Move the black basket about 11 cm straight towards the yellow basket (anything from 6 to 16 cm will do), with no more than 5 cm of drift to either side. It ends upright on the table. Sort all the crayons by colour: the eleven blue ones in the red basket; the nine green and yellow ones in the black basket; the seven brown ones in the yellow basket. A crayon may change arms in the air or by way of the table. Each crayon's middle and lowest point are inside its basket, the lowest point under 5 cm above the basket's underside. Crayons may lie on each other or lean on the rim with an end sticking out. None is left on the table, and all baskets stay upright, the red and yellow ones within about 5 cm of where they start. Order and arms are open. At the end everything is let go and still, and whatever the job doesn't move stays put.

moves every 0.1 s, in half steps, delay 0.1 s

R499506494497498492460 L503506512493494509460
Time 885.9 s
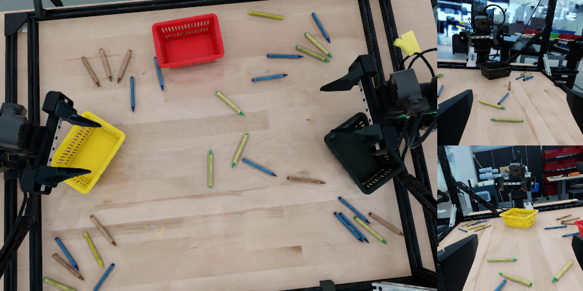C581 R549627290401498486486514598080 L444626271599501490490488401080

R497510490496496483460 L506510523486490517460
R497510488496496483460 L504508523486490517460
R495512489496496483469 L504508523484488514469
R495514487494494479481 L503510525484488516481
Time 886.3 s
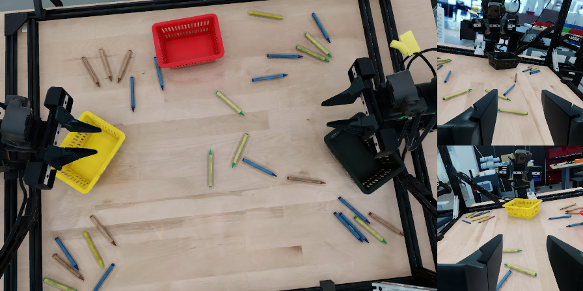C581 R548628288402508483485518597025 L445628275599512496498479402025

R497510492496496481492 L504508523486488515492
R497510488496496483500 L504508523486488517500
R498514486496496481500 L502510522482488516500
R497512488496498483500 L502508522484488514500
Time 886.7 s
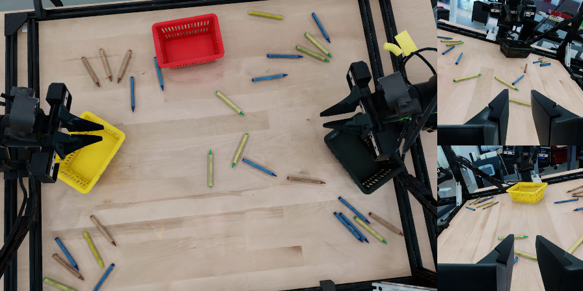C581 R547630285404520479483523596018 L445630280597523503511468406018

R497512490496498481500 L501512524484486514500
R497514488496496479500 L501510526484484516500
R499510490498496484500 L499508524486486515500
R499512488498496484500 L500510522484486514500
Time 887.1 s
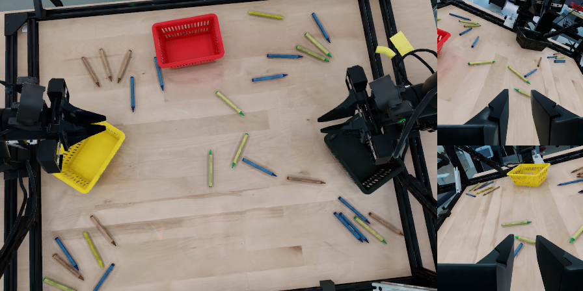C581 R547632283408531477485527595018 L446633285593534510524460412018

R499514486498498480500 L499512526484484514500
R499512488498498482500 L498510522487486513500
R499512488498498484500 L498510522485486512500
R499514490498498482500 L497512524482484516500
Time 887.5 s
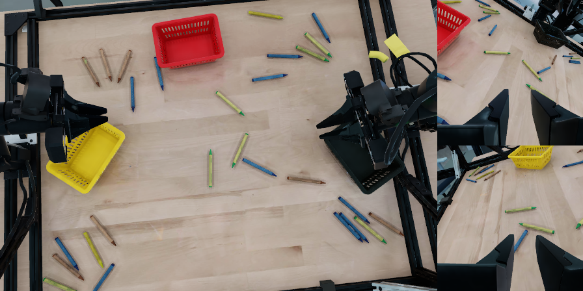C581 R547634281413542475487529595018 L445636290589544514536454419018

R499512488498498484500 L495510524485486512500
R499512490498500482500 L495510524487486513500
R499514486498498480500 L495514526484484514500
R501512488500498482500 L496512520485484512500
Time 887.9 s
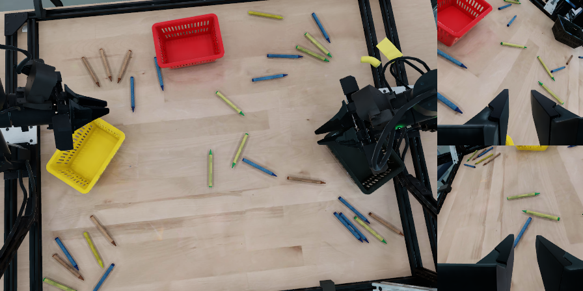C581 R546637278419552473490533594018 L444638295582555518549450429018

R501514488500498484500 L494512521485482512500
R501514488500498482500 L493514523484482514500
R501512488500500484500 L494508521487484513500
R501514488500500482500 L494510521487484513500
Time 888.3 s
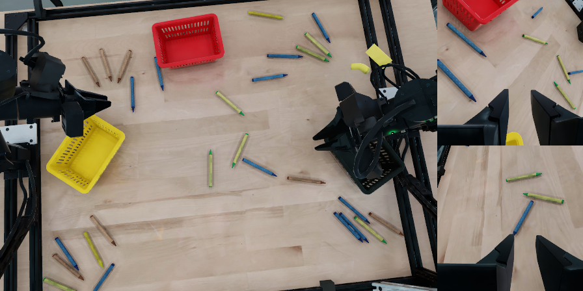C581 R547640275427563472492533594018 L443642299573565521563448442018

R501516486500498480500 L491514523484482514500
R501512488502498482500 L492512521487484513500
R503512488502498484500 L492510521487484511500
R503516488502500482500 L489512523485482512500
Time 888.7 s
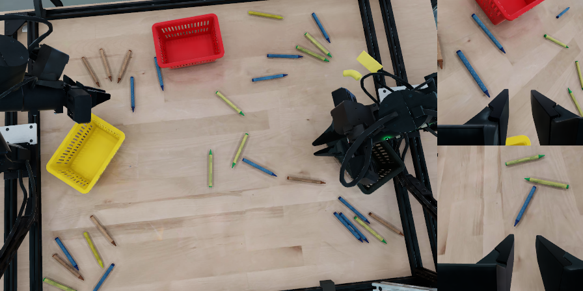C581 R547643273436571472495533594018 L441645304564573522573449454018

R503514490502500482500 L490512521487482511500
R503512488502500482500 L490512521487482513500
R503514486502500482500 L488514521485480512500
R503514486504500484500 L490510519487482511500
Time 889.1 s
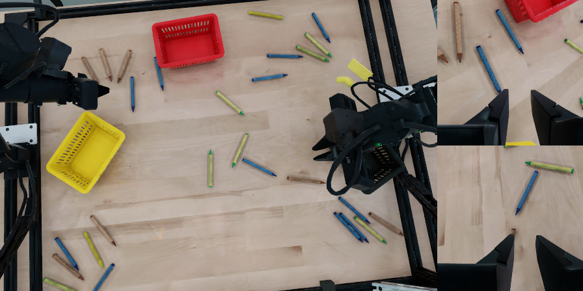C581 R547645270445579473499532595018 L439648308555581521583452470018

R503514490504500484500 L488512519487482511500
R505516488504500480500 L488512521487480513500
R503512488504500482500 L486512519487482513500
R505514488504500484500 L486510519487482513500
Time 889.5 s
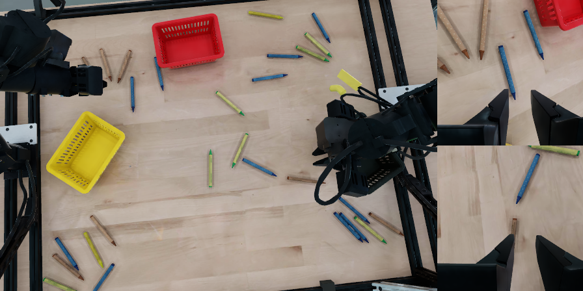C581 R548648268455586475503529596018 L436651312545587520589458486018

R505516488504500482500 L486514521487480513500
R505514488504500484500 L488512519489482511500
R505512488506500485500 L486512517487482513500
R507516489506500483500 L484512518487480513500
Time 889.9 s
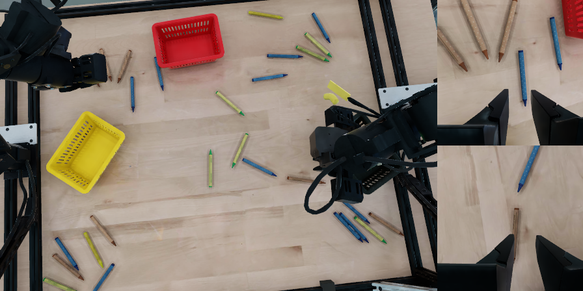C581 R548650266464591478505526596018 L433653315535592517594465500018

R507514491506500485500 L484512516489482511500
R507514491506502485500 L484512514489482511500
R507514489506502483500 L482512516487480513500
R507514491508500485500 L484512516489482513500
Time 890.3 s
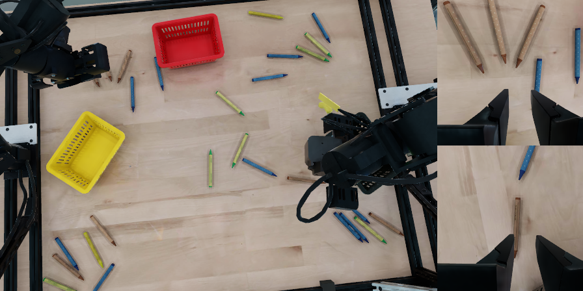C581 R550653263475595482509521597018 L429656318524596513595474516018

R505512490507500487500 L484510514491484511500
R505512490505500487500 L487510513491484511500
R505512492505502488500 L487510513491484509500
R507510495505500488500 L487508511491486509500
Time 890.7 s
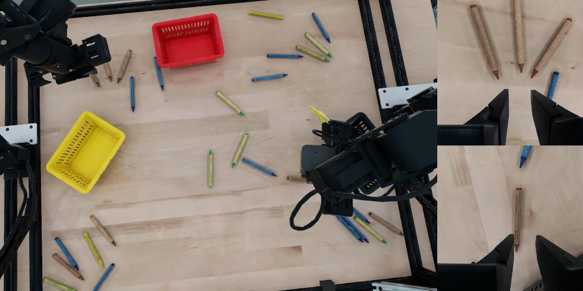C581 R551656262483598486510516598018 L426658321516598508594483529018

R507510495505500490500 L489506509493488507500
R505508494505500490500 L491506509493490507500
R505508494505502492500 L491506507493490505500
R505506494505500492500 L491504507495492506500
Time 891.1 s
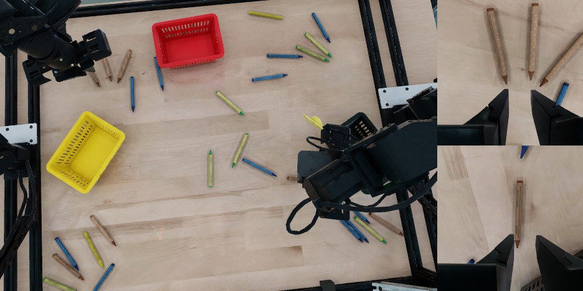C581 R551657260490599489511512599018 L424660322510599504593489536018

R504506496505500494500 L491504505495492506500
R504508496503500494500 L493504505495492506500
R502506498503500494500 L495504506498494504500
R504504498503500494500 L495502506498496504500
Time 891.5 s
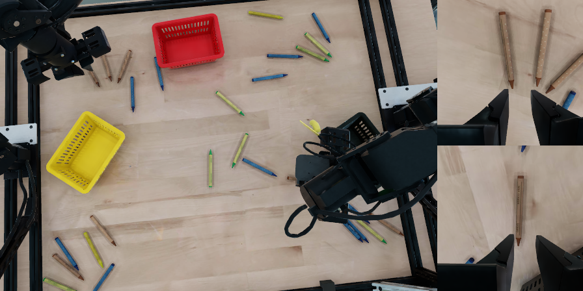C581 R552658260493599492512509599018 L422661323506600502591494541018

R504504498505500494500 L495502506498494504500
R504506496505500494500 L493504505496492504500
R502506496503502494500 L491504505495492506500
R502506496503502494500 L493504505495494506500
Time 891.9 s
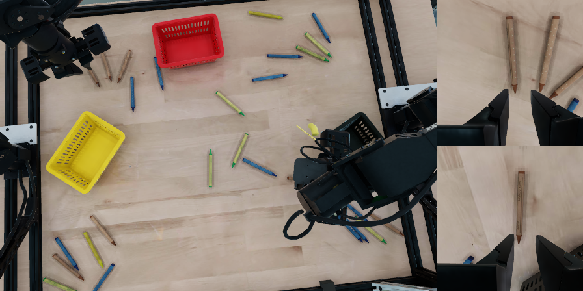C581 R553659259497600494512506599018 L420662324503600499589497546018

R504506498505500494500 L493504505497494506500
R504506496505500494500 L493504505497494506500
R504506496503500494500 L493504505496492504500
R502504498 L496502504
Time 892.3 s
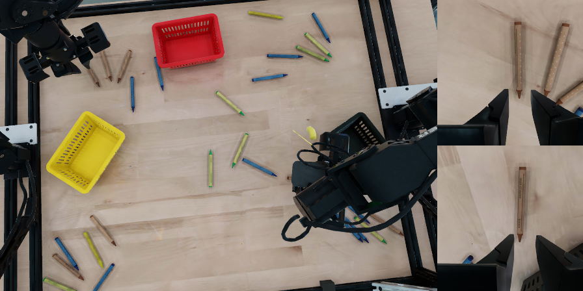C581 R553660258500600496513504599018 L419663325500600497587502550018

hold
hold
hold
R494518501
R480558500500502502500
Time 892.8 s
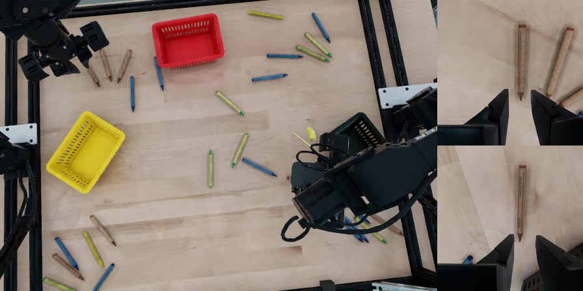C581 R553661258501600497513503599018 L419663325500600496586502551018

R472590501500504504500
R479580504
R492538503
R498508502
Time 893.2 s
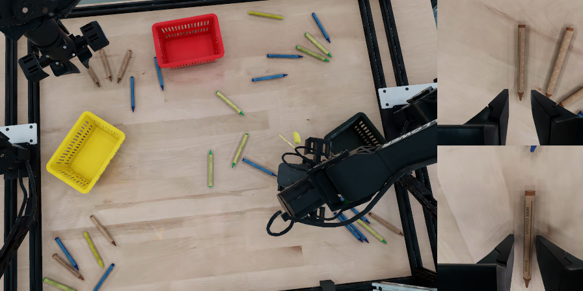C581 R549674258498600495515505599018 L419663325500600496586502551018

R504508502
R504508502
R504506504
R504506504
R504508502
R504508502
R504506504
R506508505
R504508502
R504508502
R504506502
R504506504
R504508504 L502516504
R504508502 L502554514502500500500
R504508502 L498584520502500498500
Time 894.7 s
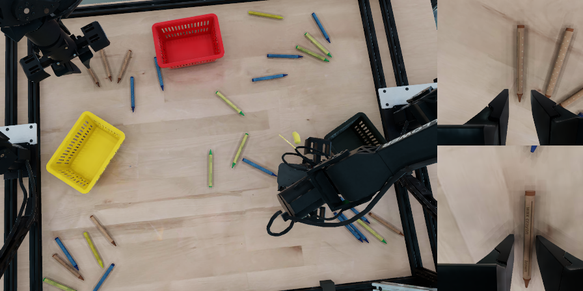C581 R549674258498600495514505599018 L419667326500600496586502551018

R504508504 L495574513
R504506504 L497534508
R504506502 L500508500
R504508502
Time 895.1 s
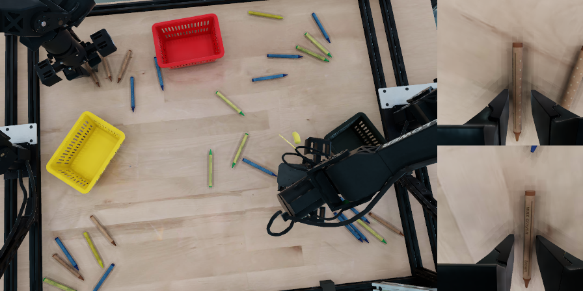C581 R549674258498600495514505599018 L418675328501600498586500551018

R504508504
R504506502
R504508502
R504508504
R504506504
R504508502
R504508502
R504506502
R504506502
R504508502
R504508504
R504508504502500498482 L498502498500500500482
R504506502502500498482 L498502498500500500482
R501506506502500500492 L498504498500500500492
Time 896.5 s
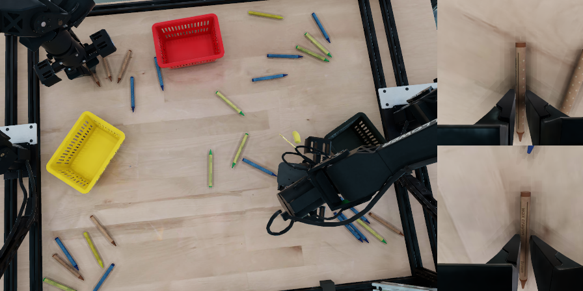C581 R549674259498600496515504599007 L418675328501600498586500551007

R504506502500500498494 L498502498500500500493
R506506503500500498494 L500502500500500500493
R504506502502500498494 L500502500500500502493
R504506502
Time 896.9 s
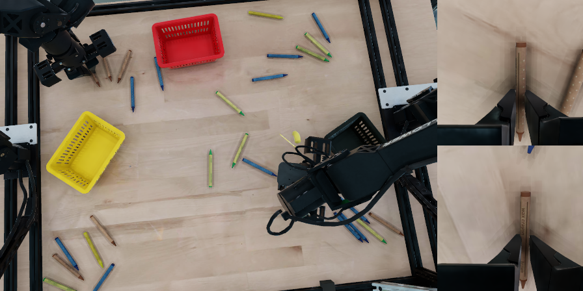C581 R549674259498600496515505599007 L418675328501600498586500551007

R504506502
R504492500 L500490498
R504482500 L500478498
R502474500 L500470500
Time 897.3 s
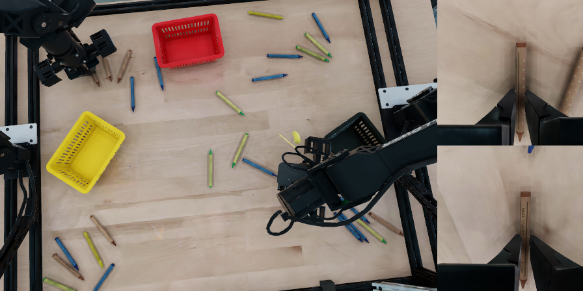C581 R549673259499600496514504599007 L418674328500600498586501551007

R500470500 L500468502
R502472500 L500470502
R502484500 L500482500
R500494500 L500494500
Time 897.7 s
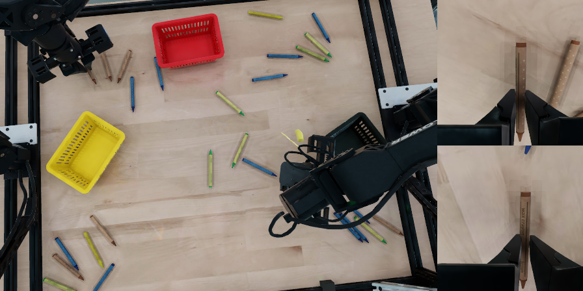C581 R549668259499600497514503599007 L418669328500600498586501551007

hold
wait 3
L505494494500504498493
L517486476500516500493
L534472447500532500493
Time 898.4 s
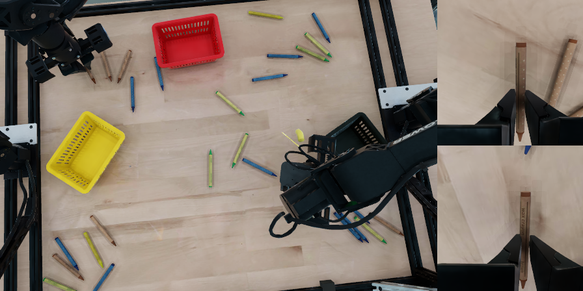C581 R549668259499600497514504599007 L420668326501600498588500548007

L543460420500546500493
L543452396500558500493
L533450383500566500493
L517448375500570500493
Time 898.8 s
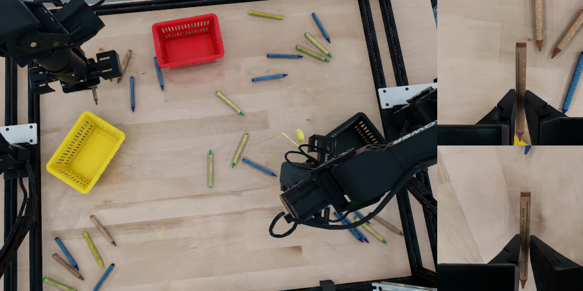C581 R549668259499600497514504599007 L428659307500600498599500511007

L501450375500570500493
L486454384500568500493
L474462401500562500493
L470470420500554500493
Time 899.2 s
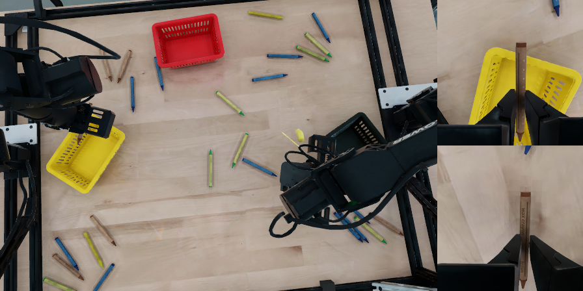C581 R549668259499600497514504599007 L427649284499600498594500465007

L472478443500540500493
L481486468500524500493
L491494487500510500493
hold
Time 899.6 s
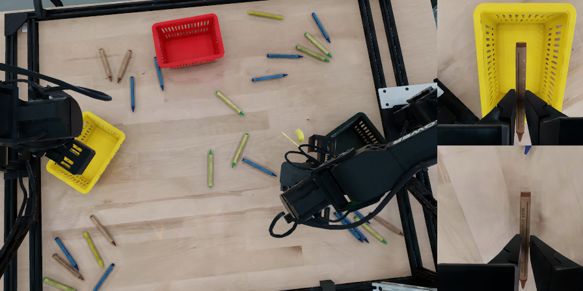C581 R549668259499600497514504599007 L423646276499600498585500448007

hold
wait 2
L502508500
L508530501
L514556501
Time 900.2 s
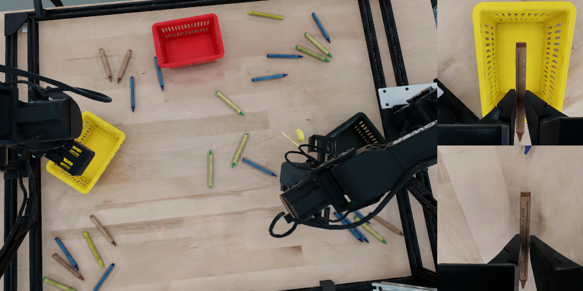C581 R549668259499600497514504599007 L424648276499600498585500447007

L512578501
L508590501
L502590498
L494582499
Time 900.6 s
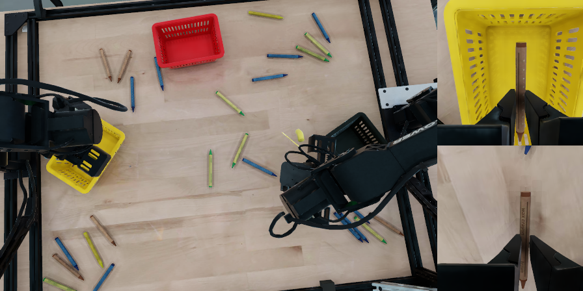C581 R549668259499600497514504599007 L425665276499600498585500447007

L490564499
L492540499
L496518500
hold
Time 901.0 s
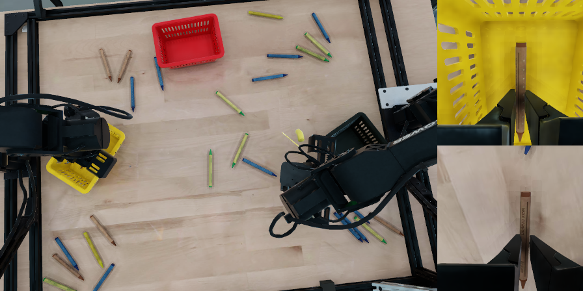C581 R549668259499600497514504599007 L424674276499600498585500447007

hold
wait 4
R490498499498506502494
R462496502496520504494
R421492508493540507494
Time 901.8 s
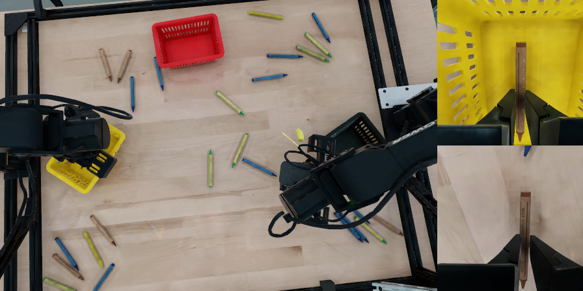C581 R547667259498600496519505598007 L424674276499600498585500447007

R386490516491556509494
R360490531489570513494
R344490552486580515494
R335494575484586514494
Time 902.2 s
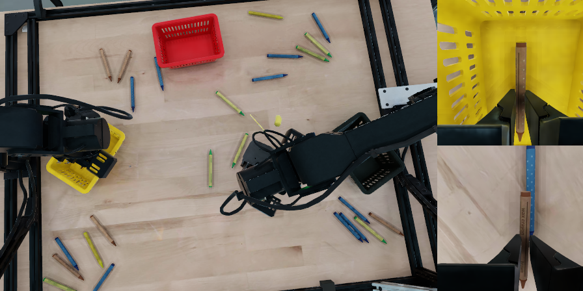C581 R521666265487599493560514578007 L424674276499600498585500447007

R339498595482586516494
R353502611484582516494
R373502615484574514494
R398504608487564513494
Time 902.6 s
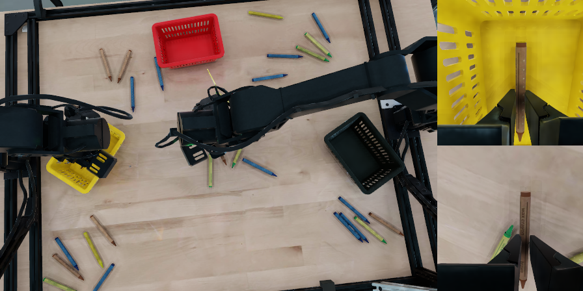C581 R492667285473596495591528531007 L424674276499600498585500447007

R428504589489548509494
R460502556493528505494
R484500520498512504494
hold
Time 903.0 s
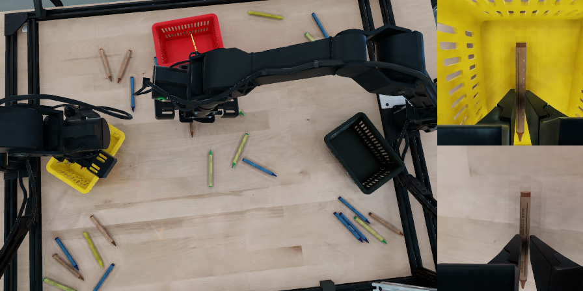C581 R482668297467594497594533508007 L424674276499600498585500447007

hold
hold
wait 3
R500514500
R500536502
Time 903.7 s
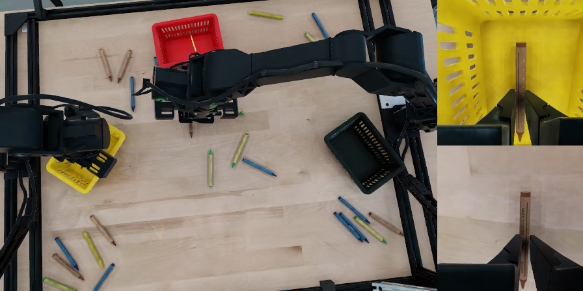C581 R482669297467594497594533508007 L424674276499600498585500447007

R500542500
R500526500
R500506500
R502504500
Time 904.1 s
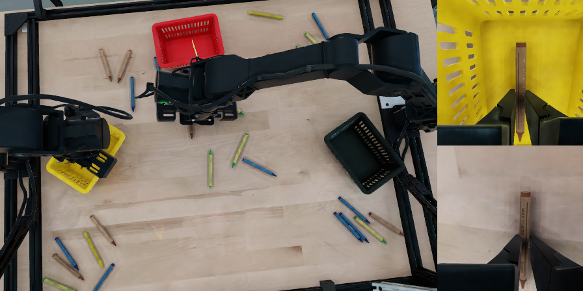C581 R482673297466594497594534508007 L424674276499600498585500447007

R502504500
R502506500
R502504500
R502504500
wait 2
R502502500500500498514 L502498500500500498514
R502502500500498498512 L500498500500500500512
R500496500500500500510 L500488500500500500510
R502492498 L502476500
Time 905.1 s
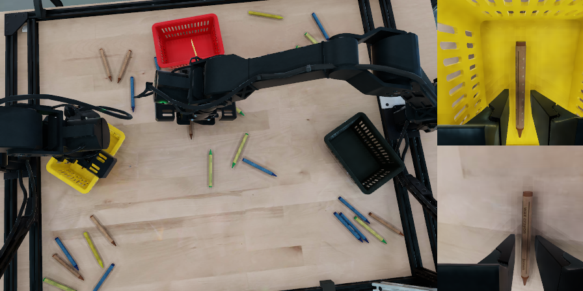C581 R481673297465594497593535508016 L424673276499600498585500447017

R502492500 L502470500
R500490500 L502474500
R498486500 L502476500
R498486500 L502478500
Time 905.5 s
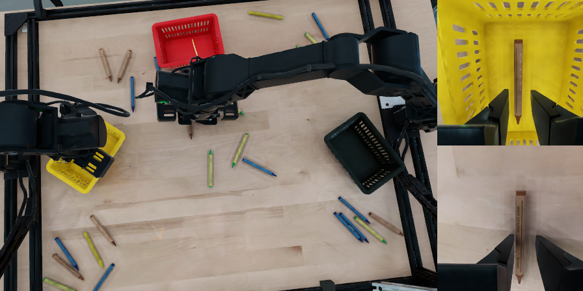C581 R483673297468595497594532508018 L424668276499600498585500447017

R496484500 L502484500
R494484499 L502486500
R494484499 L500486500
R496484500 L498484500
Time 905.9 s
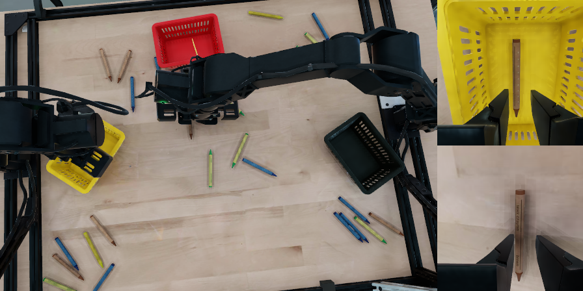C581 R483672297468595497594532508018 L424665276499600498585500447017

R496484500 L500486500
R496486500 L500486500
R494486499 L498488500
R494486499 L500488500
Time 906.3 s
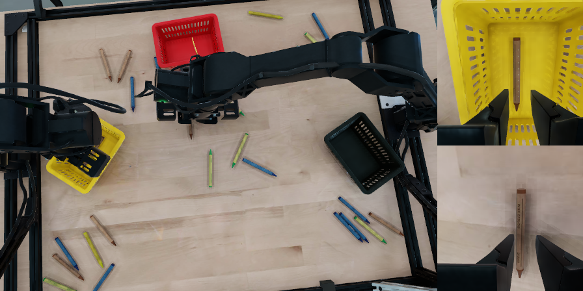C581 R483671297468595497594532508018 L424663276499600498585500447017

R494486499 L500490500
R496486500 L500490500
R496486500 L500488500
R496486500 L500488500
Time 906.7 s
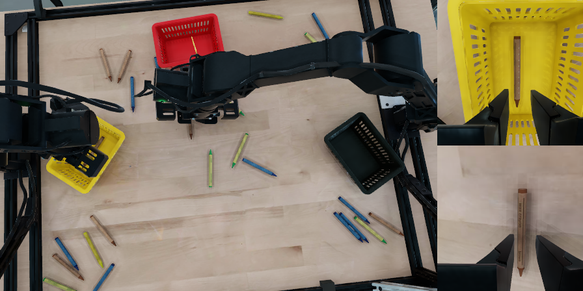C581 R483670297468595497594532508018 L424661276499600498585500447017

R496486500 L500488500
R496486500 L500490500
R496486500 L500490500
R494486499 L498490500
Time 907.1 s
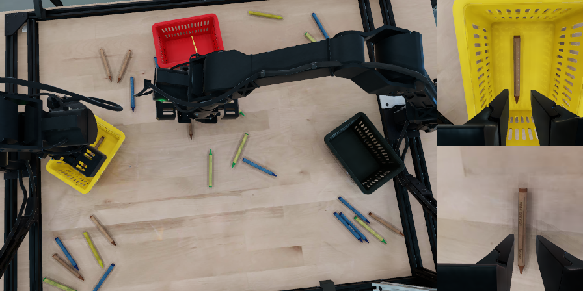C581 R483670297468595497594532508018 L424659276499600498585500447017

R494488499 L500492500
R496488500 L500496500
R496492500
R496490500
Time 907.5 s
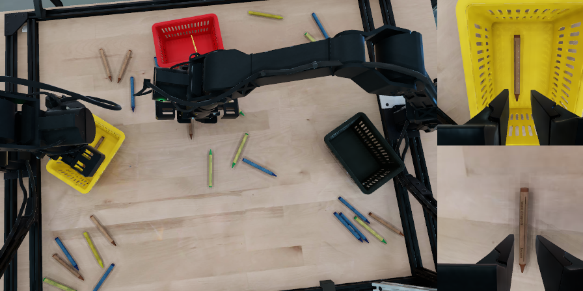C581 R483669297468595497594532508018 L423658276499600498585500447017

R496492500
R498496500
hold
hold
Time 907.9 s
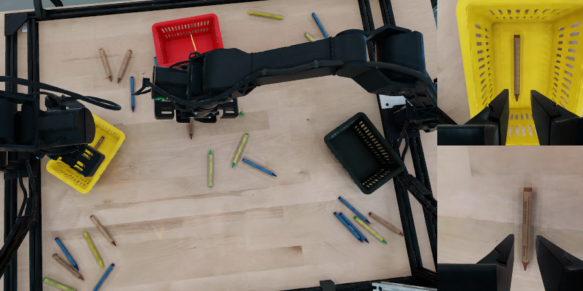C581 R482668297467594497594533508018 L423658276499600498585500447017

hold
R504500500500496498500
R513498505505490494500
R525498509509480491500
R539496514511470487500
R548494517512462485500
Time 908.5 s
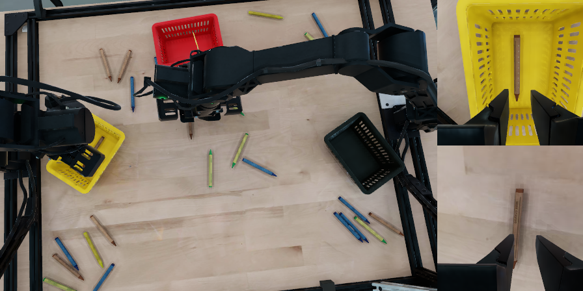C581 R487667299473596497594527521018 L423658276499600498585500447017

R556494518512456481500
R560492519512452481500
R563490517510452479500
R561490517508454481500
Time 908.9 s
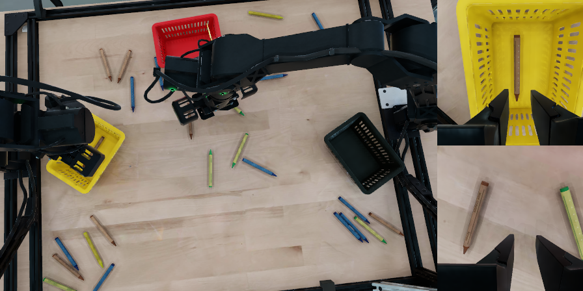C581 R497665302486599497585514551018 L423658276499600498585500447017

R555488514506458483500
R547490511504462484500
R537492508501470488500
R522494504501482492500
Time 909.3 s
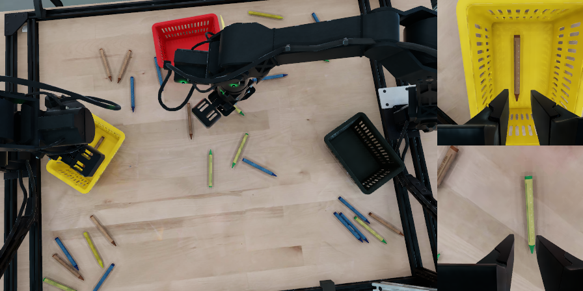C581 R506662305497600497569504572018 L423658276499600498585500447017

R510498503500494496500
hold
hold
hold
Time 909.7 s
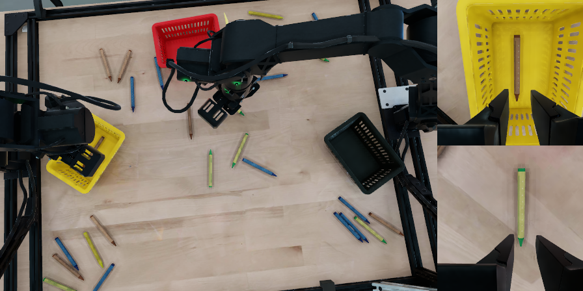C581 R508662305499600497567503574018 L423658276499600498585500447017

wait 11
R493526505
R481574512500500502500
R483590512
R491552507
R496512502
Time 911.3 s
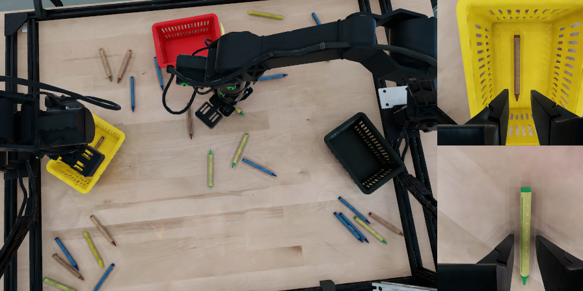C581 R505674307497600497568504574018 L423658276499600498585500447017

R500504500
R502506500
R500506500
R502506500
R502504500
R502506500
R502504500
R502506500
R500504500
R500504500
R502506500
R502504500
R502506500 L502500496500504500500
R502506500 L509498489500518502500
R502506500 L517496476502536504500
R502506500 L524496464502554504500
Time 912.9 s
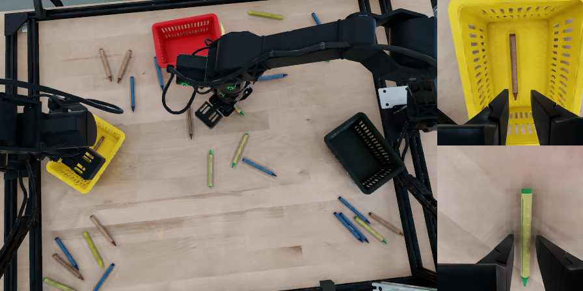C581 R505674307497600497567504574018 L425658274498600498578501438017

R502506500 L527498451501570506500
R502506500 L530498441501582508500
R502504500 L528502431501590508500
R502506500 L524504422501594508500
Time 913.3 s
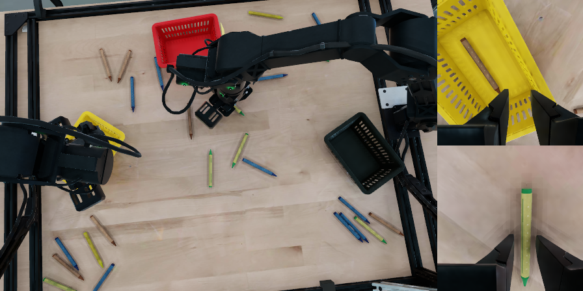C581 R505674307497600497567504574018 L431657262492600501534503406017

R502504500 L519506414501598508500
R502506500 L514508409501596508500
R502506500 L506512410503592510500
R502506500 L499514413503586510500
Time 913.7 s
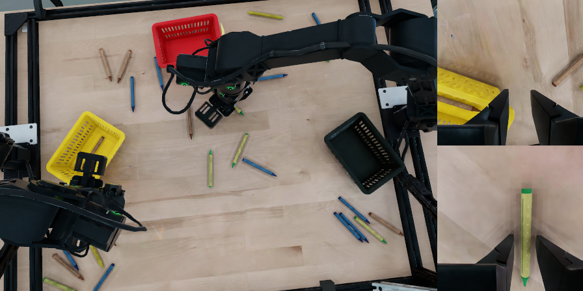C581 R505674307497600497567504574018 L434660243488599507469503405017

R502504500 L492516423501578508500
R502506500 L489514434499564506500
R500504500 L489512453501548506500
R502506500 L493506471502528504500
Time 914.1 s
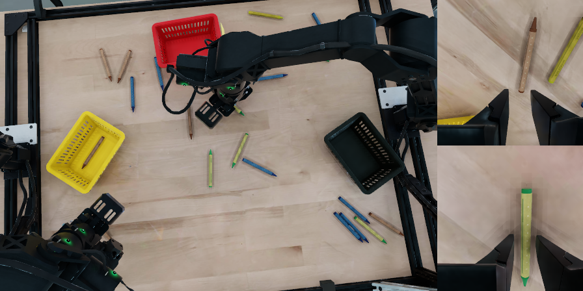C581 R505674307497600497567504574018 L431663229487598513429500429017

R502506500 L497502488500510500500
R502504500
R502506500
R502504500
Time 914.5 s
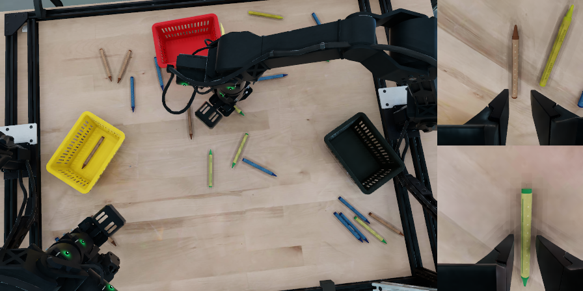C581 R505674307497600497567504574018 L431663228487598514426500432017

R502506500
R500504500
R502506500
R502506500
R502504500
R502506500
R502504500
R502506500
R500504500
R502506500
R502506500 L504516500
R502504500 L506552497
R502506500 L506582499
R502504500 L504572500
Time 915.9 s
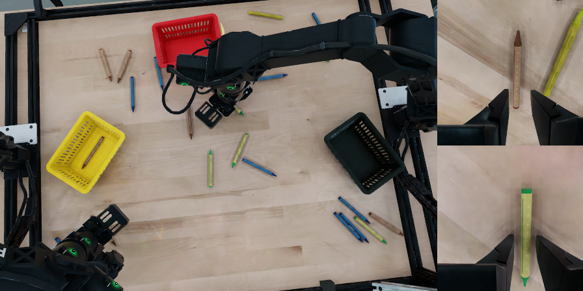C581 R505674307497600497567504574018 L432672228488598514427500432018

R502506500 L500534500
R500504500 L500508500
R502506500
R502506500
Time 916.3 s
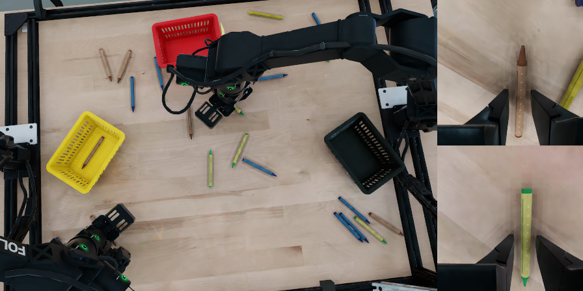C581 R505674307497600497567504574018 L432676228488598513427501432018

R502504500
R502506500
R502504500
R502506500
R500504500
R502506500
R502506500
R502504500
R502506500
R502504500
R502506500
R500504500
R502506500
R502506500
R502504500
R502506500
R502504500
R502506500500498500482 L500500500500500500482
R500504500500498500482 L500500500500502500482
R502506498500500500492 L502498500500502500491
R500496500502500502494 L500498500498500500493
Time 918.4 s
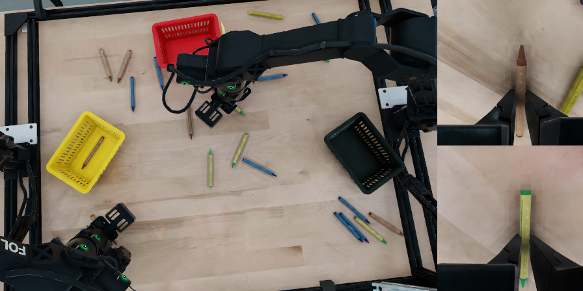C581 R505674308497600498567504574007 L432676228489598515426502433007

R502490498500500500494 L500486500498500500493
R502486498500498498494 L500474498498500500493
R500482500 L502466496
R498482500 L502468498
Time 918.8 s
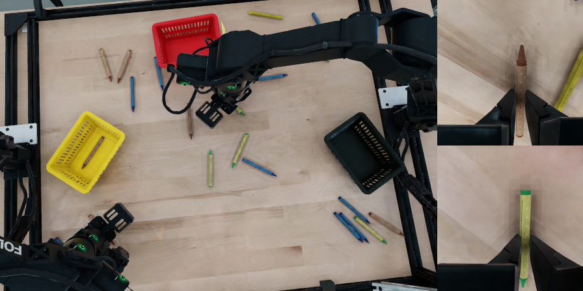C581 R506672307498600497567503574007 L432672228488598514426501433007

R500482498 L502470498
R500480498 L502468498
R500480500 L500466498
R498480500 L500466500
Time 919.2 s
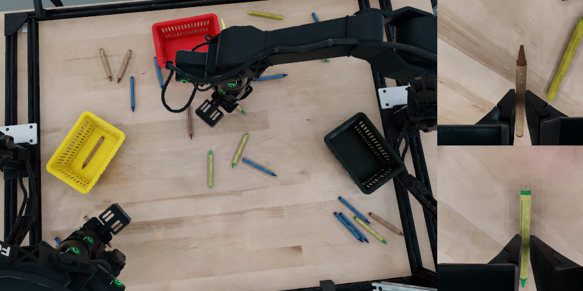C581 R506669307498600497567503574007 L432667228488598514426501433007

R498486500 L502480498
R500494500 L502492496
L502496496
L504496498
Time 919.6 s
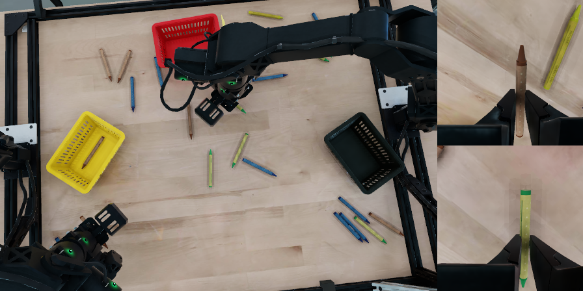C581 R506667307498600497567503574007 L431664229488598514426501433007

L502498498
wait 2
L503496506500494500493
L508492521500480500493
L511486543500458500493
L511480564498438500493
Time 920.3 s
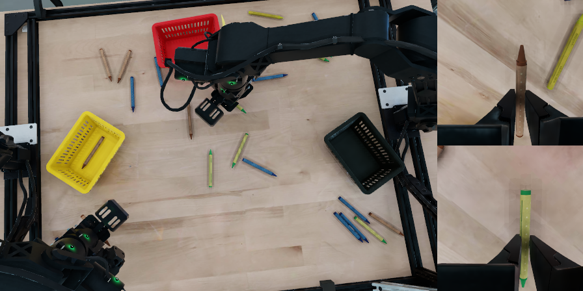C581 R506667307498600497567503574007 L433663232487598512436501424007

L510476579498422500493
L505474589498410498493
L496474594498400500493
L486474595498396500493
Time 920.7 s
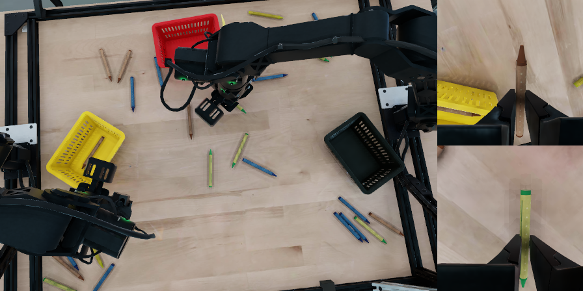C581 R506667307498600497567504574007 L435657250484599502491500400007

L478476590498396502493
L471480581498398502493
L468484571496406502493
L468486559496416502493
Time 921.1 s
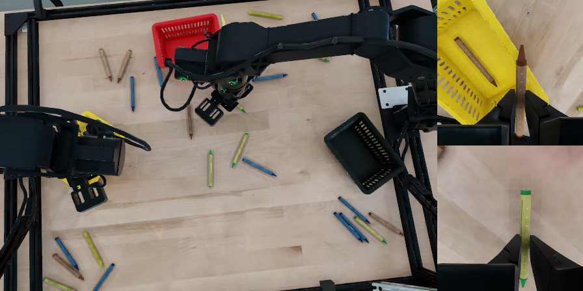C581 R506667307498600497567504574007 L430653268487599490558500419007

L471490545498428502493
L477494532498446502493
L486496517498468502493
L493500505500488500493
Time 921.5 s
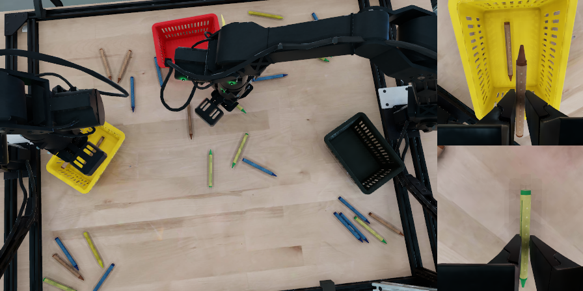C581 R506667307498600497567504574007 L425651275490598484584500446007

hold
hold
hold
hold
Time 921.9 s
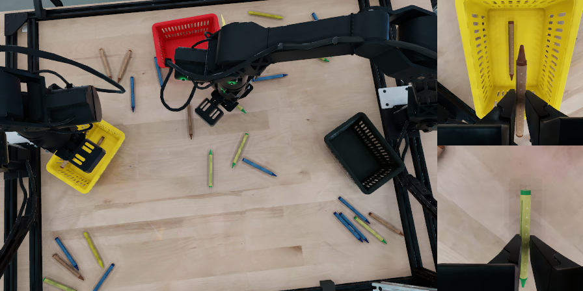C581 R506667307498600497567504574007 L425651275491598484585499447007

L502510502
L506536503
L512566501
L510586501
L502590500
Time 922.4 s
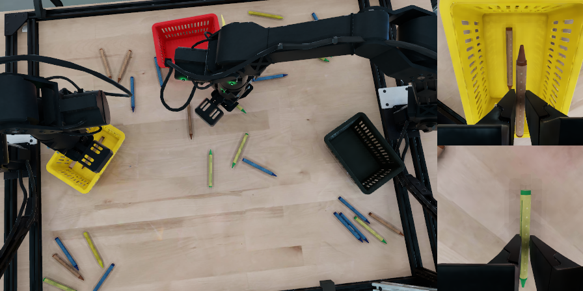C581 R506667307498600497567504574007 L426662275491598484585499448007

L496578500
L494550499
L498520500
L500504500
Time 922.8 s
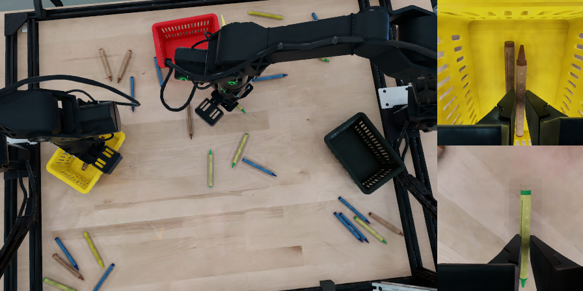C581 R506667307498600497567504574007 L425673275492598484585499448007

hold
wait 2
R505498492
R517486472498504500494
R536472446498506500494
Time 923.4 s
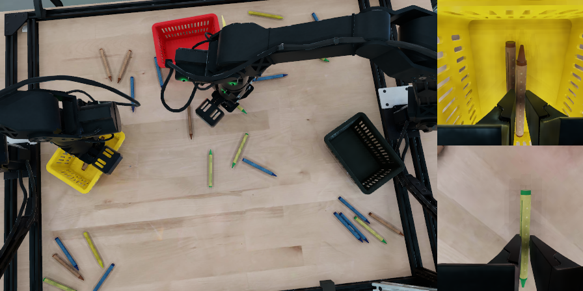C581 R507666305498600497567503574007 L425673275491598484585499448007

R559462422498508500494
R582456408498508500494
R603454404498512502494
R623460406498512500494
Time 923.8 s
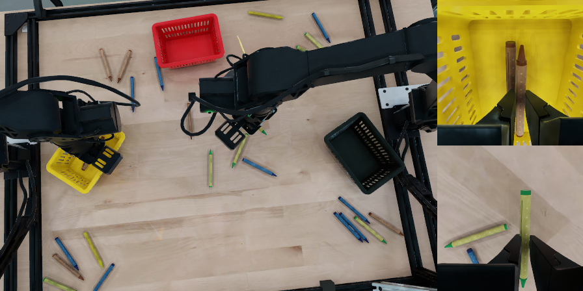C581 R522657288497600497571504570007 L425673275491598484585499448007

R638472416498512500494
R646482431500514500494
R648496451500514500494
R642506469498512500494
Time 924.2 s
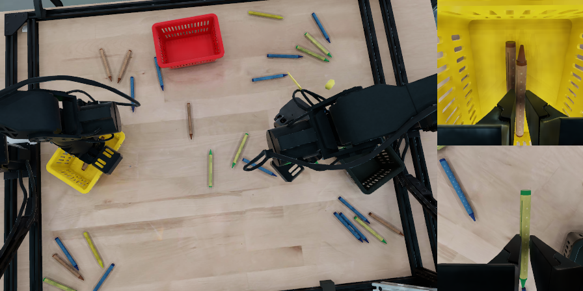C581 R551652274496600497577504563007 L425673275491598484585499448007

R630516486498512500494
R611522496498510500494
R588524503498510500494
R564522507500508498494
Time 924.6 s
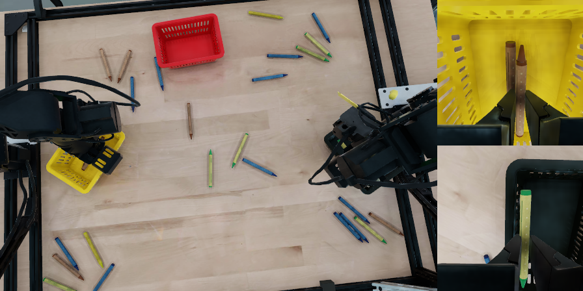C581 R574655272496600497581505558007 L425673275491598484585499448007

R538514504
R514506501
hold
hold
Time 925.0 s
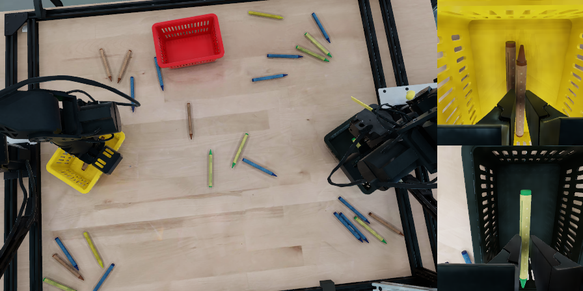C581 R578657273496600497582504556007 L425673275491598484585499448007

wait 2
R498510500
R494534497
R496562498
R498574498
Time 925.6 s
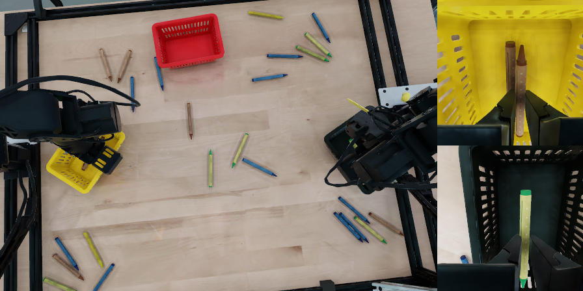C581 R578663273496600497582505556007 L425673275491598484585499448007

R502570500
R506548505
R504520502
R500504500
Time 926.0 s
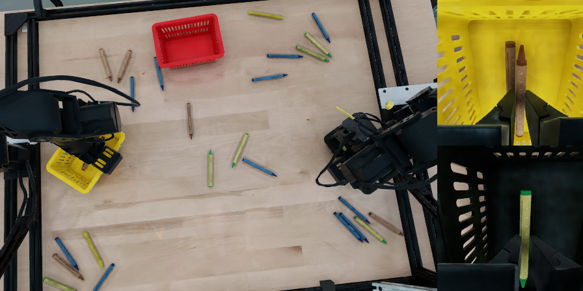C581 R578673273496600497582505556007 L425673275491598484585499448007

hold
hold
hold
R500500500498500500518 L498500498500500500514
R500500500498500500518 L500500500500500500512
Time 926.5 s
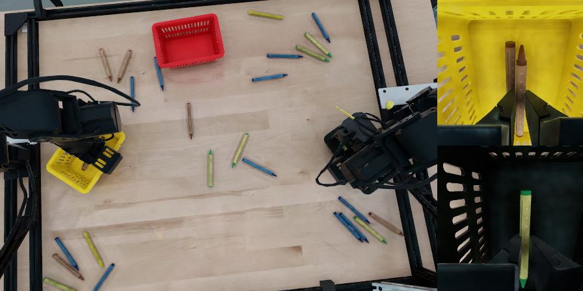C581 R578673273496600497582505556009 L425673275491598484585499448008

R500488500500500500515 L500490500498500500509
R500476498 L498478500
R498470498 L500472500
R498470500 L502472500
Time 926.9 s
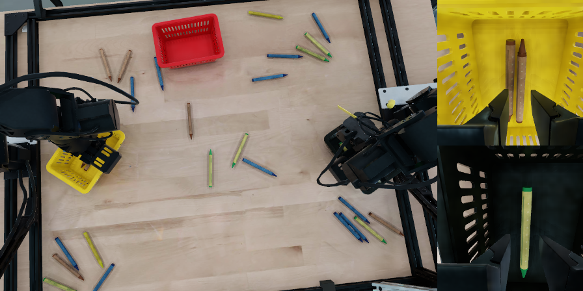C581 R578669273496600497582504557024 L425669275491598484585499448018

R496470500 L502474500
R498478500 L500482498
R500478500 L498480500
R502474500 L498476500
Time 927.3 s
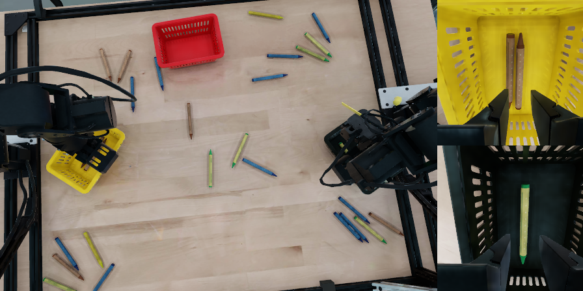C581 R578664272496600497582505557024 L426665275491598484585499448018

R502470500 L500472500
R504470502 L498472500
R502470502 L496474500
R502476502 L498478498
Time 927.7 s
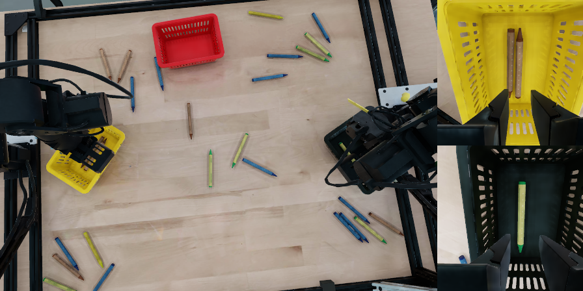C581 R578658273496600497582505557024 L425660275491598484585499448018

R502488502 L498490498
L500496500
hold
hold
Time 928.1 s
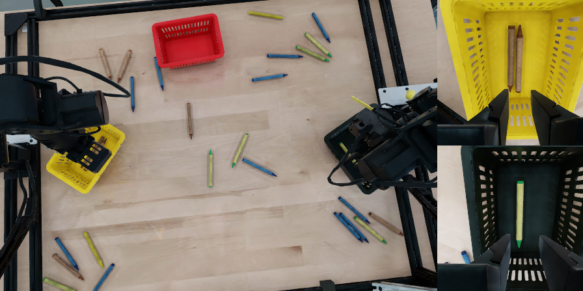C581 R579657273496600497582505557024 L425658275491598484585499448018

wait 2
R494498495502500498500
R483494488505500492500
R468492480510500485500
R460496476512500481500
R463502474512500481500
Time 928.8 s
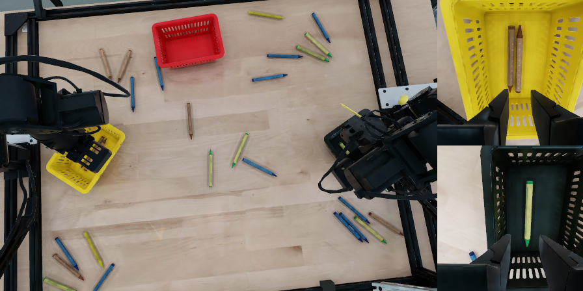C581 R573656270504600503583495556024 L425658275491598484585499448018

R476504481509500487500
R491502493505500494500
hold
hold
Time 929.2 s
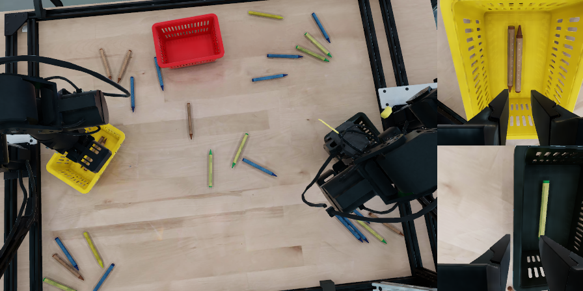C581 R569656267510599507582488557024 L425658275491598484585499448018

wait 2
R500518500
R498548498
R500556500
R500532500
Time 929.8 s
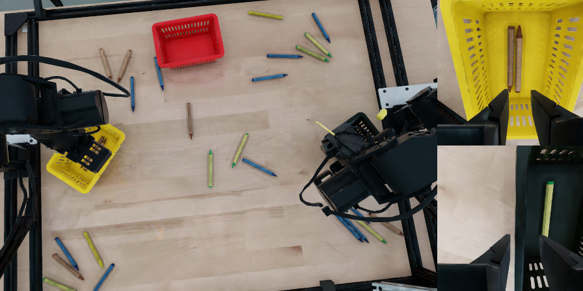C581 R569663267510599506582488557024 L425658275491598484585499448018

R500508500
hold
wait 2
L502500496502506500500
L509500487502520498500
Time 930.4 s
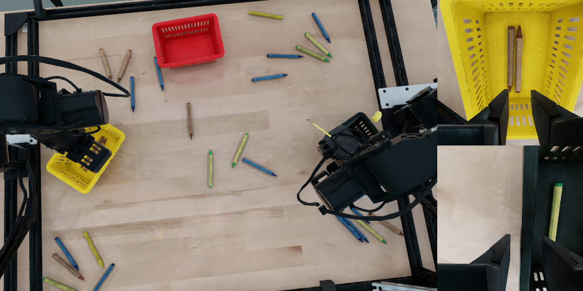C581 R569664267510599507582488556024 L425658275491598484585499447018

L517500474502540496500
L522500460503560494500
L526500444503576492500
L528500429503590490500
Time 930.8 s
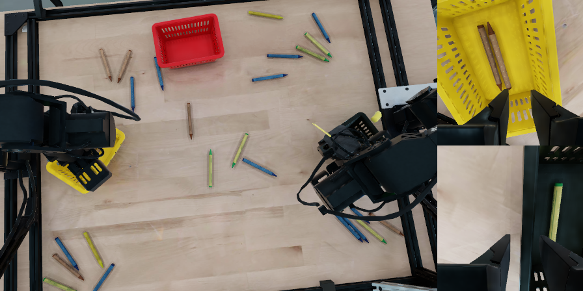C581 R569664267510599507582488556024 L429658267490599489559497419018

L523500416503600490500
L518500405503606488500
L509502398503608488500
L497502393503606488500
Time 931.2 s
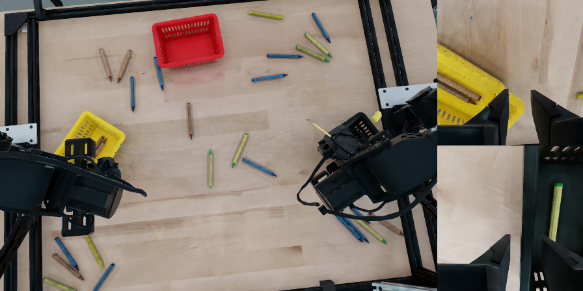C581 R569664267510599507582488556024 L433658247492600497490496401018

L487504394503602490500
L479504399503596490500
L473504411501584492500
L472502427501570494500
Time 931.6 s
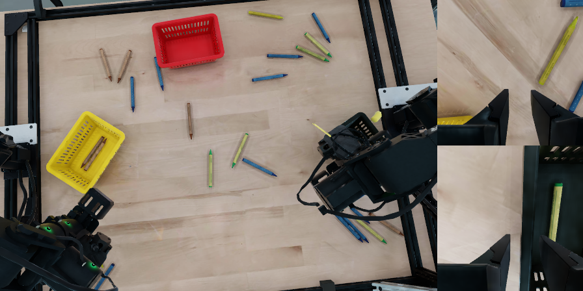C581 R569664267510599507582488556024 L429659227498600501430499429018

L478502445501552494500
L485502468500530496500
L493502487500512498500
hold
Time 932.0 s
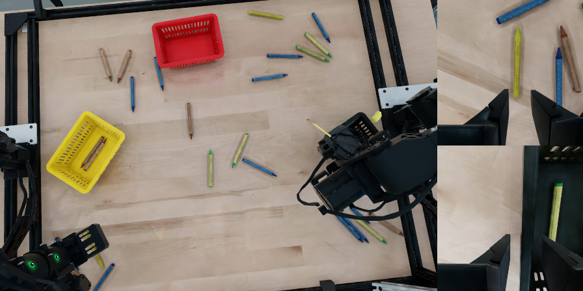C581 R569664267510599507582488556024 L425659219500600501415501448018

hold
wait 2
L504522496
L511568487
L512604483
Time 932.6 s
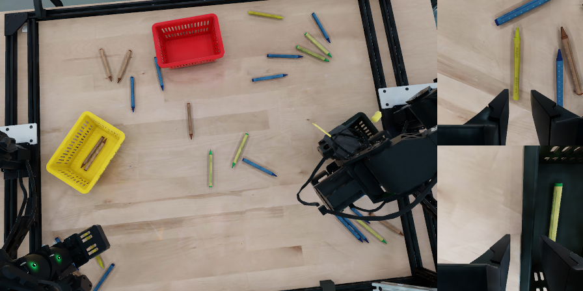C581 R569664267510599507582488556024 L426664218500600501415501448018

L507590489
L502542496
L500508498
hold
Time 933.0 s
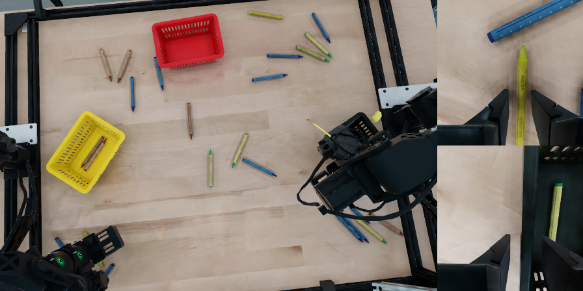C581 R569664267510599507582488556024 L427676217501600501415501448018

hold
hold
hold
R500502500500500498476 L500500500500502500482
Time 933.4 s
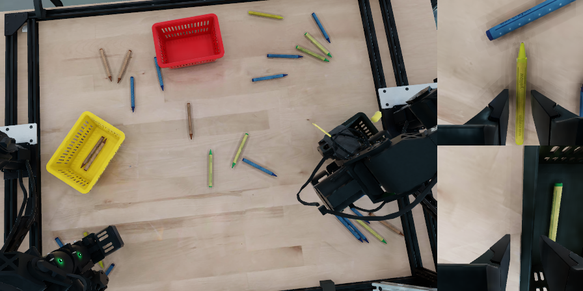C581 R569664267510599507582488556024 L427676217500600501415501448018

R500500500500500500476 L500500500500502500482
R500500500500500500487 L500500500500502500492
R500500500500500500491 L500500500500500500493
R500500500500500500491 L500500500500500500493
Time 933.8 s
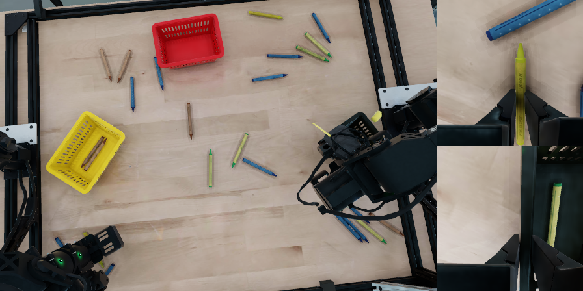C581 R569664267510599507582488556009 L427676217500600501414501448007

R500500500500500500491 L500500500500500500493
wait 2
L500494500
R500498498 L500490500
R500498500 L500488500
R500496500 L500488500
L500488500
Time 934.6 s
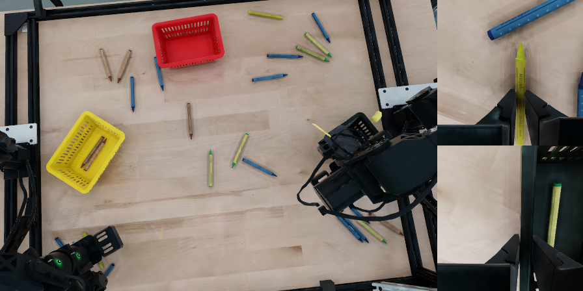C581 R569664267510599507582488556009 L427674217500600501414501448007

L500488500
R500498500 L500490502
L500490502
R500496500 L500490500
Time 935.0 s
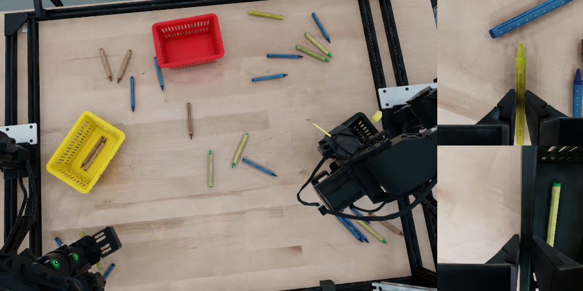C581 R569664267510599507582488556009 L427672217500600501414501448007

L500490500
L500490500
R500498500 L500490500
R500496500 L500490500
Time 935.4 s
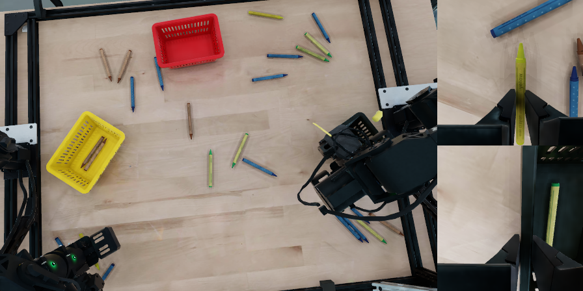C581 R569663267510599507582488556009 L427670217500600501414501448007

L500490500
L500494500
hold
hold
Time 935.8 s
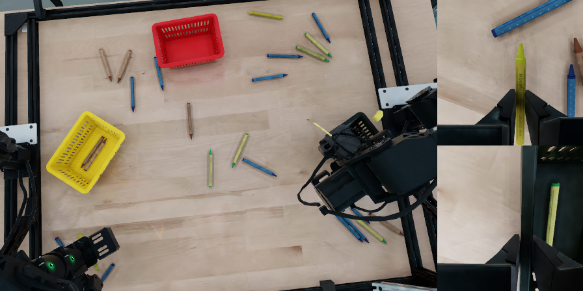C581 R569663267510599507582488556009 L427669217500600501414501448007

hold
L506498501
L526496503
L554490506
L579488512500498500493
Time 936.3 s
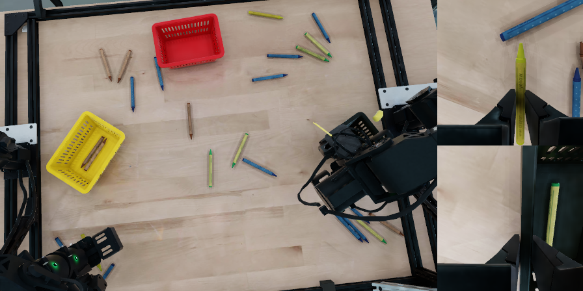C581 R569663267510599507582488556009 L432668217500600501414501448007

L602488525
L620488541502496498493
L634488561
L640490583502496500493
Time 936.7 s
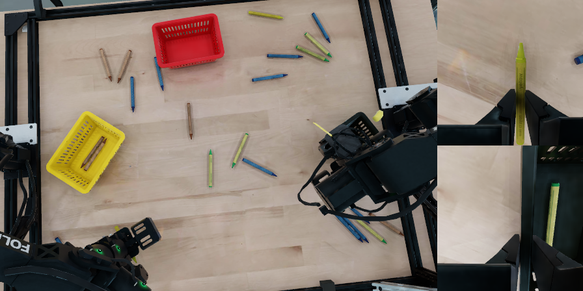C581 R569663267510599507582488556009 L455666225501600501416501446007

L640494605
L633498627502496500493
L621500644
L602504654502496498493
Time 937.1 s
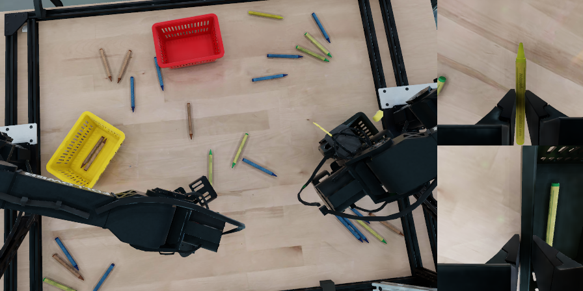C581 R569663267510599507582488556009 L482666249500600502417501444007

L582508660
L560508653502498500493
L541510639
L526510617502498500493
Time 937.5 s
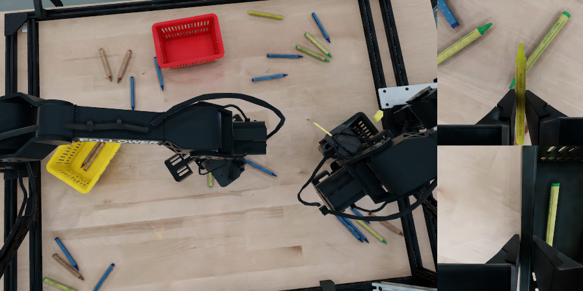C581 R569663267510599507582488556009 L495668279500600502418501443007

L515508588
L506506553
L504502521
hold
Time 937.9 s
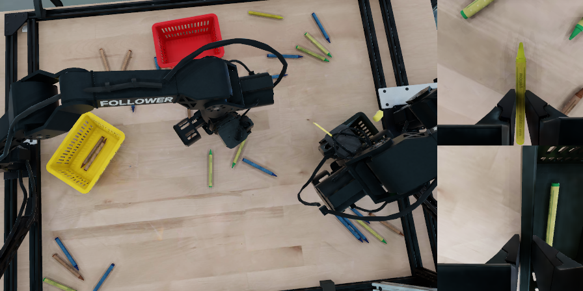C581 R569663267510599507582488556009 L497669292500600502418501442007

hold
hold
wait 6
L500514498
L500540498
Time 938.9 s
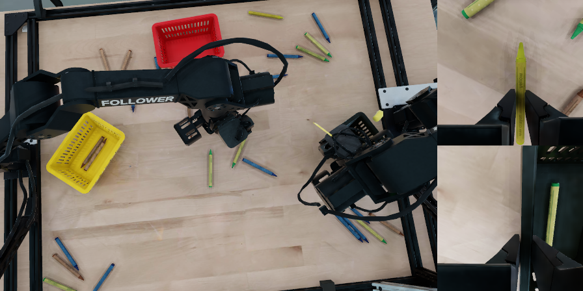C581 R569663267510599507582488556009 L497670291500600502418501442007

L500546500
L500528500
L502506500
hold
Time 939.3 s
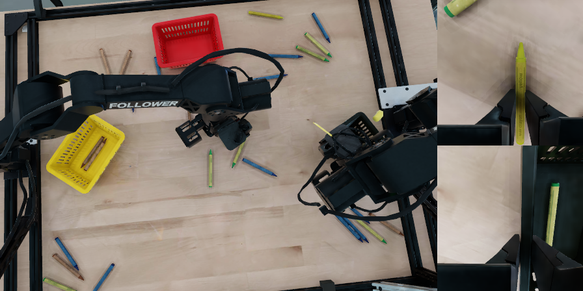C581 R569663267510599507582488556009 L497676291500600502418501442007

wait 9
R484498496
R444496494
R398494493
R371500500
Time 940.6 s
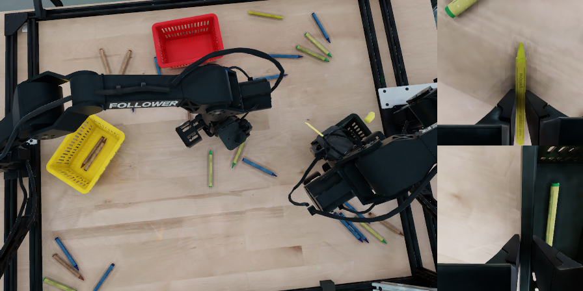C581 R559662266510599506582488556009 L497676291500600502418501442007

R378506509
R418508513
R465504506
R492502499
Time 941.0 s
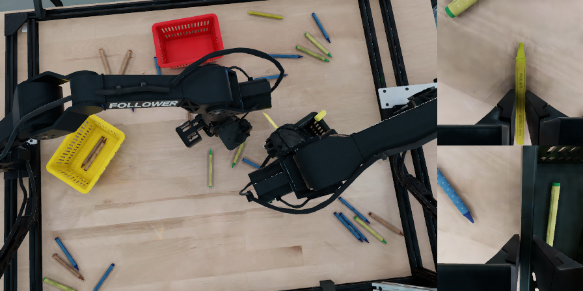C581 R542663268511599507582487556009 L497676291500600502418501442007

hold
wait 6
R500500500502500500516 L500500500500498500516
R500500502502500500516 L500500500500500500516
R498488500500500500514 L500490500500500500514
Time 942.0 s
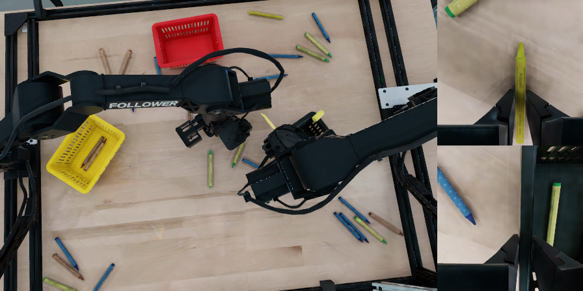C581 R542664267511599507582487556022 L497676291500600502418501442020

R498476500 L500478500
R496470496 L500472500
R498470498 L498472498
R496468498 L498474500
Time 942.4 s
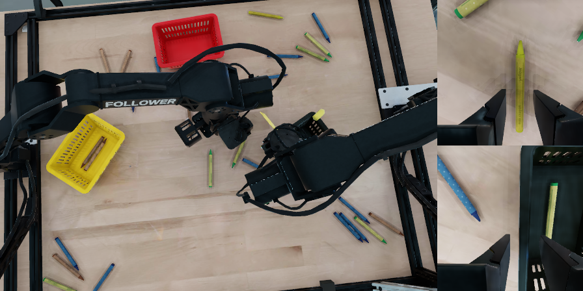C581 R541659267510599507582487556024 L497671291500600502418501442022

R496480498 L500484500
R500492500 L500496500
hold
hold
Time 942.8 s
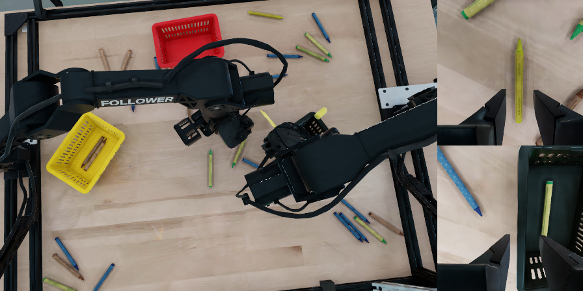C581 R541656267511599507582487556024 L497669291500600502418501442022

hold
hold
R510500479496500502500
R538498430482496502500
R579494378466490500500
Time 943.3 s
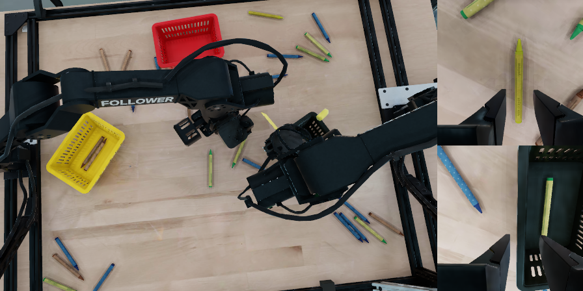C581 R544656262510599503581490557024 L497669291500600502418501442022

R618490352456486493500
R640486360455484487500
R634484392462486484500
R591488437475490487500
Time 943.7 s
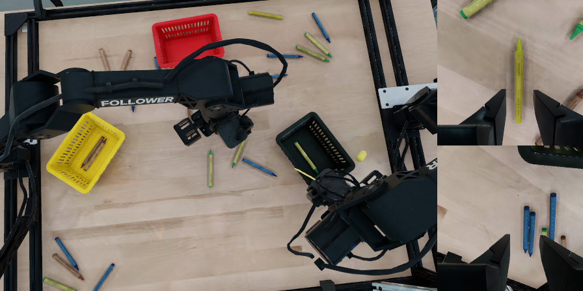C581 R569654235518595476575503566024 L497669291500600502418501442022

R539494476490496495500
R506498497
hold
hold
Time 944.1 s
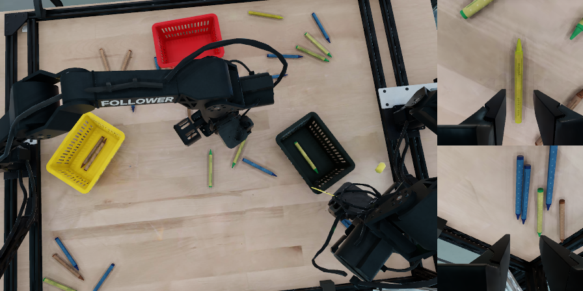C581 R574653233520594472574504567024 L497669291500600502418501442022

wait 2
R500512496
R501544488
R506578483
R512596483
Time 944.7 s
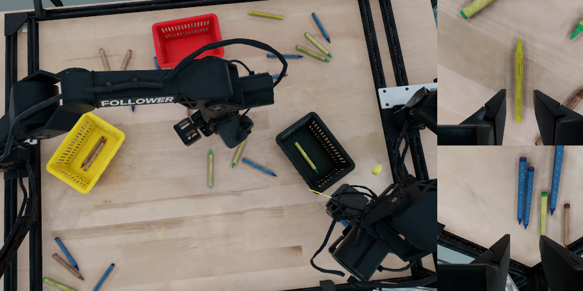C581 R574661231520594472574504567024 L497669291500600502418501442022

R515588490
R513560495
R508526499
R502508500
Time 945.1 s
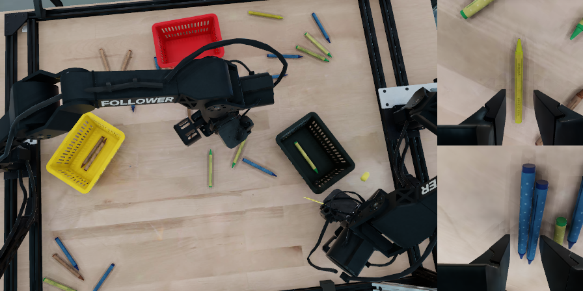C581 R577674229520594472574505567024 L497669291500600502418501442022

hold
hold
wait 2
R502500502500500498476
R500500502500500500476
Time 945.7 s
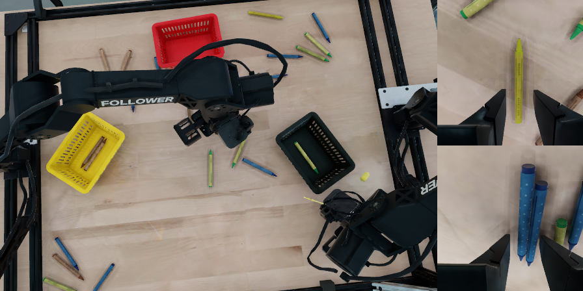C581 R577674229520594472574504567014 L497669291500600502418501442022

R500500500500500500486
R500500498500500500487
R500470500500500500487
R500442500
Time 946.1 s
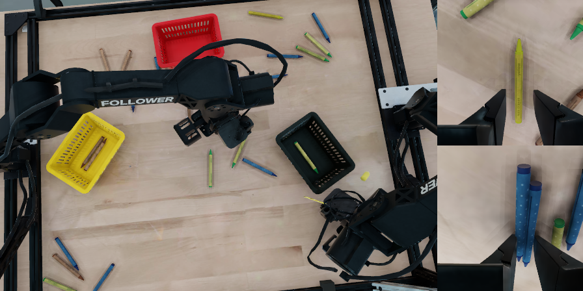C581 R577673229520594472574505567014 L497669291500600502418501442022

R498454500
R500484500
hold
hold
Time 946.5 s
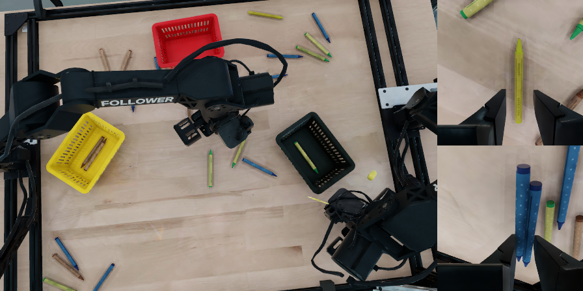C581 R577667230520594473574504567014 L497669291500600502418501442022

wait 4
L493494513500496500500
L473480545500488500500
L442456586500476498500
L409440619502466496500
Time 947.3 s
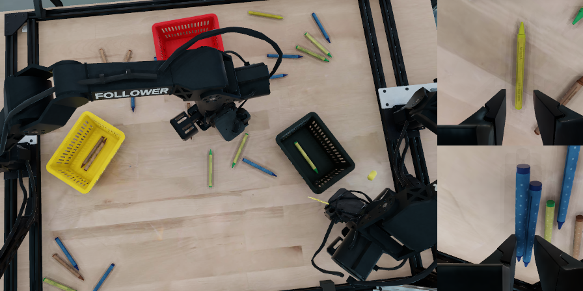C581 R577667230520594473574504567014 L492665299500600502423501436022

L375434631503458494500
L348436627503452494500
L330444609503450494500
L324454582505452494500
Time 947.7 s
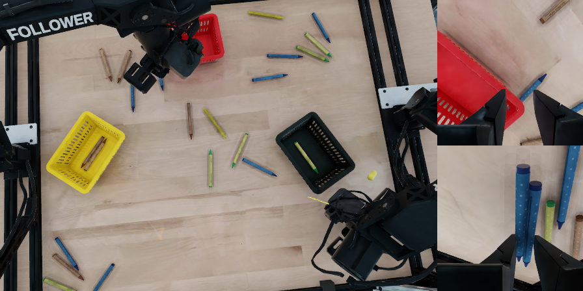C581 R577667230520594473574504567014 L464652325503600505447506415022

L333466555504456496500
L356476531502462496500
L388486514502470498500
L433494505502482498500
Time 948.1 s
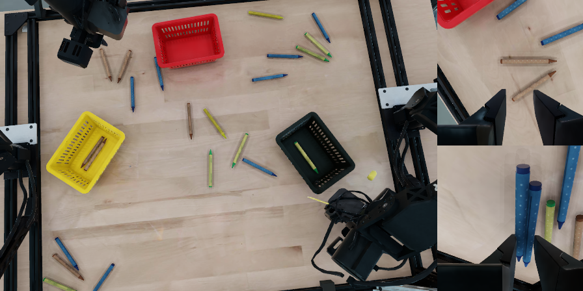C581 R577667230520594473574504567014 L435645333504600508473509404022

L474500499500492500500
L494500499
hold
hold
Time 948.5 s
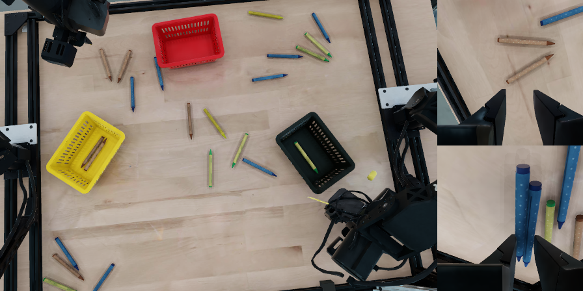C581 R577667230520594472574504567014 L432645333504600509476509403022

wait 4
R490498499500504500490
R466494498500514500490
R428488496500528502490
R389482502500542502490
R356478515498554502490
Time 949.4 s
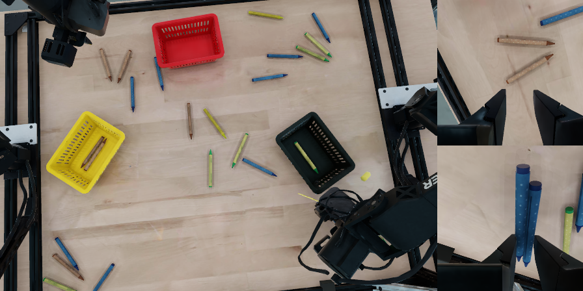C581 R564665229514594469585505553014 L432645333504600509476509403022

R329474536498564502490
R308472564498572502490
R296472599498580502490
R295472635498584504490
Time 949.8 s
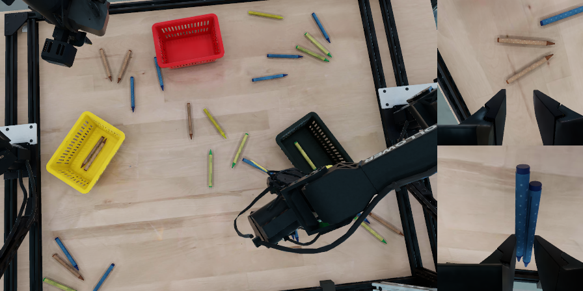C581 R528660240497594465600506507014 L432645333504600509476509403022

R305472668498586504490
R326476697498586504490
R354478722496584504490
R384480735495580506490
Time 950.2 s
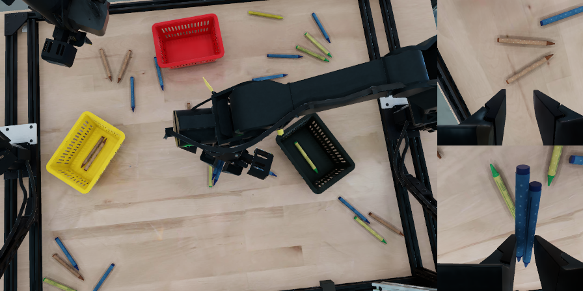C581 R493655277475593473586508449014 L432645333504600509476509403022

R414482736495576506490
R446486724497568506490
R473488700498560504490
R490490666498548504490
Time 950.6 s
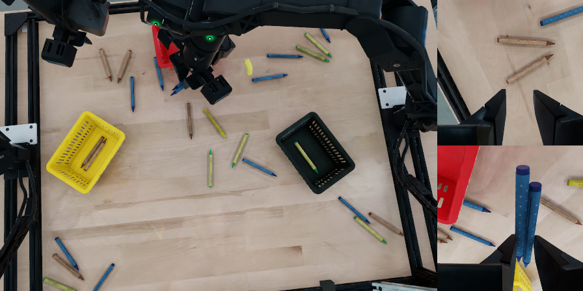C581 R480653321462591487552509415014 L432645333504600509476509403022

R499494625498534504490
R502498573500520502490
R501500528500508500490
R500502504
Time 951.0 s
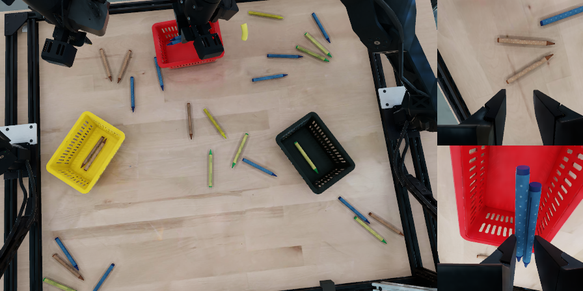C581 R480652338459591493537510408014 L432645333504600509476509403022

hold
hold
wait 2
R498544500498500496490
R496622502494500483490
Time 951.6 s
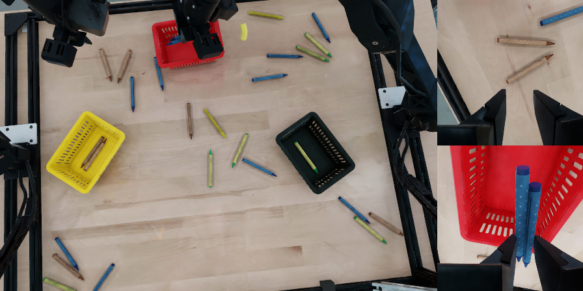C581 R480654338459591493537509408014 L432645333504600509476509403022

R500646500492500479490
R502586498495500487490
R500520500
R500496502
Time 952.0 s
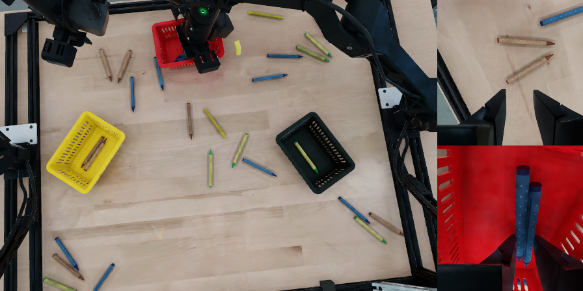C581 R480673337468594489538502407014 L432645333504600509476509403022

hold
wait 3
R500500500500500500514
R500500500500500500506
hold
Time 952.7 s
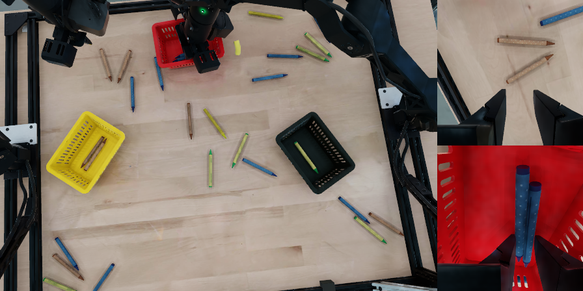C581 R480673337468594489538502407022 L432645333504600509476509403022

hold
hold
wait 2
R500468500503500506500
R498436500505500511500
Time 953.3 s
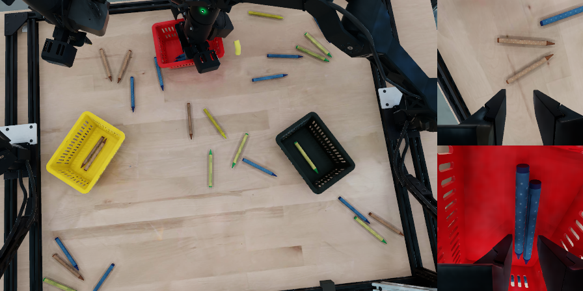C581 R481671337467594489537503407020 L432645333504600509476509403022

R500420500504500515500
R502420500504500515500
R504456500503500508500
R500486498
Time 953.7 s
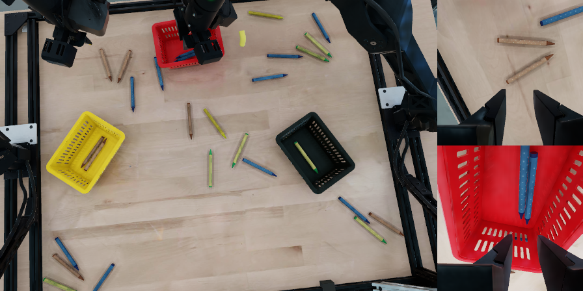C581 R480657338458591493537510407020 L432645333504600509476509403022

hold
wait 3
R500498498
R501498488504492498500
R503500474511480495500
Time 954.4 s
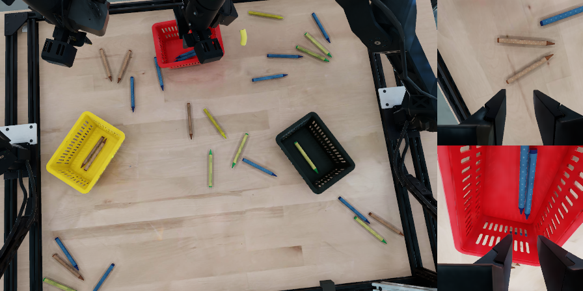C581 R480657337459591493537510408020 L432645333504600509476509403022

R506498460515470494500
R509496451519462494500
R510496441523456492500
R515498435525448491500
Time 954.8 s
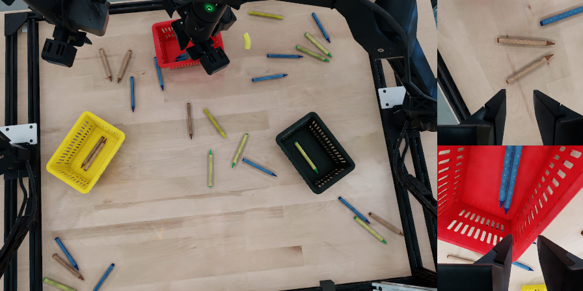C581 R482657328465593494560518422020 L432645333504600509476509403022

R520496430527442491500
R524494428527438489500
R526492428529436489500
R530490429529432489500
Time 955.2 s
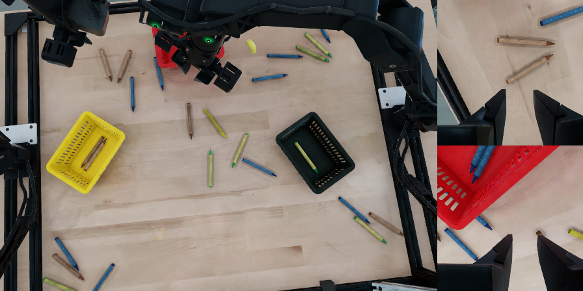C581 R486655314473596497588524459020 L432645333504600509476509403022

R532490429530430487500
R535492433528432487500
R537490440526434487500
R536490444524436486500
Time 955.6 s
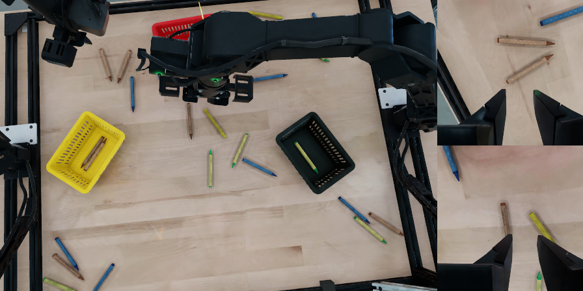C581 R492653301480598503598519509020 L432645333504600509476509403022

R531488451523440488500
R531488457519446490500
R526490465517454490500
R523492472513462491500
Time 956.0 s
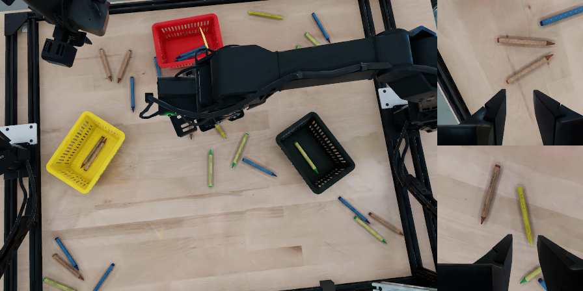C581 R498650292485599509588509547020 L432645333504600509476509403022

R518494482511472493500
R511496489506484497500
R504498496502494498500
hold
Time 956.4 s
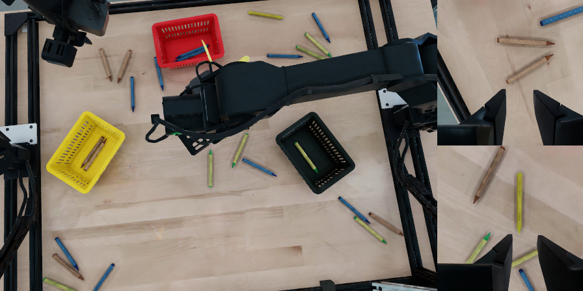C581 R500649289487598512581504559020 L432645333504600509476509403022

hold
hold
hold
R496514504
R485552508
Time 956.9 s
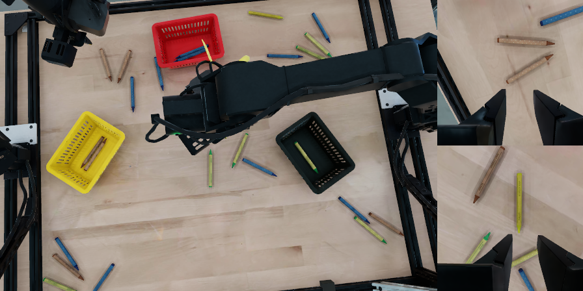C581 R500649290487598512581504559020 L432645333504600509476509403022

R480594516
R482618520
R488610519
R495574513
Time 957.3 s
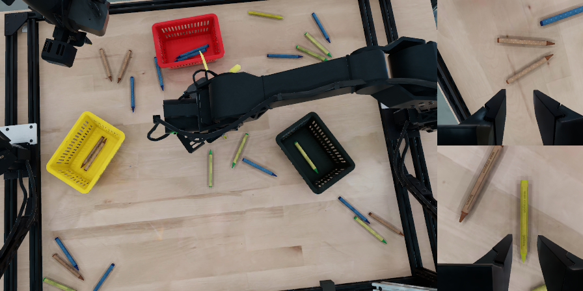C581 R497670293487598512581504558020 L432645333504600509476509403022

R499532506
R498506502
hold
hold
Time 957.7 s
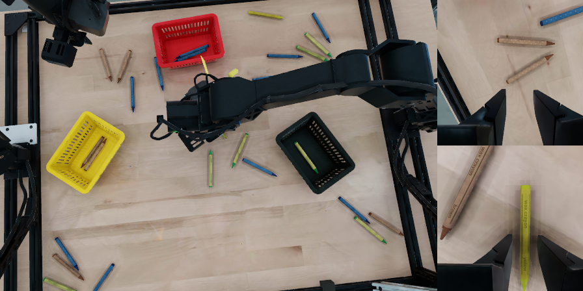C581 R496673294487598511581504558020 L432645333504600509476509403022

hold
L500502500502504500500
L502508498504514502500
L498520496503528506500
L498528496505542511500
L497534494507552513500
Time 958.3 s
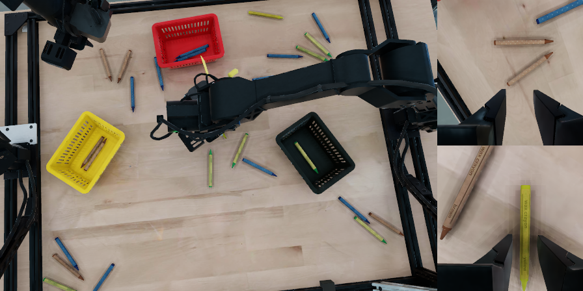C581 R496673294487598511581504558020 L432648332503599510460510409022

L497540492508558515500
L495542491508562515500
L493542489508562515500
L493538489506560517500
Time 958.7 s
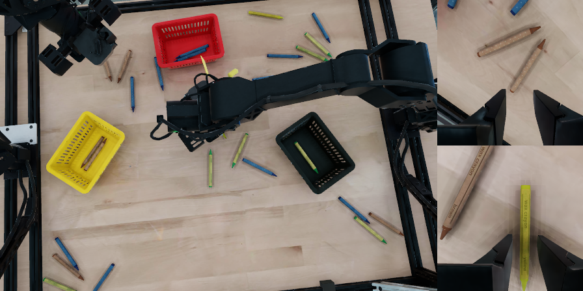C581 R496673294487598511581504559020 L430656329499599515425509435022

L493534489506554517500
L493530489504548515500
L495524491503536510500
L496514496501522506500
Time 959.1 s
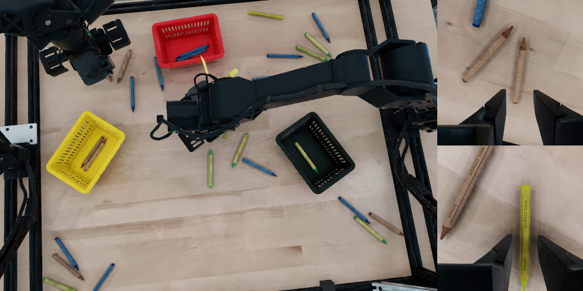C581 R496673294487598511581504559020 L429662327495598518407502463022

L498506498502508502500
hold
hold
hold
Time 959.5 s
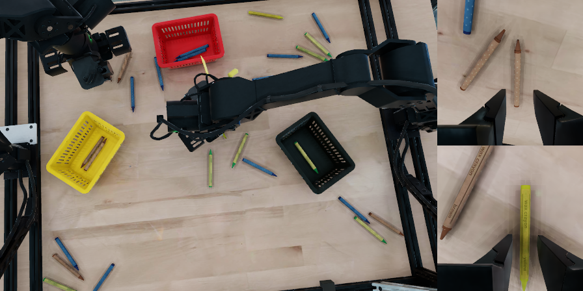C581 R496673294487598511581504559020 L428663327495598519406502466022

hold
L502516500
L507552493
L507582487
L505570487
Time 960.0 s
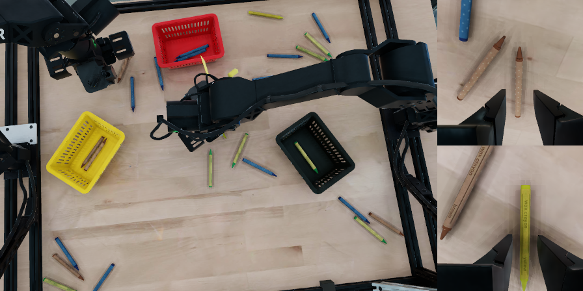C581 R496673294487598511581504559020 L429672325495598519406502466022

L503534494
L500508498
L496502498
hold
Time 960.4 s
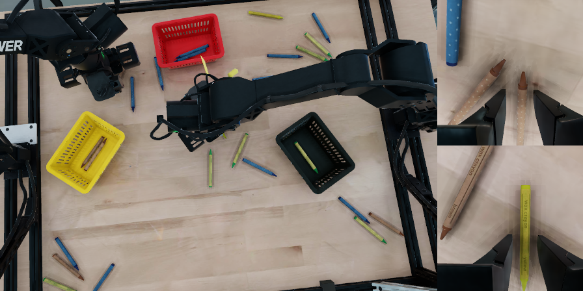C581 R496673294487598511581504559020 L430676325496598520406503466022

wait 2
R500500498500500500480 L498502500498500502477
R500500498500500500480 L500502500498500502477
R500500498500500500490 L500502498498500500488
R500500498500500500494 L504498500500500498493
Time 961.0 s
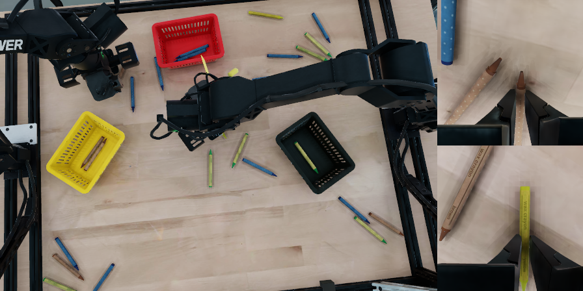C581 R496673294487598512581504558007 L429676325494598520406501466007

R500500498500500500494 L502500498500500500493
R500500500500500500494 L502500498500500500493
L500500500
hold
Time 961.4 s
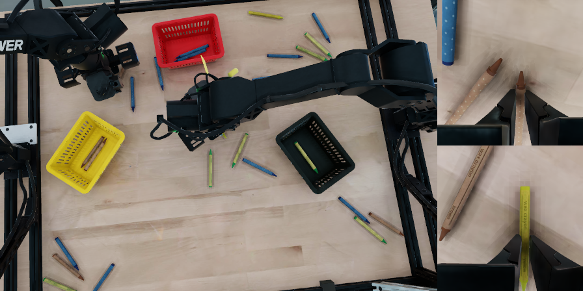C581 R496673294487598512581504558007 L429676325494598520406501466007

R500488500 L500488500
R500476500 L500476500
R500470500 L502466500
R500464500 L502466500
R498466502 L502468502
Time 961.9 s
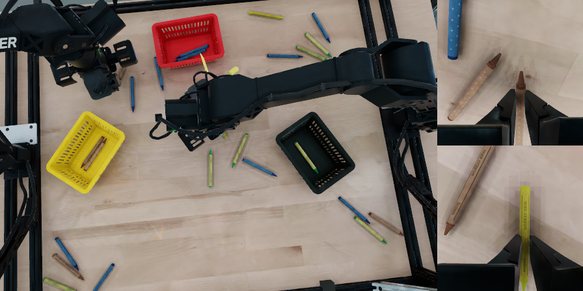C581 R497670294488599511581503559007 L429671324494598519406501466007

R498478502 L502482502
R498490500 L502492502
R498494500
R498494500 L502498502
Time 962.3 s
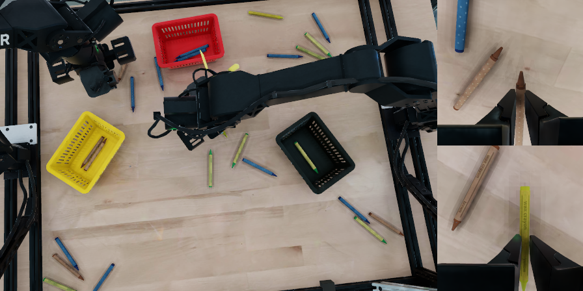C581 R497667294487599511581504559007 L429669325494598519406501466007

R498496502
R498496500
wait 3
L505496494500502500493
L513490473500510500493
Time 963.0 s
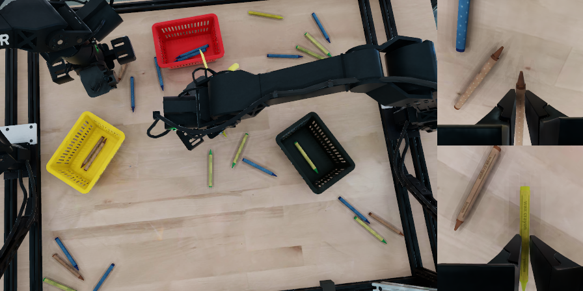C581 R496667294487598511581504559007 L429668324494598519406501466007

L524480446500520500493
L527472418500530500493
L525466398500538500493
L517464383498544500493
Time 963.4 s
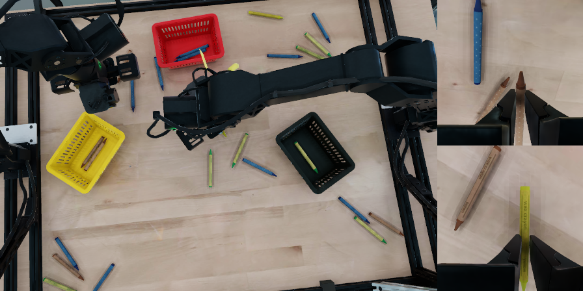C581 R496667294487598511581504559007 L434663310499598520401502485007

L505464374498548500493
L489466374500548500493
L475470379500550502493
L463474391500548502493
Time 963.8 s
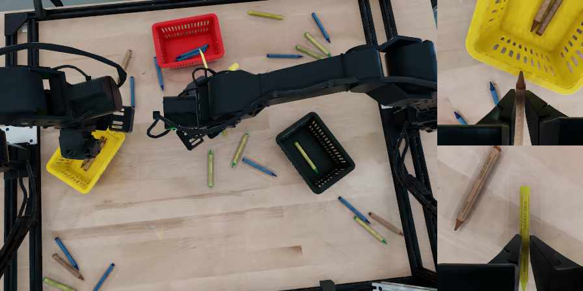C581 R496667294487598511581504559007 L433655285506598519402502519007

L456478407500546500493
L454482425500540500493
L458488443500534500493
L466492462500526502493
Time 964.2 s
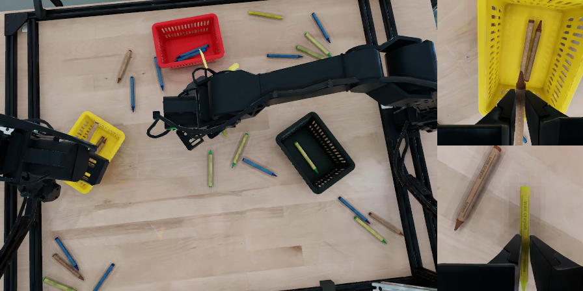C581 R496667294487598511581504559007 L424651270511598516412503547007

L478496480500516502493
L491498493
hold
hold
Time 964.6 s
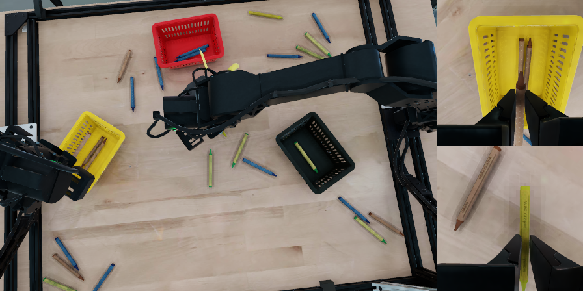C581 R496667294487598511581504559007 L422651268512598515415502553007

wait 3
L502510500
L506536499
L510566497
L508586497
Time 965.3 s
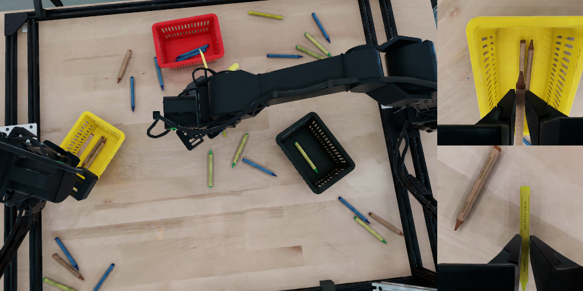C581 R496667294487598511581504559007 L423657267512598515415502552007

L500588500
L496576502
L494550501
L496522502
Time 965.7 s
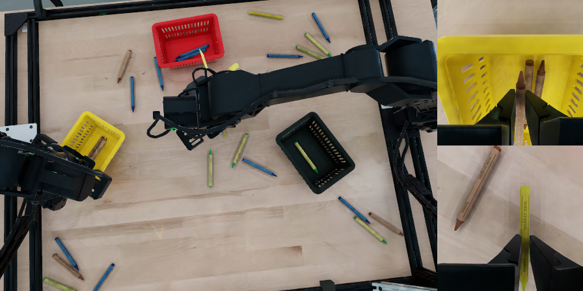C581 R496667294487598511581504559007 L422672267512598515415503552007

L498504502
hold
hold
hold
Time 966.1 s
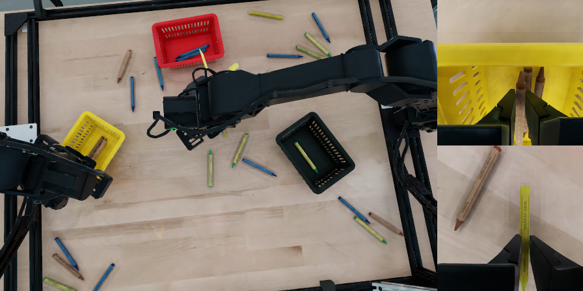C581 R496667294487598511581504559007 L422672268512598516415502552007

R513494491
R544482466500500496494
R587468439501502490494
R625456423503502488494
R657454426505502487494
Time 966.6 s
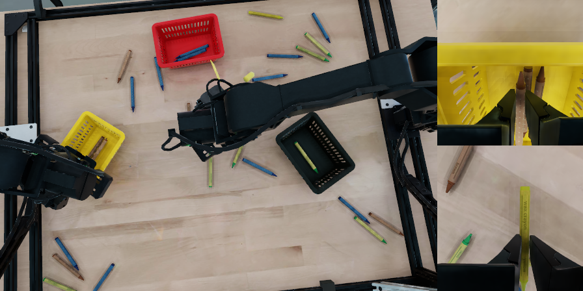C581 R512660284492599513581499558007 L422672268512598516415502552007

R673460440507502487494
R673470462509502489494
R657482483509502491494
R623492497509502493494
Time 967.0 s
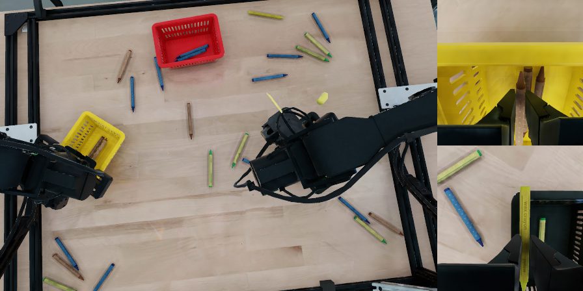C581 R545653275499598519581490557007 L422672268512598516415502552007

R576496502506500497494
R530498503
R506500503
hold
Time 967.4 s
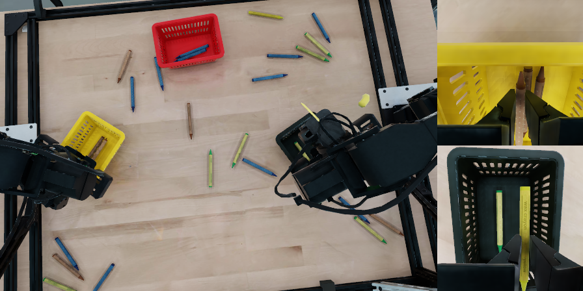C581 R554652275501598521581487557007 L422672268512598516415502552007

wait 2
R498524500
R494574497
R496612498
R502596500
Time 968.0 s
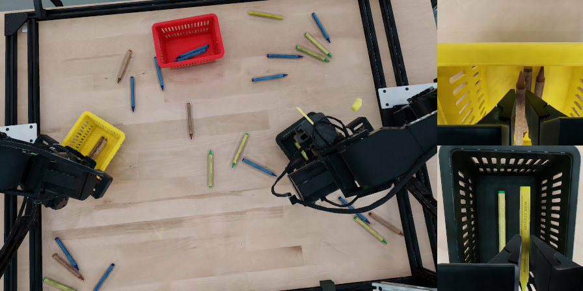C581 R554664275500598522581487557007 L422672268512598516415502552007

R502546502
R502508502
hold
hold
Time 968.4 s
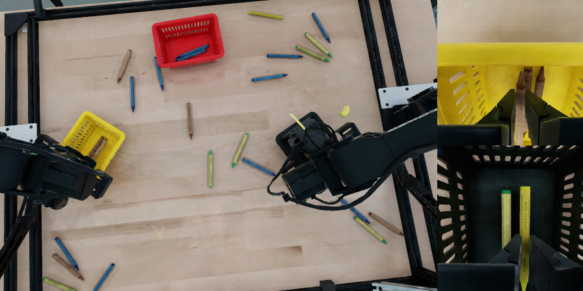C581 R554670275500598521582488557007 L422672268512598516415502552007

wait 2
R500500500500500500514 L500500500502500500516
R500500500500500500512 L500500500500500500516
R500500500500500500510 L500500498500500498513
hold
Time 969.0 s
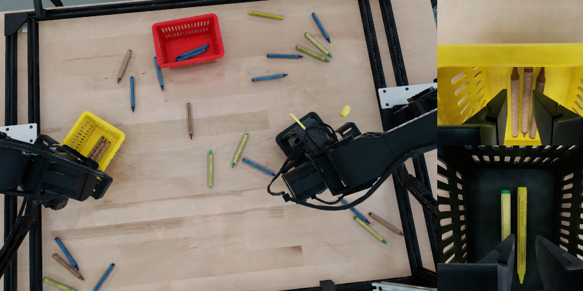C581 R554670275500598521582488557017 L422672268512598516415502553021

hold
hold
hold
R500488500 L500488500
R498476500 L502476500
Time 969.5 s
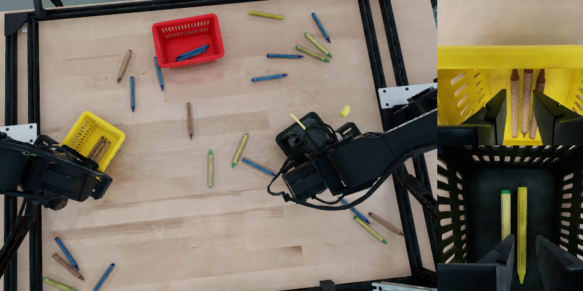C581 R554669275500598521582488557018 L422672267513598516415503553021

R498470498 L504470500
R500470498 L502470500
R500474500 L502474498
R500472500 L498474500
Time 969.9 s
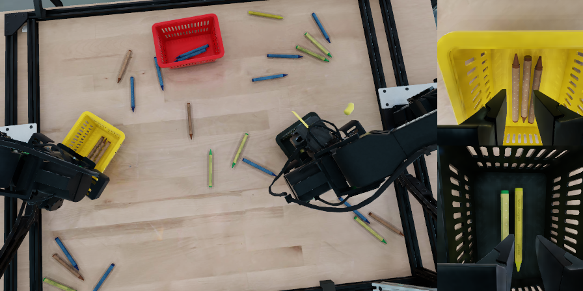C581 R554664275500598521581488557018 L422666267512598516415502552021

R502472500 L498472500
R502470500 L498470500
R502470500 L498470500
R502470500 L496472502
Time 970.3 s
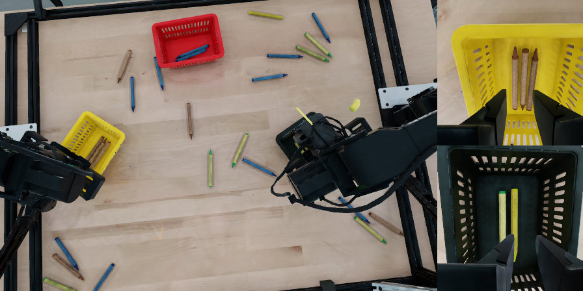C581 R554658275500598521581488557018 L422660267512598516415502553021

R502484500 L498482502
R500496500 L500494500
hold
hold
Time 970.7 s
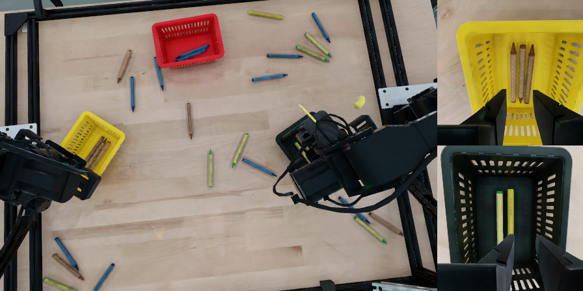C581 R554656276500598522581487557018 L422658268512598516415502553021

hold
R506500483494498499500
R525500436482492500500
R553498385466484498500
R584494354457478491500
R604488358455474485500
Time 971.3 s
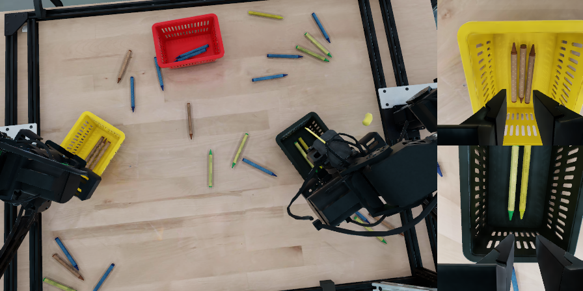C581 R563655257501600503575497566018 L422658268513598516415502553021

R605484384462476484500
R576488430475484487500
R533494471490494495500
R507498495
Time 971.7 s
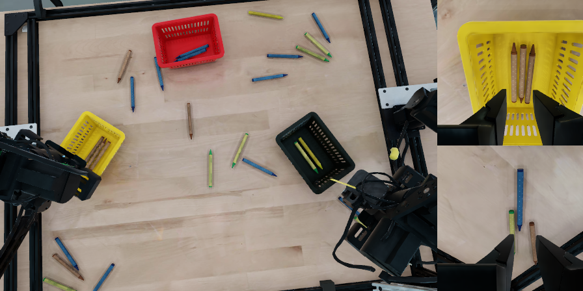C581 R578653241510598485567504574018 L422658268513598516415502553021

hold
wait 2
R498514500
R492544497
R488578499
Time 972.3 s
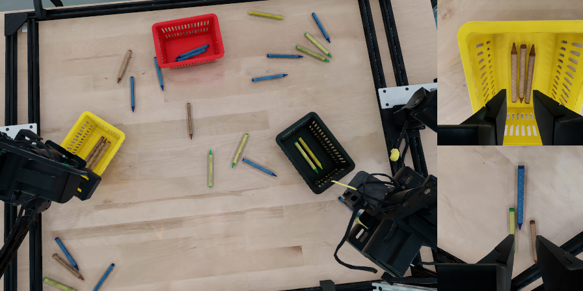C581 R578657241510598485568504573018 L422658268513598516415502553021

R492596503
R497588508
R499560508
R500526504
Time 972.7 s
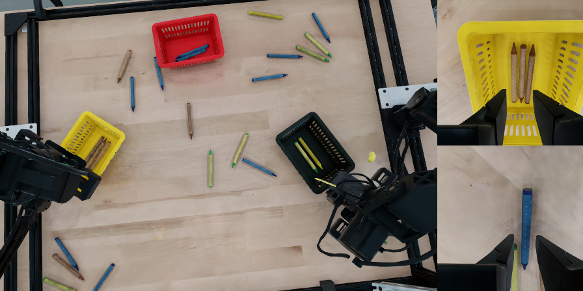C581 R576673242510598485568504573018 L422658268513598516415502553021

R500506500
hold
hold
hold
R500500500500498500482
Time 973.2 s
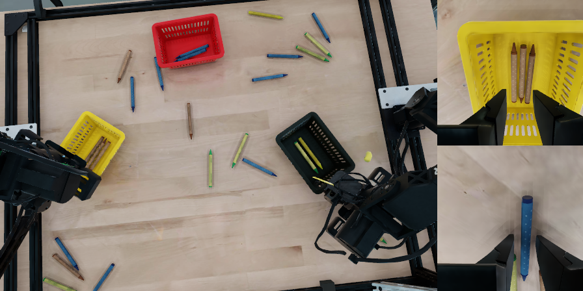C581 R576674242510598485568505573018 L422658268513598516415502553021

R500500500500498500482
R500500500500498500491
R500500500500500500494
R500500500500500500494
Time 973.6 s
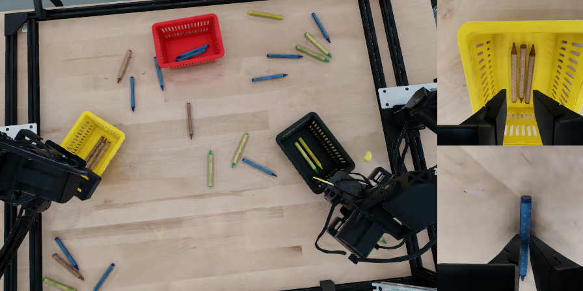C581 R576674242510598485567504574007 L422658268513598516415502553021

R500500500500500500494
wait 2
R500466500
R498432498
R500412500
R504410504
R502446504
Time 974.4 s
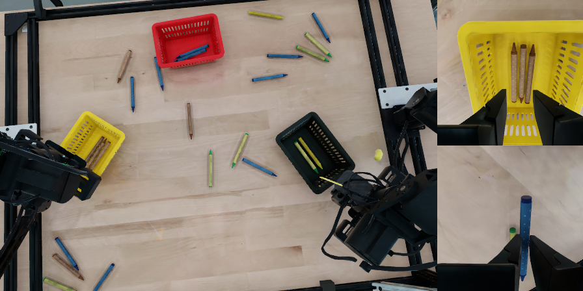C581 R576659242510598485567505574007 L422658268513598516415502553021

R502482502
hold
hold
hold
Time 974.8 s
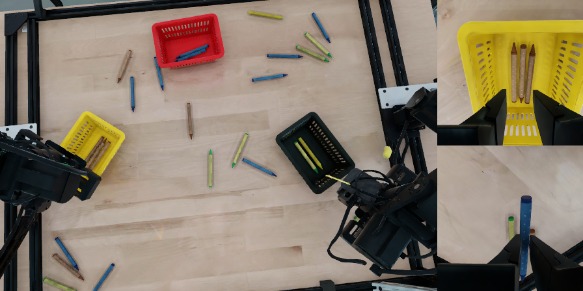C581 R577657243510598485567504574007 L422658268513598516415502553021

hold
R492496497500504500494
R466492496500514502494
R434488497500528502494
R399484501500544504494
R368482512499558506494
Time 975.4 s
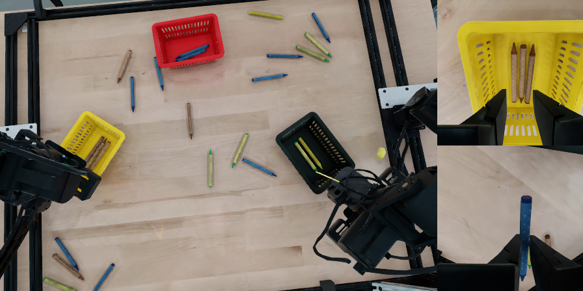C581 R565655242506598484579506561007 L422658268513598516415502553021

R344482530499568508494
R323482554499576508494
R310484586499582508494
R308488620499586510494
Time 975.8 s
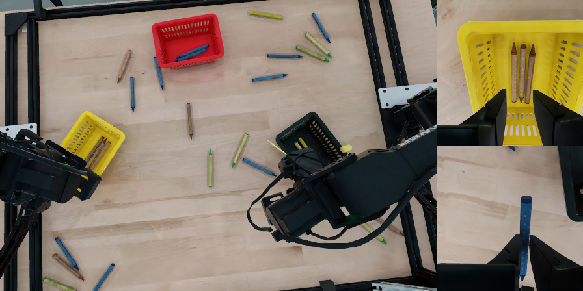C581 R532652252492598485598510514007 L422658268513598516415502553021

R315492653499590510494
R332500683499590510494
R355502706499588512494
R386508721499586510494
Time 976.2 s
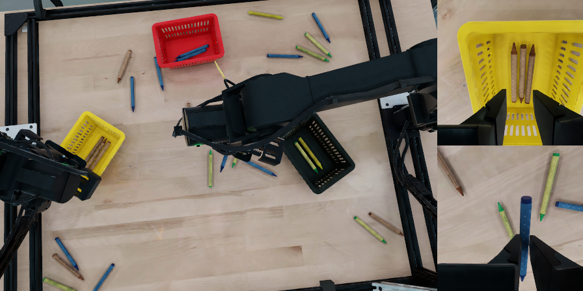C581 R498652286478597494587517455007 L422658268513598516415502553021

R416510722499580510494
R445510713501572510494
R469512692501562510494
R487510660501552508494
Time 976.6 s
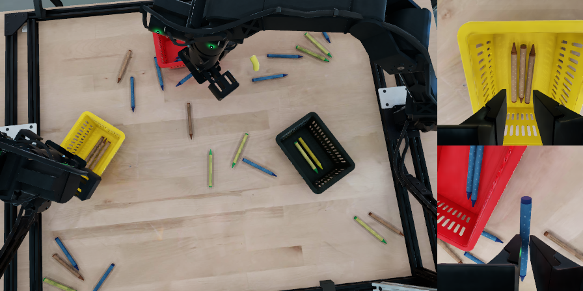C581 R486655327472596508552522418007 L422658268513598516415502553021

R497508620499538506494
R501504570500522504494
R501502526500508500494
hold
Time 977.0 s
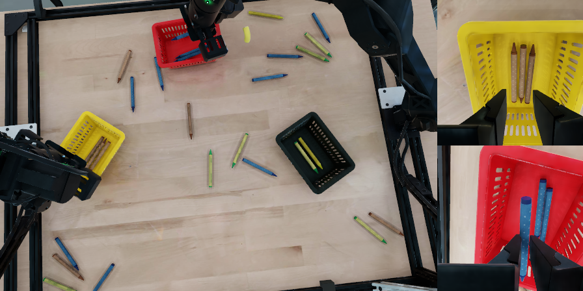C581 R485657344472595514536523410007 L422658268513598516415502553021

hold
hold
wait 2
R498528500498500498494
R498580500497500494494
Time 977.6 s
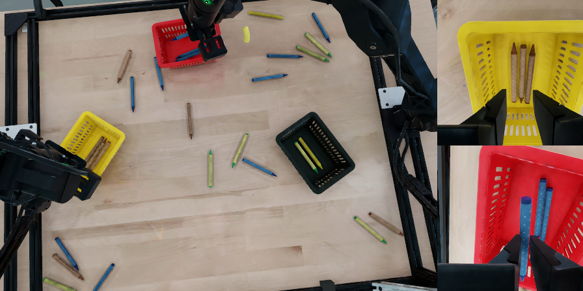C581 R485658343473595513536523410007 L422658268513598516415502553021

R500598500497500490494
R502560500497500494494
R498512502
R496494500
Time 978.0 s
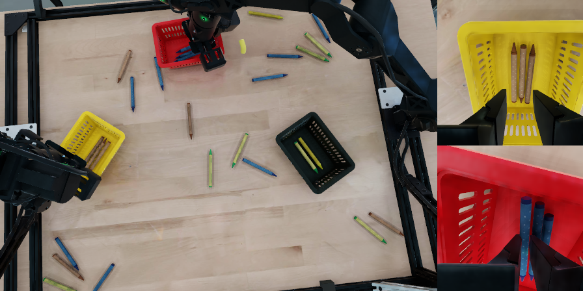C581 R485671343477597512537520409007 L422658268513598516415502553021

hold
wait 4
R502500500500500500514 L498500500500498502494
R500498500502500500512 L500500500500500502494
R502500500500500498510 L500500500500500500495
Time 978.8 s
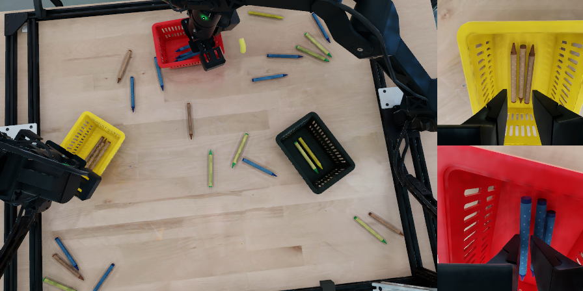C581 R485671343477597512537520409017 L422658268512598516415502552017

hold
hold
hold
R498488500502500502500
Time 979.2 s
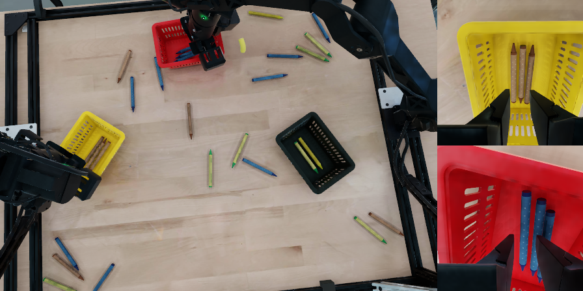C581 R485670343477597512537520409018 L422658268512598516415502553016

R500480500
R500474500
R500474500502500502500
R500478500
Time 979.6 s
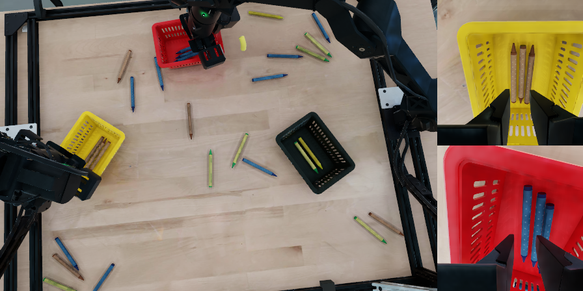C581 R485666343476596512537521409018 L422658268512598516415502553016

R500482502500500502500
R500486502
R500488500
R502486500502500502500
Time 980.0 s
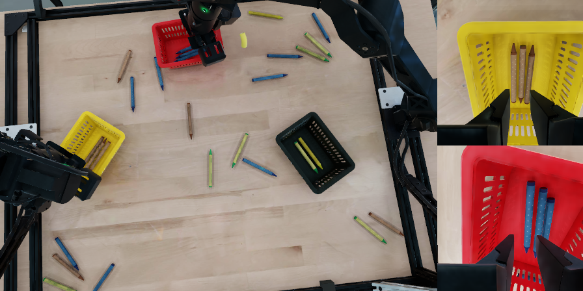C581 R485664343475596513536522409018 L422658268512598516415502553016

R500484500
R500488500
R502488500
R502490500
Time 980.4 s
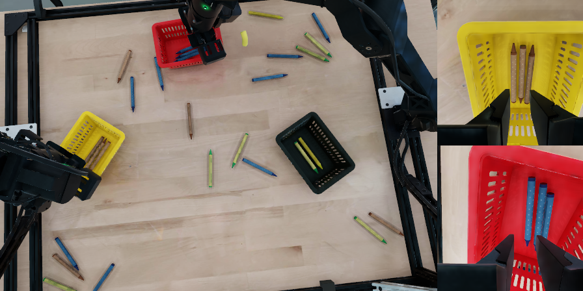C581 R485661343474596513536522410018 L422658268512598516415502553016

R502490500
R500488500500500502500
R500490500
R502490500
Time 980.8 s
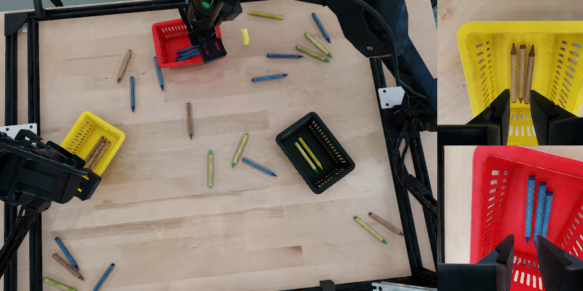C581 R485659343473595513536523410018 L422658268512598516415502553016

R500488500502500502500
R500488500
R502490502
R502492500
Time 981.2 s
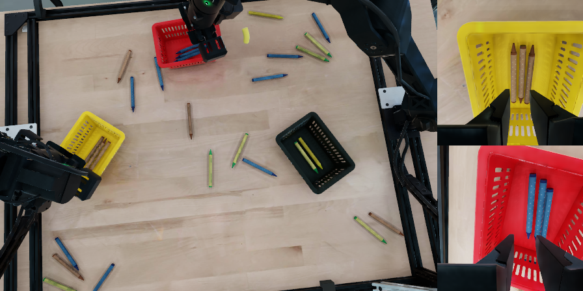C581 R485657343472595514536523410018 L422658268512598516415502553016

R502494500
hold
hold
hold
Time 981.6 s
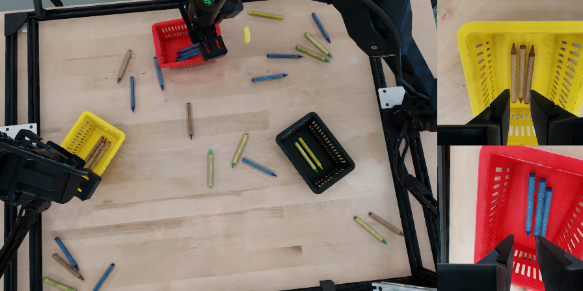C581 R485657343472595514536523410018 L422658268512598516415502553016

hold
R504498504502498500500
R511500507502492498500
R517500508502488496500
R521500510505484494500
R527500511507480493500
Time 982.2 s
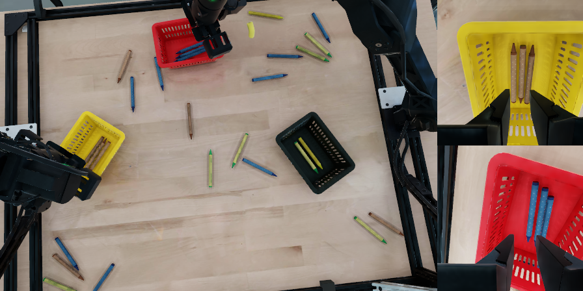C581 R488656345473595514543525413018 L422658268512598516415502553016

R533500512507476493500
R537498512507474491500
R543500513507470491500
R547500513509468489500
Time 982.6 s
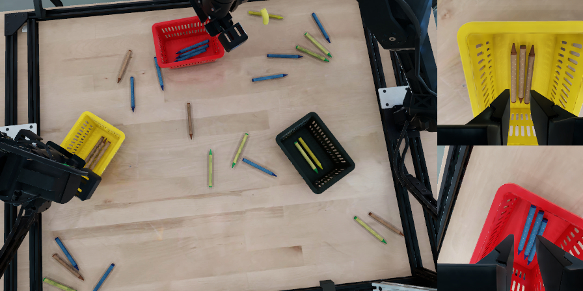C581 R495655348476596513559526423018 L422658268512598516415502553016

R553502514509464489500
R555500514509462489500
R557502510507462489500
R561502509507460487500
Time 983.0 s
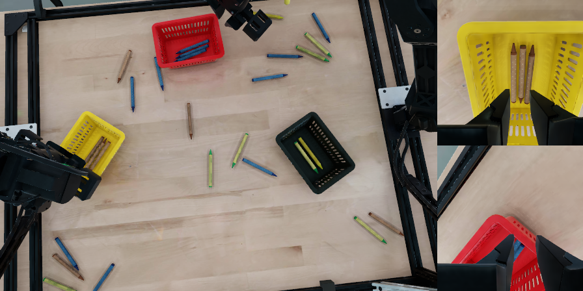C581 R506655351479597513578525442018 L422658268512598516415502553016

R565502509507458487500
R568504507507456487500
R568504503505456488500
R568506501505456488500
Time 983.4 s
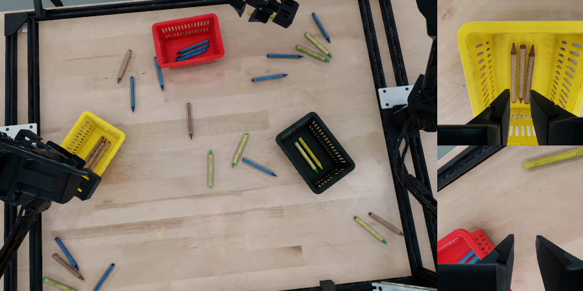C581 R519654353483598511593520469018 L422658268512598516415502553016

R571508497503454488500
R571508496503454488500
R569508493503456488500
R568510489503456488500
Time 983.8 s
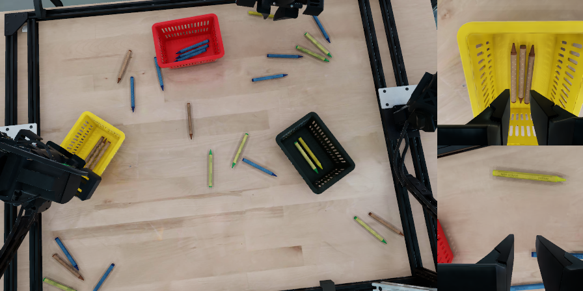C581 R533655353486599507599514500018 L422658268512598516415502553016

R568512487501456490500
R566512487501456490500
R564512487501458490500
R560512484499460492500
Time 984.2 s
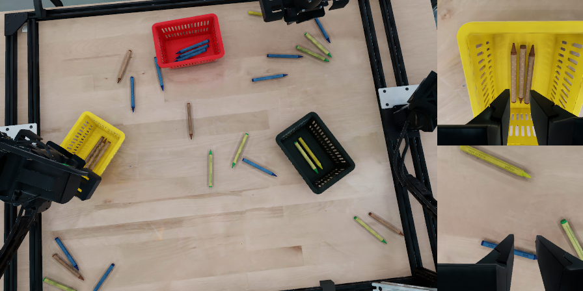C581 R545657350490599504595508530018 L422658268512598516415502553016

R556514482499462492500
R552512483499466494500
R548512481499468494500
R544512483498470496500
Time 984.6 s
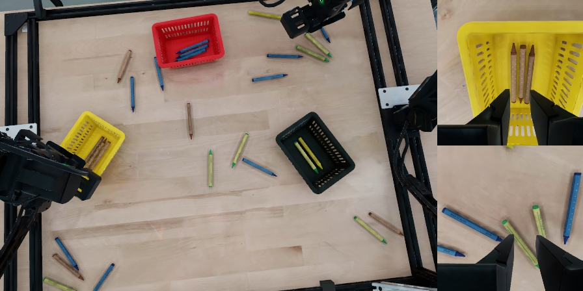C581 R556659347494600501585505552018 L422658268512598516415502553016

R538512484498474496500
R534510487498478496500
R528508487498480496500
R521508488498484498500
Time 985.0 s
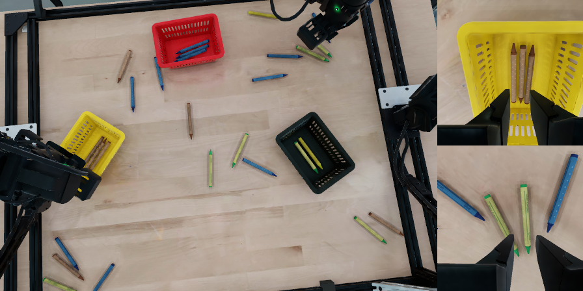C581 R562660344496600499576504565018 L422658268512598516415502553016

R515506492500488498500
R509504495500494500500
R504500498
hold
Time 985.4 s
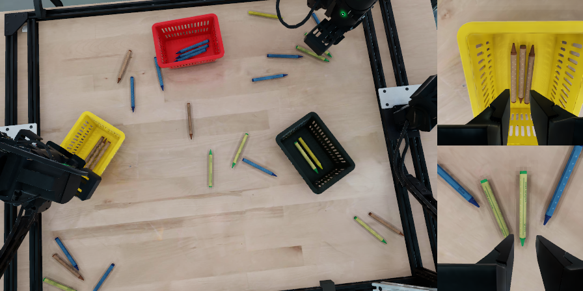C581 R564661343496600499572504569018 L422658268512598516415502553016

hold
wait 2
R498518504
R491552509500498498500
R489580511
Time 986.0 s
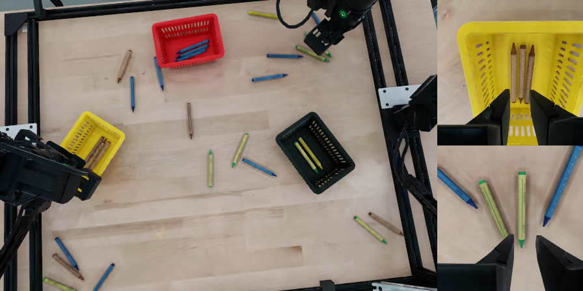C581 R564665344496600499572504569018 L422658268512598516415502553016

R491570507
R498534504
R500508502
hold
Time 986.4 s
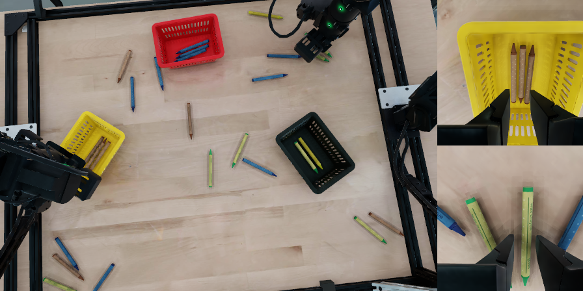C581 R562674345496600499572504570018 L422658268512598516415502553016

hold
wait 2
L502498496498496500500
L503498490498492502500
L504496484498490504500
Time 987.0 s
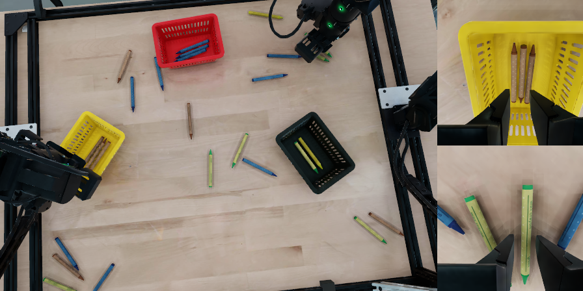C581 R563674345496600499572504570018 L422658267512598516414502550016

L504496478497486506500
L505494472497482506500
L505494470497478506500
L506494466497476508500
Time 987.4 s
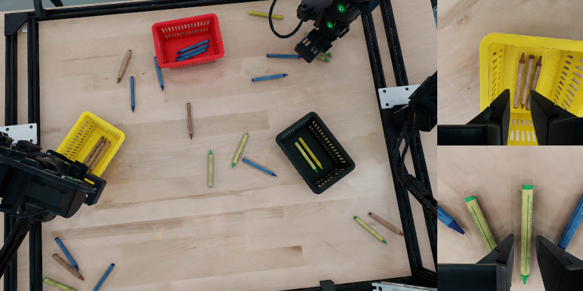C581 R563674345496600499572504570018 L423657262506599516408499540016

L504494462497474508500
L505494456499472508500
L503494454501470508500
L501496450503468510500
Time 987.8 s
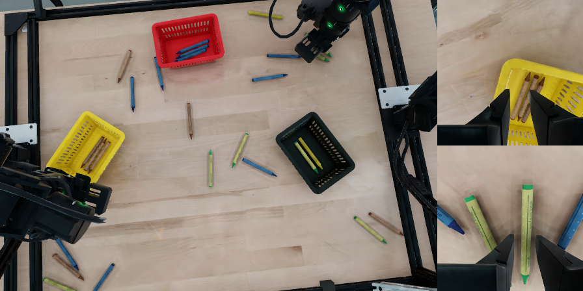C581 R563674345496600499572504570018 L424656253498599516403495522016

L498498447505468511500
L496500445507466509500
L494502445509466509500
L492504445511464509500
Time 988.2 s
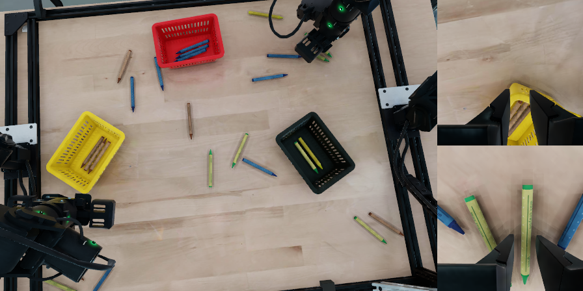C581 R563674345496600499572504570018 L424656242488597519401488498016

L488504444513466507500
L484506446515466506500
L482508446516466504500
L481510448518468504500
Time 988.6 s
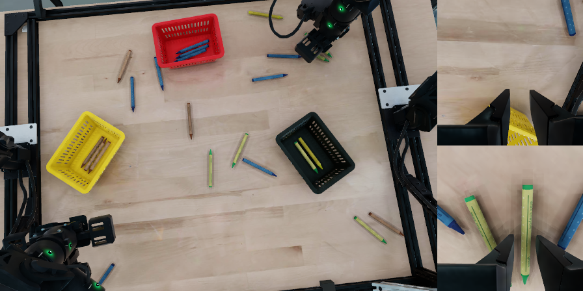C581 R563674345496600499572504570018 L422657232479594525405486473016

L479510451518470502500
L477510453518472500500
L476512457518474500500
L478512461518476500500
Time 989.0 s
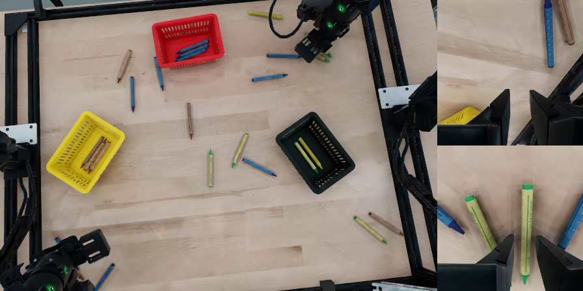C581 R563674345496600499572504570018 L418660222474591533412491454016

L478510465516478498500
L479510472514480498500
L482508476512484497500
L486508480510488499500
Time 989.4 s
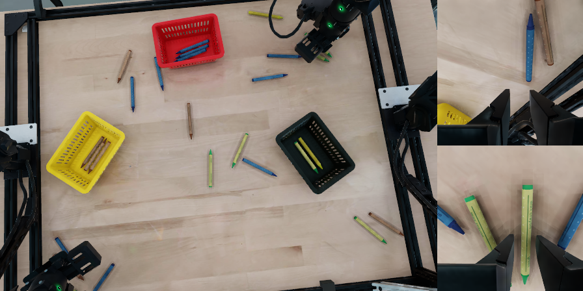C581 R563674345496600499572504570018 L414662216470587538419498442016

L490506485506492499500
L493504493504494498500
L498502498
hold
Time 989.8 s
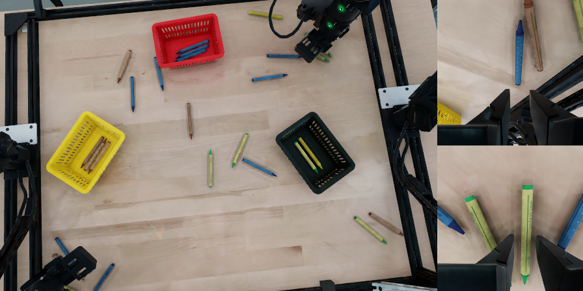C581 R563674345496600499572504570018 L412663215470586540421501438016

hold
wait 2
L496516504
L486554515
L477582528500498502500
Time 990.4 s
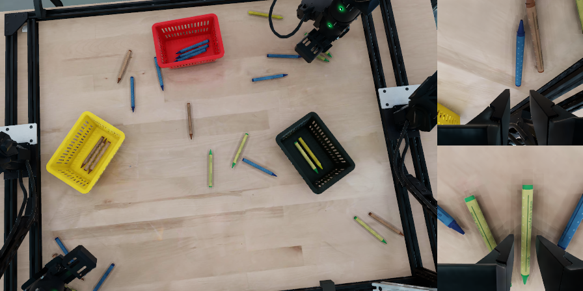C581 R563674345496600499572504570018 L411667216469586541421501438016

L479570526
L489534513
L498508504
hold
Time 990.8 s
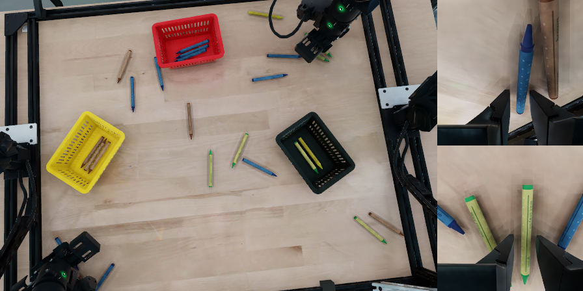C581 R563674345496600499572504570018 L408676219468586540422500438016

hold
hold
R500500500500498500482 L500500500500500500484
R500500500500498500482 L500500500500500500484
R500500500500500500492 L500500500500500500493
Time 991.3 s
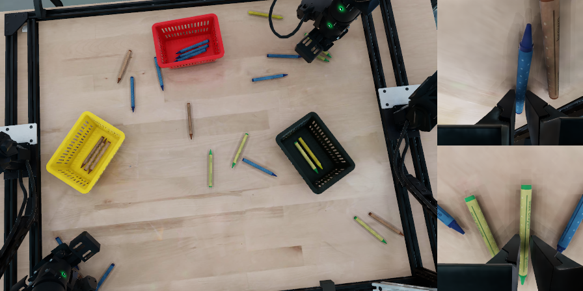C581 R562674345496600499571504570007 L409676219468586540422500438007

R500500500500500500494 L500500500500500500493
R500488500500500500494 L500488500500500500493
R500476500500500500494 L498476502
R500468500 L500468500
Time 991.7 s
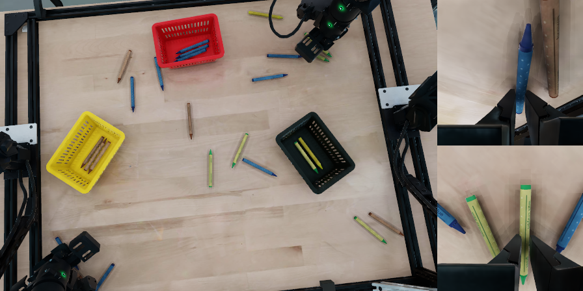C581 R562672345496600499571504570007 L408674220468586540422500438007

R500470500 L500468500
R500472500 L502470498
R500484500 L502482498
R500494500 L500492500
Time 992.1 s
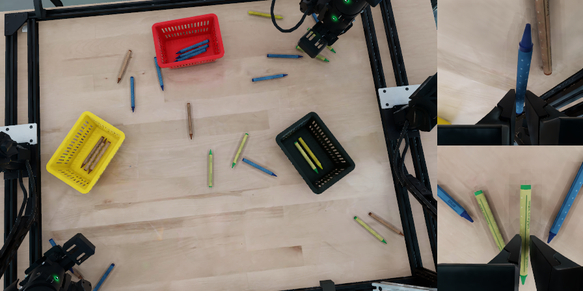C581 R563667345496600498571504570007 L408669219468586540422500438007

hold
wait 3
L506500499
L522498498498496498493
L544498501496492496493
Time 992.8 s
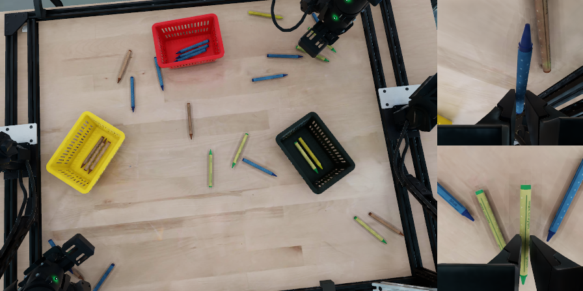C581 R563667345496600499571504570007 L410669219468586539423500437007

L564496505494488495493
L585494511493486493493
L604494521491482491493
L621492535491480487493
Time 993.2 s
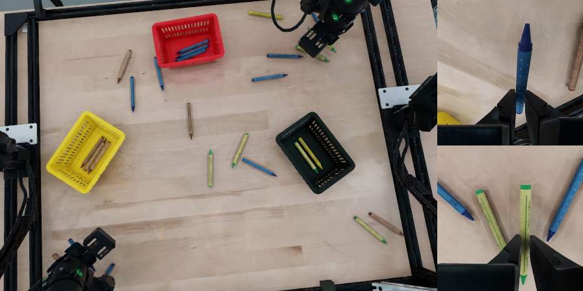C581 R563667345496600499571504570007 L426668221468590531430500429007

L631488554492476485493
L639486575494474485493
L640484599496472483493
L636482623498472482493
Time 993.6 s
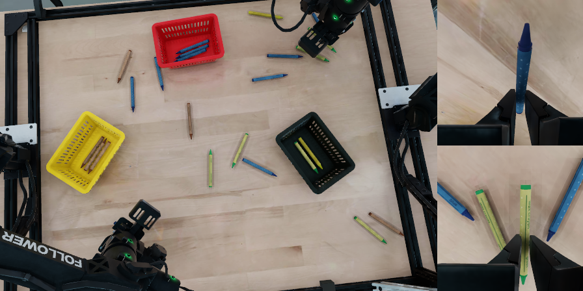C581 R563667345496600499571504570007 L453665235473594521444502417007

L627480646500470480493
L613478667502470482493
L593478683506470483493
L572474695508470483493
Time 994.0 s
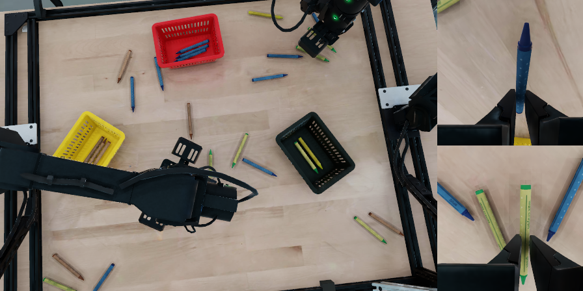C581 R563667345496600499571504570007 L477661268482597517463509408007

L547474700510470485493
L525474698511470487493
L504476691511472489493
L487476676513476491493
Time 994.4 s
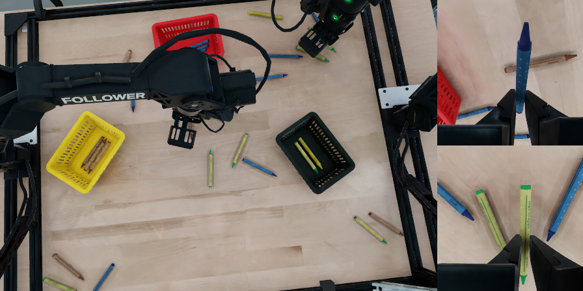C581 R563667345496600499571504570007 L483657307487597520485518403007

L475478658513478495493
L468480633510482497493
L468484607508484497493
L474488578506488499493
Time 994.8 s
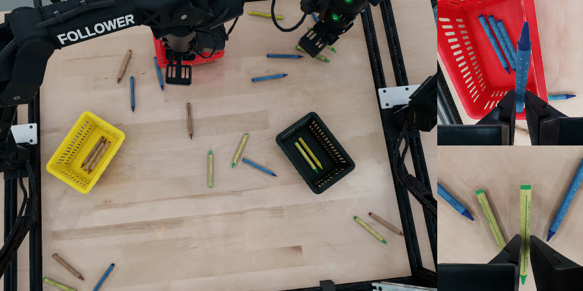C581 R563667345496600499571504570007 L477653335487596525498525403007

L485494545504494498493
L492500515
hold
hold
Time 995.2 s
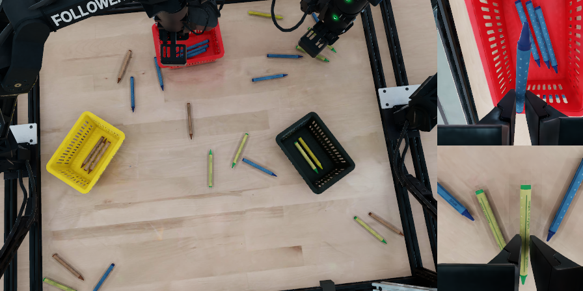C581 R563667345496600499571504570007 L475653341486596526501527404007

hold
hold
L502522502495500506493
L504570502488500515493
L502610502484500522493
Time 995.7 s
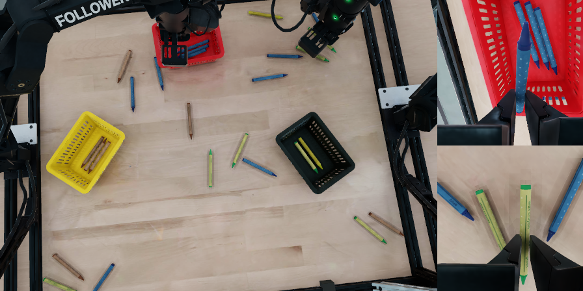C581 R563667345496600499571504570007 L476657341483596524500524403007

L500600498486500521493
L498548498493500509493
L500510498
L502498500
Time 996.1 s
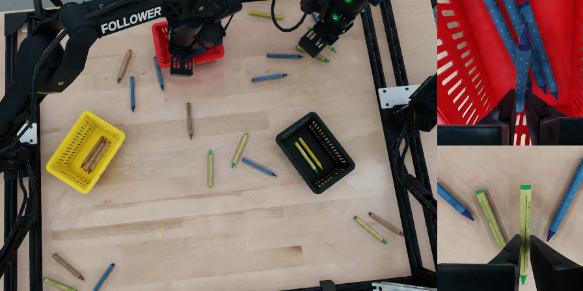C581 R563667345496600499571504570007 L475671341474595518498518402007

hold
hold
hold
hold
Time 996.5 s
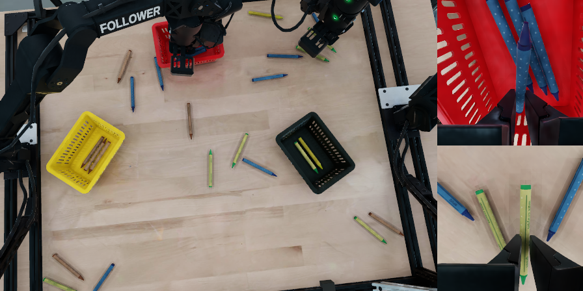C581 R563667345496600499571504570007 L475670341474595517498518402007

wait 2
R496498496
R486494484
R471490467
R457486447500500502494
R451482430
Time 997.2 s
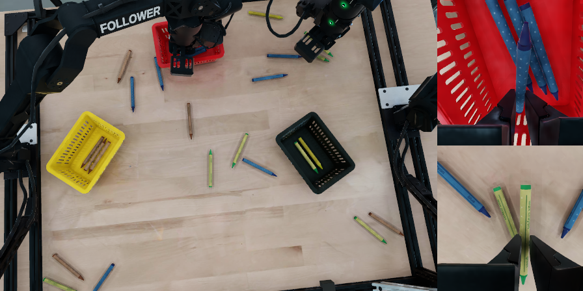C581 R558665339496600498571504571007 L475670341474595517498518402007

R449478414498498502494
R450474400
R456472387
R467472380498500502494
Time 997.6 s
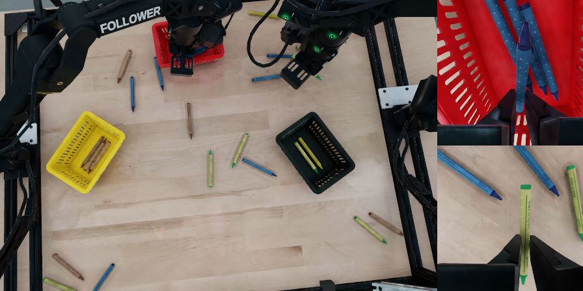C581 R548660319497600498570504571007 L475671341474595517498518402007

R479472375
R491470376
R501470379498498502494
R512472391
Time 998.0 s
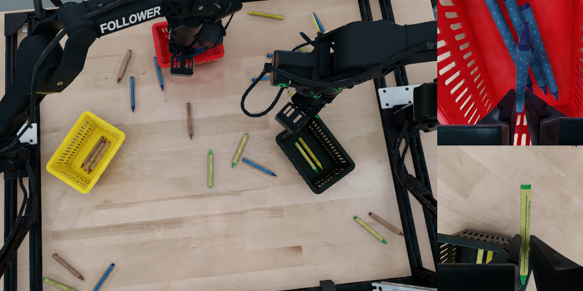C581 R546655295496600498570504572007 L475670341474595517498518402007

R520476404
R525478416
R523482432
R519486452498500500494
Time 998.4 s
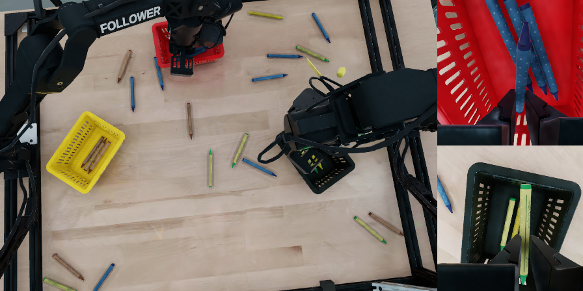C581 R551650278496600498569504572007 L475670341474595517498518402007

R511492473
R503496490
hold
hold
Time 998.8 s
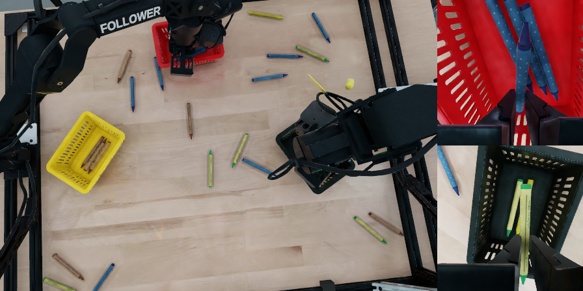C581 R552649275497600498569504572007 L475670341474595517498518402007

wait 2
R498512498
R494544497
R492582497
R496600498
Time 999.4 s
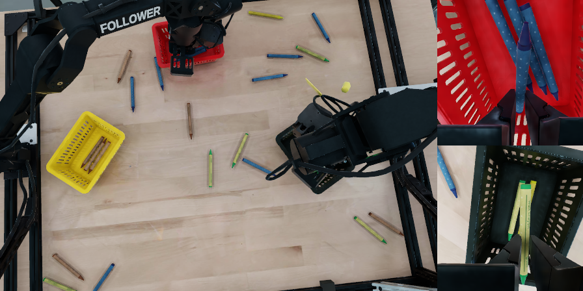C581 R552657274496600497569504572007 L475670341474595517498518402007

R502592500
R506562503
R502526502
R500506500
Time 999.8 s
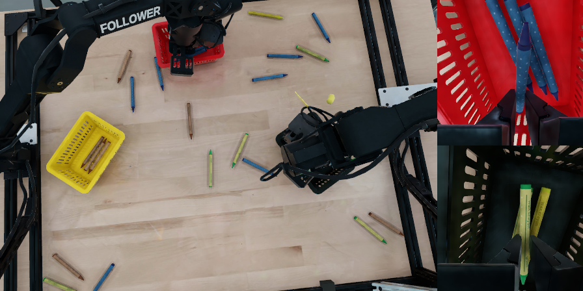C581 R552670274496600497569505572007 L475670341474595517498518402007

hold
hold
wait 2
R500500498500498500514 L498502500500500500514
R500500500500500500512 L500500500500500500512
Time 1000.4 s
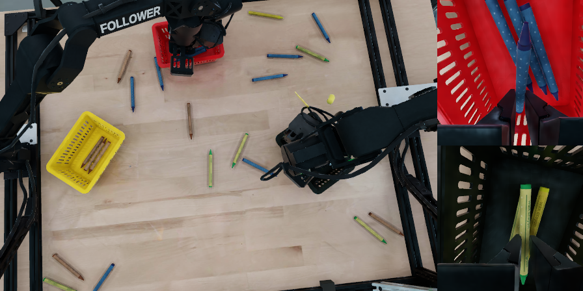C581 R552670275496600497569504572008 L475671341474595517498517402008

R500488500500500500510 L500490500502500498510
R500476500 L502474500505500494500
R496468498 L500472500505500494500
R498468500 L500472500503500494500
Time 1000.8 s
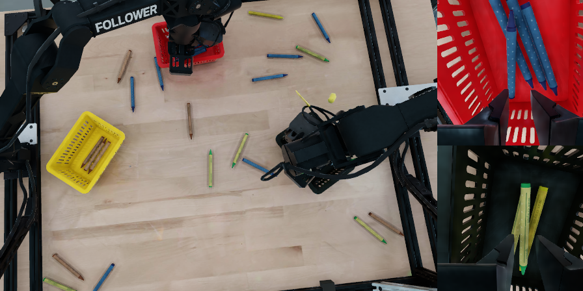C581 R552667275497600498569504572018 L475667341477595519498519402018

R498476500 L498478500
R500476500 L498478500502500496500
R500472500 L498476500504500496500
R502468500 L498474500505498494500
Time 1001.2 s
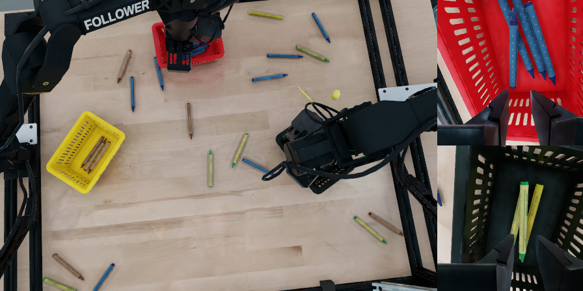C581 R552661274496600497569505572018 L475662341479596521499521402018

R502470500 L498474500505500494500
R502474500 L498478500
R500486498 L500488500
R500496498
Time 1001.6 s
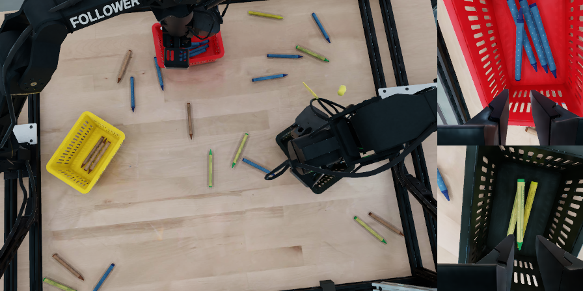C581 R552657275497600497569504572018 L475657341482596523499523403018

hold
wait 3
R498498502
R493498507500498502500
R488500515500494500500
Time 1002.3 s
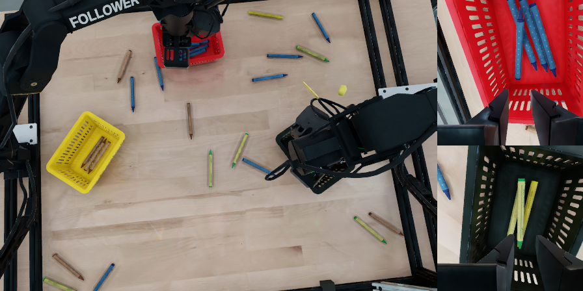C581 R552657275496600497569505572018 L475658341482596523499523403018

R486500523502490500500
R481498530502486500500
R478500540502484500500
R475500546500482500500
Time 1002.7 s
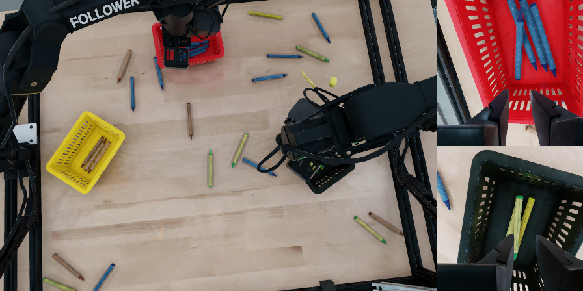C581 R548656281496600497562504578018 L475658341482596523499523403018

R474498552502480500500
R476498560502480500500
R479500564502478498500
R480500570502476498500
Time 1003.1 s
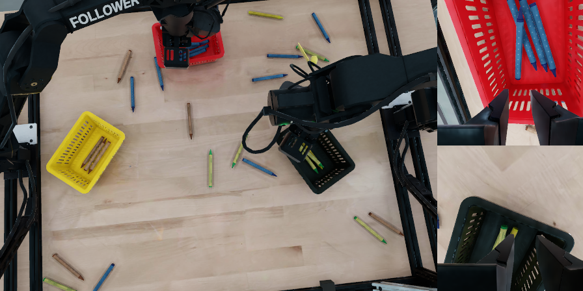C581 R543656292497600497551504586018 L475658341482596523499523403018

R480500572502476500500
R486500577502476500500
R490500579502474500500
R493500580502474498500
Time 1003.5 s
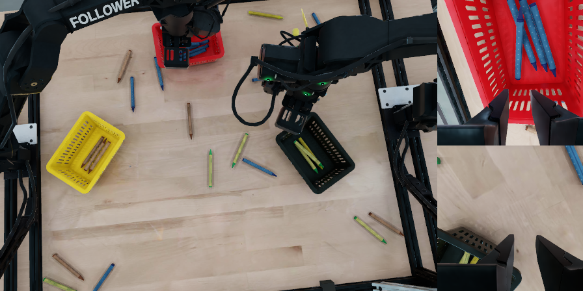C581 R540656307497600497535504594018 L475658341482596523499523403018

R499502580502476498500
R504502579502478498500
R506502575502478500500
R509500569502478500500
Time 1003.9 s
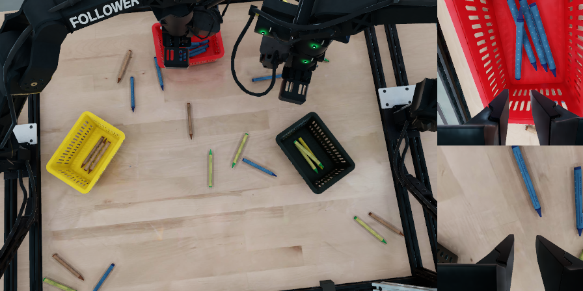C581 R540657322498600497520503598018 L475658341482596523499523403018

R512502562500482498500
R512502556500484498500
R513502548500486498500
R510500539502488500500
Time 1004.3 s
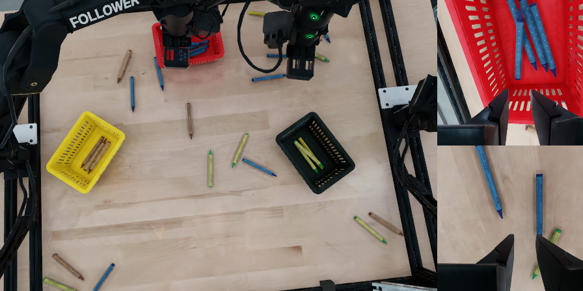C581 R542657333498600497508503600018 L475658341482596523499523403018

R509500527500492500500
R506500515
R501500506
hold
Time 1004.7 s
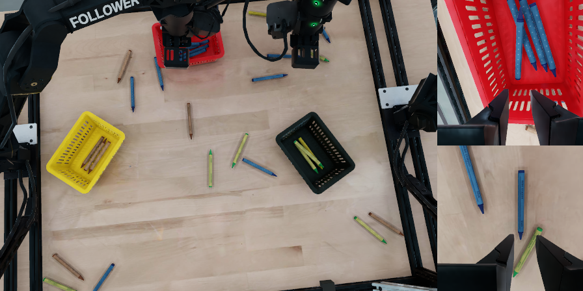C581 R543657337498600497505503600018 L475658341482596523499523403018

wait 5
R494520501
R485566504
R482604502
R490592499
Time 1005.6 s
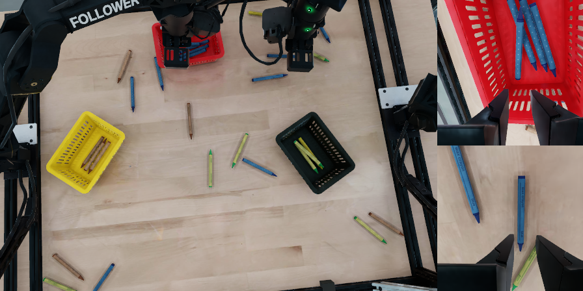C581 R541668338498600496504504600018 L475658341482596523499523403018

R496544498
R498510500
hold
hold
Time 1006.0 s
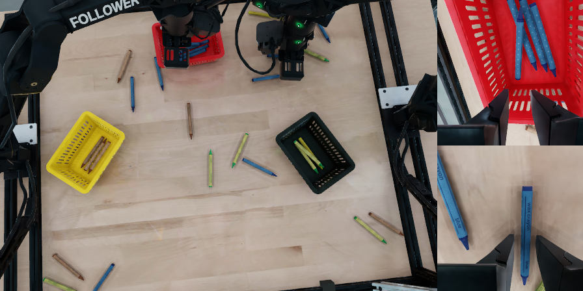C581 R540674337499600496504504600018 L475658341482596523499523403018

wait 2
L500502496500502498500
L503500488498510500500
L508502479494520501500
L514500467492532503500
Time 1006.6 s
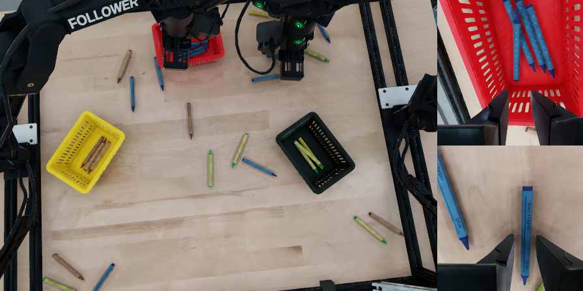C581 R540674337499600496504504600018 L476658339483596523493522403018

L515502457490542503500
L517502450488550503500
L516500443488554503500
L515502437488560503500
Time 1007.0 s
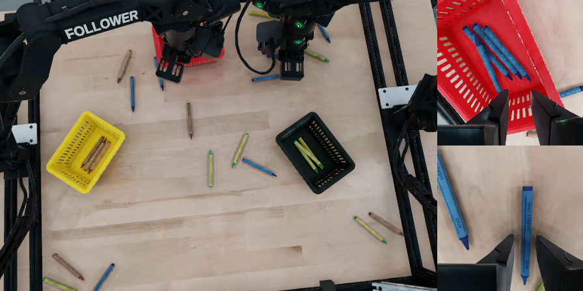C581 R540674337499600496504504600018 L479658329488597519462513409018

L515502433488564503500
L513504431486566502500
L509502431486566502500
L505504430488566501500
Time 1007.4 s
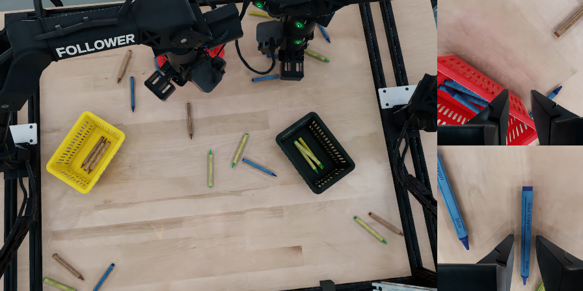C581 R540674337499600496504504600018 L481659315494599513425504434018

L505504432490564501500
L503502438490560499500
L500500444490554499500
L499500452492546497500
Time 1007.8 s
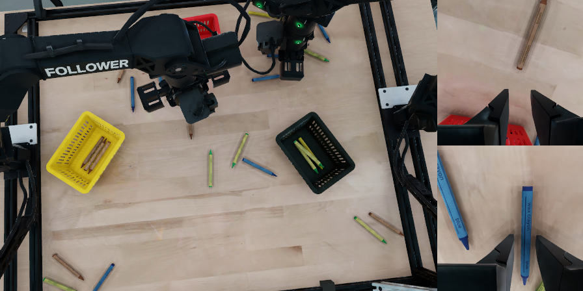C581 R540674337499600496504504600018 L481659302498600506405500470018

L498500460494538497500
L497502470496528498500
L498500482496518500500
L501500494498506500500
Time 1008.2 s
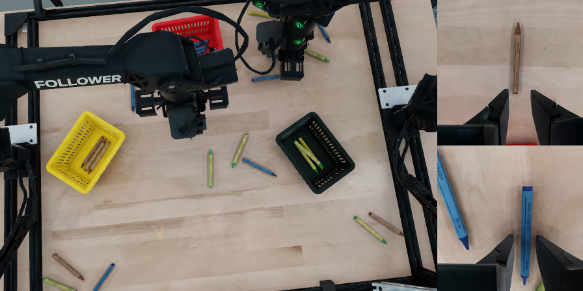C581 R540674337499600496504504600018 L480659295501600502400501490018

hold
hold
hold
hold
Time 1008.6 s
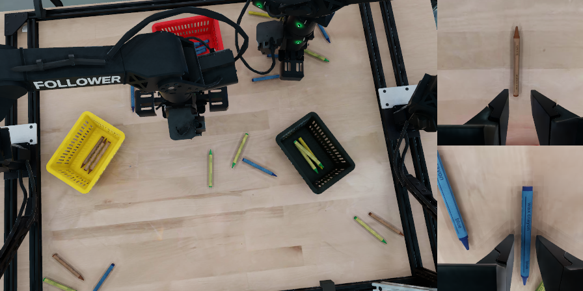C581 R540674337499600496504504600018 L480659295501600502400501491018

L502520498
L507568491
L506606485
L501594486
L501544494
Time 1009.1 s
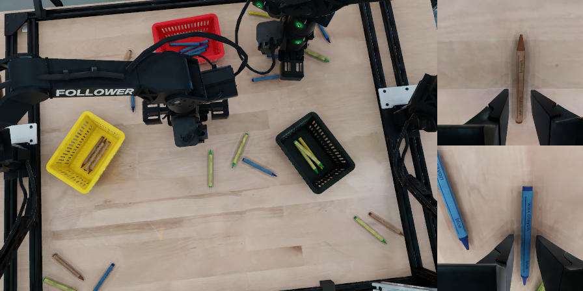C581 R540674337499600496504504600018 L481675293501600502400501491018

L500510498
hold
hold
hold
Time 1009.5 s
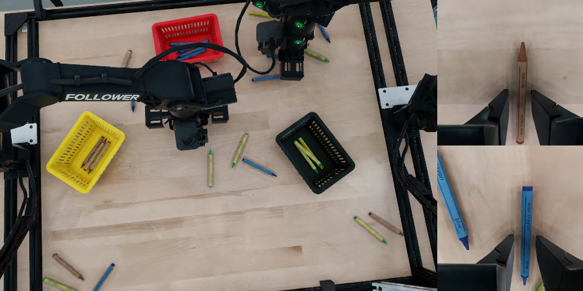C581 R540674337499600496504504600018 L481676293501600502400501490018

R500500500500498500482 L498500500500502502482
R502500500500498500482 L498500500500500502482
R500500500500498500492 L500500502500500500491
R500500500500500500494 L500500502500500500493
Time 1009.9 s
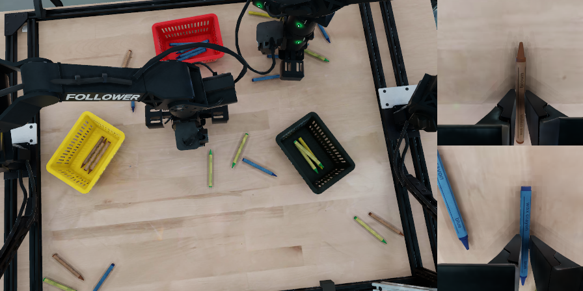C581 R540674337499600496504504600007 L481676293500600502400500490007

R502488500500500500494 L500488500500502500493
R500476500500500500494 L498476500500500500493
R498468500 L500468500
R500468500 L500466500
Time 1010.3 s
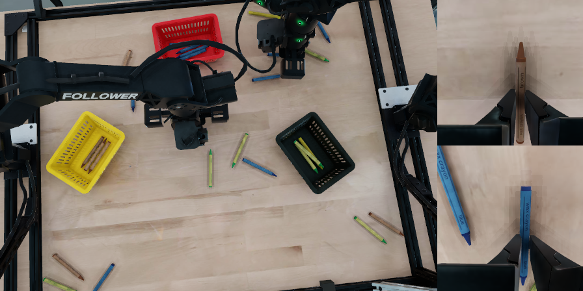C581 R540670337499600496504504600007 L480672293500600502400500491007

R500470502 L500470500
R500482500 L500484500
R500494500 L500494500
hold
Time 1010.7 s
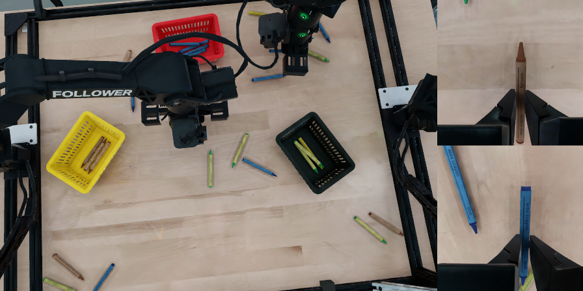C581 R540667337499600496504504600007 L480669293500600502400501491007

hold
L492494495502504502493
L470486479501510506493
L436474461503520510493
L403464447504530517493
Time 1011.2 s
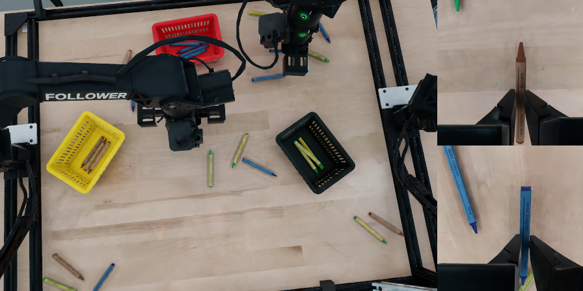C581 R540667337499600496504504600007 L475666289497600503400497497007

L377458443506538521493
L357460445506542523493
L346466453505544525493
L347476462505544525493
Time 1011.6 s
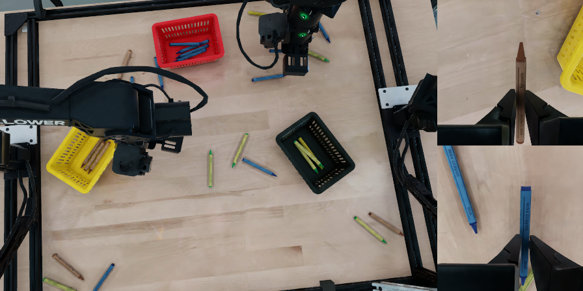C581 R540667337499600496504504600007 L447657279484598509405483525007

L358484475506542523493
L377490487506536519493
L404494494504528515493
L442498498503516508493
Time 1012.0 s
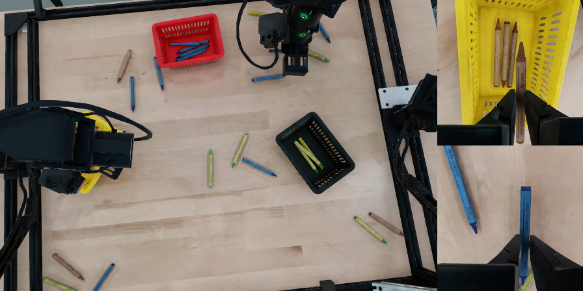C581 R540667337499600496504504600007 L422654275475595518417469547007

L476500499502508504493
L496500502
hold
hold
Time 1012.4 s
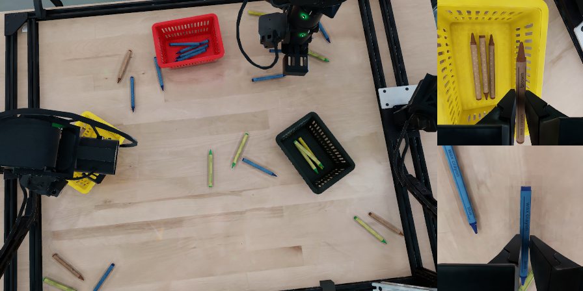C581 R540667337499600496504504600007 L419654275474595519419468549007

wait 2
L502508498
L504536498
L506564501
L504580500
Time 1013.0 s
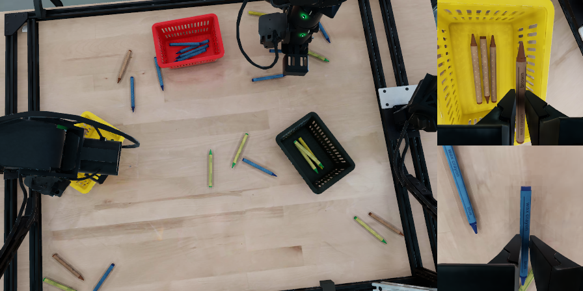C581 R540667337499600496504504600007 L420660275474595519419468549007

L498574500
L496550500
L498522500
L500506500
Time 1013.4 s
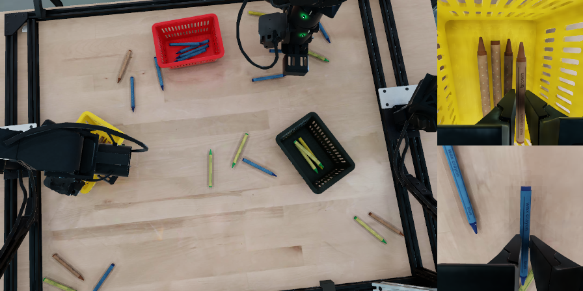C581 R540667337499600496504504600007 L420671275474595519419468549007

hold
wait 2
R494498503502500500494
R477492510506498503494
R456484519510494505494
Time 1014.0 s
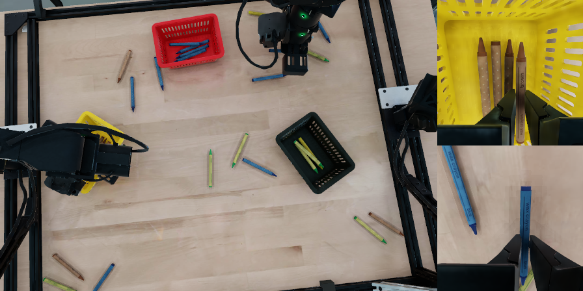C581 R538666338498600497503503600007 L420671275474595519419468549007

R435478527512492505494
R414470529515490508494
R402466530519488510494
R395462527519488512494
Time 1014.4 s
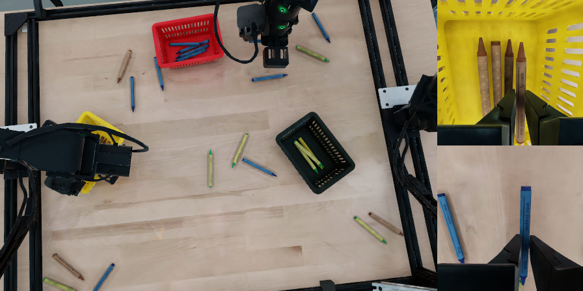C581 R522661343492599507496492600007 L420671275474595519419468549007

R389460524521488512494
R387458518521490512494
R392460511521490512494
R399460503519490514494
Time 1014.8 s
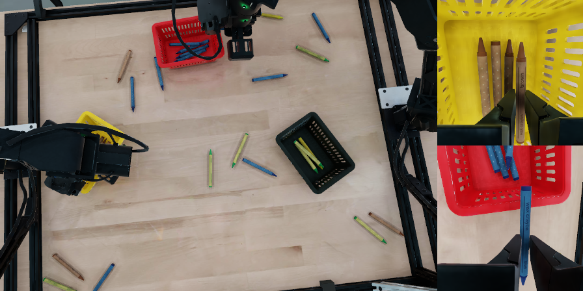C581 R500654346482596520490478597007 L420671275474595519419468549007

R410464498517490512494
R422470496515492512494
R438474493513494509494
R456482495509496507494
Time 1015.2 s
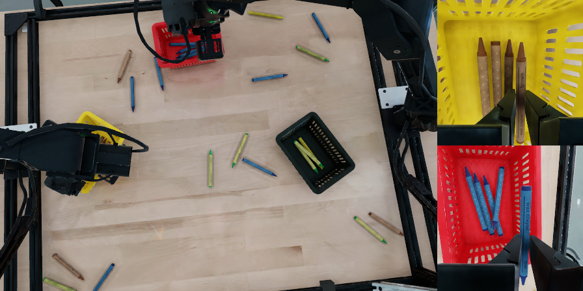C581 R484648346473592528486467593007 L420671275474595519419468549007

R474488495506498505494
R490496499
hold
hold
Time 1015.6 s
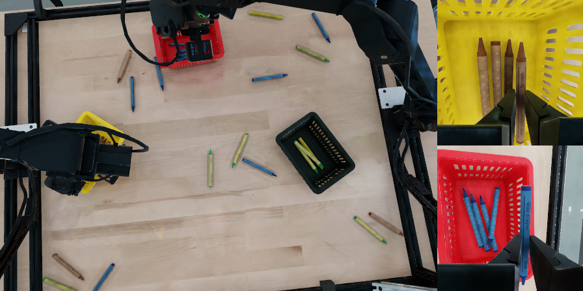C581 R480647345471591530486465592007 L420671275474595519419468549007

hold
hold
R498546500499500494494
R496630502494500483494
R500654498492498479494
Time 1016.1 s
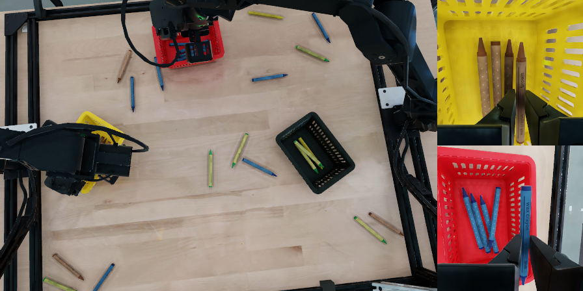C581 R480656345475592529484466593007 L420671275474595519419468549007

R502590498495500487494
R500520498
hold
hold
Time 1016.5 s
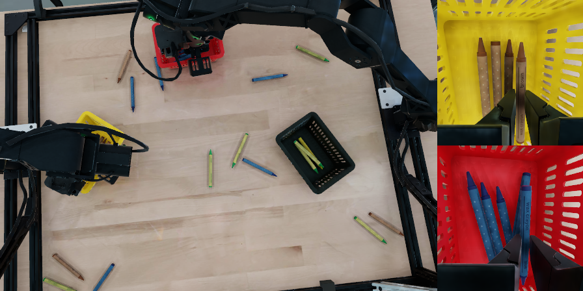C581 R481669345481594527482469593007 L420671275474595519419468549007

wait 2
R500500500498500500514 L498500500498500500514
R500500500498498500512 L498500500498500500512
R500488500500500502510 L502486500500500500510
R500478500 L502476500
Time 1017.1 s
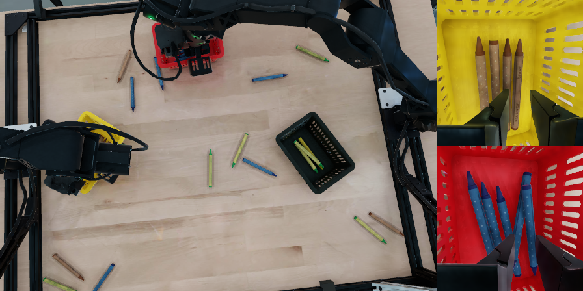C581 R481668345480594527482470594017 L420670275474595519419468549017

R498470500502500504500 L500470500
R500470500 L500470500
R502478500 L502474500
R500476500502500502500 L500474500
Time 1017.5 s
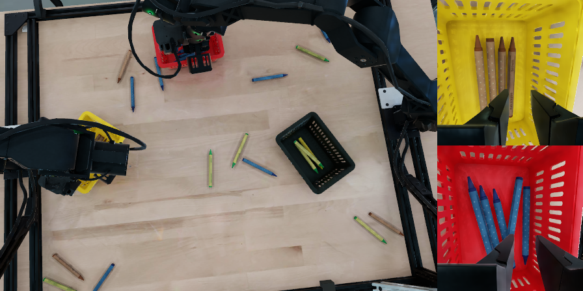C581 R481663345478594527483469593018 L420664275473594519419467549017

R500472500 L498472500
R502472500502500504500 L498470500
R500470500 L498470500
R502474500 L498474500
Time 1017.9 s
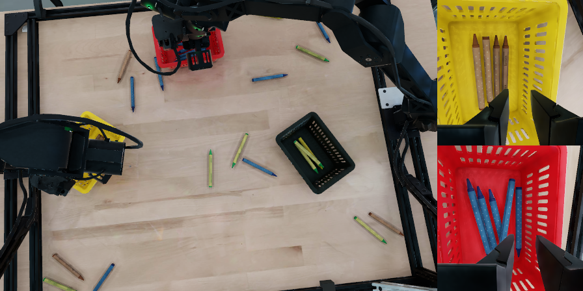C581 R480657345476593529483467593018 L420659275473595519419467549017

R500484500 L498486500
L500496500
hold
hold
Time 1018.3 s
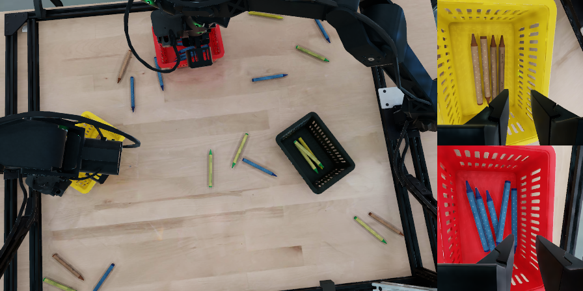C581 R481655345476593529484467593018 L419657275474595519419467549017

hold
R499502488500494498500
R493502453499478494500
R490504402496456483500
R489502358496434477500
R496500329497418475500
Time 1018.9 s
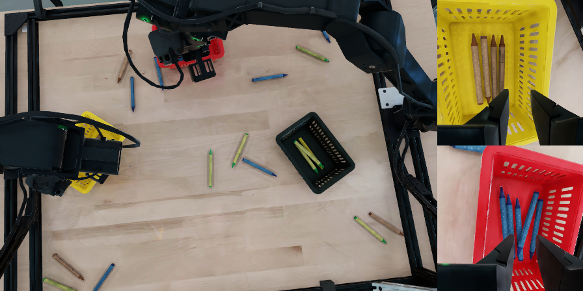C581 R479656328478595521457472586018 L419657275474595519419467549017

R510502312495410471500
R527496306495406471500
R540494313495408475500
R550496330494414477500
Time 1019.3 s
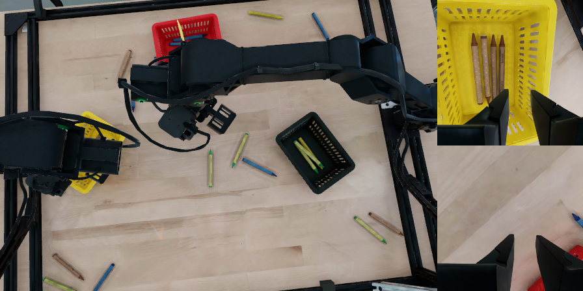C581 R484655290488599505410487542018 L419657275474595519419468549017

R551492359496426481500
R545492396496442485500
R529494439497466492500
R512496477498486496500
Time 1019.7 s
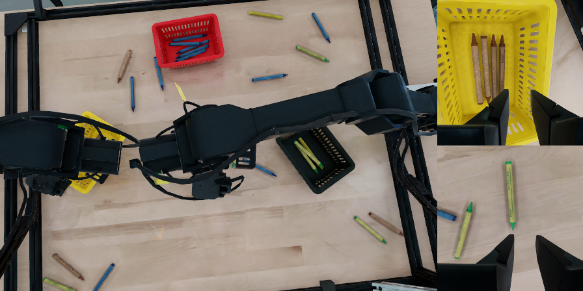C581 R493654267498600498400499502018 L420657275474595519419468549017

R502498496
hold
hold
hold
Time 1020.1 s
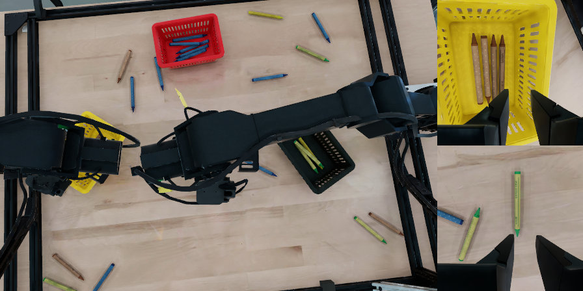C581 R493654267499600498400499501018 L420657275474595519419468549017

hold
R494542495500500498500
R492622485501500492500
R500646484503500490500
R503586490503500494500
R500518498
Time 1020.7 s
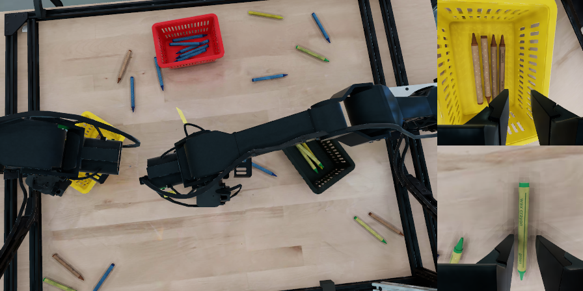C581 R493674265503600499400503501018 L420657275474595519419468549017

hold
hold
R502504500
R502504500
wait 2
L500500496500496498500
L507500493502494496500
L509500489503490494500
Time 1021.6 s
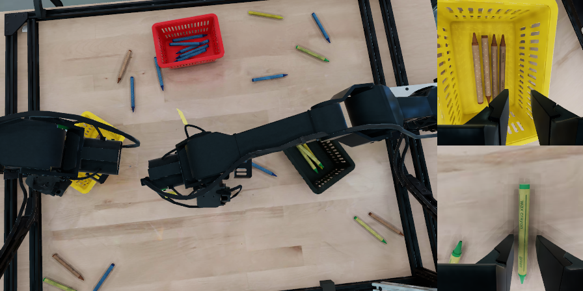C581 R493674265502600499400502501018 L420657275475595519418468547017

L512498485503488494500
L514498481505486494500
L517498476505484490500
L517500474505480490500
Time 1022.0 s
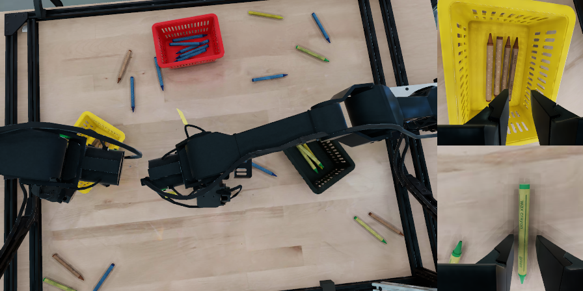C581 R493674265502600499400502501018 L423657271477595520413471539017

L519500470503478488500
L520498466503476488500
L518498460505474488500
L519498456503472488500
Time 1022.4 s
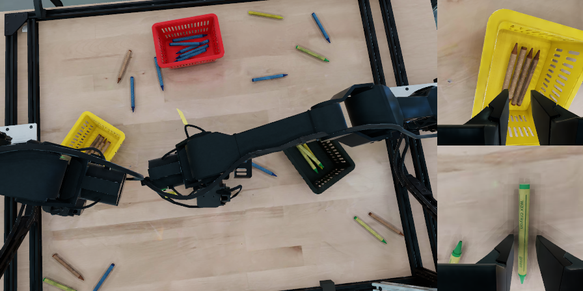C581 R493674265502600499400502501018 L427657264482596520405477523017

L517500454503472486500
L517498450501470486500
L514498447501470488500
L512498445499468488500
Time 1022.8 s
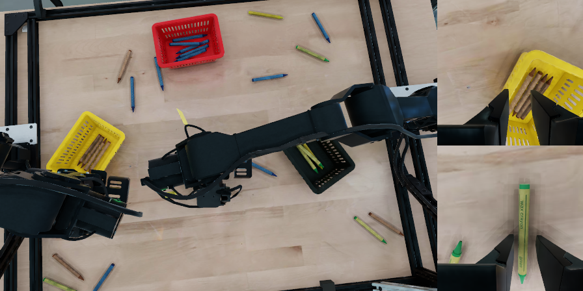C581 R493674265502600499400502501018 L430656254487597519401486502017

L510498443499468486500
L509498439499466486500
L503498438497466488500
L499498438495466489500
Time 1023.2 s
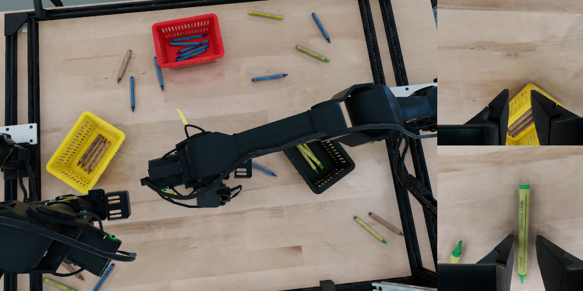C581 R493674265502600499400502501018 L432656242492598517402496480017

L497498435495466491500
L495498435495468491500
L491498437495466491500
L486498438495468493500
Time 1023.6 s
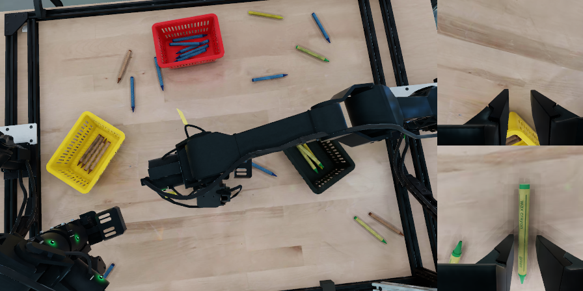C581 R493674265502600499400502501018 L431656230496599513409502458017

L484498438494468495500
L482498440494470495500
L480498444492472495500
L479498448492472495500
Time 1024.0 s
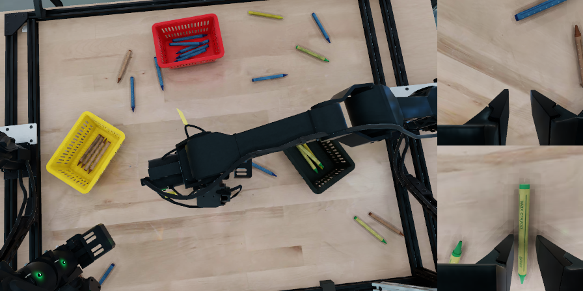C581 R493674265502600499400502501018 L428656218498600509420503440017

L479498451494474497500
L479498455496476500500
L478498457494478499500
L478500463494480499500
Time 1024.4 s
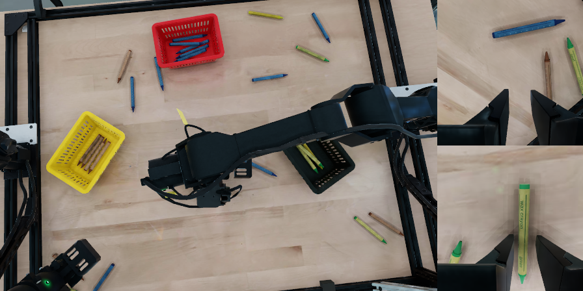C581 R493674265502600499400502501018 L424655209499600505431503427017

L479500468496484502500
L485500474498486502500
L488500479498490500500
L489500487498492500500
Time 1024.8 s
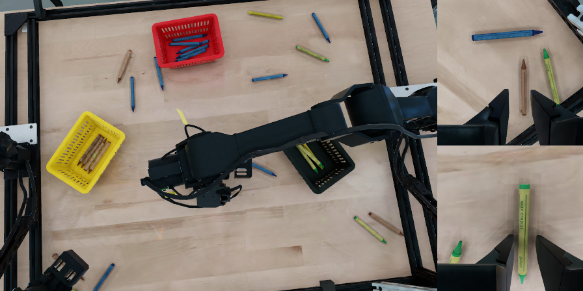C581 R493674265502600499400502501018 L421655204498600502439501421017

L493500491
L498500496
hold
hold
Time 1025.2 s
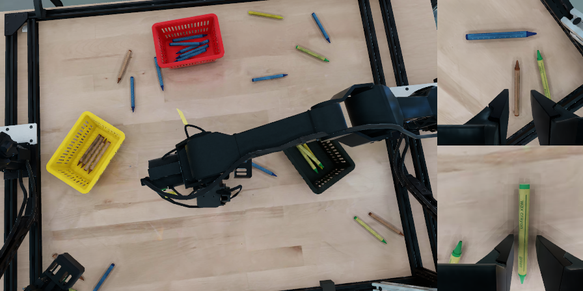C581 R493674265502600499400502501018 L421655203499600502440500420017

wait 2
L496514502
L487546505
L477582512
L468596519
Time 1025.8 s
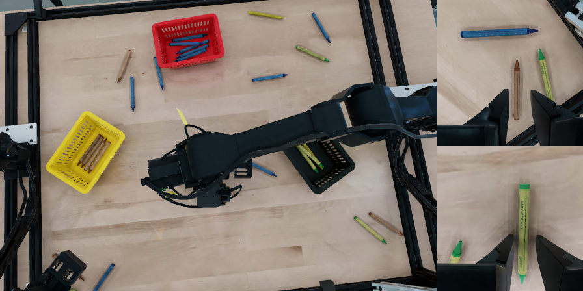C581 R493674265502600499400502501018 L418663204499600502440500420017

L467590523
L476560520
L489526509
L498504502
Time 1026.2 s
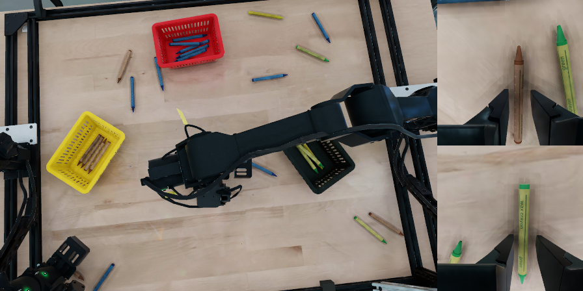C581 R493674265502600499400502501018 L413676207499600501440500420017

hold
hold
hold
R500500500500500500482 L500500500500500500482
R500500500500500500482 L500500500500500500482
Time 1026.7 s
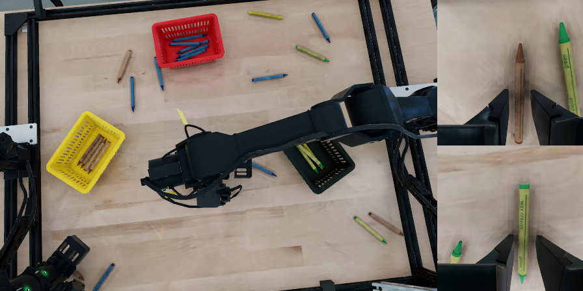C581 R493674265503600499400503501009 L413676207499600502440500420008

R500500502500500500491 L500500500500500500492
R500500500500500500494 L500500500500500500493
R500488500500500500494 L500488502500500500494
R498476500500500500494 L500476502500500500493
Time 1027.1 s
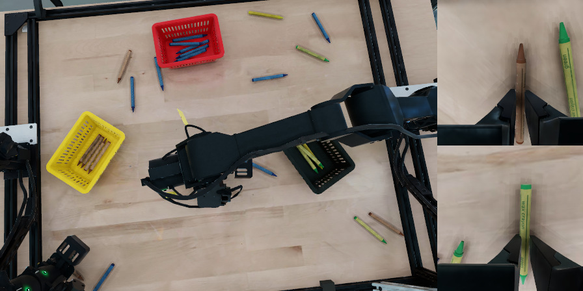C581 R493674265503600499400503501007 L413675207499600501440500420007

R498468500 L500470500
R498464500 L500470500
R498466500 L500472498
R496476500 L500484500
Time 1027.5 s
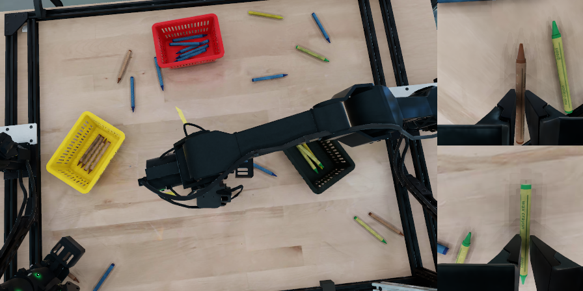C581 R493669265504600499400504501007 L413669208498600502440500420007

R498488500 L500494498
R498494500
R498494500
R496494500
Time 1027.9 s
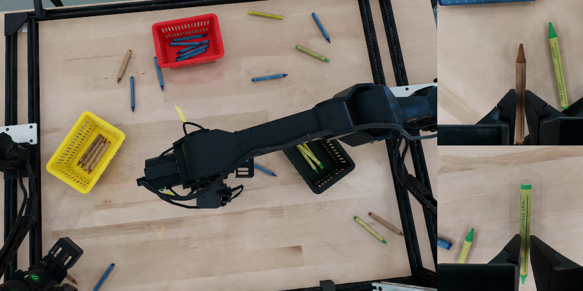C581 R493668265504600499400504501007 L413668207499600501440500420007

R496494500
R498494500
hold
hold
hold
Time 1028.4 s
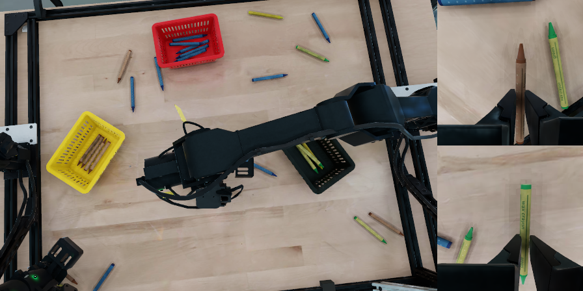C581 R493667265503600499400503501007 L413668207499600502440500420007

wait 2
L503498506500496500493
L522492522500482498493
L541484547500462498493
L559476571498444496493
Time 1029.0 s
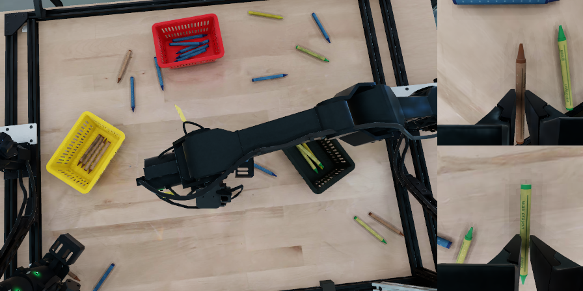C581 R493667265503600499400503501007 L417667212499600501450501413007

L564470593501430494493
L563470611501420494493
L553468624501412494493
L540470633501408492493
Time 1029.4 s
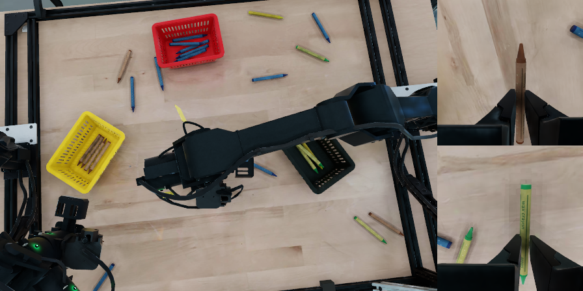C581 R493667265503600499400503501007 L430660233503600502502502400007

L526472636501406492493
L506476631501408492493
L493480620501414492493
L481484603503424494493
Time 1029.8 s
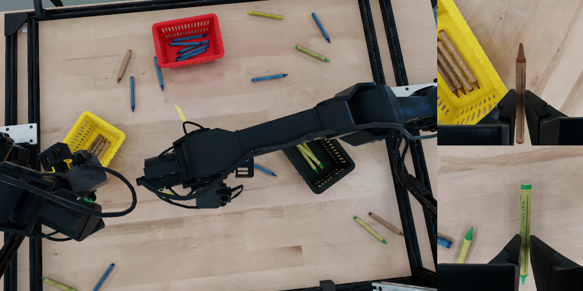C581 R493667265503600499400503501007 L433655260506600506562501421007

L479488582502436496493
L479492560502452496493
L486496537500472496493
L493500513500488498493
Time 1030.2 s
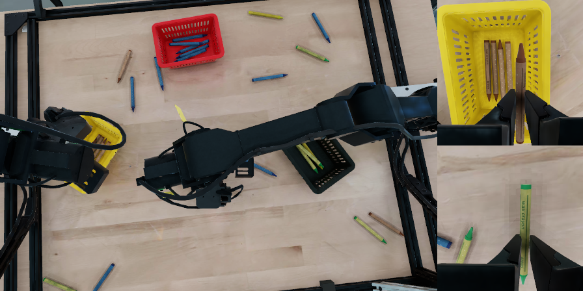C581 R493667265503600499400503501007 L429653273506599510585500447007

hold
hold
hold
hold
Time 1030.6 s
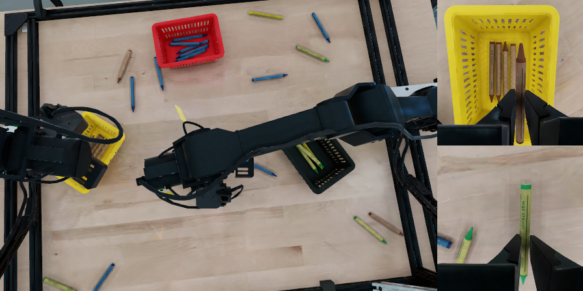C581 R493667265503600499400503501007 L428653273507599510586499448007

L502510500
L506536501
L508564499
L506578501
L500572500
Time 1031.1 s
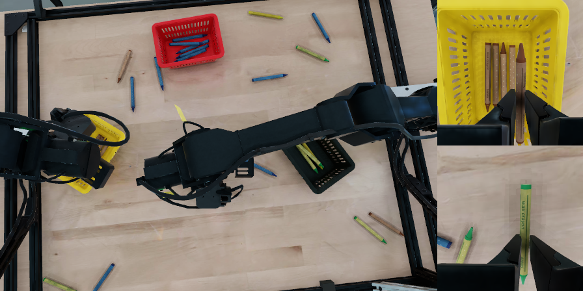C581 R493667265503600499400503501007 L429663273506599510586500448007

L498550500
L498522500
L500504500
hold
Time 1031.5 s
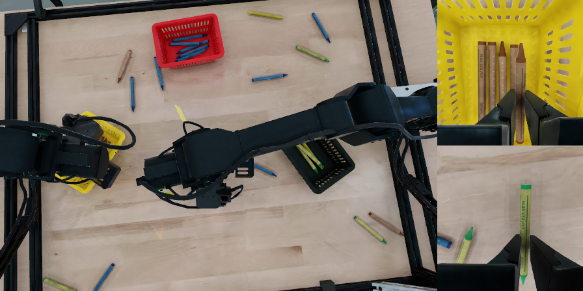C581 R493667265503600499400503501007 L429670273507599510586500448007

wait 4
R504500500
R520492498502494496494
R542482498503486492494
R566474499505478490494
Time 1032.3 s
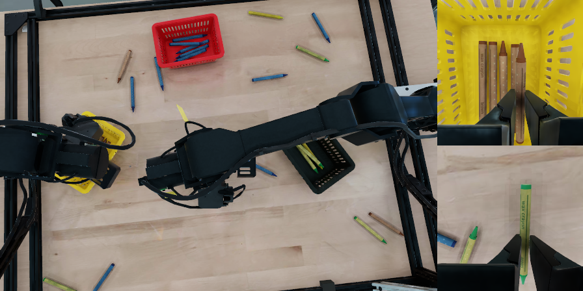C581 R497665264506600500400506497007 L429670273506599510586500448007

R586472503505474487494
R600470505508470485494
R616468510508468483494
R625472515508466481494
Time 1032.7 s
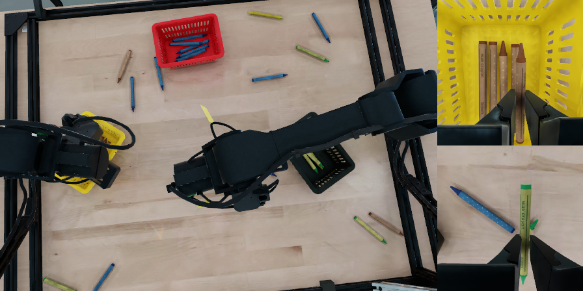C581 R516659265515599506404516478007 L429670273506599510586500448007

R629476520508466481494
R626480526506466481494
R620486527506470483494
R608492528504472484494
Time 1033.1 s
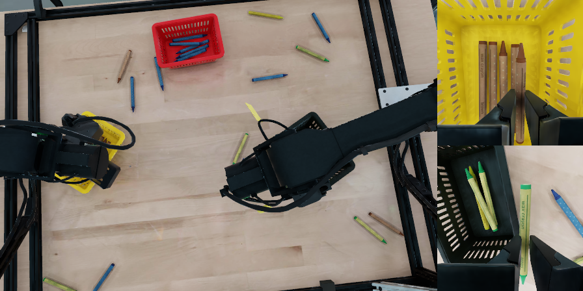C581 R541654270525596514414529457007 L429670273506599510586500448007

R590494526503476486494
R568498521503482490494
R541500512503490494494
R517500506
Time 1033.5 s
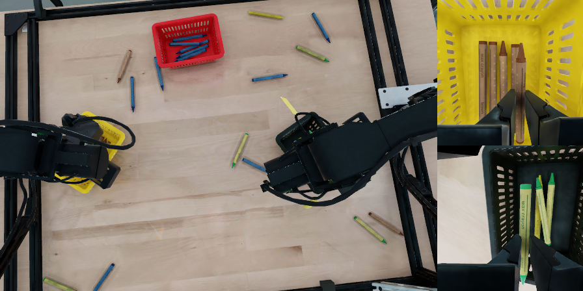C581 R555653274530594519422535448007 L429670273506599510586500448007

hold
hold
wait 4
R496522500
R492568497
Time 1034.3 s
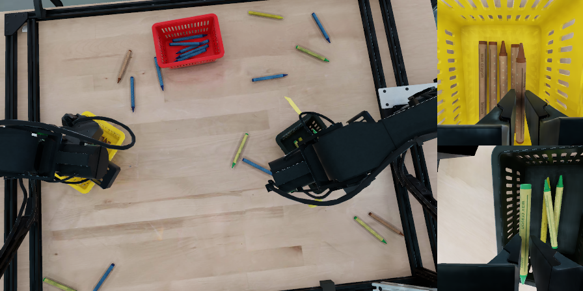C581 R556654274530593520423536448007 L429670273506599510586500448007

R498604498
R502590500
R502544500
R498510500
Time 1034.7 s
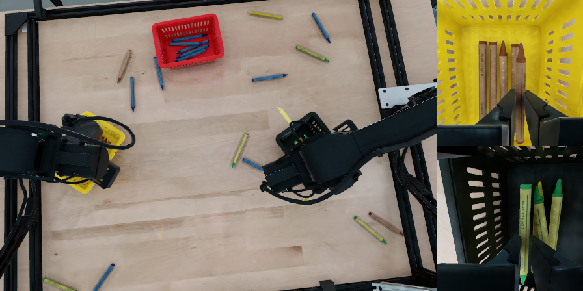C581 R556670274530593519423536448007 L429670273506599510586500448007

hold
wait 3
R500500498500500500514 L500500500500502500514
R500500500500500500512 L502500500500500500512
R500486500500500500510 L500490500500500500510
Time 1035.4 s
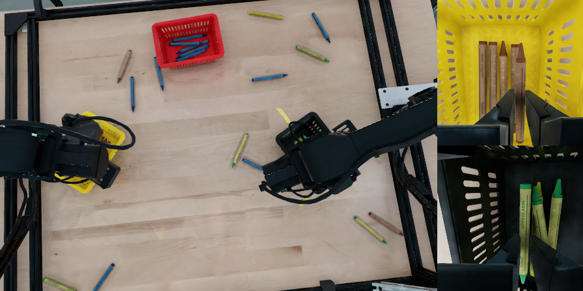C581 R555670274530593520423536448017 L429670273506599510585500448017

R500476500 L502478500
R500470498 L502472500
R500470500 L502474500
R500476500 L500480500
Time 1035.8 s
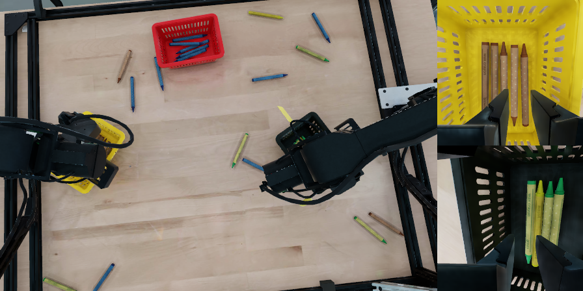C581 R555665274530593520423536448018 L429665273507599510586500448017

R500476500 L500480500
R502474500 L498476500
R502470500 L498472500
R502470500 L498472500
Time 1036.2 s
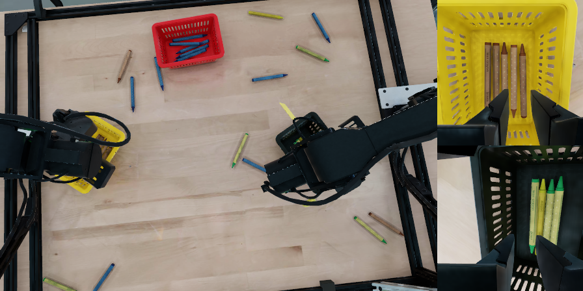C581 R555659274530593520423536448018 L429661273507599510586500448017

R502474500 L500478500
R502486500 L500488500
R500496500 L502496500
hold
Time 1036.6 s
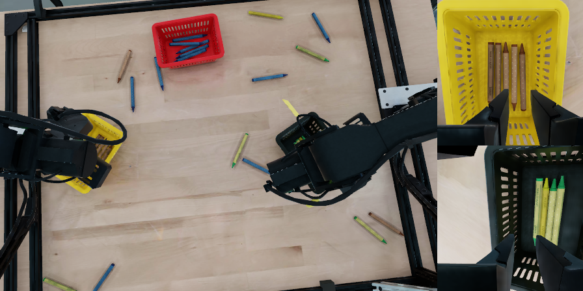C581 R556656274530593520423536448018 L428658273507599510586500448017

hold
R501500488498498504500
R509500457493496509500
R521502418487492513500
R536500387478488516500
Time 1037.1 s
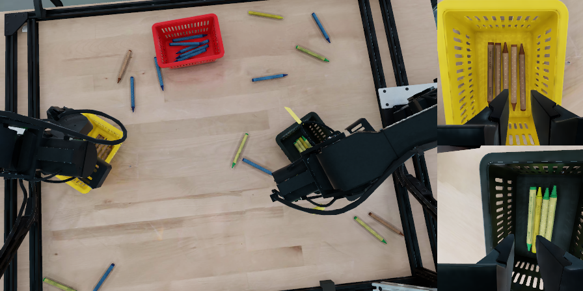C581 R557656266524595517423530444018 L429658273507599510586499448017

R556498369472486517500
R577494365468486515500
R592490373467484509500
R594488395470484503500
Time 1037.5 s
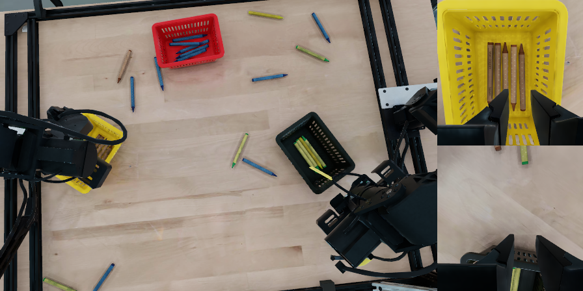C581 R572655241514599499427510432018 L429658273507599510586499448017

R583488422476488499500
R555492456486494499500
R524498484494498497500
R504500498
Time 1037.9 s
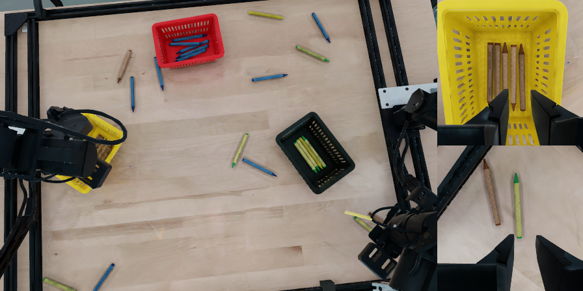C581 R583653231515598489431502428018 L429658273507599510586499448017

hold
hold
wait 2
R500514498
R499544494500496500500
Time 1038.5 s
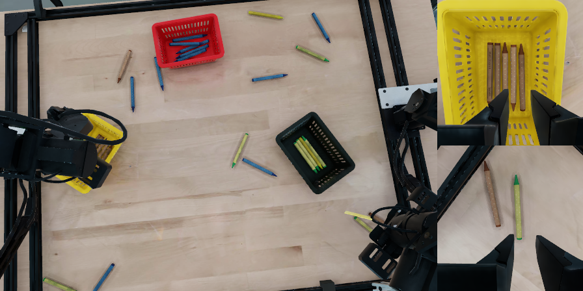C581 R583654230515598489431502428018 L429658273507599510586499448017

R501578492500494500500
R503596494500492500500
R504588500500494500500
R506560503
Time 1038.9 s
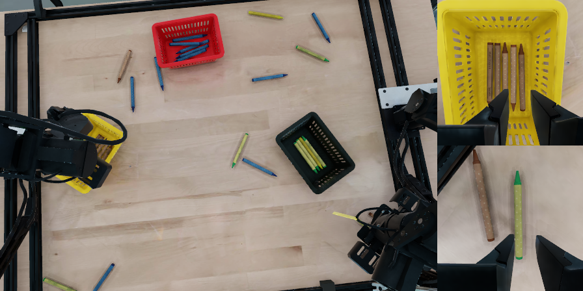C581 R584670230515598489434502425018 L429658273507599510586499448017

R504526502
R500506500
hold
hold
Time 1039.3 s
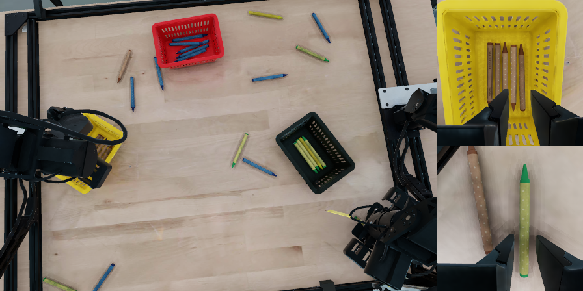C581 R584673230516598489435502424018 L429658273507599510586499448017

hold
L507500487496500502500
L525498450488502501500
L547494398476504501500
L556494349465504506500
L546498310462506516500
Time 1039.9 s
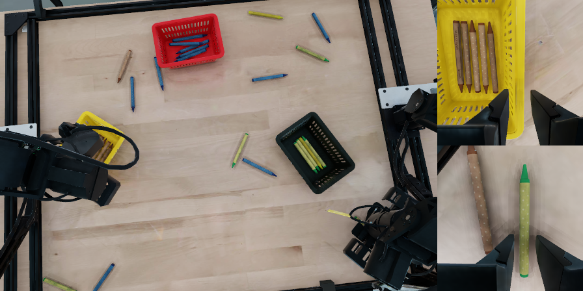C581 R584673230516598489435502424018 L436657256505600496584494447017

L523504285461508522500
L493514284467508527500
L469518304473506529500
L458518347481504526500
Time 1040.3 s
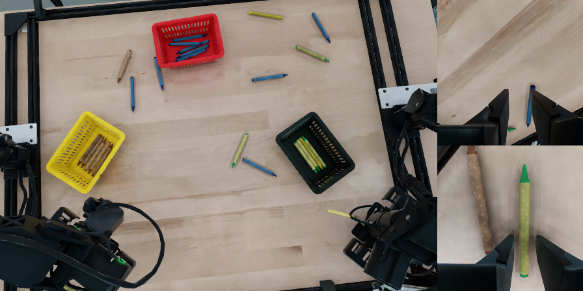C581 R584673230516598489435502424018 L437661214487596474583496444017

L468512406490502517500
L486504462497502508500
L497500494
L500500500
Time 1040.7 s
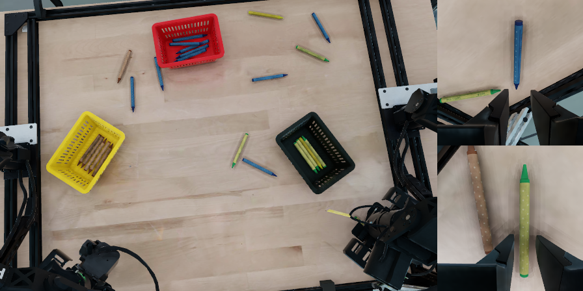C581 R584673230516598489435502424018 L433663202479593471583501444017

hold
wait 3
L502528498
L503578494
L501592494
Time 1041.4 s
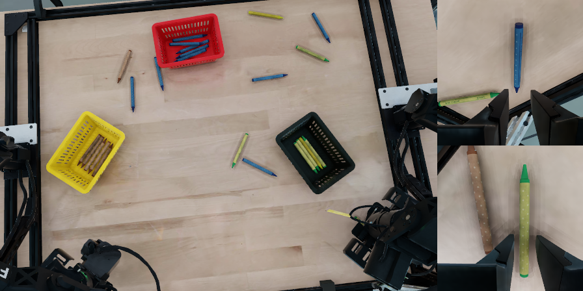C581 R584673230516598489435502424018 L433669202479593471583501444017

L498552498
L500510498
hold
hold
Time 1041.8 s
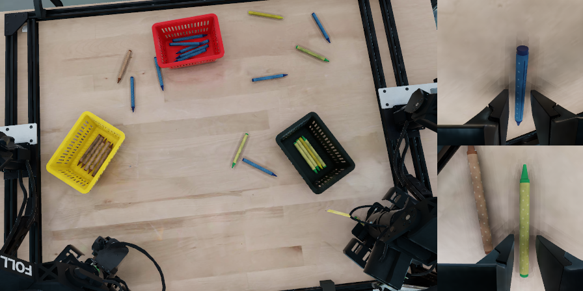C581 R584673230516598489435502424018 L432676202479593471582501443017

hold
hold
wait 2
R500498500500498500482 L500500500500500500482
R500498500500498500482 L500500500500500500482
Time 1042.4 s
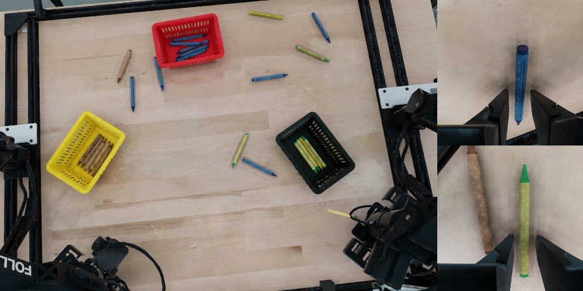C581 R584673230516598489435502424009 L432676202479593471582501443008

R500500498500500500492 L500500500500500500492
R500500498500500500494 L500500500500500500493
R500488498500500500494 L500488500500500500493
R498474500500500502494 L500476500500500500493
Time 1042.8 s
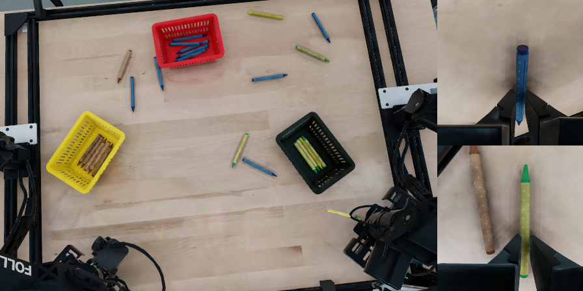C581 R584673230516598490435502424007 L433675201479593470582500443007

R500468500 L500470500
R500468500 L498470502
R500470500 L500472502
R500482498 L500484500
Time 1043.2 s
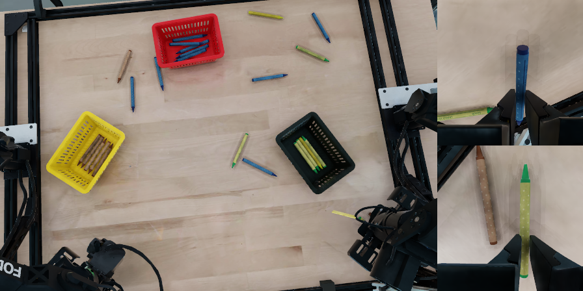C581 R584667230515598490435502424007 L432669202479593471582501443007

R502492498 L500494500
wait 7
L508500501500498500493
L525498511500490500493
L552494522500476500493
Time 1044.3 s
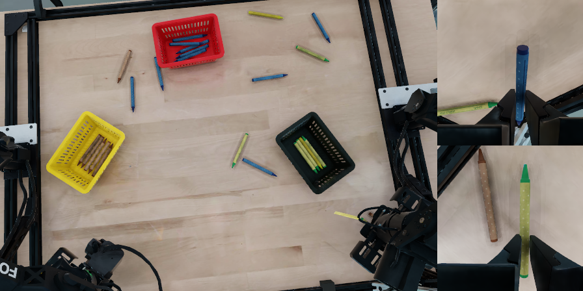C581 R584666230515598490435502424007 L434668202480593470584500445007

L577492536502464500493
L597488553502454500493
L613486572502444500493
L625484594500436500493
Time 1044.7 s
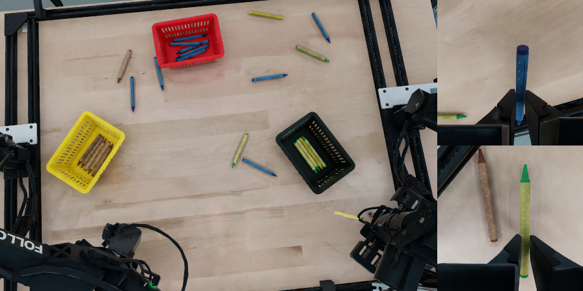C581 R584666230515598490435502424007 L452666213489594466596501473007

L628484618500428500493
L626482642500424500493
L619480666502420500493
L607480684502420500493
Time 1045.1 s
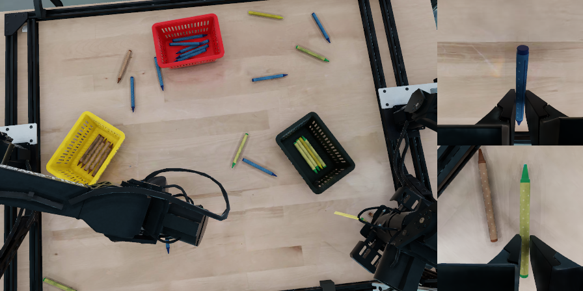C581 R584666230515598490435502424007 L476663240507594466597501525007

L589480701500418500493
L566480712498418498493
L541478716498418498493
L519480715498422500493
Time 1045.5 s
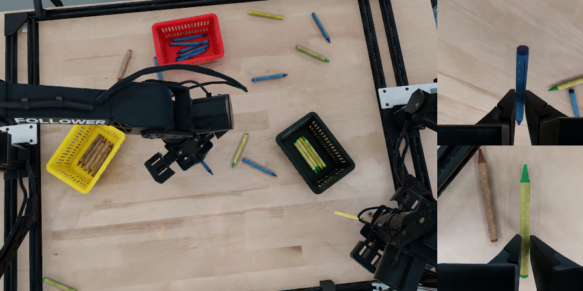C581 R584666230515598490435502424007 L489659281525594476568501574007

L502480705498426498493
L484482691500432498493
L470486670500440498493
L464486647498448498493
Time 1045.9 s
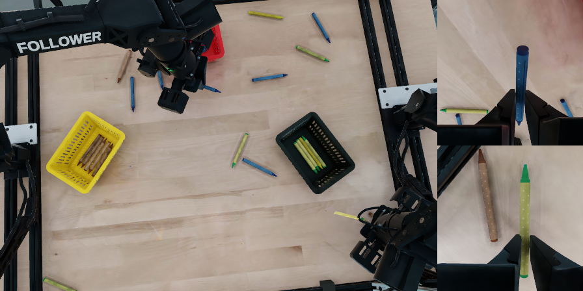C581 R584666230515598490435502424007 L487656319534594491526500597007

L463490619498458500493
L469490583498470500493
L481494548500482500493
L494498519500492498493
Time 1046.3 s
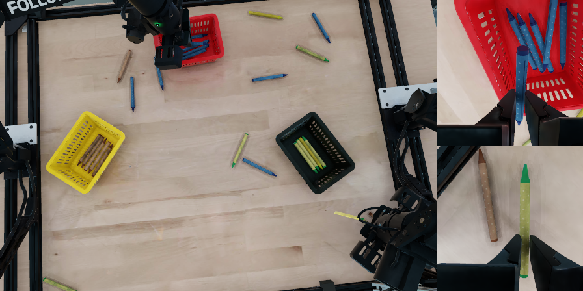C581 R584666230515598490435502424007 L480655337536593498503501600007

hold
hold
hold
hold
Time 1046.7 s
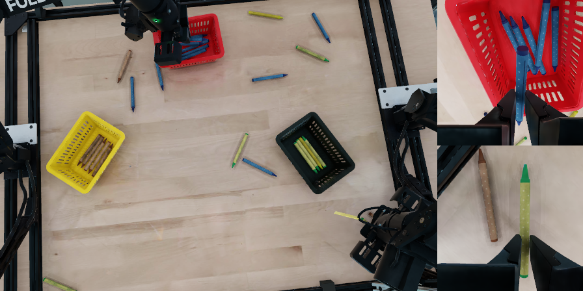C581 R584666230515598490435502424007 L480655337536593498502501600007

hold
L502520500
L504566502
L502602502
L500592500
L500544498
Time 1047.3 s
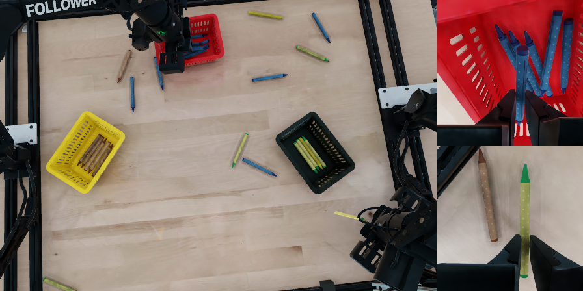C581 R584666230515598490435502424007 L480670337536593498502501600007

L502508500
hold
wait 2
R492498503
R470490513500508500494
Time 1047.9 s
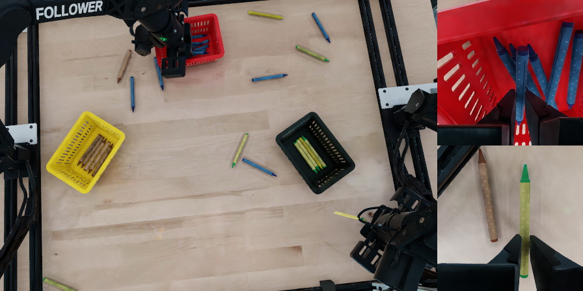C581 R584666230515598490435502424007 L480671337536593498502501600007

R445478528500514500494
R423468546500520500494
R409462565500524500494
R405456580500528500494
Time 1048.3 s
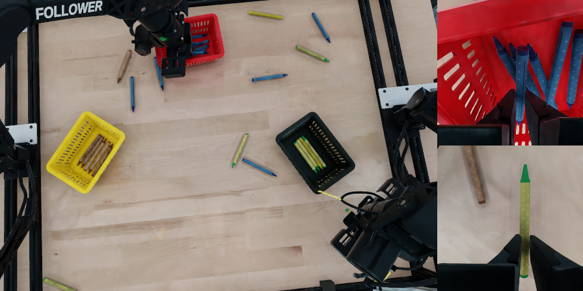C581 R569661238513598488425502434007 L481671337536593498502501600007

R411450595502528500494
R420448606502530500494
R434450610500528500494
R451456605500526500494
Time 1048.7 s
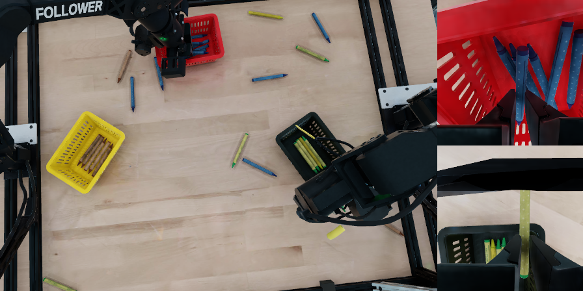C581 R553651259511598486413503451007 L481671337536593498502501600007

R468462591500522500494
R480470570500516500494
R492480541500508500494
R496492516
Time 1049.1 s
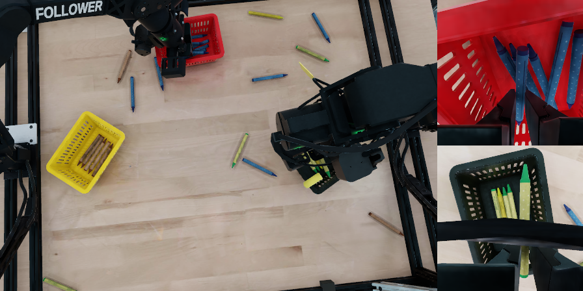C581 R548644273509598484408503461007 L481671337536593498502501600007

hold
hold
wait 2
R498512500
R492540497
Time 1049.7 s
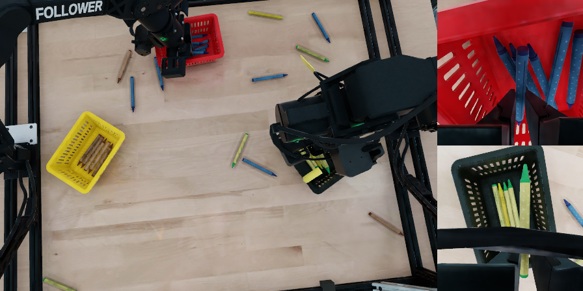C581 R548645273509598484408502461007 L481671337536593498502501600007

R490576497
R492598499
R500602500
R506586501
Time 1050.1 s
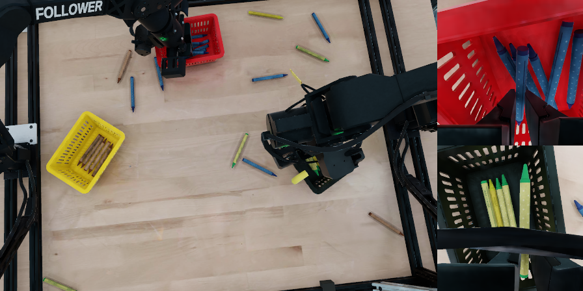C581 R546662273509598484408502461007 L481671337536593498502501600007

R508558503
R504524500
R502506498
hold
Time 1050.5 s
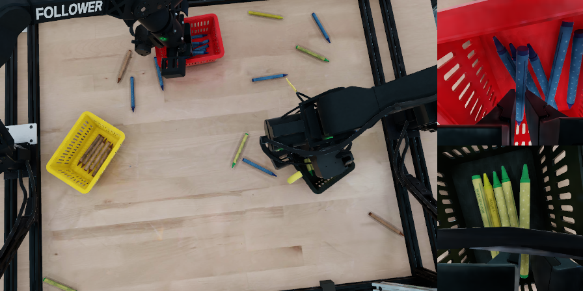C581 R547669273509598484408502461007 L481671337536593498502501600007

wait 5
R500500500500500500514 L500500500500500500514
R500500500500500500512 L500498502500500500512
R500500500500500500510 L500500500500500500510
hold
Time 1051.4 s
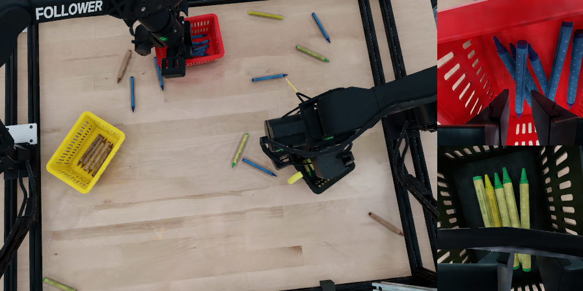C581 R547669273509598484408502461017 L481671337536593498502501600017

hold
hold
R500488500 L500488502
R500476500 L500476500
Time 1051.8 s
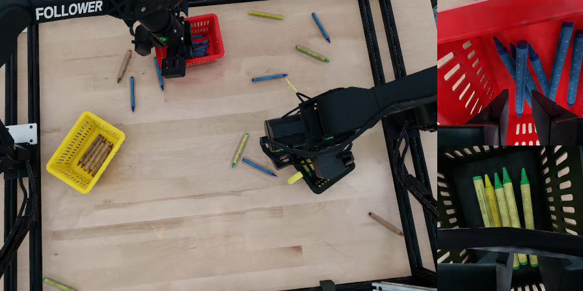C581 R547669273509598484408502461018 L480671337536593498502501600018

R498470500 L500470502
R498468500 L500470500
R498478500 L500478502
R500478500 L500478500
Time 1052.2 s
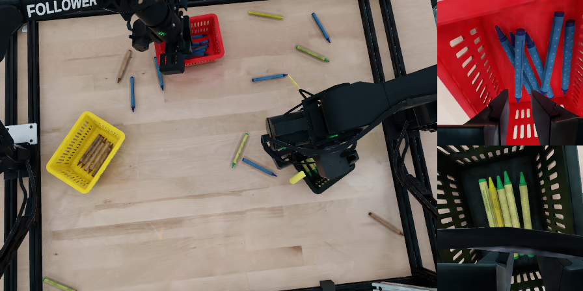C581 R548663273509598484408503461018 L481665337536593498502501600018

R502474500 L500474500
R500468500 L498470498
R500468502 L498470500
R500476500 L500476500
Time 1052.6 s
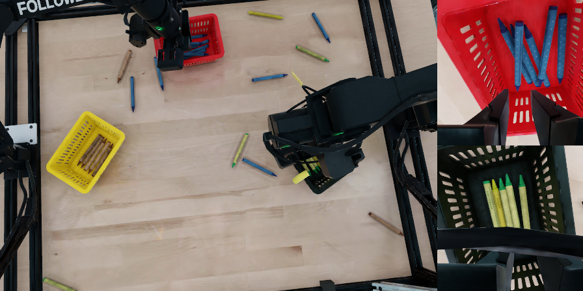C581 R548658273510598484408503461018 L480660337536593498502501600018

R500488500 L500488500
hold
hold
hold
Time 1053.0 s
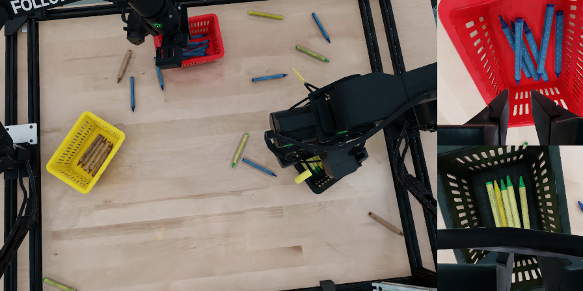C581 R548656273509598484408502461018 L480658337536593498502501600018

hold
R498500502500504502500
R497500510500512500500
R496500522502522498500
R492500533502534496500
R489500543504546496500
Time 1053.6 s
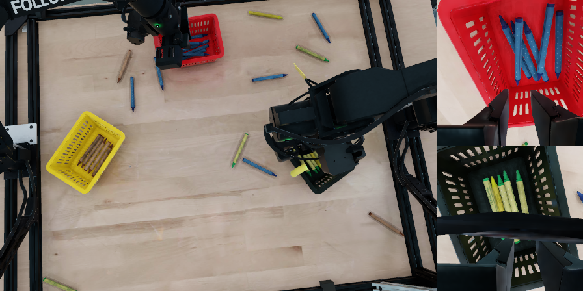C581 R547656277508598484404503474018 L480658337536593498502501600018

R490502553504556496500
R491502561504562496500
R495502570504568496500
R498502574505574494500
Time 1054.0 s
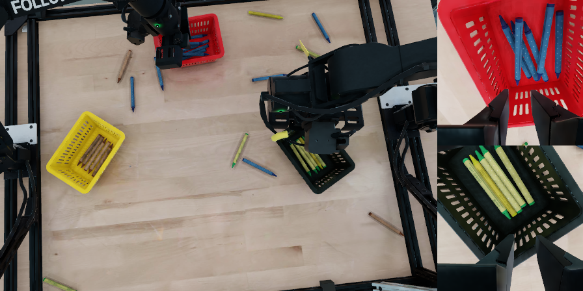C581 R545657288504599485401507515018 L480658337536593498502501600018

R502502579505580494500
R508502579505584494500
R513502582505586494500
R517502582504586496500
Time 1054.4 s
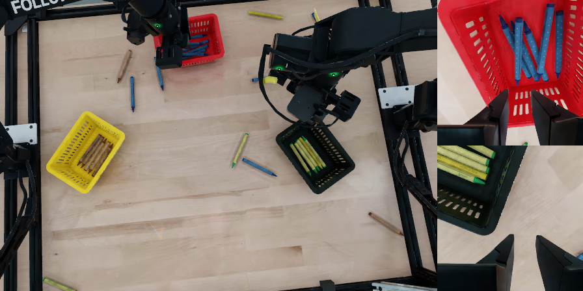C581 R545657305501599487426509567018 L480658337536593498502501600018

R522500581504586496500
R526500579504586496500
R528500573504582496500
R533500568504578498500
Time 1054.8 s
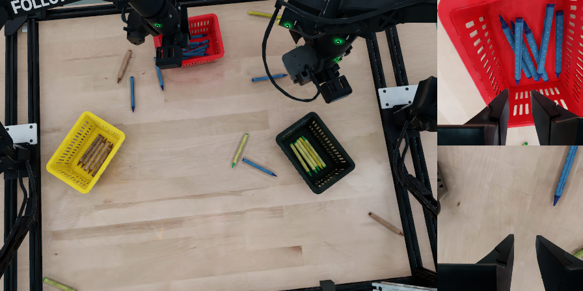C581 R550657321498600492476508597018 L480658337536593498502501600018

R534500562502574498500
R532500554502566498500
R531500550502560498500
R530500539502552498500
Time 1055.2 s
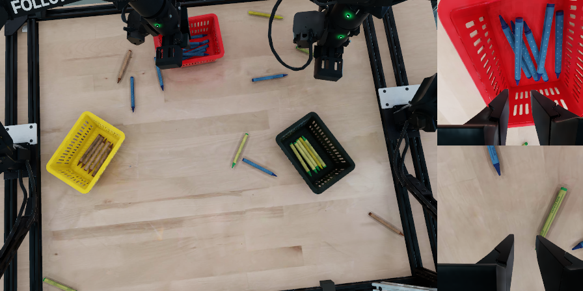C581 R557657332496600495522505597018 L480658337536593498502501600018

R525500531502542500500
R518500522502530500500
R511500513502516500500
R505500507502506500500
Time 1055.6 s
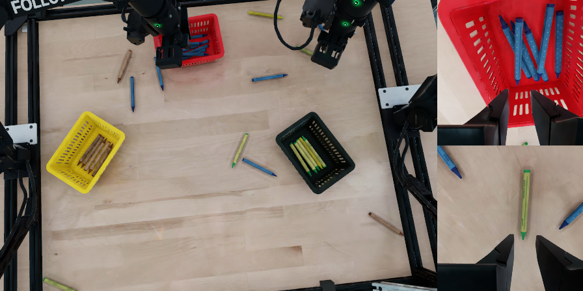C581 R561657337496600497543504590018 L480658337536593498502501600018

hold
hold
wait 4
R494520503
R485566510
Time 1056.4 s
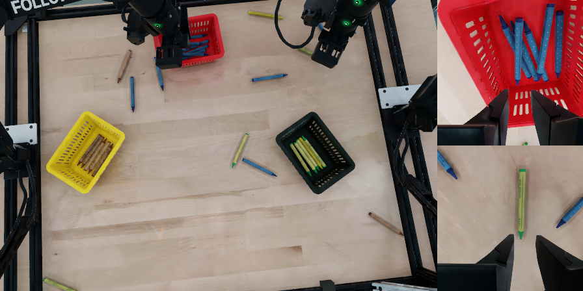C581 R561658338496600498544504590018 L480658337536593498502501600018

R483602512
R489590507
R496542502
R498510500
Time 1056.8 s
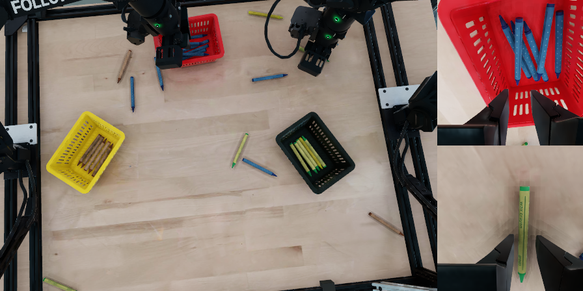C581 R558674339496600498543503590018 L480658337536593498502501600018

hold
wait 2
L500502500502502502500
L497502494504510504500
L493500487509518507500
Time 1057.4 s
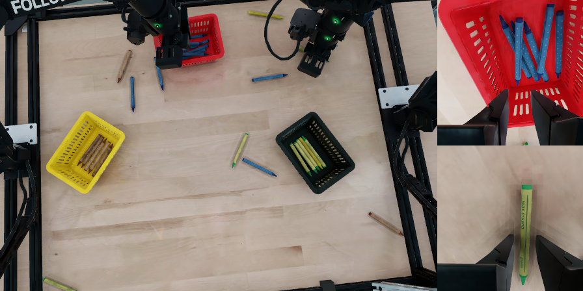C581 R558674339496600498543504590018 L480658337535593498504501600018

L486502482513530511500
L482502476517538514500
L479502474518544516500
L475502471520548518500
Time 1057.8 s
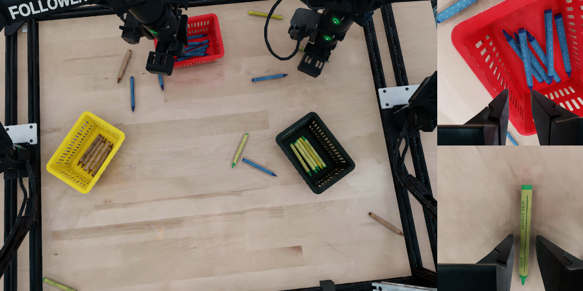C581 R558674339496600498543504590018 L477658333527596500529492595018

L469500471522554520500
L467498470522558522500
L467498470520560524500
L467496472518560524500
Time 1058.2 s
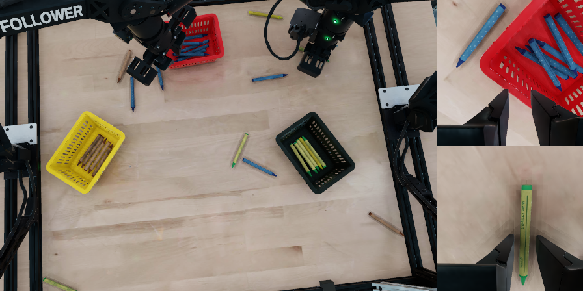C581 R558674339496600498543504590018 L472657327514599505565487575018

L467496474516558524500
L468494477514554522500
L470494479512550521500
L474494483510546519500
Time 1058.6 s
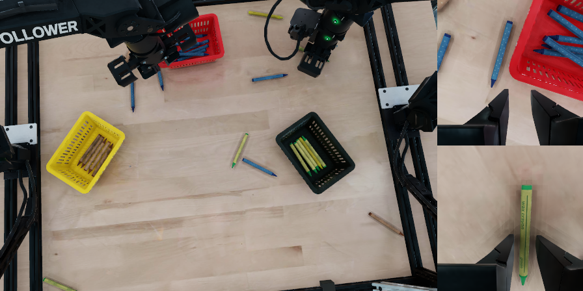C581 R558674339496600498543504590018 L466656323502599510590494544018

L479496488508538517500
L483498490505528513500
L491498493503516506500
L496500498502506502500
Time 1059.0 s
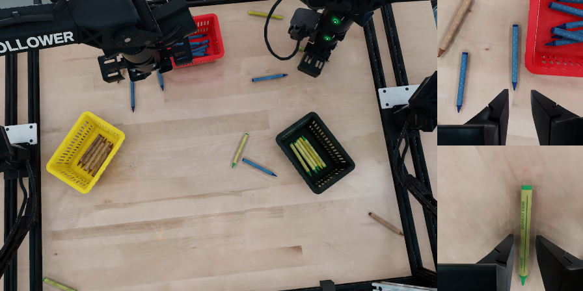C581 R558674339496600498543504590018 L463655320496599514597500524018

hold
hold
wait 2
L504526500
L510582499
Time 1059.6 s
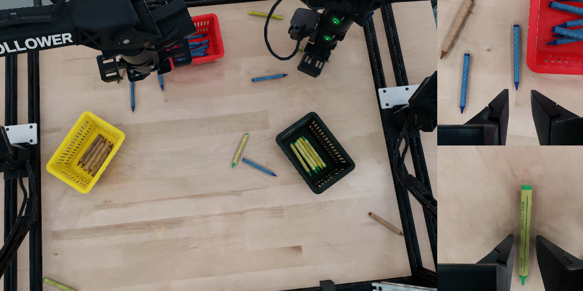C581 R558674339496600498543504590018 L463656320496599514597500523018

L509628493
L501612492500498502500
L499554494
L500510498
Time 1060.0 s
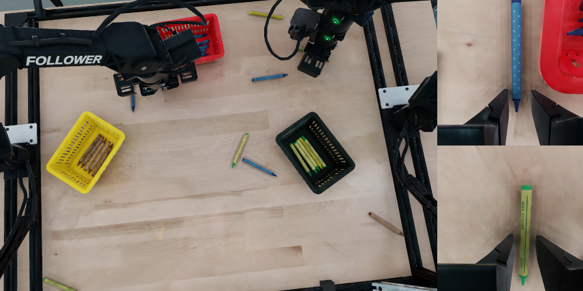C581 R558674339496600498543504590018 L464675319496599514597501524018

hold
hold
hold
hold
R502500500500502498482 L500500500500500500482
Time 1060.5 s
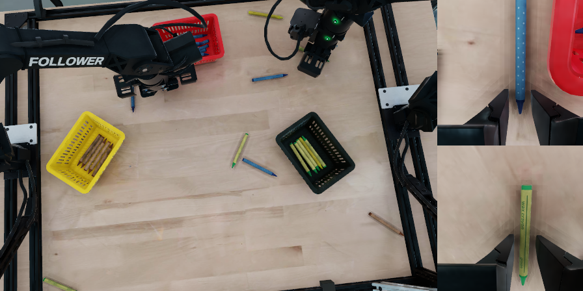C581 R558674339496600498543504590018 L463675319495599514597501524018

R500500500500502500482 L502500500500500498482
R500500500500500500492 L500500500500500500491
R500500500500500500494 L498500500500500500493
R500494500500500500494 L500488500500500500493
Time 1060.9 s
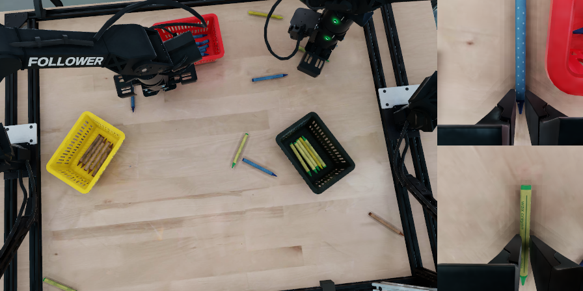C581 R558674339496600498544503590007 L463675319496599514597501524007

R500490500500500500494 L500478500500500500493
R498486502 L502470500
R500486500 L500472500
R500488500 L500474502
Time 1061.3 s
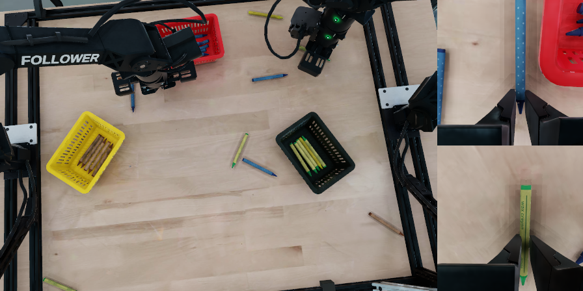C581 R558672339496600498544503590007 L464670319496599514597501524007

R498488502 L500476502
R498490502 L502480500
R500492502 L500482500
R500494500 L500484500
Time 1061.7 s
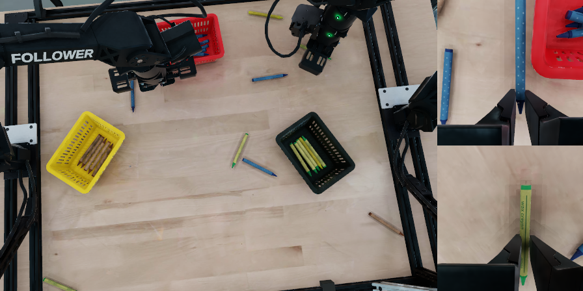C581 R558670339496600498544503590007 L464666319496599514597501524007

R498492500 L498486500
R498492500 L498486500
R500492502 L498486500
R500494500 L500486500
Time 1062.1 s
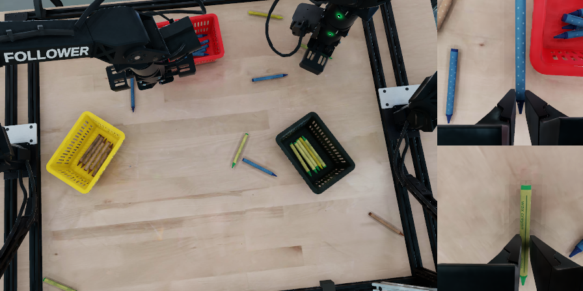C581 R558669339496600498544503590007 L464663319496599514597501524007

R500494500 L500490500
R500494500 L500490500
R498494500 L500490500
R498494500 L498490500
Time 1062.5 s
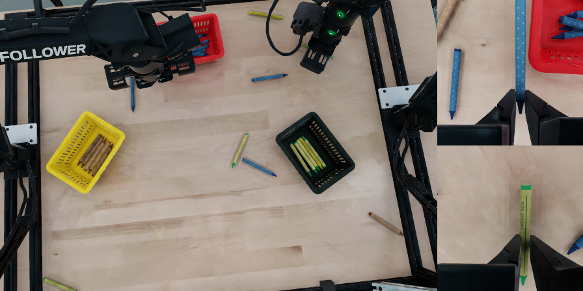C581 R559668339496600498544503590007 L464661319496599514597501524007

R500494502 L498490500
R500494502 L498490500
R500494502 L500490500
R498494500 L500490500
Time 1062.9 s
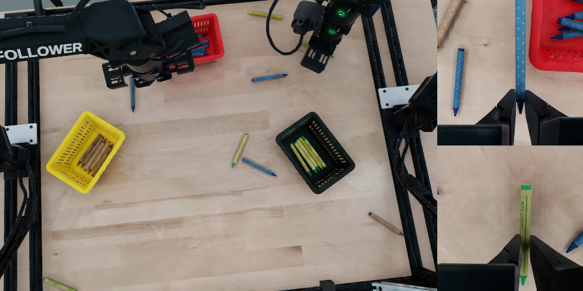C581 R558668339496600498544503590007 L463659319496599514597501524007

R498494500 L500490500
R500496500 L500490500
L500492500
hold
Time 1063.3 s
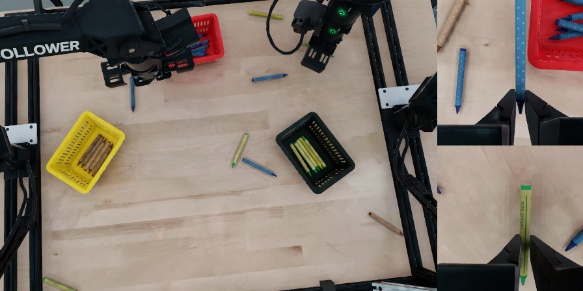C581 R558667339496600498544503590007 L463658319496599514597501524007

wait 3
L500500502
L502500504500506500493
L503500506498512500493
L507500509498520500493
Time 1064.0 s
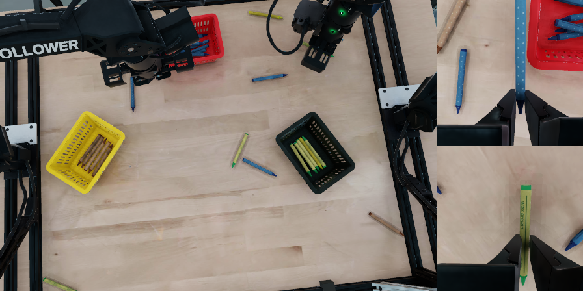C581 R558667339496600498544503590007 L464657319496599514598501521007

L509502511498524502493
L509502513498530502493
L510500515496534502493
L510500517496538502493
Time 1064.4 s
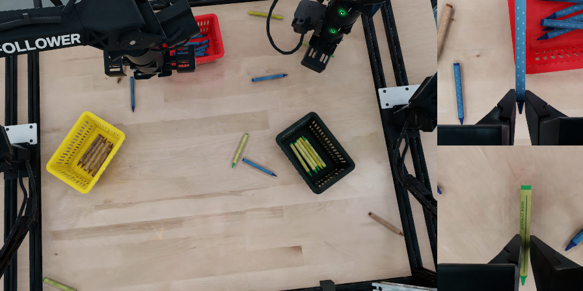C581 R558667339496600498544503590007 L466658322498599512600502501007

L514500518498542500493
L514500520498544500493
L514500522498546500493
L514500524500548500493
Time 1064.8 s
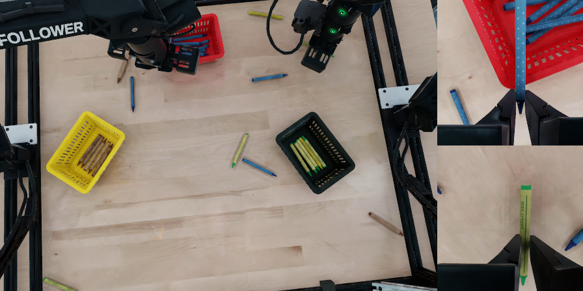C581 R558667339496600498544503590007 L468658325502600510596501472007

L511500525500548500493
L512500523500550498493
L512500523500548498493
L511502525502548498493
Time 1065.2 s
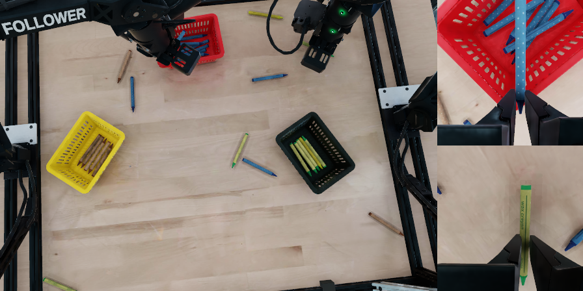C581 R558667339496600498544503590007 L471658330506600508581500441007

L511502525504546498493
L510500523504542498493
L508500521504540498493
L508498521502538498493
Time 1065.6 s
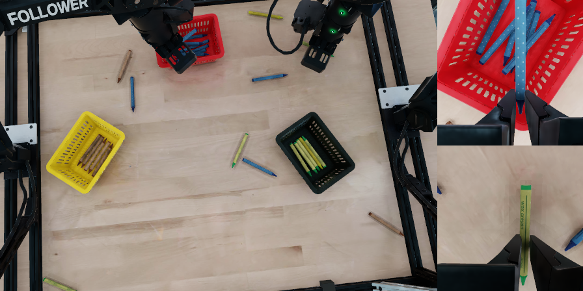C581 R558667339496600498544503590007 L473658334510599507560500420007

L506500519502534498493
L506500517504528496493
L503500512504522498493
L503502508502516500493
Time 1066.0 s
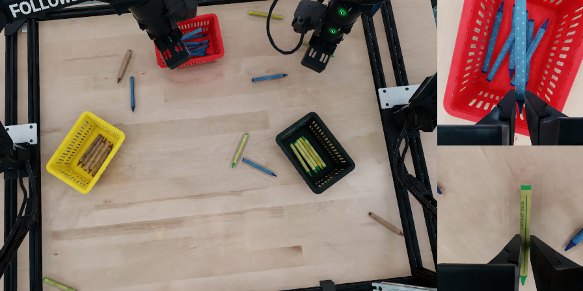C581 R558667339496600498544503590007 L474658337513599507543501410007

L501500506500508500493
hold
hold
hold
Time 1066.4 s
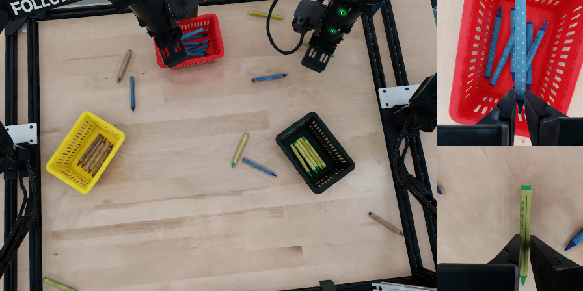C581 R558667339496600498544503590007 L474658338513599507539501408007

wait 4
L502524500
L504574502
L502588500
L500552500
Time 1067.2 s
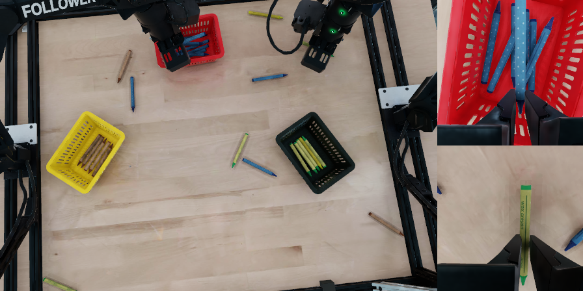C581 R558667339496600498544503590007 L474669338513599506539501408007

L502510500
hold
hold
hold
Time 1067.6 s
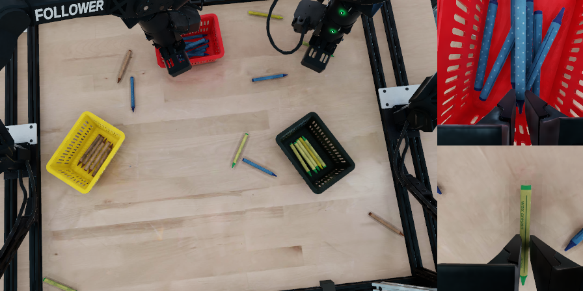C581 R558667339496600498544503590007 L474670338513599506539501408007

hold
R496498496
R488494485
R477490467498502500494
R469486448
R463482432
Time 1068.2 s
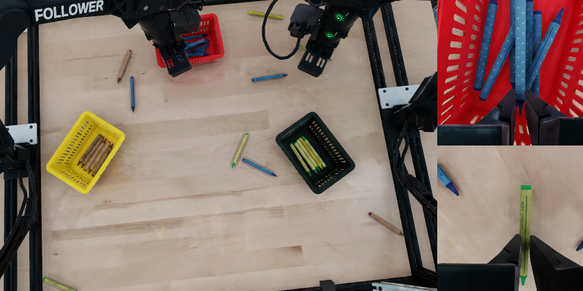C581 R555665333497600497545504589007 L474670338513599506539501408007

R463478418500504502494
R466476406
R473474399498506500494
R479472391
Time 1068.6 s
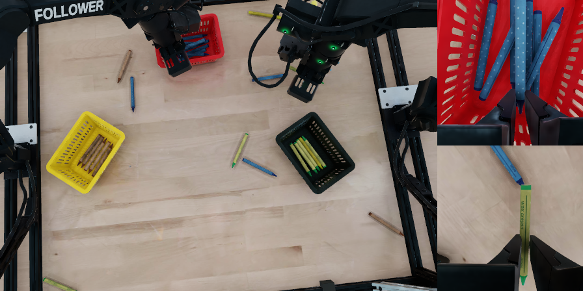C581 R548660315496600497547504588007 L474670338513599506539501408007

R490472388498504502494
R500472389498506502494
R509472396498506500494
R516474403498504500494
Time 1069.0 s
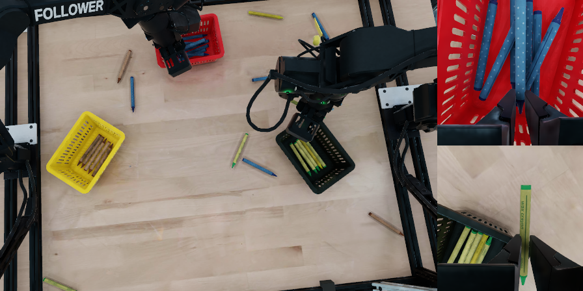C581 R548654293496600497550505587007 L474670338513599506539501408007

R521476414498504502494
R524480426
R522484442498504500494
R519488458
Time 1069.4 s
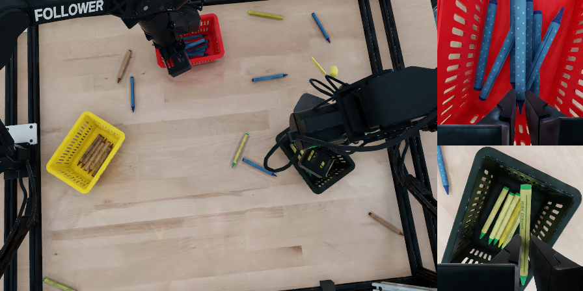C581 R552650278496600497552505585007 L474670338513599506539501408007

R512492477
R505496490
hold
hold
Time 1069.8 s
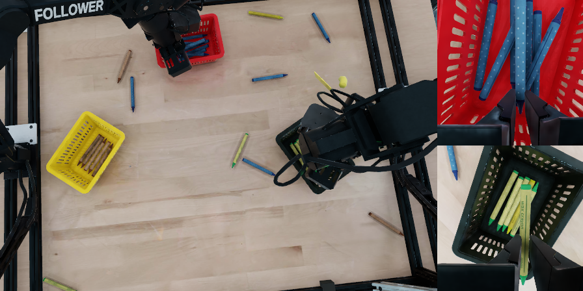C581 R554649275496600496552505585007 L474670338513599506539501408007

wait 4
R498512500
R492542497
R494578497
R498594500
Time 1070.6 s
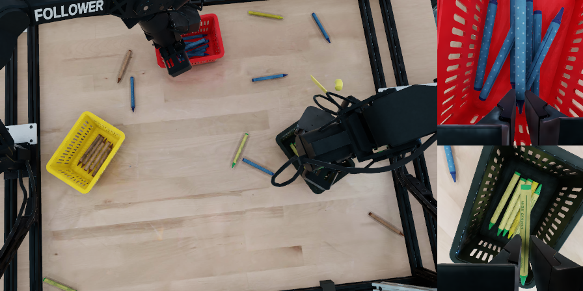C581 R553657275496600496552505585007 L474670338513599506539501408007

R504588500
R504560502
R502526502
R500506500
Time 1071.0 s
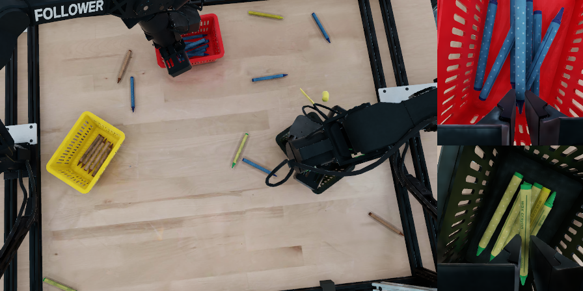C581 R553669275496600496552505585007 L474670338513599506539501408007

hold
hold
hold
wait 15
R500500500500500500514 L500500500500500500514
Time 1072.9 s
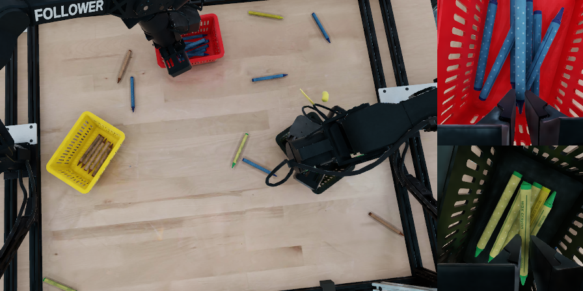C581 R554669275496600496552505585007 L474670338513599506539501408007

R502500500500500500512 L500500500500502500512
R500486500500500500510 L500488500500500500510
R500476500 L500478500
R496470500 L500470500
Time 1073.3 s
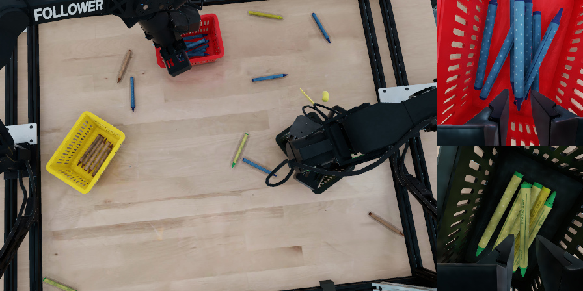C581 R554667275496600496552505585018 L475668338513599506539501408018

R498470500 L498470500
R498480500 L500482500
R500480500 L500482500
R502474500 L498476498
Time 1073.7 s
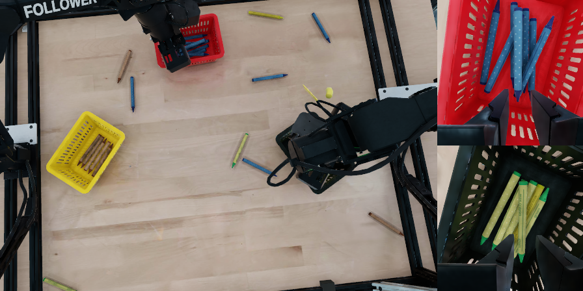C581 R553663275496600496552505585018 L475664338513599506539501408018

R500468500 L498470498
R502468500 L498468498
R500478500 L498480500
R500490500 L500492500
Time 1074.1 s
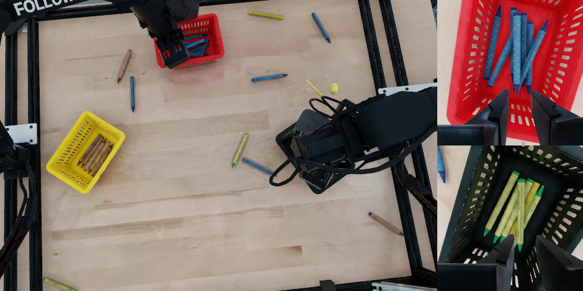C581 R554657276497600497552505585018 L474658338513599506539501408018

hold
hold
hold
hold
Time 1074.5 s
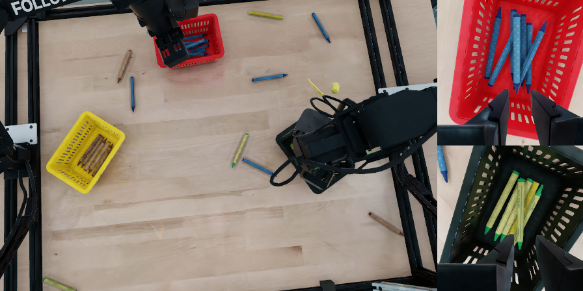C581 R554657276497600496552505585018 L475658338513599506539501408018

R500500502
R493500505500496502500
R489500513500492502500
R482500520500488502500
R475500527498484502500
R470500533498482504500
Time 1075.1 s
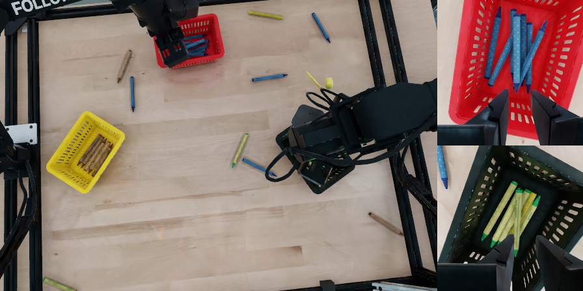C581 R550657279495600496546506589018 L475658338513599506539501408018

R469500541499480506500
R467500547499476506500
R466498553499474506500
R468498557501474506500
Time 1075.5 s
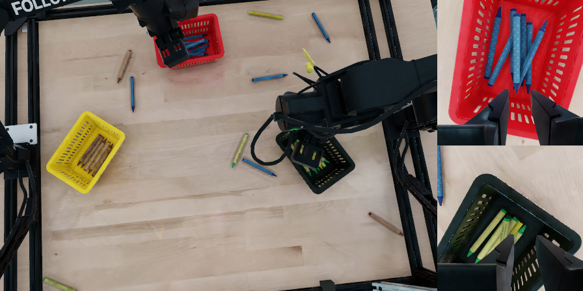C581 R544657288493599493531509595018 L474658338513599506539501408018

R469500563503474508500
R471500567503472508500
R474500570503472508500
R478500570505472509500
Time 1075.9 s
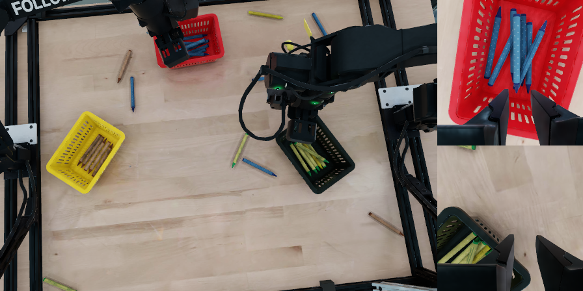C581 R538657301488599492512509599018 L474658338513599506539501408018

R482500571505474509500
R487500567505476507500
R489498563505478507500
R494500560507480507500
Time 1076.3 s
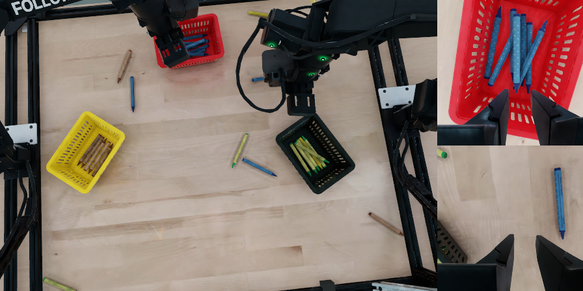C581 R535657314485599493495507600018 L474658338513599506539501408018

R496500552506482505500
R498500540506486503500
R499500530504490502500
R500502518
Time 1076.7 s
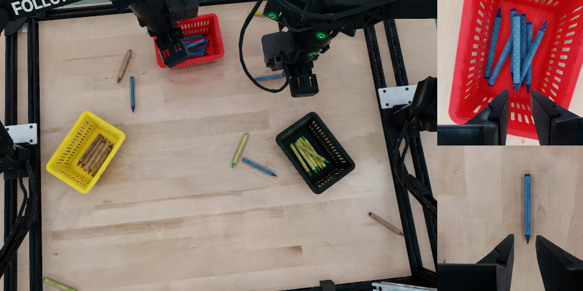C581 R535657322482598494485503599018 L474658338513599506539501408018

R499500510
hold
hold
hold
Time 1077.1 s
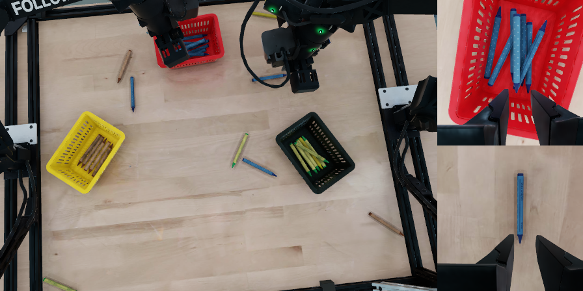C581 R535657324482598494484503599018 L474658338513599506539501408018

hold
R492520499
R476566499
R468602497
R476590495
R490544497
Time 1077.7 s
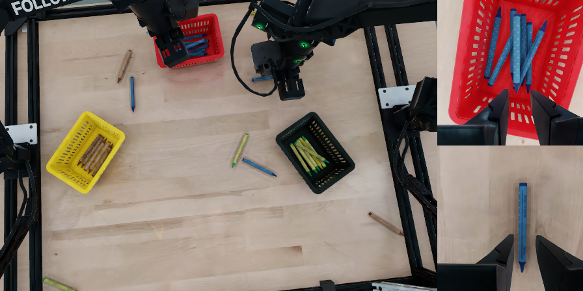C581 R530672323482598494484503599018 L474658338513599506539501408018

R496510500
hold
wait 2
L494500499500496500500
L478500498496486502500
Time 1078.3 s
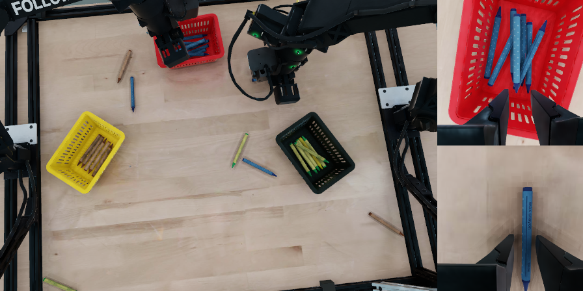C581 R530673323482598494484503599018 L474658338513599506540501408018

L458500494494472503500
L441500492491458505500
L425502486489448507500
L418504481489442507500
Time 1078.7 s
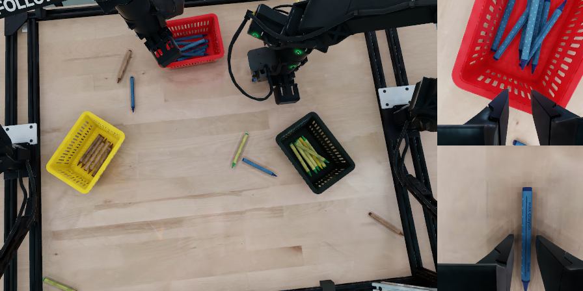C581 R530673323482598494484503599018 L464658336509600504562498422018

L414504475489440507500
L414506473489440509500
L423508472491444507500
L432508475493452507500
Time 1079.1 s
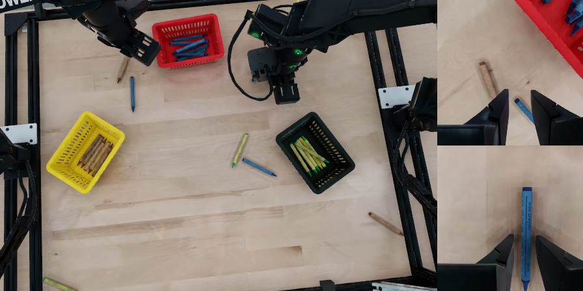C581 R530673323482598494484503599018 L446658331502600500589498454018

L446508478495464506500
L469504487498478504500
L487502495498492502500
hold
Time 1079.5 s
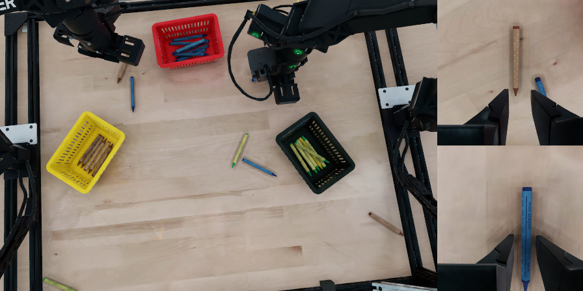C581 R530673323482598494484503599018 L439659329499600498596500470018

hold
hold
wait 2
L504520504
L510566515
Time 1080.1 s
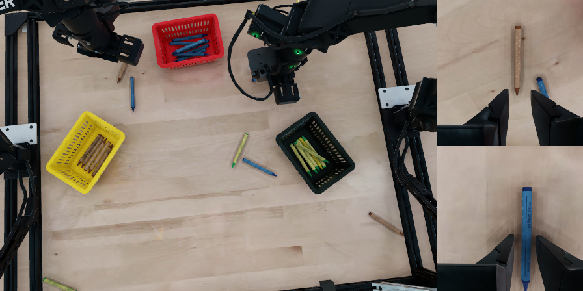C581 R530673323482598494484503599018 L439660329499600498595500470018

L510604519
L505594513
L500546504
L500510502
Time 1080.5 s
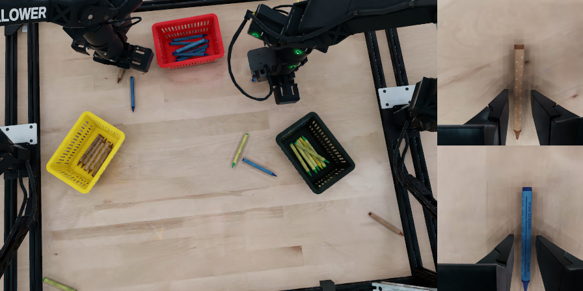C581 R530673323482598494484503599018 L440675332500600498595500470018

hold
hold
hold
hold
R502500502500500500482 L500500500500502500482
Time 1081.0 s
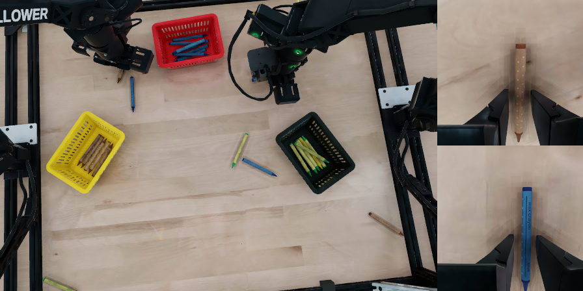C581 R530673323482598494484503599018 L440676331499600498595500470018

R500498500500500502482 L500500500500502500482
R500500500500500500492 L500500500500502500491
R500500500500500500494 L500500500500500500493
R500486502500500500494 L500494500500500500493
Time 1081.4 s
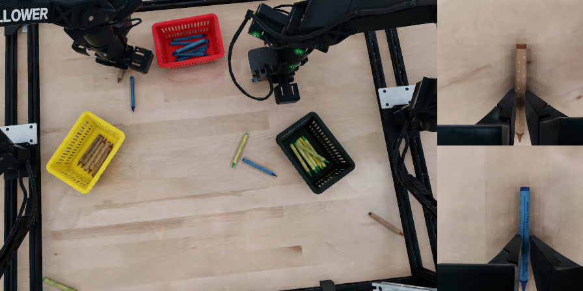C581 R530673323482598494484503599007 L440676331499600498595500469007

R500476500500500500494 L500484500500500500493
R498468500 L500480500
R500472500 L500480500
R500472500 L500482500
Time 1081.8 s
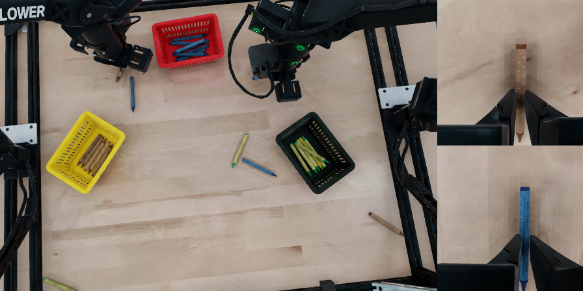C581 R530668323482598494484503599007 L440673331499600498595500469007

R502472500 L500480500
R500468500 L500480500
R500468500 L500480500
R500480500 L500488500
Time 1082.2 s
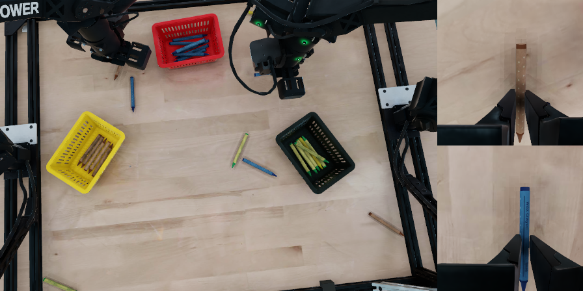C581 R530663323482598494484503599007 L440669331499600498595500469007

R500494500 L500494500
hold
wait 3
L501494490
L504482460500504500493
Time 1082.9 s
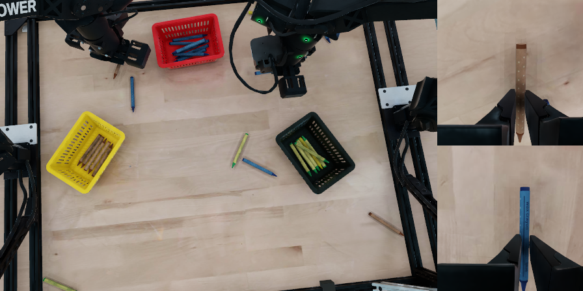C581 R530662323482598494484503599007 L440668331499600498595500469007

L507470420500508500493
L500460385500512500493
L486456366500514500493
L469460356498514500493
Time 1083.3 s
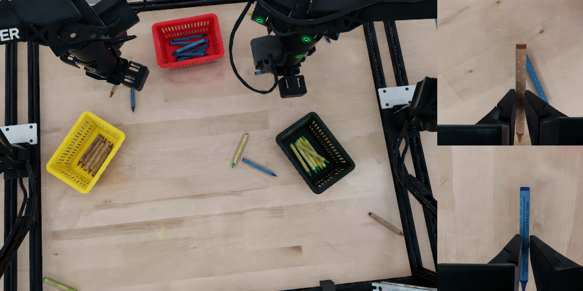C581 R530662323482598494484503599007 L440660311499600498592500461007

L453468358498516500493
L439476373500516500493
L431486392500514500493
L432496418498512500493
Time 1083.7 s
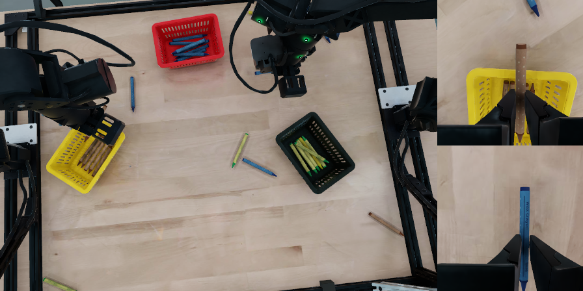C581 R530662323482598494484503599007 L429654285499600498588500452007

L446500444498510500493
L465502468500506500493
L485502486
L496502498
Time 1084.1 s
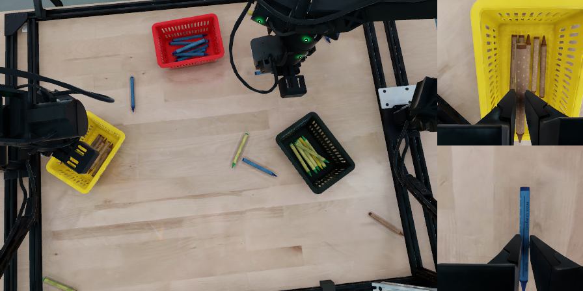C581 R530662323482598494484503599007 L422654277499600498586500448007

hold
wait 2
L502510500
L506534501
L508562501
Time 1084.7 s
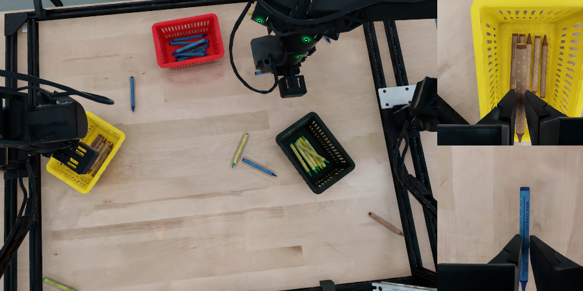C581 R530662323482598494484503599007 L422657277499600498586500448007

L504576500
L498572500
L496548500
L498522500
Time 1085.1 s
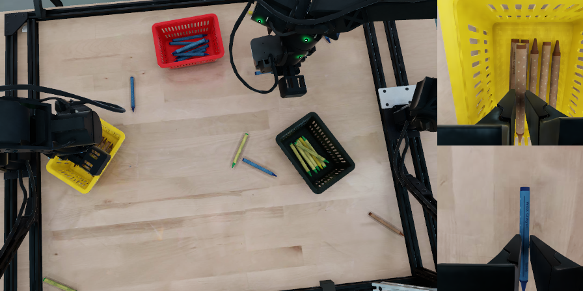C581 R530662323482598494484503599007 L423670277500600498586499448007

L500506502
hold
hold
hold
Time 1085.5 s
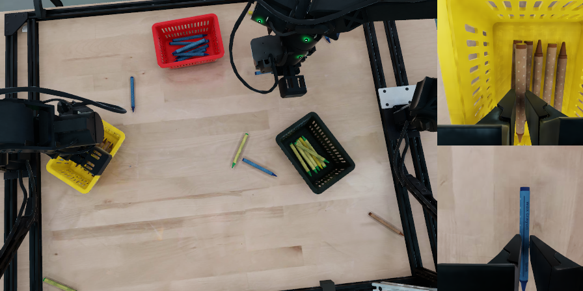C581 R530662323482598494484503599007 L422671277499600498586500448007

hold
R494498501
R477492510502500502494
R456486517504498504494
R437482523505498507494
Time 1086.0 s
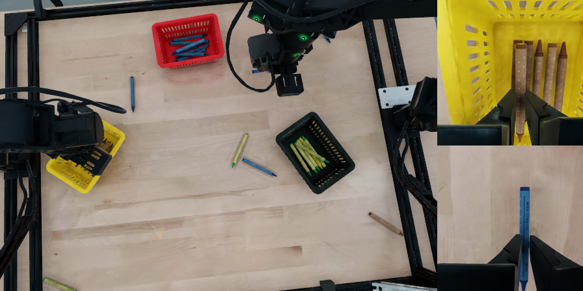C581 R526660324480598495484502599007 L422671277499600498586500448007

R423478528505498507494
R410478533507498507494
R406478536509498509494
R404482536509498509494
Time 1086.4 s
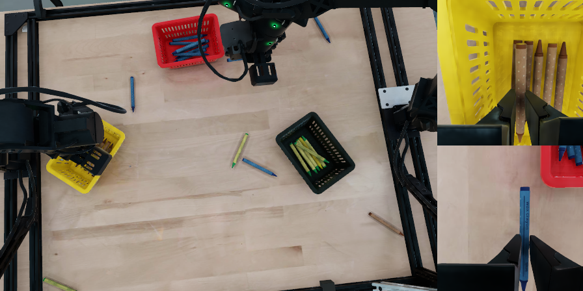C581 R509657331475597499483496598007 L422671277499600498586500448007

R406484532507498509494
R410486531507498509494
R419490526507498509494
R429494521507498507494
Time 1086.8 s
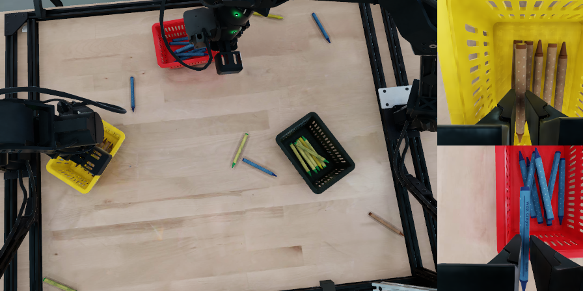C581 R491654337469595504482490598007 L422671277499600498586500448007

R444496518505498507494
R458498514506500505494
R475500507
R492502503
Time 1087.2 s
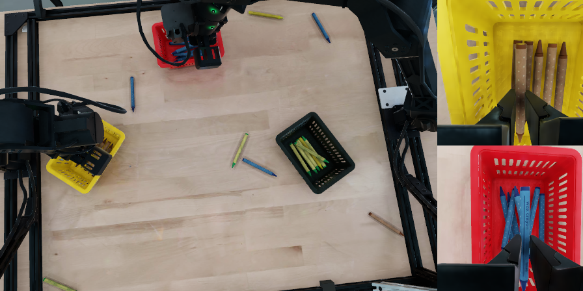C581 R482654340467594507481486597007 L422671277499600498586500448007

R498500498
hold
hold
hold
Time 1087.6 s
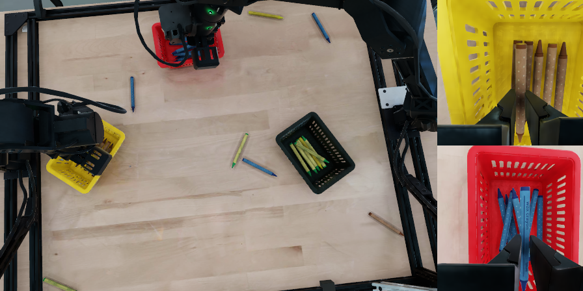C581 R482655339467594507481486597007 L422671277499600498586500448007

R496524500
R496572502
R500588502
R502556498
R500512498
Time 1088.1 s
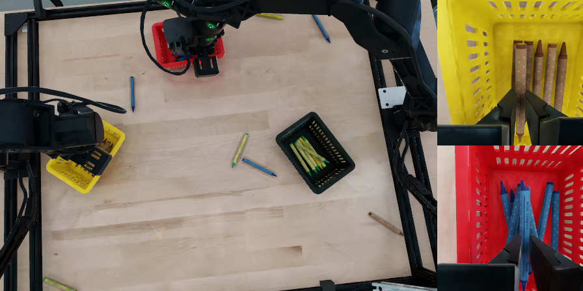C581 R482667339467594507481486597007 L422671277499600498586500448007

hold
hold
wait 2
R500500500500500502514 L500500498500500500514
R500500500500500500512 L500498498500500500512
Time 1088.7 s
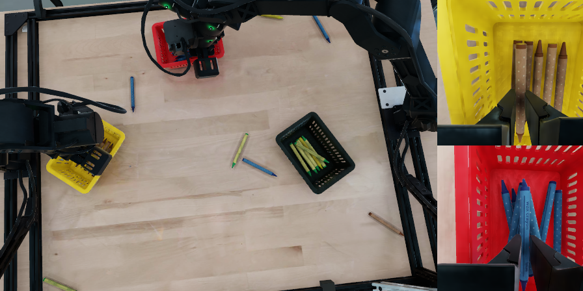C581 R482667339467594507481486597008 L422671277499600498585500448008

R502490500500500500510 L500486500500500500510
R500476502 L500476502
R498472502 L502468500
R498470500 L502470498
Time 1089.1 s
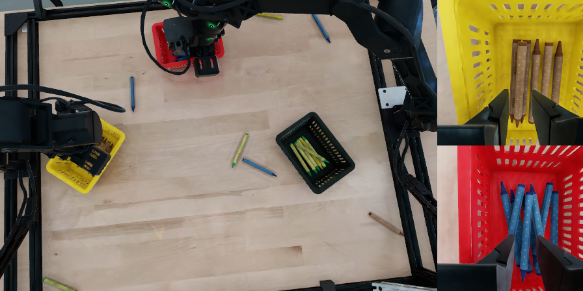C581 R482663339466594507481486597018 L422667277499600498586500448018

R500482500 L502480498
R500482500 L500480500
R500478500 L498474500
R502472500 L498468500
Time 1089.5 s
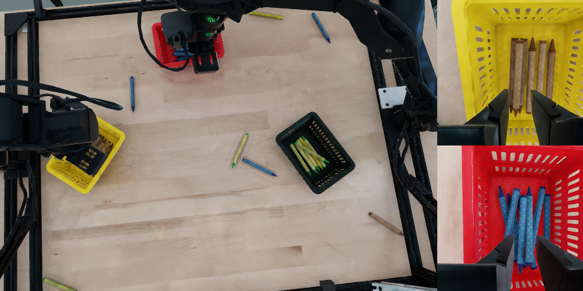C581 R482659339467594507481486597018 L422662277499600498585500448018

R502472500 L496470500
R500480500 L500478500
R498490498 L500490500
hold
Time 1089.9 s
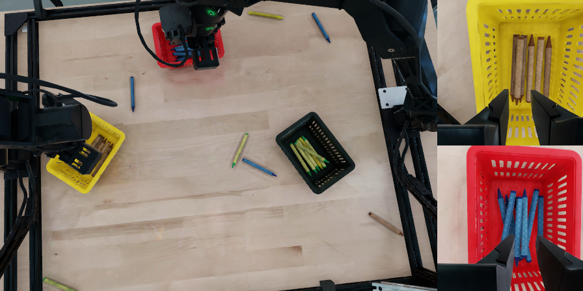C581 R482655339466594507481486597018 L422658277499600498586500448018

hold
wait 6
R529502525497506494500
R600504577492522479500
R684502624484542466500
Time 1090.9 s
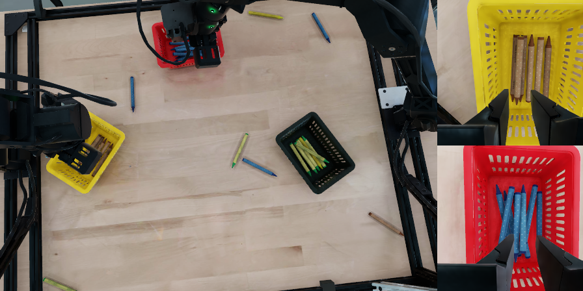C581 R489655345472596506486489598018 L422658277499600498586500448018

R734498626478552459500
R726494588476550461500
R656492545483534474500
R567494513493514489500
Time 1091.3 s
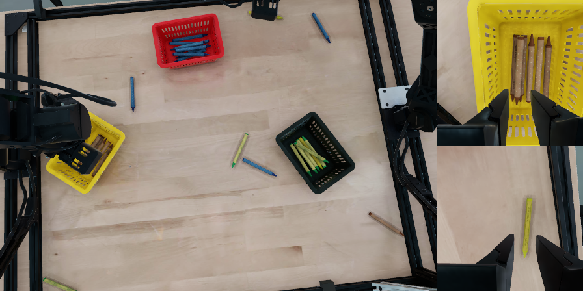C581 R530654365497600497518503598018 L422658277499600498586500448018

R512498499
hold
hold
hold
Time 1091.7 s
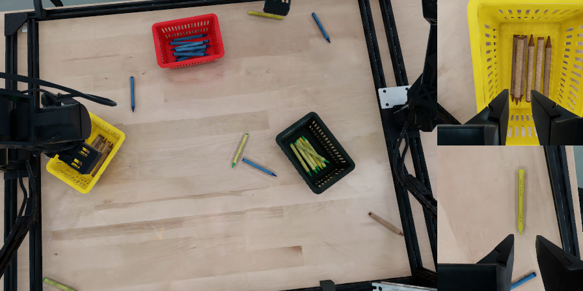C581 R532654365498600497518503598018 L422658277499600498586500448018

hold
R494524503
R483580508
R479626508
R486614502
R494554501
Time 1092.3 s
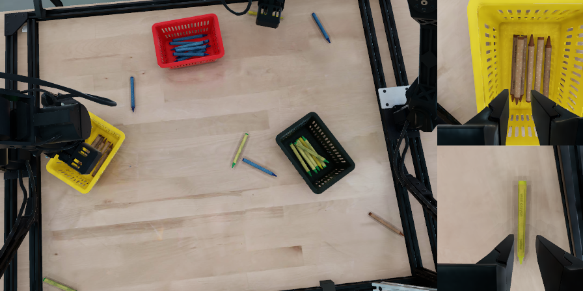C581 R528673366498600497518503598018 L422658277499600498586500448018

R498510502
hold
hold
hold
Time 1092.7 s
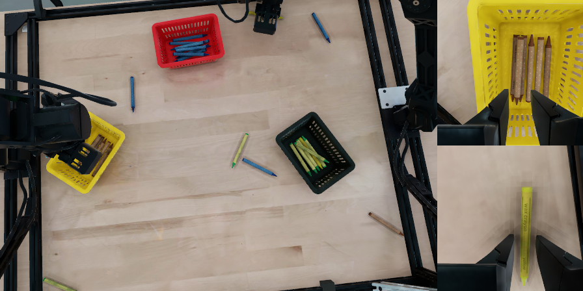C581 R529674366498600497518503598018 L422658277499600498586500448018

L505496494498504500500
L514492479496516504500
L529486457491530507500
L539482432487544511500
L542480408484556514500
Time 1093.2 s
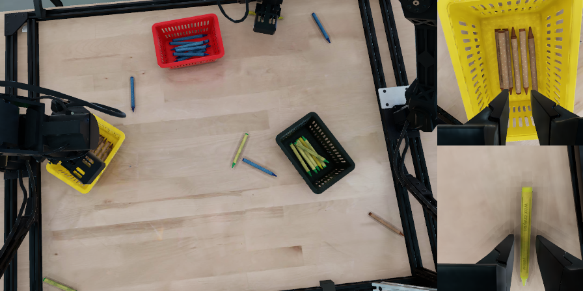C581 R529674366498600497518503598018 L427656270494600494575500434018

L540482386482566518500
L532488367482572520500
L520494349482576522500
L501502339481576524500
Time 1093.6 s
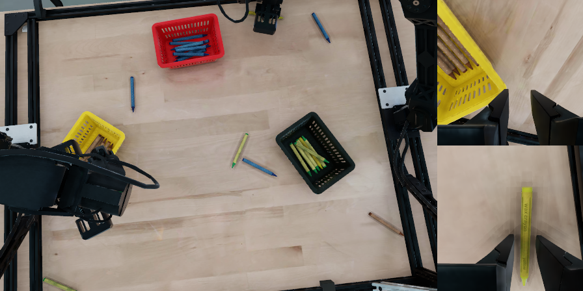C581 R529674366498600497518503598018 L434654243477597488535497406018

L479512337483574524500
L458520343485570525500
L443524355488564523500
L433528374490556521500
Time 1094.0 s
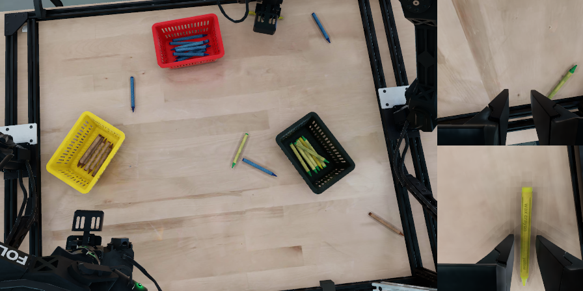C581 R529674366498600497518503598018 L427658211456590495488488401018

L434528400492548519500
L445522428494534515500
L466514458497520510500
L486506484500508504500
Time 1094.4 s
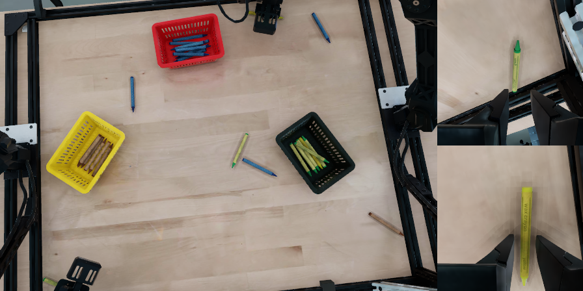C581 R529674366498600497518503598018 L416662195447585503465482408018

L496502498
hold
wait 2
L500528498
L504578496
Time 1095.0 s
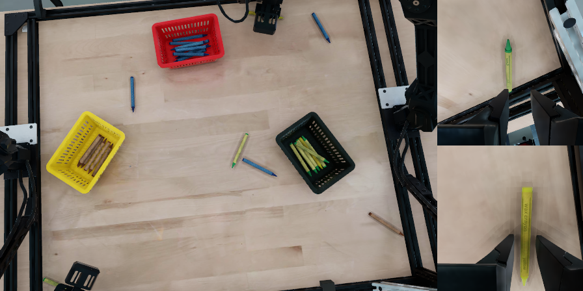C581 R529674366498600497518503598018 L416663195446584504465482408018

L502592498
L500554500
L500512500
hold
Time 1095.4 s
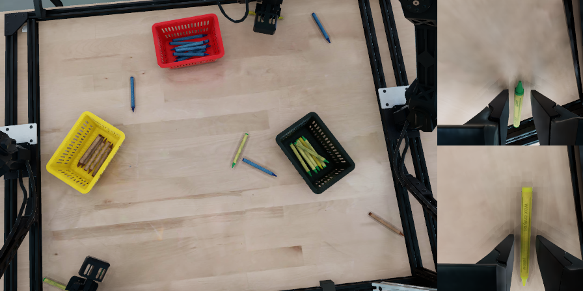C581 R529674366498600497518503598018 L416675195446584504465482408018

hold
hold
R500500500498500500482 L500502500500500500482
R500500500498500500482 L500502500498500500482
R502502502500500500492 L500500502500500500491
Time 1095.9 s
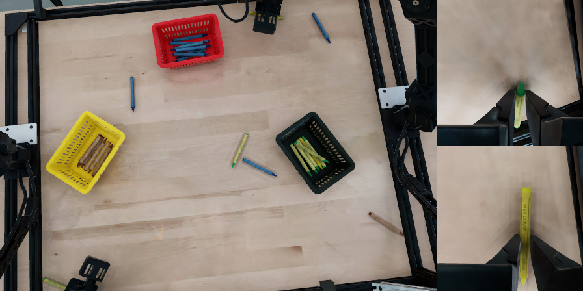C581 R529674366498600497519503598007 L416675195446584504465482408007

R500502500500500500494 L498500502500500500493
R500488498500500500494 L500488500500500500493
R500476500500500500494 L498476502500500500493
R500470500 L500468500
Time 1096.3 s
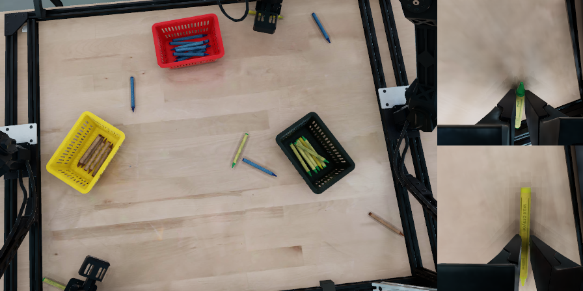C581 R528672366498600497518503598007 L416674195446584504465482408007

R500468500 L500468500
R502472498 L500472500
R502484500 L500482500
R500496500 L500492500
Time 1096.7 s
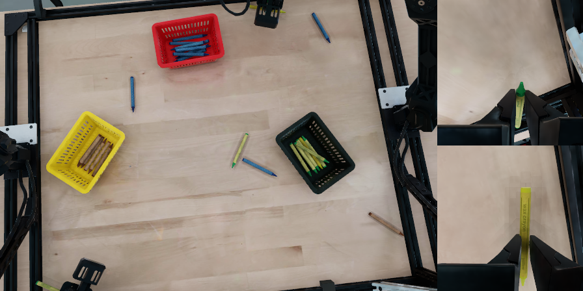C581 R529667366498600497518503598007 L416669195446584504465482408007

hold
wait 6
L510500499500494500493
L539502496500480498493
L579502494502460496493
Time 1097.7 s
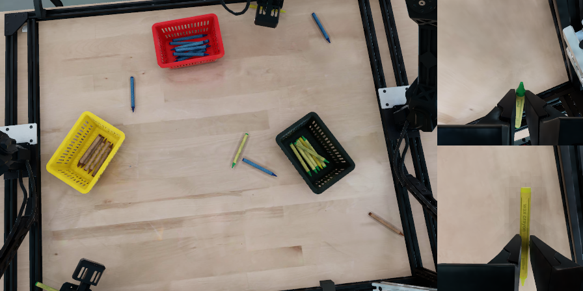C581 R529667366498600497518503598007 L419668195447585501469482407007

L619502501502440496493
L649502514502424496493
L676502533502414496493
L693500559502406498493
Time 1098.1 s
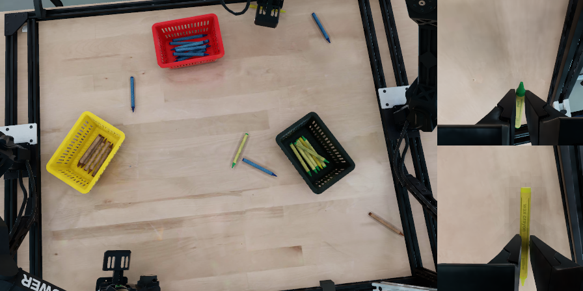C581 R529667366498600497518503598007 L448669198455587479516484403007

L700498586500400500493
L695498613498398502493
L679496636496402502493
L655496645496410504493
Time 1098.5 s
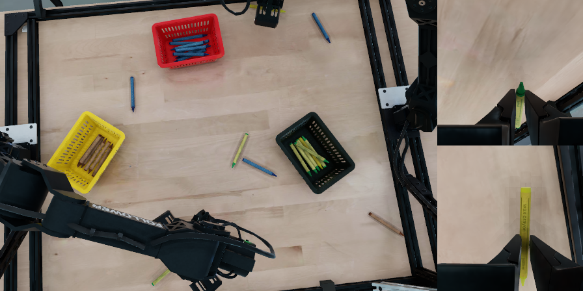C581 R529667366498600497518503598007 L486669221478587455575485436007

L629496647494420503493
L599496631494434501493
L567496604496450504493
L539498565498470502493
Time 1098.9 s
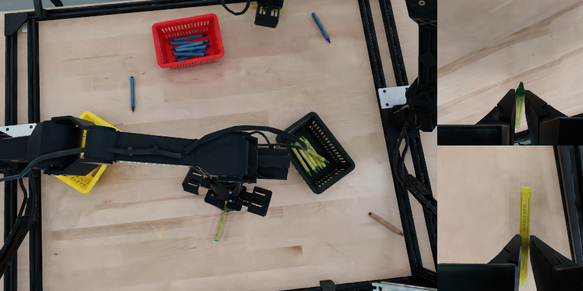C581 R529667366498600497518503598007 L507669247501585448597485478007

L516500524498488500493
hold
hold
hold
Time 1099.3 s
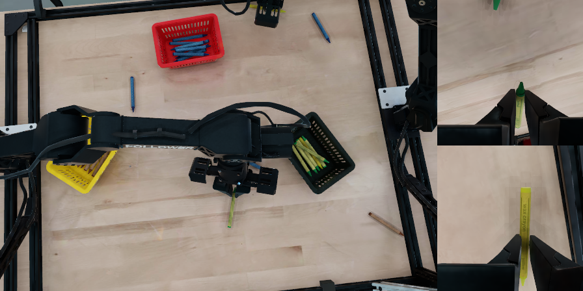C581 R529667366498600497518503598007 L508669250503585447598486483007

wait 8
L500512498
L502538500
L502544500
L500528500
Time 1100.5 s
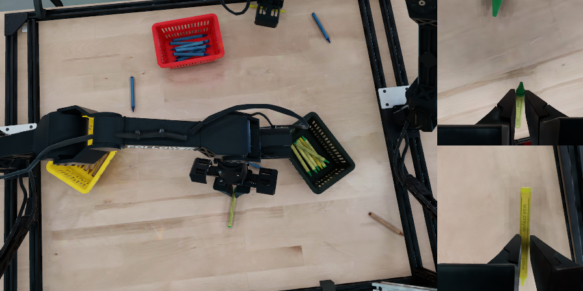C581 R529667366498600497518503598007 L508674250503585447598486483007

L500508500
L500500500
hold
hold
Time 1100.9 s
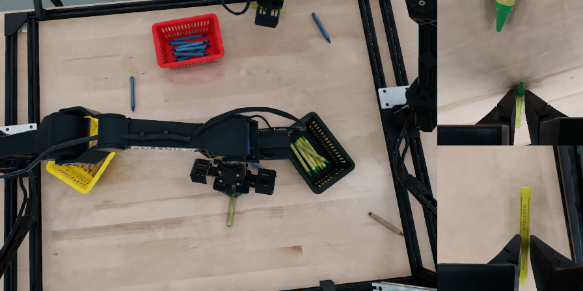C581 R529667366498600497518503598007 L508675250503585447598486483007

hold
L500500500500500500516
L500500500500500500516
L500488500500500500514
L500476500
L500468500
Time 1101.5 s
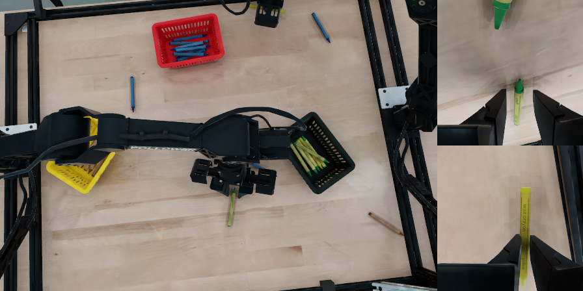C581 R529667366498600497518503598007 L508673250504585447598485483022

L498470500
L500480500
L500492500
hold
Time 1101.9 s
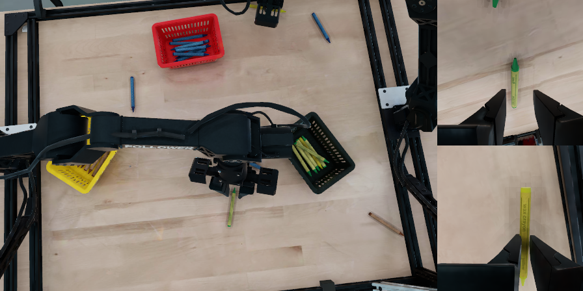C581 R529667366498600497519503598007 L508669250504585447598485483022

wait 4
L496496498502502500500
L485486492506504501500
L467472484512508499500
L450460477518510498500
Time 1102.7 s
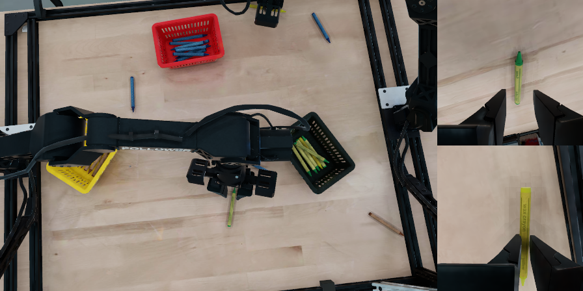C581 R529667366498600497519503598007 L505666249502587450597487481022

L435452473523512496500
L420450475527514495500
L405450482529516495500
L395452487531516493500
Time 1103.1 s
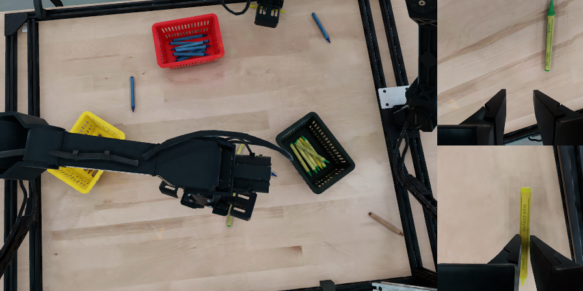C581 R529667366498600497518503598007 L490656243500594465594488468022

L392458494529516491500
L391466502529516491500
L396476511527514493500
L408482514523514492500
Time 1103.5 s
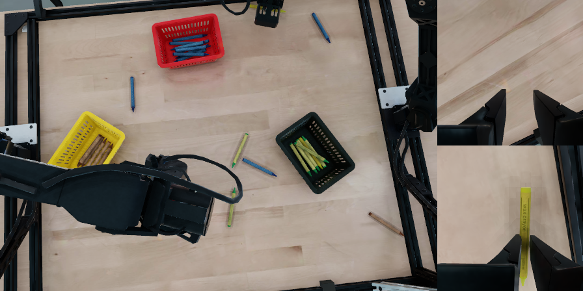C581 R529667366498600497518503598007 L468647243502599485589491455022

L424490516519512492500
L444494516515508494500
L467496511509504495500
L487498505
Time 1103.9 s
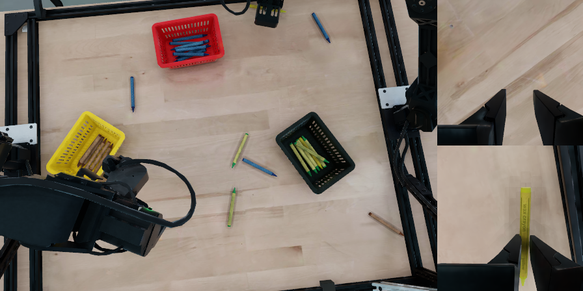C581 R529667366498600497518503598007 L456645245506600494585492449022

hold
hold
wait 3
R497494494500496502494
R487484474502484502494
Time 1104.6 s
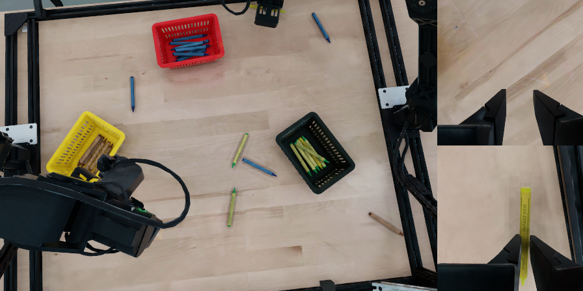C581 R529667366498600497518503598007 L456645246506600495585492448022

R478472443504466504494
R467460412503448506494
R466452388505434507494
R472446364507422509494
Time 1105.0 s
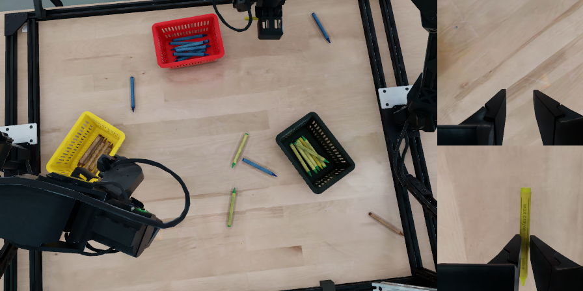C581 R523659350495600498486501599007 L456645246507600495585492448022

R484442347509412511494
R497442337509404511494
R514446333511398513494
R534452335510396515494
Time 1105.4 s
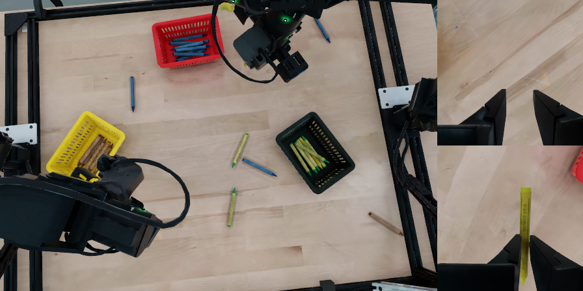C581 R522647317487599497428492569007 L456645246507600495585492448022

R551460343510396515494
R564468354512398515494
R572478369510402517494
R576486389510408517494
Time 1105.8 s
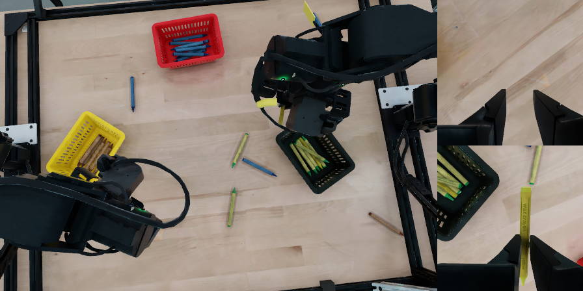C581 R534640287479597491402479505007 L456645246507600495585492448022

R576492410508418517494
R570496427508428515494
R560500446507442513494
R544502462505458511494
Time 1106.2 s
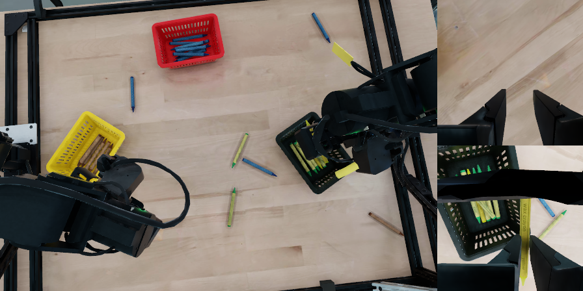C581 R549638272475595483416470455007 L456645246507600495585492448022

R526502481503476506494
R511500491500490502494
hold
hold
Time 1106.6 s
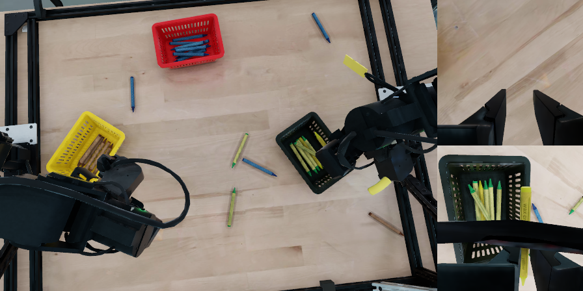C581 R552638269474595481422468447007 L456645246507600495585492448022

hold
hold
R498510500
R492532497
R486558497
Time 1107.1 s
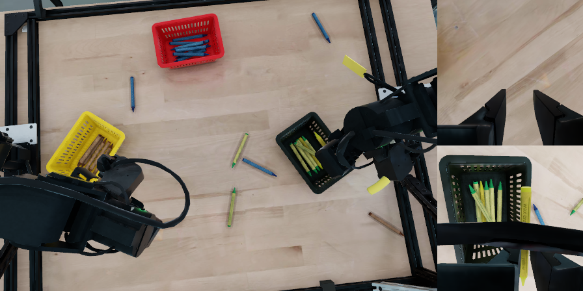C581 R552641269474595481422468447007 L456645246507600495585492448022

R487582495
R492596497
R500596500
R506586503
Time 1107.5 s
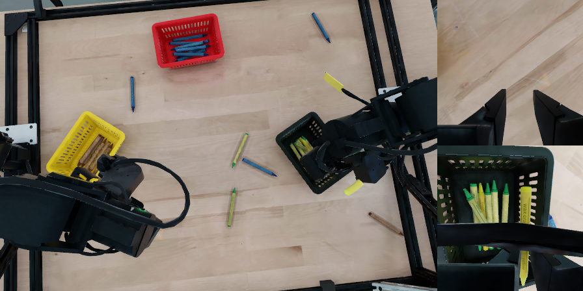C581 R551658269474595481422468447007 L456645246507600495585492448022

R510570503
R508542503
R504518500
hold
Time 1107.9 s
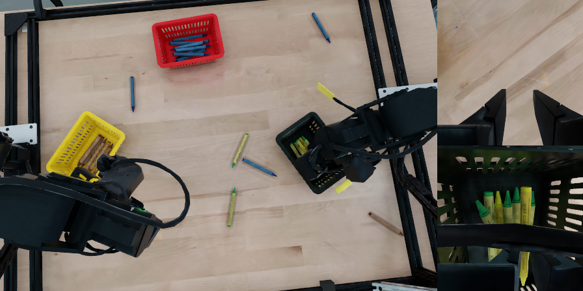C581 R552668269474595481422468447007 L456645246507600495585492448022

hold
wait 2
R500500500500500500514 L500500500502500500495
R500500500500500500512 L500500500502500500495
R500490500500500500510
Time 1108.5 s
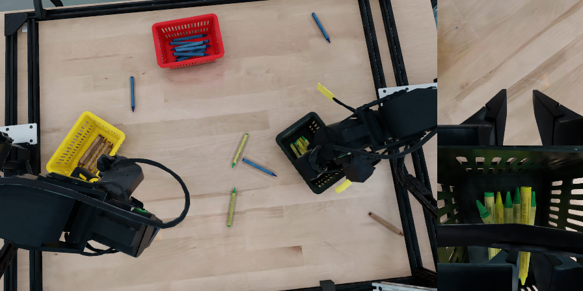C581 R552668269474595481422468447017 L456645246507600495585492448018

R498480500
R498476500
R498478500
R498482500
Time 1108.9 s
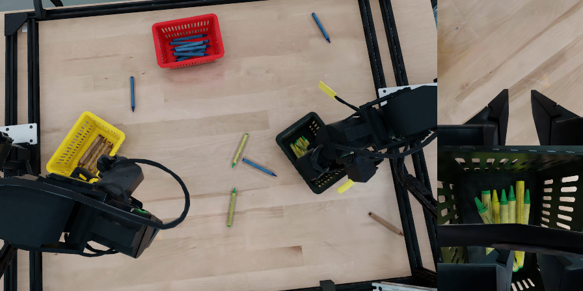C581 R552664269474595481422468447018 L456645246507600495585492448018

R500484500
R500488500
R500488500
R502488500
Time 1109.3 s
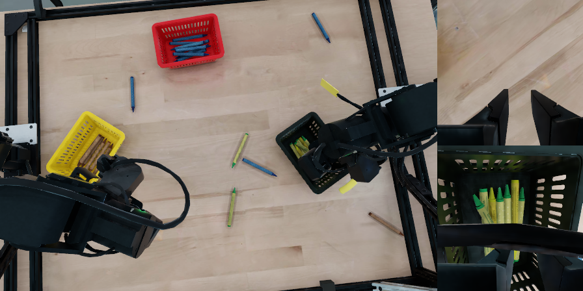C581 R552661269474595481422468447018 L456645246507600495585492448018

R502488500
R500490500
R500490500
R500490500
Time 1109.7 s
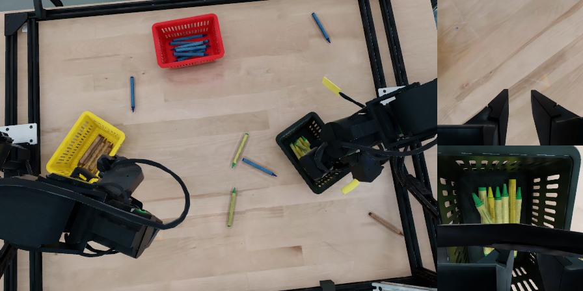C581 R552659269474595481422468447018 L456645246507600495585492448018

R502490500
R500490500
R502490500
R500488502
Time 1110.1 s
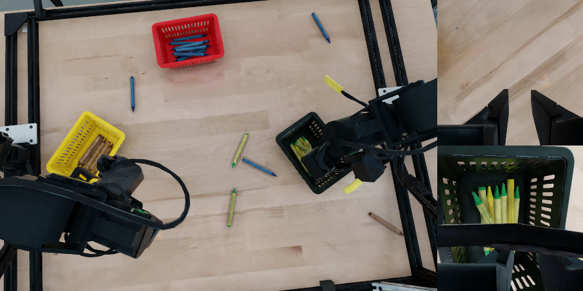C581 R552657269474595481422468447018 L456645246507600495585492448018

R500488500
R500490500
R500492500
R500494500
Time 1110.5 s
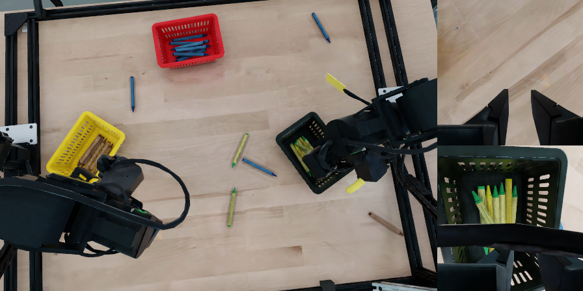C581 R552656269474595481422468447018 L456645246507600495585492448018

R500496500
hold
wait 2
R512500481497494494500
R543500434489476475500
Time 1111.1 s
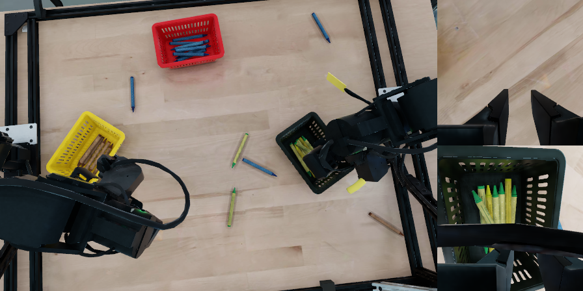C581 R553655269475595481422468446018 L456645246507600495585492448018

R587492385483458452500
R627480365481448436500
R648470375485450430500
R637466406493458437500
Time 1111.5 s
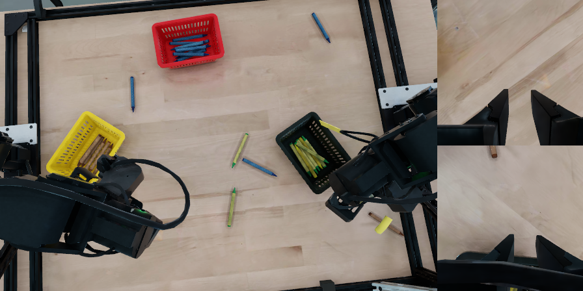C581 R575652245522592469435490425018 L456645246507600495585492448018

R593472444498474458500
R538486480500490482500
R508496497
R500500500
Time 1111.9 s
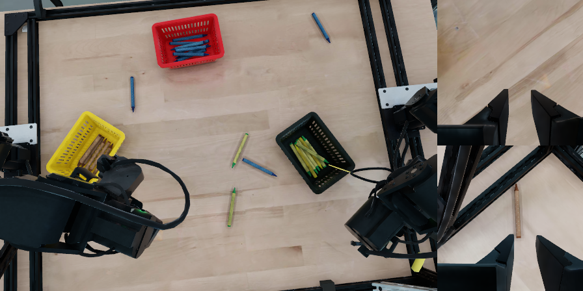C581 R586648238542586472442501418018 L456645246507600495585492448018

hold
hold
R500512496
R503542486
R510576479500496500500
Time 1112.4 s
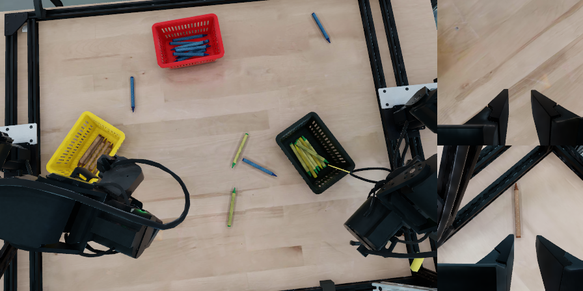C581 R587651237542586472443501418018 L456645246507600495585492448018

R518598478500496498500
R524600482500494500500
R525586489
R521554494
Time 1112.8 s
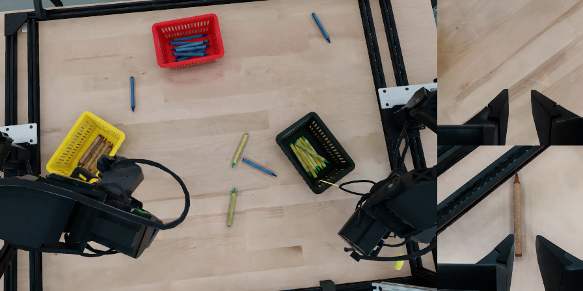C581 R591670234543586473446501416018 L456645246507600495585492448018

R508524499
R502506500
hold
hold
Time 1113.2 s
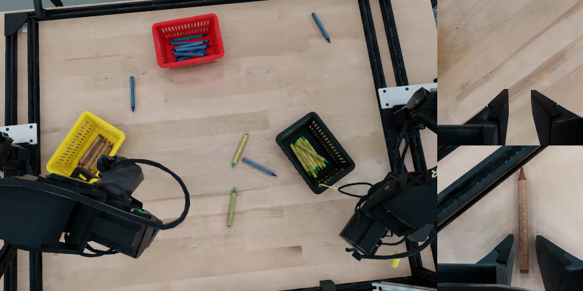C581 R592673234543586473445501416018 L456645246507600495585492448018

hold
L502500498498502500500
L508498501498506500500
L516498500500510498500
L528498501500516496500
L534500500500522496500
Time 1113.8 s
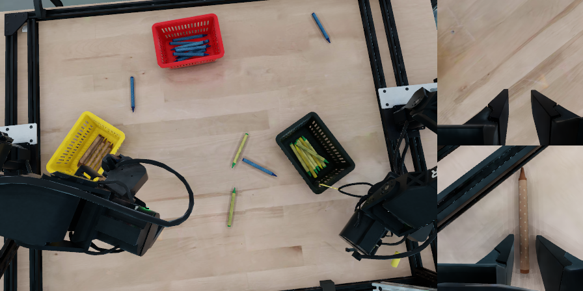C581 R592673234543586473445501416018 L459645246507600495582491443018

L544500501500526496500
L550500503501528494500
L556502504501532494500
L560504506501536492500
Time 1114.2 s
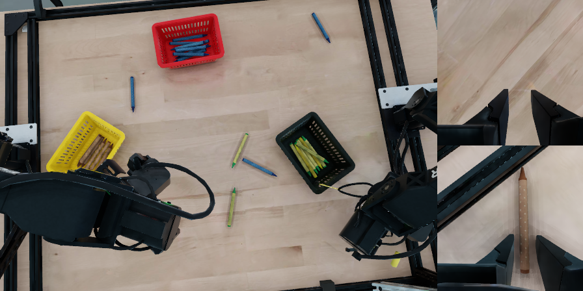C581 R592673234543586473445501416018 L469646246509599493569489429018

L565506509501540490500
L567506513501542490500
L571508516503542490500
L573510518505544488500
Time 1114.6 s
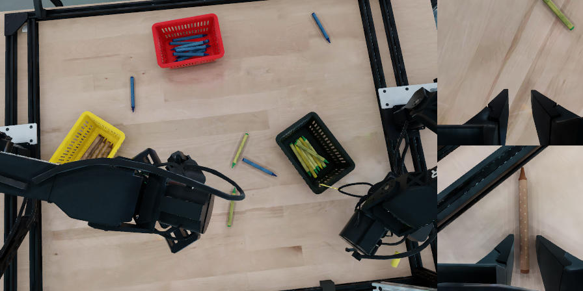C581 R592673234543586473445501416018 L482647248512599490546485412018

L572514522505544487500
L572516524505546487500
L570518526505546487500
L569518530507544487500
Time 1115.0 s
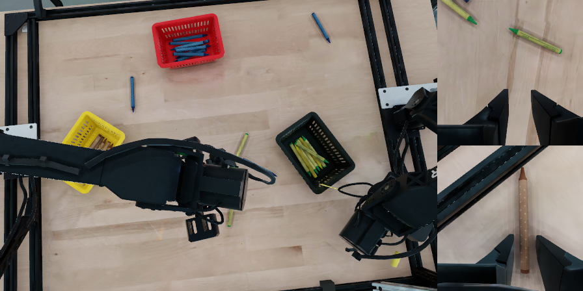C581 R592673234543586473445501416018 L496651252517598488515486402018

L565520531507542487500
L561520533507540487500
L557522532507540487500
L553520532509538487500
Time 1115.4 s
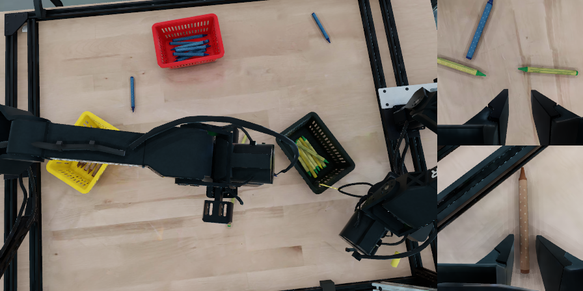C581 R592673234543586473445501416018 L508656258522597487486490402018

L547520531509534487500
L541518531509530489500
L535518528507526491500
L527516525507522493500
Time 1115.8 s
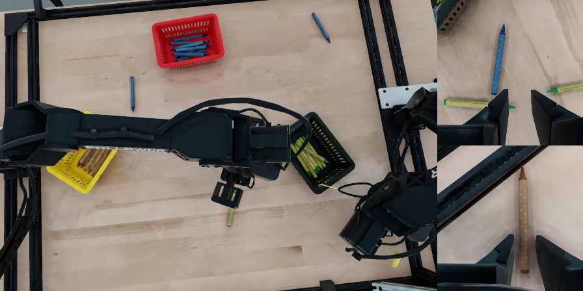C581 R592673234543586473445501416018 L516660264526596487464497407018

L522512518505518492500
L517506514505514494500
L511504507502508496500
L506500505
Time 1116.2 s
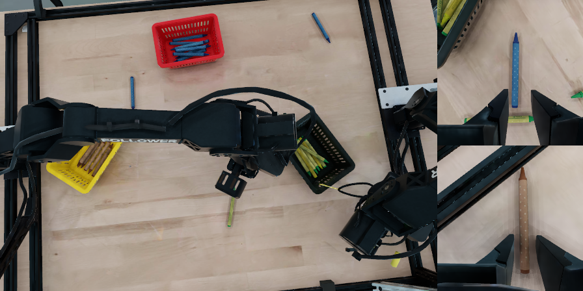C581 R592673234543586473445501416018 L519662267528595486455500410018

hold
hold
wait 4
L513526493
L536576482
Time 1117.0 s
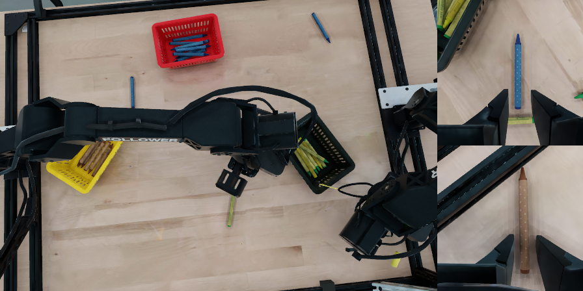C581 R592673234543586473445501416018 L520663267529595486455501411018

L541592478
L521554488
L506512497
L512486501
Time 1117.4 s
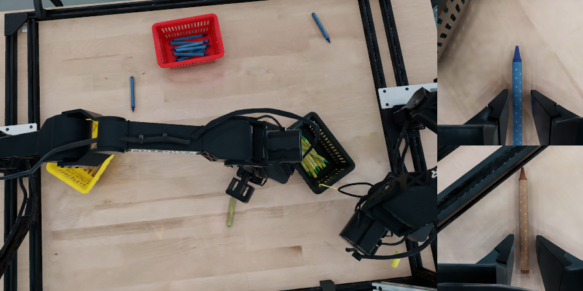C581 R592673234543586473445501416018 L525675263528595486455500411018

L506496503
hold
hold
hold
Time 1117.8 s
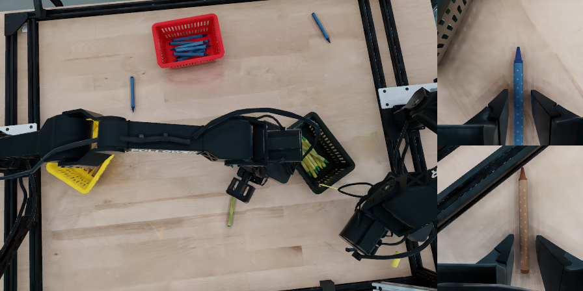C581 R592673234543586473445501416018 L525675264528595486455500411018

R500500500500498498482 L500500500500502500482
R500498500500500500482 L500500500500502500482
R500498500500500500492 L500500500500500500492
R500500500500500500494 L500500500500500500493
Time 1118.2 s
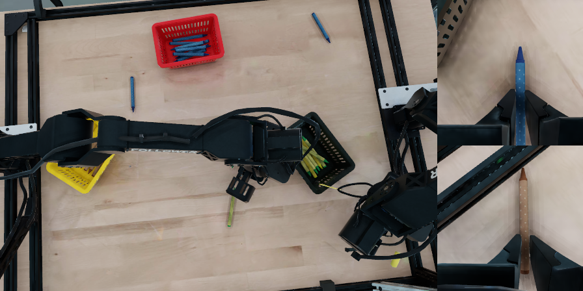C581 R592673234543586474446501416007 L525675264528595486455500411007

R500496500500500500494 L500488500500500498493
R498490500500500500494 L500476500500500496493
R500486500 L502468500
R500488500 L502468500498500496493
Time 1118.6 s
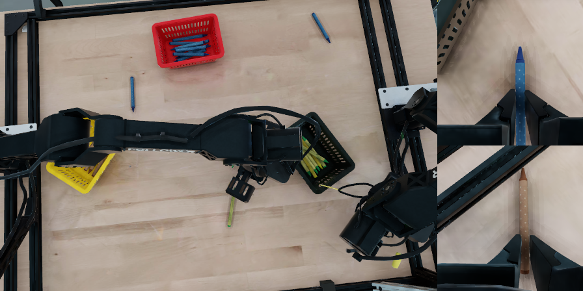C581 R592672234543586474445502416007 L525672264530594486455501411007

R500490500 L500474500499500494493
R500490500 L500476500
R500490500 L500480500
R500490498 L500480498500500496494
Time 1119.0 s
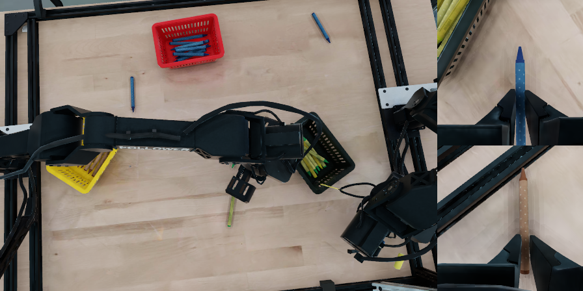C581 R592670234543586474445502416007 L525667264532594486455502411007

R500492500 L500482500
R500494500 L500484500
R500494500 L500484500500500498493
R500494500 L500484500
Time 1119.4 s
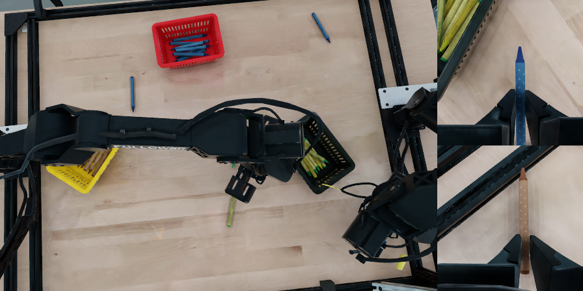C581 R592669234543586474446502416007 L525664264534593486455503411007

R500494500 L500488500500500496493
R500494500 L500488500
R500494500 L500490500
R500494500 L500488500
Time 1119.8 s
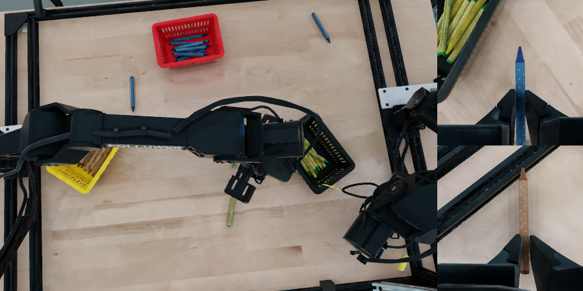C581 R592667234543586474446502416007 L525662264535592486455504411007

R500494500 L500488500500500498493
R500496500 L498490500
R500496500 L498492500500500498493
R500494500 L500488500
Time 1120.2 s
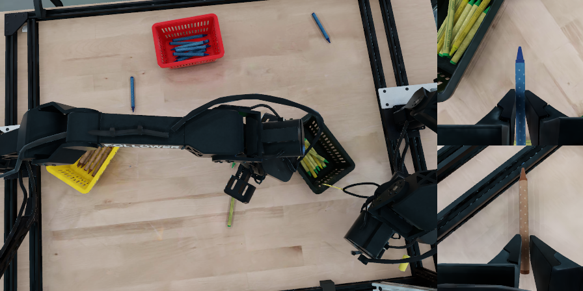C581 R592667234543586474446502416007 L525660264536592486455504411007

R500494500 L500490500500500498493
R500494500 L500488500
R500496500 L500490500
hold
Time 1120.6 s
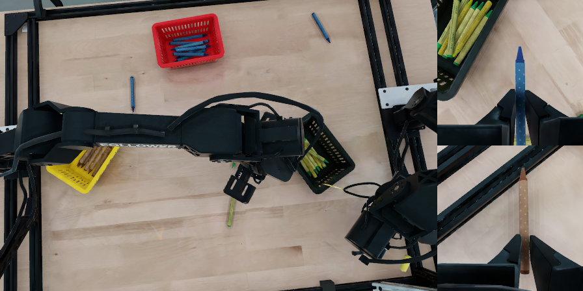C581 R592666234543586474446502416007 L525658264537592486455505411007

hold
hold
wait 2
L498500520498496500493
L486500579500486502493
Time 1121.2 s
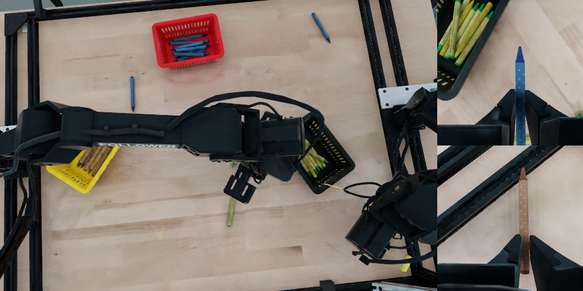C581 R592666234543586474446502416007 L525658265537592486455505411007

L465498655500470504493
L437498713499456506493
L404500737499448508493
L374500736499446508493
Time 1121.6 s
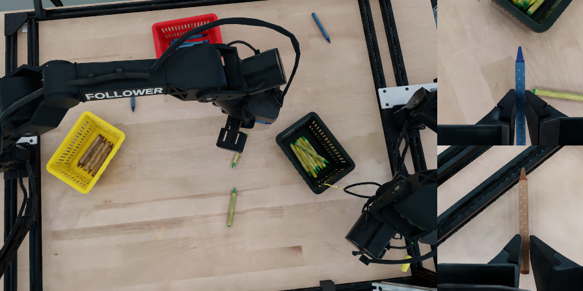C581 R592666234543586474446502416007 L514657302536593495481502402007

L356502714497446508493
L357504674497452506493
L378504624497462506493
L420504570498478504493
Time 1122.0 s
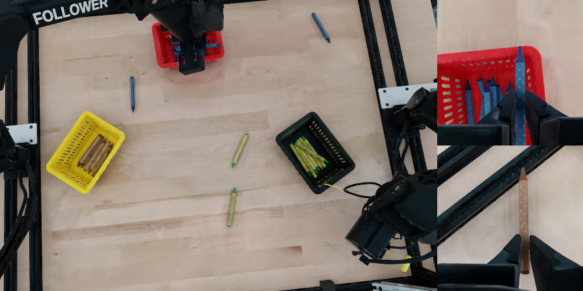C581 R592666234543586474446502416007 L486658339532595506515501401007

L467498527498492500493
L494498503
hold
hold
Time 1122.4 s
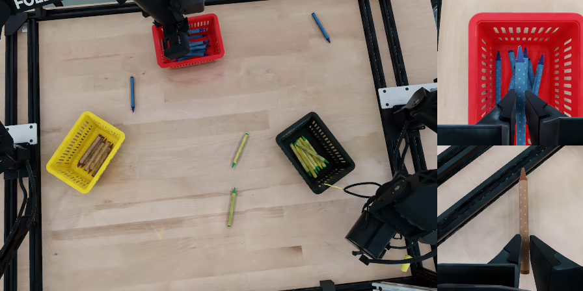C581 R592666234543586474446502416007 L482657343531595506519500402007

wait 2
L502526502
L502570502
L502582500
L500550500
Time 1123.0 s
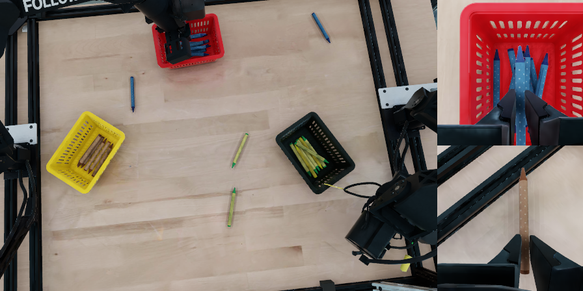C581 R592666234543586474446502416007 L482668342531595506519500402007

L500510500
hold
hold
hold
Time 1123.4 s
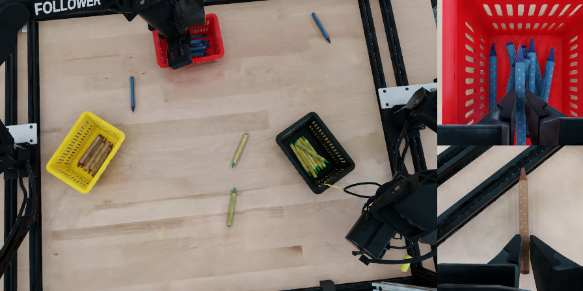C581 R592666234543586474446502416007 L482669342531595506519500402007

hold
R487498495500506500494
R447496484502524502494
R392492476502548502494
R338492477504572502494
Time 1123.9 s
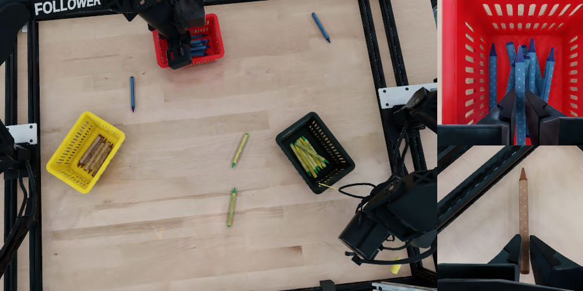C581 R582665231538587468433502426007 L482669342531595506519500402007

R293490494502588502494
R260492525502600500494
R242494565500608500494
R246496604498610502494
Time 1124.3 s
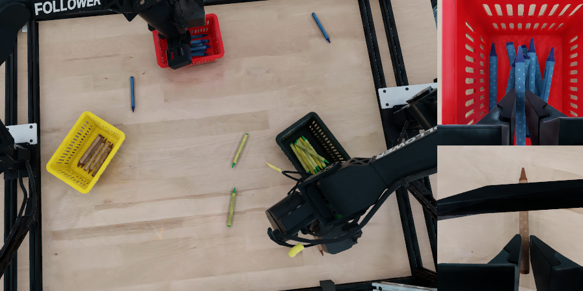C581 R536664235510588454401503484007 L482669342531595506519500402007

R266500640496606502494
R296500657494596501494
R339502656492582501494
R387502631492562501494
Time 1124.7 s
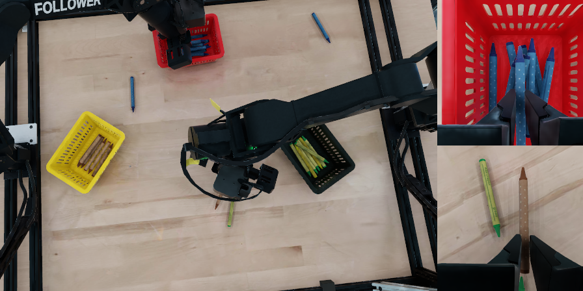C581 R494665264477587456413502549007 L482669342531595506519500402007

R437504584496538502494
R474502533498514500494
R495502506
hold
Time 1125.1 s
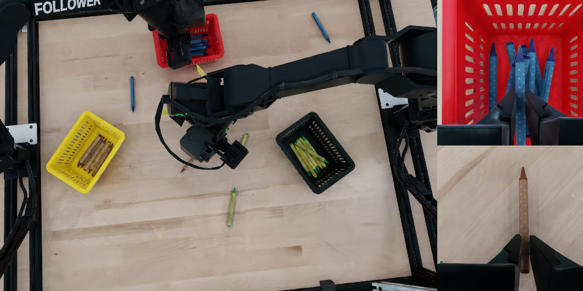C581 R486666275470586459422503563007 L482669342531595506519500402007

hold
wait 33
R498514502
R496536500
R500544500
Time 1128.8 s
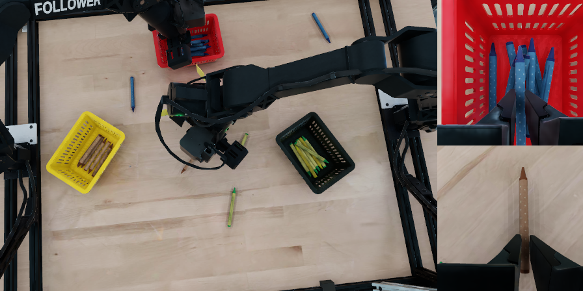C581 R486669275470586459422503563007 L482669342531595506519500402007

R502526500
R500506500
hold
hold
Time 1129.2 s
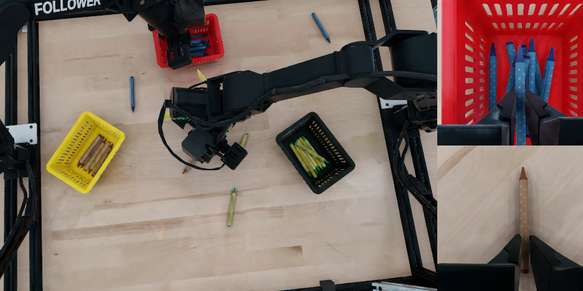C581 R487673275471586459422504563007 L482669342531595506519500402007

hold
R500498500502500500514 L500502500500500502514
R500498500502500500512 L502500500500500500512
R498492500500500502510 L502488502500500500510
R498488500 L500476502
R500484500 L502468500
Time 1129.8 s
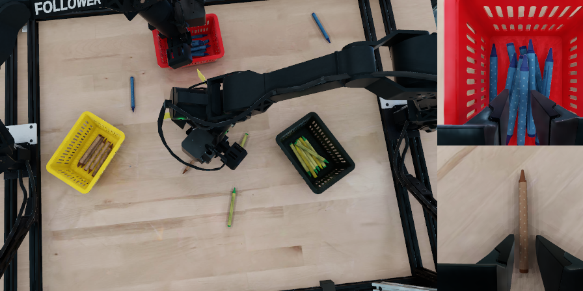C581 R486671275470586459422503563018 L482667343531595506519500402018

R500484500 L500470500
R502484500 L500472498
R502482500 L500468498
R500482500 L498468498
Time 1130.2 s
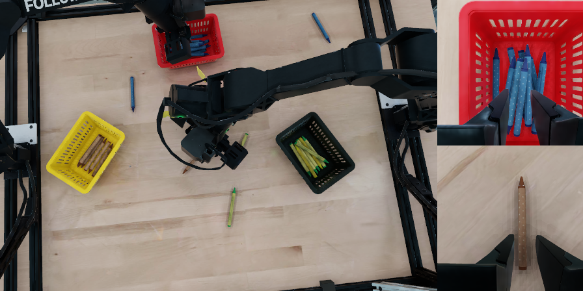C581 R486668275470586459422503563018 L482661343531595506519500402018

R500484500 L498470500
R500490500 L500482500
R500496500 L500492500
hold
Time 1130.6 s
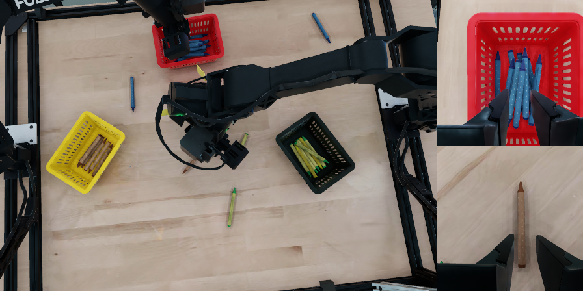C581 R486666275470586459422503563018 L482657343531595506519500402018

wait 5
R506498485504494496500
R524496448515480492500
R548490405528460487500
R573486383536444484500
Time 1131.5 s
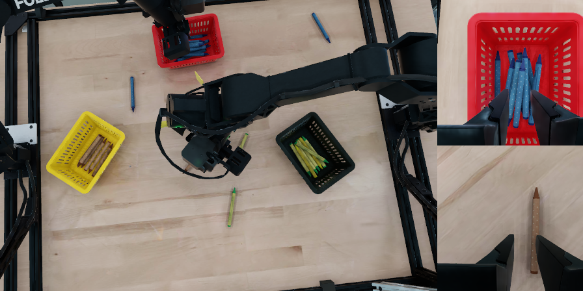C581 R491665265479591463415502552018 L482657343531595506519500402018

R585478386538438484500
R580476410534446486500
R554484445523464490500
R522494480511484495500
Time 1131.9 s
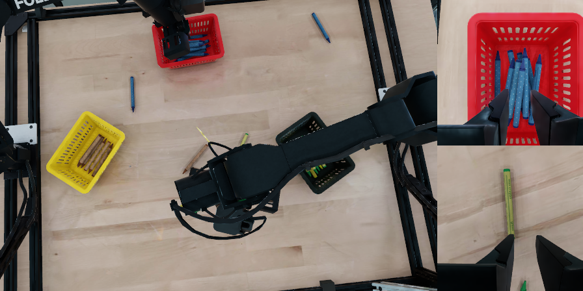C581 R506661246500598481401503517018 L482657343531595506519500402018

hold
hold
hold
hold
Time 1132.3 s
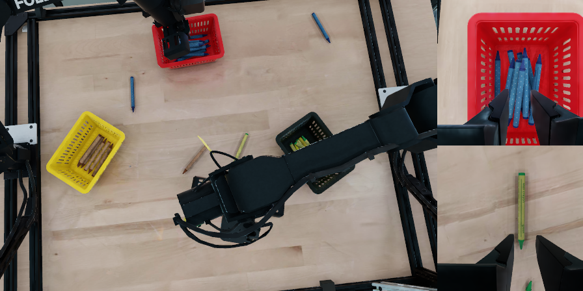C581 R506661246500598482401503516018 L482657343531595506519500402018

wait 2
R497526490
R493576475
R493592471
R498554484
R498512496
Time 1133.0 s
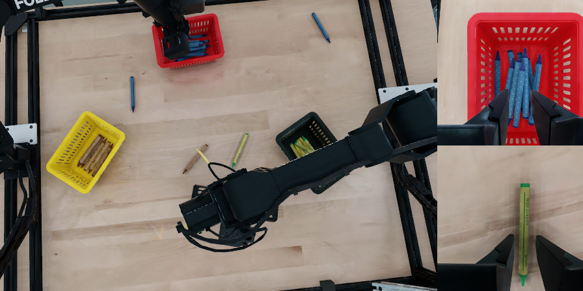C581 R505673241500598482401503515018 L482657343531595506519500402018

hold
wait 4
L500500498500498500500
L497500494498492502500
L489502487494488503500
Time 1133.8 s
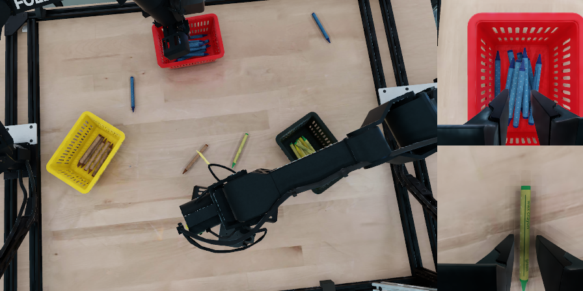C581 R505673242500598482401503515018 L482657342531595506520500402018

L484502480492480503500
L480502476490474503500
L477502471485468504500
L473500469485462506500
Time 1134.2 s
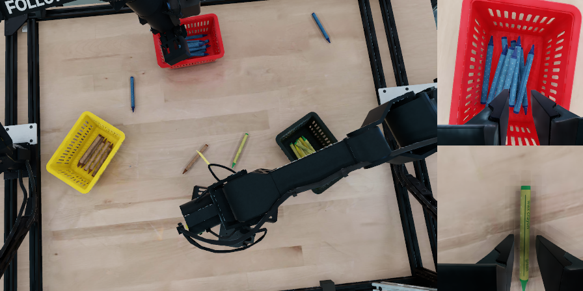C581 R505673242500598482401503515018 L479657338527596505536494407018

L468502464485458508500
L464504460483456508500
L462504460483454508500
L460502460485450508500
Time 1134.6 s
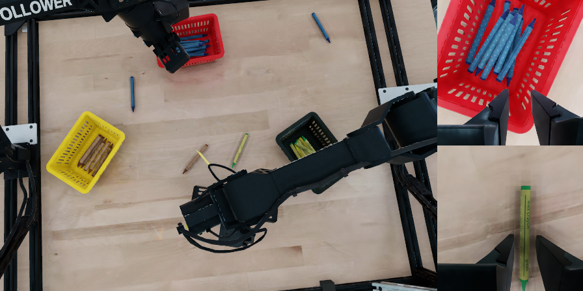C581 R505673242500598482401503515018 L472657331520598501563488423018

L458502457487450509500
L454504457487448511500
L454506457487448511500
L454506459489448511500
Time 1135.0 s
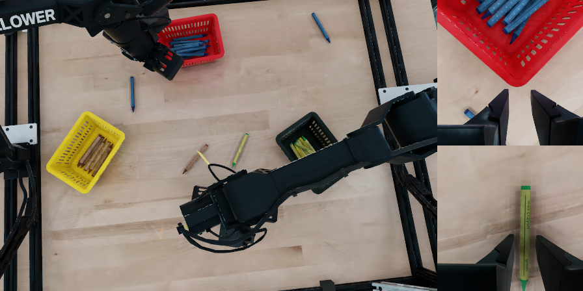C581 R505673242500598482401503515018 L463657323513599499586489451018

L454506463491450511500
L455504465493454509500
L459504467495456510500
L463504470495460510500
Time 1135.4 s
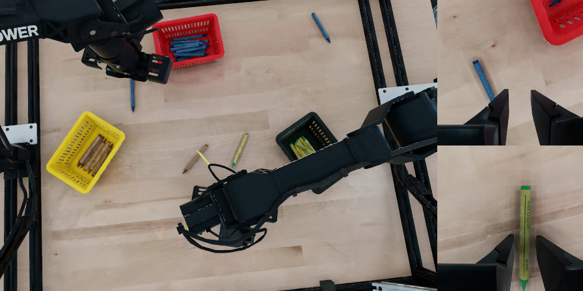C581 R505673242500598482401503515018 L453658316506600498598494482018

L465504474495464508500
L470506479497470506500
L476504483499474506500
L481502488500482504500
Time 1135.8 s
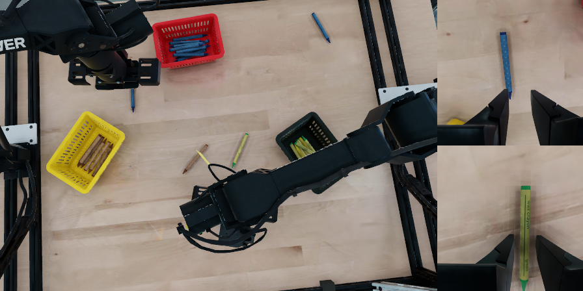C581 R505673242500598482401503515018 L447659311501600498600499503018

L489502493500488502500
L496502498
hold
hold
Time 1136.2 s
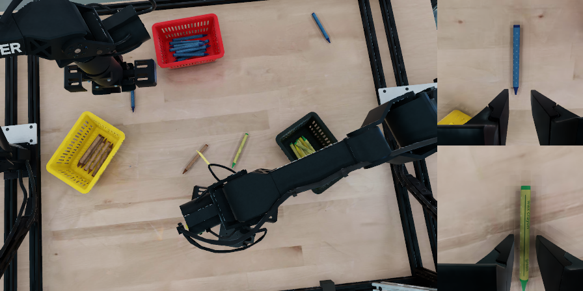C581 R505673242500598482401503515018 L446659310500600497600500508018

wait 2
L501520506
L504568515
L502604520500502500500
L498590516
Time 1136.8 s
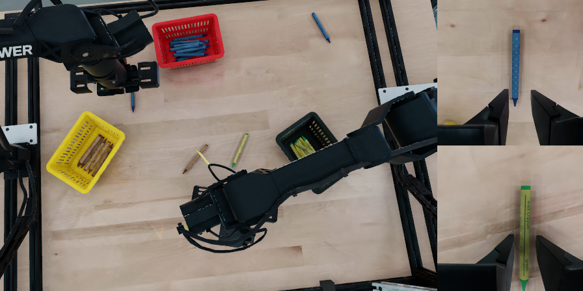C581 R505673242500598482401503515018 L446670313500600498600500508018

L497544506
L500508502
hold
hold
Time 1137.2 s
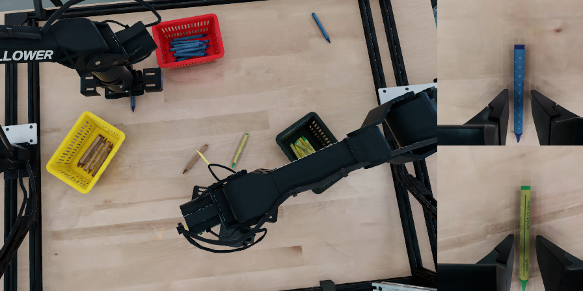C581 R505673242500598482401503515018 L445676313500600498600500507018

hold
hold
R500500500498500502482 L500500500500500500482
R500500500498500500482 L500500500500500500482
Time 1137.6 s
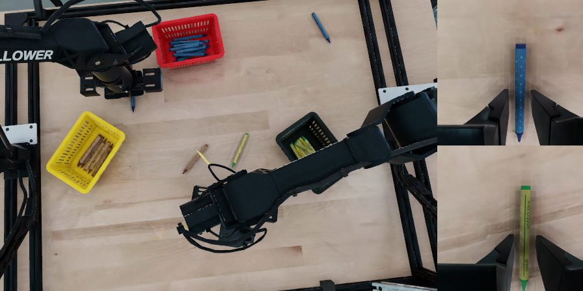C581 R505673242500598481401503515009 L445676313500600498600500507008

R500500502500500500492 L500500500500500500491
R500500500500500500494 L500500500500500500493
R500502502500500500494 L502500500500500500493
R500500500500500500494 L502500500500500500493
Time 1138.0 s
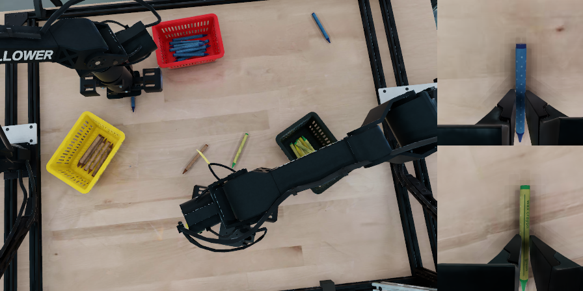C581 R505673242500598481401503516007 L446675313500600498600500507007

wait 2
R500492500 L500488500
R500486500 L500476500
R498480498 L500470500
R498480500 L500472500
R498478500 L500472500
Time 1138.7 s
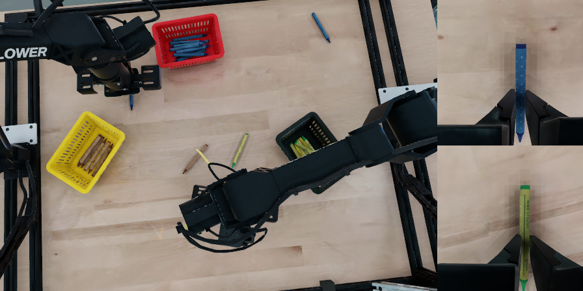C581 R505671242501598481401504516007 L446671314500600498600500507007

R500478498 L498470500
R500476498 L498470500
R500478498 L498470498
R498486500 L498482498
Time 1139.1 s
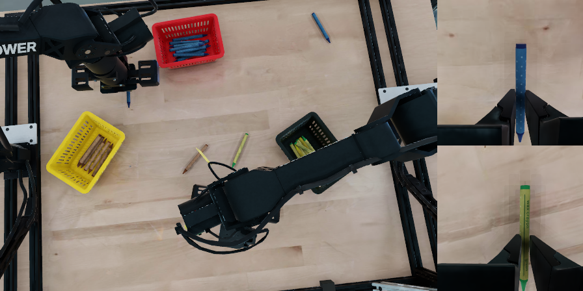C581 R505667242501598481401504516007 L445665313500600498600500507007

R498494500 L500492500
R498496500
R500496498
R500496498
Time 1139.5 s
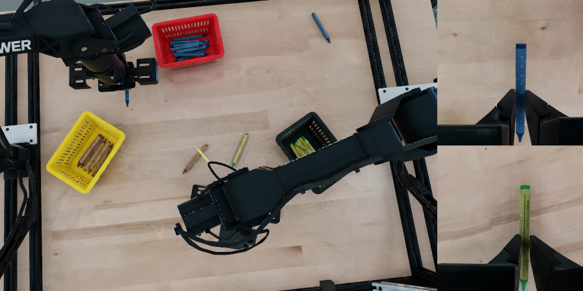C581 R505667242500598481401503516007 L445664313500600498600500507007

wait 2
L502500500500502500493
L511496507500508500493
L523490514502518500493
L536484524502528498493
L543480531502536498493
L551478536504542498493
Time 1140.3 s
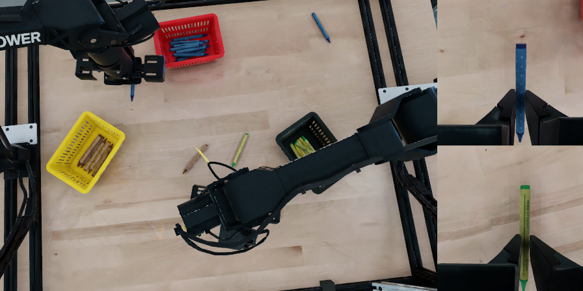C581 R505666242500598481401503516007 L452661318501600498600499490007

L554476538504548496493
L558478540504552496493
L558478542506554499493
L558478544508556499493
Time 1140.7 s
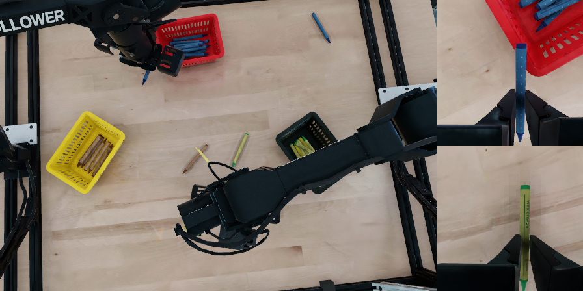C581 R505666242500598481401503516007 L464657326502600500590498457007

L556482542508556499493
L552486540506554499493
L548486537506552499493
L543488533508550499493
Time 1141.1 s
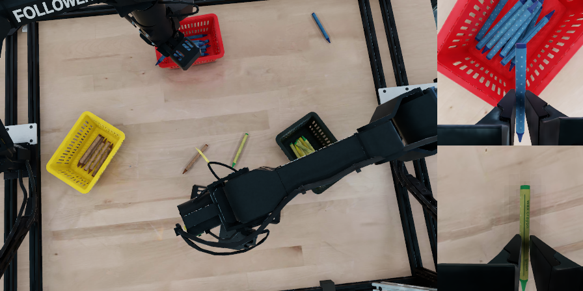C581 R505666242500598481401503516007 L475655333504600503568499426007

L537490528508546499493
L532494523506540501493
L524496519504532500493
L517498514504524500493
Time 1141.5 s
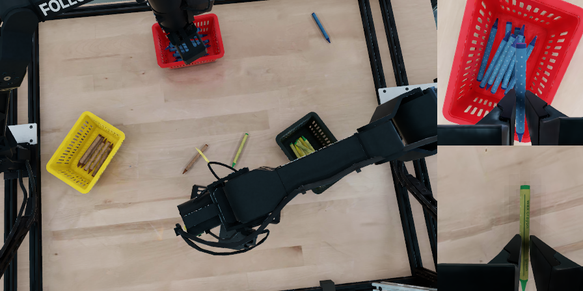C581 R505666242500598481401503516007 L481654338506600505544502410007

L509500509502514500493
L506500505
hold
hold
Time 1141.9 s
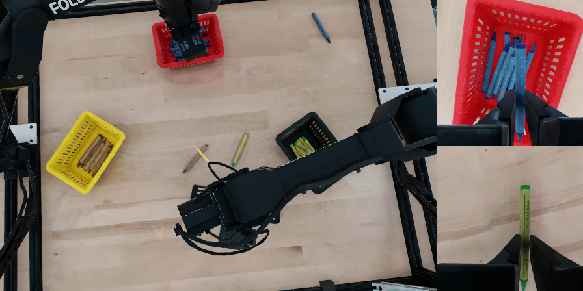C581 R505666242500598481401503516007 L483654339506600505539502408007

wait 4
L502532502497500506493
L502594502490500515493
L500614500488500517493
L498568500493500509493
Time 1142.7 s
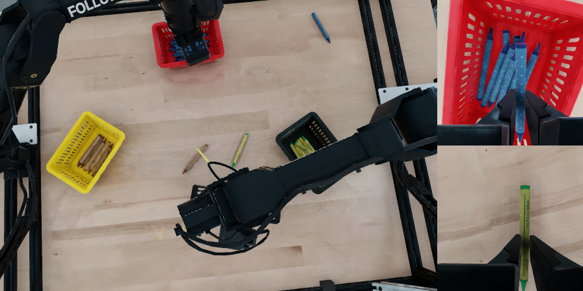C581 R505666242500598481401503516007 L482668339498600500539501408007

L500516500
hold
hold
hold
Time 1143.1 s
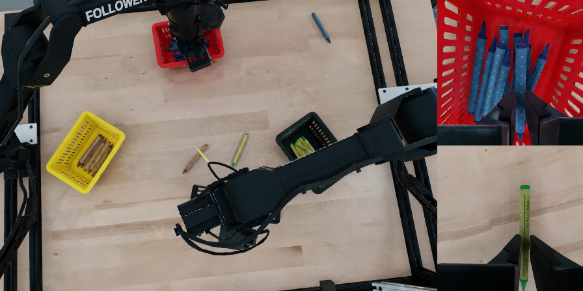C581 R505666242500598481401503516007 L482670339498600499539500408007

R506498505500498500494
R522488520502492498494
R546478539505482494494
R568470558507472493494
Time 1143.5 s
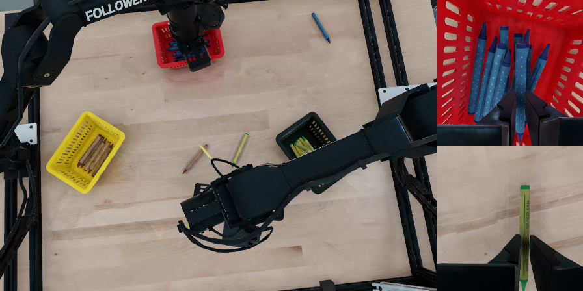C581 R509664245502598482401504510007 L482670339498600499539500408007

R587468568507466491494
R605468572505462488494
R613470574503462486494
R615474569501462486494
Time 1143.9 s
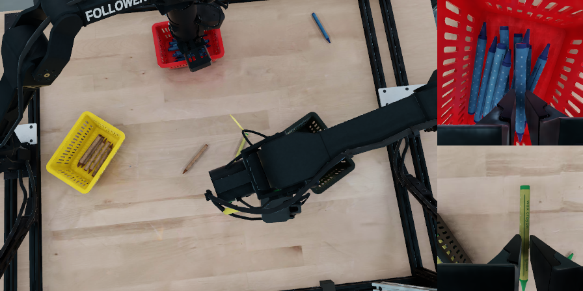C581 R528656259513598487402511485007 L482670339498600499539500408007

R612480560501464486494
R599486549499470490494
R579492537499476492494
R548496521499486494494
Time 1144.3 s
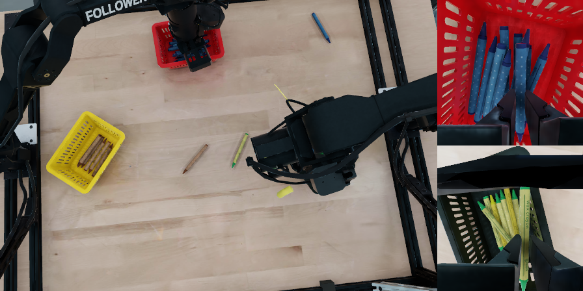C581 R548652270523597490408518465007 L482670339498600499539500408007

R519498508498494498494
R504500502
hold
hold
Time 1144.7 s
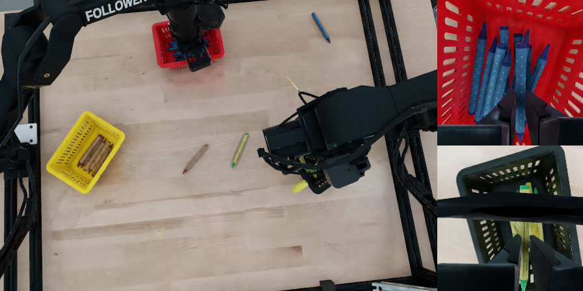C581 R551652271524597490409519462007 L482670339498600499539500408007

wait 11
R498522500
R494564497
R496598498
R502586500
R502542500
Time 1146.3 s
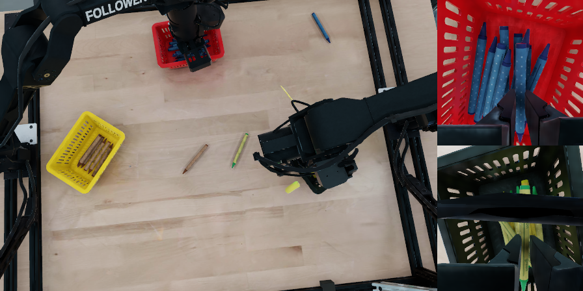C581 R550667270523597490409518462007 L482670339498600499539500408007

R500508500
R500500500
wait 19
R498500502500500500514 L500500500500500500514
R500500500500500498512 L500498498500500500512
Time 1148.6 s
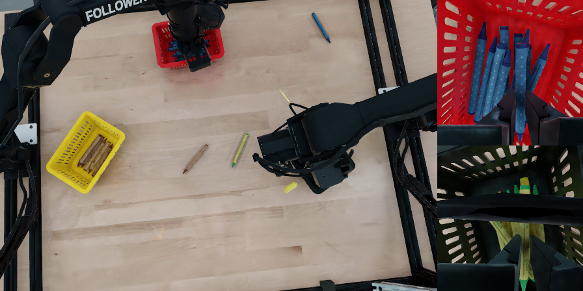C581 R550668271524597490409519462008 L482670339498600499539500408008

R500488500500500500510 L500488500502500500510
R500474500 L500478500
R498468500 L500470500502500496500
R500470500 L500470502
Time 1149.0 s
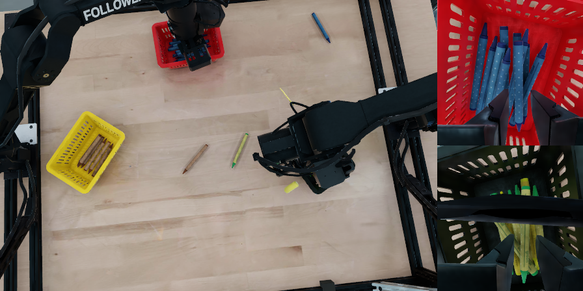C581 R550664271524597490409518462018 L482667339498600500539501408018

R500482500 L500482500
R500480500 L500480500502500498500
R500474500 L498478498
R502470500 L498472500502500496500
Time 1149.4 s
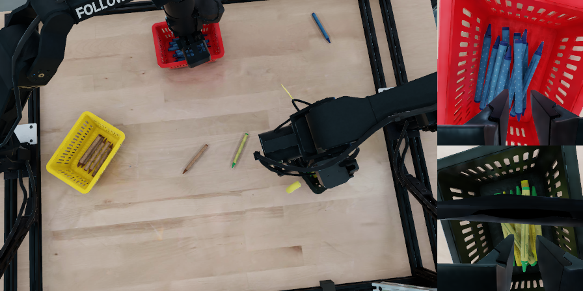C581 R550660271524597490409518462018 L483662339500600501539501408018

R504470500 L500470500
R500478502 L500480500
R500490500 L500490500
L498500498
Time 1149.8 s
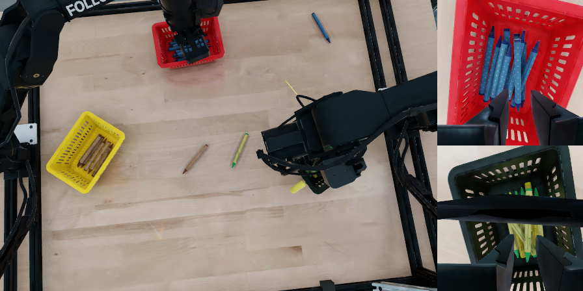C581 R551656271524597490409519462018 L482658339501600502539501408018

hold
hold
hold
hold
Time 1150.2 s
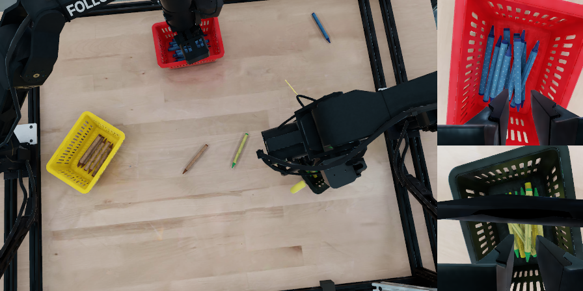C581 R551656271524597490409519462018 L482658339501600502539501408018

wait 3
R498500504500502498500
R495500510502510500500
R490500519504522500500
R487500529506532501500
R484500540506542501500
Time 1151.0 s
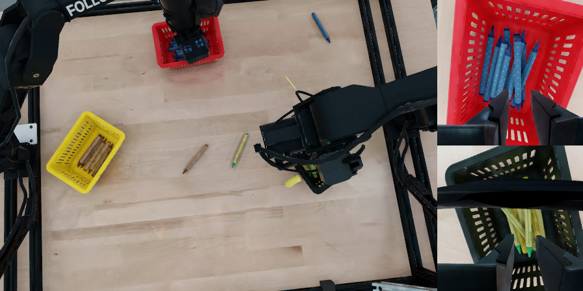C581 R549655274523597489405520474018 L482658339501600502539501408018

R483500548506552499500
R482500558508560499500
R483498565510568499500
R484500573510574501500
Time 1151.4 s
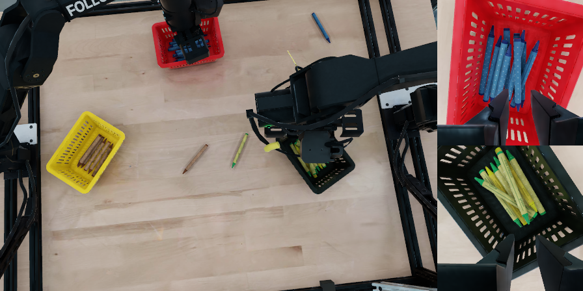C581 R545656285519597487403521514018 L482659339501600502539501408018

R488500579510580499500
R493500584508584499500
R498498590510588499500
R502498593510590499500
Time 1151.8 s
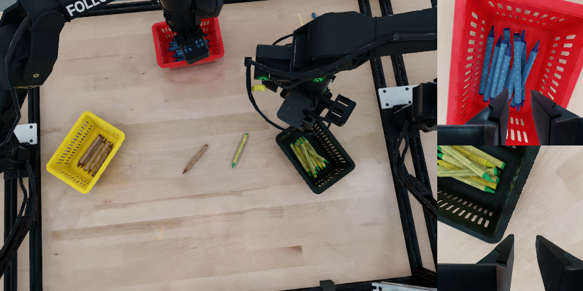C581 R543655302511598485427518566018 L482659339501600502539501408018

R508498593508592499500
R516496592508594499500
R522496593508594499500
R528496592508592499500
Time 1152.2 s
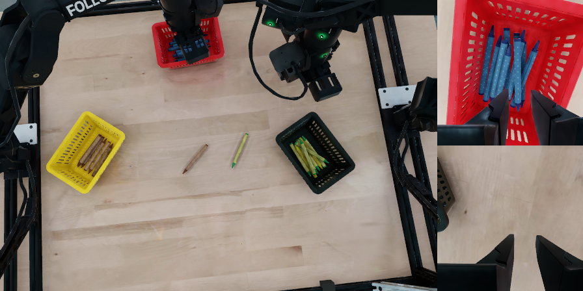C581 R546655321504599487483513598018 L482659339501600502539501408018

R533496588508590501500
R539496583506588501500
R540498577506582501500
R543498569506578501500
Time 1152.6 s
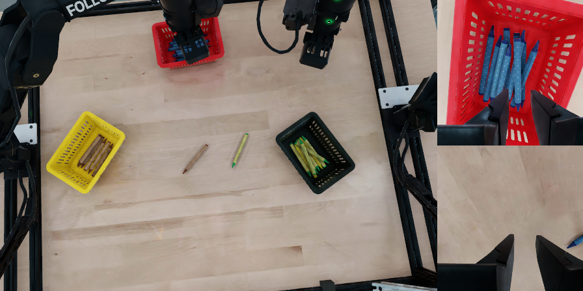C581 R553654338498600492542508590018 L482659339501600502539501408018

R544496563504572500500
R542496555504566500500
R539498546504558500500
R536498538504548500500
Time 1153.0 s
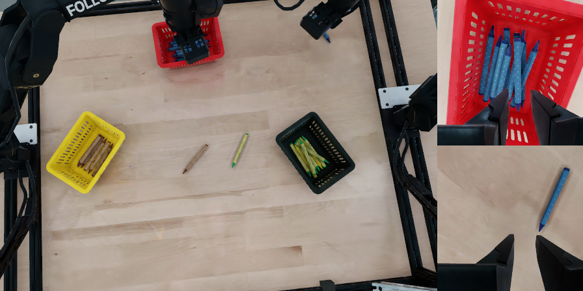C581 R562654350496600497578505562018 L482659339501600502539501408018

R529498531502540500500
R522500520502528500500
R513500513502516500500
R508500505500506500500
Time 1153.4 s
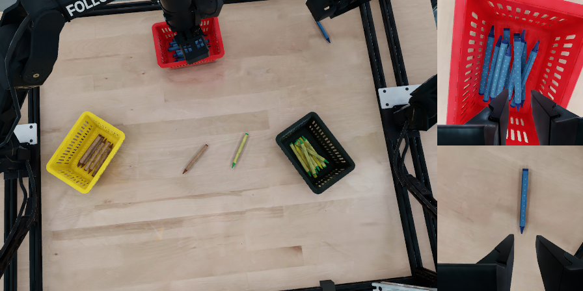C581 R567654354495600500589504545018 L482659339501600502539501408018

hold
hold
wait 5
R498512502
R493544509
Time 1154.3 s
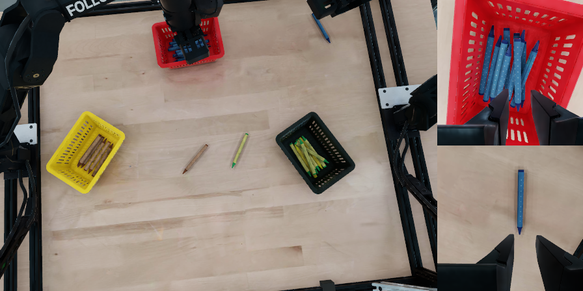C581 R567654355495600500590504544018 L482659339501600502539501408018

R492576515
R495594513
R499588508500502500500
R502562502
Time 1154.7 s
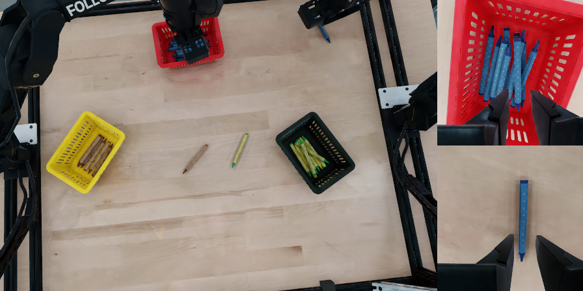C581 R566671357495600500590504544018 L482659339501600502539501408018

R500528500
R500506500
hold
hold
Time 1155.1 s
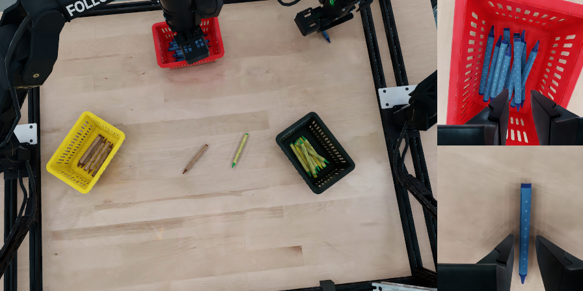C581 R566674357495600500590504544018 L482659339501600502539501408018

hold
L503500494500498498500
L511500475500496498500
L517500450498490500500
L524500424496486500500
L526500404496482502500
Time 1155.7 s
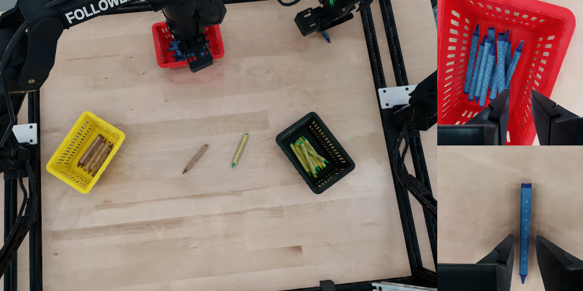C581 R566674357495600500590504544018 L485658330501600502544501410018

L526500388496478502500
L521500378496476502500
L512500369496474502500
L504502366496474502500
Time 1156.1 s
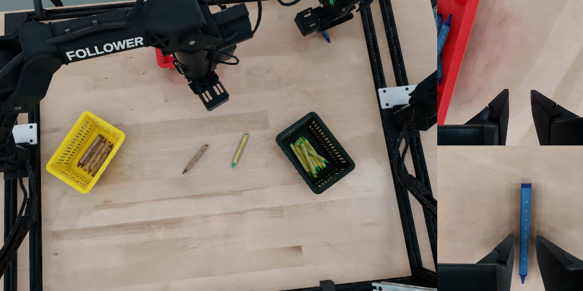C581 R566674357495600500590504544018 L490658307500600500557500418018

L494504369496474502500
L487504378496474502500
L482504387498478502500
L478504405498480502500
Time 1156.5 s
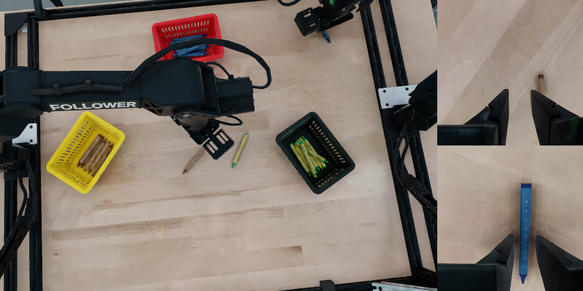C581 R566674357495600500590504544018 L488658282499600499571500429018

L476504421498482502500
L480504444500486502500
L487502466500494502500
L495500487
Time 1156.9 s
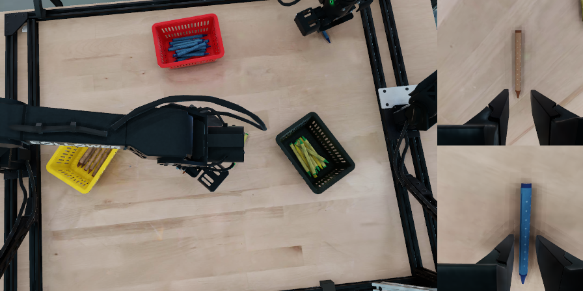C581 R566674357495600500590504544018 L484659270498600498577501436018

hold
hold
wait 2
L506520505
L515566510
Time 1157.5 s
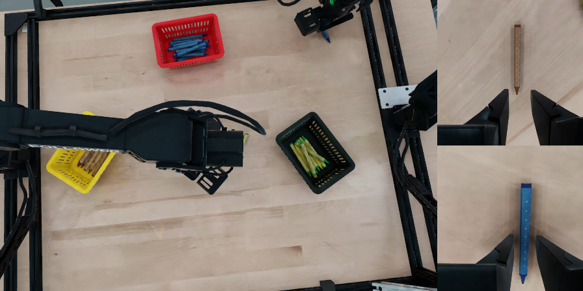C581 R566674357495600500590504544018 L484660270498600498577500436018

L517604514
L509594511
L501546506
L502510502
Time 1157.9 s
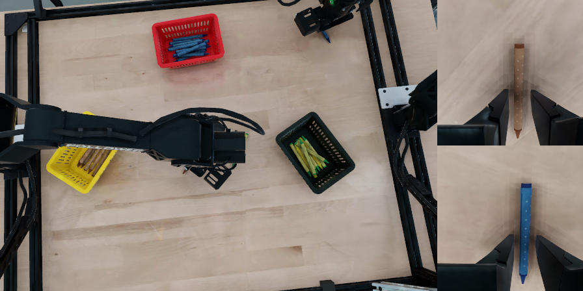C581 R566674357495600500590504544018 L486676272498600498577500436018

hold
hold
hold
hold
R502500500500500500482 L500500500500500500482
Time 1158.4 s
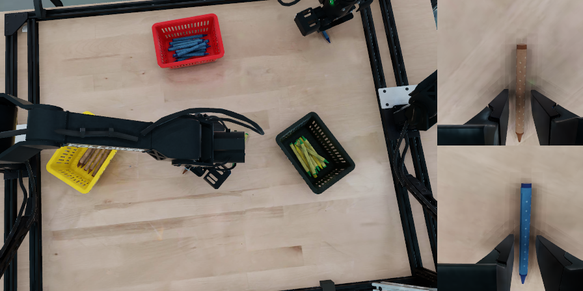C581 R566674357495600500590504544018 L486676272498600498577501436018

R500500500500500500482 L500500500500500500482
R500500500500500500492 L500500500500500500491
R500498502500500500494 L500500500500500500493
R500488500500500500494 L498488500500500500494
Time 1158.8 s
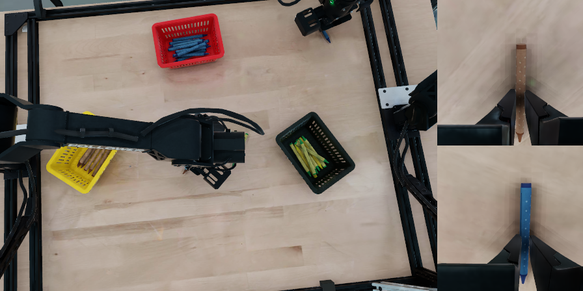C581 R566674357495600500590504544007 L486676272498600498577501436007

R500476500500500500494 L498476500500500500494
R500470498 L498470500
R500470500 L500470500
R500472500 L500472500
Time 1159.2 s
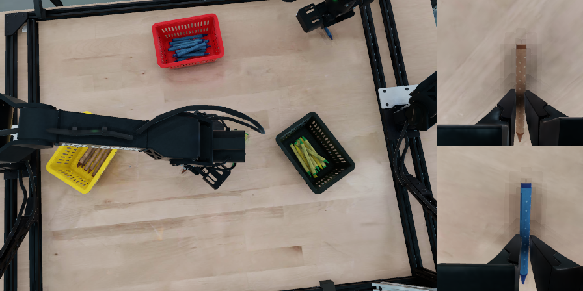C581 R566669357495600500590504544007 L486671272498600498577501436007

R500484500 L500484500
R500494500 L500494500
hold
hold
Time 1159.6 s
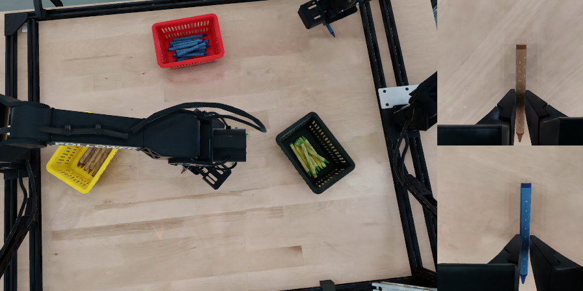C581 R566667357495600500590504543007 L486669272498600498577501436007

hold
L492496501
L470486503502498502493
L441472504502494504493
L413464507503492506493
L390462508505490509493
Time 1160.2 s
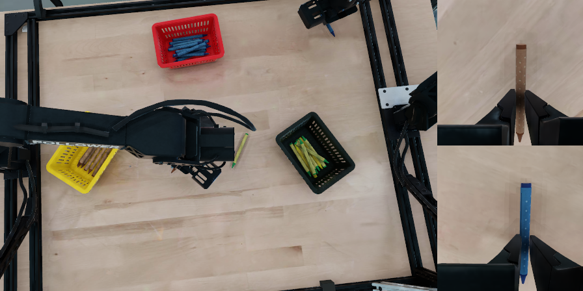C581 R566667357495600500590504543007 L476664272496600499578503438007

L370464508507490509493
L360470509507490509493
L354482511507490509493
L358494511507490509493
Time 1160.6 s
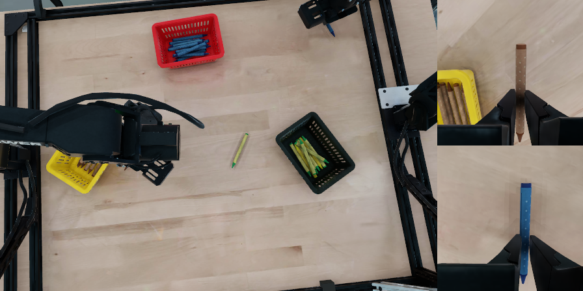C581 R566667357495600500590504543007 L448657274490599504582511444007

L370504508505492509493
L390510508505494507493
L417512507504494504493
L451508505
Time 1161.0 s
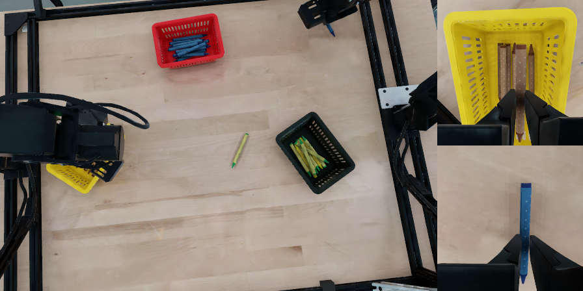C581 R566667357495600500590504543007 L426658276485599507584516448007

L482502502
hold
hold
hold
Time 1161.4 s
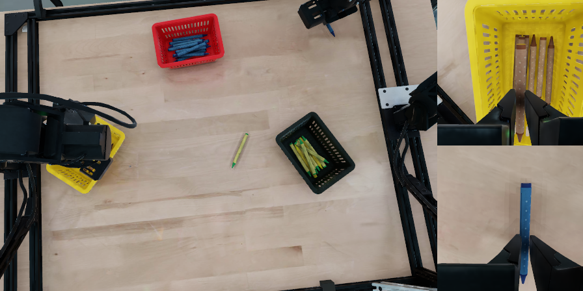C581 R566667357495600500590504543007 L423658276485599507584516449007

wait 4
L502516500
L506552499
L504578500
L500568500
L498532500
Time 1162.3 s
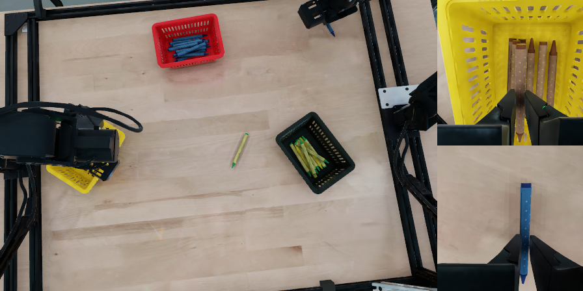C581 R566667357495600500590504543007 L424669276485599507584516449007

L498508500
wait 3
R494500501502498500494
R473494511504488500494
R445486522508472501494
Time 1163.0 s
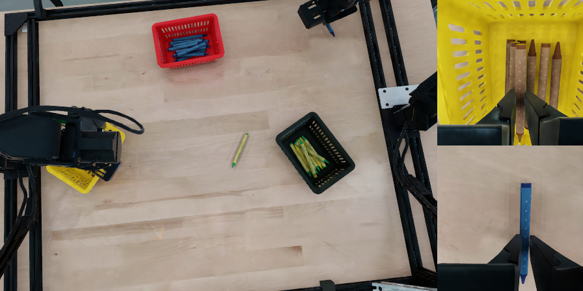C581 R564666358495600500589504546007 L424670276485599507584516449007

R416478531514458503494
R392474531518448504494
R371468524522440502494
R353466517524434503494
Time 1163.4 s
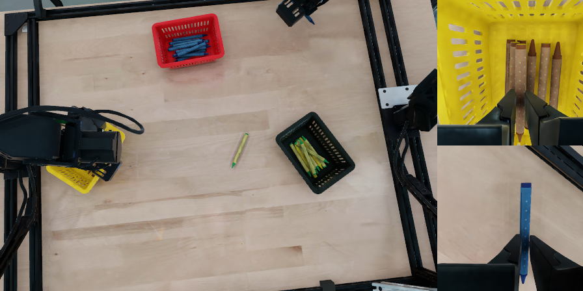C581 R543662363491599509568500573007 L424670276485599507584516449007

R341464503524432505494
R337466485526430505494
R339466467526432505494
R346466455526436503494
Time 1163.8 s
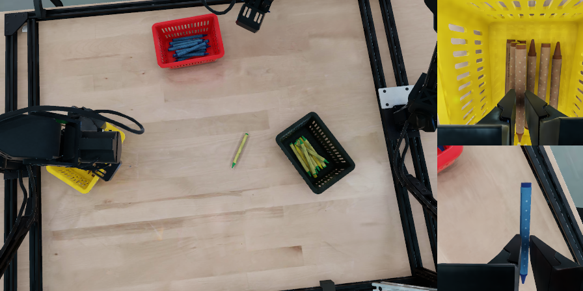C581 R511655360480596518525487596007 L424670276485599507584516449007

R359470447524440505494
R380474441522448504494
R403480443520456504494
R430484456516468504494
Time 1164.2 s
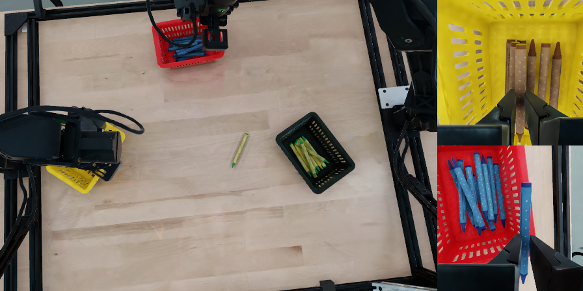C581 R486651348469592523489473596007 L424670276485599507584516449007

R461490474508482501494
R483496490504494500494
R496500498
hold
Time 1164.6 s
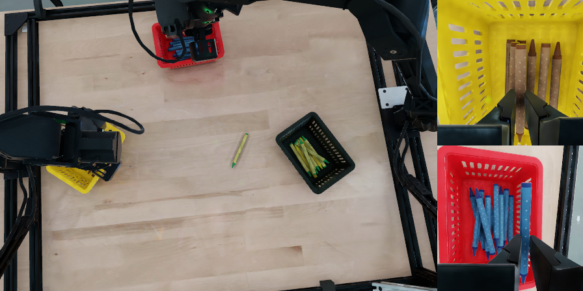C581 R481650345466591524482469593007 L424670276485599507584516449007

hold
hold
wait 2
R498518502
R494560501
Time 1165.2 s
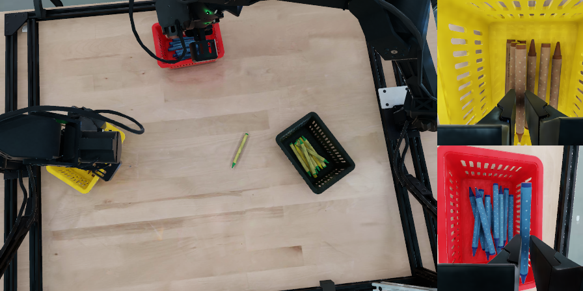C581 R481650345466591524482469593007 L424670276485599507584516449007

R496596502
R502588500
R502542500
R500506500
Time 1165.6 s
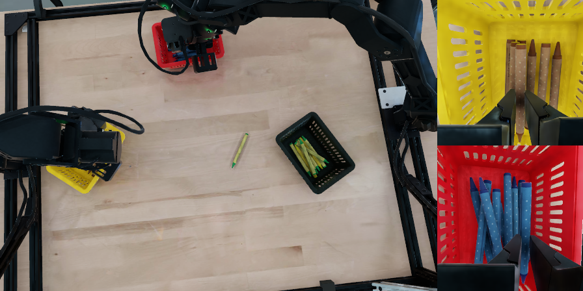C581 R481665345467591524482469593007 L424670276485599507584516449007

hold
hold
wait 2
R500500500500500500514 L500500500500500500516
R500502500500500500512 L500498500502500500516
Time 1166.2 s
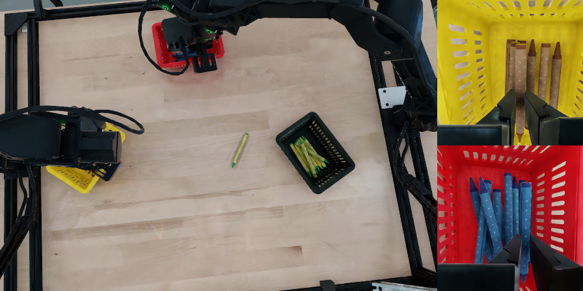C581 R481665345466591524482469593008 L424670276485599507584516449008

R500490500500500500510 L500488500500500500514
R500482500 L502476500
R498472500 L502470500
R500472500 L500468500
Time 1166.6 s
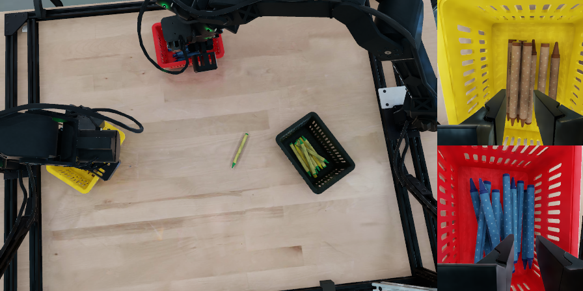C581 R481662345467591524482469593018 L424667276485599507585516449022

R500482500 L500478500
R500482500 L500480500
R500480500 L498476500
R500476500 L498470500
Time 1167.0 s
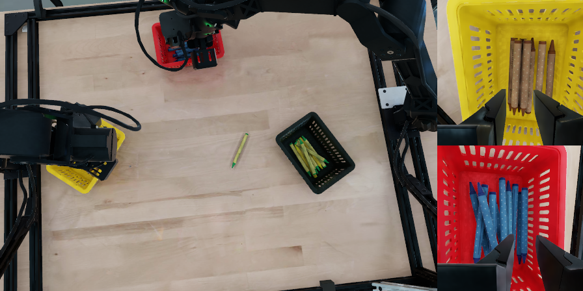C581 R481658345467591524482469593018 L424662276485599507585516449022

R500474500 L496470500
R502480500 L498478500
R500492500 L500490500
hold
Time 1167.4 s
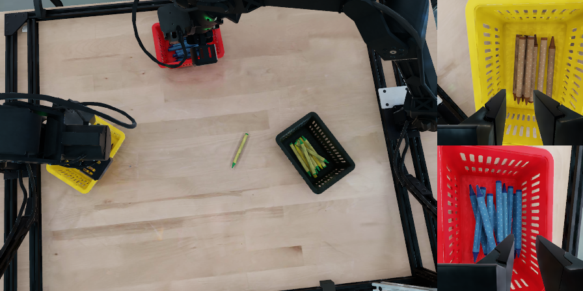C581 R481655345466591524482469593018 L423658276485599507584517449022

hold
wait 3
R504502464499488494500
R520506373494458479500
R551510270490422461500
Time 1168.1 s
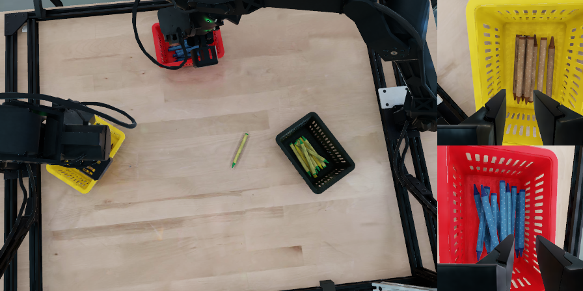C581 R483655337469593520471471591018 L423658276485599507584517449022

R597506217489398449500
R636500227489394449500
R644496286491410455500
R606494373495440471500
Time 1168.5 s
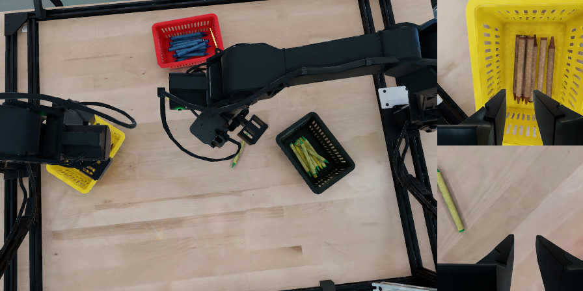C581 R505654283497600498414498550018 L423658276485599507584517449022

R547498451497476488500
R509498491
hold
hold
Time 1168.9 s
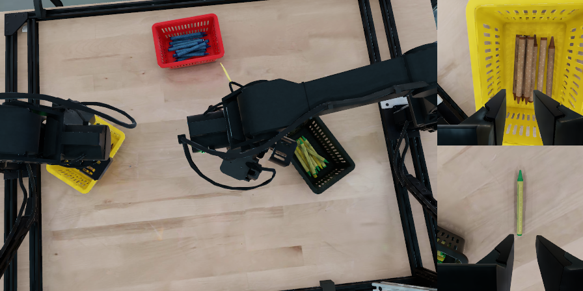C581 R511653278502600497409503541018 L423658276485599507584517449022

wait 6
R496526498
R489584491
R490628485
R497612488
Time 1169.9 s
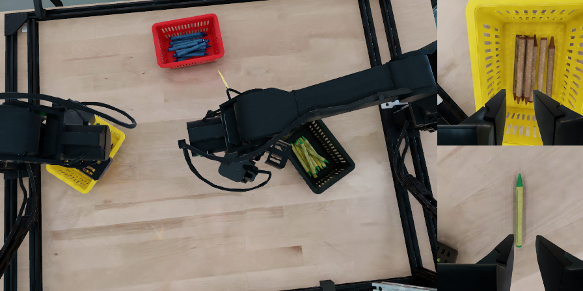C581 R510667276502600497409503541018 L423658276485599507584517449022

R501552494
R500510498
R496496502
hold
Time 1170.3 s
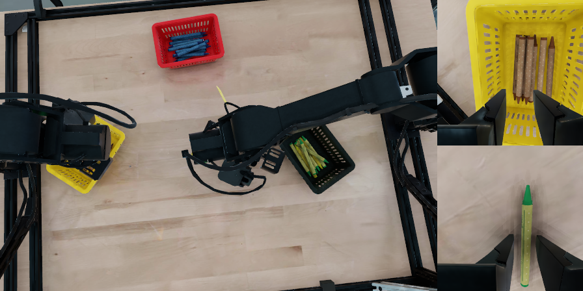C581 R510674275502600497409503541018 L423658276485599507584517449022

hold
hold
R500500500500500500482
R500500502500500500482
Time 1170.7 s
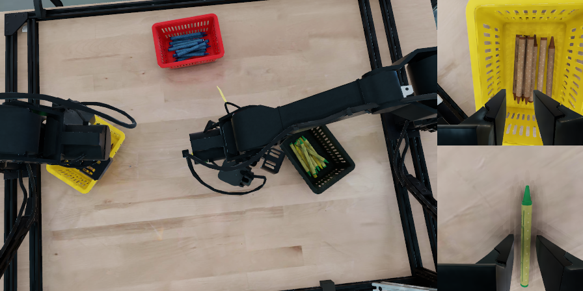C581 R510674275502600497409503541008 L423658276485599507584517449022

R500500500500500500492
R500500500500500500494
R502472500500500500494
R502444500500500500494
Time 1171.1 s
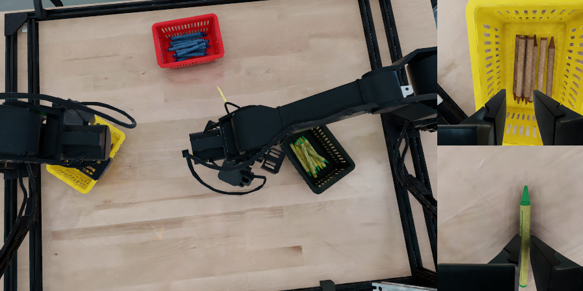C581 R510673275502600497409503541007 L423658276485599507584517449022

R500454500
R500482500
hold
hold
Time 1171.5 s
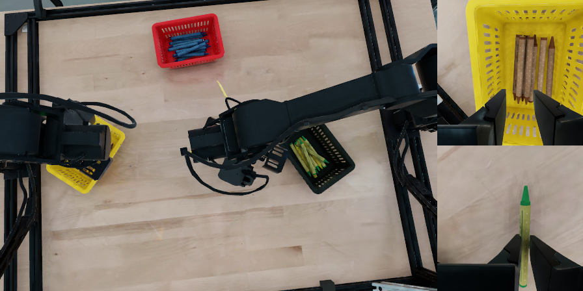C581 R510667275502600497409503541007 L423658276485599507584517449022

hold
R508496497500494498494
R533482491502480496494
R566464487503462492494
R594452484503446488494
R614448484503436486494
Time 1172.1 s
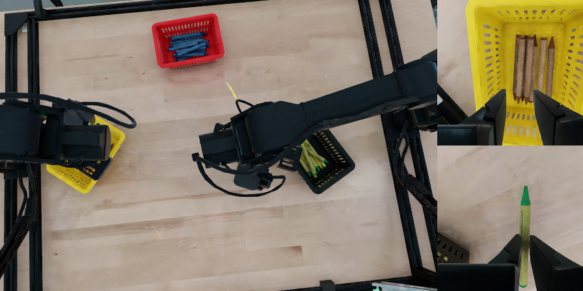C581 R521661273507600499402507520007 L423658276485599507584517449022

R624448491501432486494
R623456497501432486494
R610464504501440486494
R586474505501452488494
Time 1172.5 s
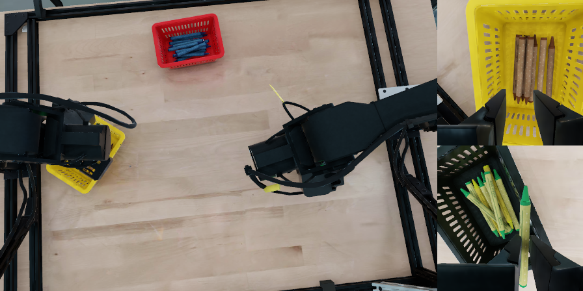C581 R546651271516599504405517474007 L423658276485599507584517449022

R554484506501470494494
R522494502500488498494
R504498500
hold
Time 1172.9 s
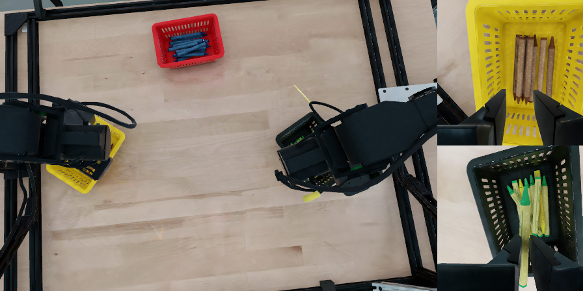C581 R553649272518598507409519462007 L423658276485599507584517449022

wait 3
R498512500
R496542498
R494574497
R496590500
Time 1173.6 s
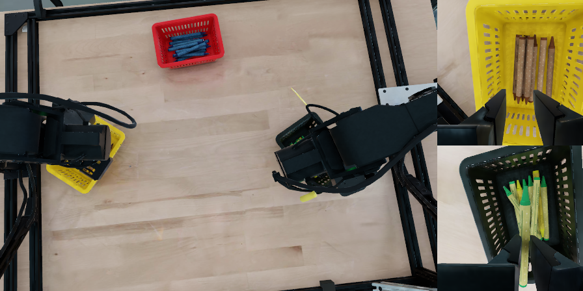C581 R552656271518598507409520462007 L423658276485599507584517449022

R500584502
R504558502
R502524500
R500504500
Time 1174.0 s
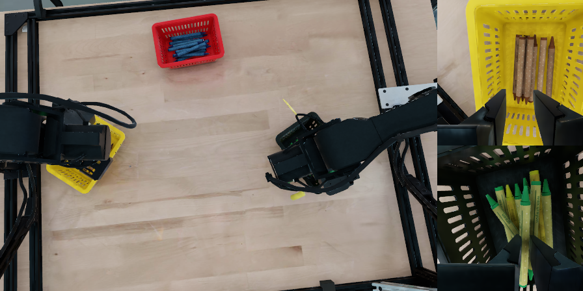C581 R552668272518598506409519463007 L423658276485599507584517449022

hold
hold
hold
R502502500500500500517
R502502500500500500517
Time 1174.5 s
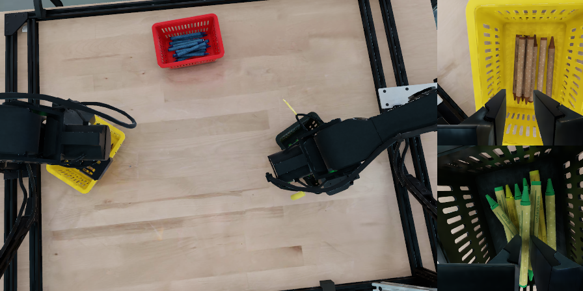C581 R552668272518598506409519463008 L423658276485599507584517449022

R500476500500500500514
R498452500
R498438500
R504438502
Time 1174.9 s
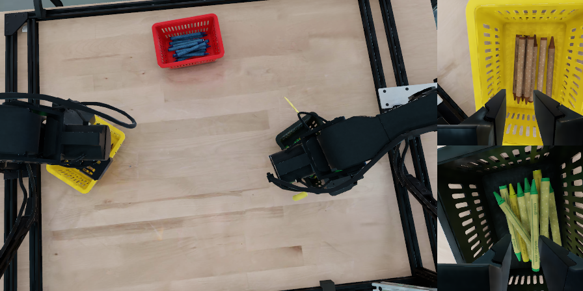C581 R552661272518598506409519462022 L423658276485599507584517449022

R502462502
R498486500
hold
hold
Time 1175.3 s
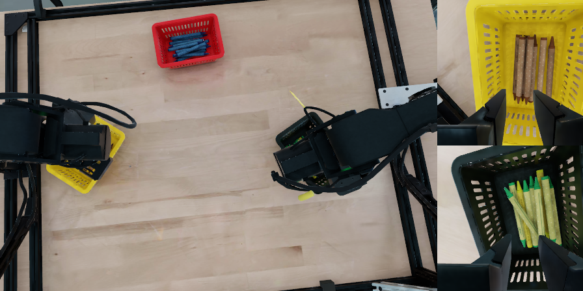C581 R553656272519598507409520463022 L423658276485599507584517449022

hold
hold
R500486500500500500528 L500486500500500500527
R500476500500500500528 L498476500500500500527
R500468500498500500517 L500468500500500500517
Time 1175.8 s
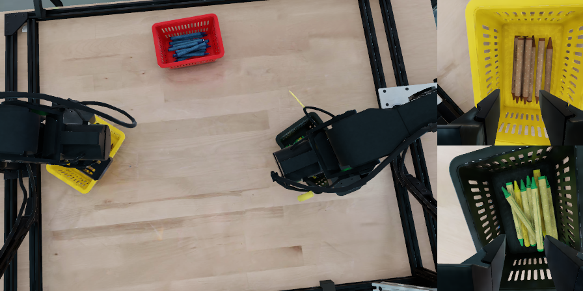C581 R552654272518598506409519462047 L424655276485599507584516449046

R502470500 L500470500
R502468500 L498470500
R500468500 L498470500
R500468500 L500470500
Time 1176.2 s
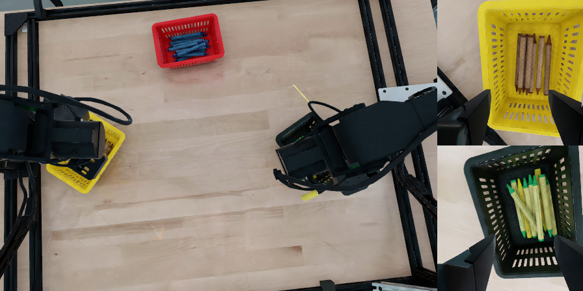C581 R552648272518598506409519463049 L423649276485599507584517449048

R500474500 L500474500
R502486500 L500486500
R500496500 L500494500
hold
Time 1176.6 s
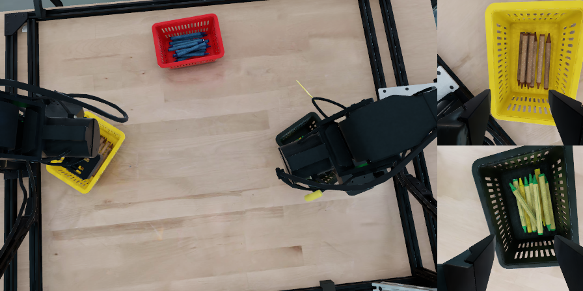C581 R552645272518598506409519463049 L423646276484599507584517449048

hold
hold
hold
hold
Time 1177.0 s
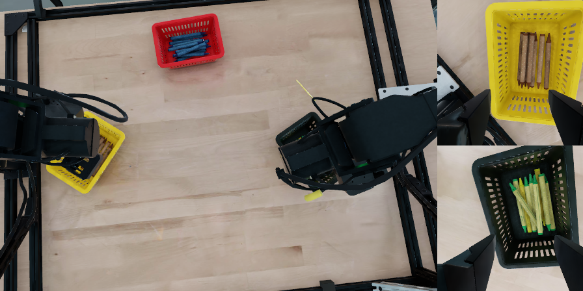C581 R552645272518598506409519463049 L423646276484599507584517449048

hold
hold
hold
hold
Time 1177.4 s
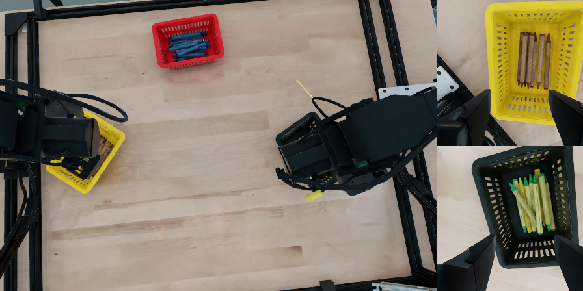C581 R552645272518598506409519463049 L423646276485599507584517449048

hold
hold
hold
hold
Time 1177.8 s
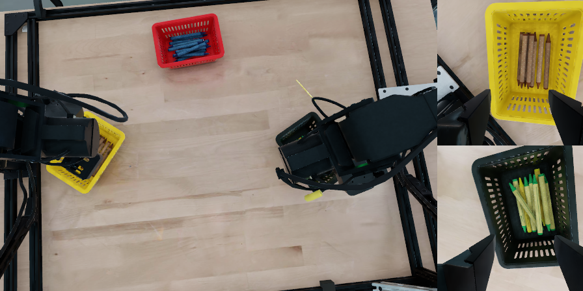C581 R552645272518598506409519463049 L423646276485599507584517449048

done
